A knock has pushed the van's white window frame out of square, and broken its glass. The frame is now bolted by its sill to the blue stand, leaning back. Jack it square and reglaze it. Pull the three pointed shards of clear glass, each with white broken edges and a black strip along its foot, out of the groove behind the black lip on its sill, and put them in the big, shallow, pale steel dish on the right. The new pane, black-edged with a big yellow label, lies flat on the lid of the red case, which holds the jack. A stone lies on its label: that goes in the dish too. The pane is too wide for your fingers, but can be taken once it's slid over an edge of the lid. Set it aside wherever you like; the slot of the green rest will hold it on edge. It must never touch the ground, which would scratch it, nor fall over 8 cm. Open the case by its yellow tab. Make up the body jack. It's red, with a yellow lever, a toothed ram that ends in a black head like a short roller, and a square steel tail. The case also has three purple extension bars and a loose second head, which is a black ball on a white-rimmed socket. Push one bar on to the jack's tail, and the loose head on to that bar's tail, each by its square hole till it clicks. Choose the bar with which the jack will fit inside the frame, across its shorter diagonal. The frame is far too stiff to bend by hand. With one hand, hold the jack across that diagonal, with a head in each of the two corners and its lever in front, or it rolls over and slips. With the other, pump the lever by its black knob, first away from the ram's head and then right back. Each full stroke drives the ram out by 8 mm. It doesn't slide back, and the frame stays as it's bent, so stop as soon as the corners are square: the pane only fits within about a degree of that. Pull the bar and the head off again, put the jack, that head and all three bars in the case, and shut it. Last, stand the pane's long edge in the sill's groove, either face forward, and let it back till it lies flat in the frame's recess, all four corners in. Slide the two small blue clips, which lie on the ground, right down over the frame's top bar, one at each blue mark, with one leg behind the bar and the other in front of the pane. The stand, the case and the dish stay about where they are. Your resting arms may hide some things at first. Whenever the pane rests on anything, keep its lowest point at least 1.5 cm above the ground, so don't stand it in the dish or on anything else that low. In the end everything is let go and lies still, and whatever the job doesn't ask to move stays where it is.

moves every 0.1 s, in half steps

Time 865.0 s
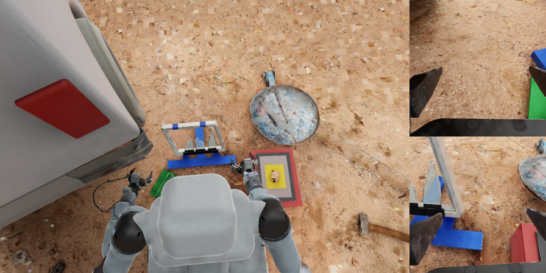C573 R543825325483556581597498522102e581750183 L407856311516557581598499482101e405756181

R500492492488504509460
R501486486475510517460
R500472492475512519464
R496472498475512519483e505512512
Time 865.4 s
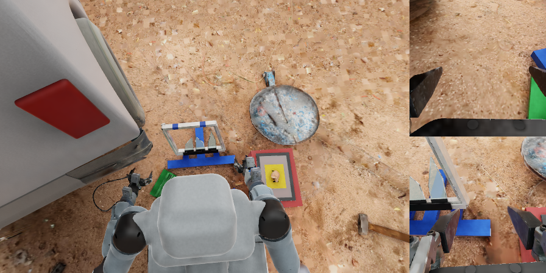C573 R543824321481568571598513514060e580751183 L407856311516557581598499482101e405756181

R485476511475512519494e507534532
R477480521475510517500
R460490538481510513500
R446500550488508507500e573550613
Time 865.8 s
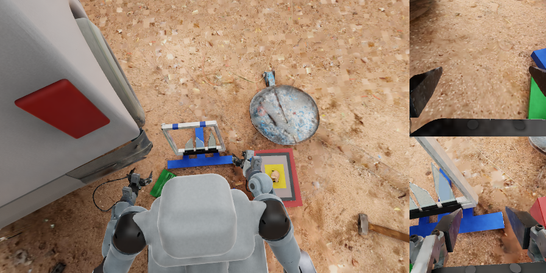C573 R537822325479577561597525502057e585759194 L407856311516557581598499482101e405756181

R440510545490504508500e551548608
R442518541496500500500
R444526539502500494500
R436532535504500496500e489540564
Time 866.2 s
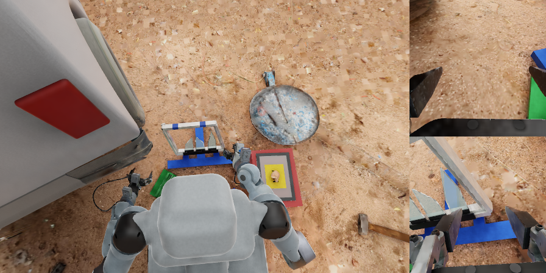C573 R527826334480578560597525499057e587769210 L407856311516557581598499482101e405756181

R437540529510500492500e507526564
R439546521515496487500
R438550509515494487500
R448546502517496485500
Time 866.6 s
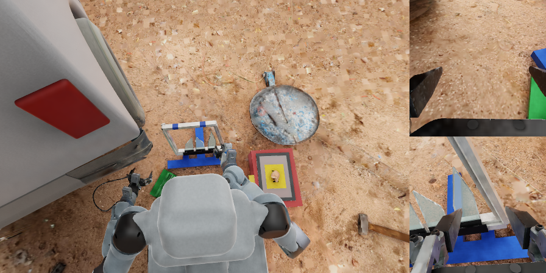C573 R516833339487572569599516503057e586773219 L407856311516557581598499482101e405756181

R458544494517496485500e493512522
R462542488513496489500e495510520
R476528493508496490500
R482522491506496492500
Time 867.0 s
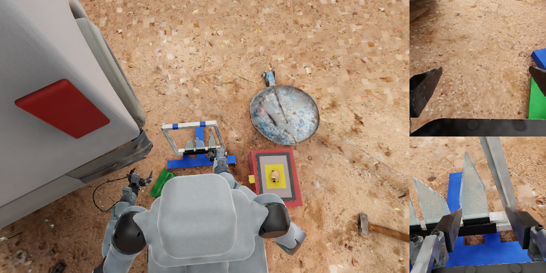C573 R511839338490566574599508505057e584775221 L407856311516557581598499482101e405756181

R484518493508498492500
R486520491508498492500
R486518491506498494500
R490516492506498494500
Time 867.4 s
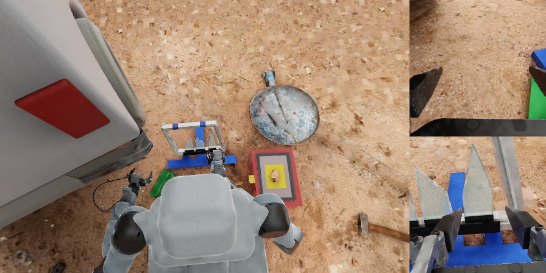C573 R508842337493562578600503507057e582776221 L407856311516557581598499482101e405756181

R488514493506498494500
R488514493504498496500
R490512496504498496500
R494508498
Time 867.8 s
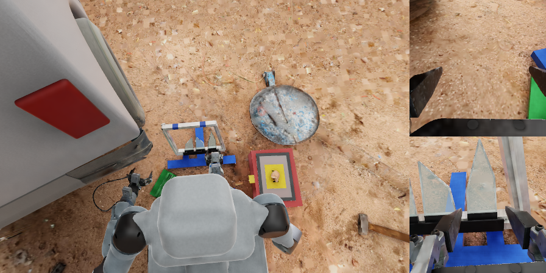C573 R507844337493559580600500508057e581777222 L407856311516557581598499482101e405756181

R496504498
hold
hold
R497510514
R497518524
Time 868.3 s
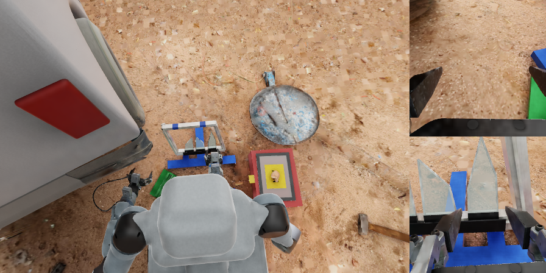C573 R506845337494559580600499509057e580777222 L407856311516557581598499482101e405756181

R499522528
R501520524
R501514518
R499510514
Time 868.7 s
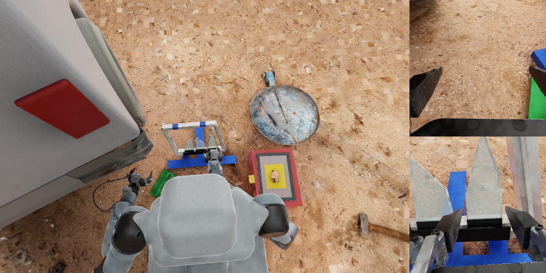C573 R505849342493559581600499509057e578779226 L407856311516557581598499482101e405756181

R501510514
R501510514
R501510514
R499510514
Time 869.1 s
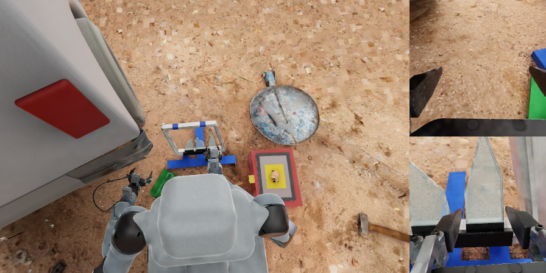C573 R505850344493559581600499509057e577780227 L407856311516557581598499482101e405756181

R502506510
R502504506
hold
R500500502500502502460
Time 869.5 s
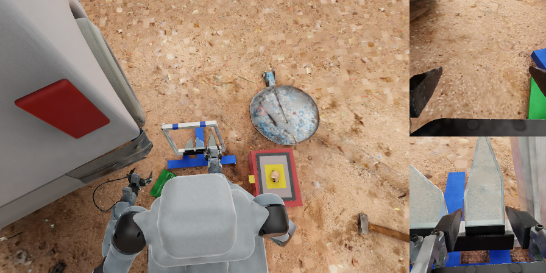C573 R505851345494559581600499509052e577780228 L407856311516557581598499482101e405756181

R500500500502502502460
R500502500500500500460e506500506
R502504498500500500460e506500508
R502500500500500500460
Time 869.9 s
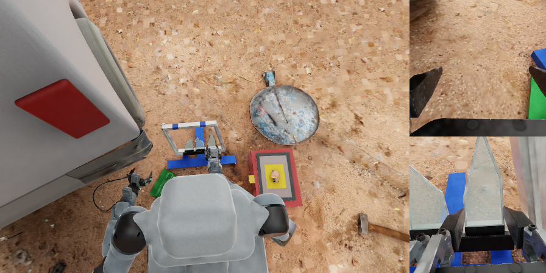C573 R505851345494558581600500508048e577780229 L407856311516557581598499482101e405756181

hold
hold
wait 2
R502476508
R501450514
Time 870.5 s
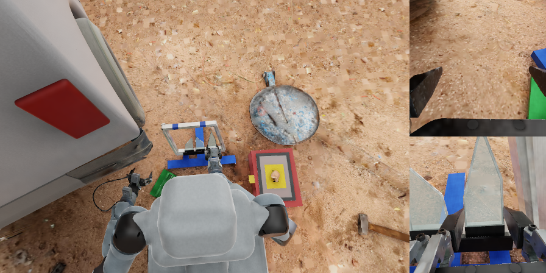C573 R505849345494559580600499508048e578779228 L407856311516557581598499482101e405756181

R507432476
R517428435500500500490
R539456430492500498490
R550474452490500500490
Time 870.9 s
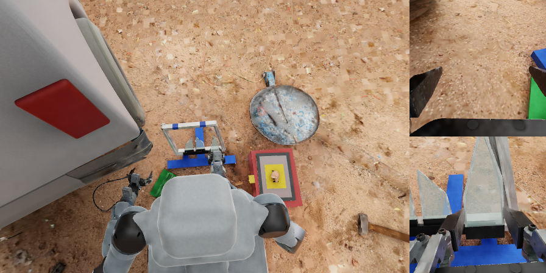C573 R511838336495562579600498508048e585775222 L407856311516557581598499482101e405756181

R567480471490502498490
R543486484494502498490
R542490492494502498490e519482483
R558496491488502497490e529476483
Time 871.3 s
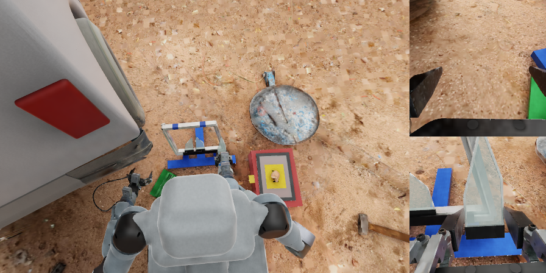C573 R521837332497567574600497507048e592770219 L407856311516557581598499482101e405756181

R578494492488502495490
R548490498494502498490
R546494504492502498490
R560498507488502497490
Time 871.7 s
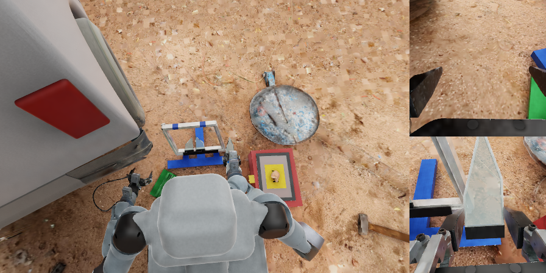C573 R533837331499573569600495507048e598765218 L407856311516557581598499482101e405756181

R579492514490502496490
R550492510494502498490
R547496516494502498490e537478530
R557500521490502498490e546474542
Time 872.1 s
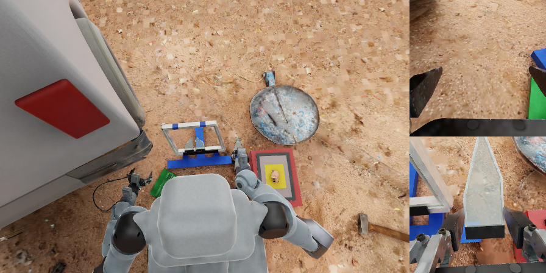C573 R542837332500577564600495506048e604761220 L407856311516557581598499482101e405756181

R575494533490502494490
R547494522494502498490
R545496528496504498490e532476540
R555504533490504498490e542470554
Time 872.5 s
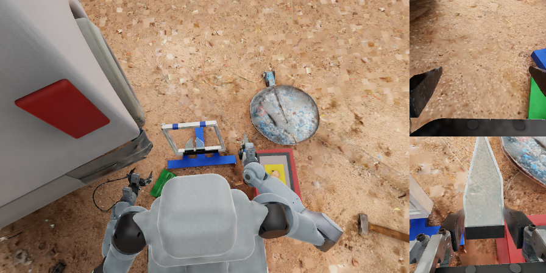C573 R554837337503582558600493504048e612755228 L407856311516557581598499482101e405756181

R572500547490502496490
R545498532
R544498534496502498490
R548506538492502500490e529468555
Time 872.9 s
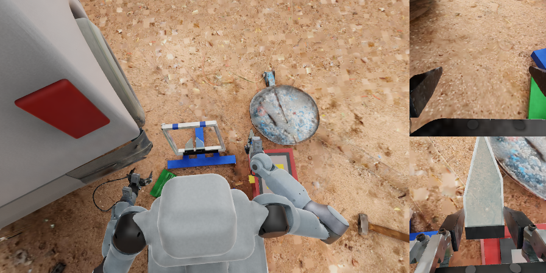C573 R562838342504585553600493505048e616752234 L407856311516557581598499482101e405756181

R568502555492504498490e537460568
R546500538496502496490
R536504534496502498490
R542510538492502500490e514478547
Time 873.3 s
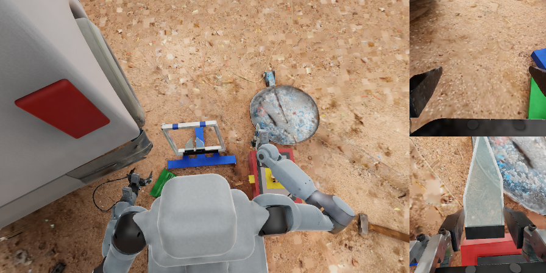C573 R572838351506587548600492503048e621747244 L407856311516557581598499482101e405756181

R558506555492504500490e517472559
R544500540
R536506536496502500490
R542514540492502500490e504486542
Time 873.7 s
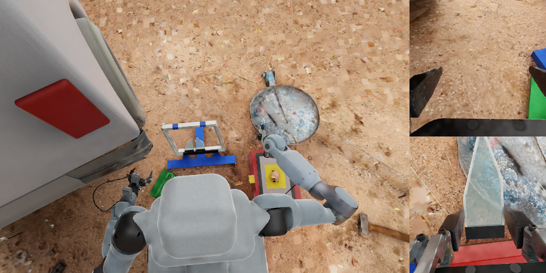C573 R581840359506589544600492502048e622743252 L407856311516557581598499482101e405756181

R558510555492504500490e504482552
R542504538
R540508536496504500490
R542514540494502502490
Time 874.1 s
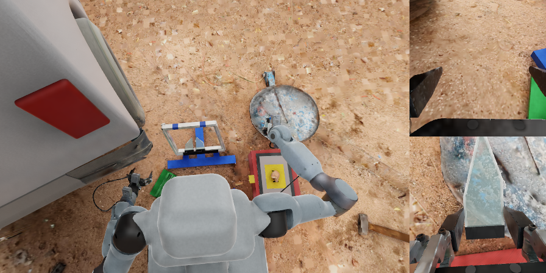C573 R589841366507591540600492501048e623741260 L407856311516557581598499482101e405756181

R558512555494504502490e502478554
R542508536e506470544
R546508534496504498490
R546516536494502502490
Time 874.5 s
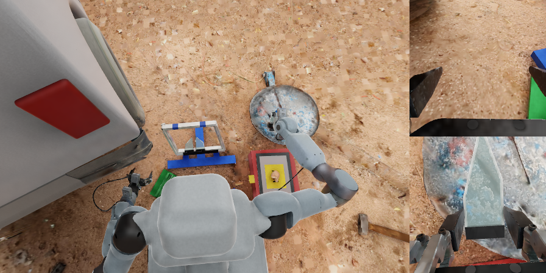C573 R598843374506593537600493500048e623738268 L407856311516557581598499482101e405756181

R560518547496504502490
R545510530
R545514524496502500490e496480536
R549520526494502504490e492478546
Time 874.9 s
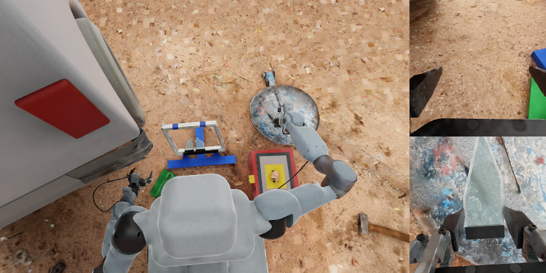C573 R606847380505594534600495499048e621734276 L407856311516557581598499482101e405756181

R572520535496504502490
R551512524
R547518512496504502490e491488530
R554526508496502506490e488488536
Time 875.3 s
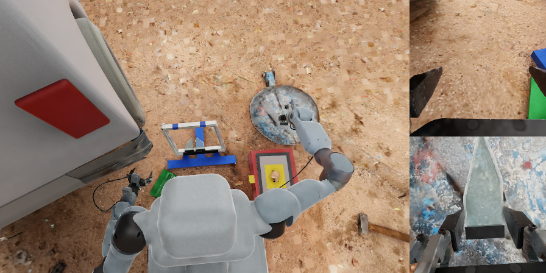C573 R616850384503595531600498497048e619733282 L407856311516557581598499482101e405756181

R578526512496504504490
R558516507
R532530503
R514546503
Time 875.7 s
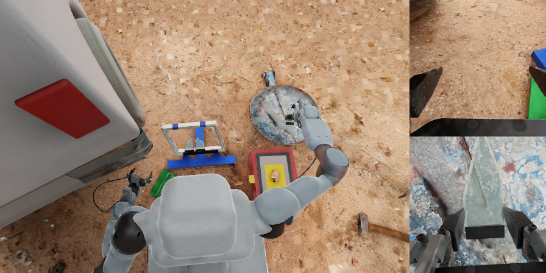C573 R625855386502595530600499496048e616733287 L407856311516557581598499482101e405756181

R516550497498500502490
R520540495e477510529
R520532497e479504527
R512518501
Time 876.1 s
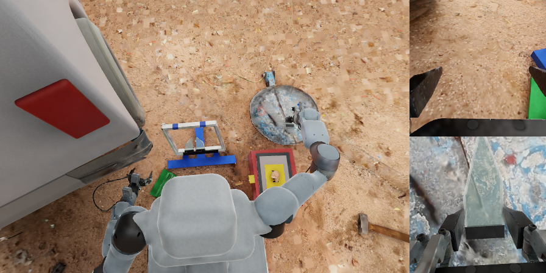C573 R628862385501596530600500495048e612736292 L407856311516557581598499482101e405756181

R504516500
R500514502
R498518500
R500520500
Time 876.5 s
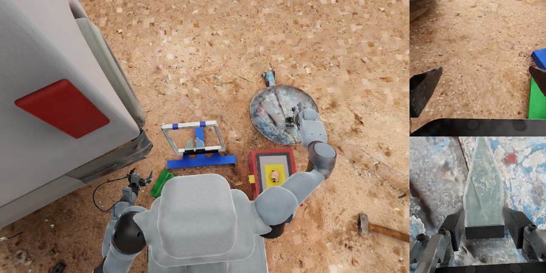C573 R628864386501595530600500495048e610737293 L407856311516557581598499482101e405756181

R500518498
R500518498
R500514498e489500514
R498508498500500500514e493496512
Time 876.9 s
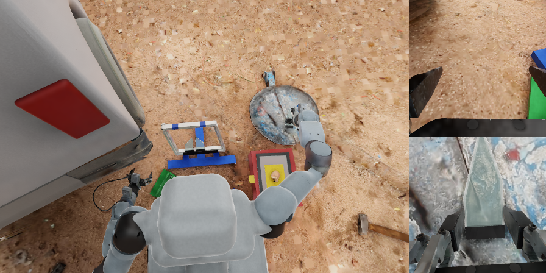C573 R629868386501595530600500495048e608739295 L407856311516557581598499482101e405756181

R500502498498498500513
R498502500500500500511
hold
R496502502
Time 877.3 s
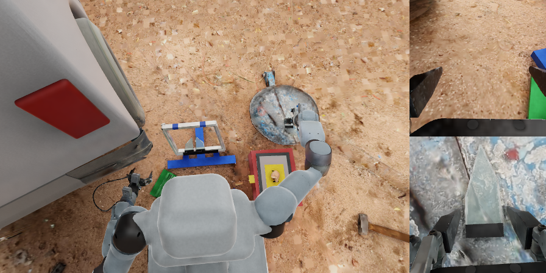C573 R629868386502596529600500495060e608738296 L407856311516557581598499482101e405756181

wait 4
R496500500
hold
hold
hold
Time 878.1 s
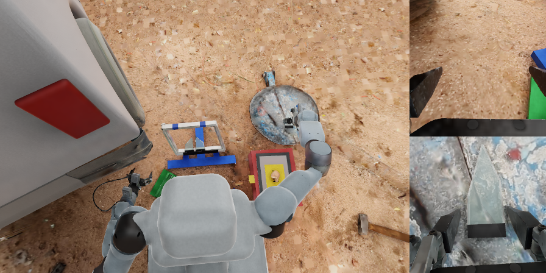C573 R628868386502596530600500495060e609737294 L407856311516557581598499482101e405756181

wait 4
R493458486
R487416469500498500500
R459424468506494502500
R423458474508492506500
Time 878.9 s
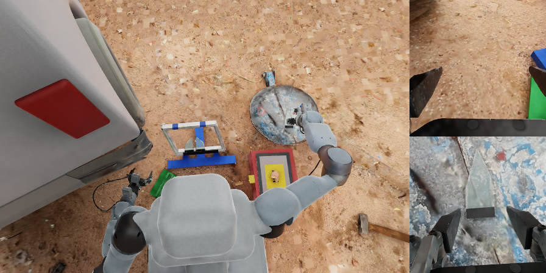C573 R627856380503595532600499495060e620728285 L407856311516557581598499482101e405756181

R403482468506490506500
R447488480504494502500
R449492478506494502500
R441490473508494502500
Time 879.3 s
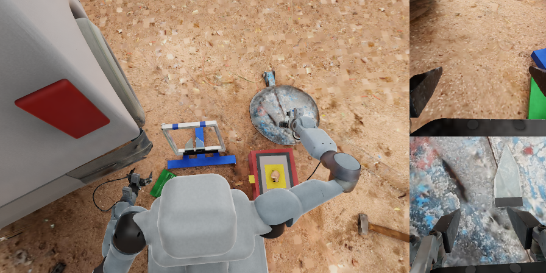C573 R615853376500593536600501499060e624725279 L407856311516557581598499482101e405756181

R426490463506492504500
R447494478504494504500
R449494478506496502500
R445490473508496500500
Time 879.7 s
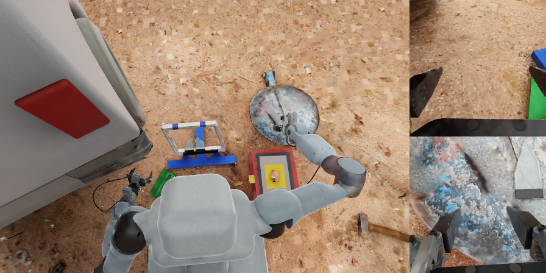C573 R606851372498592540600502501060e626723275 L407856311516557581598499482101e405756181

R426490463506494504500e511484484
R445494475504494504500
R451494474504494502500
R445490471508496500500
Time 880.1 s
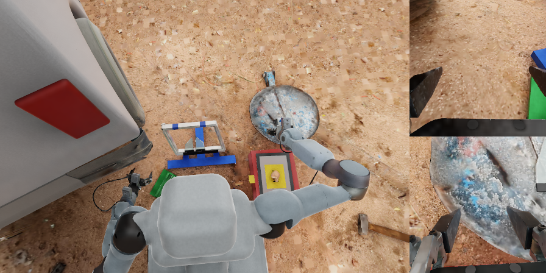C573 R594848367495589545600503504060e628720272 L407856311516557581598499482101e405756181

R428492461508494502500
R449498470504494502500
R453496472504496502500
R447490472506496500500
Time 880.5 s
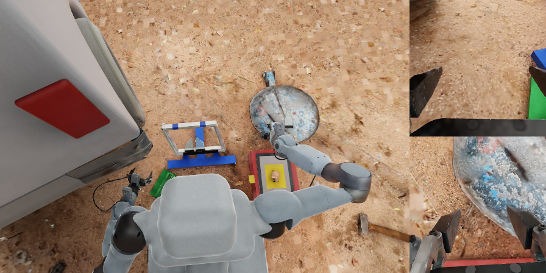C573 R584847362493587549600504507060e628720270 L407856311516557581598499482101e405756181

R426492461506494502500
R449496472504496502500
R453498472504496502500
R445492469508496500500
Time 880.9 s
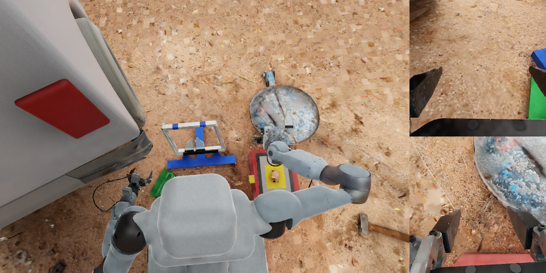C573 R574845357492584554599504509060e629720270 L407856311516557581598499482101e405756181

R428492461508494502500e498520490
R445498469504496502500e498518492
R447496476504498502500
R441492475508498502500
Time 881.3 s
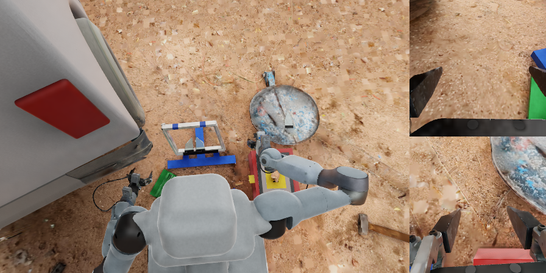C573 R564843352491581558599504511060e628723269 L407856311516557581598499482101e405756181

R422492464510494504500
R447500470504496502500
R447500472504498502500
R439496475508498500500
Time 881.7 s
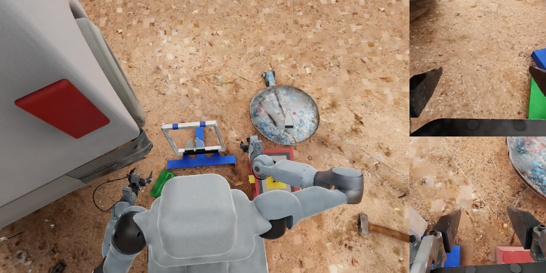C573 R553842348489578562599504512060e626727270 L407856311516557581598499482101e405756181

R420498462508496502500
R447500474
R449500476504498502500e486534495
R443498479508498500500e480546497
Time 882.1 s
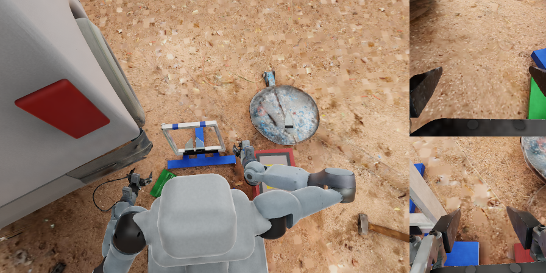C573 R542841343488574566599503514060e623734271 L407856311516557581598499482101e405756181

R419498468508498504500
R449498480
R447502480504500500500
R441502483508500498500
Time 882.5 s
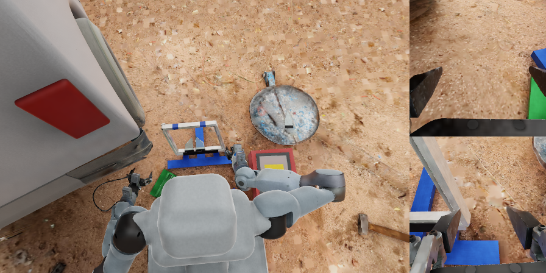C573 R534840340489571569599503513060e619742271 L407856311516557581598499482101e405756181

R417504474508498502500
R455506482
R451508484504500500500e466546494
R442508489506502498500e452560494
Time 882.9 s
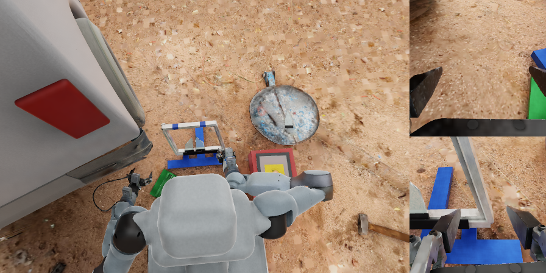C573 R520840337488567573599503513060e611752272 L407856311516557581598499482101e405756181

R419508482506502500500
R452506492
R452510494506502500500
R442512495508502496500
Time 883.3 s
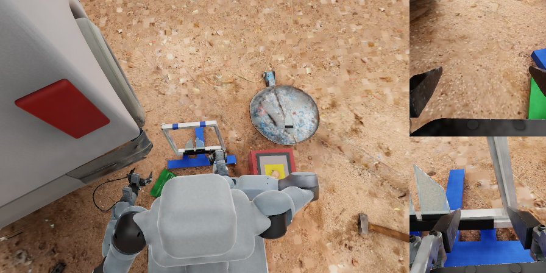C573 R508841336490564577599502511060e602762272 L407856311516557581598499482101e405756181

R424514491506502498500
R452512494e455542476
R464510496504500498500e463536468
R466510498
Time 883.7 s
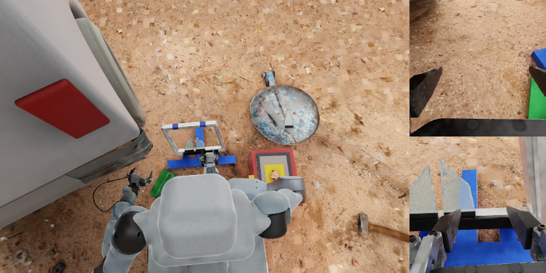C573 R498843334491561579599501511060e592771269 L407856311516557581598499482101e405756181

R462510500502502498500
R472506503504502498500
R478506501e473522475
R482506499e479520469
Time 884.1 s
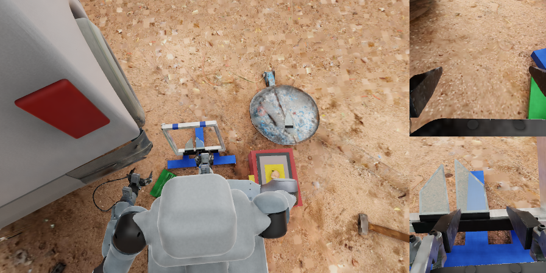C573 R493843335492560580600500510060e586775267 L407856311516557581598499482101e405756181

R484508497500502500500
R484504501
R484504501502502498500
R484502501e479516477
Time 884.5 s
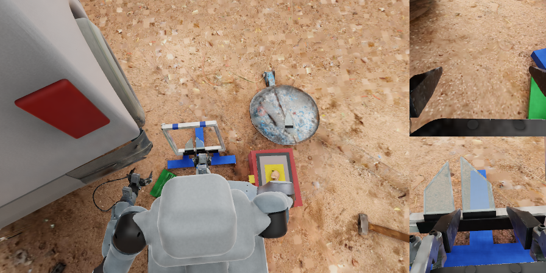C573 R490844335494559580600499508060e582777265 L407856311516557581598499482101e405756181

R488502499e485512471
R498504498
hold
hold
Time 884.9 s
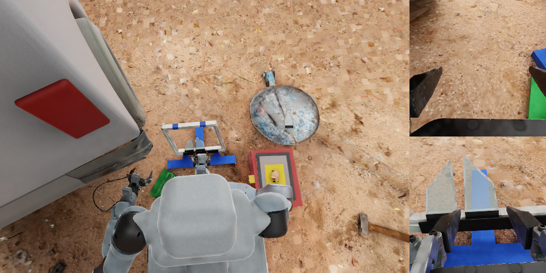C573 R489844335494559580600499508060e581779262 L407856311516557581598499482101e405756181

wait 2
R495512514
R495520526
R499520530
R499516526e488506491
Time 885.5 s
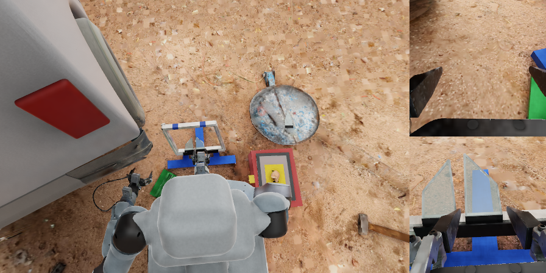C573 R488847338494559580600499509060e579779263 L407856311516557581598499482101e405756181

R499512518502500500500e491506488
R501512512
R501512512
R499508514
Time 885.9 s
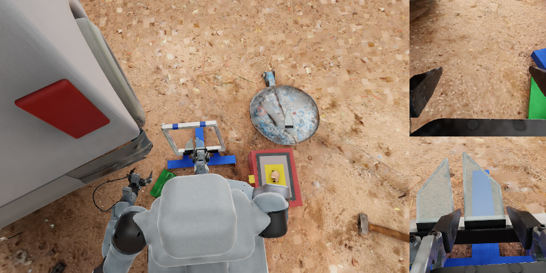C573 R488850341493559581600499509060e578780262 L407856311516557581598499482101e405756181

R499508514
R499508514
R500504510
R500500506
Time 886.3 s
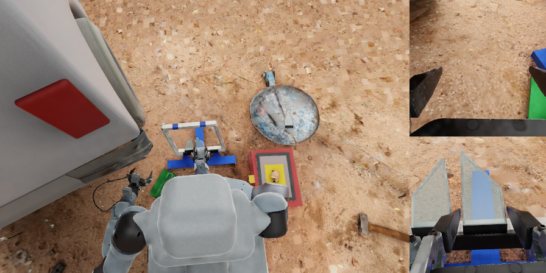C573 R488851343494558581600499509060e577780263 L407856311516557581598499482101e405756181

hold
R500500502500502502460
R500500502500502502460
R500500502500500500460
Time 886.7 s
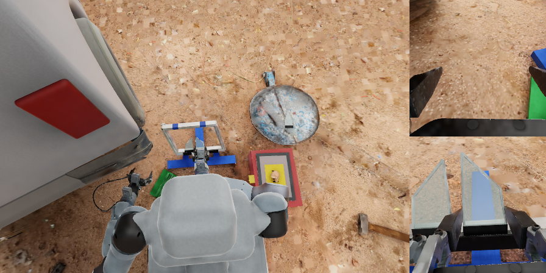C573 R488851343494558581600499508053e577780263 L407856311516557581598499482101e405756181

R500500502500500500460
R500500502500500500460
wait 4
R500474506
R499448512
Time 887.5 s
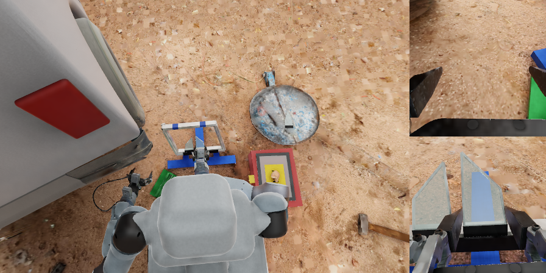C573 R488849344494559581600498508053e578780262 L407856311516557581598499482101e405756181

R509430474
R521430431498498502490
R539458426494494502490e565480441
R552474448492492502490e573472443
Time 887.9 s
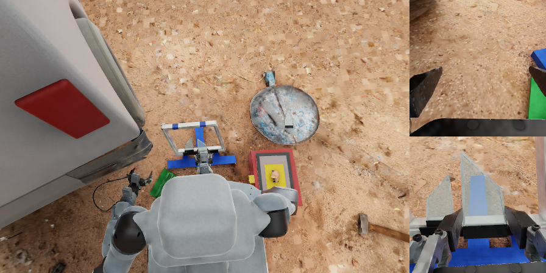C573 R494838335492560579599499511053e587777258 L407856311516557581598499482101e405756181

R572484465490496502490
R545486480494498502490
R543490486496496500490
R555494484492492502490
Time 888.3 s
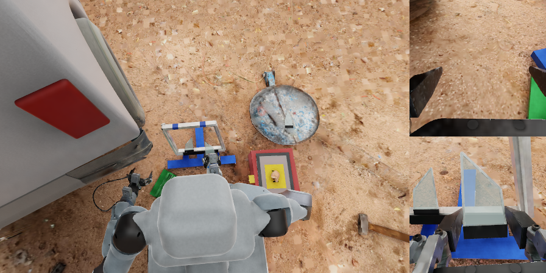C573 R504837331489564576599500514053e598770253 L407856311516557581598499482101e405756181

R579494484490492500490
R550490490496496500490e547460482
R546492494494496500490e541462482
R558496491490494500490
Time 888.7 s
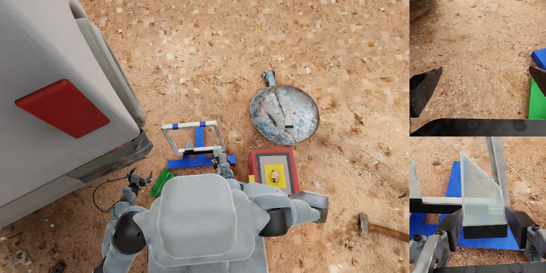C573 R516837329486569571598501519053e610760252 L407856311516557581598499482101e405756181

R580492500492494498490
R548492498494496500490
R548494504494496500490
R556496505490494500490
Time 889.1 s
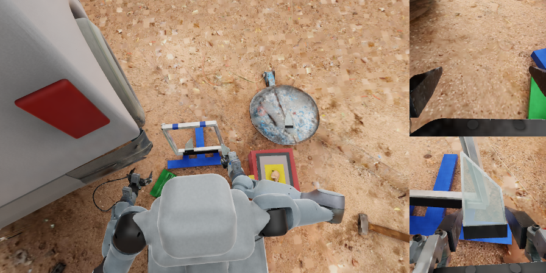C573 R525836328483572567598502522053e619749252 L407856311516557581598499482101e405756181

R579494514490496496490
R549492512494496498490
R547496518494496498490
R555500523490496500490
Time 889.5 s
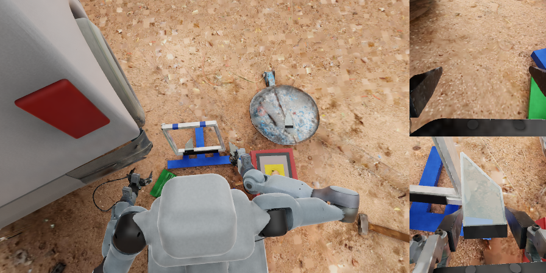C573 R539837331482578560597503525053e626736253 L407856311516557581598499482101e405756181

R574498535490496496490
R551496526494498496490e514466497
R547500530494500498490e508478496
R551506532490498500490
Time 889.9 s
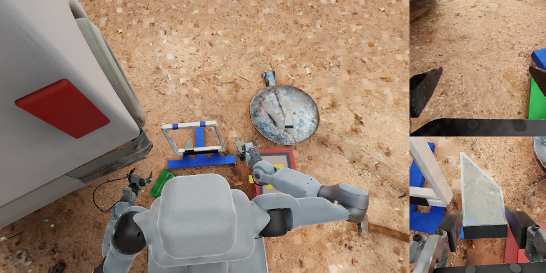C573 R549837336481582554596504527053e629729254 L407856311516557581598499482101e405756181

R570506549490498494490
R548500538494500496490
R540502540494502498490
R546508544490500498490
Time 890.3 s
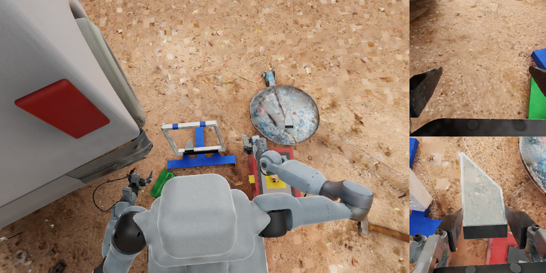C573 R558839343483586548596503528053e630726256 L407856311516557581598499482101e405756181

R557506561492502496490
R540502544496502496490
R534504542494502496490
R536510548490502498490
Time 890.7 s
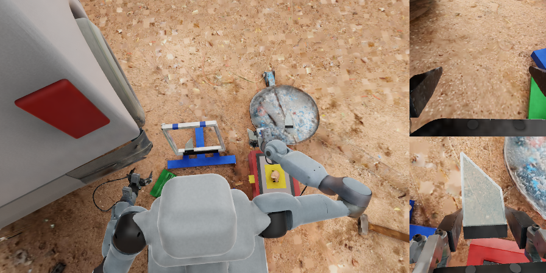C573 R566840352485589543596503527053e629728259 L407856311516557581598499482101e405756181

R549508566492504498490
R538506548496504498490
R536508544494506496490
R538514548490506498490e486510539
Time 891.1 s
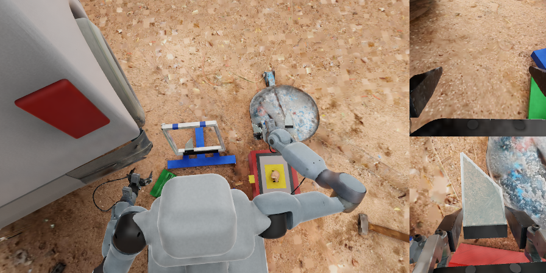C573 R573842361488592538597503524053e626732263 L407856311516557581598499482101e405756181

R545512564492508498490e484508551
R540508544496504496490
R534512538494506496490
R542518540490508496490
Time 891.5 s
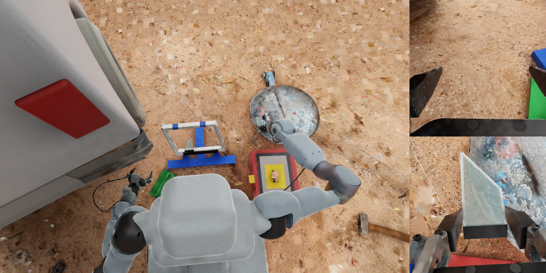C573 R581845370491594534598502520053e623733271 L407856311516557581598499482101e405756181

R552518554490510498490e483480569
R542512538494506496490
R548514534494508494490
R551520532492512498490
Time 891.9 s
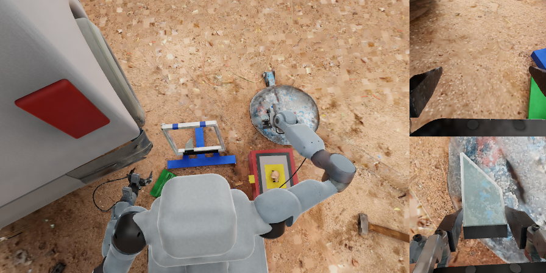C573 R588847378493595529599503514053e620731282 L407856311516557581598499482101e405756181

R566520541490514496490
R553514526494510496490
R555514519494510496490
R563522513492514498490e480486539
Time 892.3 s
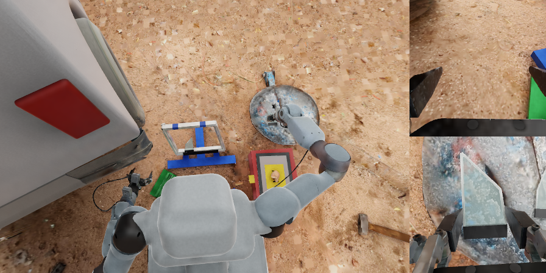C573 R597850383496597525600502507052e617728289 L407856311516557581598499482101e405756181

R577524518492516496490
R559516513494510496490
R542530504496508496490e477500531
R528544501496506498490
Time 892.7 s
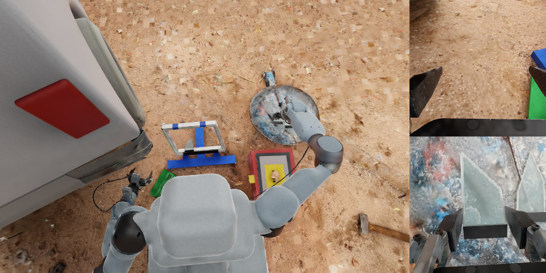C573 R607855387499598522600502498052e612727297 L407856311516557581598499482101e405756181

R526548497496504498490
R528540497
R526534495498504496490
R516520495e483500519
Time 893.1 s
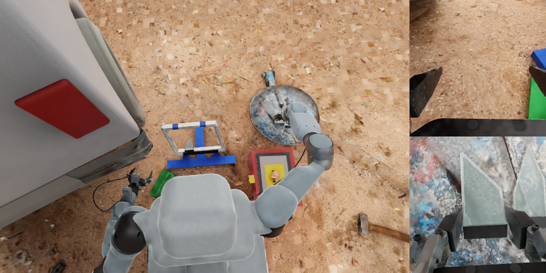C573 R611862387500598521600501495052e607731301 L407856311516557581598499482101e405756181

R506518496e485496519
R508516496
R504520496
R502520494
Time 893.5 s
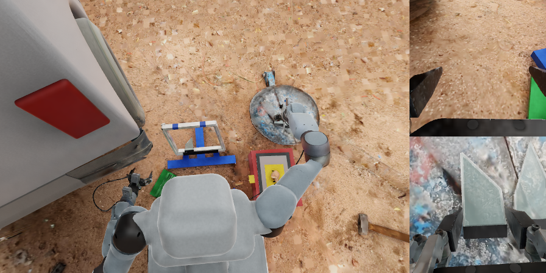C573 R611865387500598521600501495052e605731303 L407856311516557581598499482101e405756181

R502520494
R504520494
R504516496e483502515
R504510494498498498515e489496514
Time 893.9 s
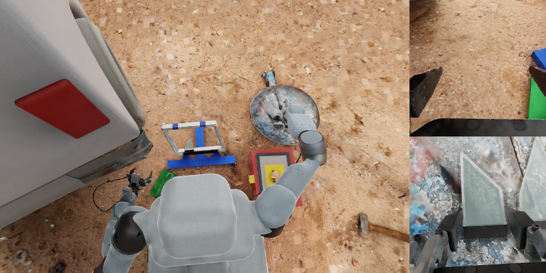C573 R611868387500598520600501494053e603733305 L407856311516557581598499482101e405756181

R508502496498498498515
R506502498500500498513
R502504496500500498505
R498504496
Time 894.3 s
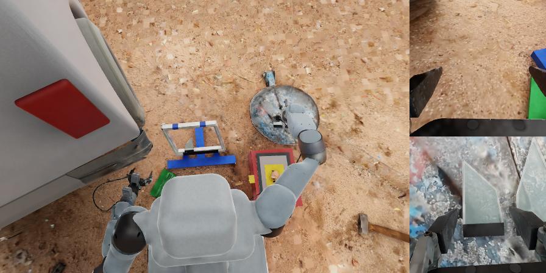C573 R612868387501598520600500495066e602732305 L407856311516557581598499482101e405756181

R500502494
R502502496
R502502496
R502502496
R502502496
R502502496
R502502496
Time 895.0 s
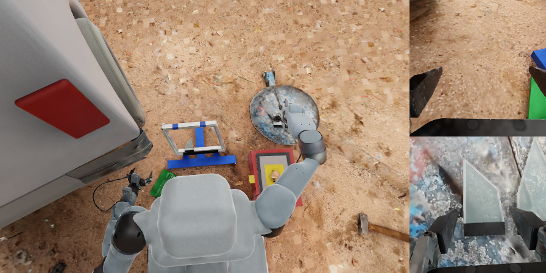C573 R611868387501598520600500495066e603731305 L407856311516557581598499482101e405756181

hold
hold
R495458486
R489412473504500500500
R461416470512498501495
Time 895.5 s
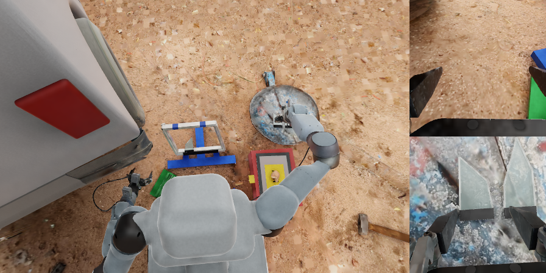C573 R614860383503598521600498494066e610725301 L407856311516557581598499482101e405756181

R427450469518496503495
R408474458518494503500
R443482471512496501500
R445486467512498501500
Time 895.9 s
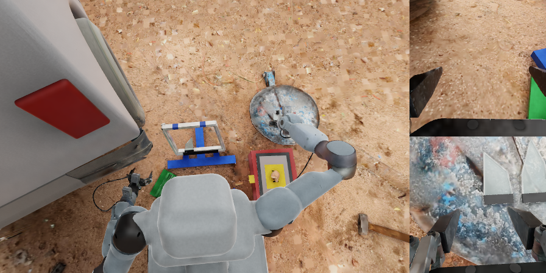C573 R602852377504594534600498495062e620718290 L407856311516557581598499482101e405756181

R441482467518498499500
R430482453518496499500
R444490465512496501500
R446492463512498501500
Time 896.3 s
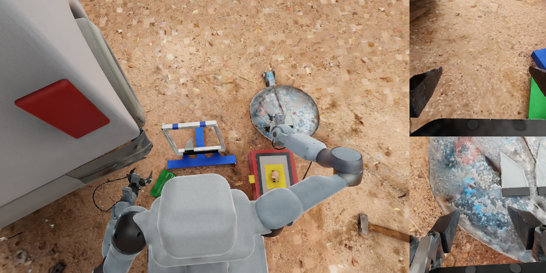C573 R592849372504590544600497495062e624717284 L407856311516557581598499482101e405756181

R448486464516500499500
R432488451516496499500
R450492464510496500500
R450494464510498500500
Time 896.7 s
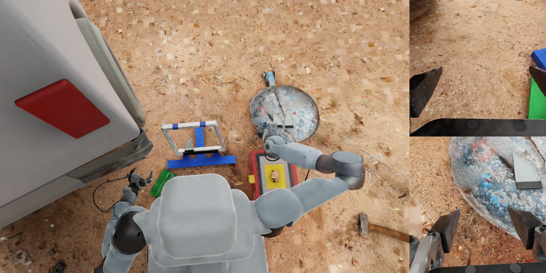C573 R582845365506583555600496495062e625718281 L407856311516557581598499482101e405756181

R448486466516498497500
R428490451516496499500
R446496463510496500500
R448496466508498500500e494526496
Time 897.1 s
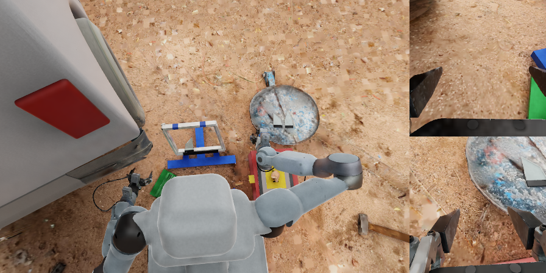C573 R573843359507577564600495495062e624721281 L407856311516557581598499482101e405756181

R443488467514498499500e490534500
R424490458516496501500
R447496470510498500500
R447500468508498500500
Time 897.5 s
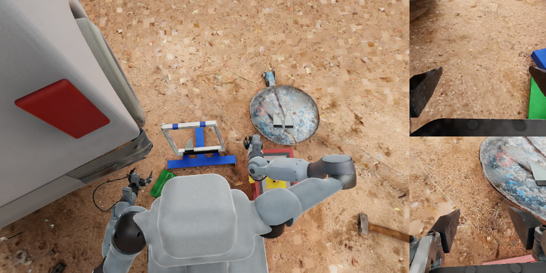C573 R563841354507571570600495496062e622726282 L407856311516557581598499482101e405756181

R441492469512498499500
R424494458512494499500
R449498470508496498500
R449500472506498500500e480542497
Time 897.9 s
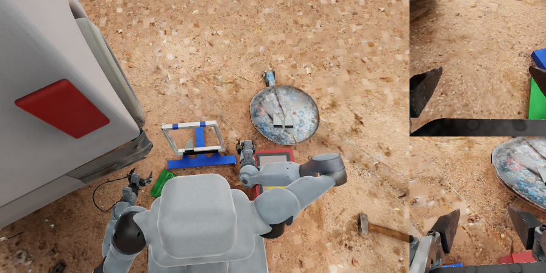C573 R552838348507564577600493497062e617734285 L407856311516557581598499482101e405756181

R441496471510498498500e474554495
R424496464510496500500
R447500476506498502500
R449500480506498502500
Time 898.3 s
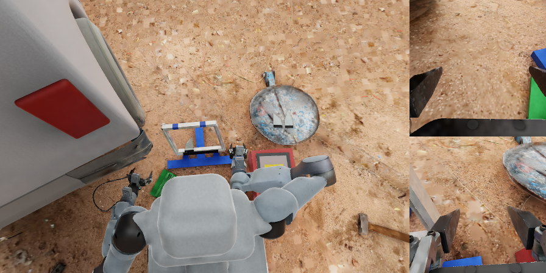C573 R541837343506558581600493497062e611744285 L407856311516557581598499482101e405756181

R441498477508496498500e469556485
R423502470508494500500e461568476
R453504480
R453504484504500500500
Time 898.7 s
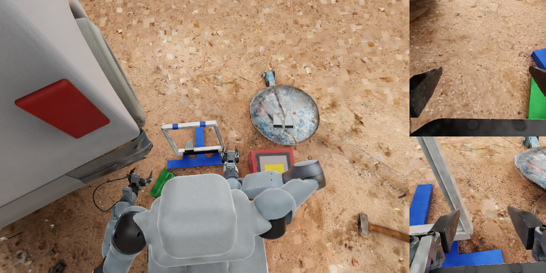C573 R530837339505555584600493499062e605753283 L407856311516557581598499482101e405756181

R441500487506498498500
R421504480504496500500e458564462
R451504488e478550447
R457510486500500502500
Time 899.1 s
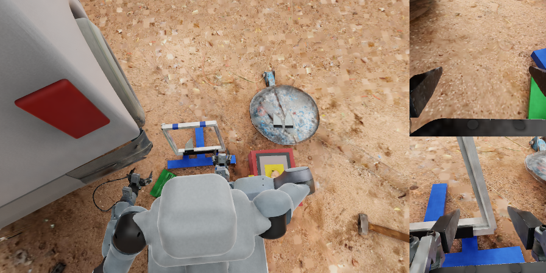C573 R518837336503552585600493501062e598763277 L407856311516557581598499482101e405756181

R442508491502498502500
R422506488502496502500e452552460
R450506494e470542447
R454512492498500502500
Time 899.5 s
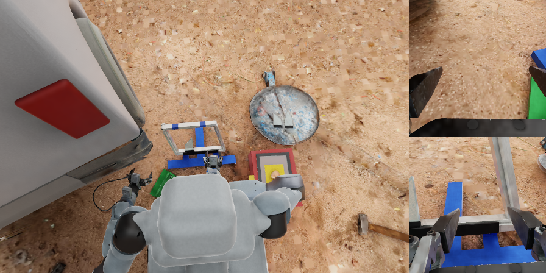C573 R507838334501552586600494503062e592770272 L407856311516557581598499482101e405756181

R442512495498498502500
R422508494e446542459
R452508498e466534446
R456516496494500502500
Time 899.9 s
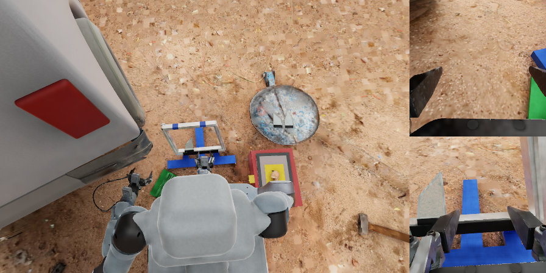C573 R494840333499553585600495505062e582777265 L407856311516557581598499482101e405756181

R444516501494498502500
R428512501496496504500e446528465
R450508502e462524454
R468514499494500502500
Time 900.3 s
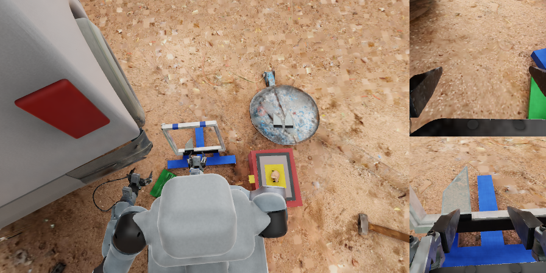C573 R483842333496555583600497507062e574782260 L407856311516557581598499482101e405756181

R466512502
R464506504498500502500e467514478
R470506503498498502500e471512471
R480510499
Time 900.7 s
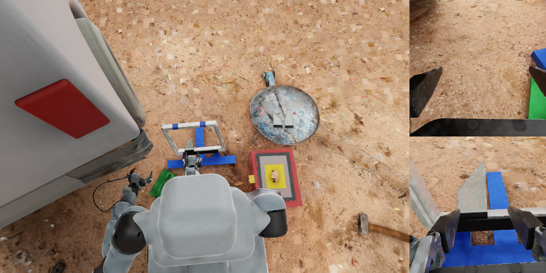C573 R477843333494557582600499508062e569784257 L407856311516557581598499482101e405756181

R484508501
R482504503498500500500
R484502503
R484502503498500502500e485506481
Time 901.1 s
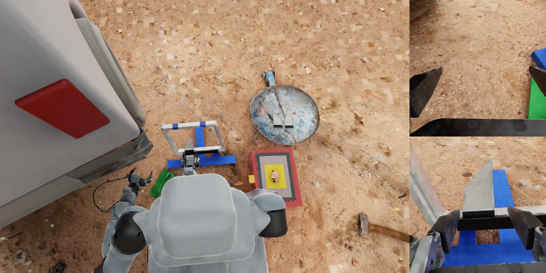C573 R473844333494558581600499508062e566784256 L407856311516557581598499482101e405756181

R484504503e485506477
R492504500
hold
hold
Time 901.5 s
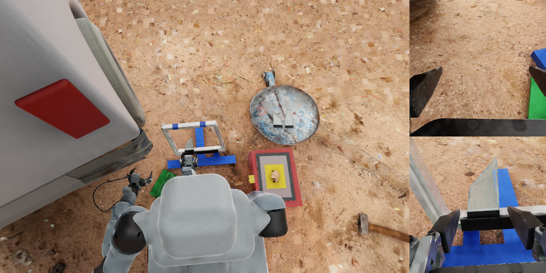C573 R472844333494558581600500508062e564785254 L407856311516557581598499482101e405756181

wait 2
R497512516
R497520526
R501522530
R499518526
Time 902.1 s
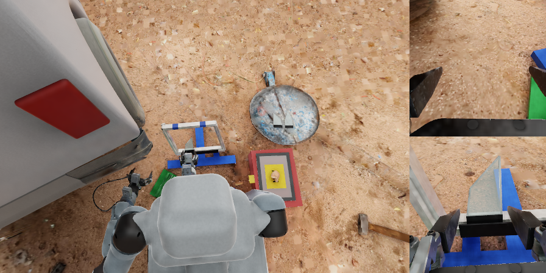C573 R471848337494558581600499508062e563785255 L407856311516557581598499482101e405756181

R499512520
R499508516
R499508514
R499508514
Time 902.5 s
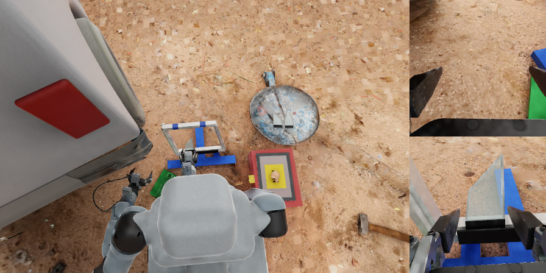C573 R471850340494558581600499508062e562785257 L407856311516557581598499482101e405756181

R499508516
R499508516
R499506512
R500502506
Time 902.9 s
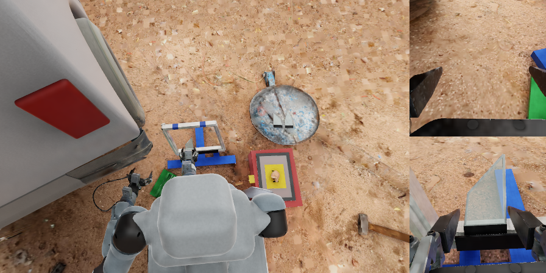C573 R471851342494558581600499508062e561785258 L407856311516557581598499482101e405756181

hold
R500500502500500500460
R500500502500500500460
R498500500500500500460
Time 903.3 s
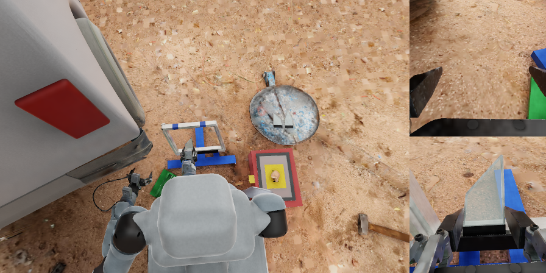C573 R471851342494558581600499508051e561785258 L407856311516557581598499482101e405756181

R498500500500498500460
R498500500500498500460
R498500500500500500460
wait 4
R498472506
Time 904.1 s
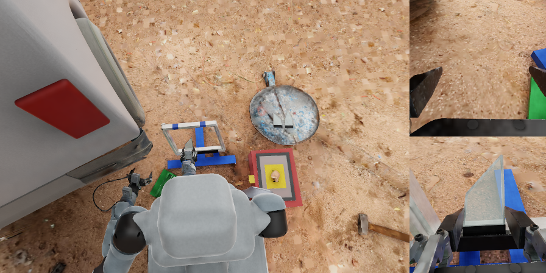C573 R471851342494559581600499508051e561785258 L407856311516557581598499482101e405756181

R498446510
R511428474500498504490
R529428433
R551456434496496504490
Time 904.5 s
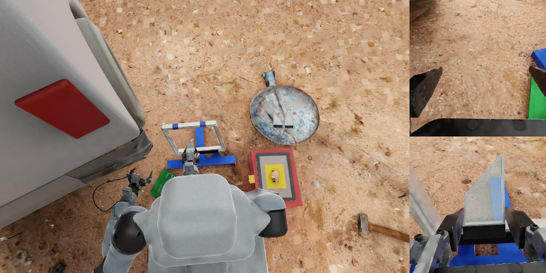C573 R475839336493559580600500509051e568784256 L407856311516557581598499482101e405756181

R526480465494494506490e549488480 Le500500500
R543488488496496504490e559482485
R555484484496496508490
R555490486496496504490
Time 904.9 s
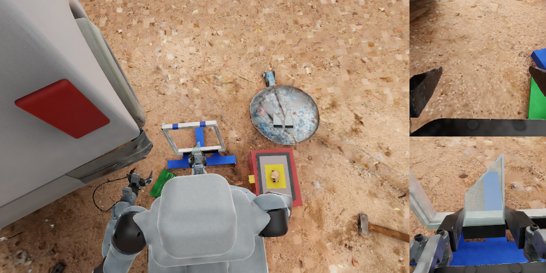C573 R484837332488562578599503512051e581780252 L407856311516557581598499482101e405756181

R550488492496496504490
R558488493494494508490
R580490492494494506490
R554488494496496504490
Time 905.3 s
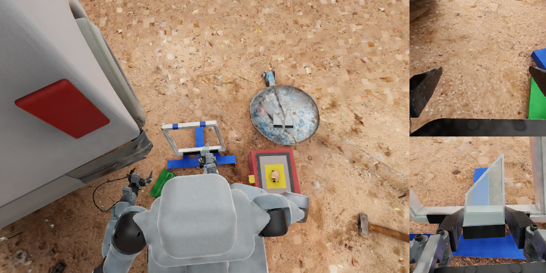C573 R495836330483564575598507516051e594773252 L407856311516557581598499482101e405756181

R550488496496496506490
R558490497494494508490
R582492498494494506490
R552490498496496504490
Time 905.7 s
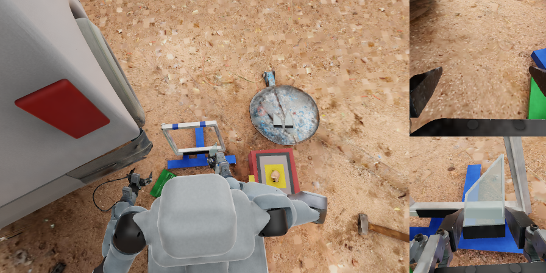C573 R508835329477567571597512520051e610760251 L407856311516557581598499482101e405756181

R554490500496496504490
R558490501494494508490
R584490506492494504490
R554490504496494504490
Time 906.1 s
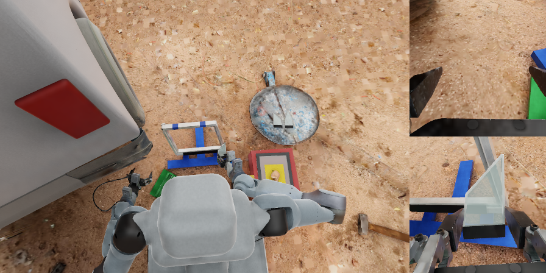C573 R518834329472569566596517523051e619748251 L407856311516557581598499482101e405756181

R554490510496494504490
R560494507490494506490
R581492518492494502490
R553490516496494502490
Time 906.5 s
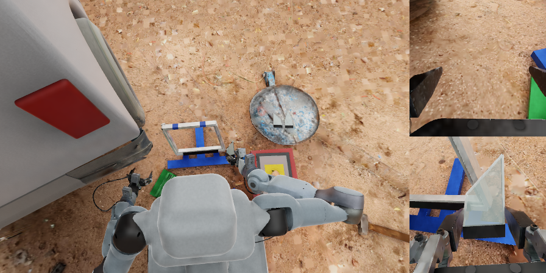C573 R531833330466572560594522526051e628732252 L407856311516557581598499482101e405756181

R555496523494496502490
R561498525490494504490
R580496538490492502490
R557496529494496500490
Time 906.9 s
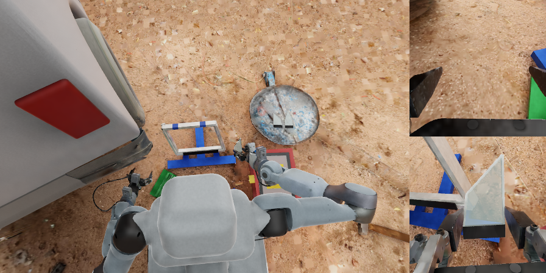C573 R542833334461575553592527529051e631722254 L407856311516557581598499482101e405756181

R552500538494498498490
R548504540488494499490
R567502561488496497490
R550498548494498498490
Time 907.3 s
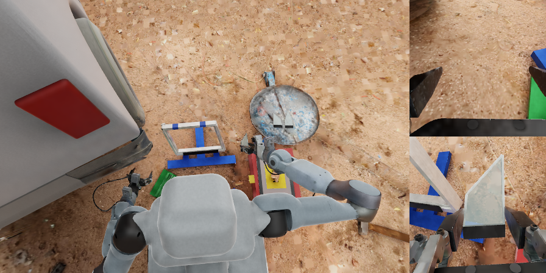C573 R550834340459579545591530530051e632719255 L407856311516557581598499482101e405756181

R540502552494500498490
R538510554488498495490
R545508572490500496490
R531502558494502496490
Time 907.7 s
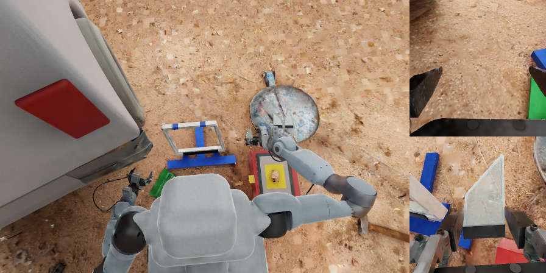C573 R557836350460583539591530529051e630723258 L407856311516557581598499482101e405756181

R529508555494504494490
R529514559490504492490
R537514574490504492490
R527508557494504494490
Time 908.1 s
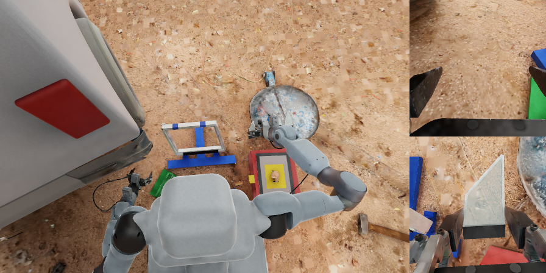C573 R563839362465588533593527525051e626731265 L407856311516557581598499482101e405756181

R530512553494508492490e484508545
R536520554491508488490e479508557
R543522564491508486490
R532514548494508490490
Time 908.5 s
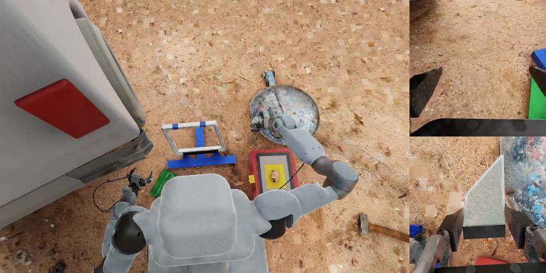C573 R569843372473592530596522519051e622733276 L407856311516557581598499482101e405756181

R540518540493510488490e485480555
R548526538491512486490e481474565
R558526549491512484490
R546518534495508488490
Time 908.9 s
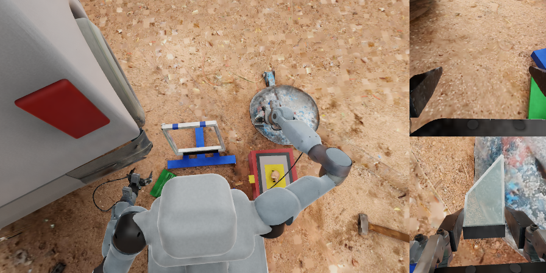C573 R577847380483595526598515510051e618730287 L407856311516557581598499482101e405756181

R551518528495510488490
R561526523493514486490e476488543
R571528529493516482490
R555520523495510486490
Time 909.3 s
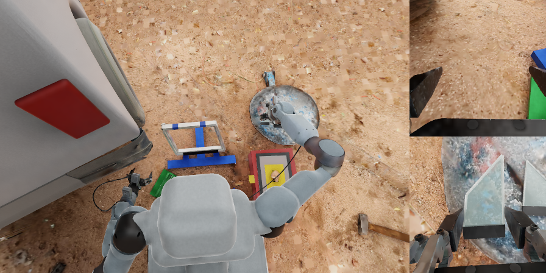C573 R586851385493597523600507502051e614729294 L407856311516557581598499482101e405756181

R537532514496508492490
R530544507498506494490
R528548503498506494490e471506531
R526542501496504494490e472500533
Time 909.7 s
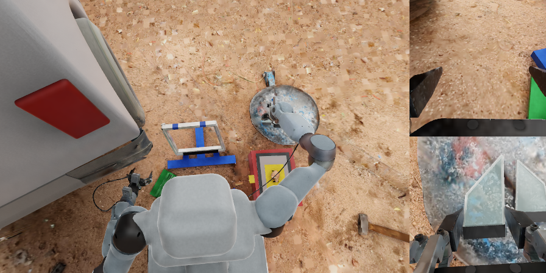C573 R591859387498598521600503497051e609731300 L407856311516557581598499482101e405756181

R526528505496502494490
R516524503
R510522498
R506522494e487496513
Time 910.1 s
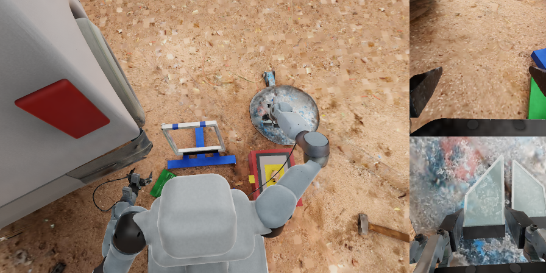C573 R594864388500598520600501495051e604732303 L407856311516557581598499482101e405756181

R504518496e487492515
R506514498
R506514500
R504514500
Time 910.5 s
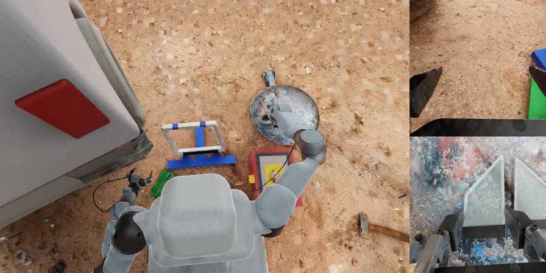C573 R594867388500598520600501496050e602732306 L407856311516557581598499482101e405756181

R504510496500500498515
R504506496500500498515e498492506
R502502496500500500513e498492506
R502500498500500500505
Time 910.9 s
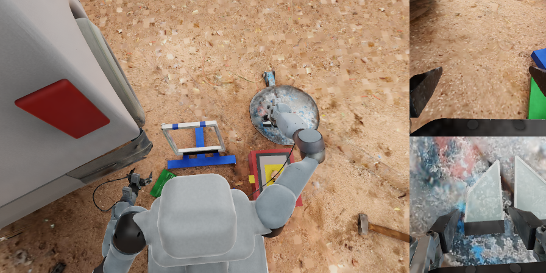C573 R594868388501598520600500495064e601732306 L407856311516557581598499482101e405756181

hold
hold
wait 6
R499458484
R499414470
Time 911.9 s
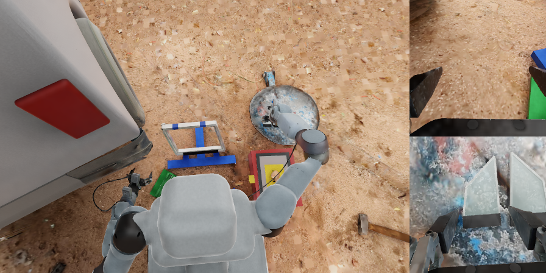C573 R595866386502598520600499495064e604730305 L407856311516557581598499482101e405756181

R494418456506500502514
R477448445508500502514
R475472427506502502510
R480482457
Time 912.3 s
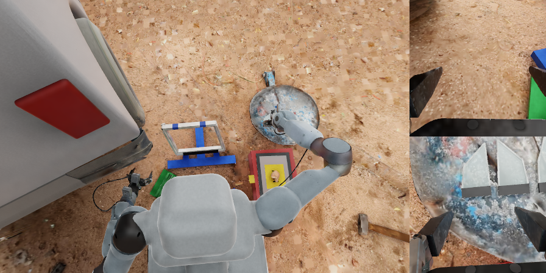C573 R596853374503597524600499492078e618719293 L407856311516557581598499482101e405756181

R486484455504500502500
R489482443506502500500e530474457
R493480426506504500500
R488488447
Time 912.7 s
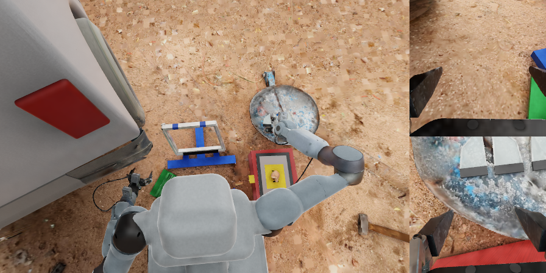C573 R595850364503596528599499490078e624715284 L407856311516557581598499482101e405756181

R486488449504500502500
R493486442508502500500
R496486422508504500500
R490492446
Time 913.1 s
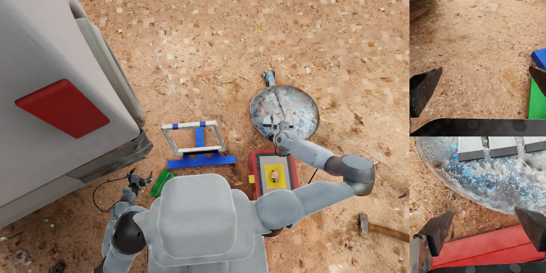C573 R595847353504594533599500487078e629711275 L407856311516557581598499482101e405756181

R488490445502500500500
R493484442506502498500
R496484422508504500500
R490492446
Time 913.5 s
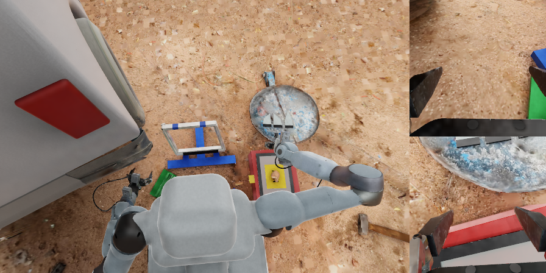C573 R594844341505593537599500485078e632708267 L407856311516557581598499482101e405756181

R492492446502500500500
R495486442506500498500
R498486420506502498500
R493494444
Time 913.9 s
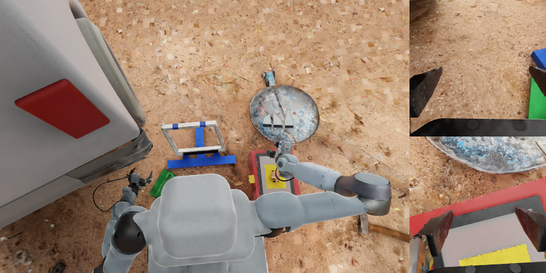C573 R594841330507591541599500484078e633704259 L407856311516557581598499482101e405756181

R490494446502500502500
R495488440506498500500
R498490418
R493496444
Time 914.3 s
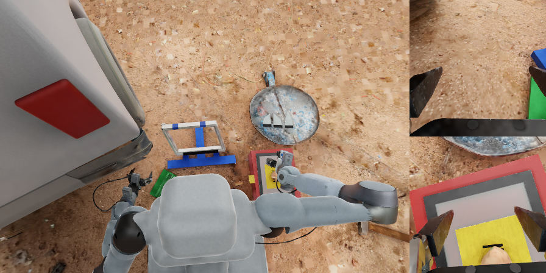C573 R594839318507590544599500484078e634700253 L407856311516557581598499482101e405756181

R494494448500498500500
R497492440
R498494422500496500500
R494496446
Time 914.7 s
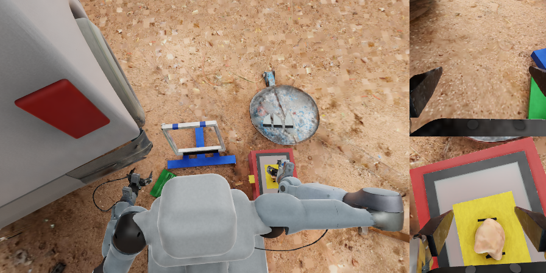C573 R593838307506589545599500486078e634696248 L407856311516557581598499482101e405756181

R496498454
R496496462498496500500
R498496460
R497496470e498484502
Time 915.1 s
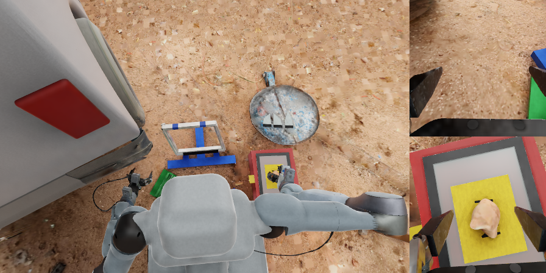C573 R593837300506589544599500487078e634693246 L407856311516557581598499482101e405756181

R497498476e500486506
R495498482500496502500
R495498484
R501498486
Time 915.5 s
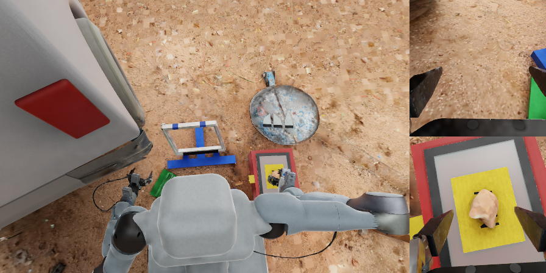C573 R593836296505589545599500489078e634692246 L407856311516557581598499482101e405756181

R499498484
R499498484498498500500
R497500488
R496500496
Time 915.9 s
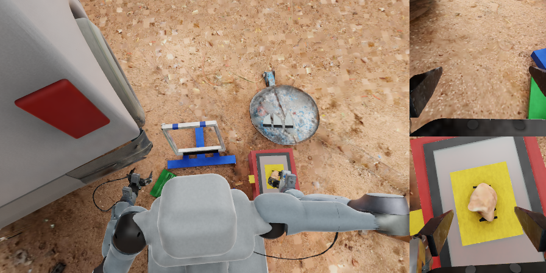C573 R593836294505590544599500489078e634691245 L407856311516557581598499482101e405756181

hold
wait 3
R498506502500512500500
R498512506500526500500
R494522510500530502500
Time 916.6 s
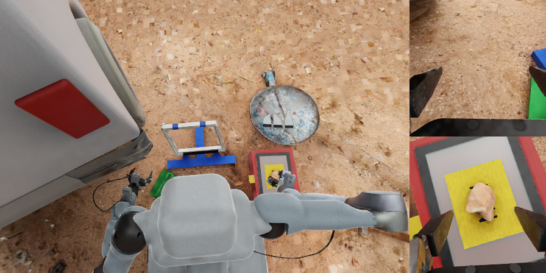C573 R593838294510590543597500477078e634694248 L407856311516557581598499482101e405756181

R495528514502528500500
R501530516500516500500
R501526512
R507520512
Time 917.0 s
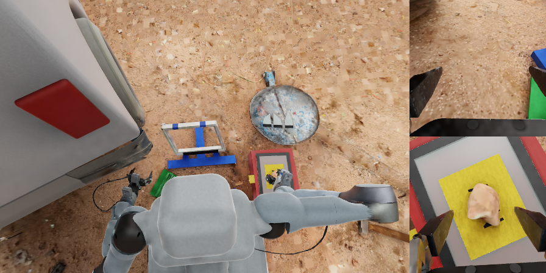C573 R593843296514590541595500468078e634701254 L407856311516557581598499482101e405756181

R504514510
R502512510
R502512510
R502514510
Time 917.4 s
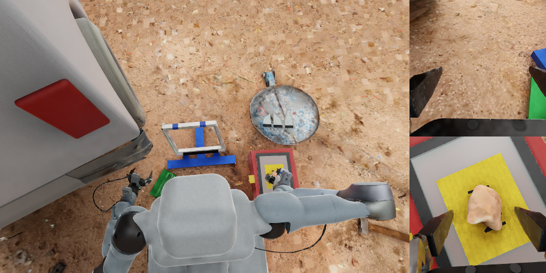C573 R593845298514590541595500468078e634703256 L407856311516557581598499482101e405756181

R504514510
R504514510
R502508508
R502502504
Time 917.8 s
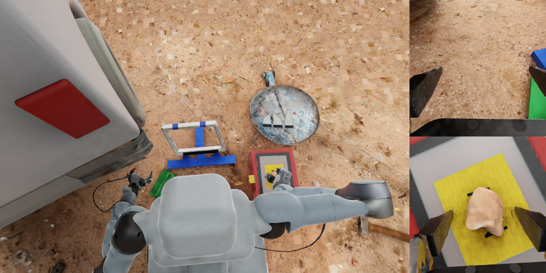C573 R594847299514590541595500468078e634704257 L407856311516557581598499482101e405756181

R502500504502500500460
R500500504502500500460
R502502502500500498460
R502502500500500500460
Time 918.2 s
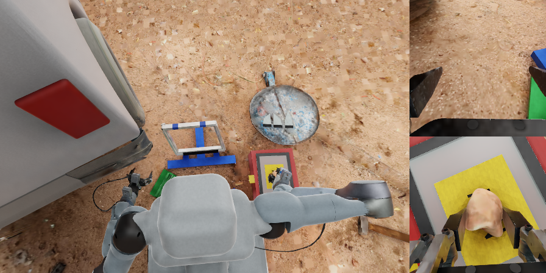C573 R594847299514590542595500468043e634704257 L407856311516557581598499482101e405756181

R500502500500500500460
R500502500500500500460
R500502500500500500460
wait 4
R508458510
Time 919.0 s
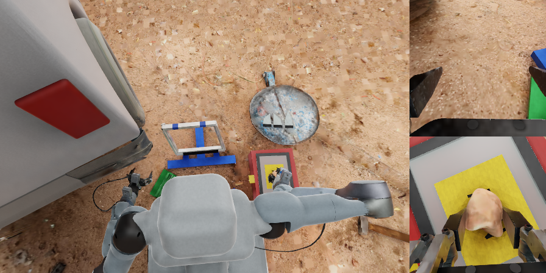C573 R594846299514590541595500468043e634703256 L407856311516557581598499482101e405756181

R513414519498498500490
R526428547500498502490
R529470567500496504490
R545490572498496500490
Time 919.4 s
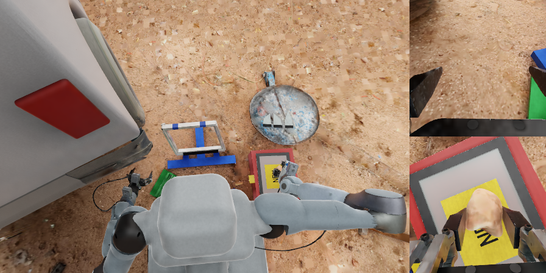C573 R599837306511592538596500471043e634694247 L407856311516557581598499482101e405756181

R540492552
R536494554500500500490
R535500556
R549498576500498498490
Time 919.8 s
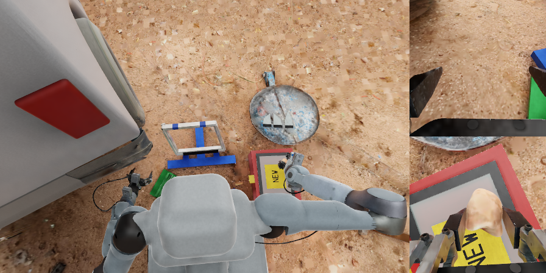C573 R606837315511593536596500472043e634695247 L407856311516557581598499482101e405756181

R532498554
R532498554
R533502558498500502490
R545502572
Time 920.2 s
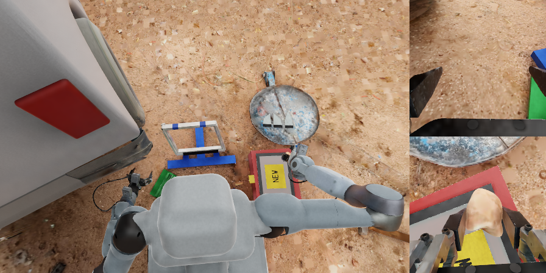C573 R612838325510593535596500473043e634698250 L407856311516557581598499482101e405756181

R535498556
R534500550
R533504556498500500490
R543504572
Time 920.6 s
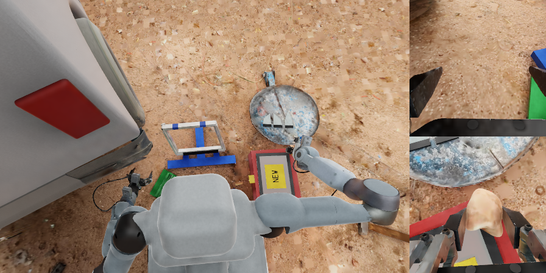C573 R619839335510594534596499473043e634701254 L407856311516557581598499482101e405756181

R532500554
R534502550
R535506558
R543506572502502498490
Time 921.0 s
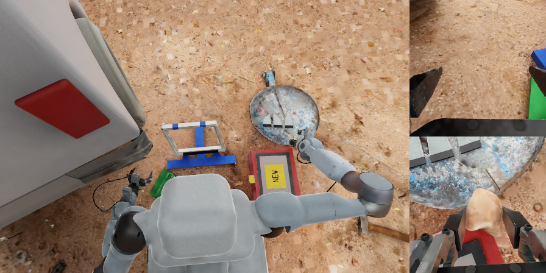C573 R625841346510594534596499473043e633705260 L407856311516557581598499482101e405756181

R534502552
R534504550
R535508556500502498490
R543508570e489540532
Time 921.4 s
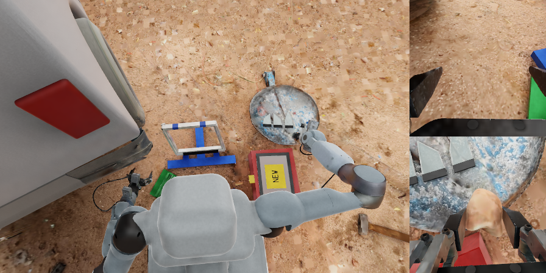C573 R631843356511594533596498473043e631709266 L407856311516557581598499482101e405756181

R532502550e491530518
R534508546502504498490
R538512552502504498490
R541512568
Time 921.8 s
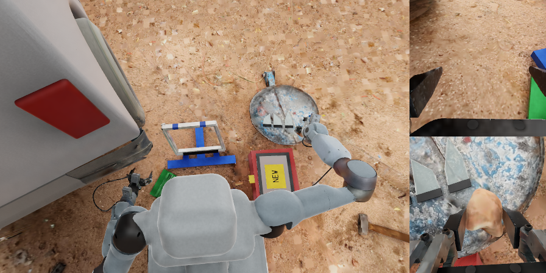C573 R636846364512593534596498471043e629715271 L407856311516557581598499482101e405756181

R536504548
R538506548502504496490
R539512556502504498490
R541514568504504498490
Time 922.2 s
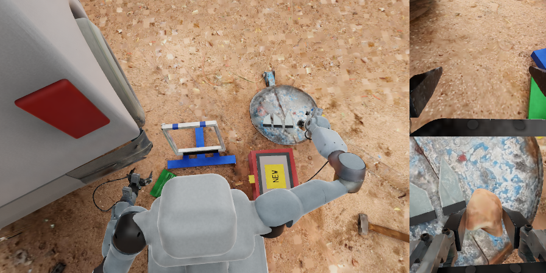C573 R641849374513593534595498470043e625720279 L407856311516557581598499482101e405756181

R538506546502504496490
R529522527
R519540519502502500490
R515548513
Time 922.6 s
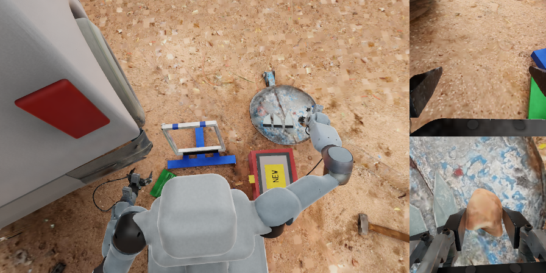C573 R646855382513593536595498469043e619727287 L407856311516557581598499482101e405756181

R520538507
R520526507
R512514505
R510512500
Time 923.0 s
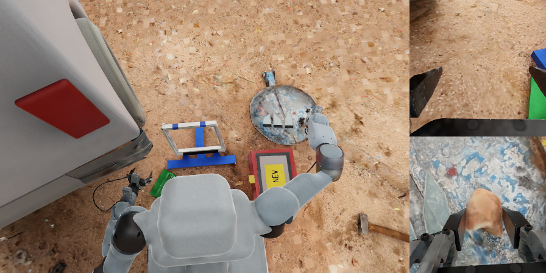C573 R647860383514593535595498468043e615732290 L407856311516557581598499482101e405756181

R506514500
R502516500
R502514500
R506514500
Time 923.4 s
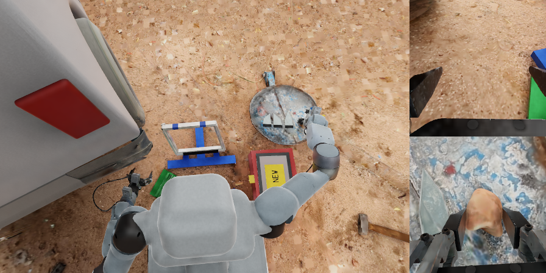C573 R648863383514592535595498468043e613735292 L407856311516557581598499482101e405756181

R506514500
R504512500
R504504500500502498528
R504500500500502498528e500494506
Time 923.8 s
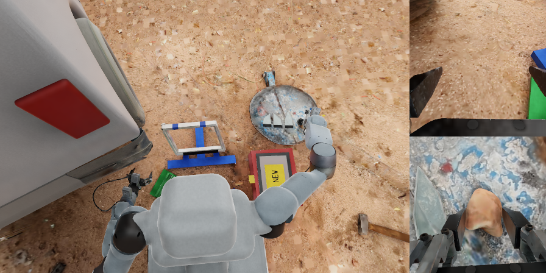C573 R648865383515592535594497467053e611736293 L407856311516557581598499482101e405756181

R502498502500500500525
R502498500500498498509
hold
hold
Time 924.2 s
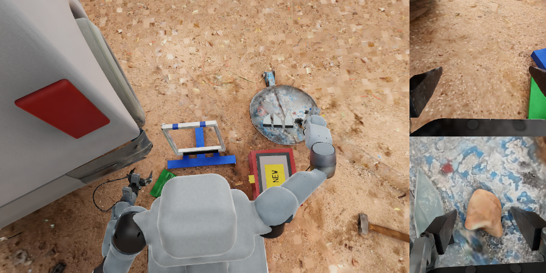C573 R648865383515592535595497468070e611736293 L407856311516557581598499482101e405756181

hold
R504498500
hold
hold
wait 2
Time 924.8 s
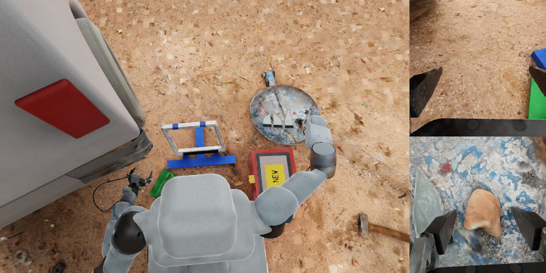C573 R648865383515592535595497468070e612734292 L407856311516557581598499482101e405756180

R494472490 L526494499502506510460
R489444477 L554488500501514518460
R483430475 L574484499501516518460
R462450466504496508500 L572482501501516520467
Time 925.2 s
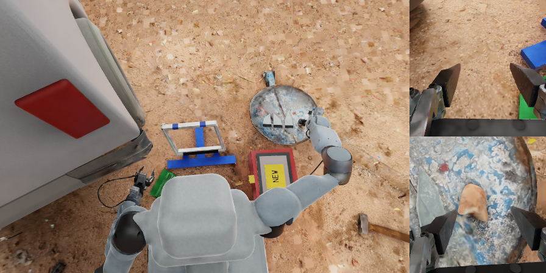C573 R648855378516592535594496467070e621726285 L415854311515559580596512473057e406755179

R450466452506494510500 L574482499501518520479
R461474440504496508500 L574482501503518518489
R461482436502496508500 L570484499503518516500
R457488438504494508500 L570486499501518516500
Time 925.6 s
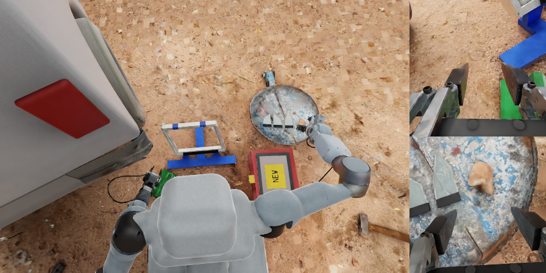C573 R642850367511591539595502470070e628717274 L429852311517560578589526462041e406754178

R459492432504494508500 L570486499501518518500
R461494428504494508500 L570484499503520516500
R461492426504494508500 L570484501503520516500
R463492426502494508500 L566486501503520516500
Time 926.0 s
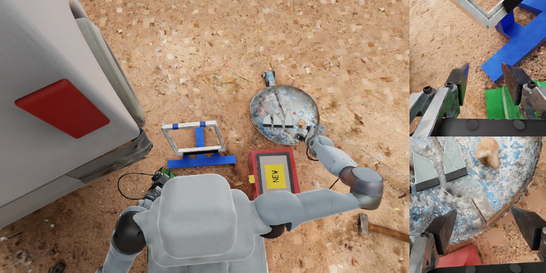C573 R637848356506590542596507473070e632711265 L440850311519561577580536452041e405755179

R463492426502492508500 L570486501503522514500
R465492428502492508500 L566488499503524514500
R467492424500492508500 L566488501505522512500
R467492426500490508500 L566490499506522510500
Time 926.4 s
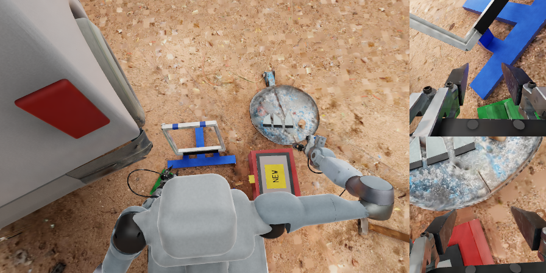C573 R630845340498590544597513479070e634703256 L455848310525561575565547440041e403756182

R469492427498488508500 L566492497504524510500
R471492425498488506500 L562492497503524512500
R471490427496488506500 L562490499506524510500
R467492424494488506500 L566492497506526508500
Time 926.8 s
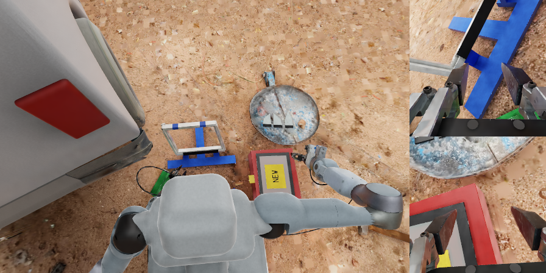C573 R626844328492590542598516486070e634697250 L465847310532561572552553433041e401758185

R469492429494486504500 L562494497506526508500
R467494426490486504500 L560494497508526508500
R465496428488486501500 L558496495508526506500
R463496432488486501500e496470496 L558498493508524506500
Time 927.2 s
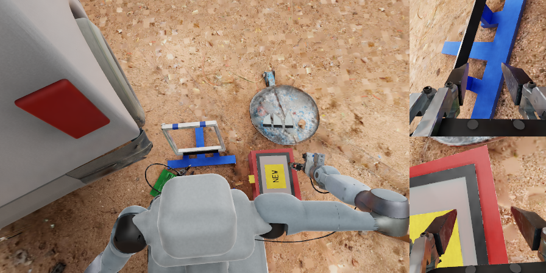C573 R620842312486593535598517495070e634691246 L479845309542560569534560427041e399761191

R459496430486486501500e496472500 L556500493508524506500
R459496432486484499500 L558500491508526504500
R459496436486486499500 L554502492508526504500
R474496463492492500500 L563504489512530505500
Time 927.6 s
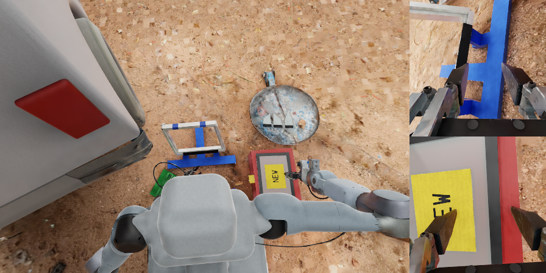C573 R613842300483596524599516503070e633687245 L490845307552557564518566427041e398764196

R488496489 L571502487516534505500
L545504490508522502500
L544504492510522502500
L559504489516530503500
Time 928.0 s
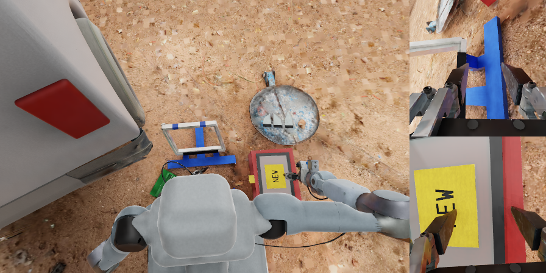C573 R612841299483596524599516504070e633686245 L502845305562553558503572431041e397767202

L571506485520534501500
L569506485522534501500
L567506483522532499500
L565506485524532499500
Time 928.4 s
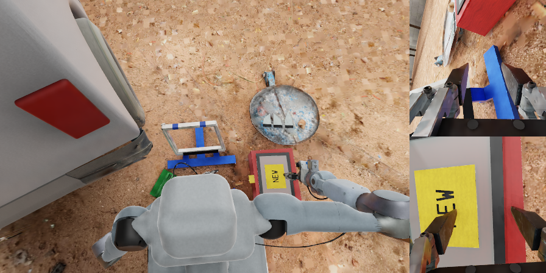C573 R612841299483596524599516504070e633686245 L514845303574545550489581443041e398771209

L563508483524532499500
L561508483526530499500
L559508483528528497500
L559508481526528497500
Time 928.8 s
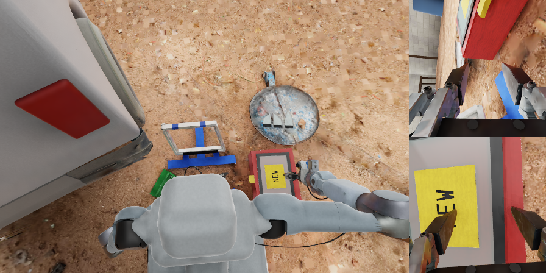C573 R612841299483596524599516504070e633686245 L527845299584534541480591464041e402775218

L535510488514516499500
L528506491514512499500
L533506487518516499500
L537504488518516497500
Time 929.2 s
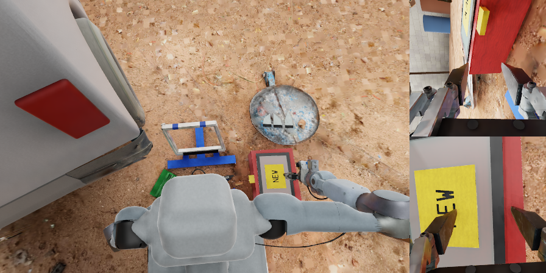C573 R612841299483596524599516504070e633686245 L535846296590528534478596481041e405778224

L520504495510508498500
L514506493508506500500
L516502493510508498500
L518502495510508498500
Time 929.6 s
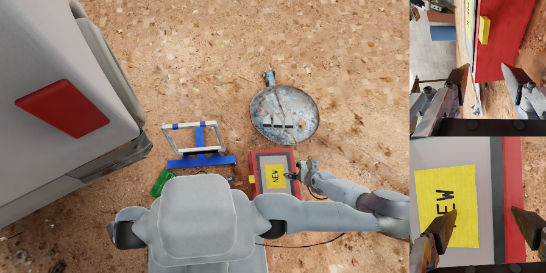C573 R612841299483596524599516504070e633686245 L538846295592524531478597488041e407779227

L514504497508506500500
L514502497508506498500
L514502495508506498500
L514504497508506500500
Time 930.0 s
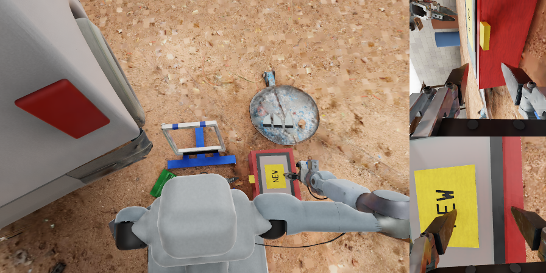C573 R612841299483596524599516504070e633686245 L542846294594522528478598495041e408780229

L508502496506504500500
hold
hold
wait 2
R500524498
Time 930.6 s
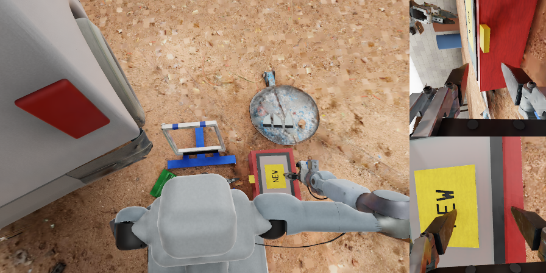C573 R612842299483596524599516504070e633687245 L542846294594521527478598497041e409780230

R498548496500502502500
R498548492
R502534490
R490516496
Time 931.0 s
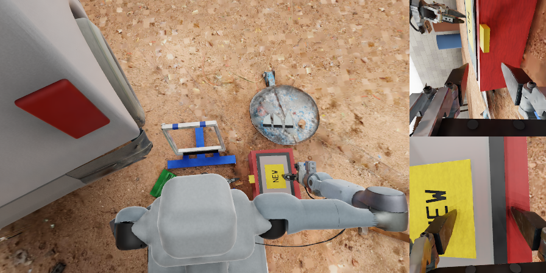C573 R612849299483595524599517503070e634692249 L542846294594521527478598497041e409780230

R474508495
R454504496
R436502495
R428502495
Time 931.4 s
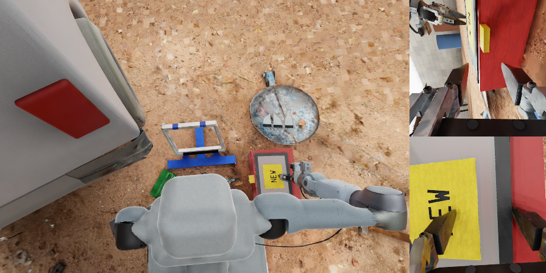C573 R606849299485596525599515502071e634693249 L542846294594521527478598498041e409780230

R424502495
R428502495
R430502495
R448502494
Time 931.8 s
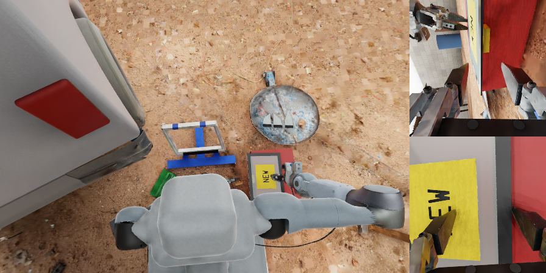C573 R596849298485596525599515503071e634695250 L542846294594521527478598498041e409780230

R456502494
R500500500500500500500
R500500500500500500500
R520502499
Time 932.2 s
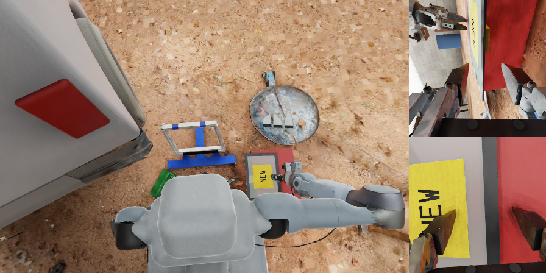C573 R596849298485596525599515502071e634695250 L542846294594521527478598498041e409780230

hold
R494502500
R496502500
hold
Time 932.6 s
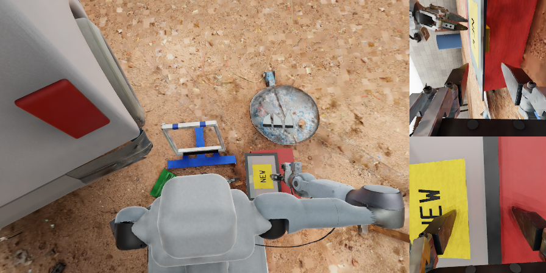C573 R596849298485596525599514502071e634695250 L542846294594521527478598498041e409780230

hold
hold
R488500497498500502500
R478498497498502504500
R472498499
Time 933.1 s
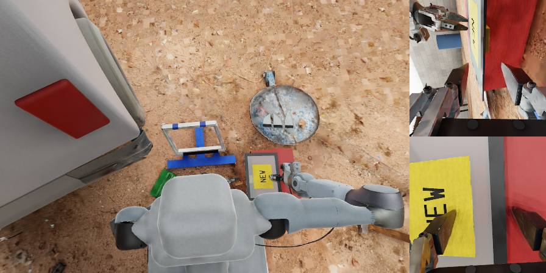C573 R594849298485596524599516502071e634695250 L542846294594521527478598498041e409780230

R474498501500500504500
R476498501
R478498501
R476500501
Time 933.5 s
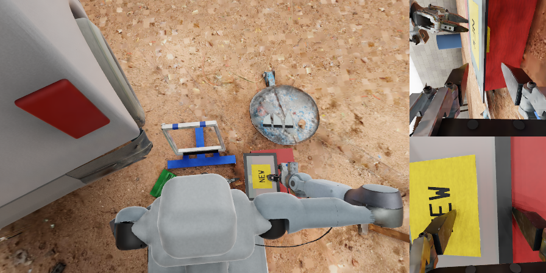C573 R590849298484596524599516501071e634696251 L542846294594521527478598498041e409780230

R476500501
R482498501
R492496502
R504496502
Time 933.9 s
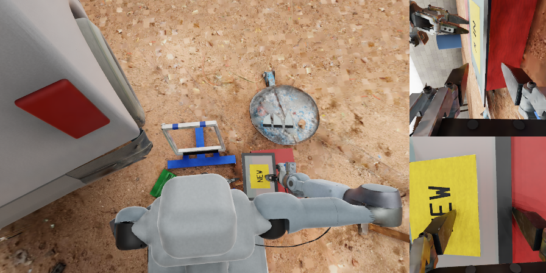C573 R588849297483596524598517502071e634697251 L542846294594521527478598498041e409780230

R512496503
R512496503
R508498502
R504498502
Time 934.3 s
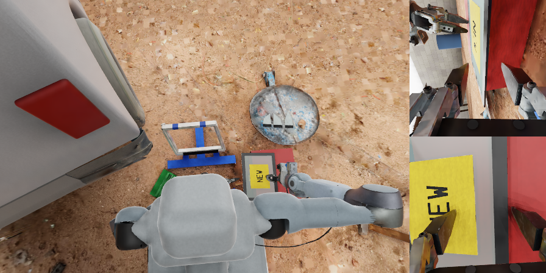C573 R589848297483596524598517501071e634695250 L542846294594521527478598498041e409780230

R502498504
R502498504
R504498502
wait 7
R502470502
R506440502
R504424506
R498448506
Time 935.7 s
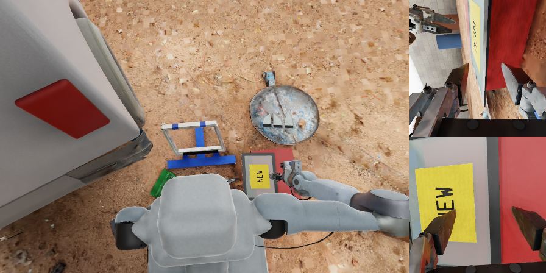C573 R591839298484596523599517501071e634688246 L542846294594521527478598498041e409780230

R494448504500500500491 L518504507
R494436502500500500491 L533506514498502500500
R498424506502500500494 L543506516
R494448504 L526506511
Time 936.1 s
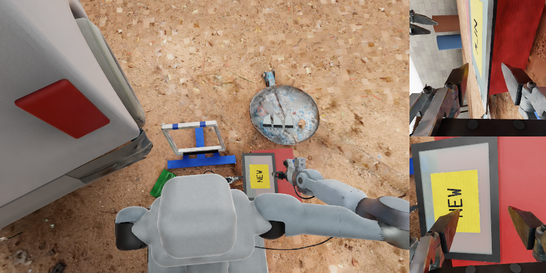C573 R592827298484596523599516502063e632679239 L548847296594521527479598497041e413782233

R494478504 L536510510500504500500
R492496500 L545514514
R496498500 L541506514
L520488505498502500479
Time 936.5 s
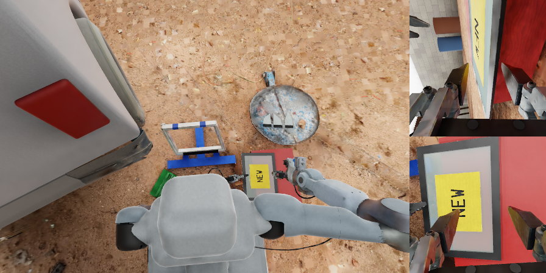C573 R591824298484596524599516502063e631677237 L555848299595521525479598498038e420784237

L508476500498502502479
L508468502500500500485
L506468502e486496509
L506472500e485496511
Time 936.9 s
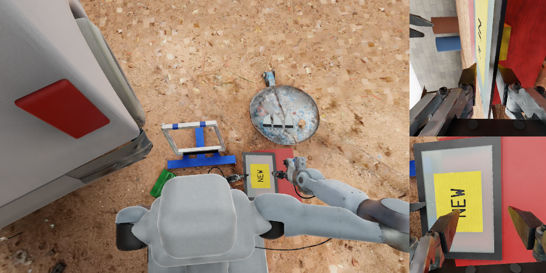C573 R591824298483596524599517502063e631677237 L556844299594522525478597497021e418784237

L506476500
L506476500
L504476500
L504480500
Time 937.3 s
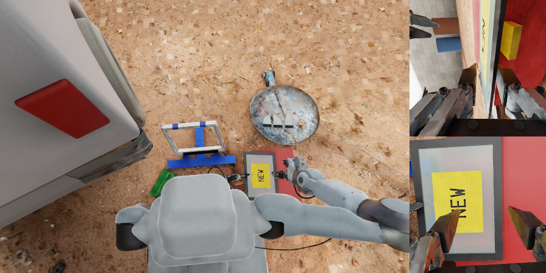C573 R591824298483596524599517502063e631677237 L557841299594522525478597497021e417783238

L504490500500502498479
L502500500500500498479
L502502500500500498487
hold
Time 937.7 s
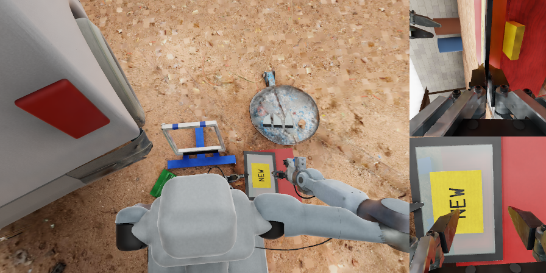C573 R591824298483596524599517502063e631677237 L557841299595521524479598498004e416783237

hold
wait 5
R494504500500490500500 L488472497500500502497
R488508497500480500500 L474446497
R484512497502476498500 L468424497500502500497
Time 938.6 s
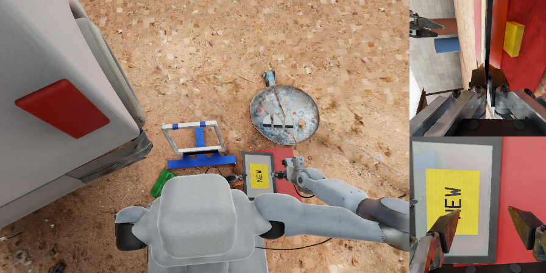C573 R589825298482596523598517509063e631677238 L554838298594524524476597497004e413782236

R492510498502486498500 L484436501
R490508498500486500500 L472446505502504502497
R488510497500480500500 L446464504502506510497
R484512497502476498500 L430460509503506512497
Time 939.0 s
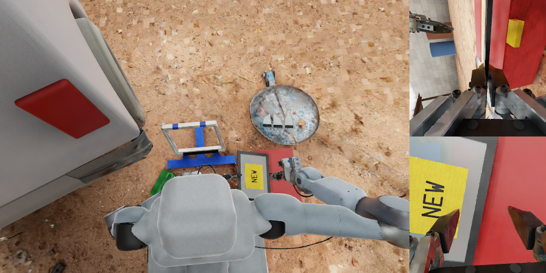C573 R587826298480596521596515524063e632679240 L544831298593531521469595497004e403778235

R490510498502484498500 L459460510504502506497
R490508498500484500500 L462464508504504508497
R488510497500480500500 L446470504503508512497
R486512499502478498500 L427470511505508516497
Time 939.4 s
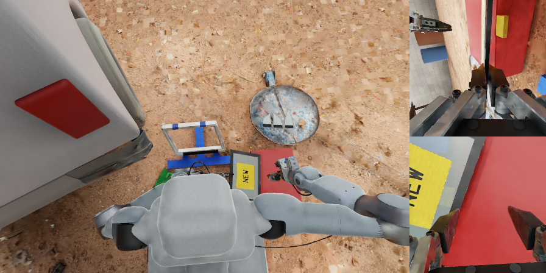C573 R584828298478596520592514537063e632681241 L532828298590540517460592500004e393772236

R490510498502484500500 L455470512506504508497
R488508495500484500500 L460470506506506508497
R490510498500480498500 L444476501505510514497
R484512497502478500500 L428478509507510520497
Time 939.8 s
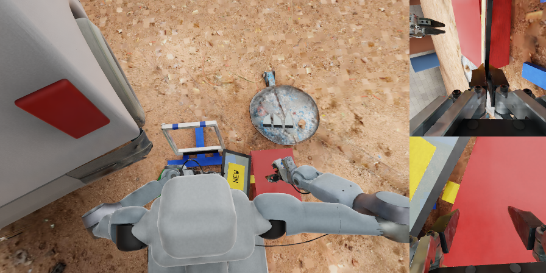C573 R582829297476596517587513547063e633683243 L522826298587548514452587504004e386767237

R490508498502484500500 L457476510505506512497
R490510498500484498500 L460476504506506510497
R488510497500478498500 L444480499505510516497e453452524
R482512497502476500500 L426482505507510520497e447440530
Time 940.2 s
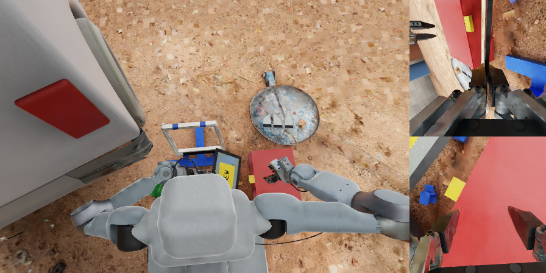C573 R580831297474596515579512561063e633685245 L508825299580559511440579510004e377758240

R492508500502486500500 L460480504508508510497
R490510498500486500500 L464484496505508512497
R488510497502478498500 L448486494505510518497
R484512497502476498500 L432484501509510520497e459442516
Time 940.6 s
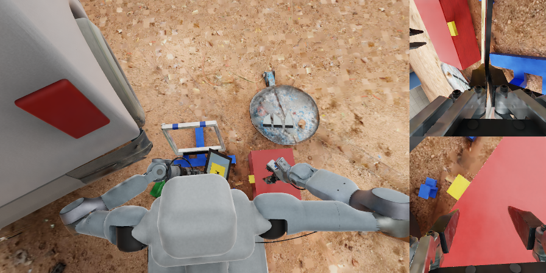C573 R577832296473596513570510571063e634688246 L497824299572569509431570516004e371750242

R484512497502476498500 L434480503511510521497e461438516
R482514497502474500500 L432484497509510522497
R484512495500476500500 L434484493509512520497
R486512497500476498500 L434482493509510520497
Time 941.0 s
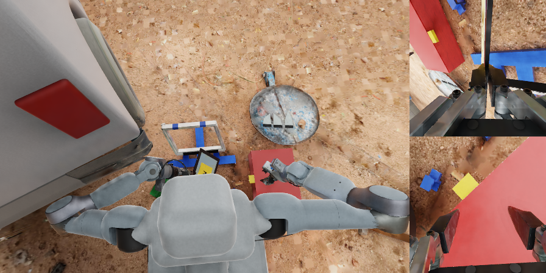C573 R574834296472596509558509581063e634691248 L484823298562578509423559525004e365740243

R486512499502476498500 L432482495509510520497
R482512497502476500500 L434480495509510520497e474438501
R490508498500486500500 L462484498507506512497e482452509
R490508500502486500500 L462484496505506512497
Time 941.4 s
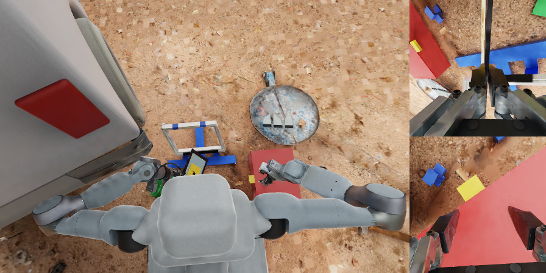C573 R572836295472596506545508589063e634694250 L470822298550586510417545531004e360730243

R488510497502480498500 L448482492507508514497
R482512495502476498500 L428482493509508520497
R488508497500484500500 L456484494505506512497
R488508497500484500500 L460482494505506512497
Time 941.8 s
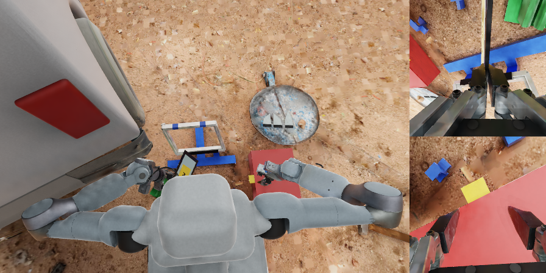C573 R569838295472596503532506595063e634697252 L458820296540591512413533537004e357720239

R490510500502480498500 L444480495509508514497
R484512499502478500500 L430478493511508519497
R490508500500484500500 L458482494505506512497
R490508502502486500500 L466482492504506510497
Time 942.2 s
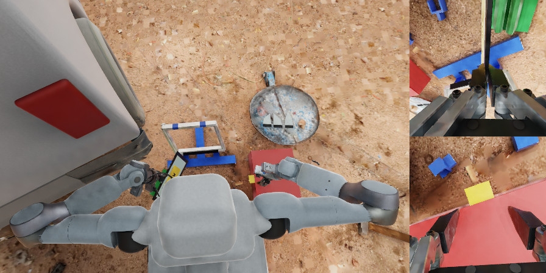C573 R567839294473596501519505598063e634700253 L446817294530594515412522543004e355711235

R490508502502486498500 L462482496506504510497
R488508497500486500500 L458484496506504510497
R490506500500488500500 L472486495506504508497
R494504502502490500500 L478488495504504506497
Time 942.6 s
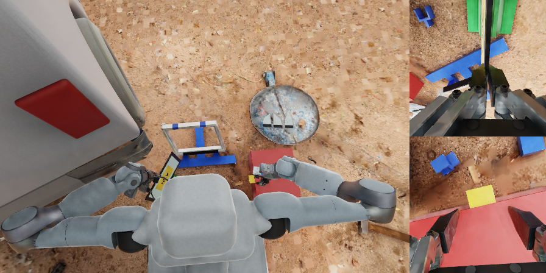C573 R566840294473596499511504599063e634702254 L439815294524595517412514545004e355705232

R494504502502492500500 L482490495502502504497
R496504500 L486492495502502504497
R496502498500496500500 L492492498
R494506498500488500500 L500494498
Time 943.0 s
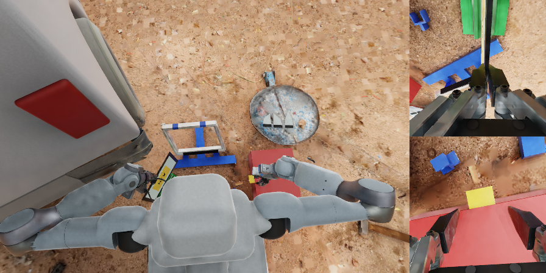C573 R565841294474597498506503600063e634704255 L435814294521596518412511546004e355702231

R488508497500482500500 L502496498
R484510499502480500500 L504496498
R486508499502482498500 L504496498
R492506500500490500500
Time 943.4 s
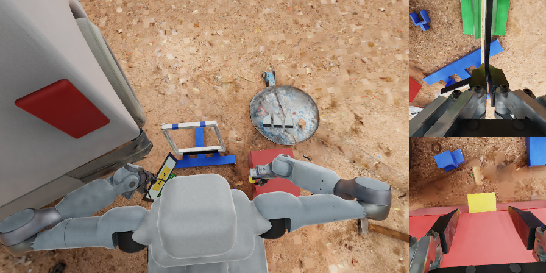C573 R563842294475597496494502600063e633706257 L436814293522596518412511546004e355702231

R496502500
hold
hold
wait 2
L500516496502500500497
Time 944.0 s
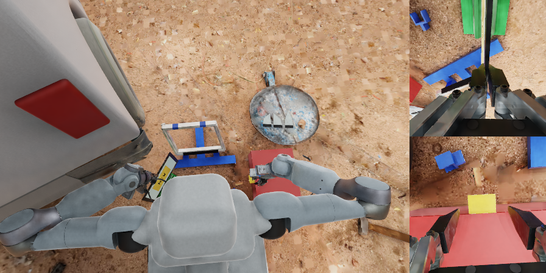C573 R563842294475597496493502600063e633707257 L436814294522596519412510547004e355702231

L500532492
L505544488502500502497
L504544492
L504532494502498502497
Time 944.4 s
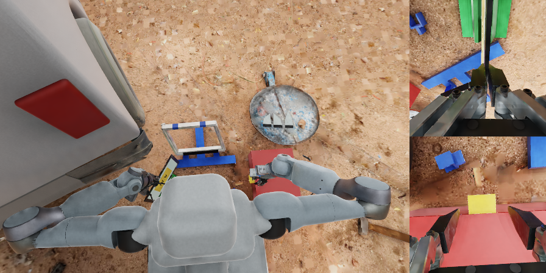C573 R563842294475597496493502600063e633707257 L437820292521596520413509548004e355706232

L502528498
L502524498502500504497
L502522498
L502520498
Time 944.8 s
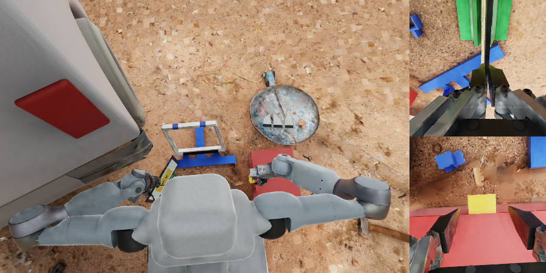C573 R563842294475597496493502600063e633707257 L437825292519596522412507548004e355710234

L500516500
L500516500
L502516500502498502497
L502518500
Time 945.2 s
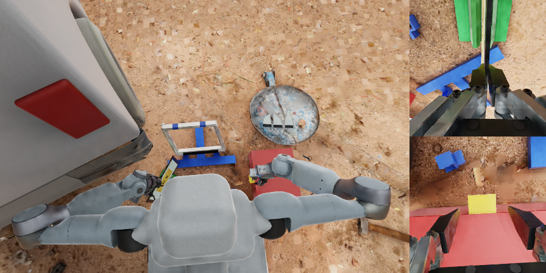C573 R563842294475597496493502600063e633707257 L438828292518596522412506547004e355713235

L502512498
L498506500500500502540
L498502502500500500540
L500502500500500500540
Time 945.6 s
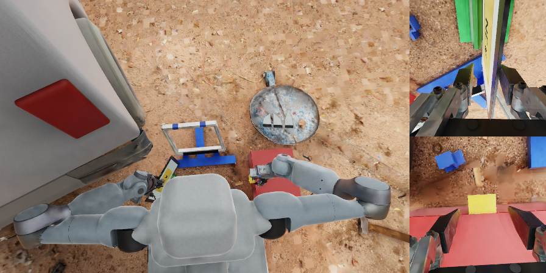C573 R563842294475597496493502600063e633707257 L438828291518596522412506547029e356714235

L496502502500500500525
L496502502500500502512
L496502502500500502505
L498502502
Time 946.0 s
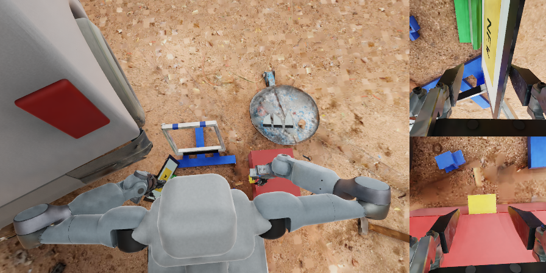C573 R563842294475597496493502600063e633707257 L438828291518596522412505547053e356713235

hold
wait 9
R498514498 L494476494
R494524498 L490454490
R494526496 L494446490
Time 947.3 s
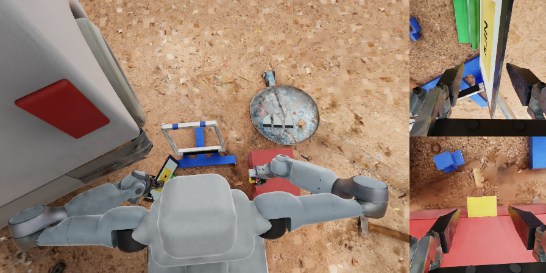C573 R562844294474597496493502600063e633709258 L436825290517596522412505547053e355710234

R498520496 L500454492
R500512498 L502474496
R498516498 L502490500
R496520498 L504496500
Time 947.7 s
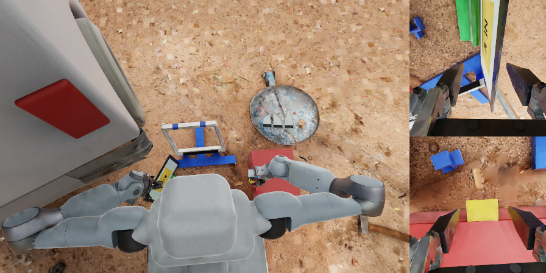C573 R561848294474597496493502600063e633711259 L436820290517596522412505547053e355704232

R498522496 L502496500
R500516498 L502498500
R500514498
R498514498
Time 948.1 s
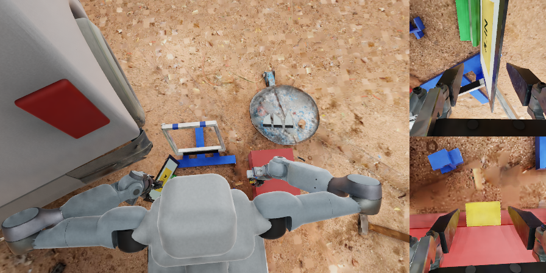C573 R560851294474597496493502600063e632714261 L436819290517596522412505547053e355704232

R498516498
R498516498
R500510498
R502504498
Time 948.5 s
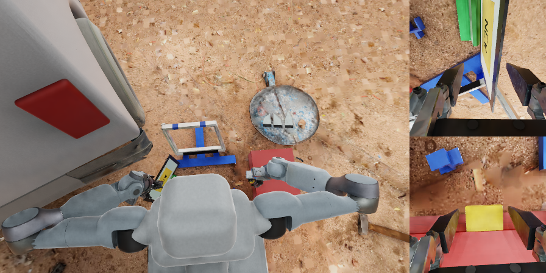C573 R560853293474597496493502600063e632716261 L436819290517596522412505547053e355704232

hold
R502502500500502498495
R502502500500502498495
R498500500500500500492
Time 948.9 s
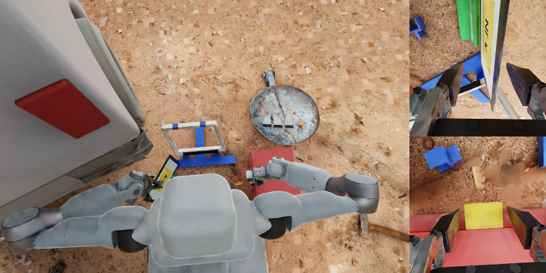C573 R560854294475597496493502600059e632716261 L436819289517596522412505547053e355704232

R496500498500500500492
R496498498500500500492
R496498498500500502492
R496498500500500502492
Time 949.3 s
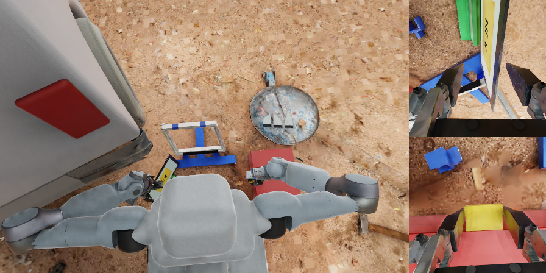C573 R560854293475597496493502600048e631716261 L436819290517596522412505547053e355704232

R500500500500500500492
R502500500500500500492
R502500500500500500492
R502500500500500500495
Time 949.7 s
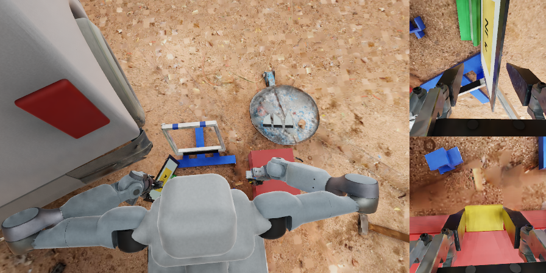C573 R560854293475597496493502600044e631716261 L436819290517596522412505547053e355704232

R502500500500500500495
R502500500500500500506
hold
hold
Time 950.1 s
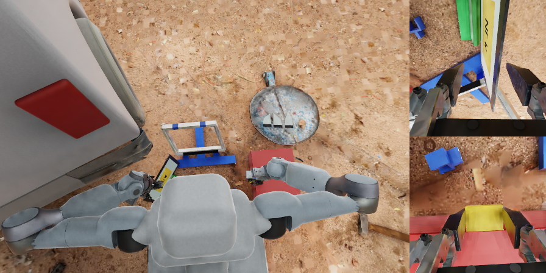C573 R560854293475597496493502600044e632715261 L436819290517596522412505547053e355704232

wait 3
R502480500500500504500
R502460500500502510500
R506442500499502512500
R508436502497500514500
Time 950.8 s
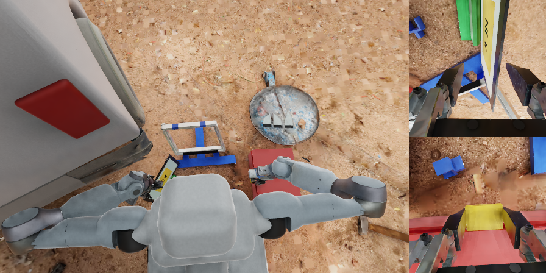C573 R560847294469595496494502600044e633710258 L436819290517596522412505547053e355704232

R514426503497500516500
R518418503499500518500
R528412503499500518500
R534410504499500518500
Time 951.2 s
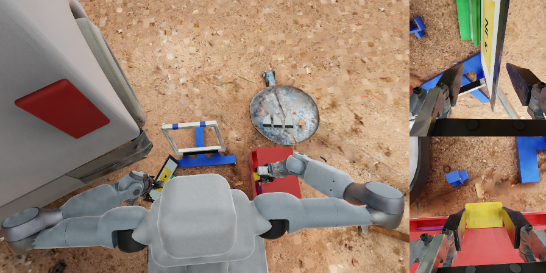C573 R564829294455589495493502600044e634695250 L436819290517596522412505547053e355704232

R542412506499500516500
R548414506499500512500
R556418507500500510500
R562422505500500508500e485438473
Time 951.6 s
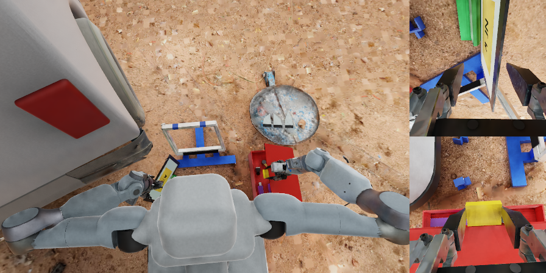C573 R574812295446584495493502600044e632682241 L436819290517596522412505547053e355704232

R570430505e485440479
R574434505
R582442506500500490500
R588446506501500484500
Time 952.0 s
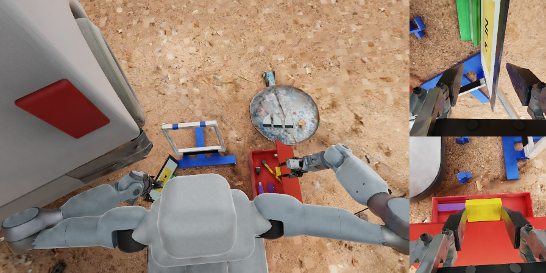C573 R588799296448585495493501600044e629672236 L436819290517596522412505547053e355704232

R584458506501500482500
R580466506501500482500
R568476505499500484500
R572480505501500482500
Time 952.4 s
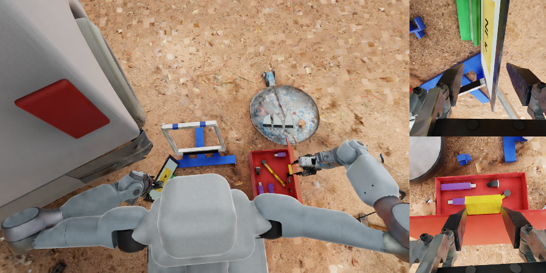C573 R601792297457590495493502600044e627666232 L436819290517596522412505547053e355704232

R576482505501500480500e488474497
R574484505501500480500e488474501
R564486507501500482506
R566490507501500480506
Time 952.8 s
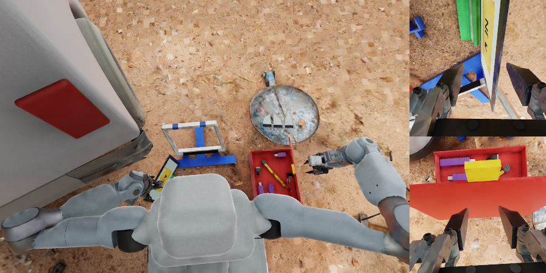C573 R614790298468595496493502600040e625662232 L436819290517596522412505547053e355704232

R558490507501500482500
R556494507501498484506
R556500507503498484500
R546500506503500486506
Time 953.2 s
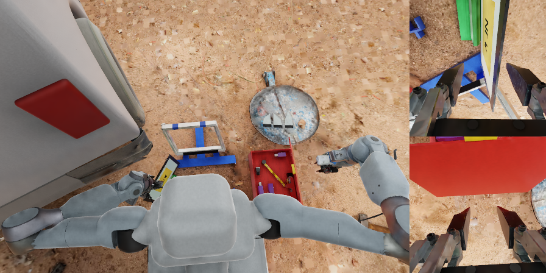C573 R627788299481598496493502600035e624661231 L436819290517596522412505547053e355704232

R534502504501500488500
R530504503500500490506
R526502507502500492500
R520502505500500494506e498492510
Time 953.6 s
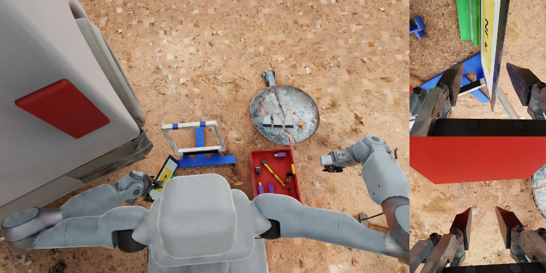C573 R635789299489599497493502600031e624660232 L436819290517596522412505547053e355704232

R516502503500500496500e497492512
R514502503500500496506
R514502505500500496500
R512502505500500496506
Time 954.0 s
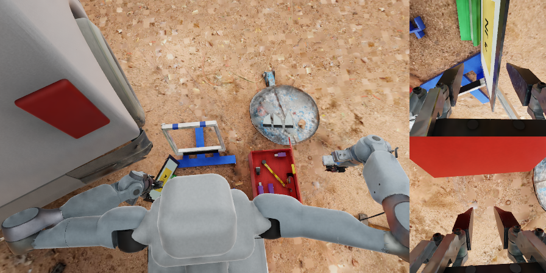C573 R638789299492600497494503600027e623659233 L436819290517596522412505547053e355704232

R512504505502500496500
R508504504502498496506
R502504502
R496502502500500500506
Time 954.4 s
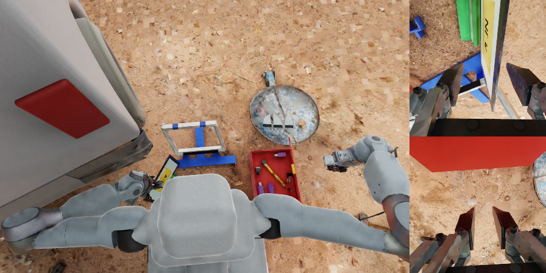C573 R640789300495600498493502600023e623659233 L436819290517596522412505547053e355704232

R494502502
R494502502500500502506
R494502502
R494502502500500500506
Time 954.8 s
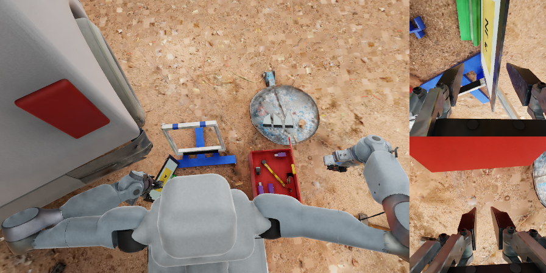C573 R640789300495600498494502600019e623659233 L436819290517596522412505547053e355704232

R494502502
R492502502500498502506
R494502502
R496502502500500500506
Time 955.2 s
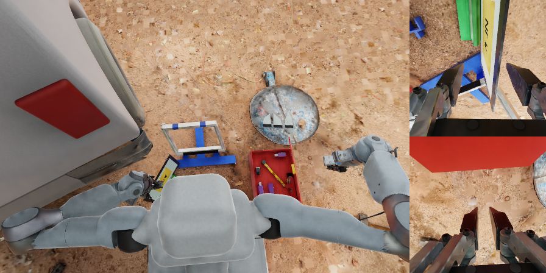C573 R640789300495600498494502600015e623659233 L436819290517596522412505547053e355704232

R496502502
R494502502500500502506
R494502502
R494502502500498502506
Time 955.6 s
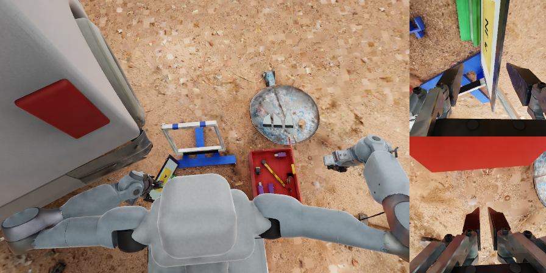C573 R640789300495600498494502600011e623659233 L436819290517596522412505547053e355704232

R494502502
R494502502500500500506
R494502502
R494502502500498500506
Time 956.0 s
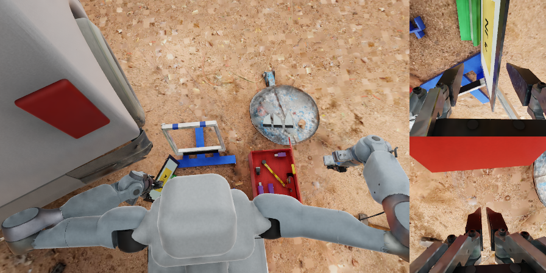C573 R640789300495600497494502600007e623659233 L436819290517596522412505547053e355704232

R494502502
R494500504500500502506
R494500504
R494502504500500502506
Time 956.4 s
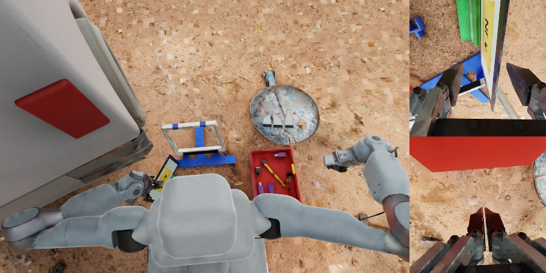C573 R641789300495600497494502600003e624659233 L436819290517596522412505547053e355704232

R494502502
R494502502500498502506
R494502504
R494502504500500500506
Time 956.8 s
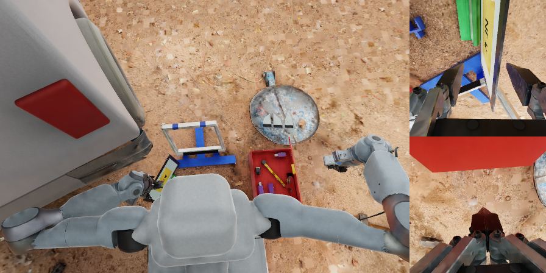C573 R640789300494600497494503600000e624659233 L436819290517596522412505547053e355704232

R494502504
R494502502500498500540
R494502502500498502540
R492502502502500502540
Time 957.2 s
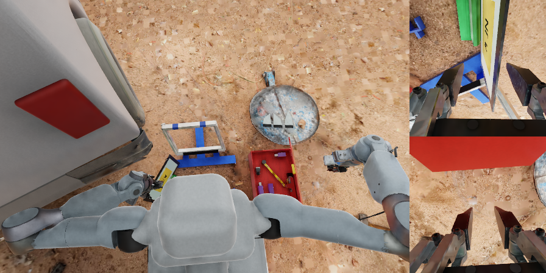C573 R640789300495600497493502600035e624659233 L436819290517596522412505547053e355704232

R494502504502500502533
R494500502500500500521
R494500502500500500512
R494500502
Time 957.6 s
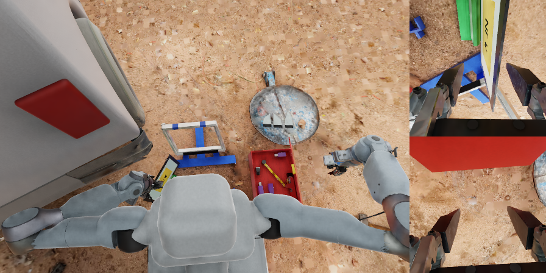C573 R640789300495600497494502600062e624659233 L436819290517596522412505547053e355704232

R494500502
R494502502
R494502502
R496486502
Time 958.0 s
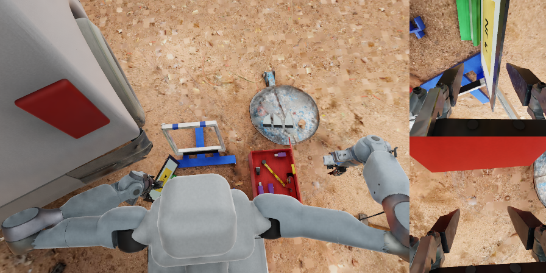C573 R640789299495600497494502600062e623659233 L436819290517596522412505547053e355704232

R498472502
R498468506
R498474506
R496480504
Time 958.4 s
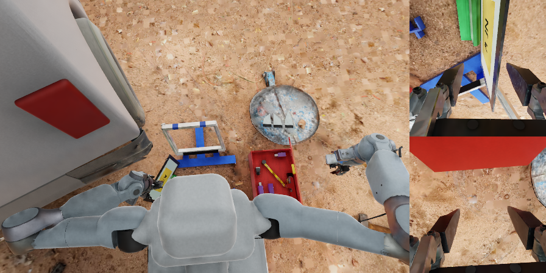C573 R641784300495600497494502600062e622657232 L436819290517596522412505547053e355704232

R498482504
R496484504
R496484504
R498484504
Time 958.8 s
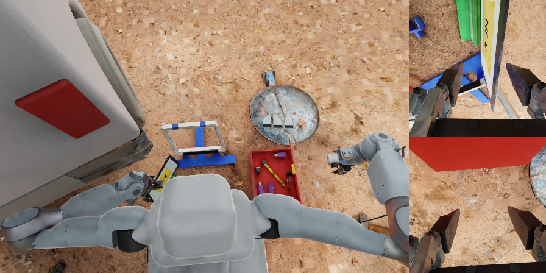C573 R641781300495600497494502600062e621656231 L436819290517596522412505547053e355704232

R496488504
R498494504
R498498502
R496500502
R496500502
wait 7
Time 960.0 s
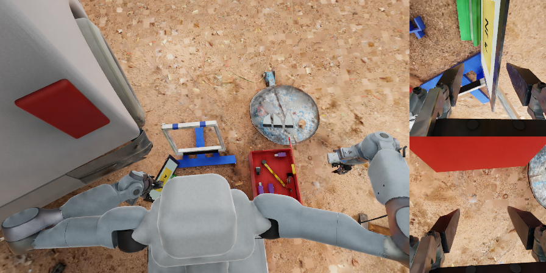C573 R640780300495600498494502600062e621655230 L436819290517596522412505547053e355704232

R490500500502512510486
R480502499505526518486
R484504493503532520490
R484504491503534518500
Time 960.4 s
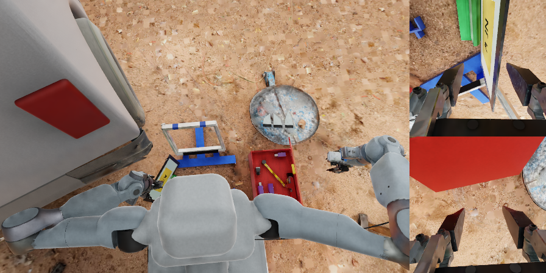C573 R635780300482598503511499599049e621656229 L436819290517596522412505547053e355704232

R484502491501534518500
R480500489501534518500
R478500489499536516500
R478500489499536516500
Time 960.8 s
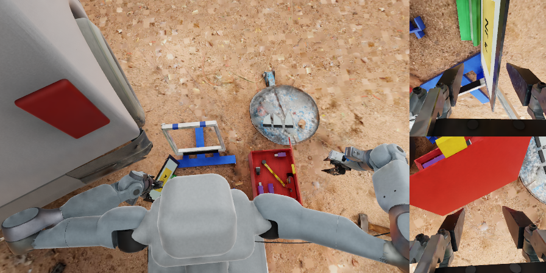C573 R631779299472596509533501595049e620655227 L436819290517596522412505547053e355704232

R472500489499534516500
R472500489497536516500
R470500489497536514500e486484493
R470502489495536514500e486482493
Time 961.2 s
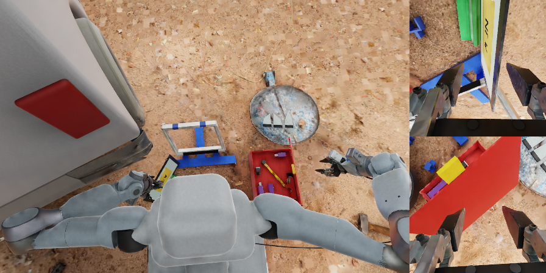C573 R624779299464591518558507581049e618653224 L436819290517596522412505547053e355704232

R469504485493536512500
R469504487495536512500
R467504486495536512500
R467506486496536510500
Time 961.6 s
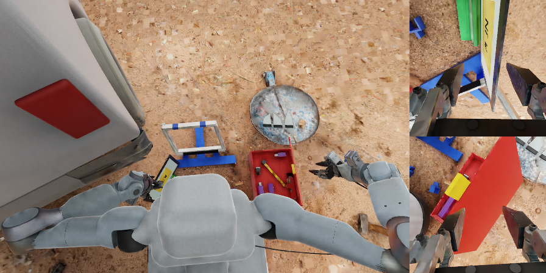C573 R618779297462589525576515563049e615650221 L436819290517596522412505547053e355704232

R466508488496536510500
R465508486496538508500
R467512486494538508500
R463512486494538508500
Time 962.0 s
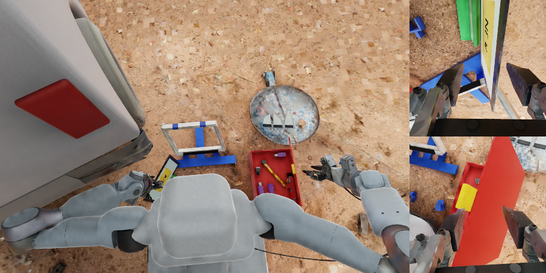C573 R612780296465588533590521539049e611647217 L436819290517596522412505547053e355704232

R466514488496534506500
R471514487496528504500
R476514489496524502500e488488495
R484508491498512502500e492490502
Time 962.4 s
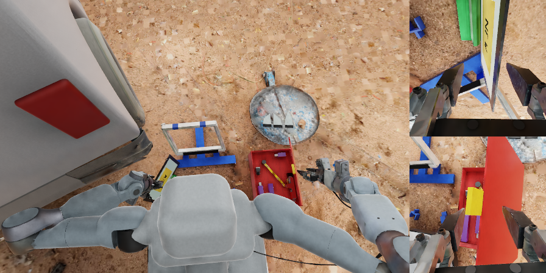C573 R607783295470588538595523521049e608646214 L436819290517596522412505547053e355704232

R486506491498510502500
R490508494498514500500
R486510491498516500500
R484510491498514502500
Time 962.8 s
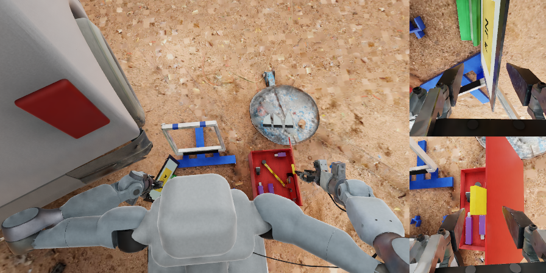C573 R605784295474588539596523513049e607645214 L436819290517596522412505547053e355704232

R486510491498514502500
R492506494498510502500
R496502496
hold
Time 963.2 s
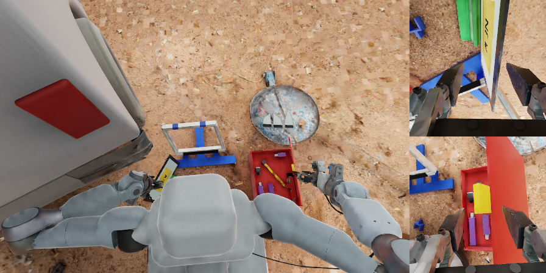C573 R603785294475588540597525506049e607645213 L436819290517596522412505547053e355704232

hold
hold
R496524508
R489548520
R493548520502500500500
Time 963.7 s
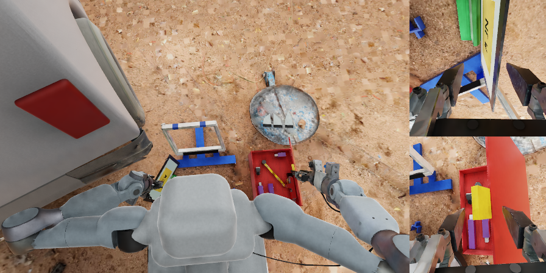C573 R602790296475588540597524506049e611648215 L436819290517596522412505547053e355704232

R509534514
R534514508
R546498506
R564488505
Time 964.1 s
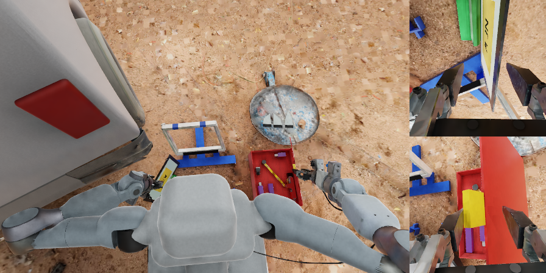C573 R606792298474587541596526506049e614651217 L436819290517596522412505547053e355704232

R582484506
R566490503
R568494503e503496516
R574494501e507500520
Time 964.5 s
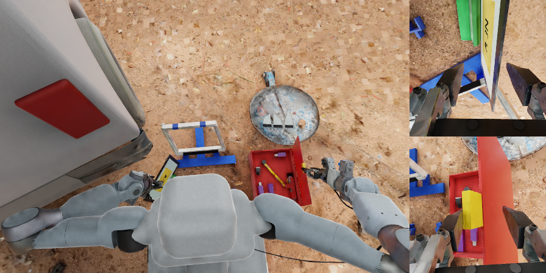C573 R616790299474587541596526507050e614651218 L436819290517596522412505547053e355704232

R576494501
R578500502
R576504501
R574504501
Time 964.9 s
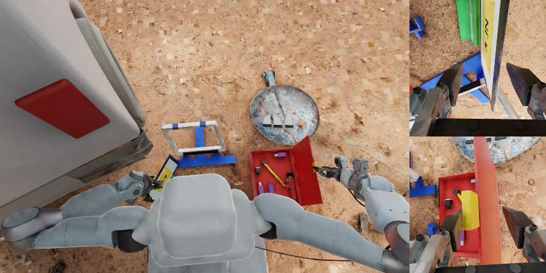C573 R629789300474587541596526506050e617653221 L436819290517596522412505547053e355704232

R564504501
R550506498
R544508498
R536508498
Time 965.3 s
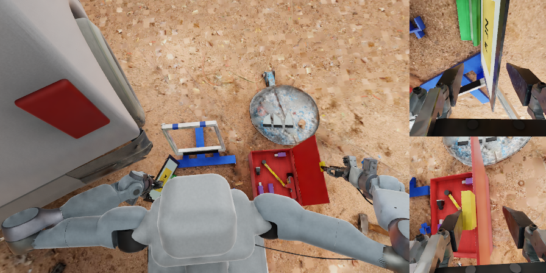C573 R639789301475587541597525506050e619656223 L436819290517596522412505547053e355704232

R522506497
R518506497
R518506497
R522506497
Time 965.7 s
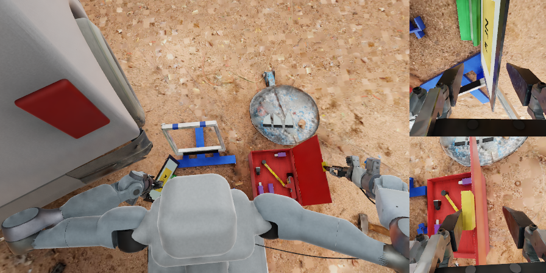C573 R642790301475588541597525506050e620657224 L436819290517596522412505547053e355704232

R520506497
R520506497
R518506497
R514504497
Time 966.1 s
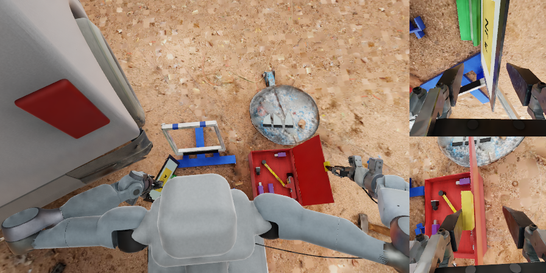C573 R644790301475588541597525506050e621658225 L436819290517596522412505547053e355704232

R508504496
R506502496
R504502496
R504502496
R504502496
R504502496
R504502496
R504502496
R504502498
hold
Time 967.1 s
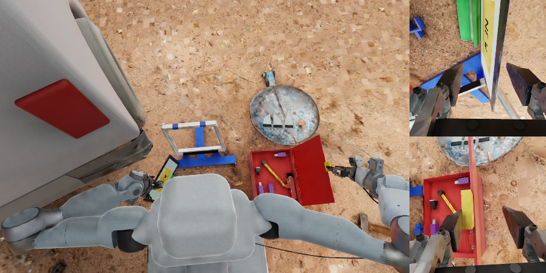C573 R646791301476588541597524506049e621658225 L436819290517596522412505547053e355705232

hold
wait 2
R496486492 L530500501500498492493
R495468484 L562502505499498486493
R493458482 L574504505499498484494
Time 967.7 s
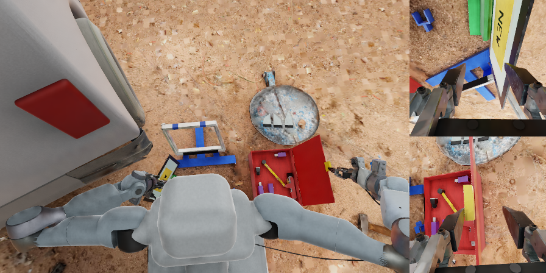C573 R646787298476588541597524505049e619655223 L444819290523595522412511547048e355709234

R477452483498500498500 L572504507499498484500
R463446482496500496500 L570506509499498484500
R457444482494498496500 L570506507501498484500
R441472483490498494492 L568506507501498484500
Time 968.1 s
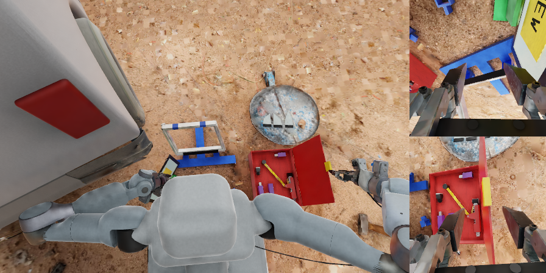C573 R641778293481591537598520504048e611647219 L458820292534591522414521546046e357720237

R429498487488498491492 L572508505499498482500
R413510486488498493494 L570508507499498482500
R424528489488498493500 L568508505499498482500
R434546491488498495500 L568508505499498480500
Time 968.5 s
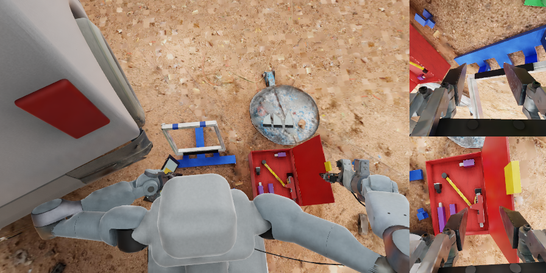C573 R630782290488595529599512502042e606641219 L473820293546586523417533545046e360729240

R436556493488498497500 L570508503499498480500
R454534498492498500500e513502523 L540508502498498490500
R458538498494498500500e517508527 L542506502499500488500
R464552496492498496500 L556508507499500484500e515532519
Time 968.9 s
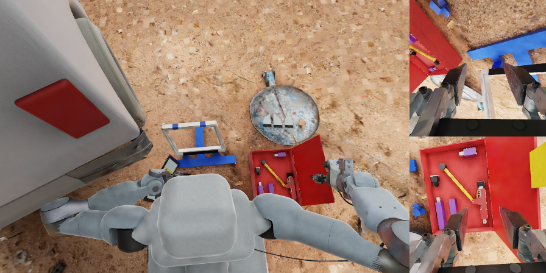C573 R623791289491597523600509502042e610643223 L484821294555581523420542544046e362736242

R446564494490498500500 L570510505499498480500e521542521
R462538496494498502500 L542508504499498488500
R464540498494498502500 L540508504499500488500
R466554498490498498500 L558508507501500484500
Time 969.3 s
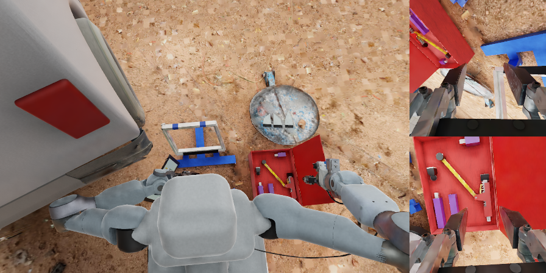C573 R618801287493598517600507502042e616648228 L495821295563574523425550544046e366742245

R450566498490498500500 L570510507501498482500
R466538500e522524535 L542510500499498488500
R468538499494498500500e522526537 L540510502498500490500
R468552497490498498500 L556510507501500486500
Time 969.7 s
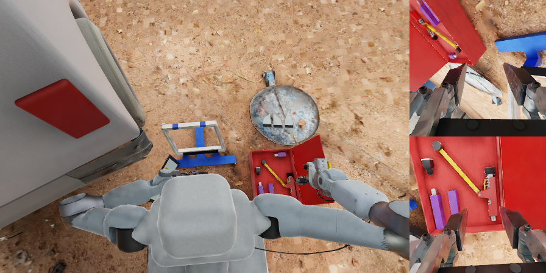C573 R613809287495599512600505502042e621654235 L504822296569568523430556543046e370748247

R452566496490496500500 L572508507501500482500
R468540501 L540512502498500490500
R468538501494498502500 L540512504498500492500
R468550499492498498500 L556510509500500490500
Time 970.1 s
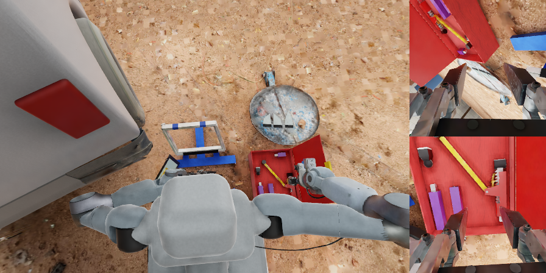C573 R607821285497600506600503503042e627666241 L517823298576560524436563544046e376756249

R454564498490498500500e528574545 L572508507501500486500e548550502
R470538501494500500500e517544533 L542510504500500492500e530532497
R472538501494498500500 L512508503
R466550498490498498500 L498504504
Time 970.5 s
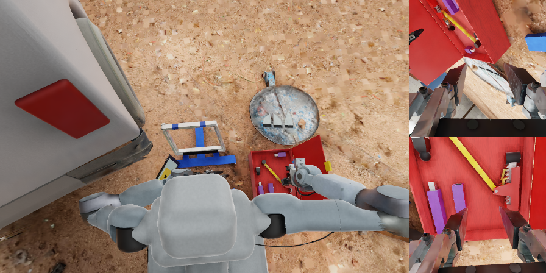C573 R601831284499600499600501504042e631678247 L524824298579557523439566544046e381762249

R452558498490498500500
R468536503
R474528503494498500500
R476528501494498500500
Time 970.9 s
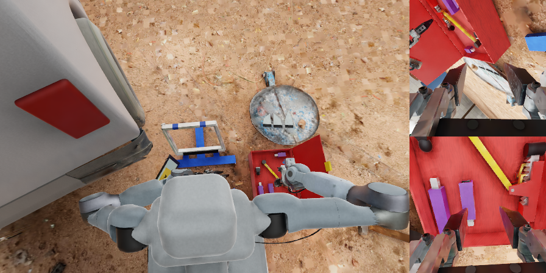C573 R596839283500600494600500506042e634689251 L524824298579557524439566544046e381762249

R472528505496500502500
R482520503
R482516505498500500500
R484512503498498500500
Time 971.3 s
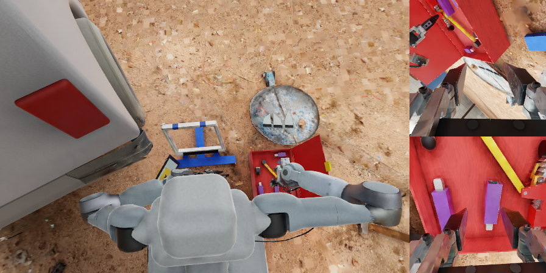C573 R592844283501600491600500506042e634697253 L524824298579557524439566544046e381762249

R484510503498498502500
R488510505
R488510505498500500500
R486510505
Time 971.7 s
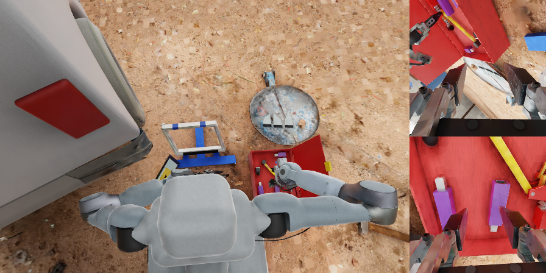C573 R590846282501599489600500507042e634701253 L524824298579557524439566544046e381762249

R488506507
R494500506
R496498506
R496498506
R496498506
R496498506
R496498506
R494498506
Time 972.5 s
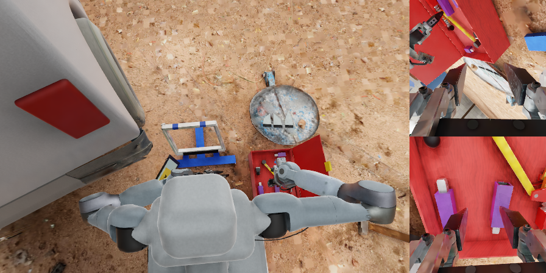C573 R590847283501599489600500507042e634702254 L524824298579557524439566544046e381762249

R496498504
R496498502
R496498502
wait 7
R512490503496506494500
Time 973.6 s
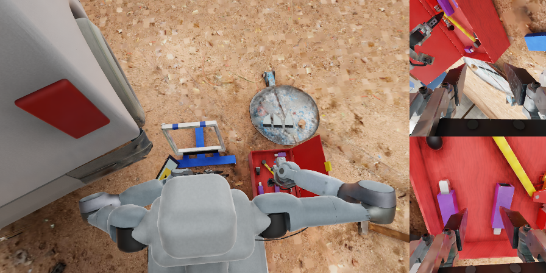C573 R590847283501599489600499506042e634703254 L524824298579557524439566544046e381762249

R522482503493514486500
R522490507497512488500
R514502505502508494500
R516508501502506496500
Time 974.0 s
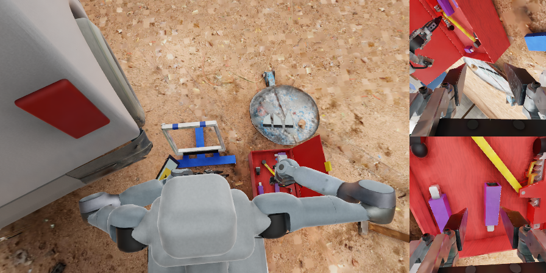C573 R593845284507599487600493499042e634703254 L524824298579557524439566544046e381762249

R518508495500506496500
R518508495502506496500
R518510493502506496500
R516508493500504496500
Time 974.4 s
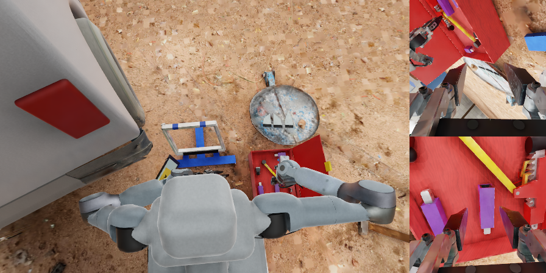C573 R596846284508599489599491494042e634703254 L524824298579557524439566544046e381762249

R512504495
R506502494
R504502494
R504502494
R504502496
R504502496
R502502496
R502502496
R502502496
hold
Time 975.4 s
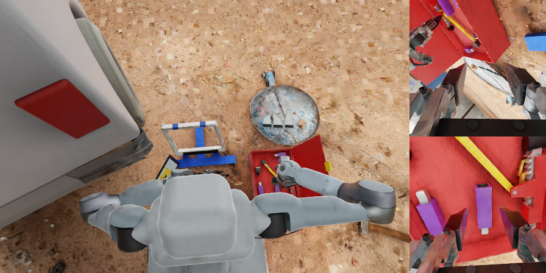C573 R596847284509599488599490494042e634703254 L524824298579557524439566544046e381762249

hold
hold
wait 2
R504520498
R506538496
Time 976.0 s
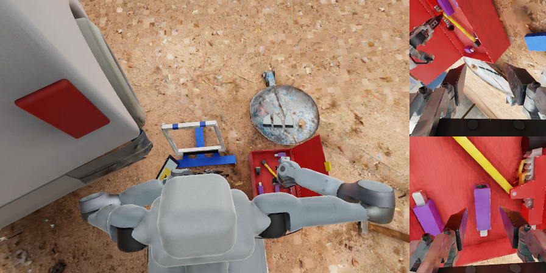C573 R597849284509599489599490494042e634704254 L524824298579557524439566544046e381762249

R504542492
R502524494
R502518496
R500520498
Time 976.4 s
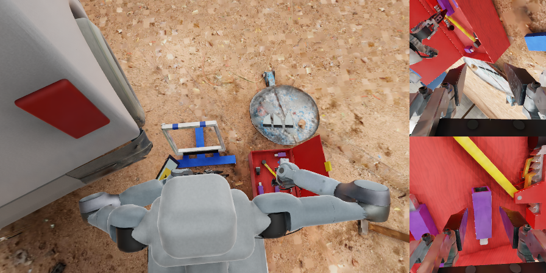C573 R598854283509599488599490494042e634708255 L524824298579557524439566544046e381762249

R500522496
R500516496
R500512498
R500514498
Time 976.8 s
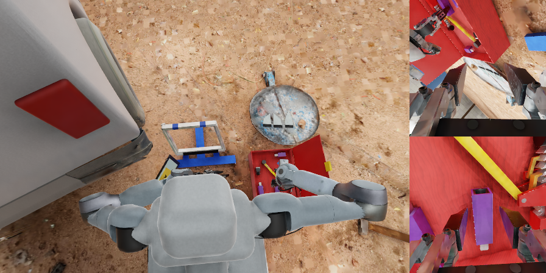C573 R598857282509599488599490494042e633711255 L524824298579557524439566544046e381762249

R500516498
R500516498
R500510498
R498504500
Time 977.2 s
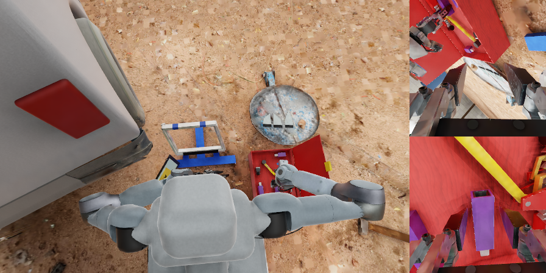C573 R598860282509599488599490494042e633712256 L524824298579557524439566544046e381762249

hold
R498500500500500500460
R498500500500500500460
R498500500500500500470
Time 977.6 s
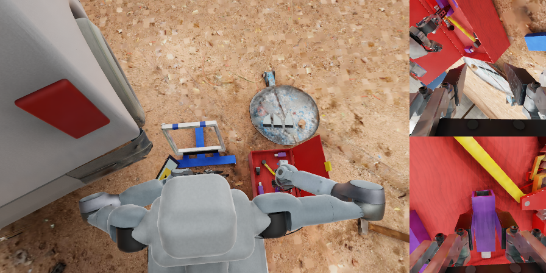C573 R599860282510599488599490494024e633712256 L524824298579557524439566544046e381762249

R498500500500500500477
R498500500500500500477
R496500500500500500477
R496500500
R498502502
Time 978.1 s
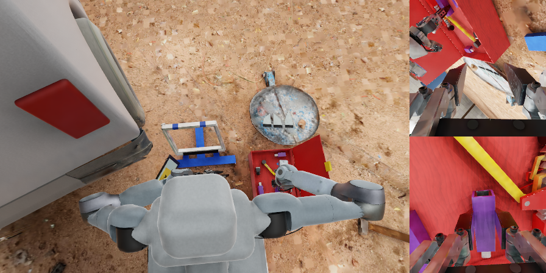C573 R599860282510599488599489494024e633712256 L524824298579557524439566544046e381762249

R498502500
R496500500
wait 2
R494456502
R490410502
R467414521508500510490
R438446533511500519490
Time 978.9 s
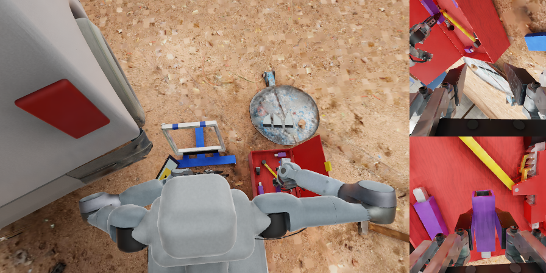C573 R595847283506599490600493493024e634702253 L524824298579557524439566544046e381762249

R433462531511502521490
R434466533513502523490
R436472533515502525490
R443476529513502523490
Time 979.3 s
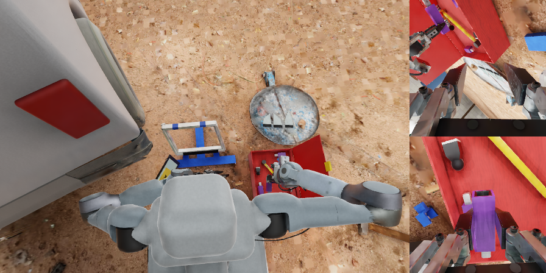C573 R581841289489599499599511491024e634697252 L524824298579557524439566544046e381762249

R443478527513504523490
R437478527515504525490
R447482520511502521490
R447484518511502521490
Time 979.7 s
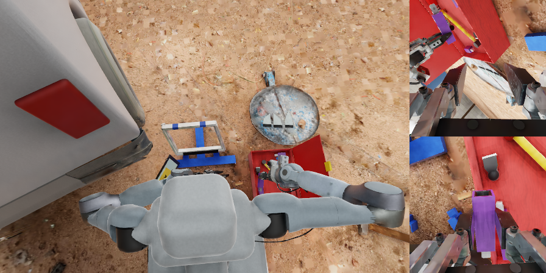C573 R571838294475597508596525491024e634694252 L524824298579557524439566544046e381762249

R437484523515502525490
R449488516511502519490
R449490514511502519490
R435488521515502525490
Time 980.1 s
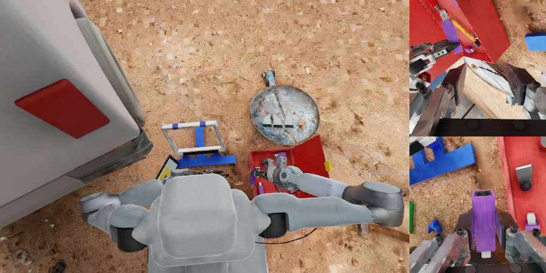C573 R558835299459589519590543493024e634696252 L524824298579557524439566544046e381762249

R445492514511502521490
R449494514511502519490
R443492519515504521490
R443492515513502521490
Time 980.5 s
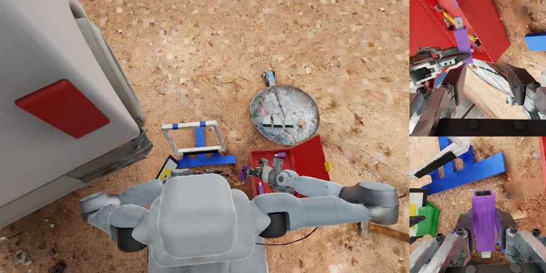C573 R547833303447580528583556496024e634700253 L524824298579557524439566544046e381762249

R455496510509502514490
R467498513508502510490
R470496509506500510490
R478498507506500508490
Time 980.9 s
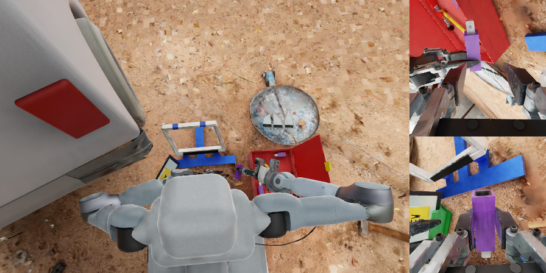C573 R540832306441574533578563498024e634705254 L524824298579557524439566544046e381762249

R482498505504500506490
R484498503504500506490
R484498505504500506490
R486500503504500504490
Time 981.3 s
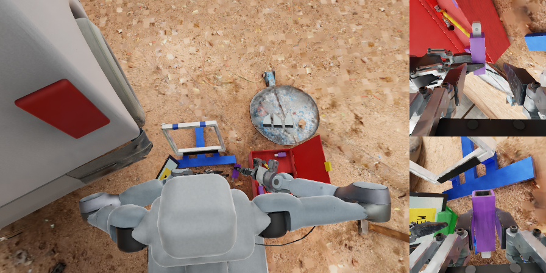C573 R537831307439571535575566500024e634707254 L524824298579557524439566544046e381762249

R486498505504502504490
R488498503
R492498500
hold
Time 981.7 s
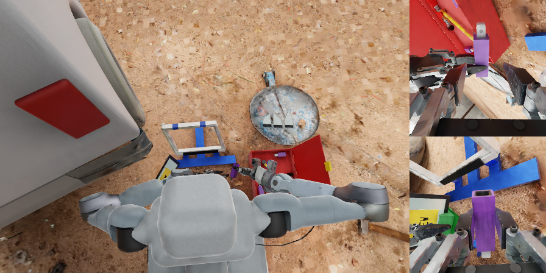C573 R535831307438569537574567500024e634709255 L524824298579557524439566544046e382762249

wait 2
L526514507498500500500
L545526512496498498500
L547530512
L522524507
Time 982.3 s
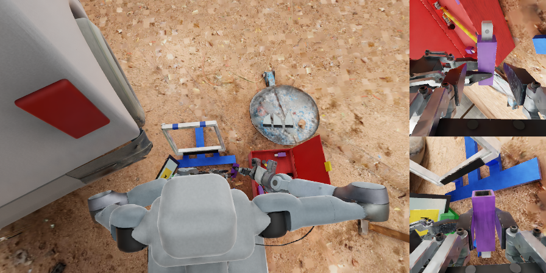C573 R535831307438569537574567500024e634709255 L531828300580556523440568543046e388767251

L518520507
L520518509
L522516507
L516514507
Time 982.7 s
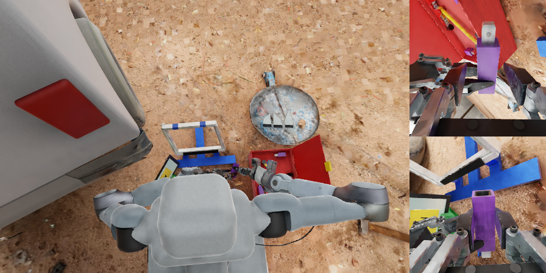C573 R535831307438569537574567500024e634709255 L536831301580556523440568542046e392770253

L510510504
L508510504
L508510504
L510510504
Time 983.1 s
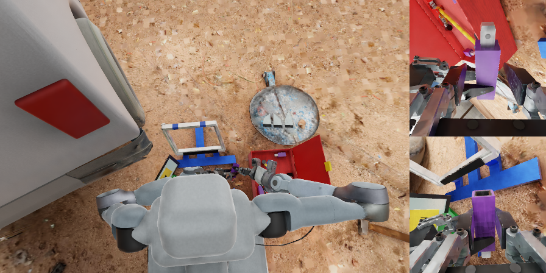C573 R535831307438569537574567500024e634709255 L538833302579556523440568542046e394771254

L512510505
L510508504
L506504502
hold
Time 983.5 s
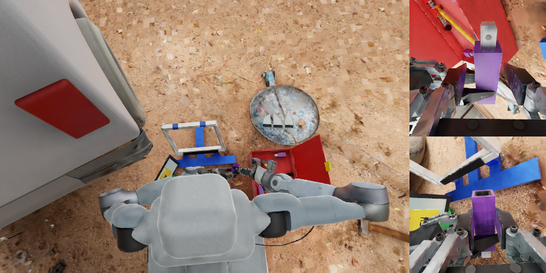C573 R535831307438569537574567500024e634709255 L539834303579556523440568542046e396772254

L500500500498500500460
L500500500498500500460
L500500500500500500464
L500500500500500500477
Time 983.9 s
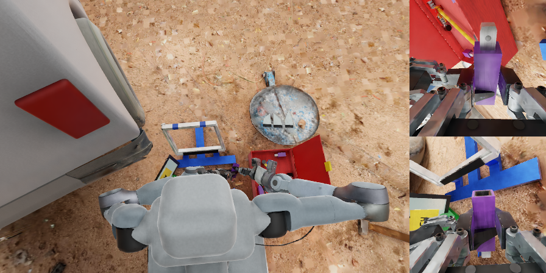C573 R535831307438569537574567500024e634709255 L539834302579556523440568542024e396772254

L500500500500500500477
L500498500500500500477
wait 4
R500500500500500500519
R500500500500500500519
R500502500500500500517
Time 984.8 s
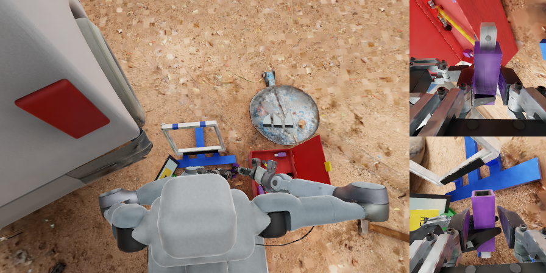C573 R535831307438569537574567500039e634708255 L539834302579556523440568542024e396772254

R500500500500500500506
hold
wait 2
R535480488498498498500
R567458473496496494500
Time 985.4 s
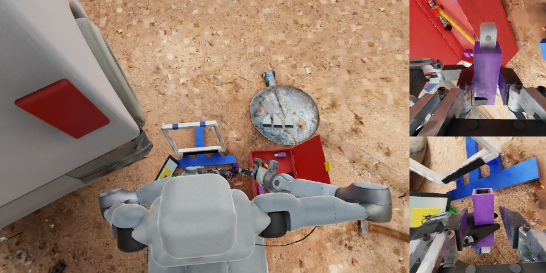C573 R539828306438570536575566500042e634705254 L539834302579556523440568542024e396772254

R583484482491494482491
R570514493487492477491
R550516508493494482494
R553524516491492478500
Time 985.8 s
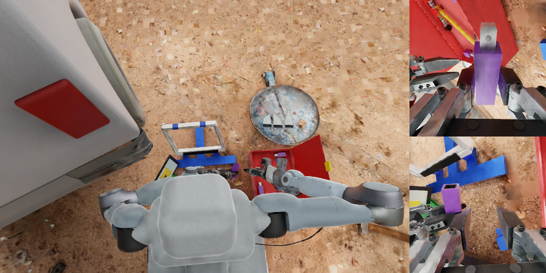C573 R551829303446579528582557499034e634695252 L539834302579556523440568542024e396772254

R555534517485490473500
R555538533487488469500
R546542534487488469500
R540542534487490473500
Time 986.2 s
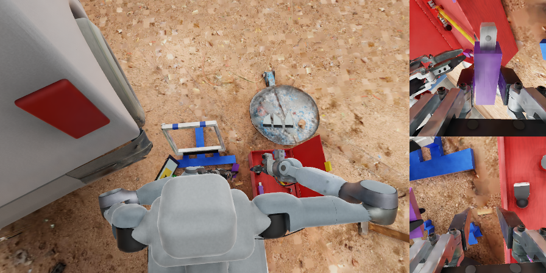C573 R562839305464593512593536501034e634702254 L539834302579556523440568542024e396772254

R535536530489492477500
R529528525491494482500
R525520517493496486500
R523516513496496490500
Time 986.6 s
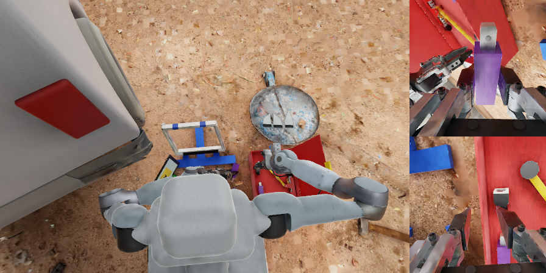C573 R568845308475597504597525503034e633710257 L539834302579556523440568542024e396772254

R522512509496496492500
R520510509496498492500
R516508511498498492500
R514508509498498494500
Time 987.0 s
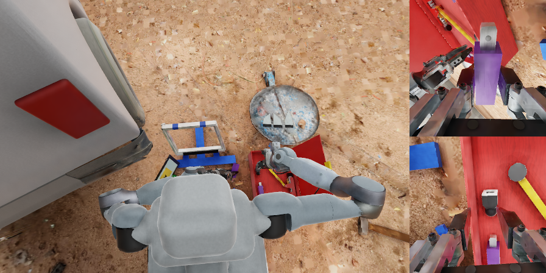C573 R571847309481598500598519505034e633713258 L539834302579556523440568542024e396772254

R512508507498498494500
R516510507498498494500
R510506506
R506502506
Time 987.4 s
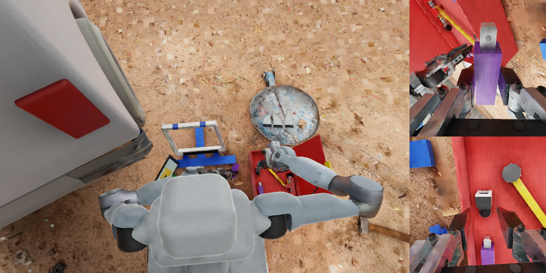C573 R573848309483599499598517506034e632715259 L539834302579556523440568542024e396772254

R504500506
R502500504
R502500504
R502500504
R502500504
R500500504
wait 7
R500520500500498492500
R498534498501498488500
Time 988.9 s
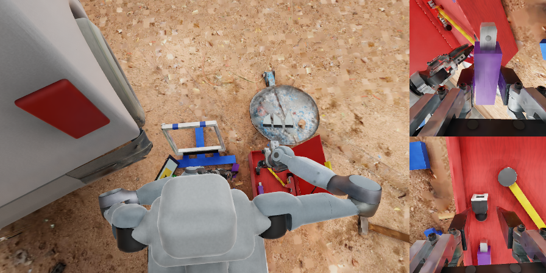C573 R574850310486599500599514506034e632716259 L539834302579556523440568542024e396772254

R488532493500498492500
R496528492
R498526494
R500524494
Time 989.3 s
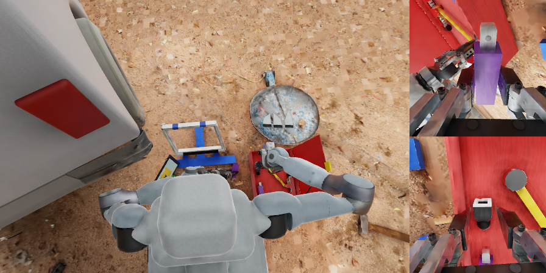C573 R573856310490599500599510507034e630722261 L539834302579556523440568542024e396772254

R500518494
R500516492e497500514
R498516494e497500516
R498516496
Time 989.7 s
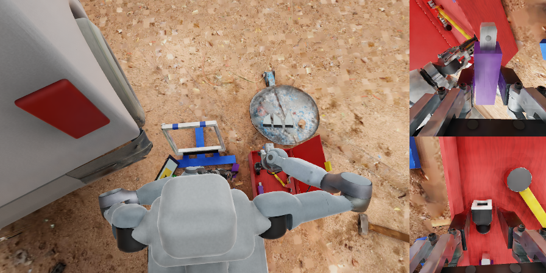C573 R572859310490599500599510507034e630723263 L539834302579556523440568542024e396772254

R498516496
R500512496
R500506494
R500504494
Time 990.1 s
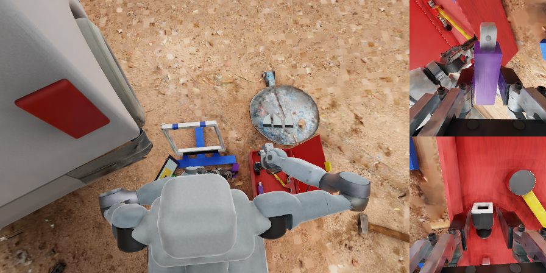C573 R572860310490599500599510507034e629724263 L539834302579556523440568542024e396772254

R500504494498500500466
R500502494498500500466
R500502494498500500477
R500502494498500500477
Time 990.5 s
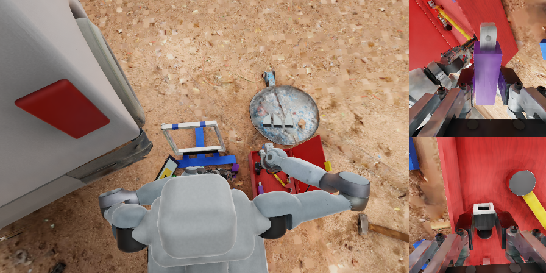C573 R572860310490599500599510507024e629723263 L539834302579556523440568542024e396772254

R500502494498500500477
R500502494
R500502494
R500502494
R500502494
R500502494
R500502494
R500502496
R500502496
R500502496
R500502496
R500502496
R500502496
R500502496
R502458496
R504414496
R470408491508506510490
R431426479515510521490
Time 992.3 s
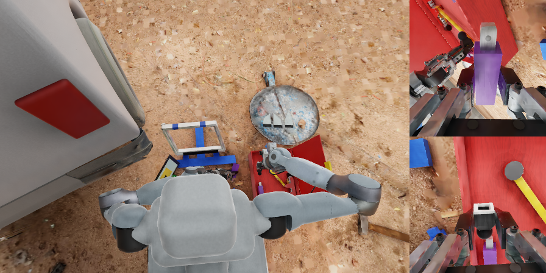C573 R570847307486599502599514504024e632715260 L539834302579556523440568542024e396772254

R422456452511510525490
R434476447511508523490
R446486451511508521490
R446492445509510520490
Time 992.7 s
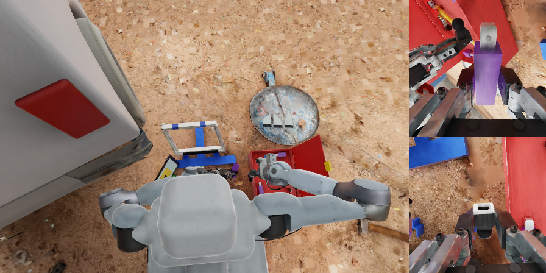C573 R558843299472596510596528499024e634707256 L539834302579556523440568542024e396772254

R448496446511510523490
R456496450511506519490
R458500452511508519490
R446500453515510523490
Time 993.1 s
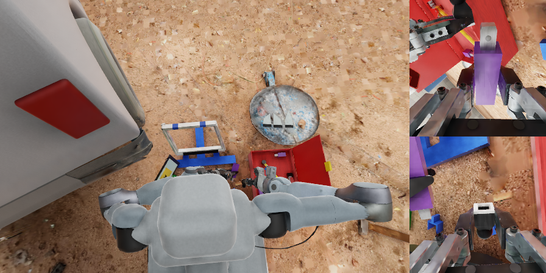C573 R547842289458588523590544496024e634706254 L539834302579556523440568542024e396772254

R460502458511506519490
R456500464511506519490
R447496476517508523490
R455498472511504517490
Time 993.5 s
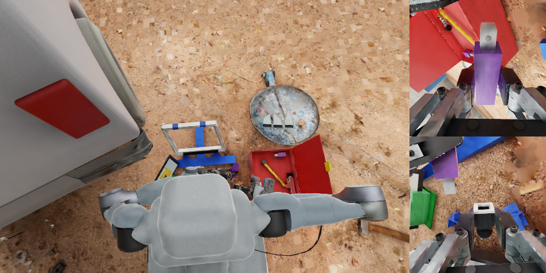C573 R538842284448579532583556496024e633711254 L539834302579556523440568542024e396772254

R467496486509504512490
R462488504513504515490
R458486502513502515490
R468490503509502512490
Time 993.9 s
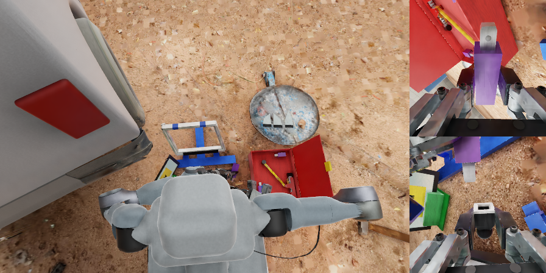C573 R530840282441571539577564499024e632717254 L539834302579556523440568542024e396772254

R482494503506502506490
R495494512
R501492520
R501488524
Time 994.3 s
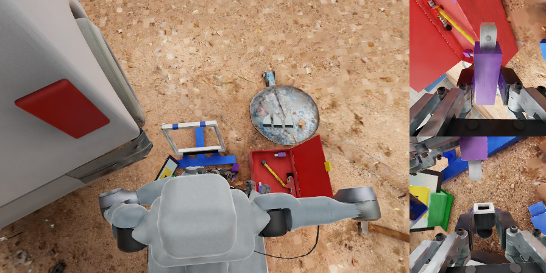C573 R529840282441570540576565499024e632718254 L539834302579556523440568542024e396772254

R503486528504500502490
R501486526
R501488526
R501490524
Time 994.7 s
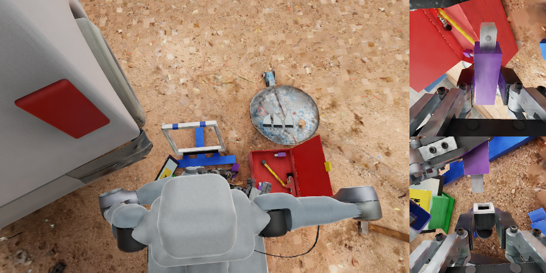C573 R529839285440569540576566499024e632717254 L539834302579556523440568542024e396772254

R499490518
R499492514
R497492512
R497492512
R500492510
R500494510
R500494510e500500490
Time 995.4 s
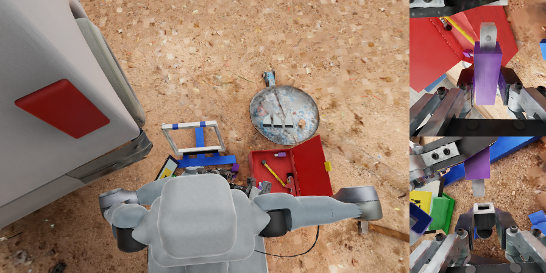C573 R529839286440569540575566499024e632717254 L539834302579556523440568542024e396772254

R498494510
R500494508
R498494508
R498494510
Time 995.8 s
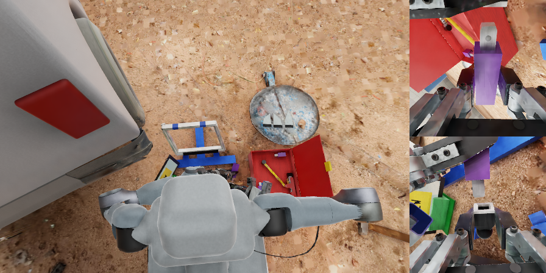C573 R530839286440569541575566499024e632717253 L539834302579556523440568542024e396772254

R498494510
R498494510
R498494510
R498494510
R498496506
R500496504
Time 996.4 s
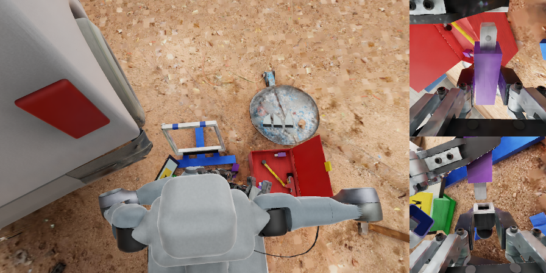C573 R529838287440569541575566500024e632717253 L539834302579556523440568542024e396772254

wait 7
R500498504502500502490
R500496508
R504498510
R504498510
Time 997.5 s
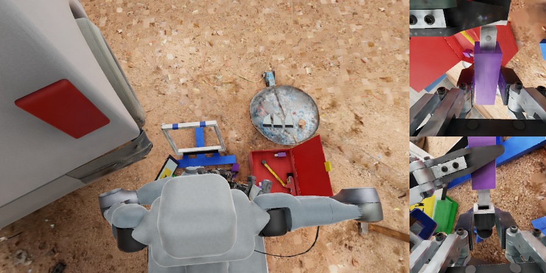C573 R529837288439568542575567501024e633716253 L539834302579556523440568542024e396772254

R504498510
R502498508
R504498508
R502498508
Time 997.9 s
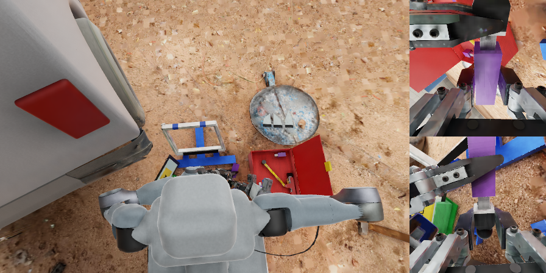C573 R530836290439568542575566501024e633715253 L539834302579556523440568542024e396772254

R502498506
hold
hold
hold
R502498506
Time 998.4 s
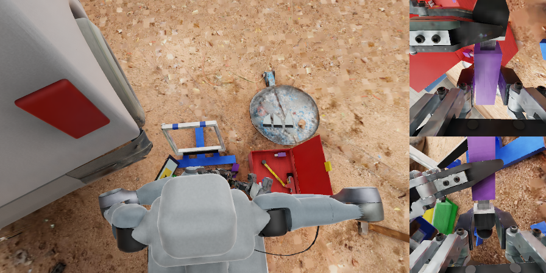C573 R530836291439568542575566500024e633715253 L539834302579556523440568542024e396772254

R503496514
R503496514
R505494516
R505496512
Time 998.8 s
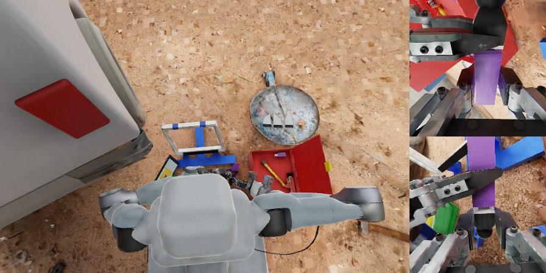C573 R530836293439568542575567500024e633714253 L539834303579556523440568542024e396772254

R505496514
R504498510
R502498508
R502498506
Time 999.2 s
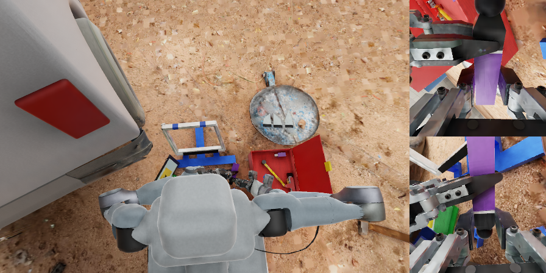C573 R531835294439568541575567500024e633713254 L539834303579556523440568542024e396772254

R502500502
R500502498
hold
hold
hold
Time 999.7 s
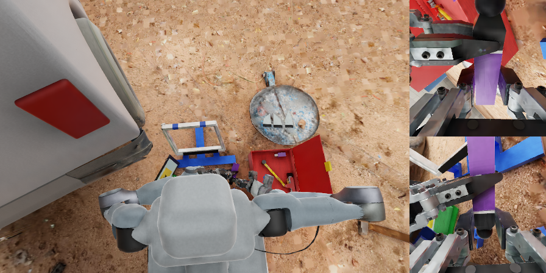C573 R531835294439568542575567500024e633714254 L539833303579556523440568542024e396772254

hold
hold
hold
R500500500502500500519
R500500500502500500519
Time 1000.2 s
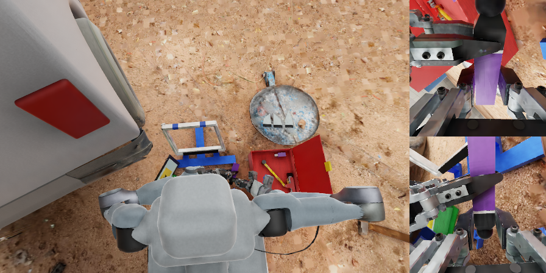C573 R531835294439567542575567501031e633714253 L539834302579556523440568542024e396772254

R500500498500500500517
R500502496498500500506 L500500504
L500500506
L500498504
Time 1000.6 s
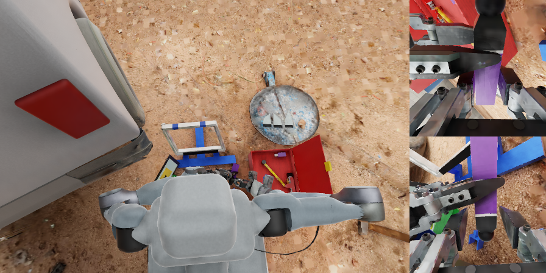C573 R531835294439567543575567501042e633713253 L539834302579557523439568542024e396772254

L500496504
R525488485498500498500 L500496504
R547474474496500494500 L502496504
R562466467494500492500 L502496504
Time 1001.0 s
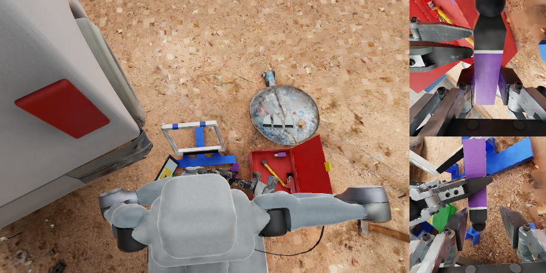C573 R537832291441569542576564500042e634707253 L539834302579557523439568542024e396772254

R533476477 L502496504
R541498484494498492494 L502496504
R557510485491496484494 L502496504
R577516488489496479495 L502498502
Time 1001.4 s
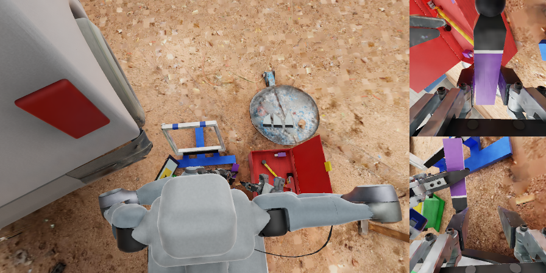C573 R547832287447576536581558498037e634697253 L539834302579557523439568542024e396772254

R548506496493498488500
R550508498493498486500
R562512493489496481500
R574510493489496477500
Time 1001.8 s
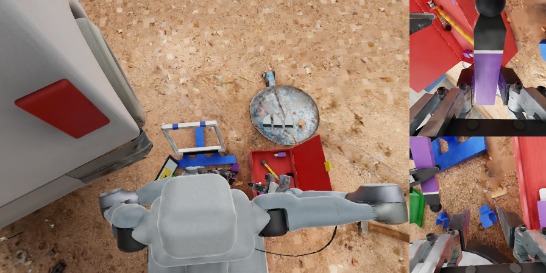C573 R559835285455585529588548496036e634691253 L539834302579557523439568542024e396772254

R548504500495498486500
R546506498493498486500
R560510493487496481500
R572510497487496477500
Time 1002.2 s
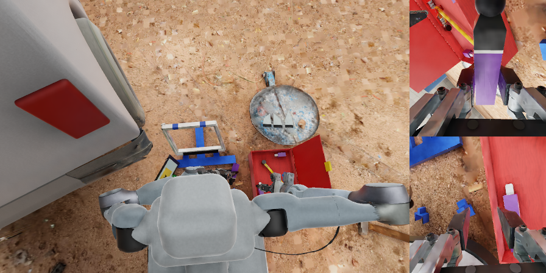C573 R570837283466592521593536495036e633686253 L539834302579556523440568542024e396772254

R574510499489494477500
R574512497487494477500
R574512499487494477500
R572512499489494479500
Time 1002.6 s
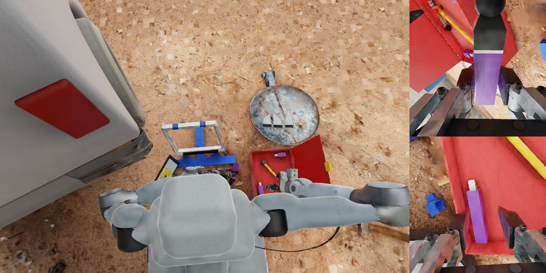C573 R583839281478597511597523496036e633684252 L539834302579556523440568542024e396772254

R574512497489494477500e500498510
R576514497487494477500e500502510
R572514495487494479500
R574518495487494479500
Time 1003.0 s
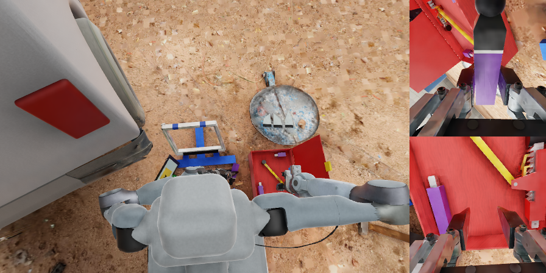C573 R599842279494600500600506499036e633685253 L539834302579556523440568542024e396772254

R568518493487494479500
R544512500493496486500
R536510502496496490500
R536510498494496490500
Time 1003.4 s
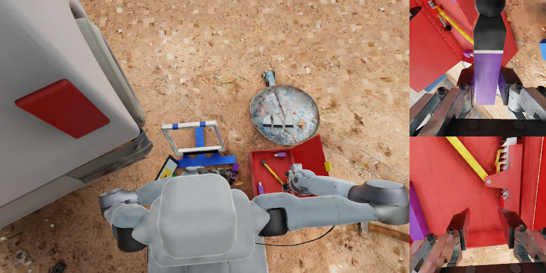C573 R607845278503600495600497502036e633688253 L539834302579556523440568542024e396772254

R538510498494498490500
R530508499496498494500
R526506499496498494500
R520504501496498494500
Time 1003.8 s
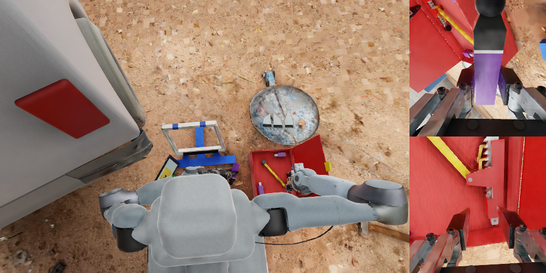C573 R614847276510599490599491504036e634690253 L539834302579556523440568542024e396772254

R514504501
R516504503498498496500
R518504501
R516504501498498496500
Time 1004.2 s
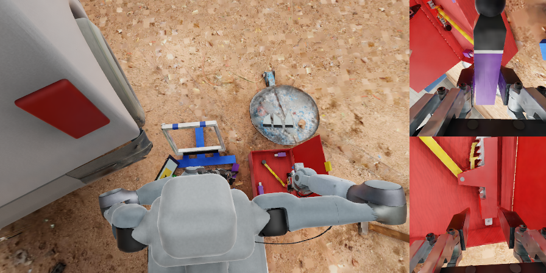C573 R617847276512599489599488505036e634692253 L539834302579556523440568542024e396772254

R512502501
R504502502
hold
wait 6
R504520498
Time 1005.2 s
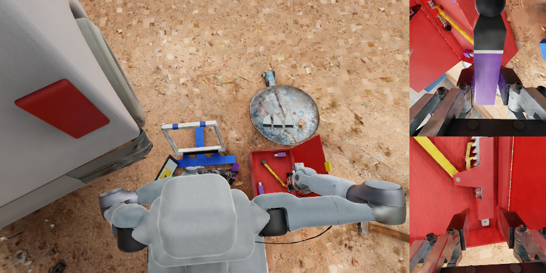C573 R618848276514598489599487506036e634693253 L539834302579556523440568542024e396772254

R508536494
R506540490
R508532490
R506524492
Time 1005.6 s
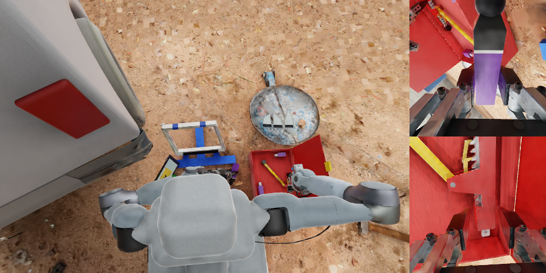C573 R619854276513598489599487506036e634698253 L539834302579556523440568542024e396772254

R504520492
R502518492
R502516492
R502514494
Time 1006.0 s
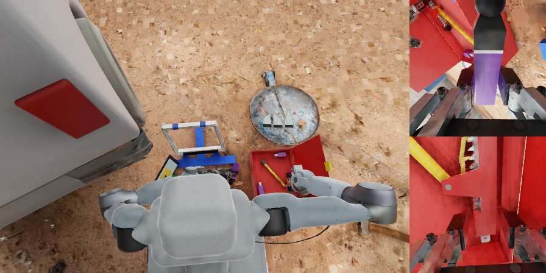C573 R620858276514598489599487506036e634701253 L539834302579556523440568542024e396772254

R500514494498500508500
R496512494497500516500
R504506494497500520494
R504500494497502522494
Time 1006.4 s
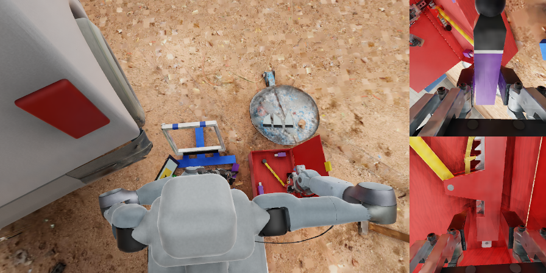C573 R618860275501599488600500506033e634702253 L539834302579556523440568542024e396772254

R508498494497502512466
R510500494498500502469
R502500494500500500475
R502500494500500500475
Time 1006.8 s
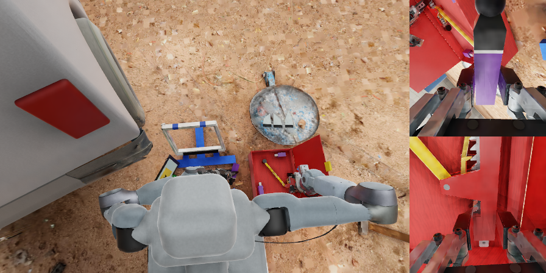C573 R619860275498599488600503506027e634701253 L539834302579556523440568542024e396772254

R500500494500500500475
R500500494
R500500494
R500500494
R500500494
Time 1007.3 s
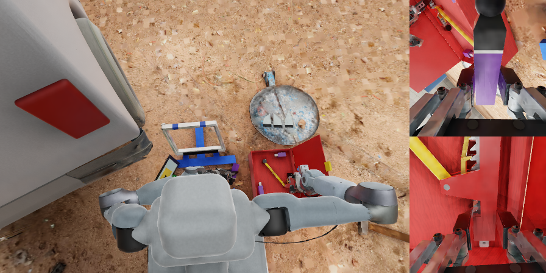C573 R619860275498599488600503506027e634701253 L539834302579556523440568542024e396772254

R500500494
R500500496
R500500496
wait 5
R494454498
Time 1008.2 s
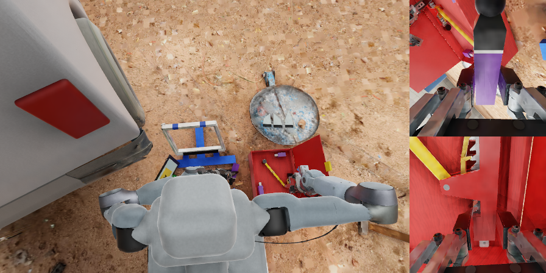C573 R619859274498599487600503506026e634699253 L539834302579556523440568542024e396772254

R488408499
R469416527506502504490
R444452547510502510490
R431468555513502513490
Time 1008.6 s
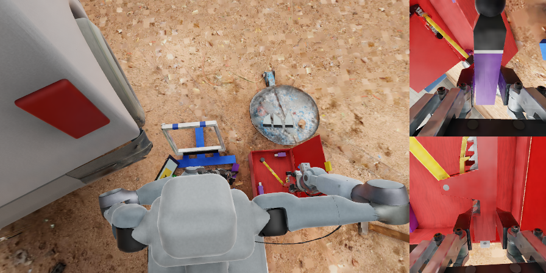C573 R612846277494599489600506505026e633688253 L539834302579556523440568542024e396772254

R460478542510502508490
R462480542510502508490
R450478550512504511490
R437474561515504515490
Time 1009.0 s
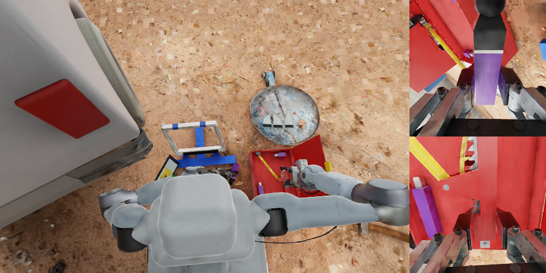C573 R605843282489599494599511503026e633686253 L539834302579556523440568542024e396772254

R458482546512502511490
R462480546512504511490
R451474554515506515490e498486508
R439470561517506517490e498488508
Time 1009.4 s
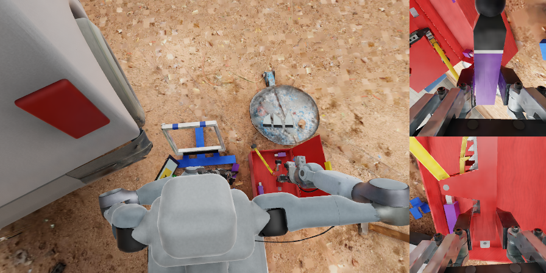C573 R596839290480598502598520501026e633684253 L539834302579556523440568542024e396772254

R460480540510502510490
R458480540511502515490
R450476552515506519490
R445472560517506521490
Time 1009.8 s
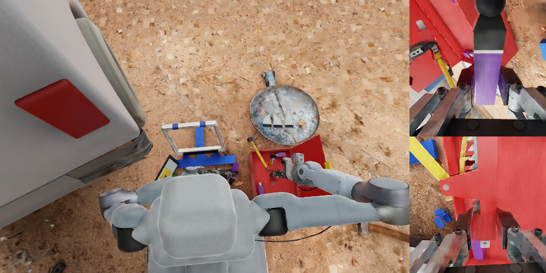C573 R585834298468594511595532500026e633684254 L539834302579556523440568542024e396772254

R464482540511504513490
R462482542511504513490
R448478550513506519490
R435474559515506523490
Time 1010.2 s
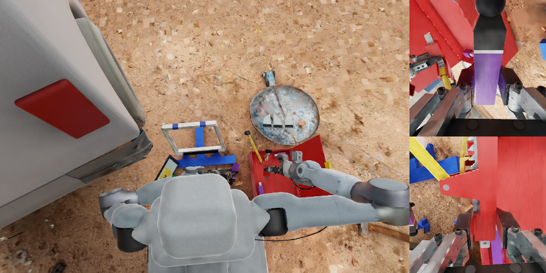C573 R576831305459589518591542499026e633685253 L539834302579556523440568542024e396772254

R460482544509504514490
R462482546509504512490
R451480556511504515490
R435476563513504519490
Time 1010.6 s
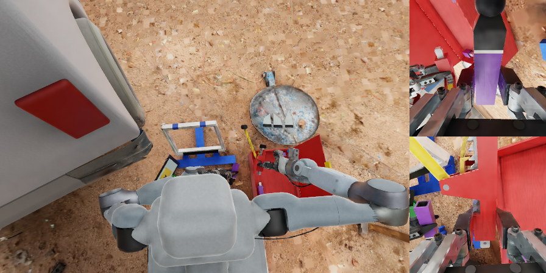C573 R567829311451584523586551499026e634690253 L539834302579556523440568542024e396772254

R458480548509504512490
R460482546510504510490
R449480554509504512490
R435476561511504515490
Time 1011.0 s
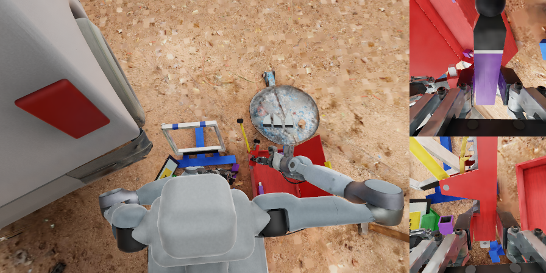C573 R559827317445579527582557499026e634695253 L539834302579556523440568542024e396772254

R458480546510504510490
R458482542508504510490
R454484542506504510490
R452482544508502510490
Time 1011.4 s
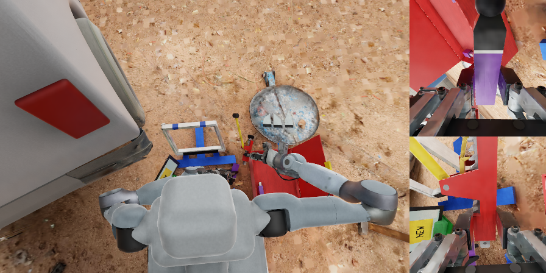C573 R550825323441575530578562499026e634702253 L539834302579556523440568542024e396772254

R462482538508502506490
R472486533506502504490
R475488519506502504490
R482492507504502504490
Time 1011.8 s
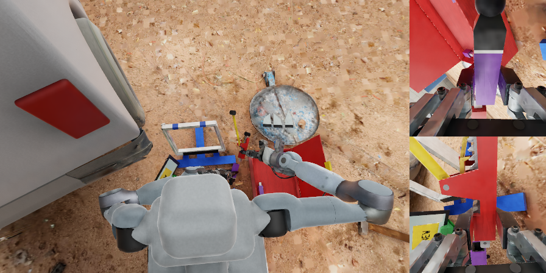C573 R544824327439572533576565500026e634706254 L539834302579556523440568542024e396772254

R486496499
R486498495
R486496497
R486496497
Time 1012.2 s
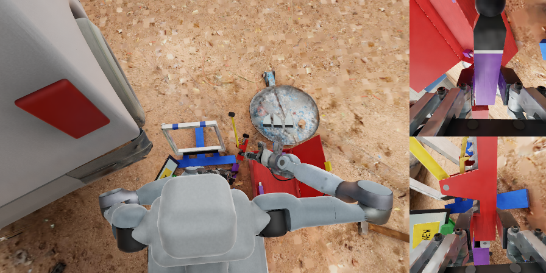C573 R543825325439572533576565499026e634707254 L539834302579556523440568542024e396772254

R486496499
R490496504
R492494504
R494494504
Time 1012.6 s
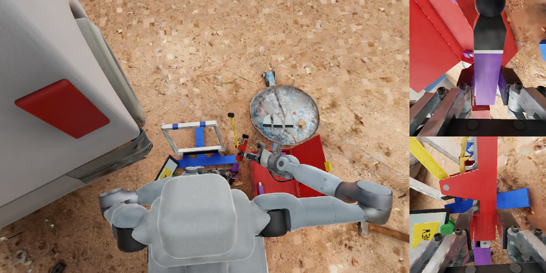C573 R542825324439572533576565499026e634707254 L539834302579556523439568542024e396772254

R494494504
R494494506
R494494506
R494494504
R494494504
R494494504
R494494504
R494494504
R496496504
R498496504
R498498504
R498498504
R498498504
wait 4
R500500504504502498490
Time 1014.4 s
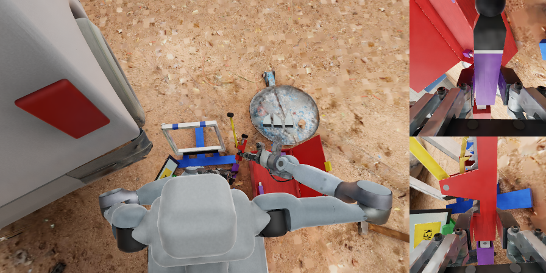C573 R541824325439571534576565500026e634707254 L539834303579556523439568542024e396772254

R500502506508506496490
R498504498504504496490
R497506488
R498504490
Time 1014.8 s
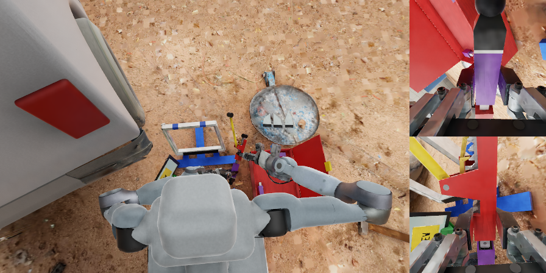C573 R540825325440571537577564500026e634707253 L539834303579556523439568542024e396772254

R500506490
R500506492
R502504496
hold
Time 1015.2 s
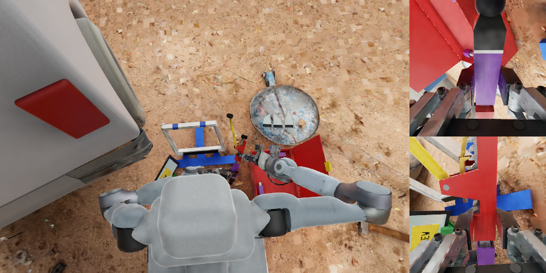C573 R540825324440571537577564500026e634707253 L539834303579556523439568542024e396772254

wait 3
R500504490
R497506484
R497506484
R497506486
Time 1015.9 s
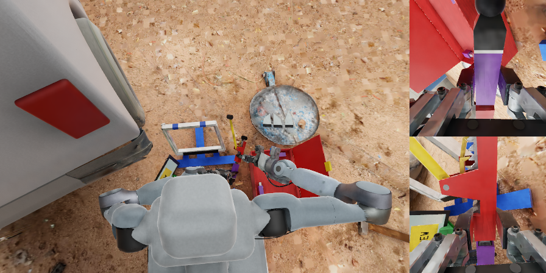C573 R540826323441571538577564500026e634707253 L539834302579557523439568542024e396772254

R495506482
R493508478
R493506478 L500496504
R495506482 L500496504
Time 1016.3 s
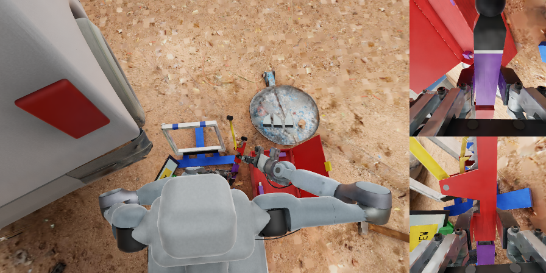C573 R540826322441571539577564501026e634707253 L539835302579557523439568541024e396772254

R495506484 L500496506
R500500498
R502498506
R502498504
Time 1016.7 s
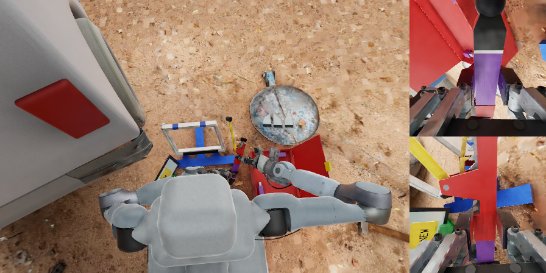C573 R539826320440571537577564500026e634707253 L539834302579556523440568542024e396772254

R502500504
hold
hold
L500500500500500500529
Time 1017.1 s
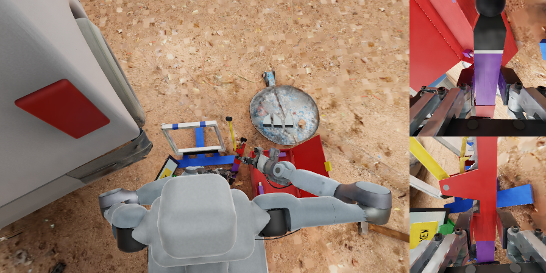C573 R539826320440571537577564500026e634707253 L539834303579556523440568542025e396772254

L500500500500500500529
L500500498500500500526
L500502496500500500510
L500504496
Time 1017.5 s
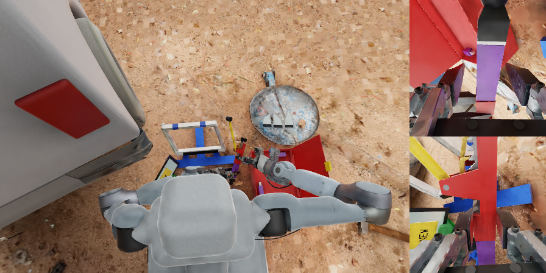C573 R539827320441571537577564500026e634707253 L539833303579556524440568542052e396772255

L498504494
L498506494
L498506494
L504498510498504502500
L509492528496506504500
L510488543498504504500
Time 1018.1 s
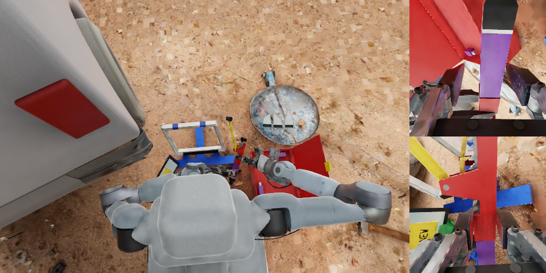C573 R539826320441571537577564500026e634707253 L541831306580557521441568542052e398772258

L506492538500504504500
L503498524
L499502516
L500504510498502502500
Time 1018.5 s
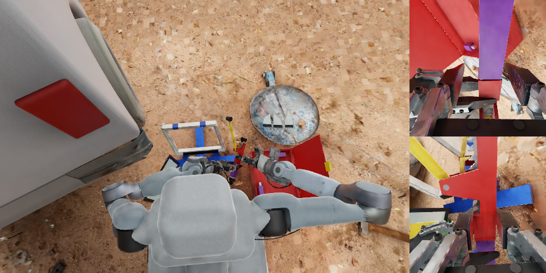C573 R539826320441571537577564500026e634707253 L542830311580557519441568543052e400772262

L502504510
L503500514
L501500512498502502500
L500502510
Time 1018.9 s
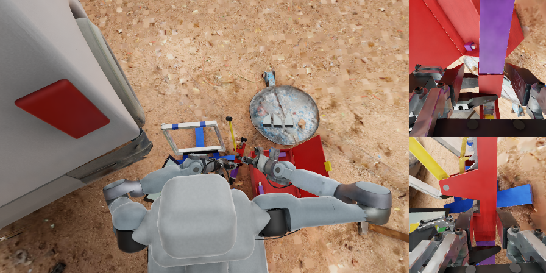C573 R539826320441571537577564500026e634707253 L543829314580558518441568543052e401772264

L499500514498502504500
L500504506
L500504504
L496510498
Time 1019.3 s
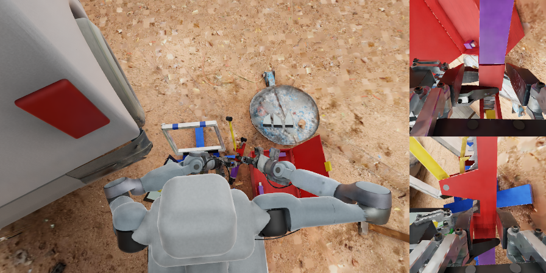C573 R539826321441571537577564500026e634707253 L543828315579558517441568543052e402772265

L496508498500500502460
L496508498500500502460
L498508496500500502460
L502502494498502500475
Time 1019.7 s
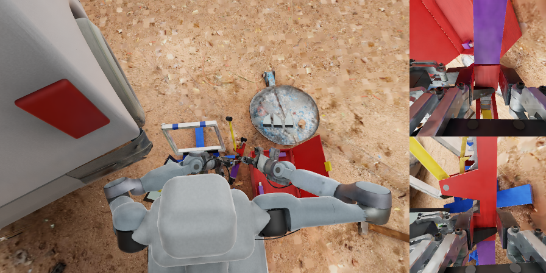C573 R539826320440571537577564500026e634707253 L543829316579559518440567543026e402772265

L502502494498502500475
L502502494500500500475
L502504494
L502502494
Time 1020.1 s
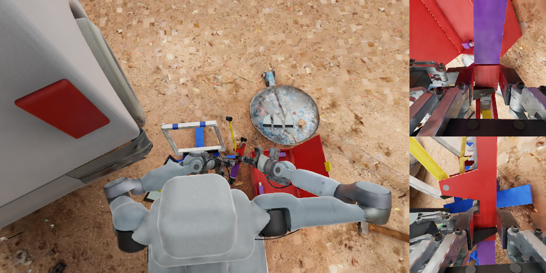C573 R539826321441571537577564500026e634707253 L543829316579559518440567543026e402772265

L500502492
L500502492
L502502494e498496506
L502502494e498496506
L500502492
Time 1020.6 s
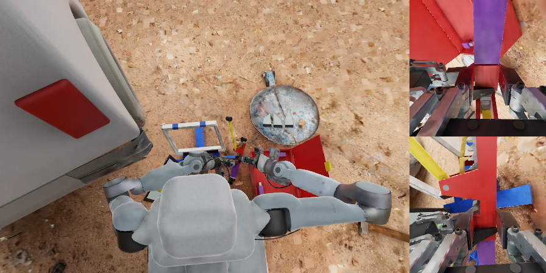C573 R539826321441571537577564500026e634707253 L543829316579559518440567543026e401771266

L500502492
L502502492
L502502494
L500502494
L500502492
L502504492
R500500500500500500519 L502502492
R500500500500500500519 L500502492
R500500500500500500517 L500502494
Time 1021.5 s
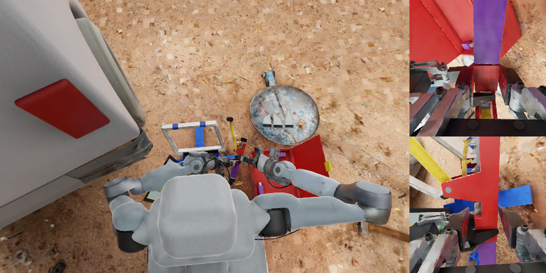C573 R539826321441571537577564500041e634707253 L543829316579559518440567543026e401771266

R500500498500500500506 L502500496
L502500496
L502500496
L502500496
R519478487 L502500496
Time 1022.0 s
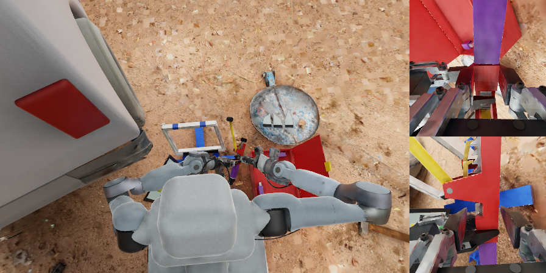C573 R540825321440571537577564500044e634706253 L543829316579559518440567543026e401771266

R535456478502498500500
R545448470
R527472475
R511470486514492499500
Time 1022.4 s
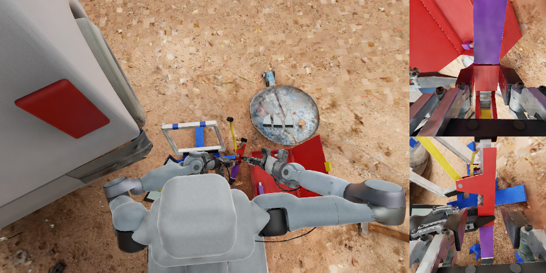C573 R546816318440569539577564504044e634692253 L543829315579559518440567543026e401771266

R502454494528484499500
R500456496530480497500 L480502509512500511490e487488511
R494464500528480495500 L459502522523498521490e479482513
R490466504530480497500 L451496530529498525490
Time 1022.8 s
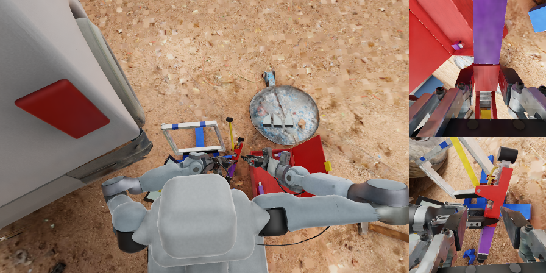C573 R545807318435561545575559529044e633686254 L537830318572565524433556549026e399769267

R490464504530480497500 L453492528529498523490
R494468504530482497500 L453494524529500523490
R494468506530482497500 L451496526529498525490
R494470506530482497500 L453496526529498525490
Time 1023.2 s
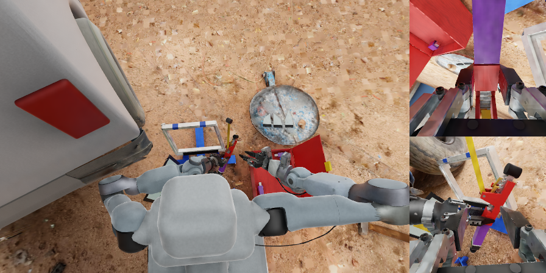C573 R542800320429552548571550550044e633684254 L528830323561570538425535556026e396767268

R496468508532480495500 L453496524529498525490
R496468508532480495500 L451500526529498525490
R493466512532482497500 L451500526529498525490
R493466512532482497500 L451500526527498525490
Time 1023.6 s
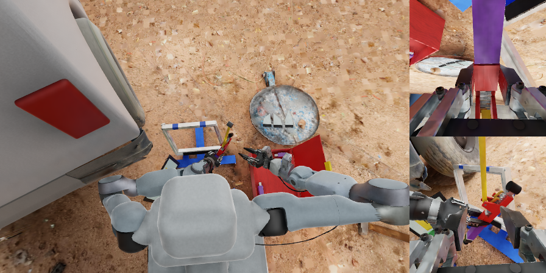C573 R540792321422540549562533572044e633684253 L517830329545570555420505559026e395766268

R493466512532482497500 L449500526527498525490
R491464514532482497500 L449498528529498527490
R491464514532480497500 L447500526529498527490
R491464514532480497500 L451502526529498525490
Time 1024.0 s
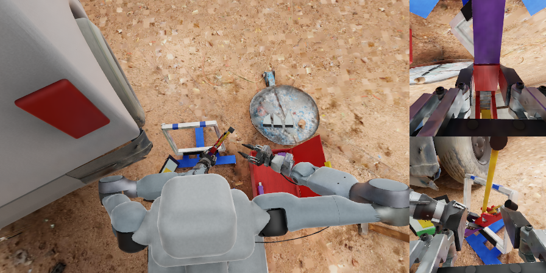C573 R537784323416530545551514585044e633685253 L507829334532565569421478557026e395766269

R493464516532482497500 L447504528529498527490e501494514
R497478512520490499500 L445506529529496527490e503494516
R502494508506498498500 L449502530529498527490
R502502502 L451502528527498525490
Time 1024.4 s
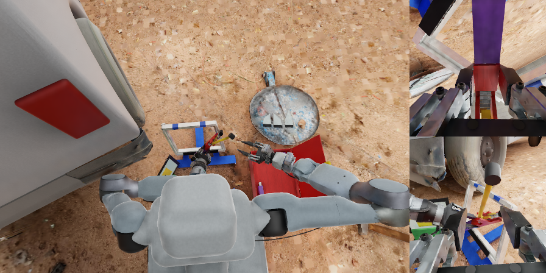C573 R536780324413526543545504589044e633686253 L497830339520554582426454548026e396766271

L457502524523498521490
L465502520519498517490
L477502513512498511490
Re502506490 L479502511508498510490
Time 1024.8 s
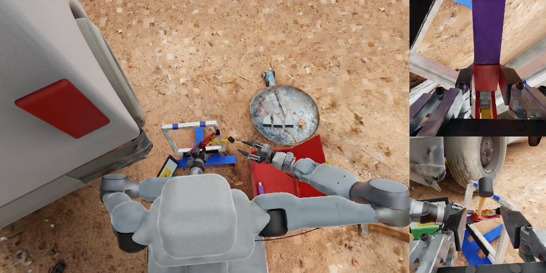C573 R537781324414526543545503589044e633686253 L492830342514547587430443543026e396766271

Re503508488 L479500511510498510490
L479498513512498509490
L481500511510498508490
L481500511510498508490
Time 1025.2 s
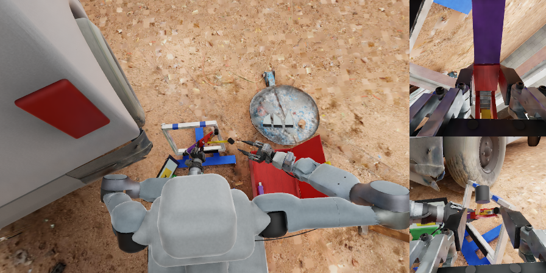C573 R537780325414527543545503589044e633686251 L489830344511542590434436538026e397766271

R498502498 L483498511510500508490
L484500509508500508490
L486498507506498506490
L490496508
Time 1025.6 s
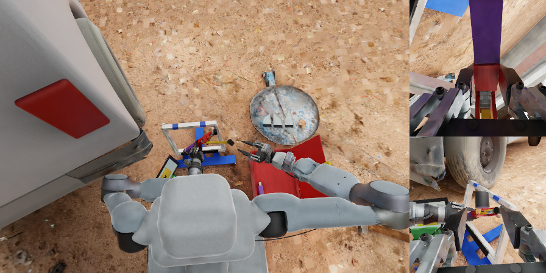C573 R537780324414527543545503589044e633686251 L487830345509540591436432536026e397766271

L496496506
L496498506
L496498506
L496498504
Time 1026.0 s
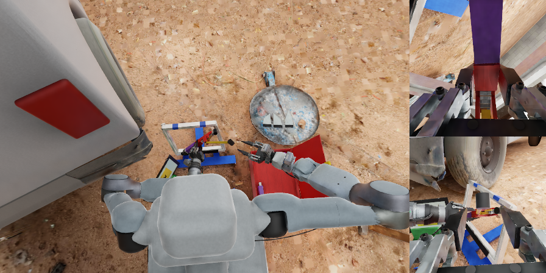C573 R537780324414527543545503589044e633687251 L487830345509539592436431535026e397767271

L496496504
L496496504
L496496504
L496496504
L496496504
L498498502
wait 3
R482508509
R467514517500500502500
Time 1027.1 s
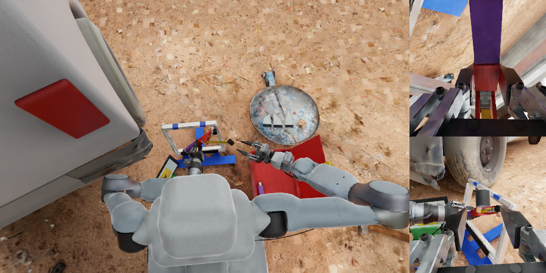C573 R534782325414527543545504589044e634689251 L487830345508539592436431535026e397767271

R461510520
R471508519
R477506517502498502500
R487502511
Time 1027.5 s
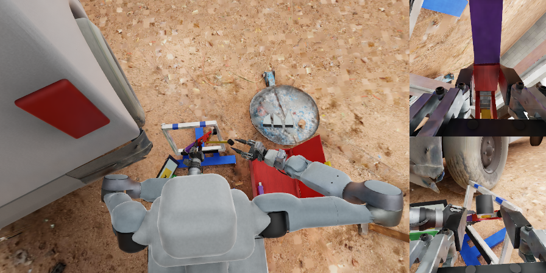C573 R529784328413525542545505589044e634696253 L486830345508539592436431535026e397767271

R490502510
R490502508
R486500509
R488500509
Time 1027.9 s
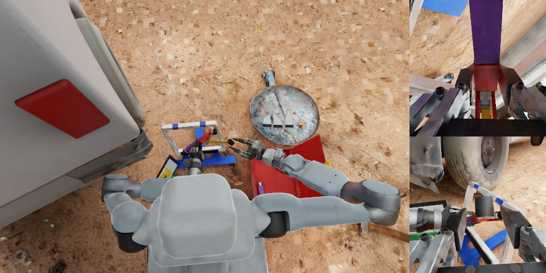C573 R527785329413525542544505589044e634699253 L486830345508539592436431535026e397767271

R486500509
R488500507
R492498506
R498496504
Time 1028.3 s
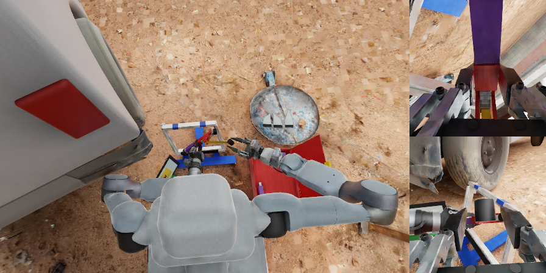C573 R525786330413525542544505589044e634701253 L486830345508539592436431535026e397767271

R498496504502500500460
R500498502502500500460
R500498502502500500467
R500498502502500500477
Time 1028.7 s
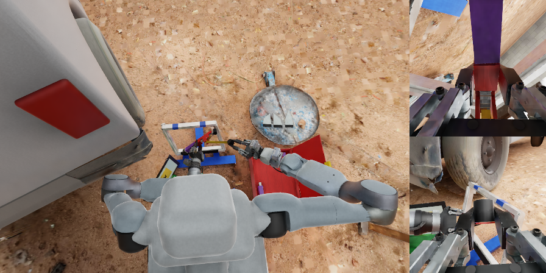C573 R525785330413525542544504590024e634702253 L486830345508539592436431535026e397766271

R500498502502500500477
R500498502500500500477
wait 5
R477508487504504498490 L484512501
R455518474506508498490 L468522503498502502490
R456514466 L472518503
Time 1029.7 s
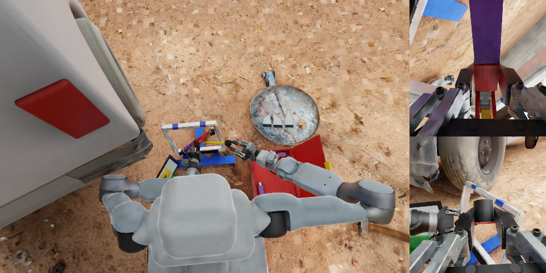C573 R520788329415525546548501588024e634704254 L483832346508539592437431535026e396766270

R474516497494496504490 L485518515492494506490
R491520528492494504490 L491522526488488507490
R497514532496496504490 L493514526492490506490
R497504518502500500490 L501506522494494502490
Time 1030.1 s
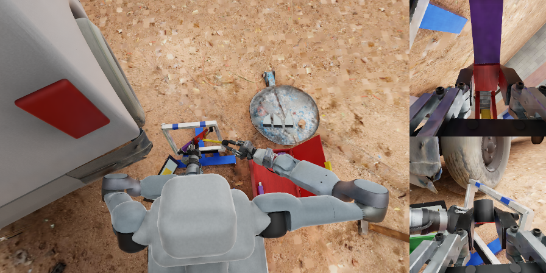C573 R518791331413526543545506589024e633710255 L481836349502545589437431536026e398766272

R496502504504504498490 L509504522496496502490
R494498498 L507500518
R487500487504502500490 L501502514504504498490
R483502487506506498490 L501502514506506496490
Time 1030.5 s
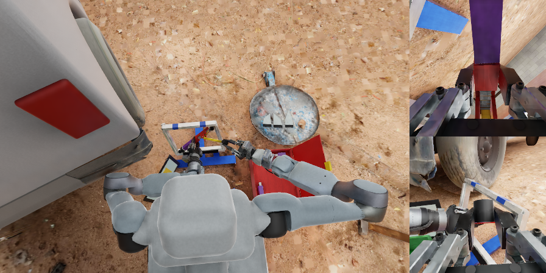C573 R518792332415526547549502587024e633711255 L482837352502546589437431537026e399767273

R481502483506506498490 L499502514506506496490
R483502481506504498490 L501500514506506496490
R483502483504504500490 L499500514508506496490
R483502483504504500490 L499500512508506496490
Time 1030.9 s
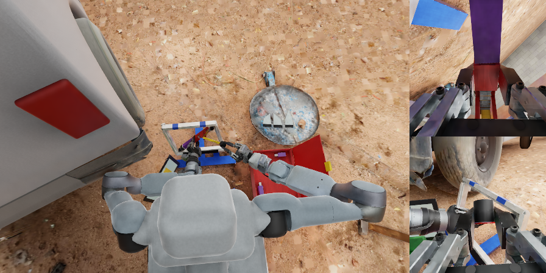C573 R515793330418526551552497585024e633712255 L482838353507542591437431536026e398765273

R485502485504504498490 L499500512506506498490
R488500489 L500500508
R490498492 L500498506
R494496496 L500498504
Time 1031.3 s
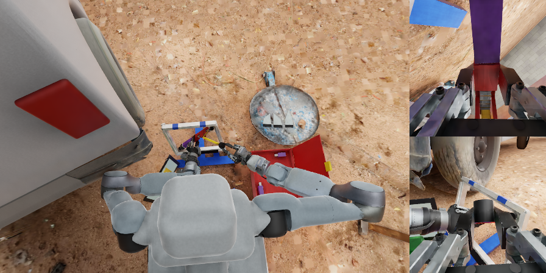C573 R514794329419526553554495584024e633713255 L482838354509540591437431536026e397765274

R494496496 L500498504
R494496496 L500496504
R494496496 L500496504
R494496496 L500498504
R494496496 L500498504
R496496496 L500496504
R496496498 L500496504
R498496500 L500498504
L500498504
R498496500 L500496504
R498496500 L500496504
L500498504
L500498504
L500496504
L500496502
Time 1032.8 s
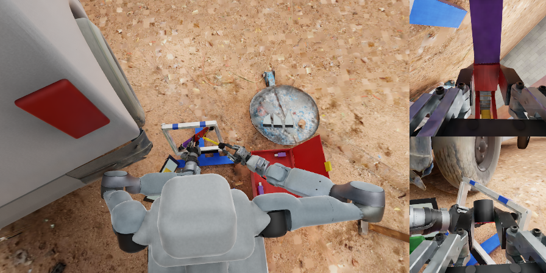C573 R514794328419526553553496584024e633714254 L482838354509540591438431536026e397765274

R481504479506504500490 L498498502
R464512458510508498490 L498500502500496500490
R451520444508510496490 L496500502
R450522448506512494490 L498500502
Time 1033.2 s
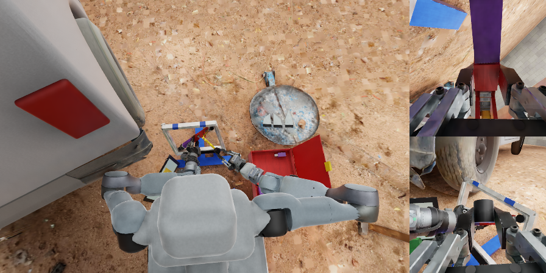C573 R509795323422524558557488581024e632719254 L482838354508541591437431536026e397765274

R450526452506512496490 L502496502
R450528456508512496490 L506492504
R448534456506510494490 L508492504
R448540454504510494490 L508490502
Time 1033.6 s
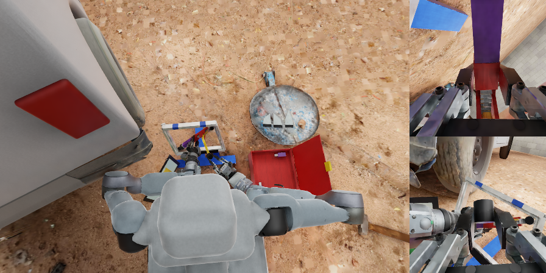C573 R500798317429521568564479574024e628733251 L481839354507541591437431536027e398765274

R464534462500506496490 L508488502
R479526473 L506488502
R514504497492492502490 L504490500
R538490512488486503490 L500492498
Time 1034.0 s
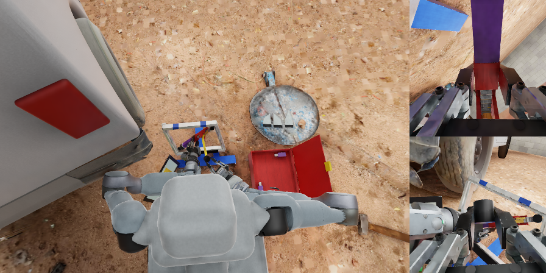C573 R496800314430521569566480572024e625738250 L482839354507541591437431536026e398765274

R551482522488486503490e534416512 L496494498
R551482532488486503490 L496496500
R554482545490488504490 L496498502
R552486548492490504490 L494500502
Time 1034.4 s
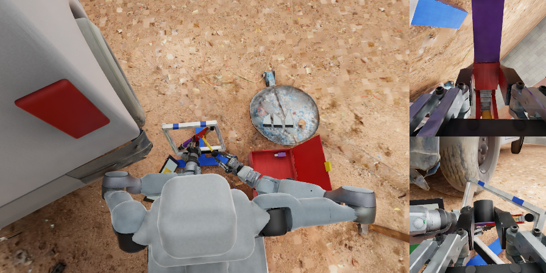C573 R506795320422523558557492582024e631721253 L482838354508540591437431536026e398765274

R550492554492490504490 L494500502
R551496560492488504490 L494502502
R551496564494490502490 L494502502
R545502562494494500490 L494500502
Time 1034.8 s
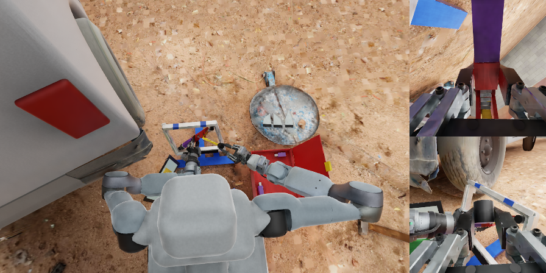C573 R514793329416523548550500587024e633715255 L482838354508540591437431536026e398765274

R536506552494496500490 L494500502
R528508545496498500490 L494500502
R524510537496498500490 L494500502
R521510531 L496500502
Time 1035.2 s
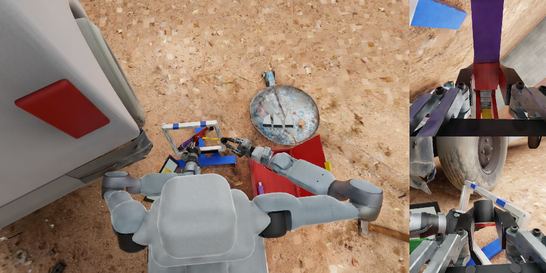C573 R517793336413523544546504589024e632716256 L482839354508540591437431536026e398765273

R519510527496500498490
R517510523496498500490
R517508523
R517508523498500500490
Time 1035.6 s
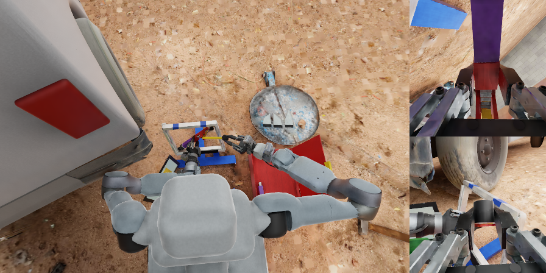C573 R519793338412523542544505590024e632718256 L482839354508540591437431536026e398765273

R515508521
R515508521
R511508515
R509508512
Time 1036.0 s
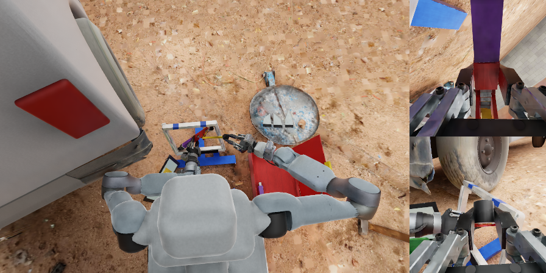C573 R519794340412523541543506590024e632718257 L482839354508540591437431536026e398765273

R510506510
R510506510
R510506510
R510506510
R510508510
R510506508
R508504506
R506504506
R506504504
R506504504
R506504504
R506504504
R506504504
R504504504
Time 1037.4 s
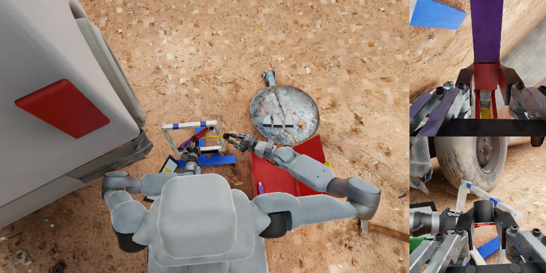C573 R520794341412523542544506590024e632718257 L482838354507540591437431536026e398765273

R504504502
hold
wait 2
R493500482502504496490
R484496463504508494490 L500500500500502500490
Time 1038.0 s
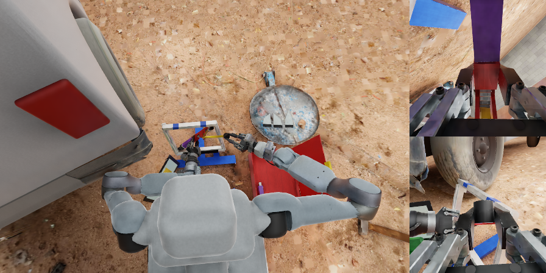C573 R520794340414524545547503588024e632717256 L482838354507540591437431535026e398765273

R471496443506508494490
R465498434506508496490
R459500434506506496490 L502500500
R457504434506506496490 L504498500
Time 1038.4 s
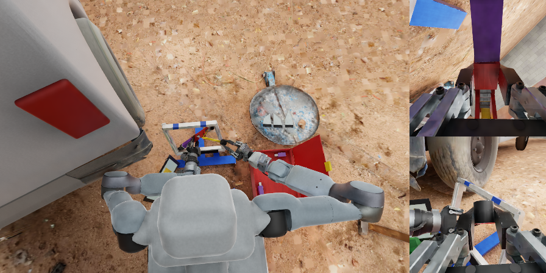C573 R516794332420525554555494583024e633715254 L482838354508540591437431536026e397765274

R453508434506506496490 L506496502
R445512429506506498490 L510494504
R439516425504504500490 L510492502
R434520419502502500490 L510490500
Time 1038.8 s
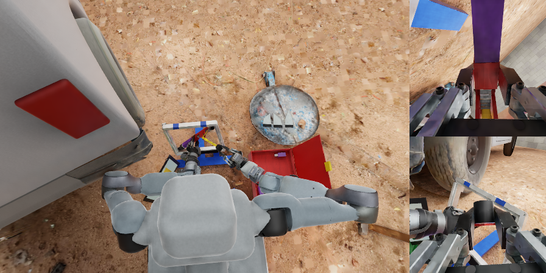C573 R510795326426522564562485577024e631721253 L482839354508541591437431537026e398765274

R431528423502504498490 L510490500
R433532429502504496490 L510490500
R437536439502506496490 L510488500
R440538447504506496490e464584458 L510488500504502500490
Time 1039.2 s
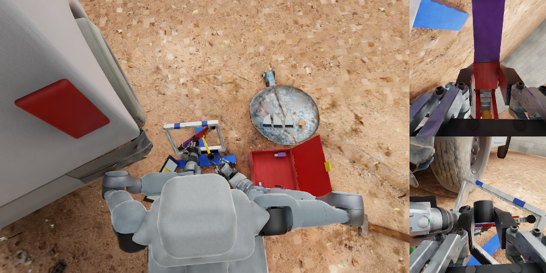C573 R499799316431520569566479572024e627734249 L482840354508542591438431537026e398765274

R460530462e474558465 L508488500
R479520477498500498490 L508488500
R512498497492494502490 L504490500
R536484510488486505490 L502492498
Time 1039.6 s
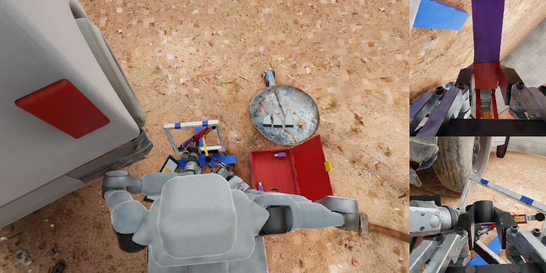C573 R497801314431521570567480572024e625739246 L482840354508541591438431537026e398765274

R547474518488484505490 L498494498
R545474528490484504490 L498496498
R546474538490484506490
R542478538492486506490
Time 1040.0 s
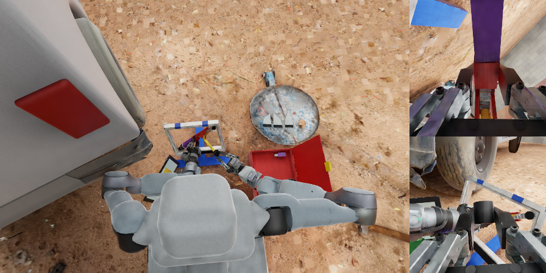C573 R508797320424524560560491580024e631722251 L482839354509540591438430536026e398765274

R540484544494488506490
R538488548492486506490
R540490554492488504490
R532494550494490504490
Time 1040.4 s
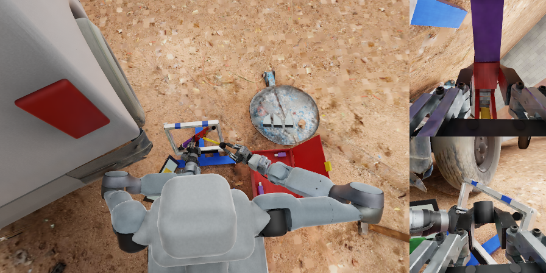C573 R516794330417524551552500585024e633715254 L482838354509540591438431536026e398765274

R522498539496490504490
R519500533498492502490
R513502527498494502490
R509502518498496502490
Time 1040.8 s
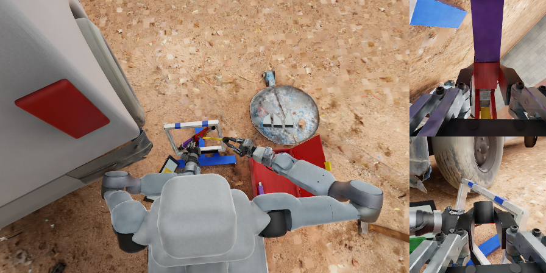C573 R520795337415524546548504588024e632716255 L482838354509540591438431536026e398765274

R507502514498496502490
R507502512
R507502514498496500490
R505502512496496502490
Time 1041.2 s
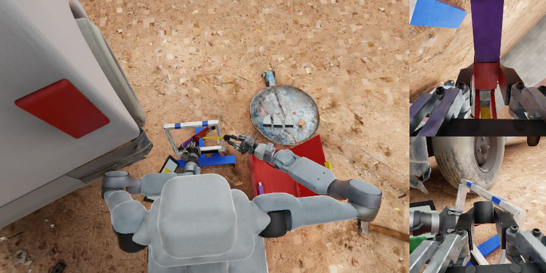C573 R521795339413524544546506589024e632718255 L482838354509540591438431536026e398765274

R507502514
R506502508
R504500504e498508492
Re498508492
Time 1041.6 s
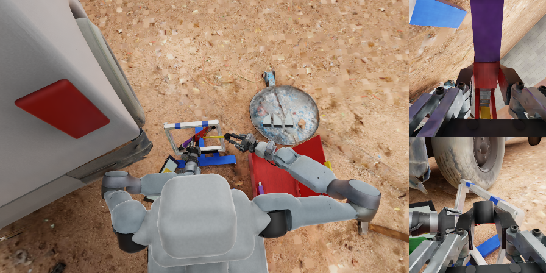C573 R521795341413524543546507589024e632719255 L482838354509539591438431536026e398765274

hold
hold
hold
R489498479504504498490
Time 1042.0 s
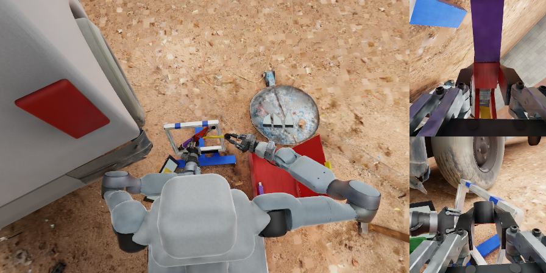C573 R522795341413524543546507589024e632720255 L482838354509539591438431536026e398765274

R480494459508508496490 L500500498502502498490
R469494441506508496490
R465496436506506496490
R461500438506506498490 L502498502
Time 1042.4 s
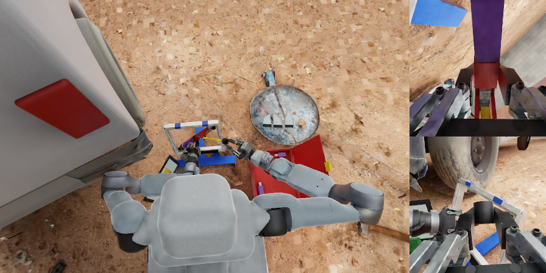C573 R518794334418524551553498585024e633716253 L482838354510539592437431536026e397765274

R457502438506506498490 L504496502
R453506438506508498490 L506494504
R447510435506508498490 L508492504
R441514429504506498490 L510490504
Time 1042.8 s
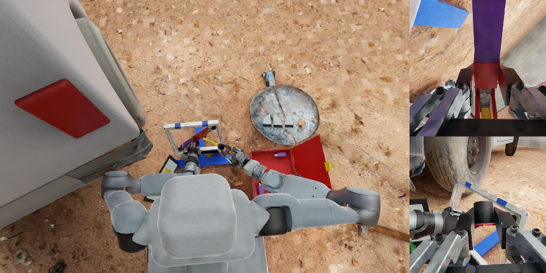C573 R514795328424522561560489579024e632719251 L482839354509540591437431536026e397765274

R435522425502504498490 L510490504
R431528425502504498490 L508488504502502502490
R433532433502506498490e472580455 L508488504
R435536441502508496490e466586450 L510488504
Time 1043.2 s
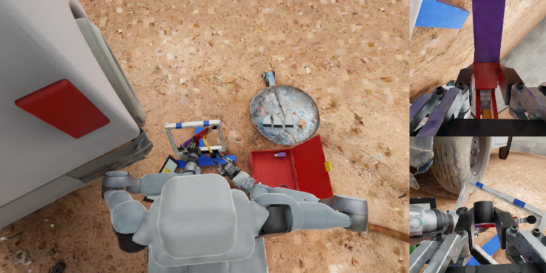C573 R504798318429520567565483574024e629731246 L483839354509540591438431537026e398765274

R442538451504508496490 L510488504
R462528466500504498490 L508488504
R477520479 L508488504
R512498499494494502490 L504490502
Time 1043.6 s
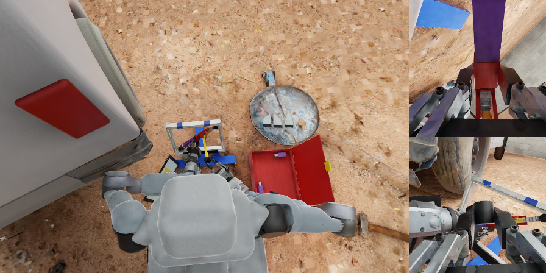C573 R497801313432519571568481571024e625739241 L483840354509541591439430537026e398765274

R538484512488488503490 L500492502
R549476520488484503490 L498494500e498494508
R547474530490484506490 L498494500
R548476538492486506490 L498496502
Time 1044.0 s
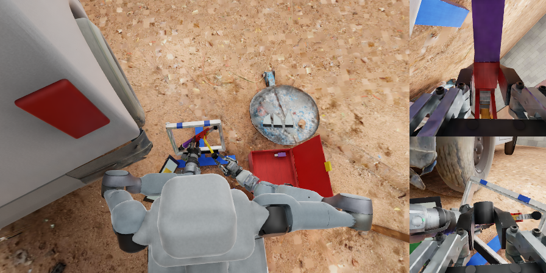C573 R506798317426522563562489577024e630727247 L483839353510539591439430537026e398765275

R544480538494488506490 L498498502
R540486542492486506490 L498498502
R540490548490484506490 L498498504
R542490552494488504490 L498498504
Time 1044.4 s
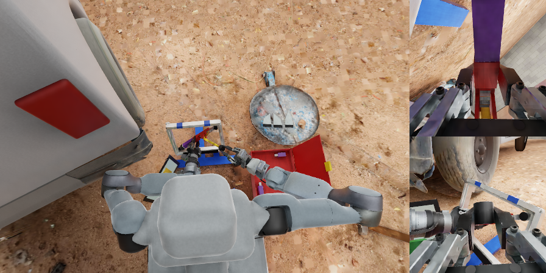C573 R515795328419523553555499584024e633717251 L483839353510539591439430537026e398765275

R532496548496490504490 L498498504
R522500537496490504490
R519502533496492502490
R515504527496494502490
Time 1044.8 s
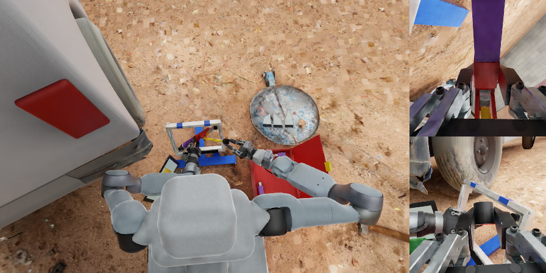C573 R520795335415523547549504587024e632717252 L483839353510539591438430537026e398765275

R511504521e496518494
R509502516498498502490e496516492
R507502512
R507502514498498502490
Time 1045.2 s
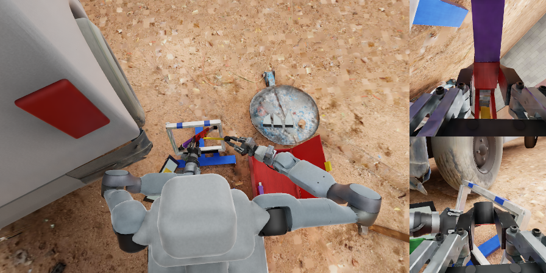C573 R521795338414522545548506588024e632720252 L483839354510539591439430537026e398764275

R507502514498496502490
R507502514
R506502510
R504502506
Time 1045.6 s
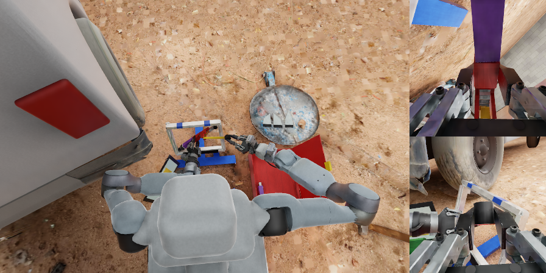C573 R522795340413522544546507588024e631721252 L483839354510539592438430536026e398764275

hold
hold
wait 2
R487498473504506496490
R474496449508512494490 L500500500502502498490
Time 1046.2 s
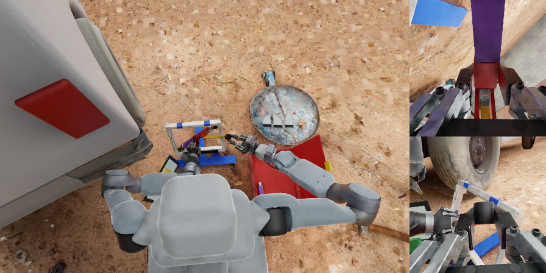C573 R522795340415522547549504587024e632721252 L483838354510539592438430536026e398764275

R469494441504506496490
R461498436504506498490 L500500500
R457502436508510494490 L504498502
R457502438504506498490 L504498502
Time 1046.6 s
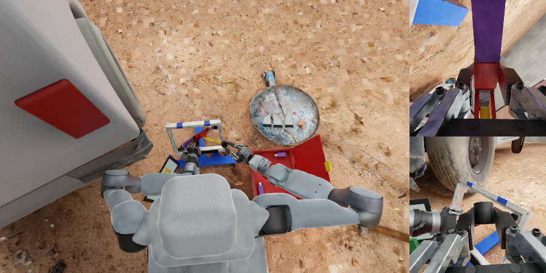C573 R517795330421523557557494582024e632718250 L483839354511539592438431537026e397764275

R455506442502504500490 L506496502
R451510440506506498490 L510492504
R439516429504506498490 L510492504
R435524423500506498490 L508490506
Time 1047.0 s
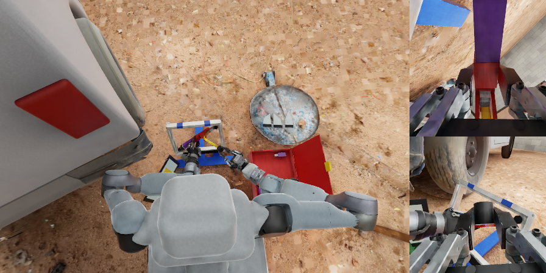C573 R513795326426520564563487577024e631722247 L483839353511539591438431537026e398764275

R431530427500506498490e474574449 L508490506
R431534433502506498490e467582442 L510490506
R436536445504508496490 L510490506504502502490
R440536455504510496490 L508490506
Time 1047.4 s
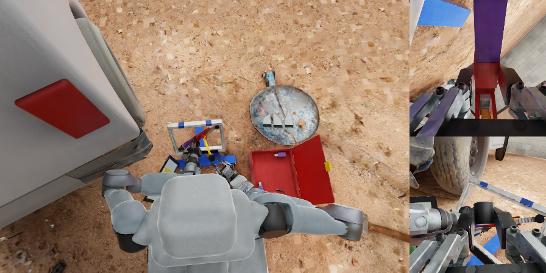C573 R501801315432518571568480571024e626737237 L483840353511540591439430537026e398765275

R457528470 L508490506
R477516483 L508490506
R514494503494494502490 L504490504
R539480516490488506490 L500494502
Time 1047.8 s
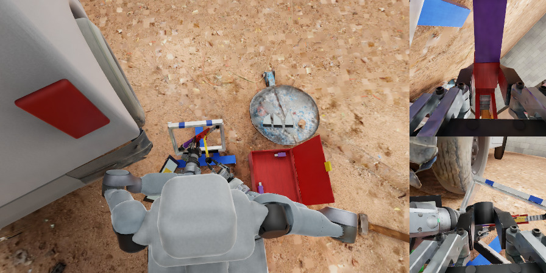C573 R500802313431519570568484572024e624739236 L484840353511539591439430537026e398765275

R551472522490486506490 L496496502
R549474532490486506490 L496496502
R546476536490484506490
R542478536492486506490
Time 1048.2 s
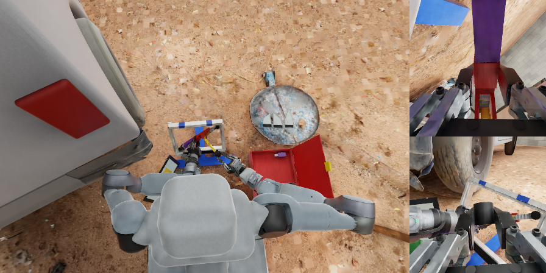C573 R510797321424521561562493579024e631724245 L484839354511538592440429537026e398765275

R540484542494486506490
R538488546492486506490
R540490550494488506490
R532496544494490504490
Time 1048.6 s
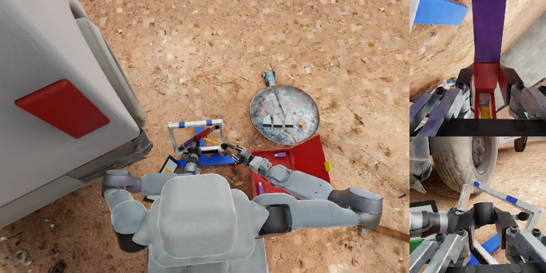C573 R518796330418522553554501584024e632718249 L484839354511538592440429537026e398765275

R522498537496490504490
R517500531496492502490e496518496
R515502527498494502490e496520492
R511500519498496504490
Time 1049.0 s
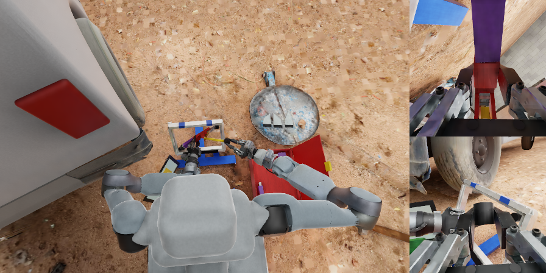C573 R521796335415522548550504586024e632720249 L483839354511538592439429537026e398764275

R509502516
R507502514498498502490
R505500512
R505500514498498502490
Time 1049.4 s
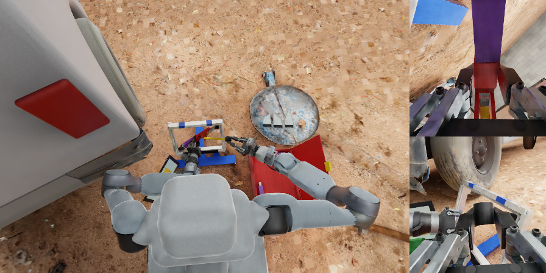C573 R523796338414521546548506587024e631722249 L483839354511538592439429537026e398764275

R505502512496496502490
R506500510
R502500506
hold
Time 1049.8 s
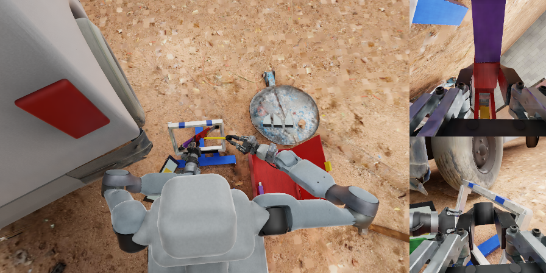C573 R523796339413521544547508588024e631723250 L483839354511538592439429537026e398764275

hold
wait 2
R485496473506506496490
R472494449510512494490 L500500498500500498490
R469494442504506498490
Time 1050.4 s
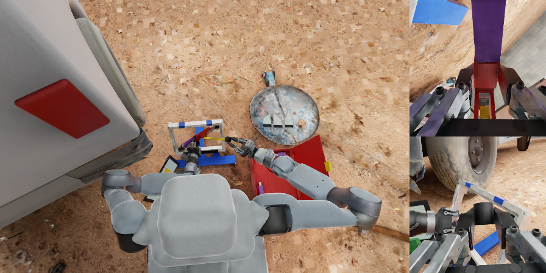C573 R522796337417522551552502585024e632721249 L483839354511538592439430536026e398764275

R461498440504506498490 L502500500
R457500438508510494490 L504498500
R455500436504506498490 L504498500
R455504440502504500490e493524474 L506494502
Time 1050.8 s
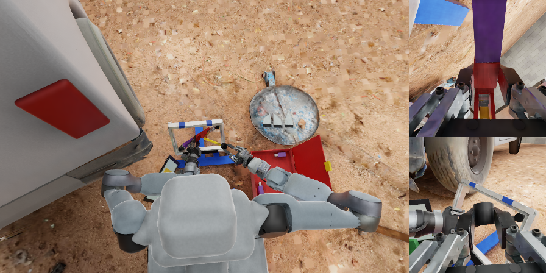C573 R517796329422521559559494580024e632721246 L483839354511538592439430537026e398764275

R451508442504506498490 L510492502
R441514431504506498490 L510492502
R437522427502506498490 L508490504504502500490
R429528427502506498490 L510490504
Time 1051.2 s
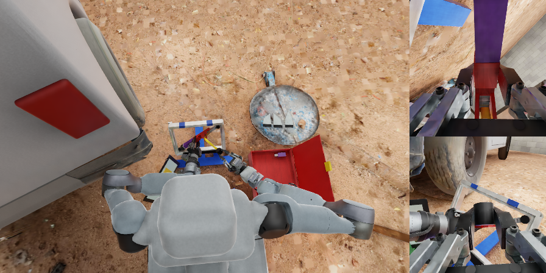C573 R510797322428518567566486574024e630728240 L484840353511539591439430538026e398765275

R429532431502506498490 L510490504
R500500500500500500490 L500500500500500500490
R500500500500500500490
R517492513
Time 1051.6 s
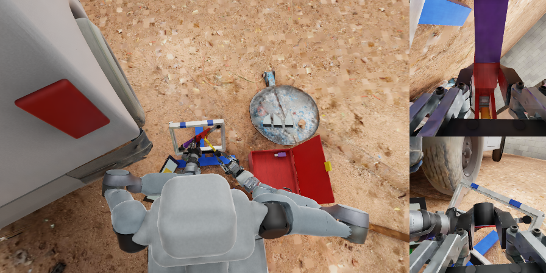C573 R510798321431517570568482571024e628732236 L484840353512539591439430537026e398765275

R506496502
hold
R496498494
R496498494
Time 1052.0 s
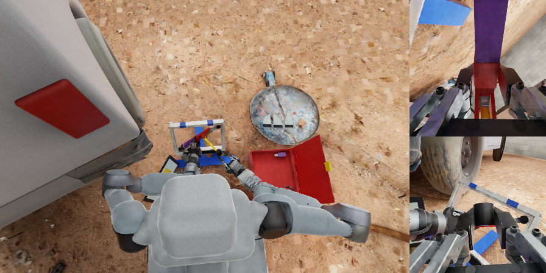C573 R511798322431518570568481571024e628731237 L484840353512539591439430537026e398765275

R487502485502500500490
R477504477504502498490
R471508471502504498490
R469508471502504498490
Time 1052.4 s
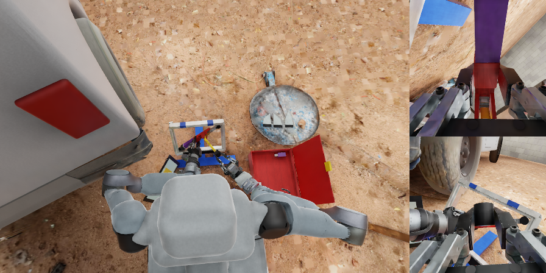C573 R509798321433516573569478568024e627734235 L484840353512539591439430538026e398765275

R468510466502504498490
R464514464500504498490
R462516462500502500490 L502498500
R460518462500500500490
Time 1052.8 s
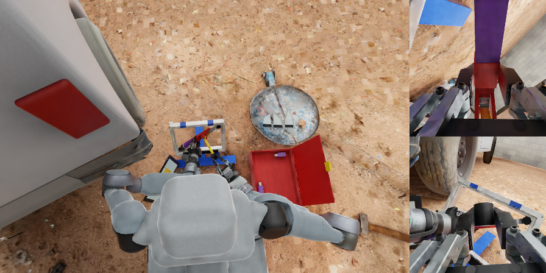C573 R505799318438515577573474563024e623740229 L484840353512539591439430538026e398765275

R469514471
R471514473498498500490
R471514473500500498490
R469516473
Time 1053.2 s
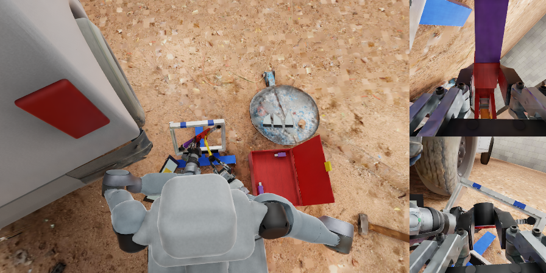C573 R502801315440513579574471561024e619745226 L484840353512539591439430538026e398765275

R475512477 L502498500
R477512477498498500490
R475512477
R473514477498500500490
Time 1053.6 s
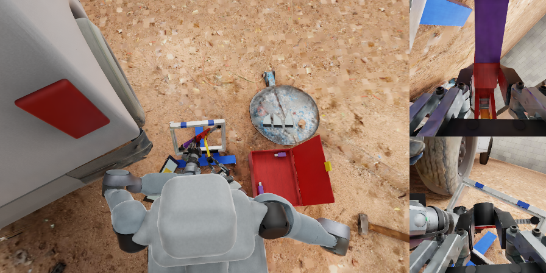C573 R500802314441513580575470559024e617747224 L484840353512539591439430538026e398765275

R473514477 L502498500502500502490
R477512479
R485508483
R487506485
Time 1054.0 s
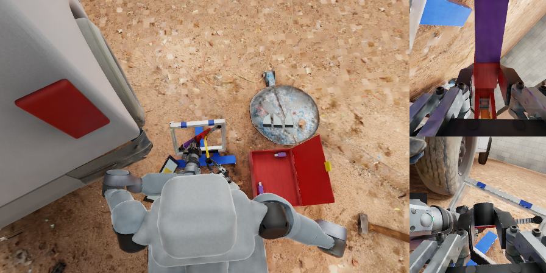C573 R499803313442513581575470559024e616748223 L484840353511539591440430538026e398765275

R487506485
R487506485
R487506485
R487506485
R487506485
R487506485
R487506485
R487506485
R487506485
R487506485
R487506485
R502498492488486503490
R516488499480476507490 L502498500
R528480507478472507490
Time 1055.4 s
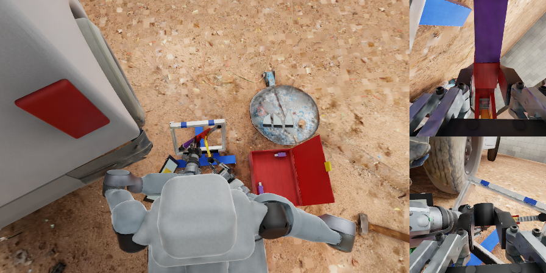C573 R502802314434518573570479568024e622741229 L484840353511539592440429537026e399765275

R530478509478472509490 L502498498502500500490
R537476522484476509490
R542474534490480508490
R540476538494486506490
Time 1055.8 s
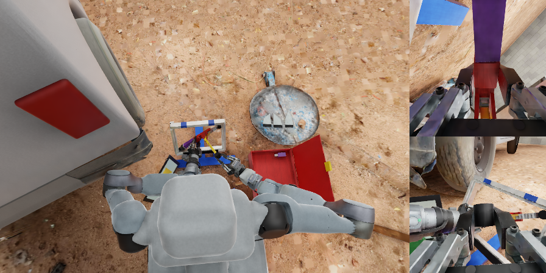C573 R510799320423522560560493579024e630726241 L484839353511537592440428536026e399765275

R540482546494486506490 L502502500
R538486550492486508490 L502502500
R540486554494488506490 L502502500
R530494547494490504490 L504502498
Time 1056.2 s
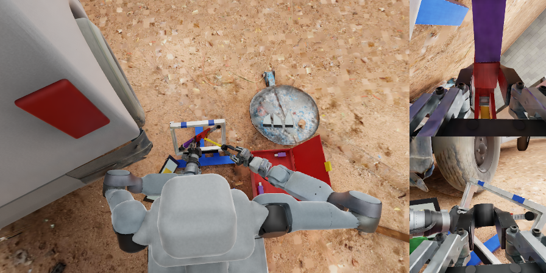C573 R518797329417522551553501585024e632720247 L484839353511537592440428536026e399765275

R520498541496492504490 L504502498
R515500533496494504490 L504502498
R511500527496494502490 L504502496
R507500520496496502490e494522492 L504502496
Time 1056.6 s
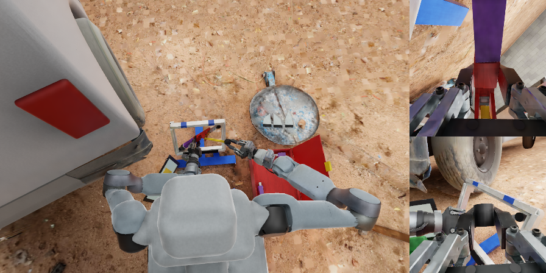C573 R522797335415522547549505587024e632722248 L484840354511538592440428536026e399765275

R503500514498496502490e494522490 L504502496
R500500508 L502502498
R500500508498496504490 L502500498
R500500508496496504490
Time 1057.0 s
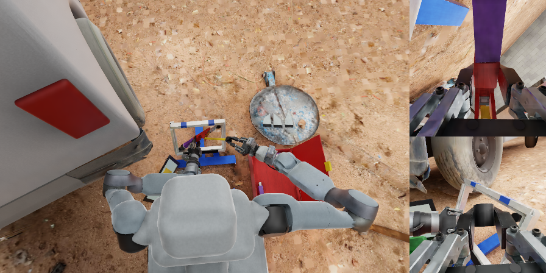C573 R523797338414522545548506588024e631725247 L484840354511538592440429536026e399765275

R502502510
R498500504
R496500500
R494500496
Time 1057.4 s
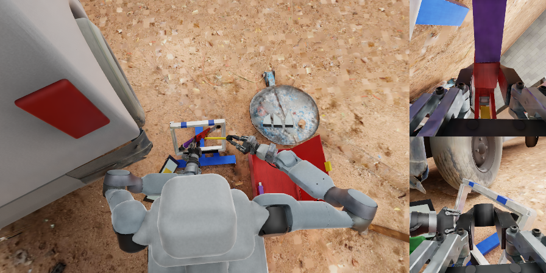C573 R524797340413522545547507588024e630726247 L484840354511538592440429536026e399765275

R494500496
R494500494
R494500494
R494500494
R494500494
R494500494
R494500496
R494500496
R494500496
R494500496
R494500496
R494500496
R494500496
R485496473502502500490 L502500498
R476492453506508498490 L504500496502502498490
R467492436506508498490 L504500496
R463496438504506498490
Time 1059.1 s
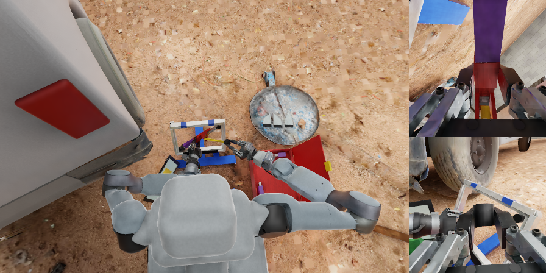C573 R520796333417521551553502585024e632722246 L484840353512537592440429536026e399765275

R474498459502504498490
R476500463502504498490
R477500467504504496490 L502498502
R474500465502502498490
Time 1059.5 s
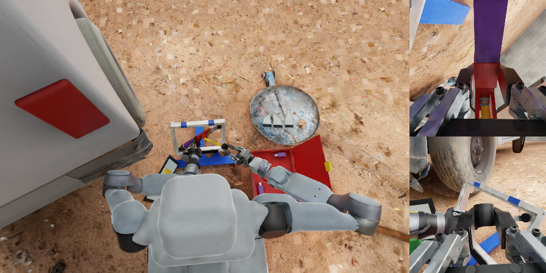C573 R517797328420522556557497582024e632721244 L484840353512537592440429536026e399765275

R479500473e497512480
R477500473500500502490e495514480 L502496502
R477500471502500500490 L504496502
R475500469 L504496502
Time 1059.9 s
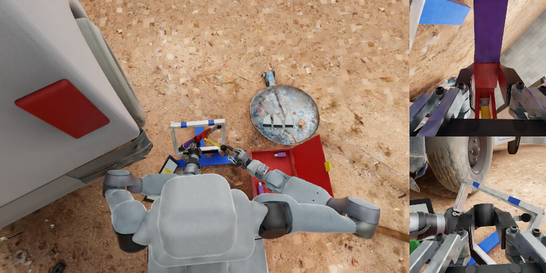C573 R516797327422521559559495580024e631723241 L484840353512537592440429536026e399765275

R477500469 L504496500
R475500467500496502490 L504496502
R472502465 L506496502
R468502460498496500490 L506494502
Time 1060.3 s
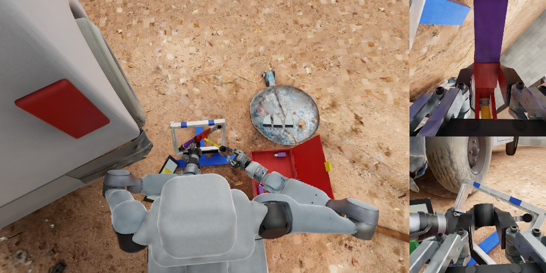C573 R515797326423521561561493579024e631724240 L484840353512537592440429536026e399765275

R473502467 L506494502
R475502469498494502490e497508486 L506494502
R479500473498494502490e497508488 L506494502
R481500475498494502490 L506494502
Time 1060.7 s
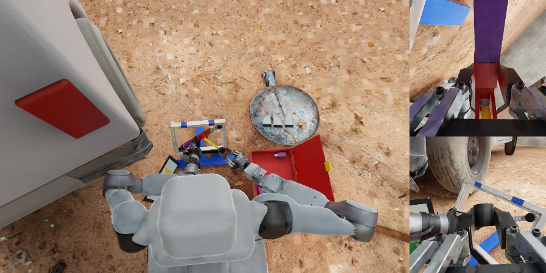C573 R514797325424521561562493579024e630725238 L484840353512537592440429536026e399765275

R483500477498494502490 L506494502
R481500477498492502490 L504494502
R483500477498492502490 L504494502
R483500477498494502490 L504494502
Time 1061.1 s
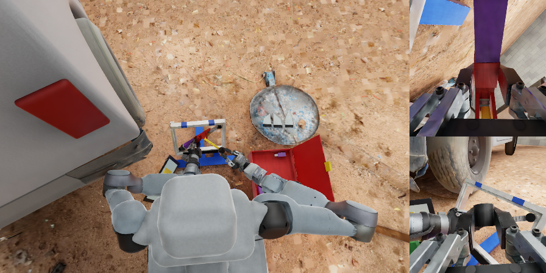C573 R514797325424521561561494579024e630725238 L484840353511537592440429536026e399765275

R483500477498494500490 L504494502
R483500477498494500490 L504496502
R483500477498494502490 L504496502
R483500477498494502490 L504496502
R483500477498492502490 L504496502
R483500477498492502490 L504496502
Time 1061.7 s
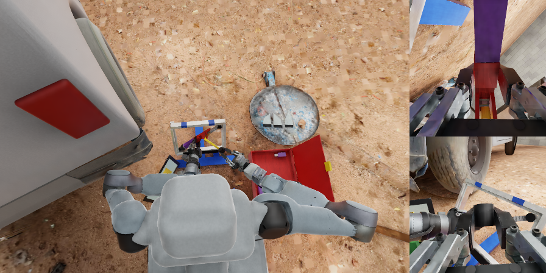C573 R514797325424521561561494579024e630725238 L484840353511537592440429536026e399765275

R502498500494488504490 L504496502
R519496523490482508490 L502496502
R530494537492482506490 L500496502502500502490
R528496533496488502490
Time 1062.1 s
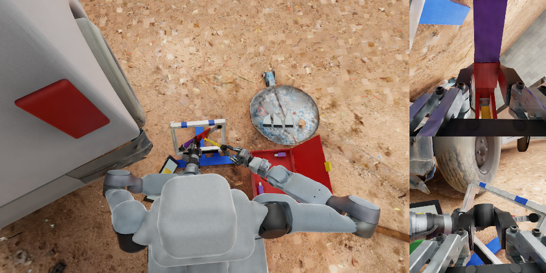C573 R517796328417521551553503585024e631723242 L484840353511537592440428536026e399765275

R524498535498494502490
R520502535498494502490
R518504535498494502490
R517504529498496500490
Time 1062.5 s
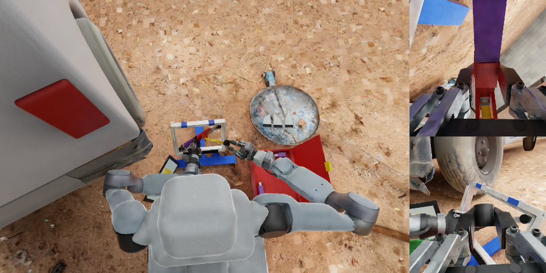C573 R520796334414520547549506587024e631725244 L484840353511537592441428536026e399765275

R511504523498498500490
R507504516496498500490e494516494
R507504514496498500490e494518494
R506504508
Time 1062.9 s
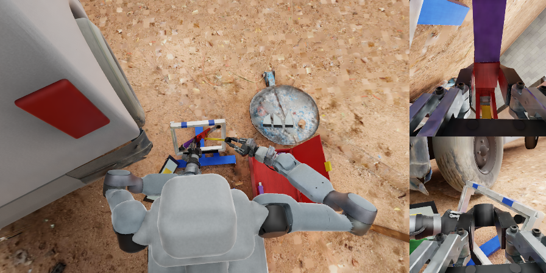C573 R522796337413521545548507588024e630727244 L484840353511537592441428536026e399765275

R506504508498498502490
R505506512
R506506510
R502504502
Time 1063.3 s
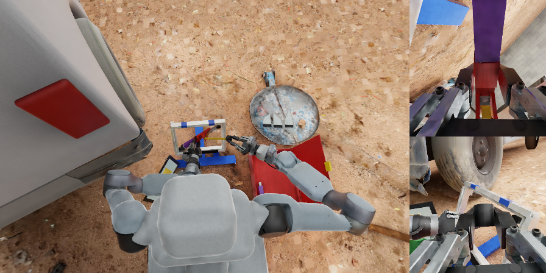C573 R523797339413520545547508588024e629729244 L484840353511537592441428536026e399765275

R500504498
R500504498
R498504498
R498504498
R498504496
R498504496
R498504496
R498504496
R498504496
R498504496
R498504496
R498504496
R498504496
R498504496
R498504496498498500517
R498504496498498500517
R498504498498498500515
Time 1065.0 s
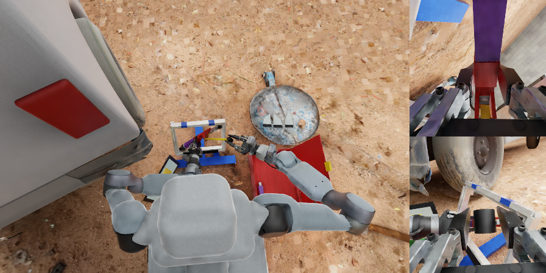C573 R523797339412520544546509588037e629729244 L485839353512536592441428536026e399765275

R502504498500500500505 L494504502
R502504498 L494504502
R500504498 L494504502
R500504498 L496504500
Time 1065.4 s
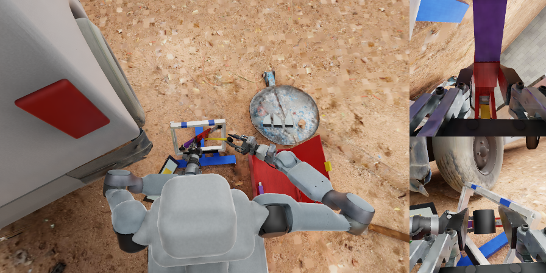C573 R523797339412520544546509588039e629730244 L485839353512536592441428536026e399765275

R527498483 L496504500
R553492470 L496504502
R568490463 L496504502
R545496474 L496504500
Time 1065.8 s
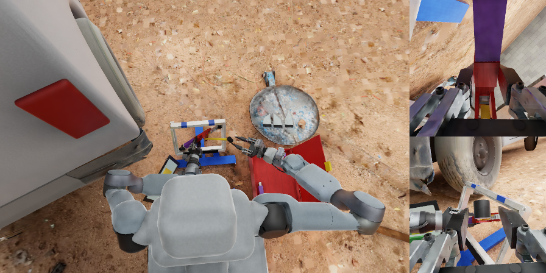C573 R531794335413519545547509588039e632719245 L485839353512536592441428536026e399765275

R539510470484504497500 L496496492
R548514462470512499500 L499488482502500502490
R536524460464512496505 L499482470
R514532463462512496505 L500482464
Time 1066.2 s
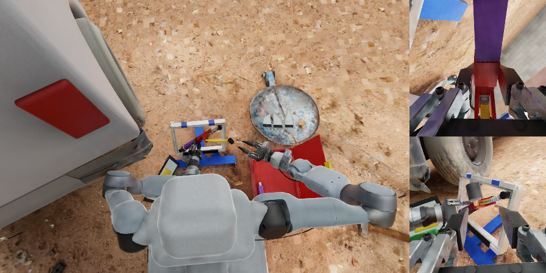C573 R540796330416527547553522582040e634703252 L485837350511536593441427535026e399765275

R503532468462512498500 L506480458496502498490
R503528470464512498500 L512480455492502496490
R505528472464514498500 L530492457483502487490
R505528472462514498500 L540506462473502479490
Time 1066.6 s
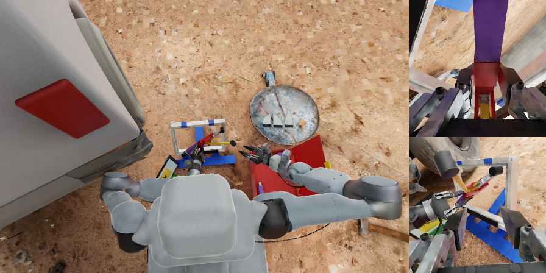C573 R541803326422542547563544564044e633694257 L491832342516541590436435541026e396765273

R505528472462514500500 L546506468469502475490
R505526474464514500500 L545502472471502475490
R507528474464514498500e493474526 L545502472471502475490
R507528474464514498500e493474526 L543504472471502475490
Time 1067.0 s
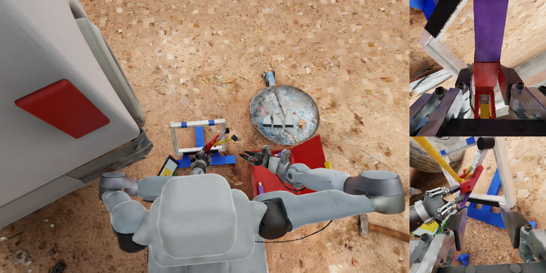C573 R543809321428554543569558543044e632689261 L501831337526554580426458553026e395764273

R505526476466512498500 L541502474471502477490
R505524476466512498500 L541502474471502477490
R505524480464514498500 L541502474471502475490
R505524480464514498500 L539502474471502475490
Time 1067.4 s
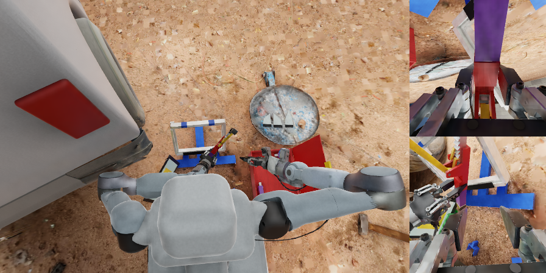C573 R545814317433565535573566518044e632687263 L511831332538563568422483560026e394763273

R507522482466514500500 L537502474471502477490
R507524480466514498500 L539502476471502477490
R506514490482508499500 L539502476471502477490
L537502476471502477490
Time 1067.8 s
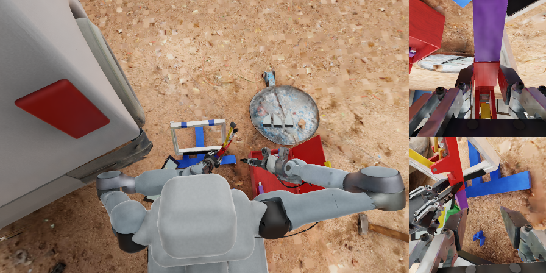C573 R546818314435571528574567501044e632687263 L519830328549567556422506562026e394763273

L537504474469502475490
L537506476469500477490
L535508476469500479490
L541506472469502477490
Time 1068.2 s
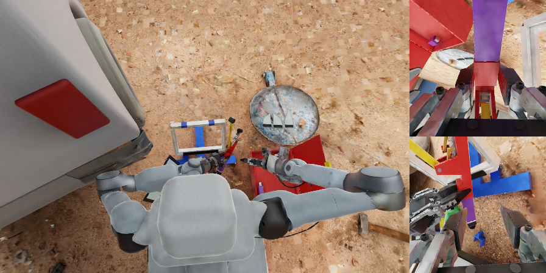C573 R546818314435570528574568501044e632687263 L529828323563567539427536558026e394764273

L539508472471500477490
L531510475475500481490
L525512477479500485490
L519510481482500489490
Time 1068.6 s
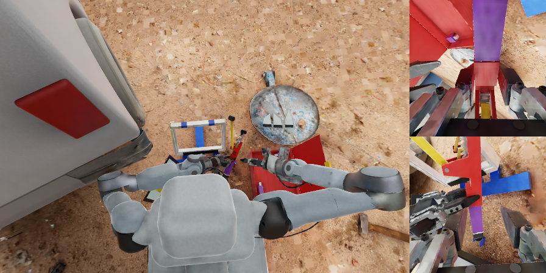C573 R546818314435571528574568501044e632687263 L536827320572563530432553551026e396765272

L517510481484500491490
L515510481486502493490
L513510483488502493490
L511510482488500493490
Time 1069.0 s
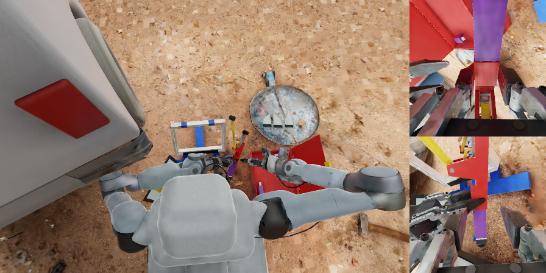C573 R546818314435571528574568501044e632687263 L539827319575561526435559548026e397766272

L511510482488500493490
L513510483488500493490
L507510486492500498490
L501510488
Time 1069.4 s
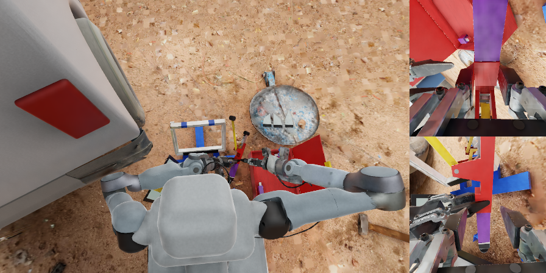C573 R546818314435571528574568501044e632687263 L541827317577560524437563545026e398767271

L499510488
L499508488
L499508488
L498508490
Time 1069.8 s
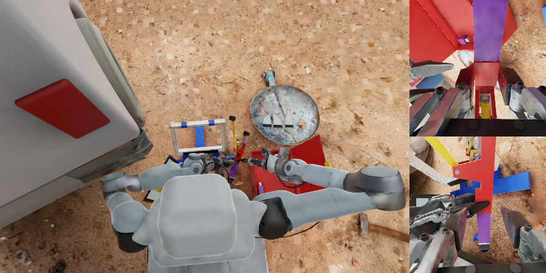C573 R546818314435571528574568501044e632687263 L541827317576560524437563545026e398767271

L498508490
L498506492
L498506492
L498506492
L498506492
L498506492
L498506494
L498506496
L500504496
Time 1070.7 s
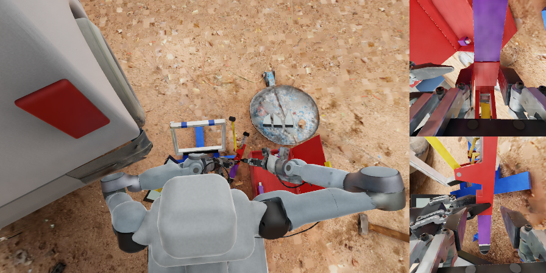C573 R546818314435571528574568501044e632687263 L541828316577560523437564544026e398767271

hold
hold
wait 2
R488516509500502504500
R479528517498504506500
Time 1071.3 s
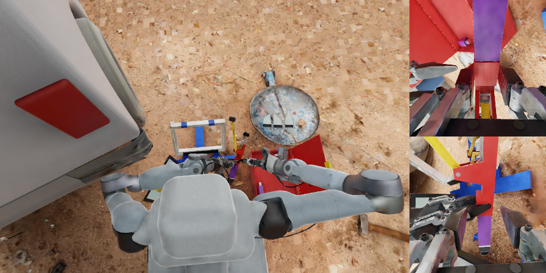C573 R544820314434570527573568500044e633692259 L541828316577560523437564544026e398767271

R479528523500506508500
R483518525502504506500
R487514521502504506500
R493504520
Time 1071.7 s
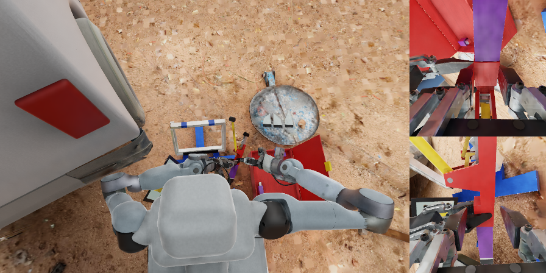C573 R541824316432568528570571499044e634708247 L541828316577560523437564544026e398767271

R495506514
R492508508
R488510507
R488508507
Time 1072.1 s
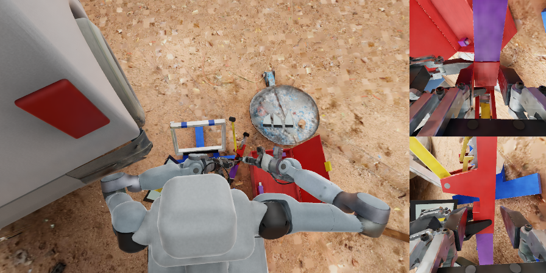C573 R539826318432567529570572499044e633715243 L541828316577560523437564544026e398767271

R490508508
R490508506
R494504504
hold
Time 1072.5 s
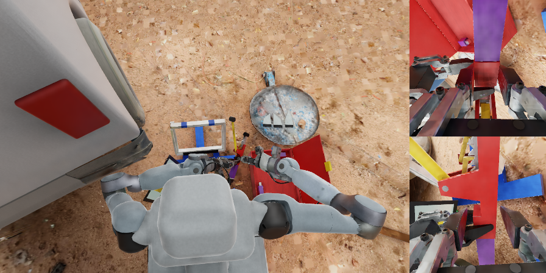C573 R538827319432567529570572499044e632719242 L541828316577560523437564544026e398767271

R500500502500500500460
R500500502500500500460
R500500500500500500468
R498500500500500500475
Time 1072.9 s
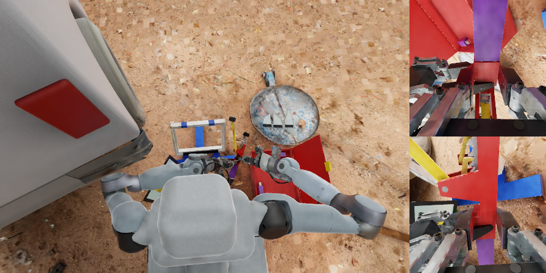C573 R538827319432567529570572499026e632719242 L541828316577560523437564544026e398767271

R498500500500500500475
R498498500500500500475
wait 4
L500500502500500500527
L500500502500500500527
L498500502500500500524
L496502502500500500509
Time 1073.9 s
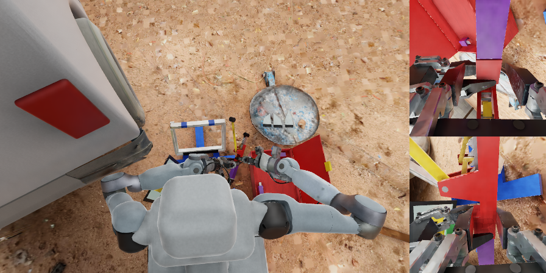C573 R538827319432567529570571498026e632719242 L541828316577560522437564544050e398767271

L496502502
L494504502
L494504502
L496504502
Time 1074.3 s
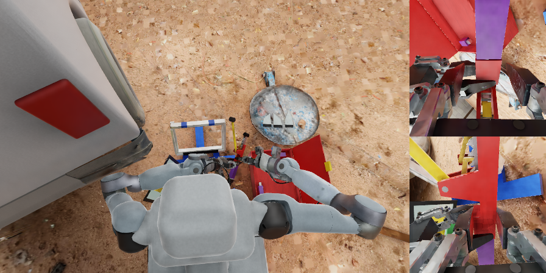C573 R538827319432567529570571499026e632719242 L541828316577560522438564544052e398767271

L493510482
L486518463500502502500
L484524449
L488518457
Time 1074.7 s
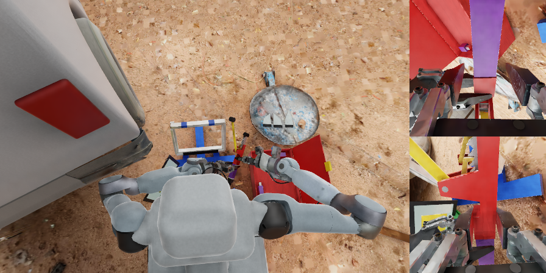C573 R538827319432567529570571499026e632719242 L539830311577560522437563545052e396767268

L492514464
L495510478
L495508482
L495506484500502502500
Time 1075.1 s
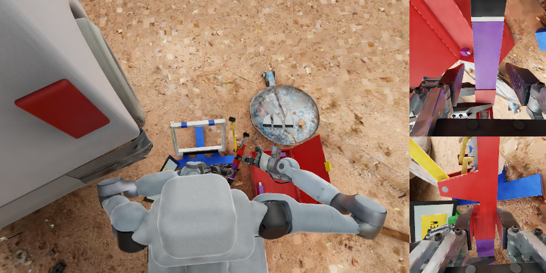C573 R538827319432567529570571499026e632719242 L538832306577560522437564545052e395767266

L495510480
L495508482
L493510482
L493510482
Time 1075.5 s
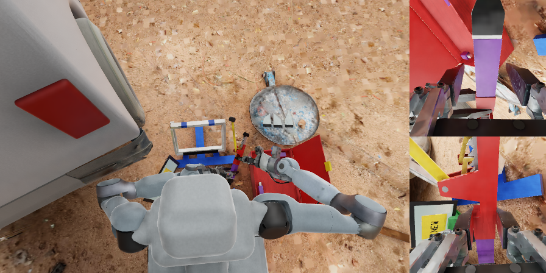C573 R538827319432567529570571499026e632719242 L537833303577561521437563546052e394767265

L495508484
L496506490
L500502496
L500502498498500500460
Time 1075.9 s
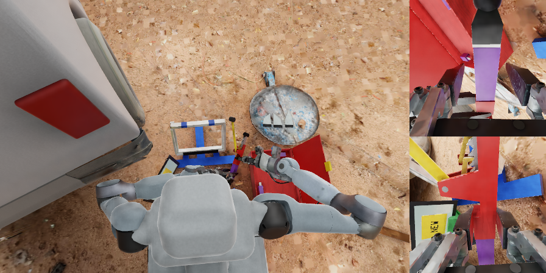C573 R538827319432567529570571499026e632719242 L536834302577561521437563545047e393767264

L500502498498500500460
L498502498500500502460
L498502498500500502476
L500502498500500500477
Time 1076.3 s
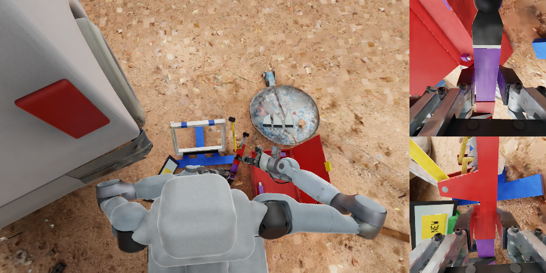C573 R538827319432567529570572499026e632719242 L536834302576561521437563545024e393767264

L500504498500502500477
L500504498500502500477
hold
hold
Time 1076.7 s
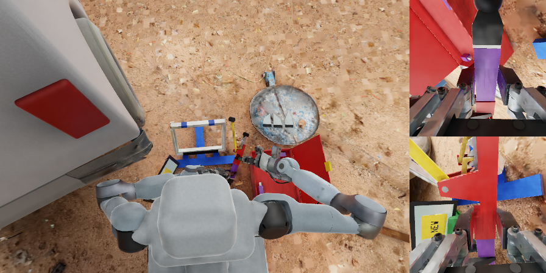C573 R538827319432567529570572499026e632719242 L537834302577561521437564545024e393767264

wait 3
R504498510
R509494520
R511492529
R511492531 L498504498
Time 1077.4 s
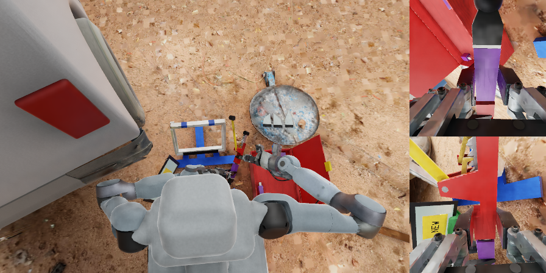C573 R539826321432567528570572499026e632719242 L537834302577561521438563546024e393767264

R511494527 L498502496
R505496514
R506498510e501492512
R505498512e501492514 L500496504
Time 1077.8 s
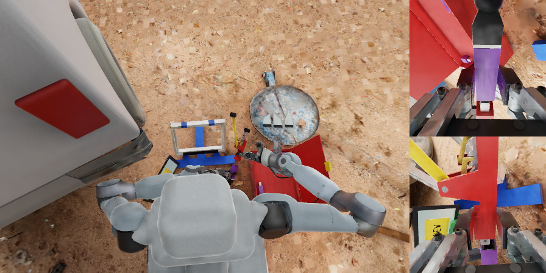C573 R540825325431567529569572499026e632719243 L536834301577561520437563546024e393767264

R509500514 L500496504
R509500512 L500496502
R508502506 L502496502
R504502502 L502496502
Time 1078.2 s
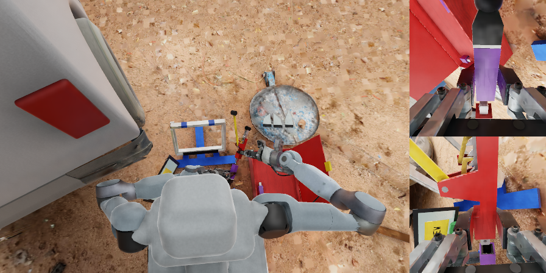C573 R541824327432567529570572499026e632719244 L536835301576561520437563546024e393767264

L502496504
R502504500 L502496504
R502504498 L502496504
R502504498 L502496502
R504504498 L502496502
R504504498 L502496502
R504504498 L502496502
R504504498 L502496502
R504504498 L502496502
L502496502
L502496502
hold
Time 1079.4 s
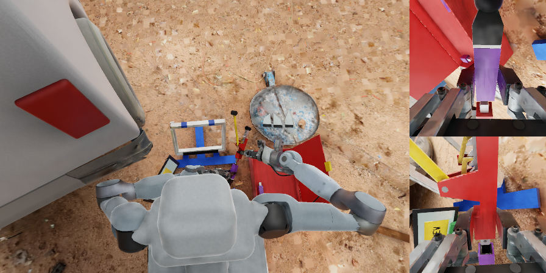C573 R541825327432567529570572499026e632718245 L536834301577561520437563546024e393767264

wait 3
R523514485491498488490
R547526470481496477490
R537518476487496481490
R533514475487496481490
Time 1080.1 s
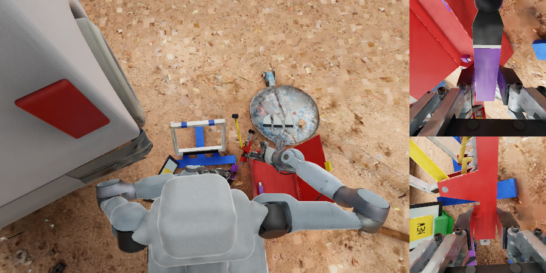C573 R549829322441578521578562493026e633714247 L536834301577561520437563546024e393767264

R542520462481496475490
R533514472487496481490e503474516
R531510469489496483490e503474516
R544516458483498477490
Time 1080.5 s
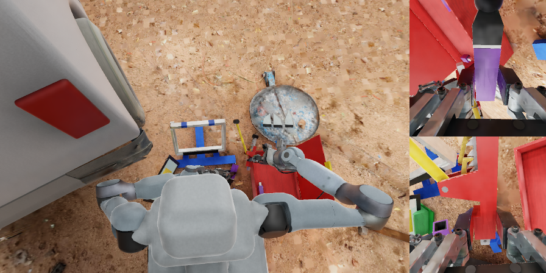C573 R558833315453588511587548488026e634710249 L536834301577561520437563546024e393767264

R534512464487498481490
R528508463487496481490
R538512452485498475490
R532508457487498479490
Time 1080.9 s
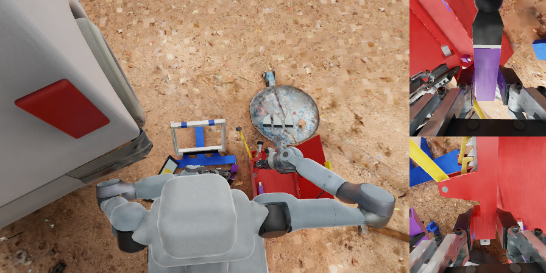C573 R566836307468595501594532485026e634707251 L536834301577561520437563546024e393767264

R530506453487498483490
R537508446487500479490
R541508442487500477490
R537508440487500481490
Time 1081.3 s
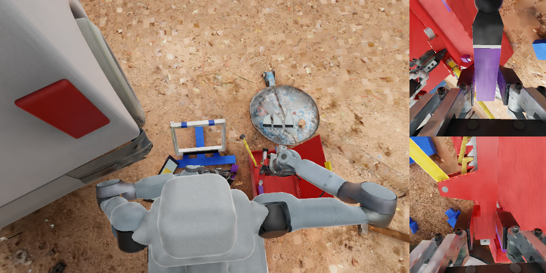C573 R574837297481598493597517482026e634704252 L536834301577561520437563546024e393767264

R539508440489502483490
R543508436489504481490
R528506453491502488490
R528508455492502492490
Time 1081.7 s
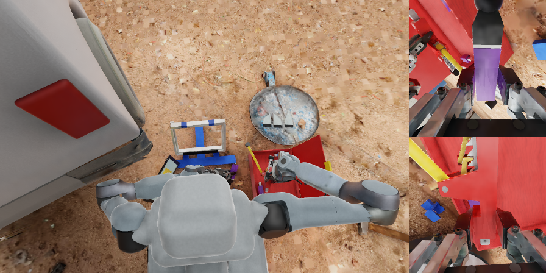C573 R581839287491599487598506479026e634699254 L536834301577561520437563546024e393767264

R538512450494506490490
R549516436493506488490
R530512453494504492490
R528526465496504494490
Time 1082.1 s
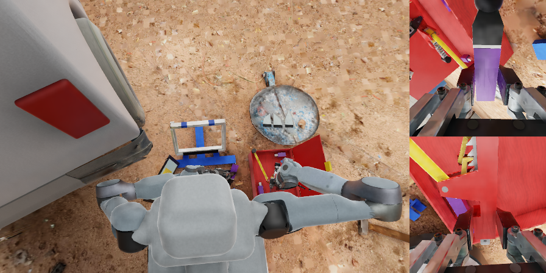C573 R588842278497599484597499475026e634696256 L536834301577561520437563546024e393767264

R531542469498506496490
R532546467498506498490
R519542479
R506538492
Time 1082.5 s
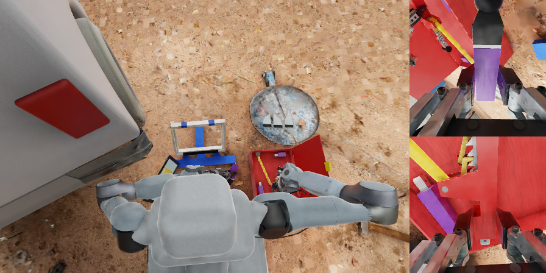C573 R592850274498599484596498472026e634701253 L536834301577561520437563546024e393767264

R500534496
R504526504
R504522506
R502516504
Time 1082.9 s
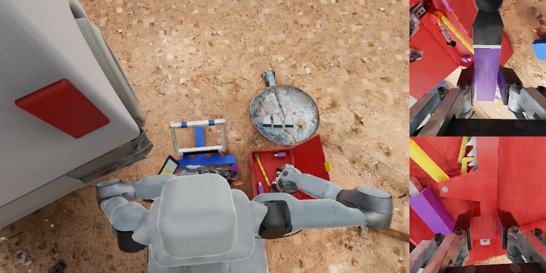C573 R592855273497599483596498472026e634708249 L536834301577561520437563546024e393767264

R502514502
R502514502
R502516502
R502516502
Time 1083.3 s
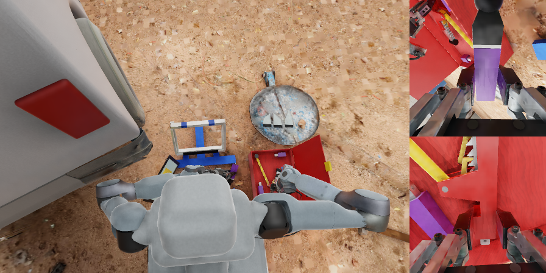C573 R592858274497599484596498472026e634711247 L536834301577561520437563546024e393767264

R502510500500500498514
R502502500500500498513
R500500500500500500511
hold
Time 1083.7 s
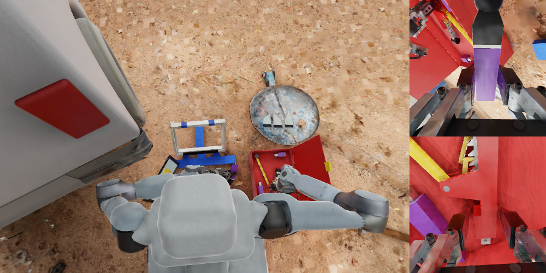C573 R592859274498599484596498471037e634711247 L536834301577561520437563546024e393767264

hold
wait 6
R502458506
R501414514
R477408523510498508500
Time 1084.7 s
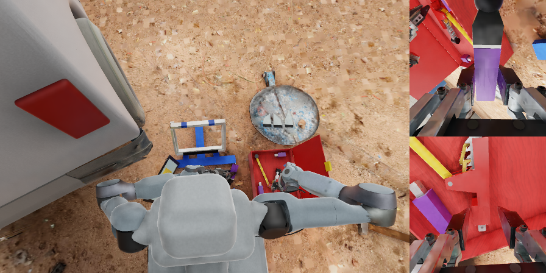C573 R593849277497599485596499471037e634700253 L536834301577561520437563546024e393767264

R447424518515498521500
R436444497517498525507
R440458495521500525507
R438468491521500527505
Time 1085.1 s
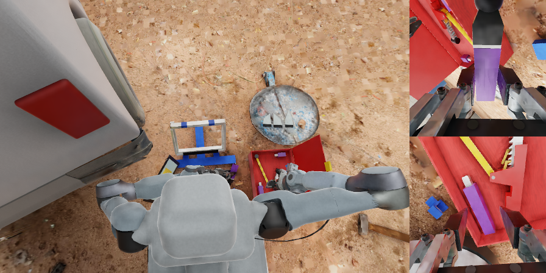C573 R581838280480598501594520472043e631682264 L536834301577561520437563546024e393767264

R442470493521500527500
R444474497523502525500
R444478497523502525500
R440480497525502525500
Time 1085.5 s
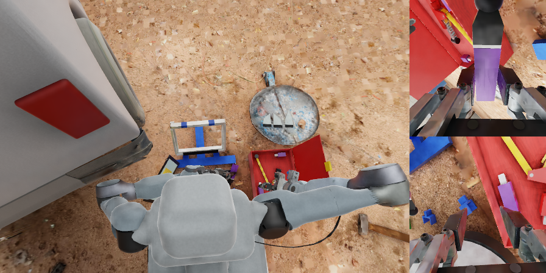C573 R569832281462591518588541478044e630680265 L536834301577561520437563546024e393767264

R436484499525504525500
R430488497523504523500
R428490501525502523500
R426494505525502521500
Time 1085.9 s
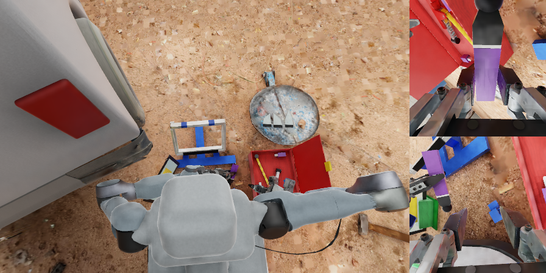C573 R555829283448578535580559486044e632688260 L536834301577561520437563546024e393767264

R434498505521502517500
R444498505517502515500
R456498506514502511500
R464500504510502508500
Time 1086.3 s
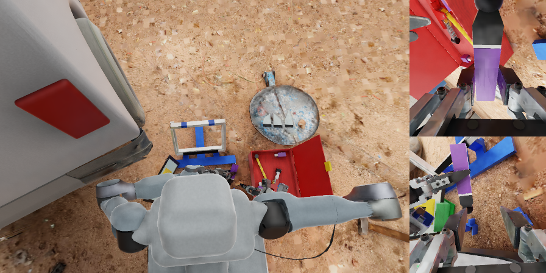C573 R544829284442568544574567493044e634699254 L536834301577561520437563546024e393767264

R470500505508502506500
R476500505508500506500
R480500505506500504500
R484500505506502504500
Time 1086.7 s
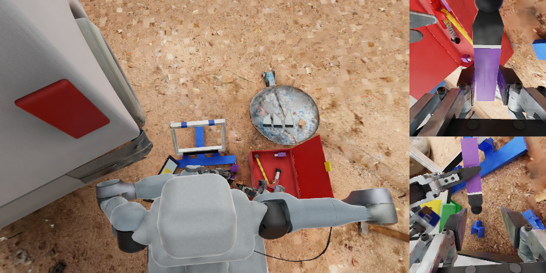C573 R540829284440564547571570496044e634704251 L536834301577561520437563546024e393767264

R484498505506502504500
R484498505506500502500
R484500503504500502500
R486500503504502504500
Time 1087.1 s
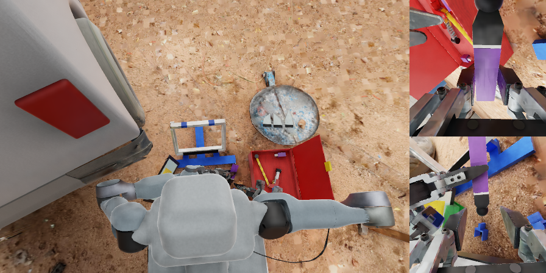C573 R537829285439562549570571498044e634707249 L536834301577561520437563546024e393767264

R492498504
hold
hold
hold
R487512511502498500500
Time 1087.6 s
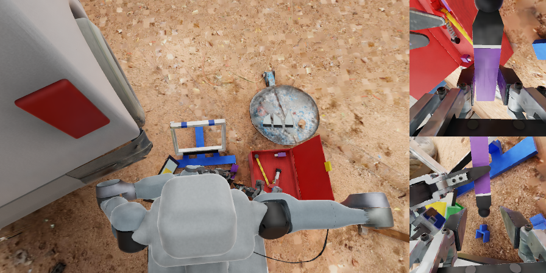C573 R536828285438561550569572498044e634708248 L536834301577561520437563546024e393767264

R477524519504498500500
R477526527
R483520523504502500500
R487516519
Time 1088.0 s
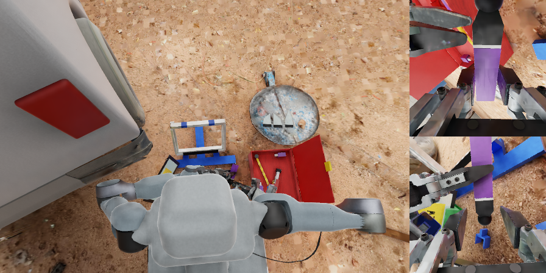C573 R532833288438560551569572500044e633716244 L536834301577561520437563546024e393767264

R489514514502500500500
R491510514
R491508514
R489508512
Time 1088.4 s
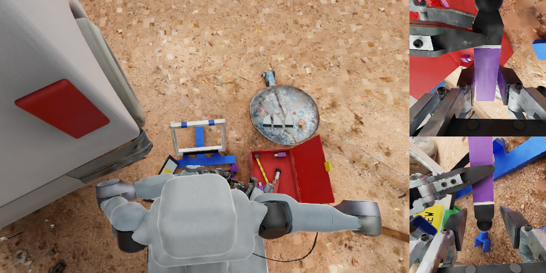C573 R529835291438559551569572501044e632720242 L536834301577561520437563546024e393767264

R489508512
R494508510
R498504508
R500502504
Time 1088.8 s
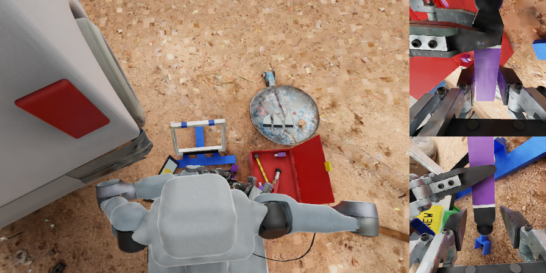C573 R528837291438559551569572501044e631722241 L536834301577561520437563546024e393767264

R500500504502500500460
R500500504502500500460
R500500504500500500468
R500500502500500500478
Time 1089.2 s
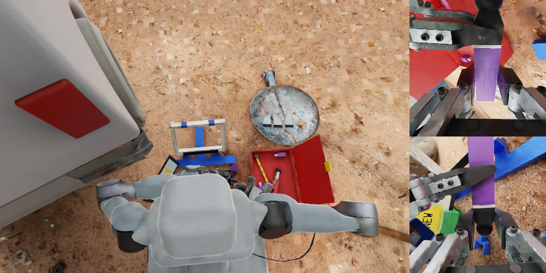C573 R528837292438559551569572501024e631722241 L536834301577561520437563546024e393767264

R500498502500500500478
R500498502500500500478
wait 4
R496502492
R493506482
R489508475
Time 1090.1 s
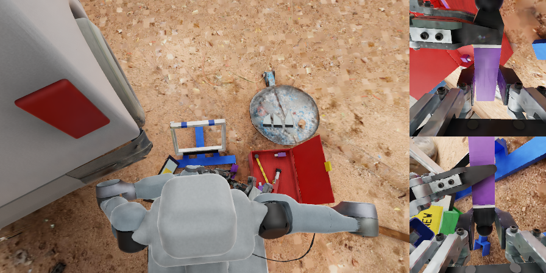C573 R528837291438559552570572502024e631723241 L536834301576561520437563546024e393767264

R489510471
R491510474
R495506484
R495506486
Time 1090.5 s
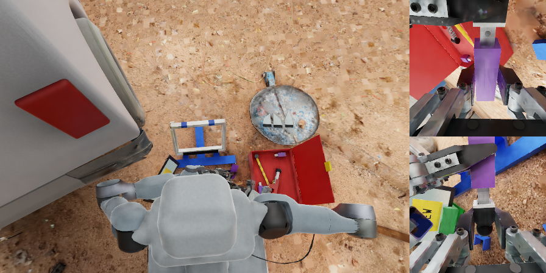C573 R527838288438559551569572501024e631724239 L536834301577561520437563546024e393767264

R495506484
R493506480
R495508482
R499506488
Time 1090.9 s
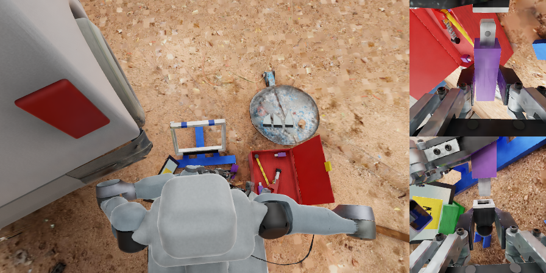C573 R525839285438559551569572501024e630725239 L536834301577561520437563546024e393767264

R500504492
R500502494
R500502496
R498502496
R500502496
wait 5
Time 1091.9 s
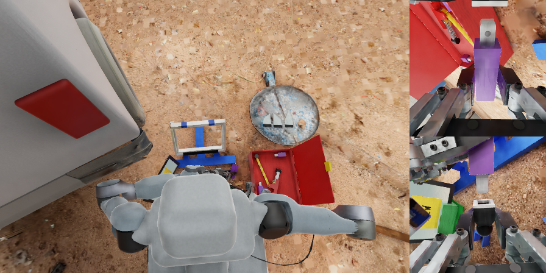C573 R526839285438559551569572501024e631724239 L536834301577561520437563546024e393767264

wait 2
R528502495492500492490
R559506489483498481490
R556502493483496481490
R552496496483496481490
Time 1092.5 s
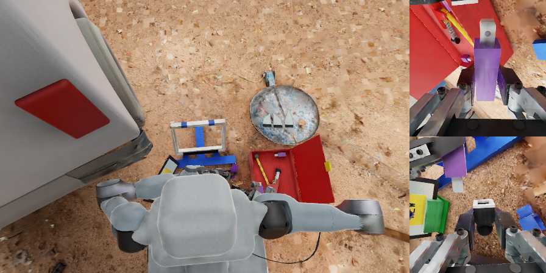C573 R536841282445571543577563494024e633716244 L536834301577561520437563546024e393767264

R562496495481496477490
R552494500487496481490
R550492500485496483490
R562494497481496477490
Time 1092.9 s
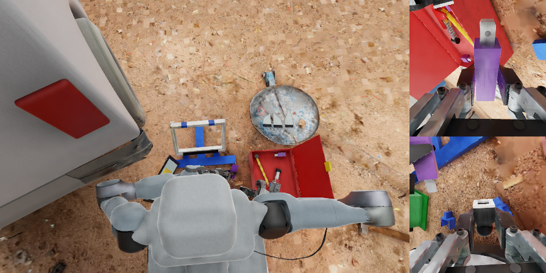C573 R548841280455584532586550489024e634705250 L536834301577561520437563546024e393767264

R552492504487496479490
R546488504487498481490
R560490501483498477490
R552490506489498481490
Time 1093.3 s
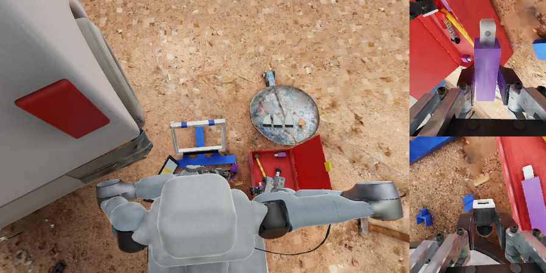C573 R560841279469593521593535485024e634695256 L536834301577561520437563546024e393767264

R550490504489498483490
R564492499487498479490
R570492505489498477490
R566496503491500480490
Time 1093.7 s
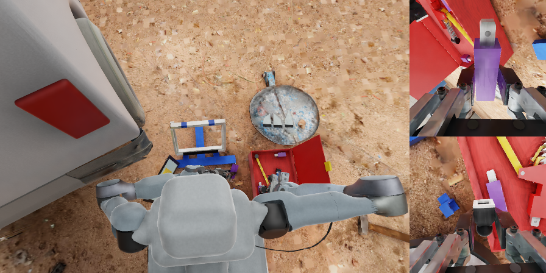C573 R573840278482598512597520483024e633689259 L536834301577561520437563546024e393767264

R568500501491502482490
R574502499493502484490
R556502503497500488490
R556506499496502490490
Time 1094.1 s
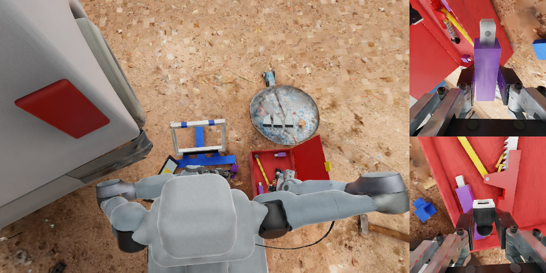C573 R585840278492599508598510481024e632685261 L536834301577561520437563546024e393767264

R564510491496504490490
R581514490497504488490
R556510491496502490490
R550522492496502492490
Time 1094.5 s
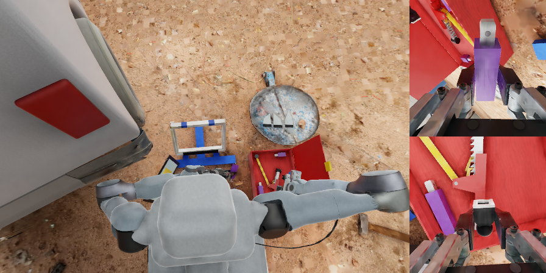C573 R597843276498600506598503479024e632684261 L536834301577561520437563546024e393767264

R550536492498502494490
R552540494500504494490
R530540495
R512540499
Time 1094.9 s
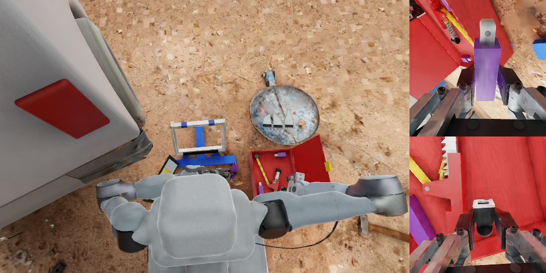C573 R604851274501600505597500478024e633690258 L536834301577561520437563546024e393767264

R502534502
R504526506
R504522504
R504516504
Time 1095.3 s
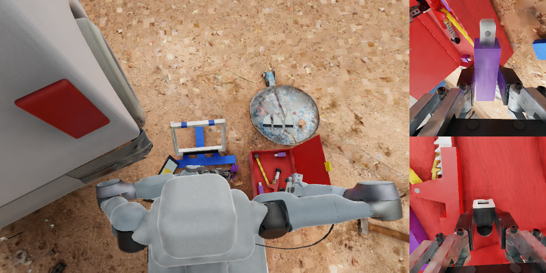C573 R604856274501600505597500477024e634697255 L536834301577561520437563546024e393767264

R504514504
R502514504
R502514506
R502514506
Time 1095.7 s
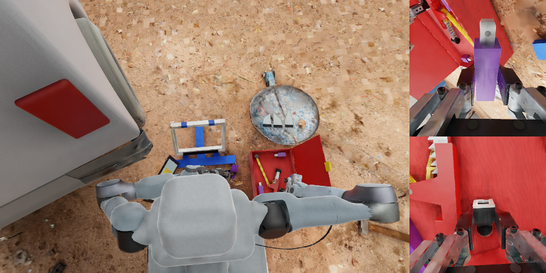C573 R604859274501600505597500477024e634700253 L536834301577561520437563546024e393767264

R502508506
R502502506500500500516
R502500506500500500516
R502500506500500500513
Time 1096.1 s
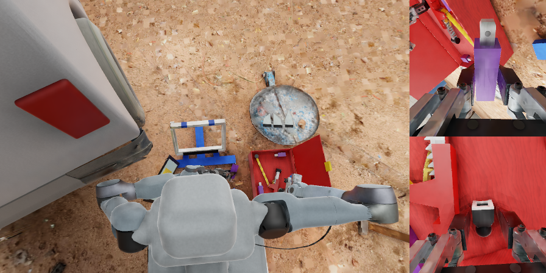C573 R604860274501600505597500478036e634700253 L536834301577561520437563546024e393767264

R500500506
R500498506
R500498506
R500498504
R500498504
R500498504
R500498506
R500498506
R500500504
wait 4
R498450500
R498402498
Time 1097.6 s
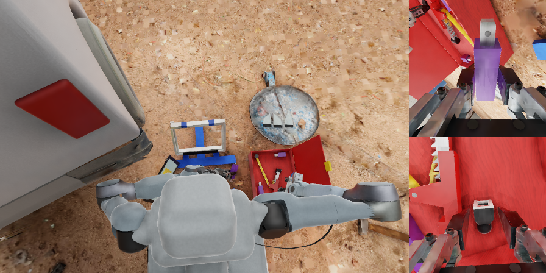C573 R604857275501600505597500476038e634697255 L536834301577561520437563546024e393767264

R472412505506496508500
R442448509509496516500
R433464511509498520500
R460476508505500512500
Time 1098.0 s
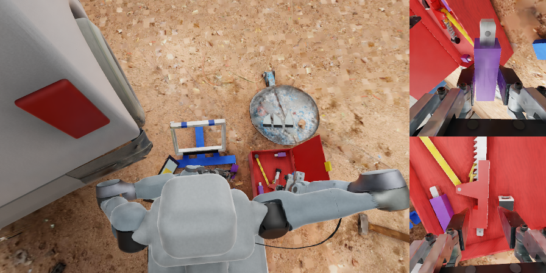C573 R595843278491599512597511479038e631682262 L536834301577561520437563546024e393767264

R459480512507500512507
R445476521509498518507
R437472525511498523505
R459482518509500514500
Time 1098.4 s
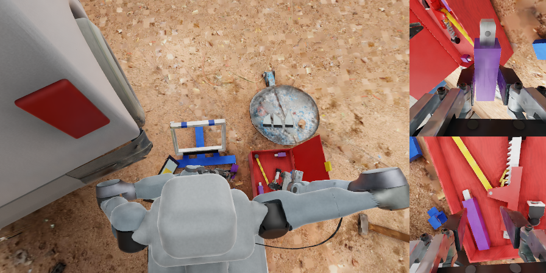C573 R585838283479596519595524481044e631680263 L536834301577561520437563546024e393767264

R459484514507500514500
R443478521511498519500
R435474527513498523500
R457486512507498514500
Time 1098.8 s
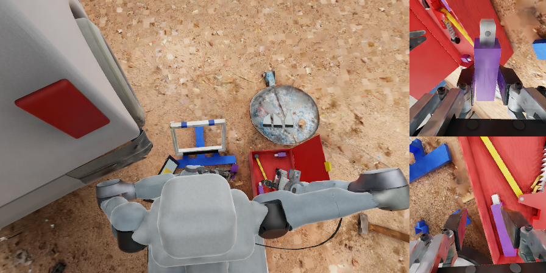C573 R575834287468591525592537484044e631681263 L536834301577561520437563546024e393767264

R459486514507498514500
R445480521509498520500
R435476527513498523500
R463486518509498512500
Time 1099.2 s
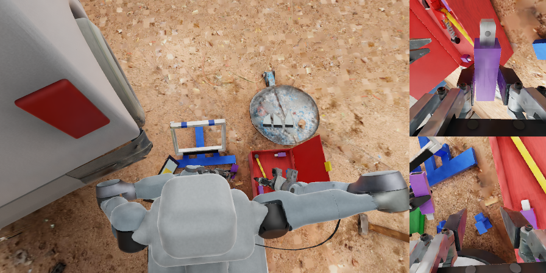C573 R565831291456585530586549488044e631683261 L536834301577561520437563546024e393767264

R461486518507498514500
R447480524509498520500
R439478527511498521500
R461486518509498512500
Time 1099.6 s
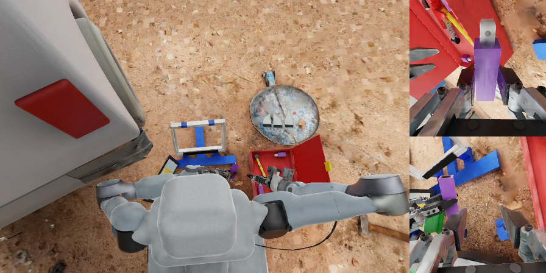C573 R554827295445576535579560493044e633687259 L536834301577561520437563546024e393767264

R467488517507498512500
R469488515505498512500
R469488515506498510500
R475490513506498508500
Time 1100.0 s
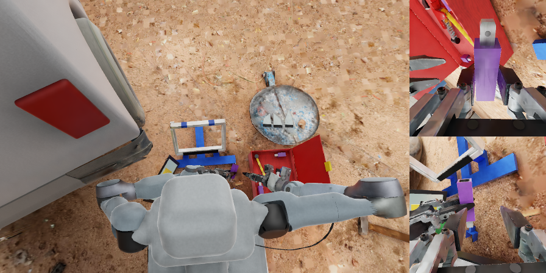C573 R548825298439570537574567496044e633691257 L536834301577561520437563546024e393767264

R478492509504498508500
R484494507504500506500
R486494507
R488496505502500504500
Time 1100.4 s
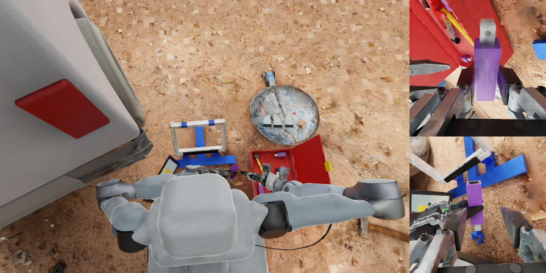C573 R545824300437567538572569498044e634693256 L536834301577561520437563546024e393767264

R484494505502498506500
R486494505504498506500
R492496506
R498498504
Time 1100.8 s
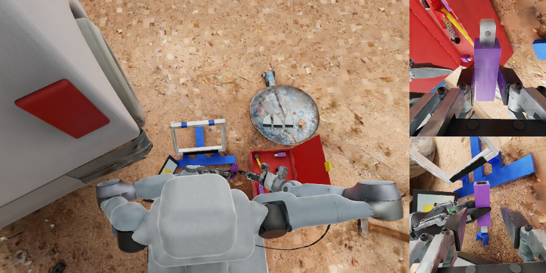C573 R543823300434565539570572499044e634696255 L536834301577561520437563546024e393767264

hold
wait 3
R488514509
R477524517500500498500
R473524521500500498500
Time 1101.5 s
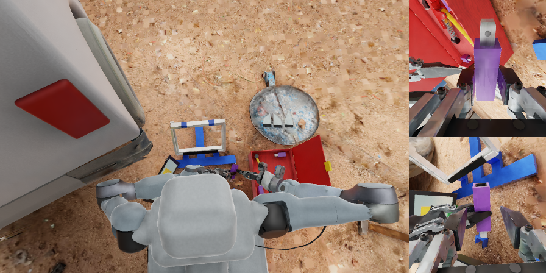C573 R540825302435565539570571499044e634700253 L536834301577561520437563546024e393767264

R479518519
R483514515500500498500
R488512509
R488510507
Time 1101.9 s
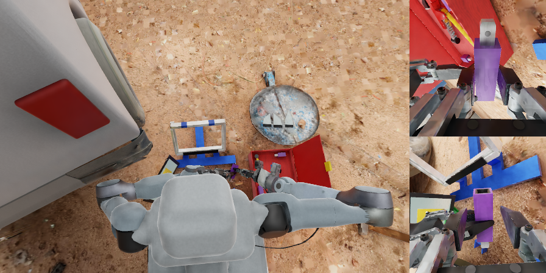C573 R537829305435566538571570499044e634707251 L536834301577561520437563546024e393767264

R490510506
R490510508
R490510508
R492510506
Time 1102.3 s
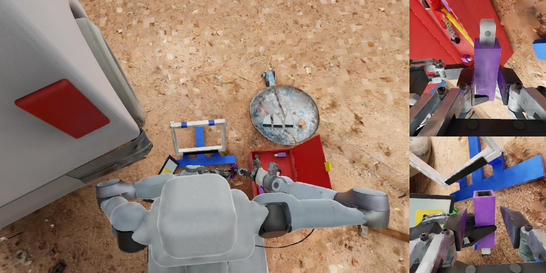C573 R534830306435566538571570499044e634710249 L536834301577561520437563546024e393767264

R498506502
hold
R500500500500500500460
R500500500500500500460
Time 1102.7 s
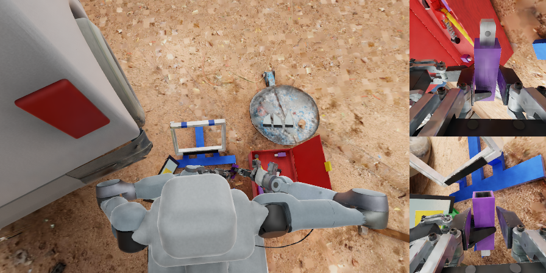C573 R534831306435566539571570499029e634711249 L536834301577561520437563546024e393767264

R500500500500500500467
R500500500500500500477
R500500500500500500477
R500500500500500500477
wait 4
L500500500500500500521
L500500500500500500521
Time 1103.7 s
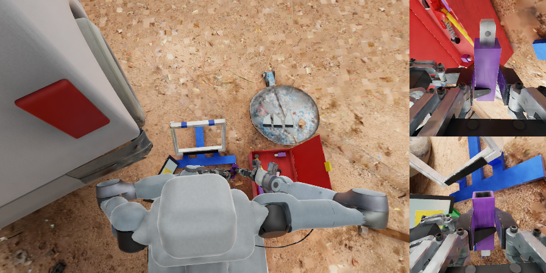C573 R534831306435566539571570499024e634711249 L536834301577561520437563546031e393767264

L498500500500500500519
L500500500500500500507
hold
hold
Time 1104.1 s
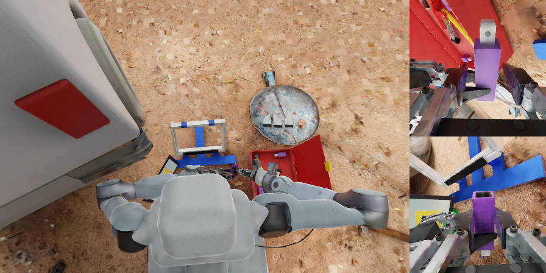C573 R534831306435566539571570499024e634711249 L536834301577561520437563546043e392766264

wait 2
L474484495
L451468488
L439458485
L464466488
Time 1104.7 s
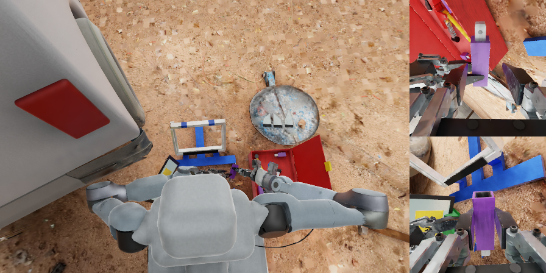C573 R534831306435566539571570499024e634710250 L528829300576561521437563545043e385761261

R527494489498502496490 L460476490502500500521
R555488479498504492490 L442482489504500500521
R567486469498504490490 L426484489506498502515
R541492472496502494490 L454490490
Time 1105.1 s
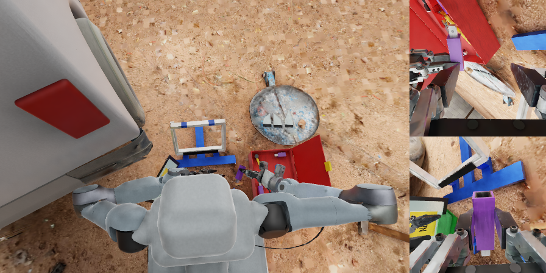C573 R545829304440569540575566497024e634700253 L516825299576561523436561547063e376753256

R541490474494502494490 L457488486
R553482476496502492490 L443486487504500500500
R567482471495502488490 L424490489506498502500
R541490476494502492490 L455492486
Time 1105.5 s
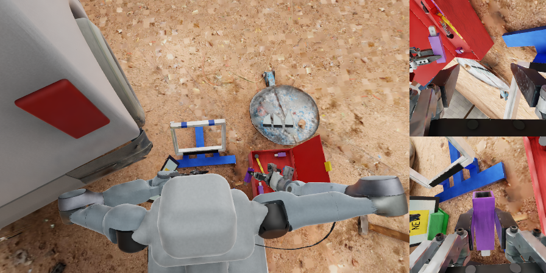C573 R554826300445573540578562495024e633689258 L506823297575561525436560548064e369745251

R541490480492498490490 L455492486502500500500e474464465
R553484480491496486490 L443486485506500500500e468450458
R569482483491496480490 L425490487506496502500
R541488486493498488490 L454492490
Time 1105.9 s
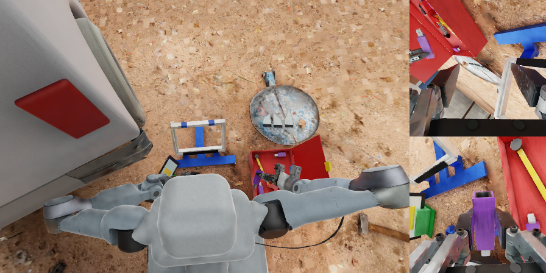C573 R566823297453581534585552493024e629676264 L494821295575560528435558549064e362734244

R535494490491496488490 L455492488504500500500
R543498490489492483490 L443486487506500500500
R554496498489490479490 L423492484506496502500
R532496501493494488490 L453494486
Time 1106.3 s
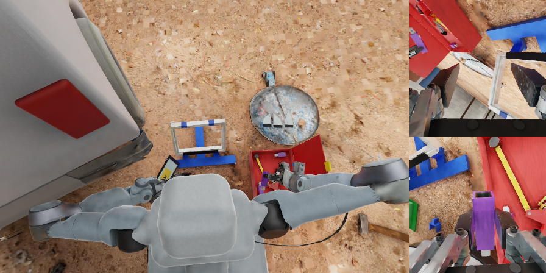C573 R575823295461588526591542493024e626669267 L482818293574559532434555551064e358723238

R530502503494494490490 L453496484504498500500
R538508498491490486490 L443490485506498498500
R550510500489488479490 L425494481506496502500
R532506503493492488490 L449498486
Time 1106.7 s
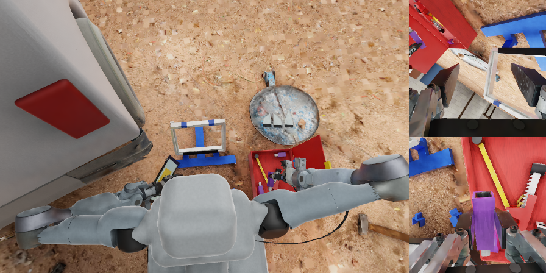C573 R582825295469593517595532497024e625666269 L471816291574557536433553552064e355712234

R530512503494490490490 L449498486504498500500
R542520500491488486490 L439492485508496498500
R550522502489488481490 L419500482508494502500
R530514503495492488490 L449502484
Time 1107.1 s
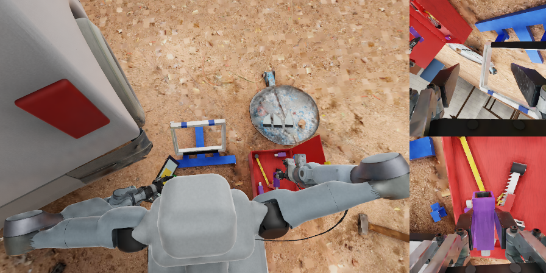C573 R590828294477597510597523502024e624667270 L461814289574554541433551553064e355703231

R530518501494490490490 L449500486504496500500
R542528496491488486490 L439492485506494498500
R552532502489486481490 L419500480506494500500
R532522503492492490490 L445502485
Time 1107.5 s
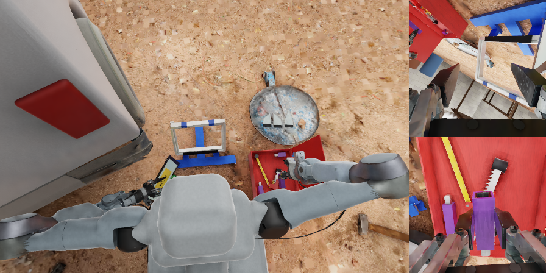C573 R597833293486599502599514509024e626671271 L450812287573551546432550554064e355695229

R534524504494492490490 L445502487502496502500
R546534496493486486490 L436492489504494498500
R554540498491486484490 L419496484504492500500
R536526502494492490490 L445502487
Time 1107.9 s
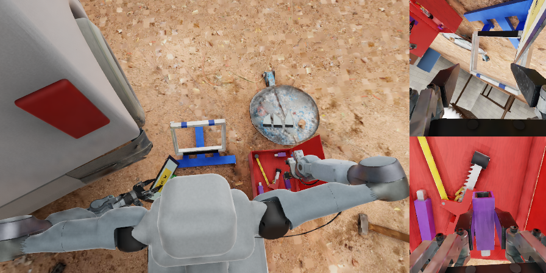C573 R607839293496600495598505517024e629680269 L437810285572548550430548553064e356689228

R526532503496494494490e508536502 L447500486502496500500
R524544497494492492490e512554495 L437490487504496496500
R528550495494494492490 L423498484502494500500
R518536499496496496490 L442502489
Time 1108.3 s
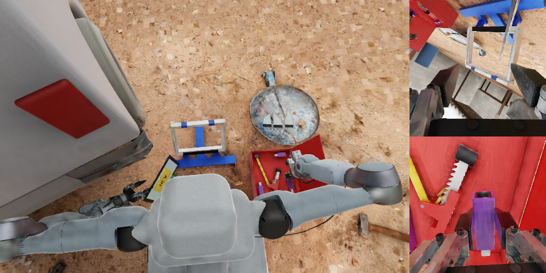C573 R611847293501600491597501522024e631689268 L426808283571546554430549552064e356686227

R510534502e502532510 L472502493
R504534502e492518538 L490502498
R502534496 L496502498
R502528494
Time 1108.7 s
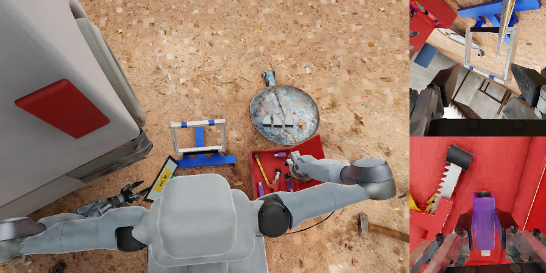C573 R612853293502600492597500522024e630693271 L424808283571546554429548551064e356685227

R500522496
R500516498e488504538
R500516498e486502535
R502516498
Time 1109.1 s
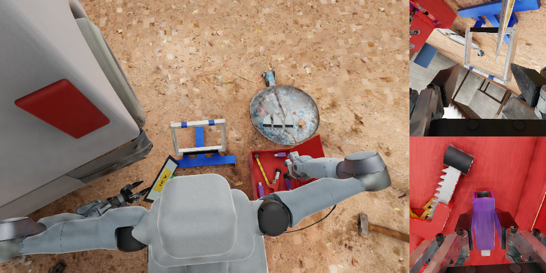C573 R612856294502600492597500523024e628695278 L424808283571546554429548551064e356685227

R502516494
R500514500
R500508500500500500515
R500504498500500500515
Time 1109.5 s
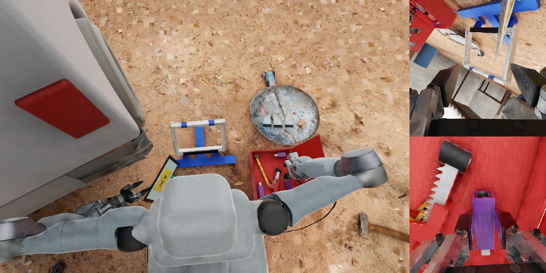C573 R612859293502600491597500523029e627696280 L424808283571546554429548551064e356685227

R500502500500502500513
R500500500500500500505
hold
hold
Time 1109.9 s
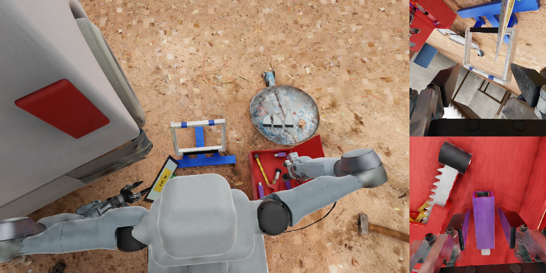C573 R612859293502600491597500522038e628696279 L424808283571546554429548551064e356685227

hold
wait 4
R498456504
R498410508
R487388513508504504500
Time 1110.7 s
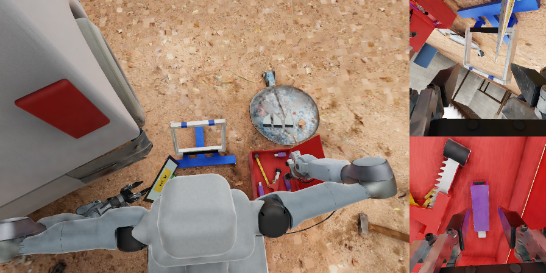C573 R613851292503599490597500523038e630692272 L424808283571546554429548551064e356685227

R483382513514506507500e467360513
R484372501516506509500e444338533
R486378489512506509500
R473390483512508511500
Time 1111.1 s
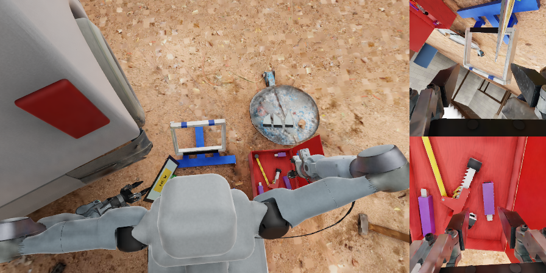C573 R609825295495600501598504519038e620662274 L424808283571546554429548551064e356685227

R472390493514508511500
R482390493513508513500
R496388498515510513500
R528394501516512511500
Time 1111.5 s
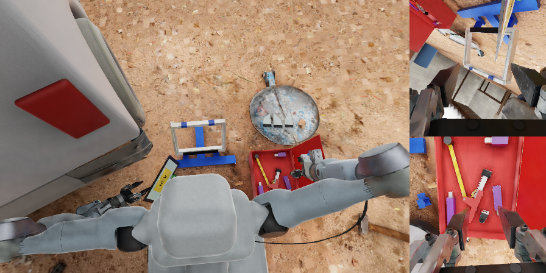C573 R606803294486598512598512514038e608641269 L424808283571546554429548551064e356685227

R548402502515512513500
R580418508516510511500
R602432511516510509500
R600452511512508505500e512502462
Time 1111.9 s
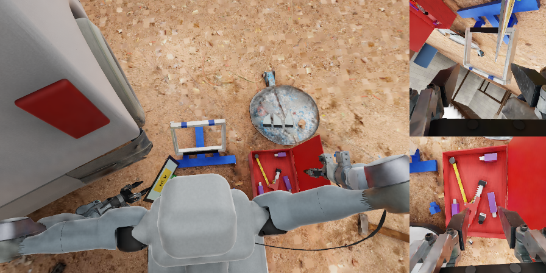C573 R619787295478595523597520510038e603634261 L424808283571546554429548551064e356685227

R590466508508508502500
R574476507506506504500
R554486506
R544490506504504500500
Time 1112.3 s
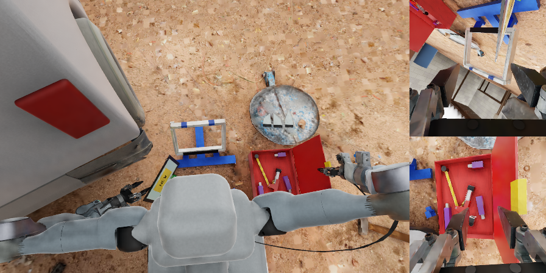C573 R631783296477593527597522508038e605636257 L424808283571546554429548551064e356685227

R536490506
R538490504504502502500
R532492503
R528494503
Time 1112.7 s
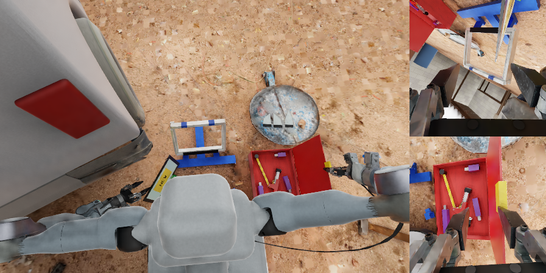C573 R637781297475593529597523507038e607637256 L424808283571546554429548551064e356685227

R522494505502502500500
R520496503
R518498501
R518496503502502502500
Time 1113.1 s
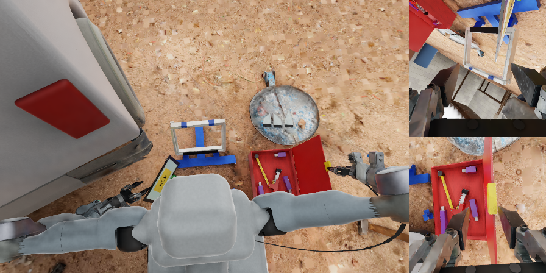C573 R640780297475592530597524507038e608638256 L424808283571546554429548551064e356685227

R516496503
R512498503
R506500502
hold
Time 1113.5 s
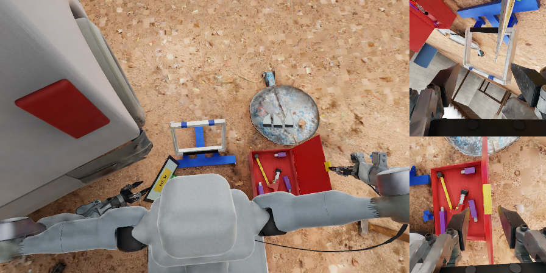C573 R642780297475592530597524506038e610639256 L424808283571546554429548551064e356685227

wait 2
R496526510
R489550518
R477548517502500502500
R471532513
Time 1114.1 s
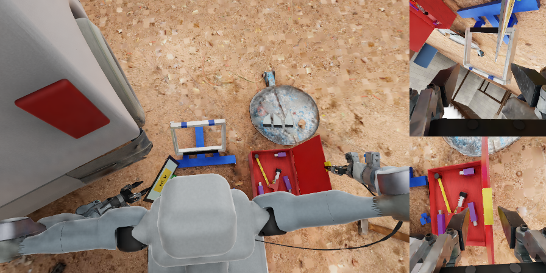C573 R640787300475592531597524506038e612643256 L424808283571546554429548551064e356685227

R462512506502500504500
R450498502
R436488499500500506500
R420486496500500510500
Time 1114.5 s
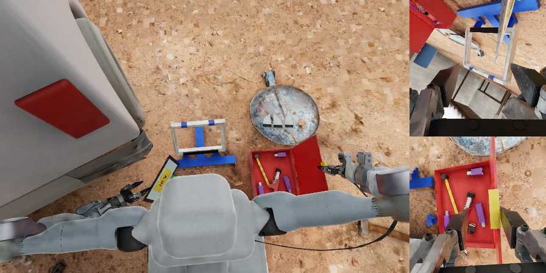C573 R631787300473591531596527505039e611641256 L424808282571546554429548551064e356685227

R414490496500500510500
R414494498500498510500
R426498499500498508500
R428502499500500508500
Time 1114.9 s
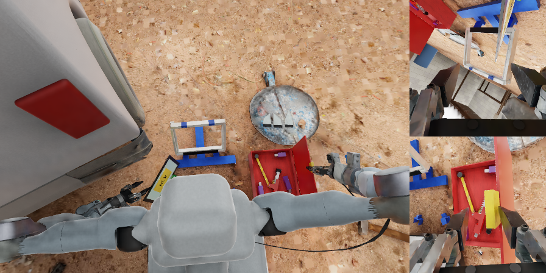C573 R619786299469590531595531505039e608637255 L424808282571546554429548551064e356685227

R422506498500500508500
R424506497500498508500
R426510497500498508500
R424516499500500508500e508508490
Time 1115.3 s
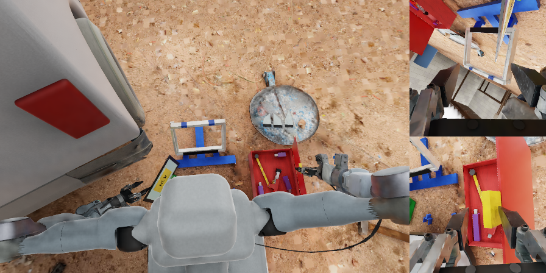C573 R605788298465589530594535505039e607637255 L424808282571546554429548551064e356685227

R428516499500498508500e512510493
R426522497500498508500
R428528497500498508500
R430526495500498508500
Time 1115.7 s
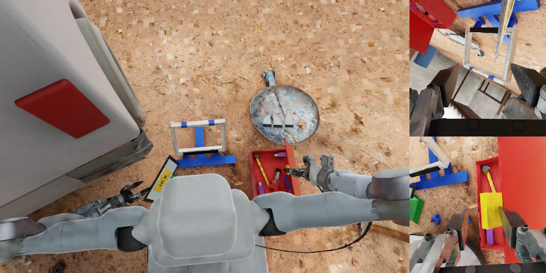C573 R592793297462587530592539505039e610640255 L424808282571546554429548551064e356685227

R436530495498498506500
R434538495498498506500
R438536495498498506500
R442538495
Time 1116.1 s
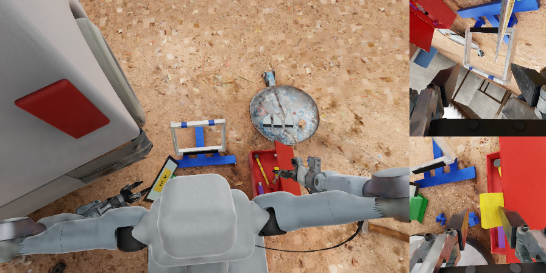C573 R581800297459587529591541505039e616647256 L424808282571546554429548551064e356685227

R442546495498498504500
R444542495496498504500
R450544496496496500500
R450552496496496494500
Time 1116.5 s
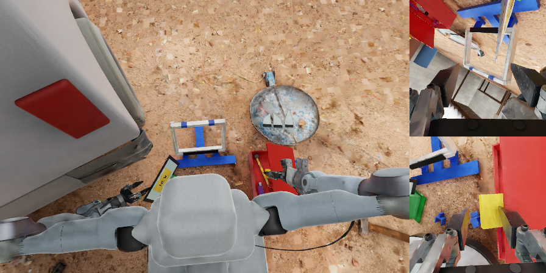C573 R573810296460588526591540505039e622657258 L424808282571546554429548551064e356685227

R452546496496498496500
R454548496496496494500
R460558498496496490500
R460550498496498492500
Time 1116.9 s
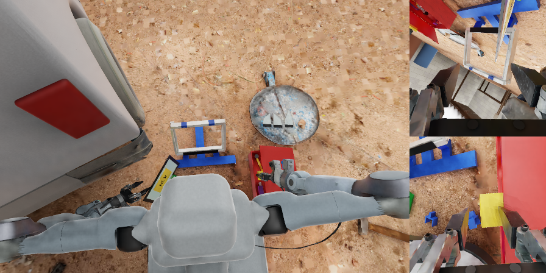C573 R566820295465591523594535505039e629671258 L424808282571546554429548551064e356685227

R464552498496498490500
R468560499497498484500
R470554499499498486500
R476554503501498484500
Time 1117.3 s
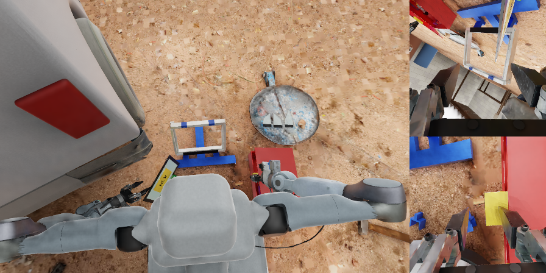C573 R560831294474594520597525506039e633691255 L424808282571546554429548551064e356685227

R484558503499500482500
R482548501499500486500
R490538506501500488500
R494534506500500490500
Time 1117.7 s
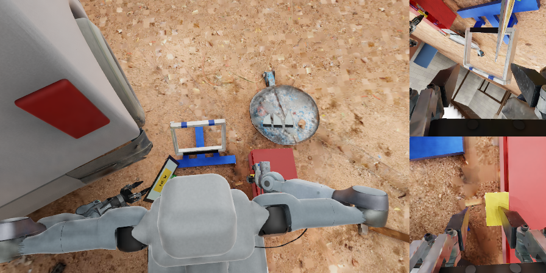C573 R557842294486597519599513506039e633712251 L424808282571546554429548551064e356685227

R496530502500500492500
R498524500500500492500
R500520500500500494500
R498516500500500494500
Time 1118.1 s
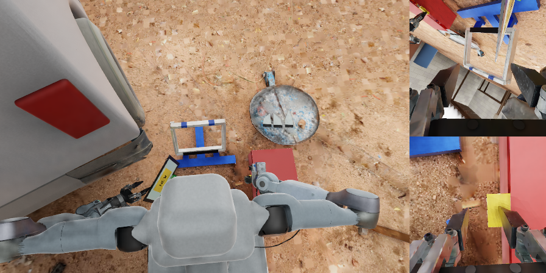C573 R557847294491598520599508506039e632721249 L424808282571546554429548551064e356685227

R502516500498500494500
R498516500498500496500
R500516500500500494500
R500514500
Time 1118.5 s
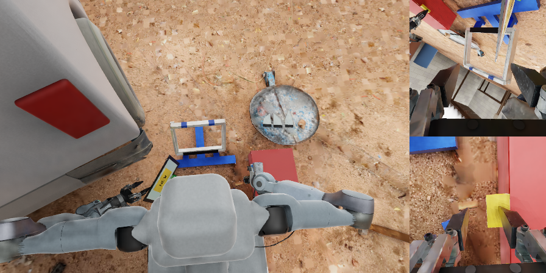C573 R557850295494598519600505507039e630726248 L424808282571546554429548551064e356685227

R500508498
R500506500e496510492
R502506498e496510492
R502504498
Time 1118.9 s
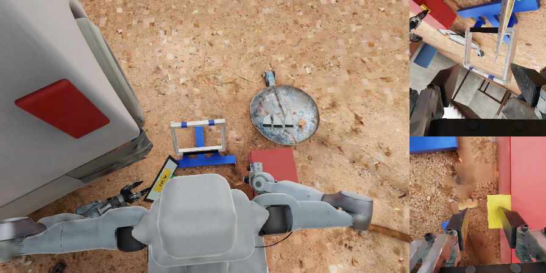C573 R556850295494598520600504507039e630727247 L424808282571546554429548551064e356685227

R502504498
R502506498
R502506498
R502504498
R502504498
R502504498
R502504498
R502506498
R502504498
R502504498
R502504498
R494464490500494502500
R487424483502488504500
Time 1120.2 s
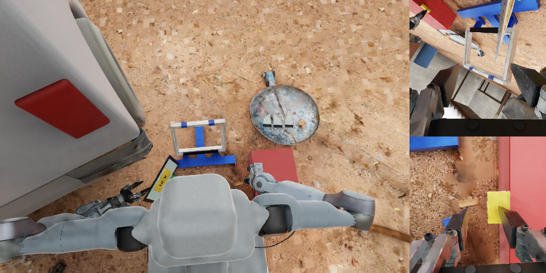C573 R556848294494598519600505508039e631725248 L424808282571546554429548551064e356685227

R466430490506476510530
R448458498505466516530
R450478498505464516521
R454484502507466514505
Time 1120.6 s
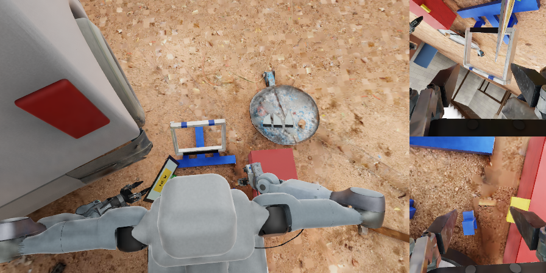C573 R546837293478595520594514532068e633715250 L424808282571546554429548551064e356685227

R452486500505466514500
R452488500505464514500
R454488504507464512500
R454490504509466512500
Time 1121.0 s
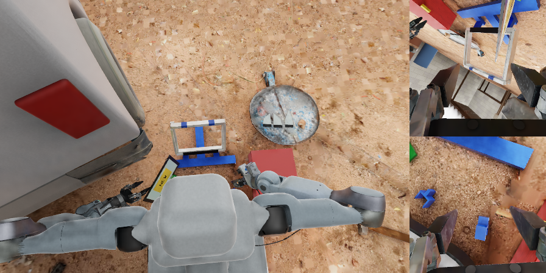C573 R536834293464592517580521556068e633715251 L424808282571546554429548551064e356685227

R450488506509466514500
R452490504507466512500
R450490506507466512500
R446490506509464512500
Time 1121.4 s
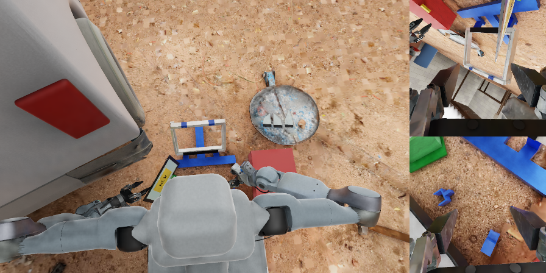C573 R526832293452587512563524574068e632719251 L424808282571546554429548551064e356685227

R448490508509464512500
R446490508509466512500
R448490510510466510500
R446490508510464510500
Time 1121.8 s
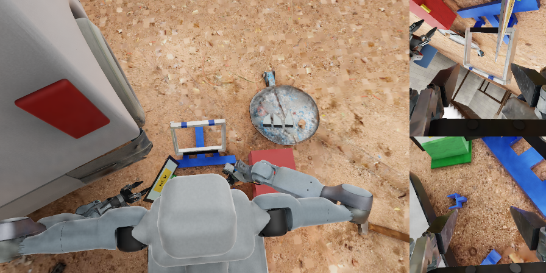C573 R515830293443582504539523589068e630727253 L424808282571546554429548551064e356685227

R443490511512464511500
R441490511512466511500
R440488509510466510500
R440488509510464510500
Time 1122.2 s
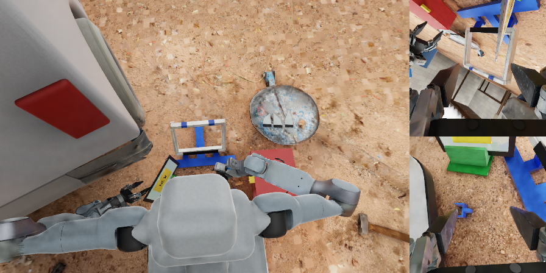C573 R502827294437577492509518598068e624738260 L424808282571546554429548551064e356685227

R437490511510464510500
R437490511510464508500
R435490511512462509500e457538566
R435488511512462509500
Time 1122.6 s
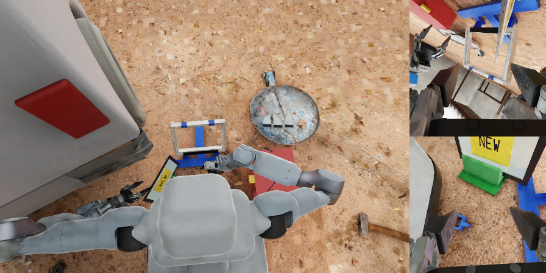C573 R489825295436574480482511598068e616747271 L424808282571546554429548551064e356685227

R436490509510464508500
R434490509510464508500
R432492509510462506500
R431490511510462506500
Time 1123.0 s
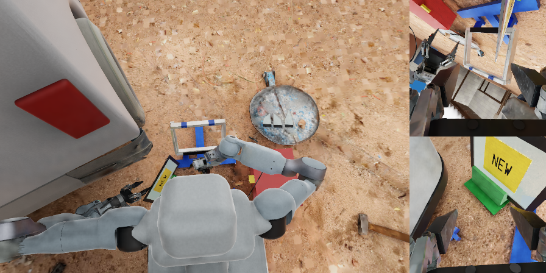C573 R477823295438572469459504591068e605753284 L424808282571546554429548551064e356685227

R429490513510462506500
R429492513510464504500
R457496510506480502500
R458496508504478502500
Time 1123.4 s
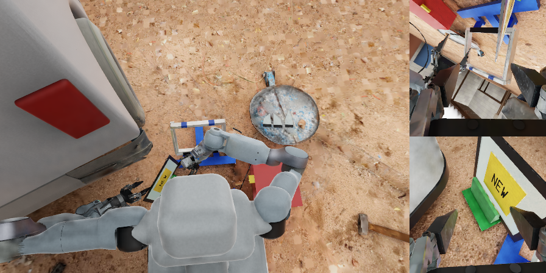C573 R464821297445572458437497578068e589756297 L424808282571546554429548551064e356685227

R448496504506468502500
R450492508506478504500
R459496510504482502500
R458500506504476500500
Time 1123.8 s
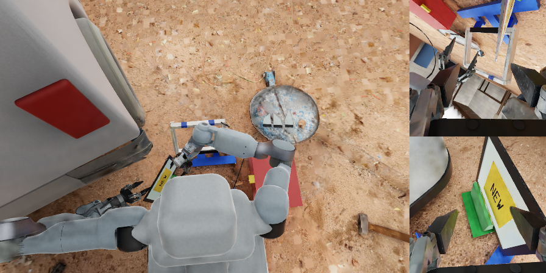C573 R454820297451572450424494565068e577757305 L424808282571546554429548551064e356685227

R446492506506476504500
R474498507504488502500
R484502507502490500500
R478500503502488500500e464476532
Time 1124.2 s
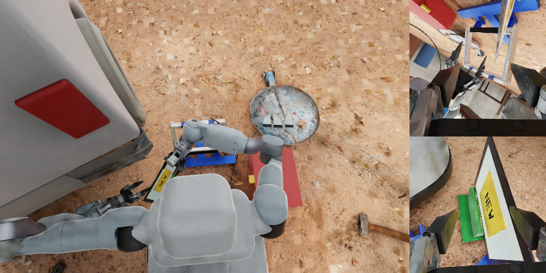C573 R448818297456572447418491556068e567755310 L424808282571546554429548551064e356685227

R472496503502488500500e462470536
R484500505502490500500
R486500505502492500500
R486500503502494500500
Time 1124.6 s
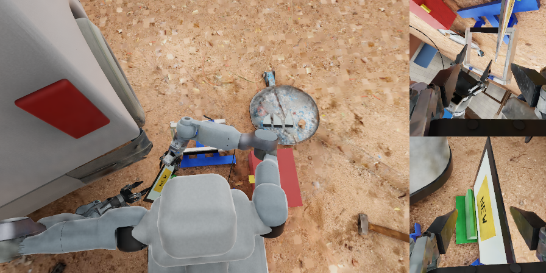C573 R444818298459572445415490551068e561752315 L424808282571546554429548551064e356685227

R484498501502494500500e477476521
R488500501502492500500e477472523
R492502506502494500500
R494502504
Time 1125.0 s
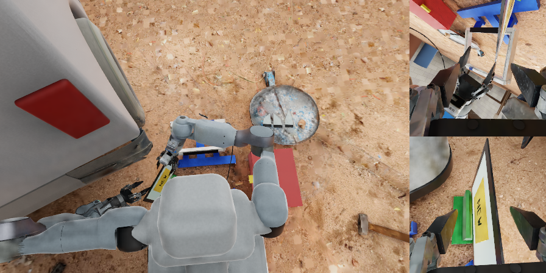C573 R441818298461573444412489547068e557748318 L424808282571546554429548551064e356685227

hold
hold
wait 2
R491518484
R481534469
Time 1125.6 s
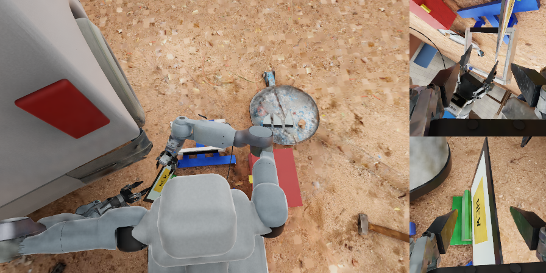C573 R440820297461573444412489547068e555749317 L424808282571546554429548551064e356685227

R480542461498498500500
R483538469
R487532477
R493518486e490498502
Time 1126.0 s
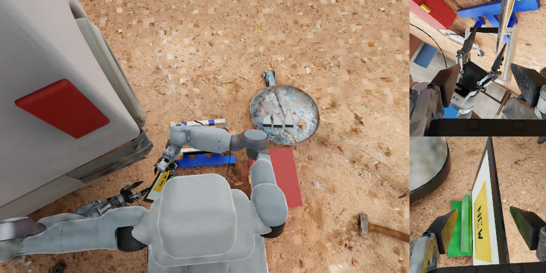C573 R437826291461572443412490546068e552753315 L424808282571546554429548551064e356685227

R501512486498500498500e494496504
R507512488
R505512486498500496500
R505510488
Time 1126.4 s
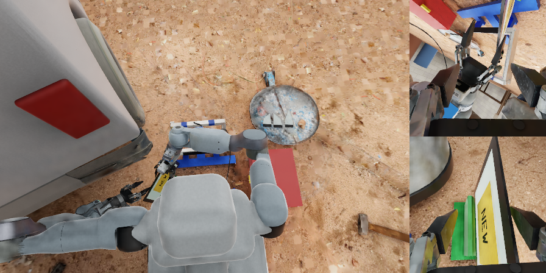C573 R437828288463572442412492546068e552752316 L424808282571546554429548551064e356685227

R506506490498500498460
R512504493498500496460
R516502493498500496460
R514500493498500496476
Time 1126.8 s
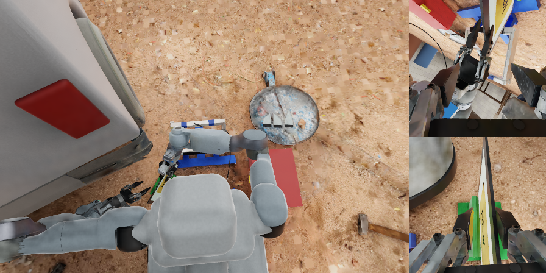C573 R439829287464573441412494546023e552753315 L424808282571546554429548551064e356685227

R508500494498500498474
R504500498498500500481
R502500500500500500492
hold
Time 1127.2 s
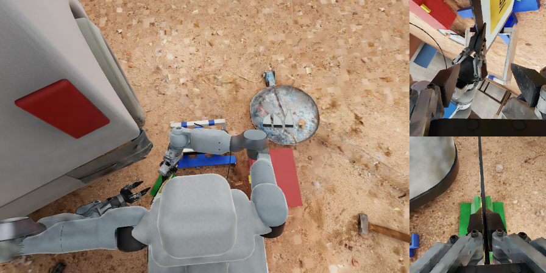C573 R440829286465572441411495546004e553752316 L424808282571546554429548551064e356685227

hold
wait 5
R510454492504500508497
R521408487507500514497
R534408504502506510497
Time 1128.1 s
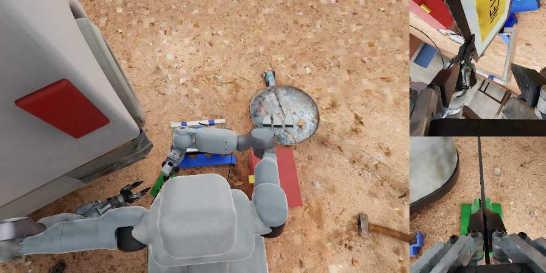C573 R444819286461572443413490547004e561750316 L424808282571546554429548551064e356685227

R541436522496514504497
R550458540494518498497
R527472525498512500497
R523474527496514500497
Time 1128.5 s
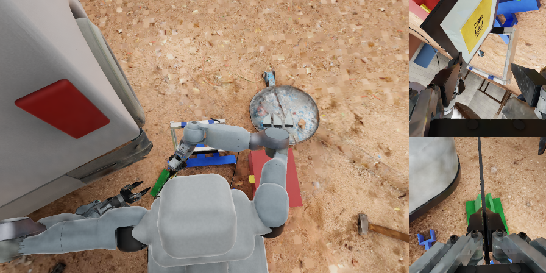C573 R452812292456571445418492557004e573747315 L424808282571546554429548551064e356685227

R534476538492520498497
R546478552490524496497
R542478552490526496497
R540478554488528493497
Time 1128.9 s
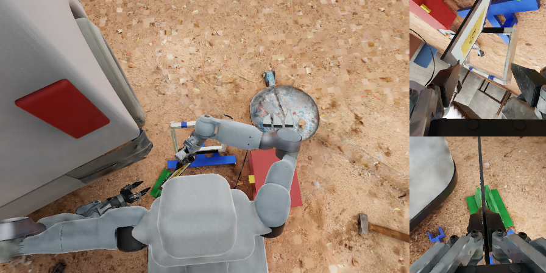C573 R460809300451570448427499568004e582744312 L424808282571546554429548551064e356685227

R530484543492522496497
R528488547490524496497
R529488555488532493497
R522494547492524496497
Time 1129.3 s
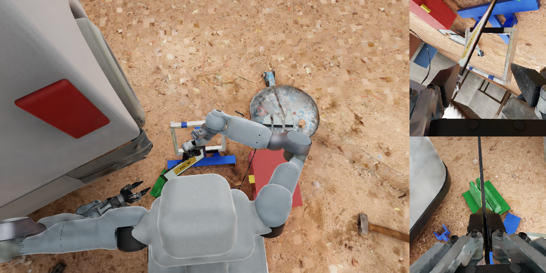C573 R467807309445569453442508581004e590742309 L424808282571546554429548551064e356685227

R518494547492522498497
R519494555486530495497
R520500549492524496497
R518500547492522496497
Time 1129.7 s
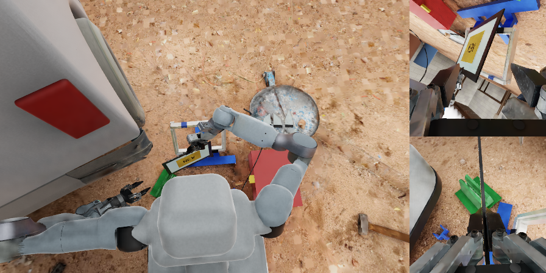C573 R471807319440568459458516589004e594742306 L424808282571546554429548551064e356685227

R520498553488528495497
R520498551492522496497
R526496551492520498497
R527492555490524498497
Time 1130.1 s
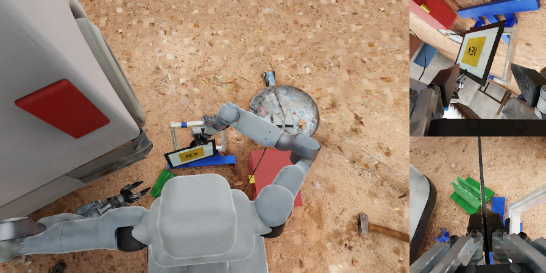C573 R476807329436568464473523593004e597741305 L424808282571546554429548551064e356685227

R535494564490526496497
R533494560492520498497
R532494552494516500497
R532494550494516498497
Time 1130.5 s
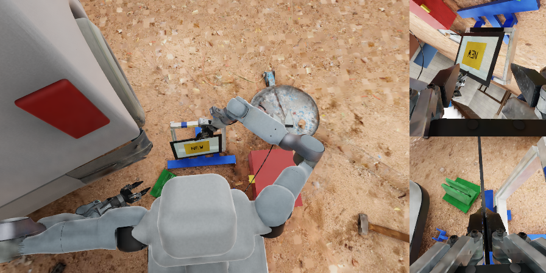C573 R483807339433568470487529595004e599740303 L424808282571546554429548551064e356685227

R524492541494512498497e508480506
R511492527498506500497e504480508
R505502524
R501510518
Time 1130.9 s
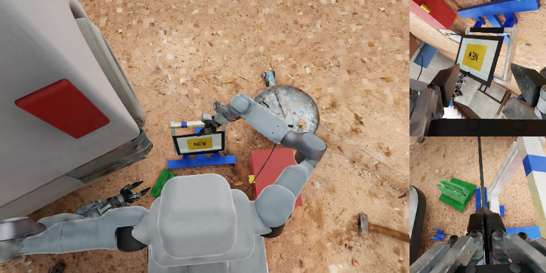C573 R486808345433568472491530595004e600738304 L424808282571546554429548551064e356685227

R497508518498502502497
R497506514
R497506514
R495506512e493490512
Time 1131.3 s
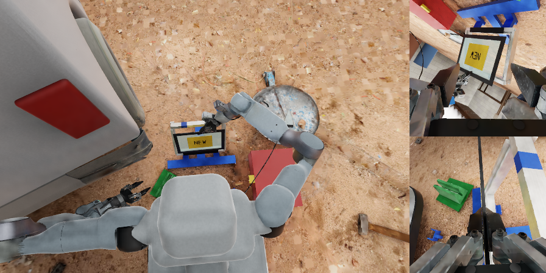C573 R486810347432568472492531595004e598738305 L424808282571546554429548551064e356685227

R495506512e493488514
R497504512
R498500508
R496496504
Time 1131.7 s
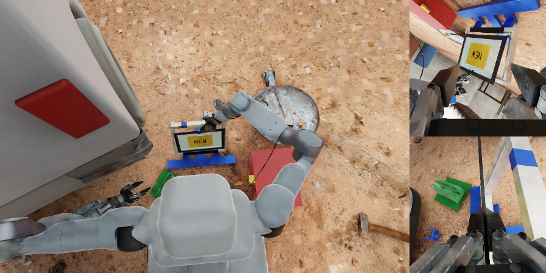C573 R486811349432568472492531595004e597737307 L424808282571546554429548551064e356685227

R494494502
R494494500
R494494500
R496494500
R496494500
R496496500
R496496500
R496494500
R496494500
R496494500
R496494500
R492502506
R490510510500502502497
R492510508
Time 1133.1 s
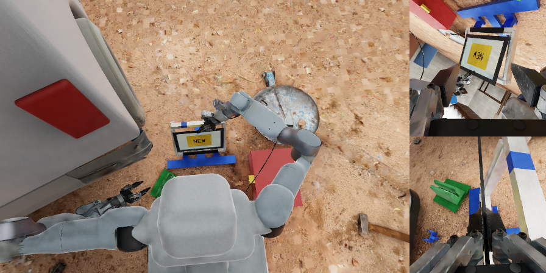C573 R485812350432568472492531595004e596737308 L424808282571546554429548551064e356685227

R498512500
R498512496
R498512494
R498514492
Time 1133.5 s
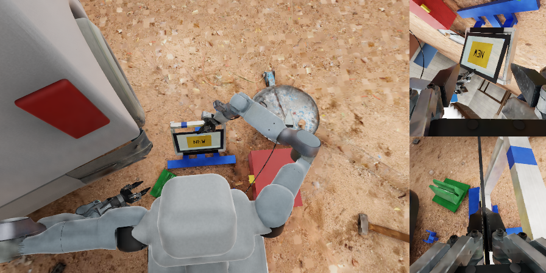C573 R485814349431567472493531595004e596738307 L424808282571546554429548551064e356685227

R498514492
R500512492
R500508496
R500504498
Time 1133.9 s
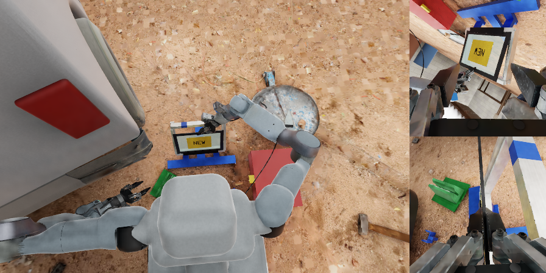C573 R485816348431567472492531595004e596739307 L424808282571546554429548551064e356685227

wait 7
R502502500
R502502500500500502514
R502500500500500502509
R502502498500500500507
hold
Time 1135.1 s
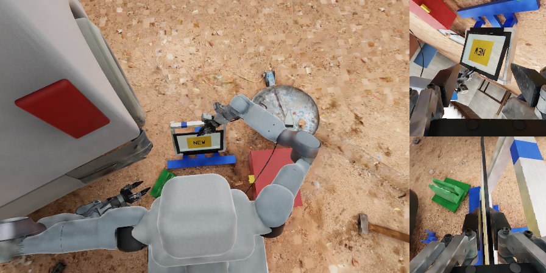C573 R485816348431567472492531595012e596739306 L424808282571546554429548551064e356685227

hold
hold
R502494508
R501488518
R499486528
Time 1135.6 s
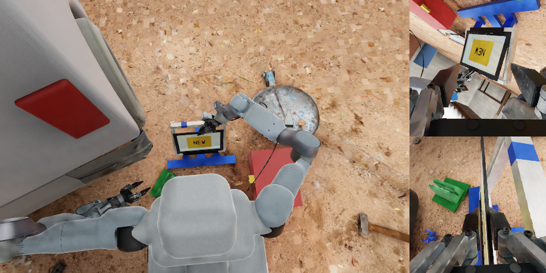C573 R485815350431567472492531595013e596739307 L424808282571546554429548551064e356685227

R497488530
R497482532
R496476536
R494458540500500500518
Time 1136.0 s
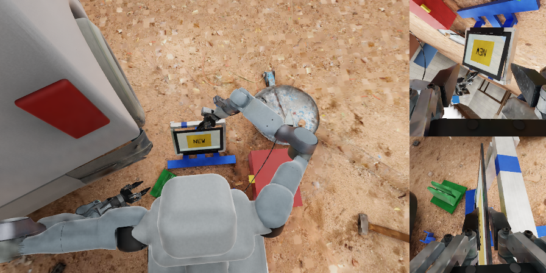C573 R485811355431567472492531595015e593737310 L424808282571546554429548551064e356685227

R496444542500502500518
R497458530500502500513
R497484514
hold
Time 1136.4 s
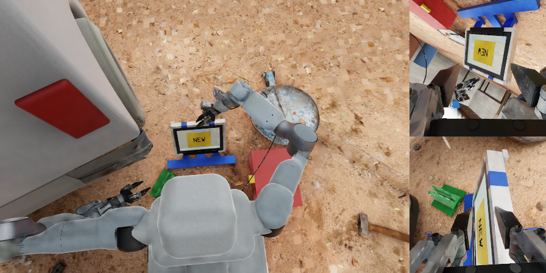C573 R484805360431567472492531595030e592735312 L424808282571546554429548551064e356685227

hold
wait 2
R503510472498510498500
R507520444496520494500
R507522426496522494500
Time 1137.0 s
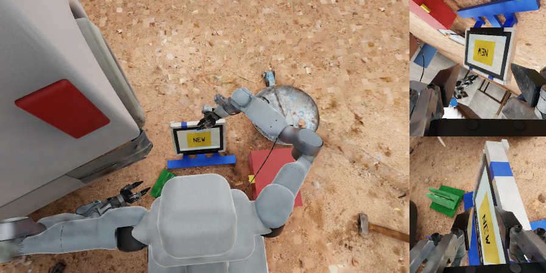C573 R485808354431569479503533594030e598736307 L424808282571546554429548551064e356685227

R499518424496522496500
R500520422494524496500
R501520430494520496500e544498454
R501522432494522494500e538492460
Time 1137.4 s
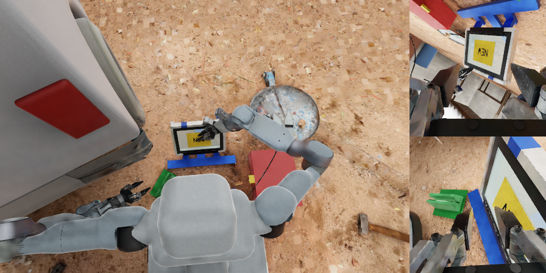C573 R486813342430571489521536591030e607739296 L424808282571546554429548551064e356685227

R507528432492526492500
R505524438492518494500
R501524442490520494500
R502528446488528493500e519496475
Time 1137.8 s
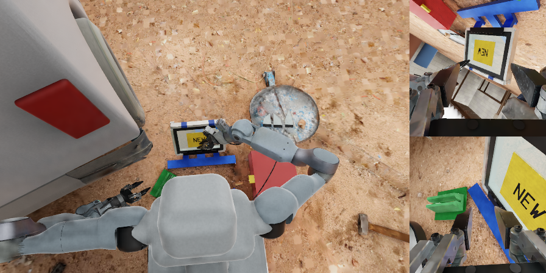C573 R487818332433574497539540583030e612740289 L424808282571546554429548551064e356685227

R504526452490516494500
R504528454488516493500
R502532456486528491500
R503542442480530489500e504504490
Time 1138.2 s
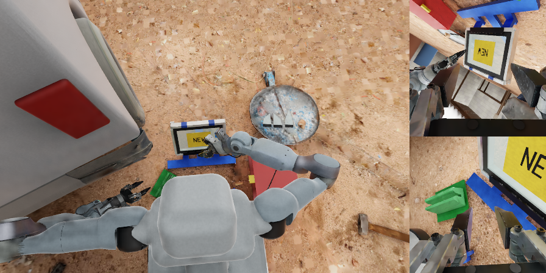C573 R487825323437578500555545570030e613742284 L424808282571546554429548551064e356685227

R503540444480528489500e500498502
R508542456481528485500
R504542454479528487500
R498540456479526487500
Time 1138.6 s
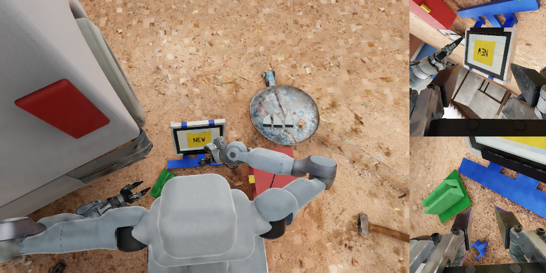C573 R489833315444583501571547553030e612744284 L424808282571546554429548551064e356685227

R500540462479526487500e481510519
R496540464479524487500e477508529
R506546466479522483500
R504544466477524483500
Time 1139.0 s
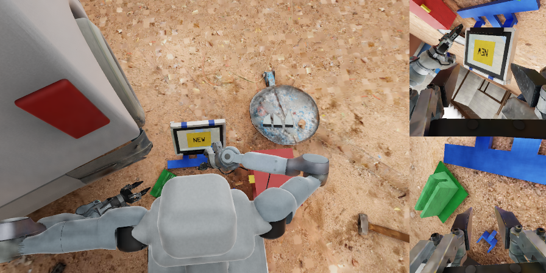C573 R489841307453588496583546531030e608747287 L424808282571546554429548551064e356685227

R504544466475524481500
R502542466475522481500
R499540470477522481500
R502540466477522481500
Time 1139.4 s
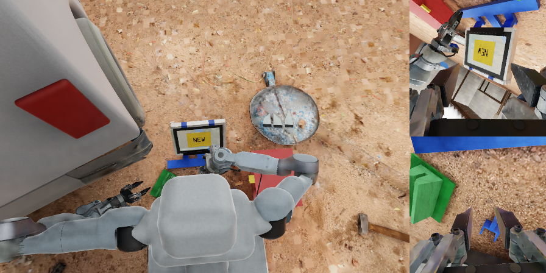C573 R489850298465593485593536506030e600754289 L424808282571546554429548551064e356685227

R502540464477522481500
R504540462477520479500
R504540460477520477500
R502536462479518477500
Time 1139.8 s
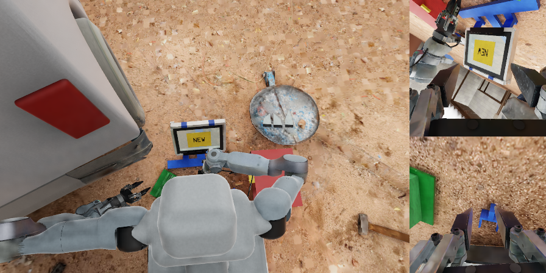C573 R490857291475594475597523489030e593760289 L424808282571546554429548551064e356685227

R501530468481514481500
R501524474485512485500
R503514488492508492500
R503510488494506494500
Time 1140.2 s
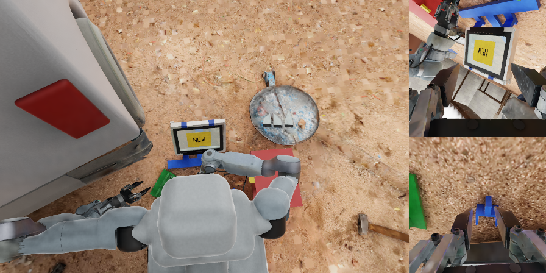C573 R490862285483593467597511479030e587764290 L424808282571546554429548551064e356685227

R503510488492506492500
R501512486492506492500
R500510490494504494500
R503510488494504494500
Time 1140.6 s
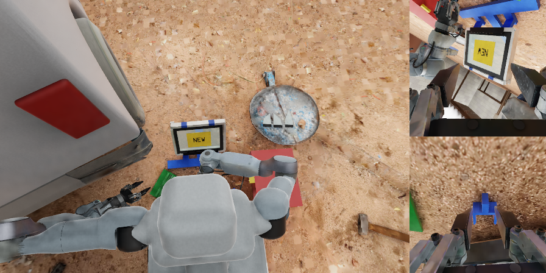C573 R490864282486592463597505476030e584766290 L424808282571546554429548551064e356685227

R501508488494506494500
R501508488494506494500
R500506492496504496500
hold
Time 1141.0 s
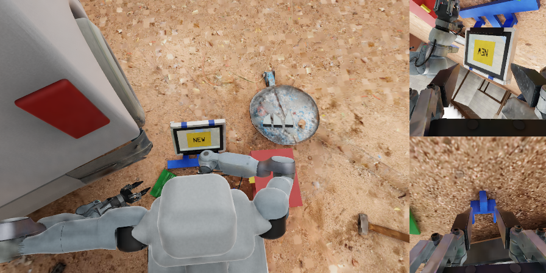C573 R490865280488591460596501473030e582767289 L424808282571546554429548551064e356685227

hold
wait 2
R498516492
R497530486502500502500
R499534482
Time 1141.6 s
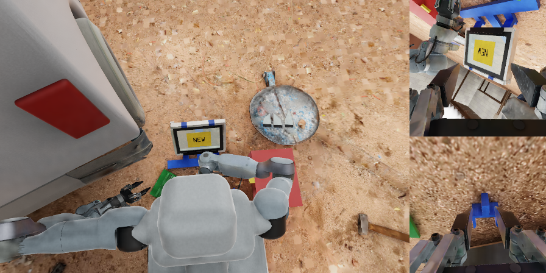C573 R490869279487591461596502472030e582768288 L424808282571546554429548551064e356685227

R501530482
R499524488
R498518490
R500512494
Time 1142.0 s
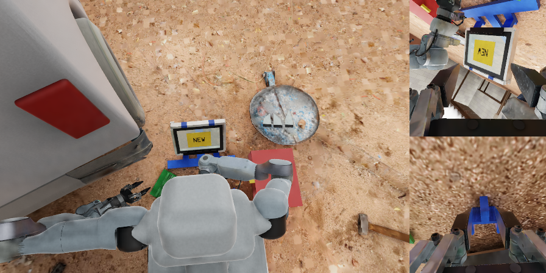C573 R489873277487591461596502472030e580769287 L424808282571546554429548551064e356685227

R500512494
R500514494
R500514490
R498514490
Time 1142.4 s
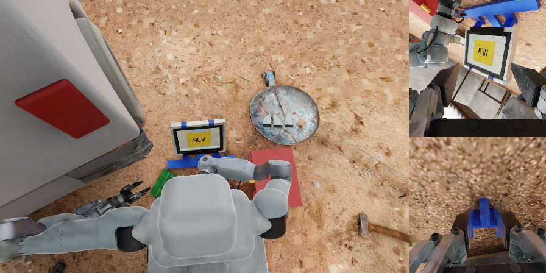C573 R489875276487591461596502472030e580770286 L424808282571546554429548551064e356685227

R498510494
R500506496
hold
R502502498500498502470
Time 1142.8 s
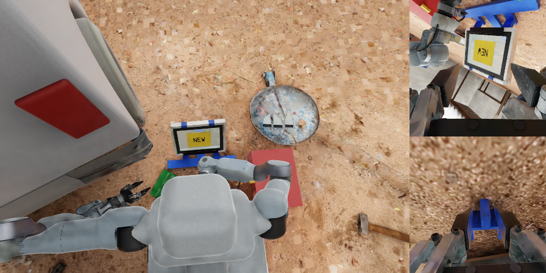C573 R489876275487591461596502472030e579770286 L424808282571546554429548551064e356685227

R502502500500498502470
R504502500500500500481
R504502500500500498490
R504502500500500498490
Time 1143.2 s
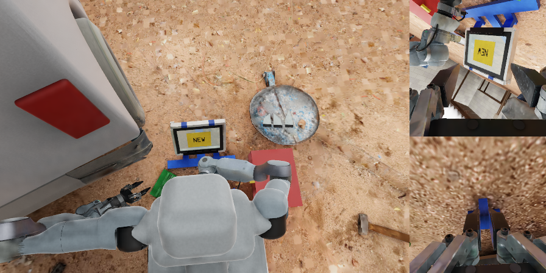C573 R488876275487591461596503473011e579770286 L424808282571546554429548551064e356685227

R504502500500500498491
R504502500
R504502500
R504502502
R504502502
R504502500
R504502500
R504502500
R504502500
R504502500
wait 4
R502456510504498506491
R499412518508494510491
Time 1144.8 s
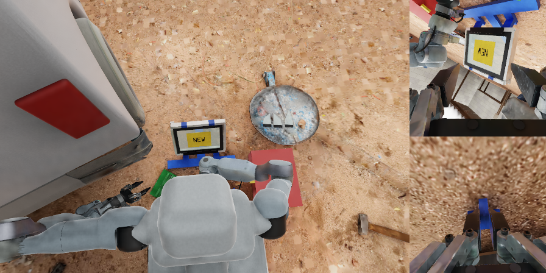C573 R490872276487592462597503474011e582769286 L424808282571546554429548551064e356685227

R488408538515488523491
R474426551519484533491
R485442555521484531491
R483442557521484531491e549470490
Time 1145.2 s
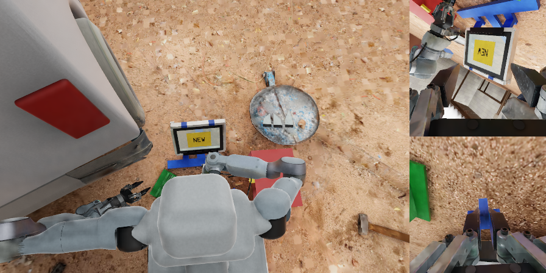C573 R488859285473592472596524487011e593761287 L424808282571546554429548551064e356685227

R481436557521482531491e545470490
R481432561521484531491
R479426565521482531491
R479422567521482531491
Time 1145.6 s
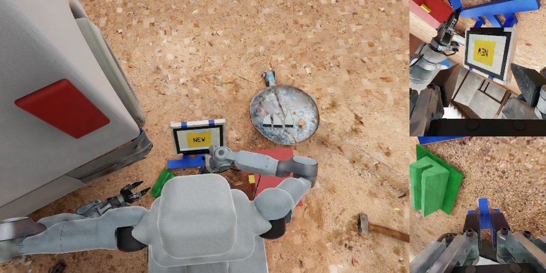C573 R485847297457588480589545504011e601755287 L424808282571546554429548551064e356685227

R479418571523482531491
R479418571523482529491
R479414575523482529491e525450523
R477412575523482529491e521448529
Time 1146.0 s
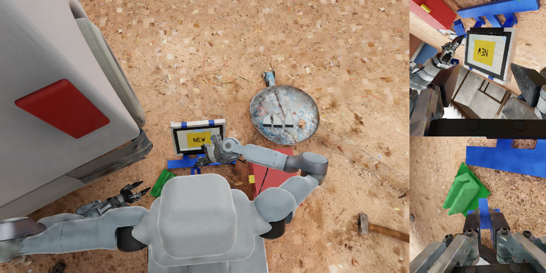C573 R482833309443581486578559520011e607748288 L424808282571546554429548551064e356685227

R480414577523480525491
R479416575523480525491
R478414583523482527491
R480416585523482525491e500448542
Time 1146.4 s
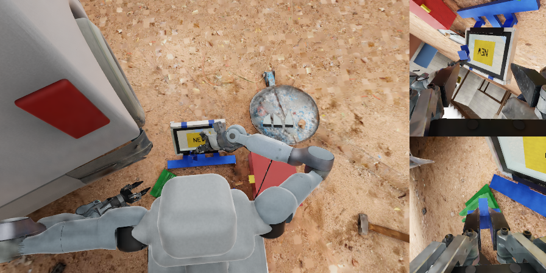C573 R478817323430571489562567541011e609741292 L424808282571546554429548551064e356685227

R478420587523480525491e494444552
R480426587523478523491
R478434587523480523491
R476436585521480523491
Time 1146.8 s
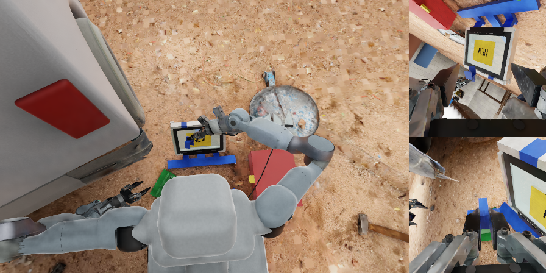C573 R473801341420558487539568562011e606732302 L424808282571546554429548551064e356685227

R478448583519480523491e466468552
R478456579519482521491e459462556
R489476560513486513491
R487484559513486513491
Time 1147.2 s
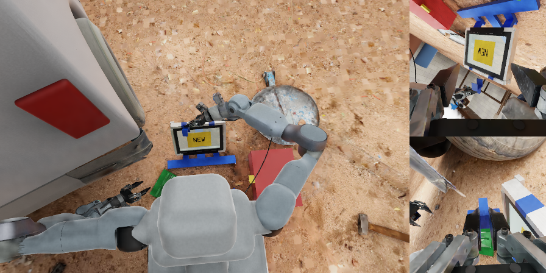C573 R469794354414549483521564574011e598728311 L424808282571546554429548551064e356685227

R481486567517480517491
R483490555513486513491e448488542
R490502554510490510491e444494537
R492510548509486512491
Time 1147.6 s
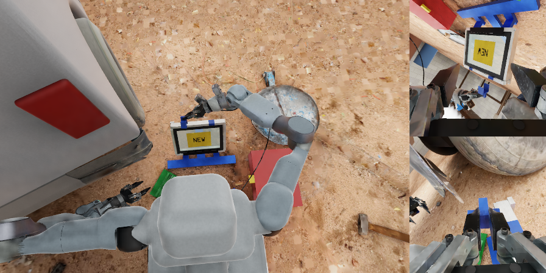C573 R467792363412543478508558581011e589727318 L424808282571546554429548551064e356685227

R488512547510486510491
R492510540508492508491
R495516524504496506491
R498520510502496504491
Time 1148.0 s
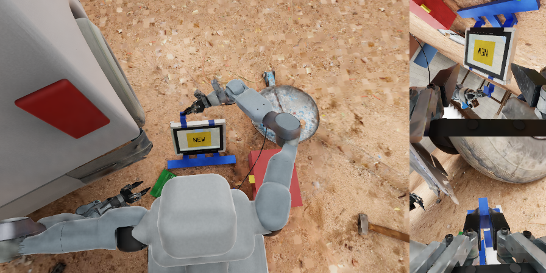C573 R466796370412538473497554584011e578730322 L424808282571546554429548551064e356685227

R496520500
R494514502502496502491
R494510500
R494510500502498504491
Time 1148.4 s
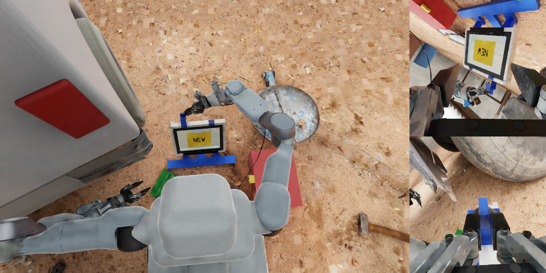C573 R465799371412538472495552585011e574732323 L424808282571546554429548551064e356685227

R496512500502498504491
R494510498
R492502498
R494496498
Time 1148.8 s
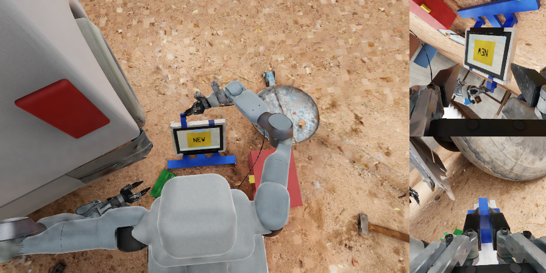C573 R465801371412537472494551586011e572733323 L424808282571546554429548551064e356685227

R494496498
R494496498
R494496498
R494496496
R494494496
R494494496
R496494496
R496496498
R496496498
R496496498
R496496498
R496496498
R496504492498498500491
R495512486
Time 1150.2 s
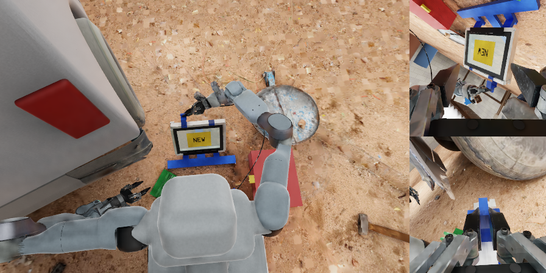C573 R466802370412538471494552585011e572733323 L424808282571546554429548551064e356685227

R495518480
R495520480
R497512486
R497510488
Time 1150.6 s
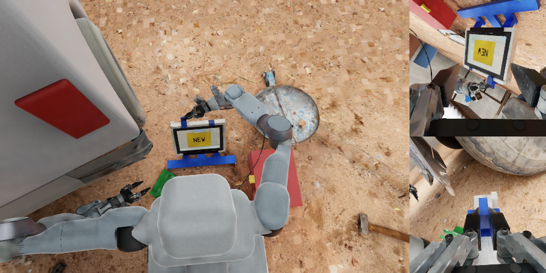C573 R465806368412538471494552585011e572735322 L424808282571546554429548551064e356685227

R496510490
R497512488
R496508490
R496508490
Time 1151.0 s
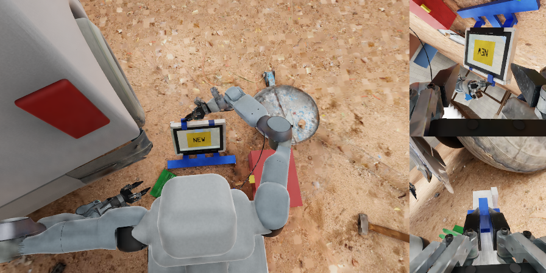C573 R465809366412538471494552585011e572736321 L424808282571546554429548551064e356685227

R496508490
R496508490
R496502494
R496498496
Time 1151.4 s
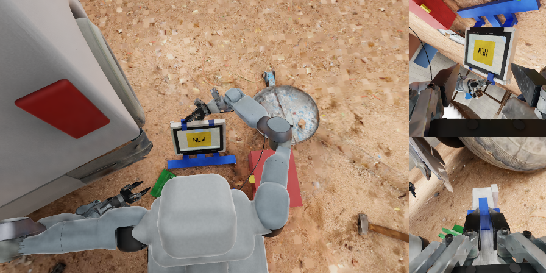C573 R465810365412537471494552585011e572737321 L424808282571546554429548551064e356685227

R496498496
R496498496
R496498496
R496498496
R496498496
R498500496
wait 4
R498500498500498500520
R498500498500498500520
R498500498500498500516
R502498506500500500505
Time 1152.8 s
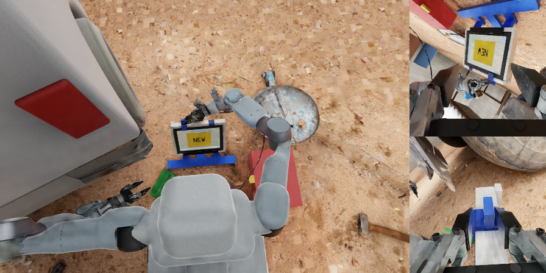C573 R465810364412537469493552585029e572737321 L424808282571546554429548551064e356685227

R502498506
R502498506
R500498506
R525486513
R553472520502502498500
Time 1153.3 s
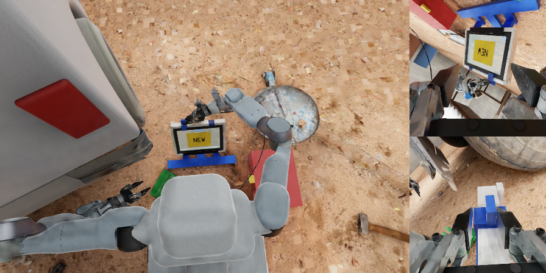C573 R468809364412537469492553584029e574736320 L424808282571546554429548551064e356685227

R571462529504504496500
R541474520
R532476491506504492518
R540472468509506486518
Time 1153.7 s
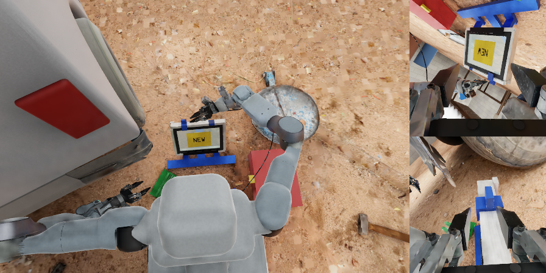C573 R478805365413542473498551586039e585731318 L424808282571546554429548551064e356685227

R554460460511506484513
R544472448509506482500
R539486440509508482500
R541494436509510480500e579474440
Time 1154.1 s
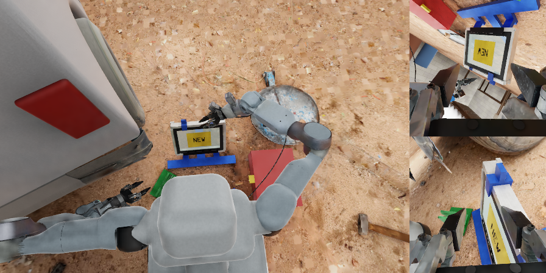C573 R489803356419556482512545589047e603722309 L424808282571546554429548551064e356685227

R522492459505504488500e546488462
R514498463502506492500
R526518459503510486500
R539526444501512480500
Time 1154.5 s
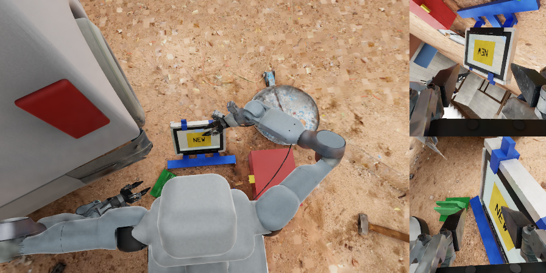C573 R494805347424565489522541588047e612720301 L424808282571546554429548551064e356685227

R520514463501508488500
R514516463498506490500
R524532461499512486500
R530542447497514482500
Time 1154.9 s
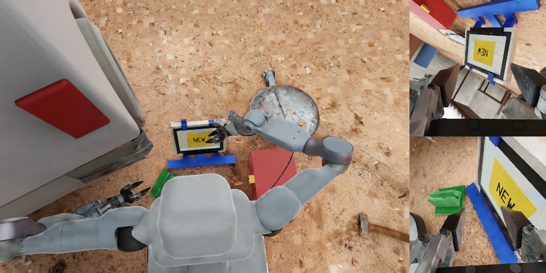C573 R499811339431572493532539586047e617719295 L424808282571546554429548551064e356685227

R518524463499508488500e510482490
R514524467496506490500e506482498
R523536469499510484500
R530548453495512480500
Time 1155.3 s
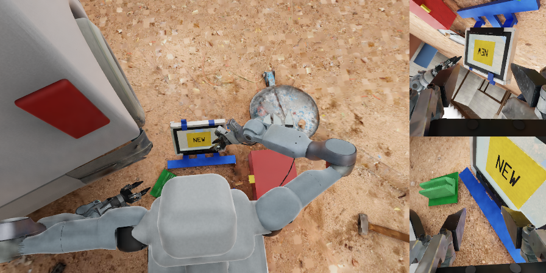C573 R504818331439579496542537583047e619717293 L424808282571546554429548551064e356685227

R516528465496508490500
R515528469496508490500
R524540467495512484500e498490508
R526550453491512482500e493490514
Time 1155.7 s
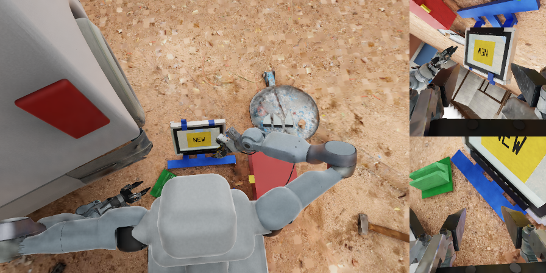C573 R508826323447585497552536578047e619717292 L424808282571546554429548551064e356685227

R515528473497506488500
R515530475495508488500
R519540469493512484500
R524550457491512480500e483502523
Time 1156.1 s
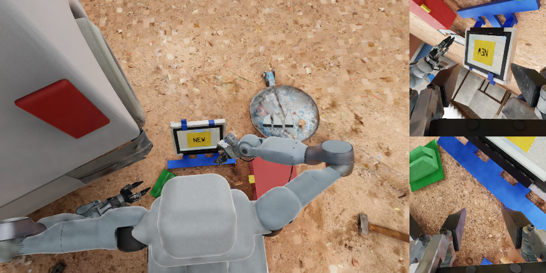C573 R511833318455589497560533573047e618718293 L424808282571546554429548551064e356685227

R524548455489512479500e479500531
R526548459489512477500
R524542467491510482500
R524544463489510481500
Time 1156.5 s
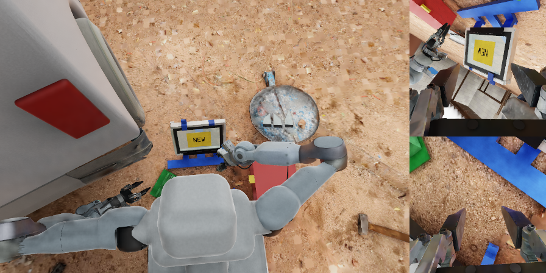C573 R516842308467594492570530565047e614720298 L424808282571546554429548551064e356685227

R532548461487514475500e464506540
R525538471491510480500e464496544
R529536475491508480500
R537542472487514473500
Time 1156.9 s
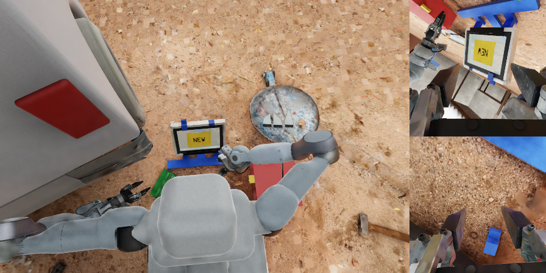C573 R522851299483597485580523555047e607722305 L424808282571546554429548551064e356685227

R523532479491508482500
R523528479489508481500e458502536
R533532473485512475500e450500544
R527524489493506482500
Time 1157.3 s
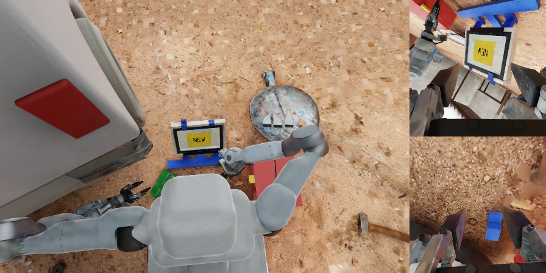C573 R526857292495597476586517548047e599725311 L424808282571546554429548551064e356685227

R524520493493508484500
R525518487489510481500
R523520487491508482500e457502530
R516514497497504488500e463490528
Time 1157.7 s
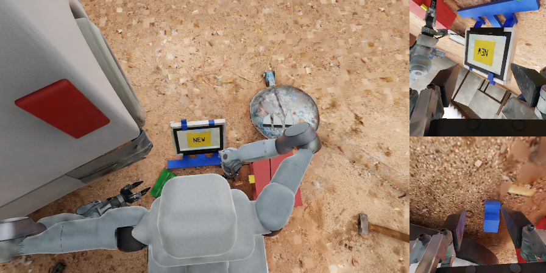C573 R530860287504595468590510542047e594726315 L424808282571546554429548551064e356685227

R518510503496502490500
R516510501494504490500
R516510501496504490500
R512508499496504490500e473494519
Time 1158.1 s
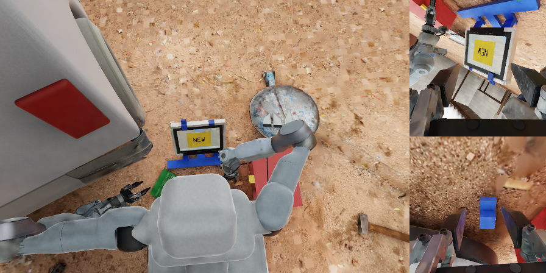C573 R533861285509593464591506540047e589727317 L424808282571546554429548551064e356685227

R512508499496504490500e469492521
R512508505498504492500
R516508505496504492500
R510506506498502494500
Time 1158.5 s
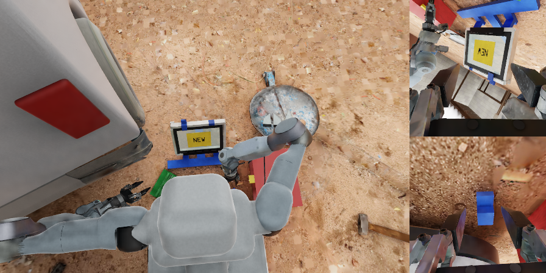C573 R535863284513591461593503538047e586726320 L424808282571546554429548551064e356685227

R504504508
R502502508
R502502508
R502500508
R502500508
R502500508
R502500508
R502500508
R502500508
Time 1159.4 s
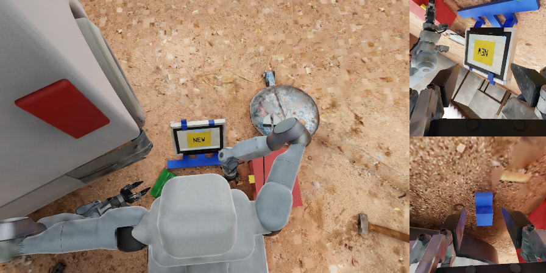C573 R535863284514591461593502538047e585727320 L424808282571546554429548551064e356685227

R502502506
hold
hold
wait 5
R502518492
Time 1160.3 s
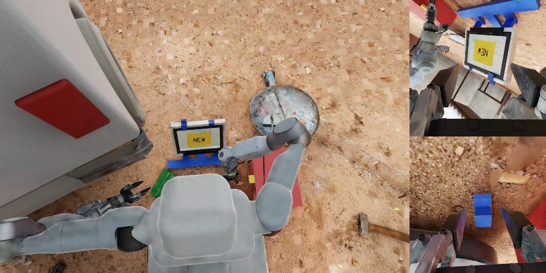C573 R535864285514591461593502538047e585727320 L424808282571546554429548551064e356685227

R505532484502502500500
R509534480
R507518486
R502516492
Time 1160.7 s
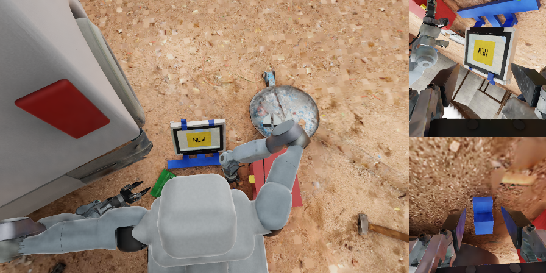C573 R536869282514591462593501537047e584730319 L424808282571546554429548551064e356685227

R500518494
R502520492
R504512494e486500507
R502510494e486498509
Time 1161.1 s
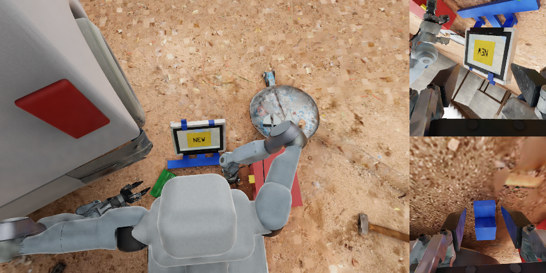C573 R536872280513591462593502537047e583732319 L424808282571546554429548551064e356685227

R504512496
R504514496
R502514494
R500510496
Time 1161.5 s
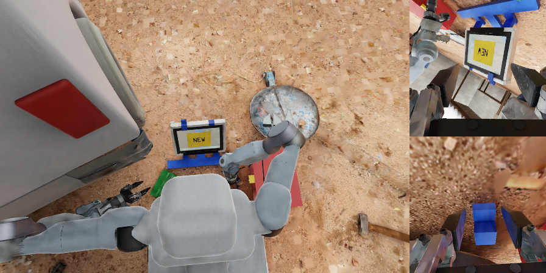C573 R537874280514591462593502537047e581733319 L424808282571546554429548551064e356685227

R500506498
hold
R500500500500500500460
R500500500500500500460
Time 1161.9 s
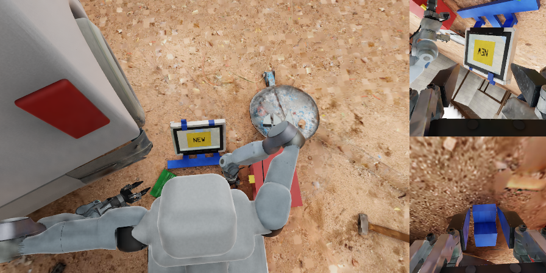C573 R537874280514591462593501537032e581733319 L424808282571546554429548551064e356685227

R500500500500500500465
R500500500500500500474
R500500500500500500474
R500500500500500500474
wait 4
R497454512504502502490
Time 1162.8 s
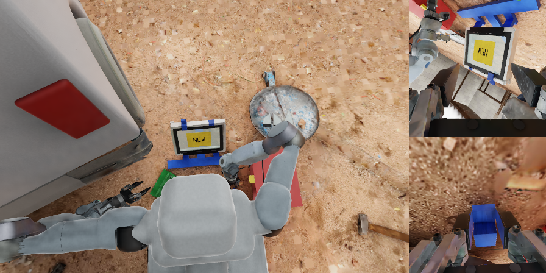C573 R537873280514592462593501537028e582732319 L424808282571546554429548551064e356685227

R493408522508504502490
R477400557522506505490
R460416580532508509490
R458422590534510510490e549456484
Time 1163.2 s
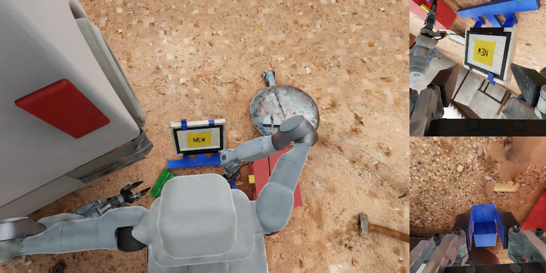C573 R534858290510596475595499533028e589721320 L424808282571546554429548551064e356685227

R462420588532510507490e547464480
R460416586530508507490
R460414586530506507490
R464412586528508507490
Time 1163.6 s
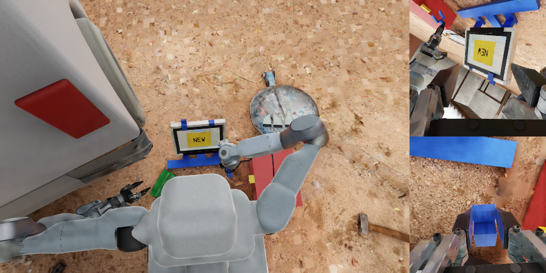C573 R528843308505600496596496526028e596713317 L424808282571546554429548551064e356685227

R466410583528508507490e527468487
R466408585526506507490e525472485
R464408580526506507490
R466408587526506507490
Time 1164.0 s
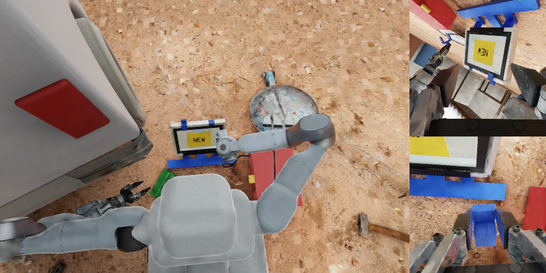C573 R521824327501599516598496520028e599706316 L424808282571546554429548551064e356685227

R468410583524506507490
R470410587524506505490
R468410587524506505490e502482500
R466414591524506507490e498486502
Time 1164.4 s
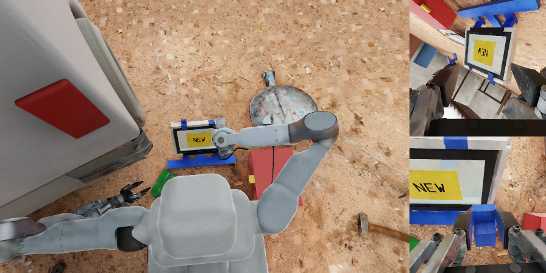C573 R515807343499595531599496515028e599700316 L424808282571546554429548551064e356685227

R464418592524506507490
R472436587522506505490
R473450575518504505490
R479462567516504503490
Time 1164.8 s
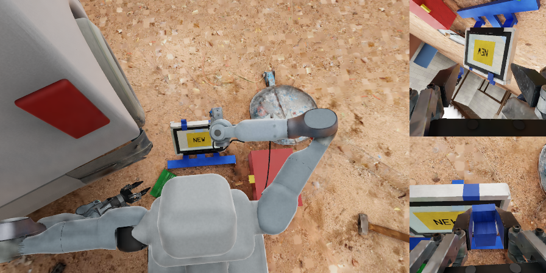C573 R510795359497590544599498511028e597697318 L424808282571546554429548551064e356685227

R484472549512502503490
R484490551510502502490
R481500557512502503490
R481504557512502503490
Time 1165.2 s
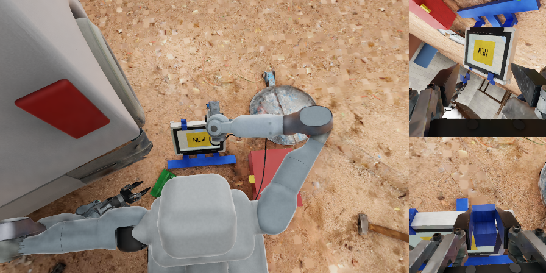C573 R506793369496586551599498510028e594697320 L424808282571546554429548551064e356685227

R486506545508502502490
R493506528
R495514514502502502490
R496522506
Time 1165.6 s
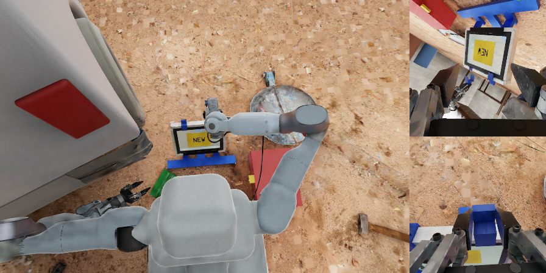C573 R504795375495584554600499509028e591699321 L424808282571546554429548551064e356685227

R498526500502502500490
R498520500
R500518500
R500516502502500500490
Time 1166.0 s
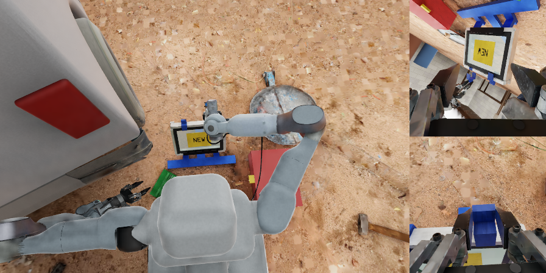C573 R504799375496583555600499509028e590701322 L424808282571546554429548551064e356685227

R498516502
R498516500
R500510500e502516498
Re504512496
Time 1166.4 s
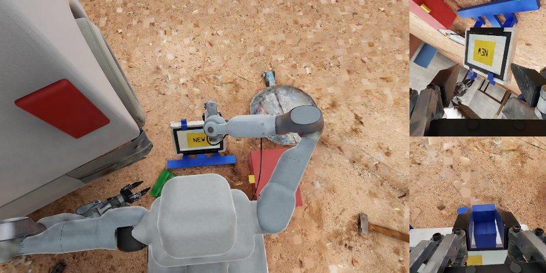C573 R503801375496583556600499509028e589703322 L424808282571546554429548551064e356685227

hold
R500496502
R502496502
hold
R504506496
R506516492502502502490
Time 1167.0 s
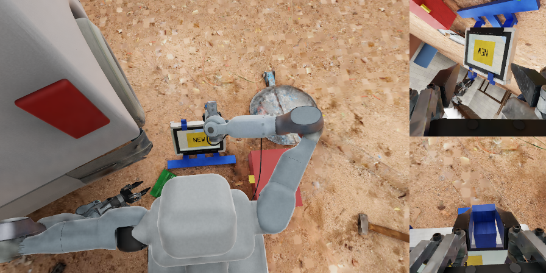C573 R503802375495583556600500509028e590704322 L424808282571546554429548551064e356685227

R507524486
R505528480
R501518486
R501514488
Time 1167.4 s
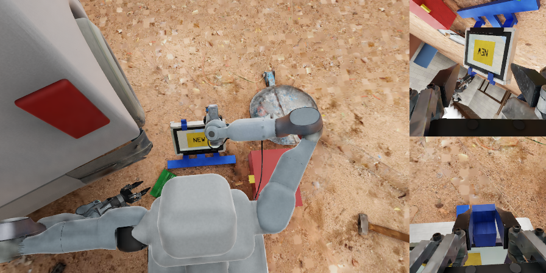C573 R504806373496583556600500508028e590707322 L424808282571546554429548551064e356685227

R498512490
R499514488
R498512490
R498512490
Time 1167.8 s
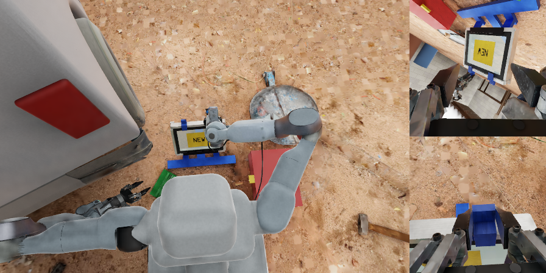C573 R504808372496583556600500508028e590708322 L424808282571546554429548551064e356685227

R498514490
R498512490
R498506494
hold
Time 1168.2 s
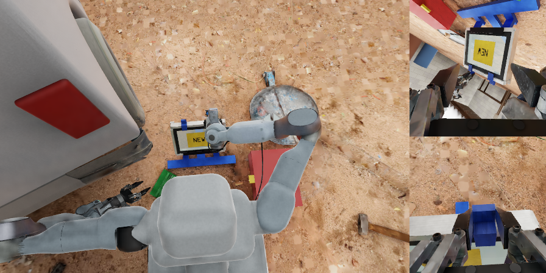C573 R504810371496583556600500508028e589709322 L424808282571546554429548551064e356685227

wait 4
R500500498498500500520
R500500498498500500520
R500500500500500500517
R500498504500500500505
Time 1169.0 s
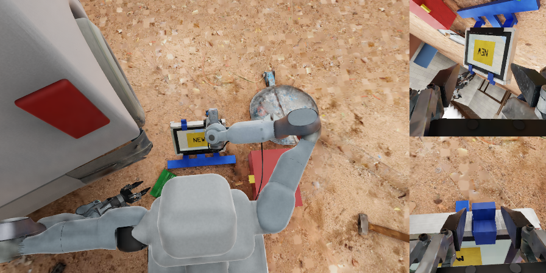C573 R504810370495583556600500508046e589709322 L424808282571546554429548551064e356685227

hold
hold
R500498504
R503466484
R504436466
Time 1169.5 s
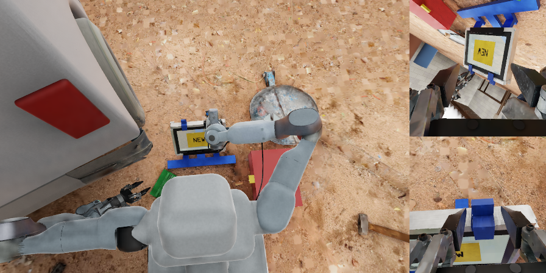C573 R505807368496583555600499508046e590707321 L424808282571546554429548551064e356685227

R500416458
R500416456
R499448474
R498480494
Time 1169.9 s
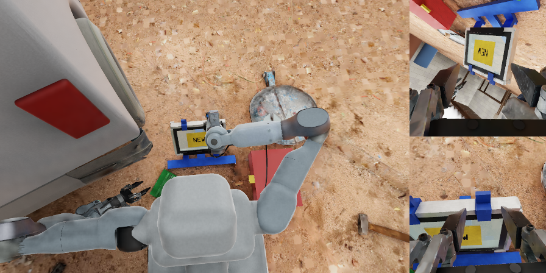C573 R505795361495583555600500509046e594702320 L424808282571546554429548551064e356685227

hold
hold
hold
hold
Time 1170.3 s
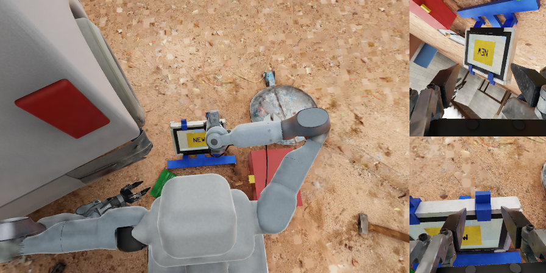C573 R505795361495583555600500508046e594702320 L424808282571546554429548551064e356685227

hold
hold
hold
hold
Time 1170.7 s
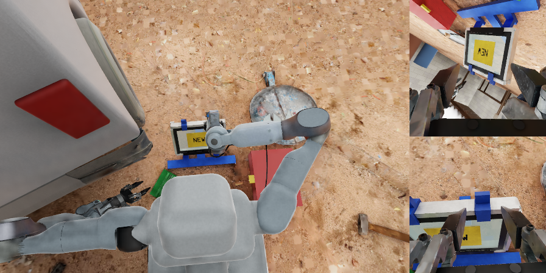C573 R505795361495583555600500508046e594702320 L424808282571546554429548551064e356685227

hold
hold
hold
hold
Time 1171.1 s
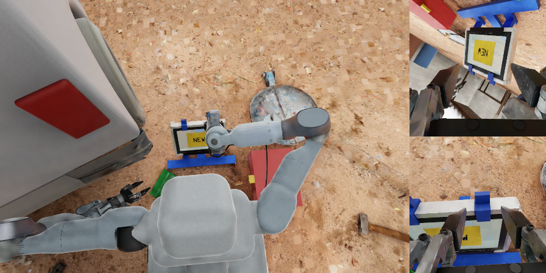C573 R505795361495583555600500508046e594702320 L424808282571546554429548551064e356685227

done
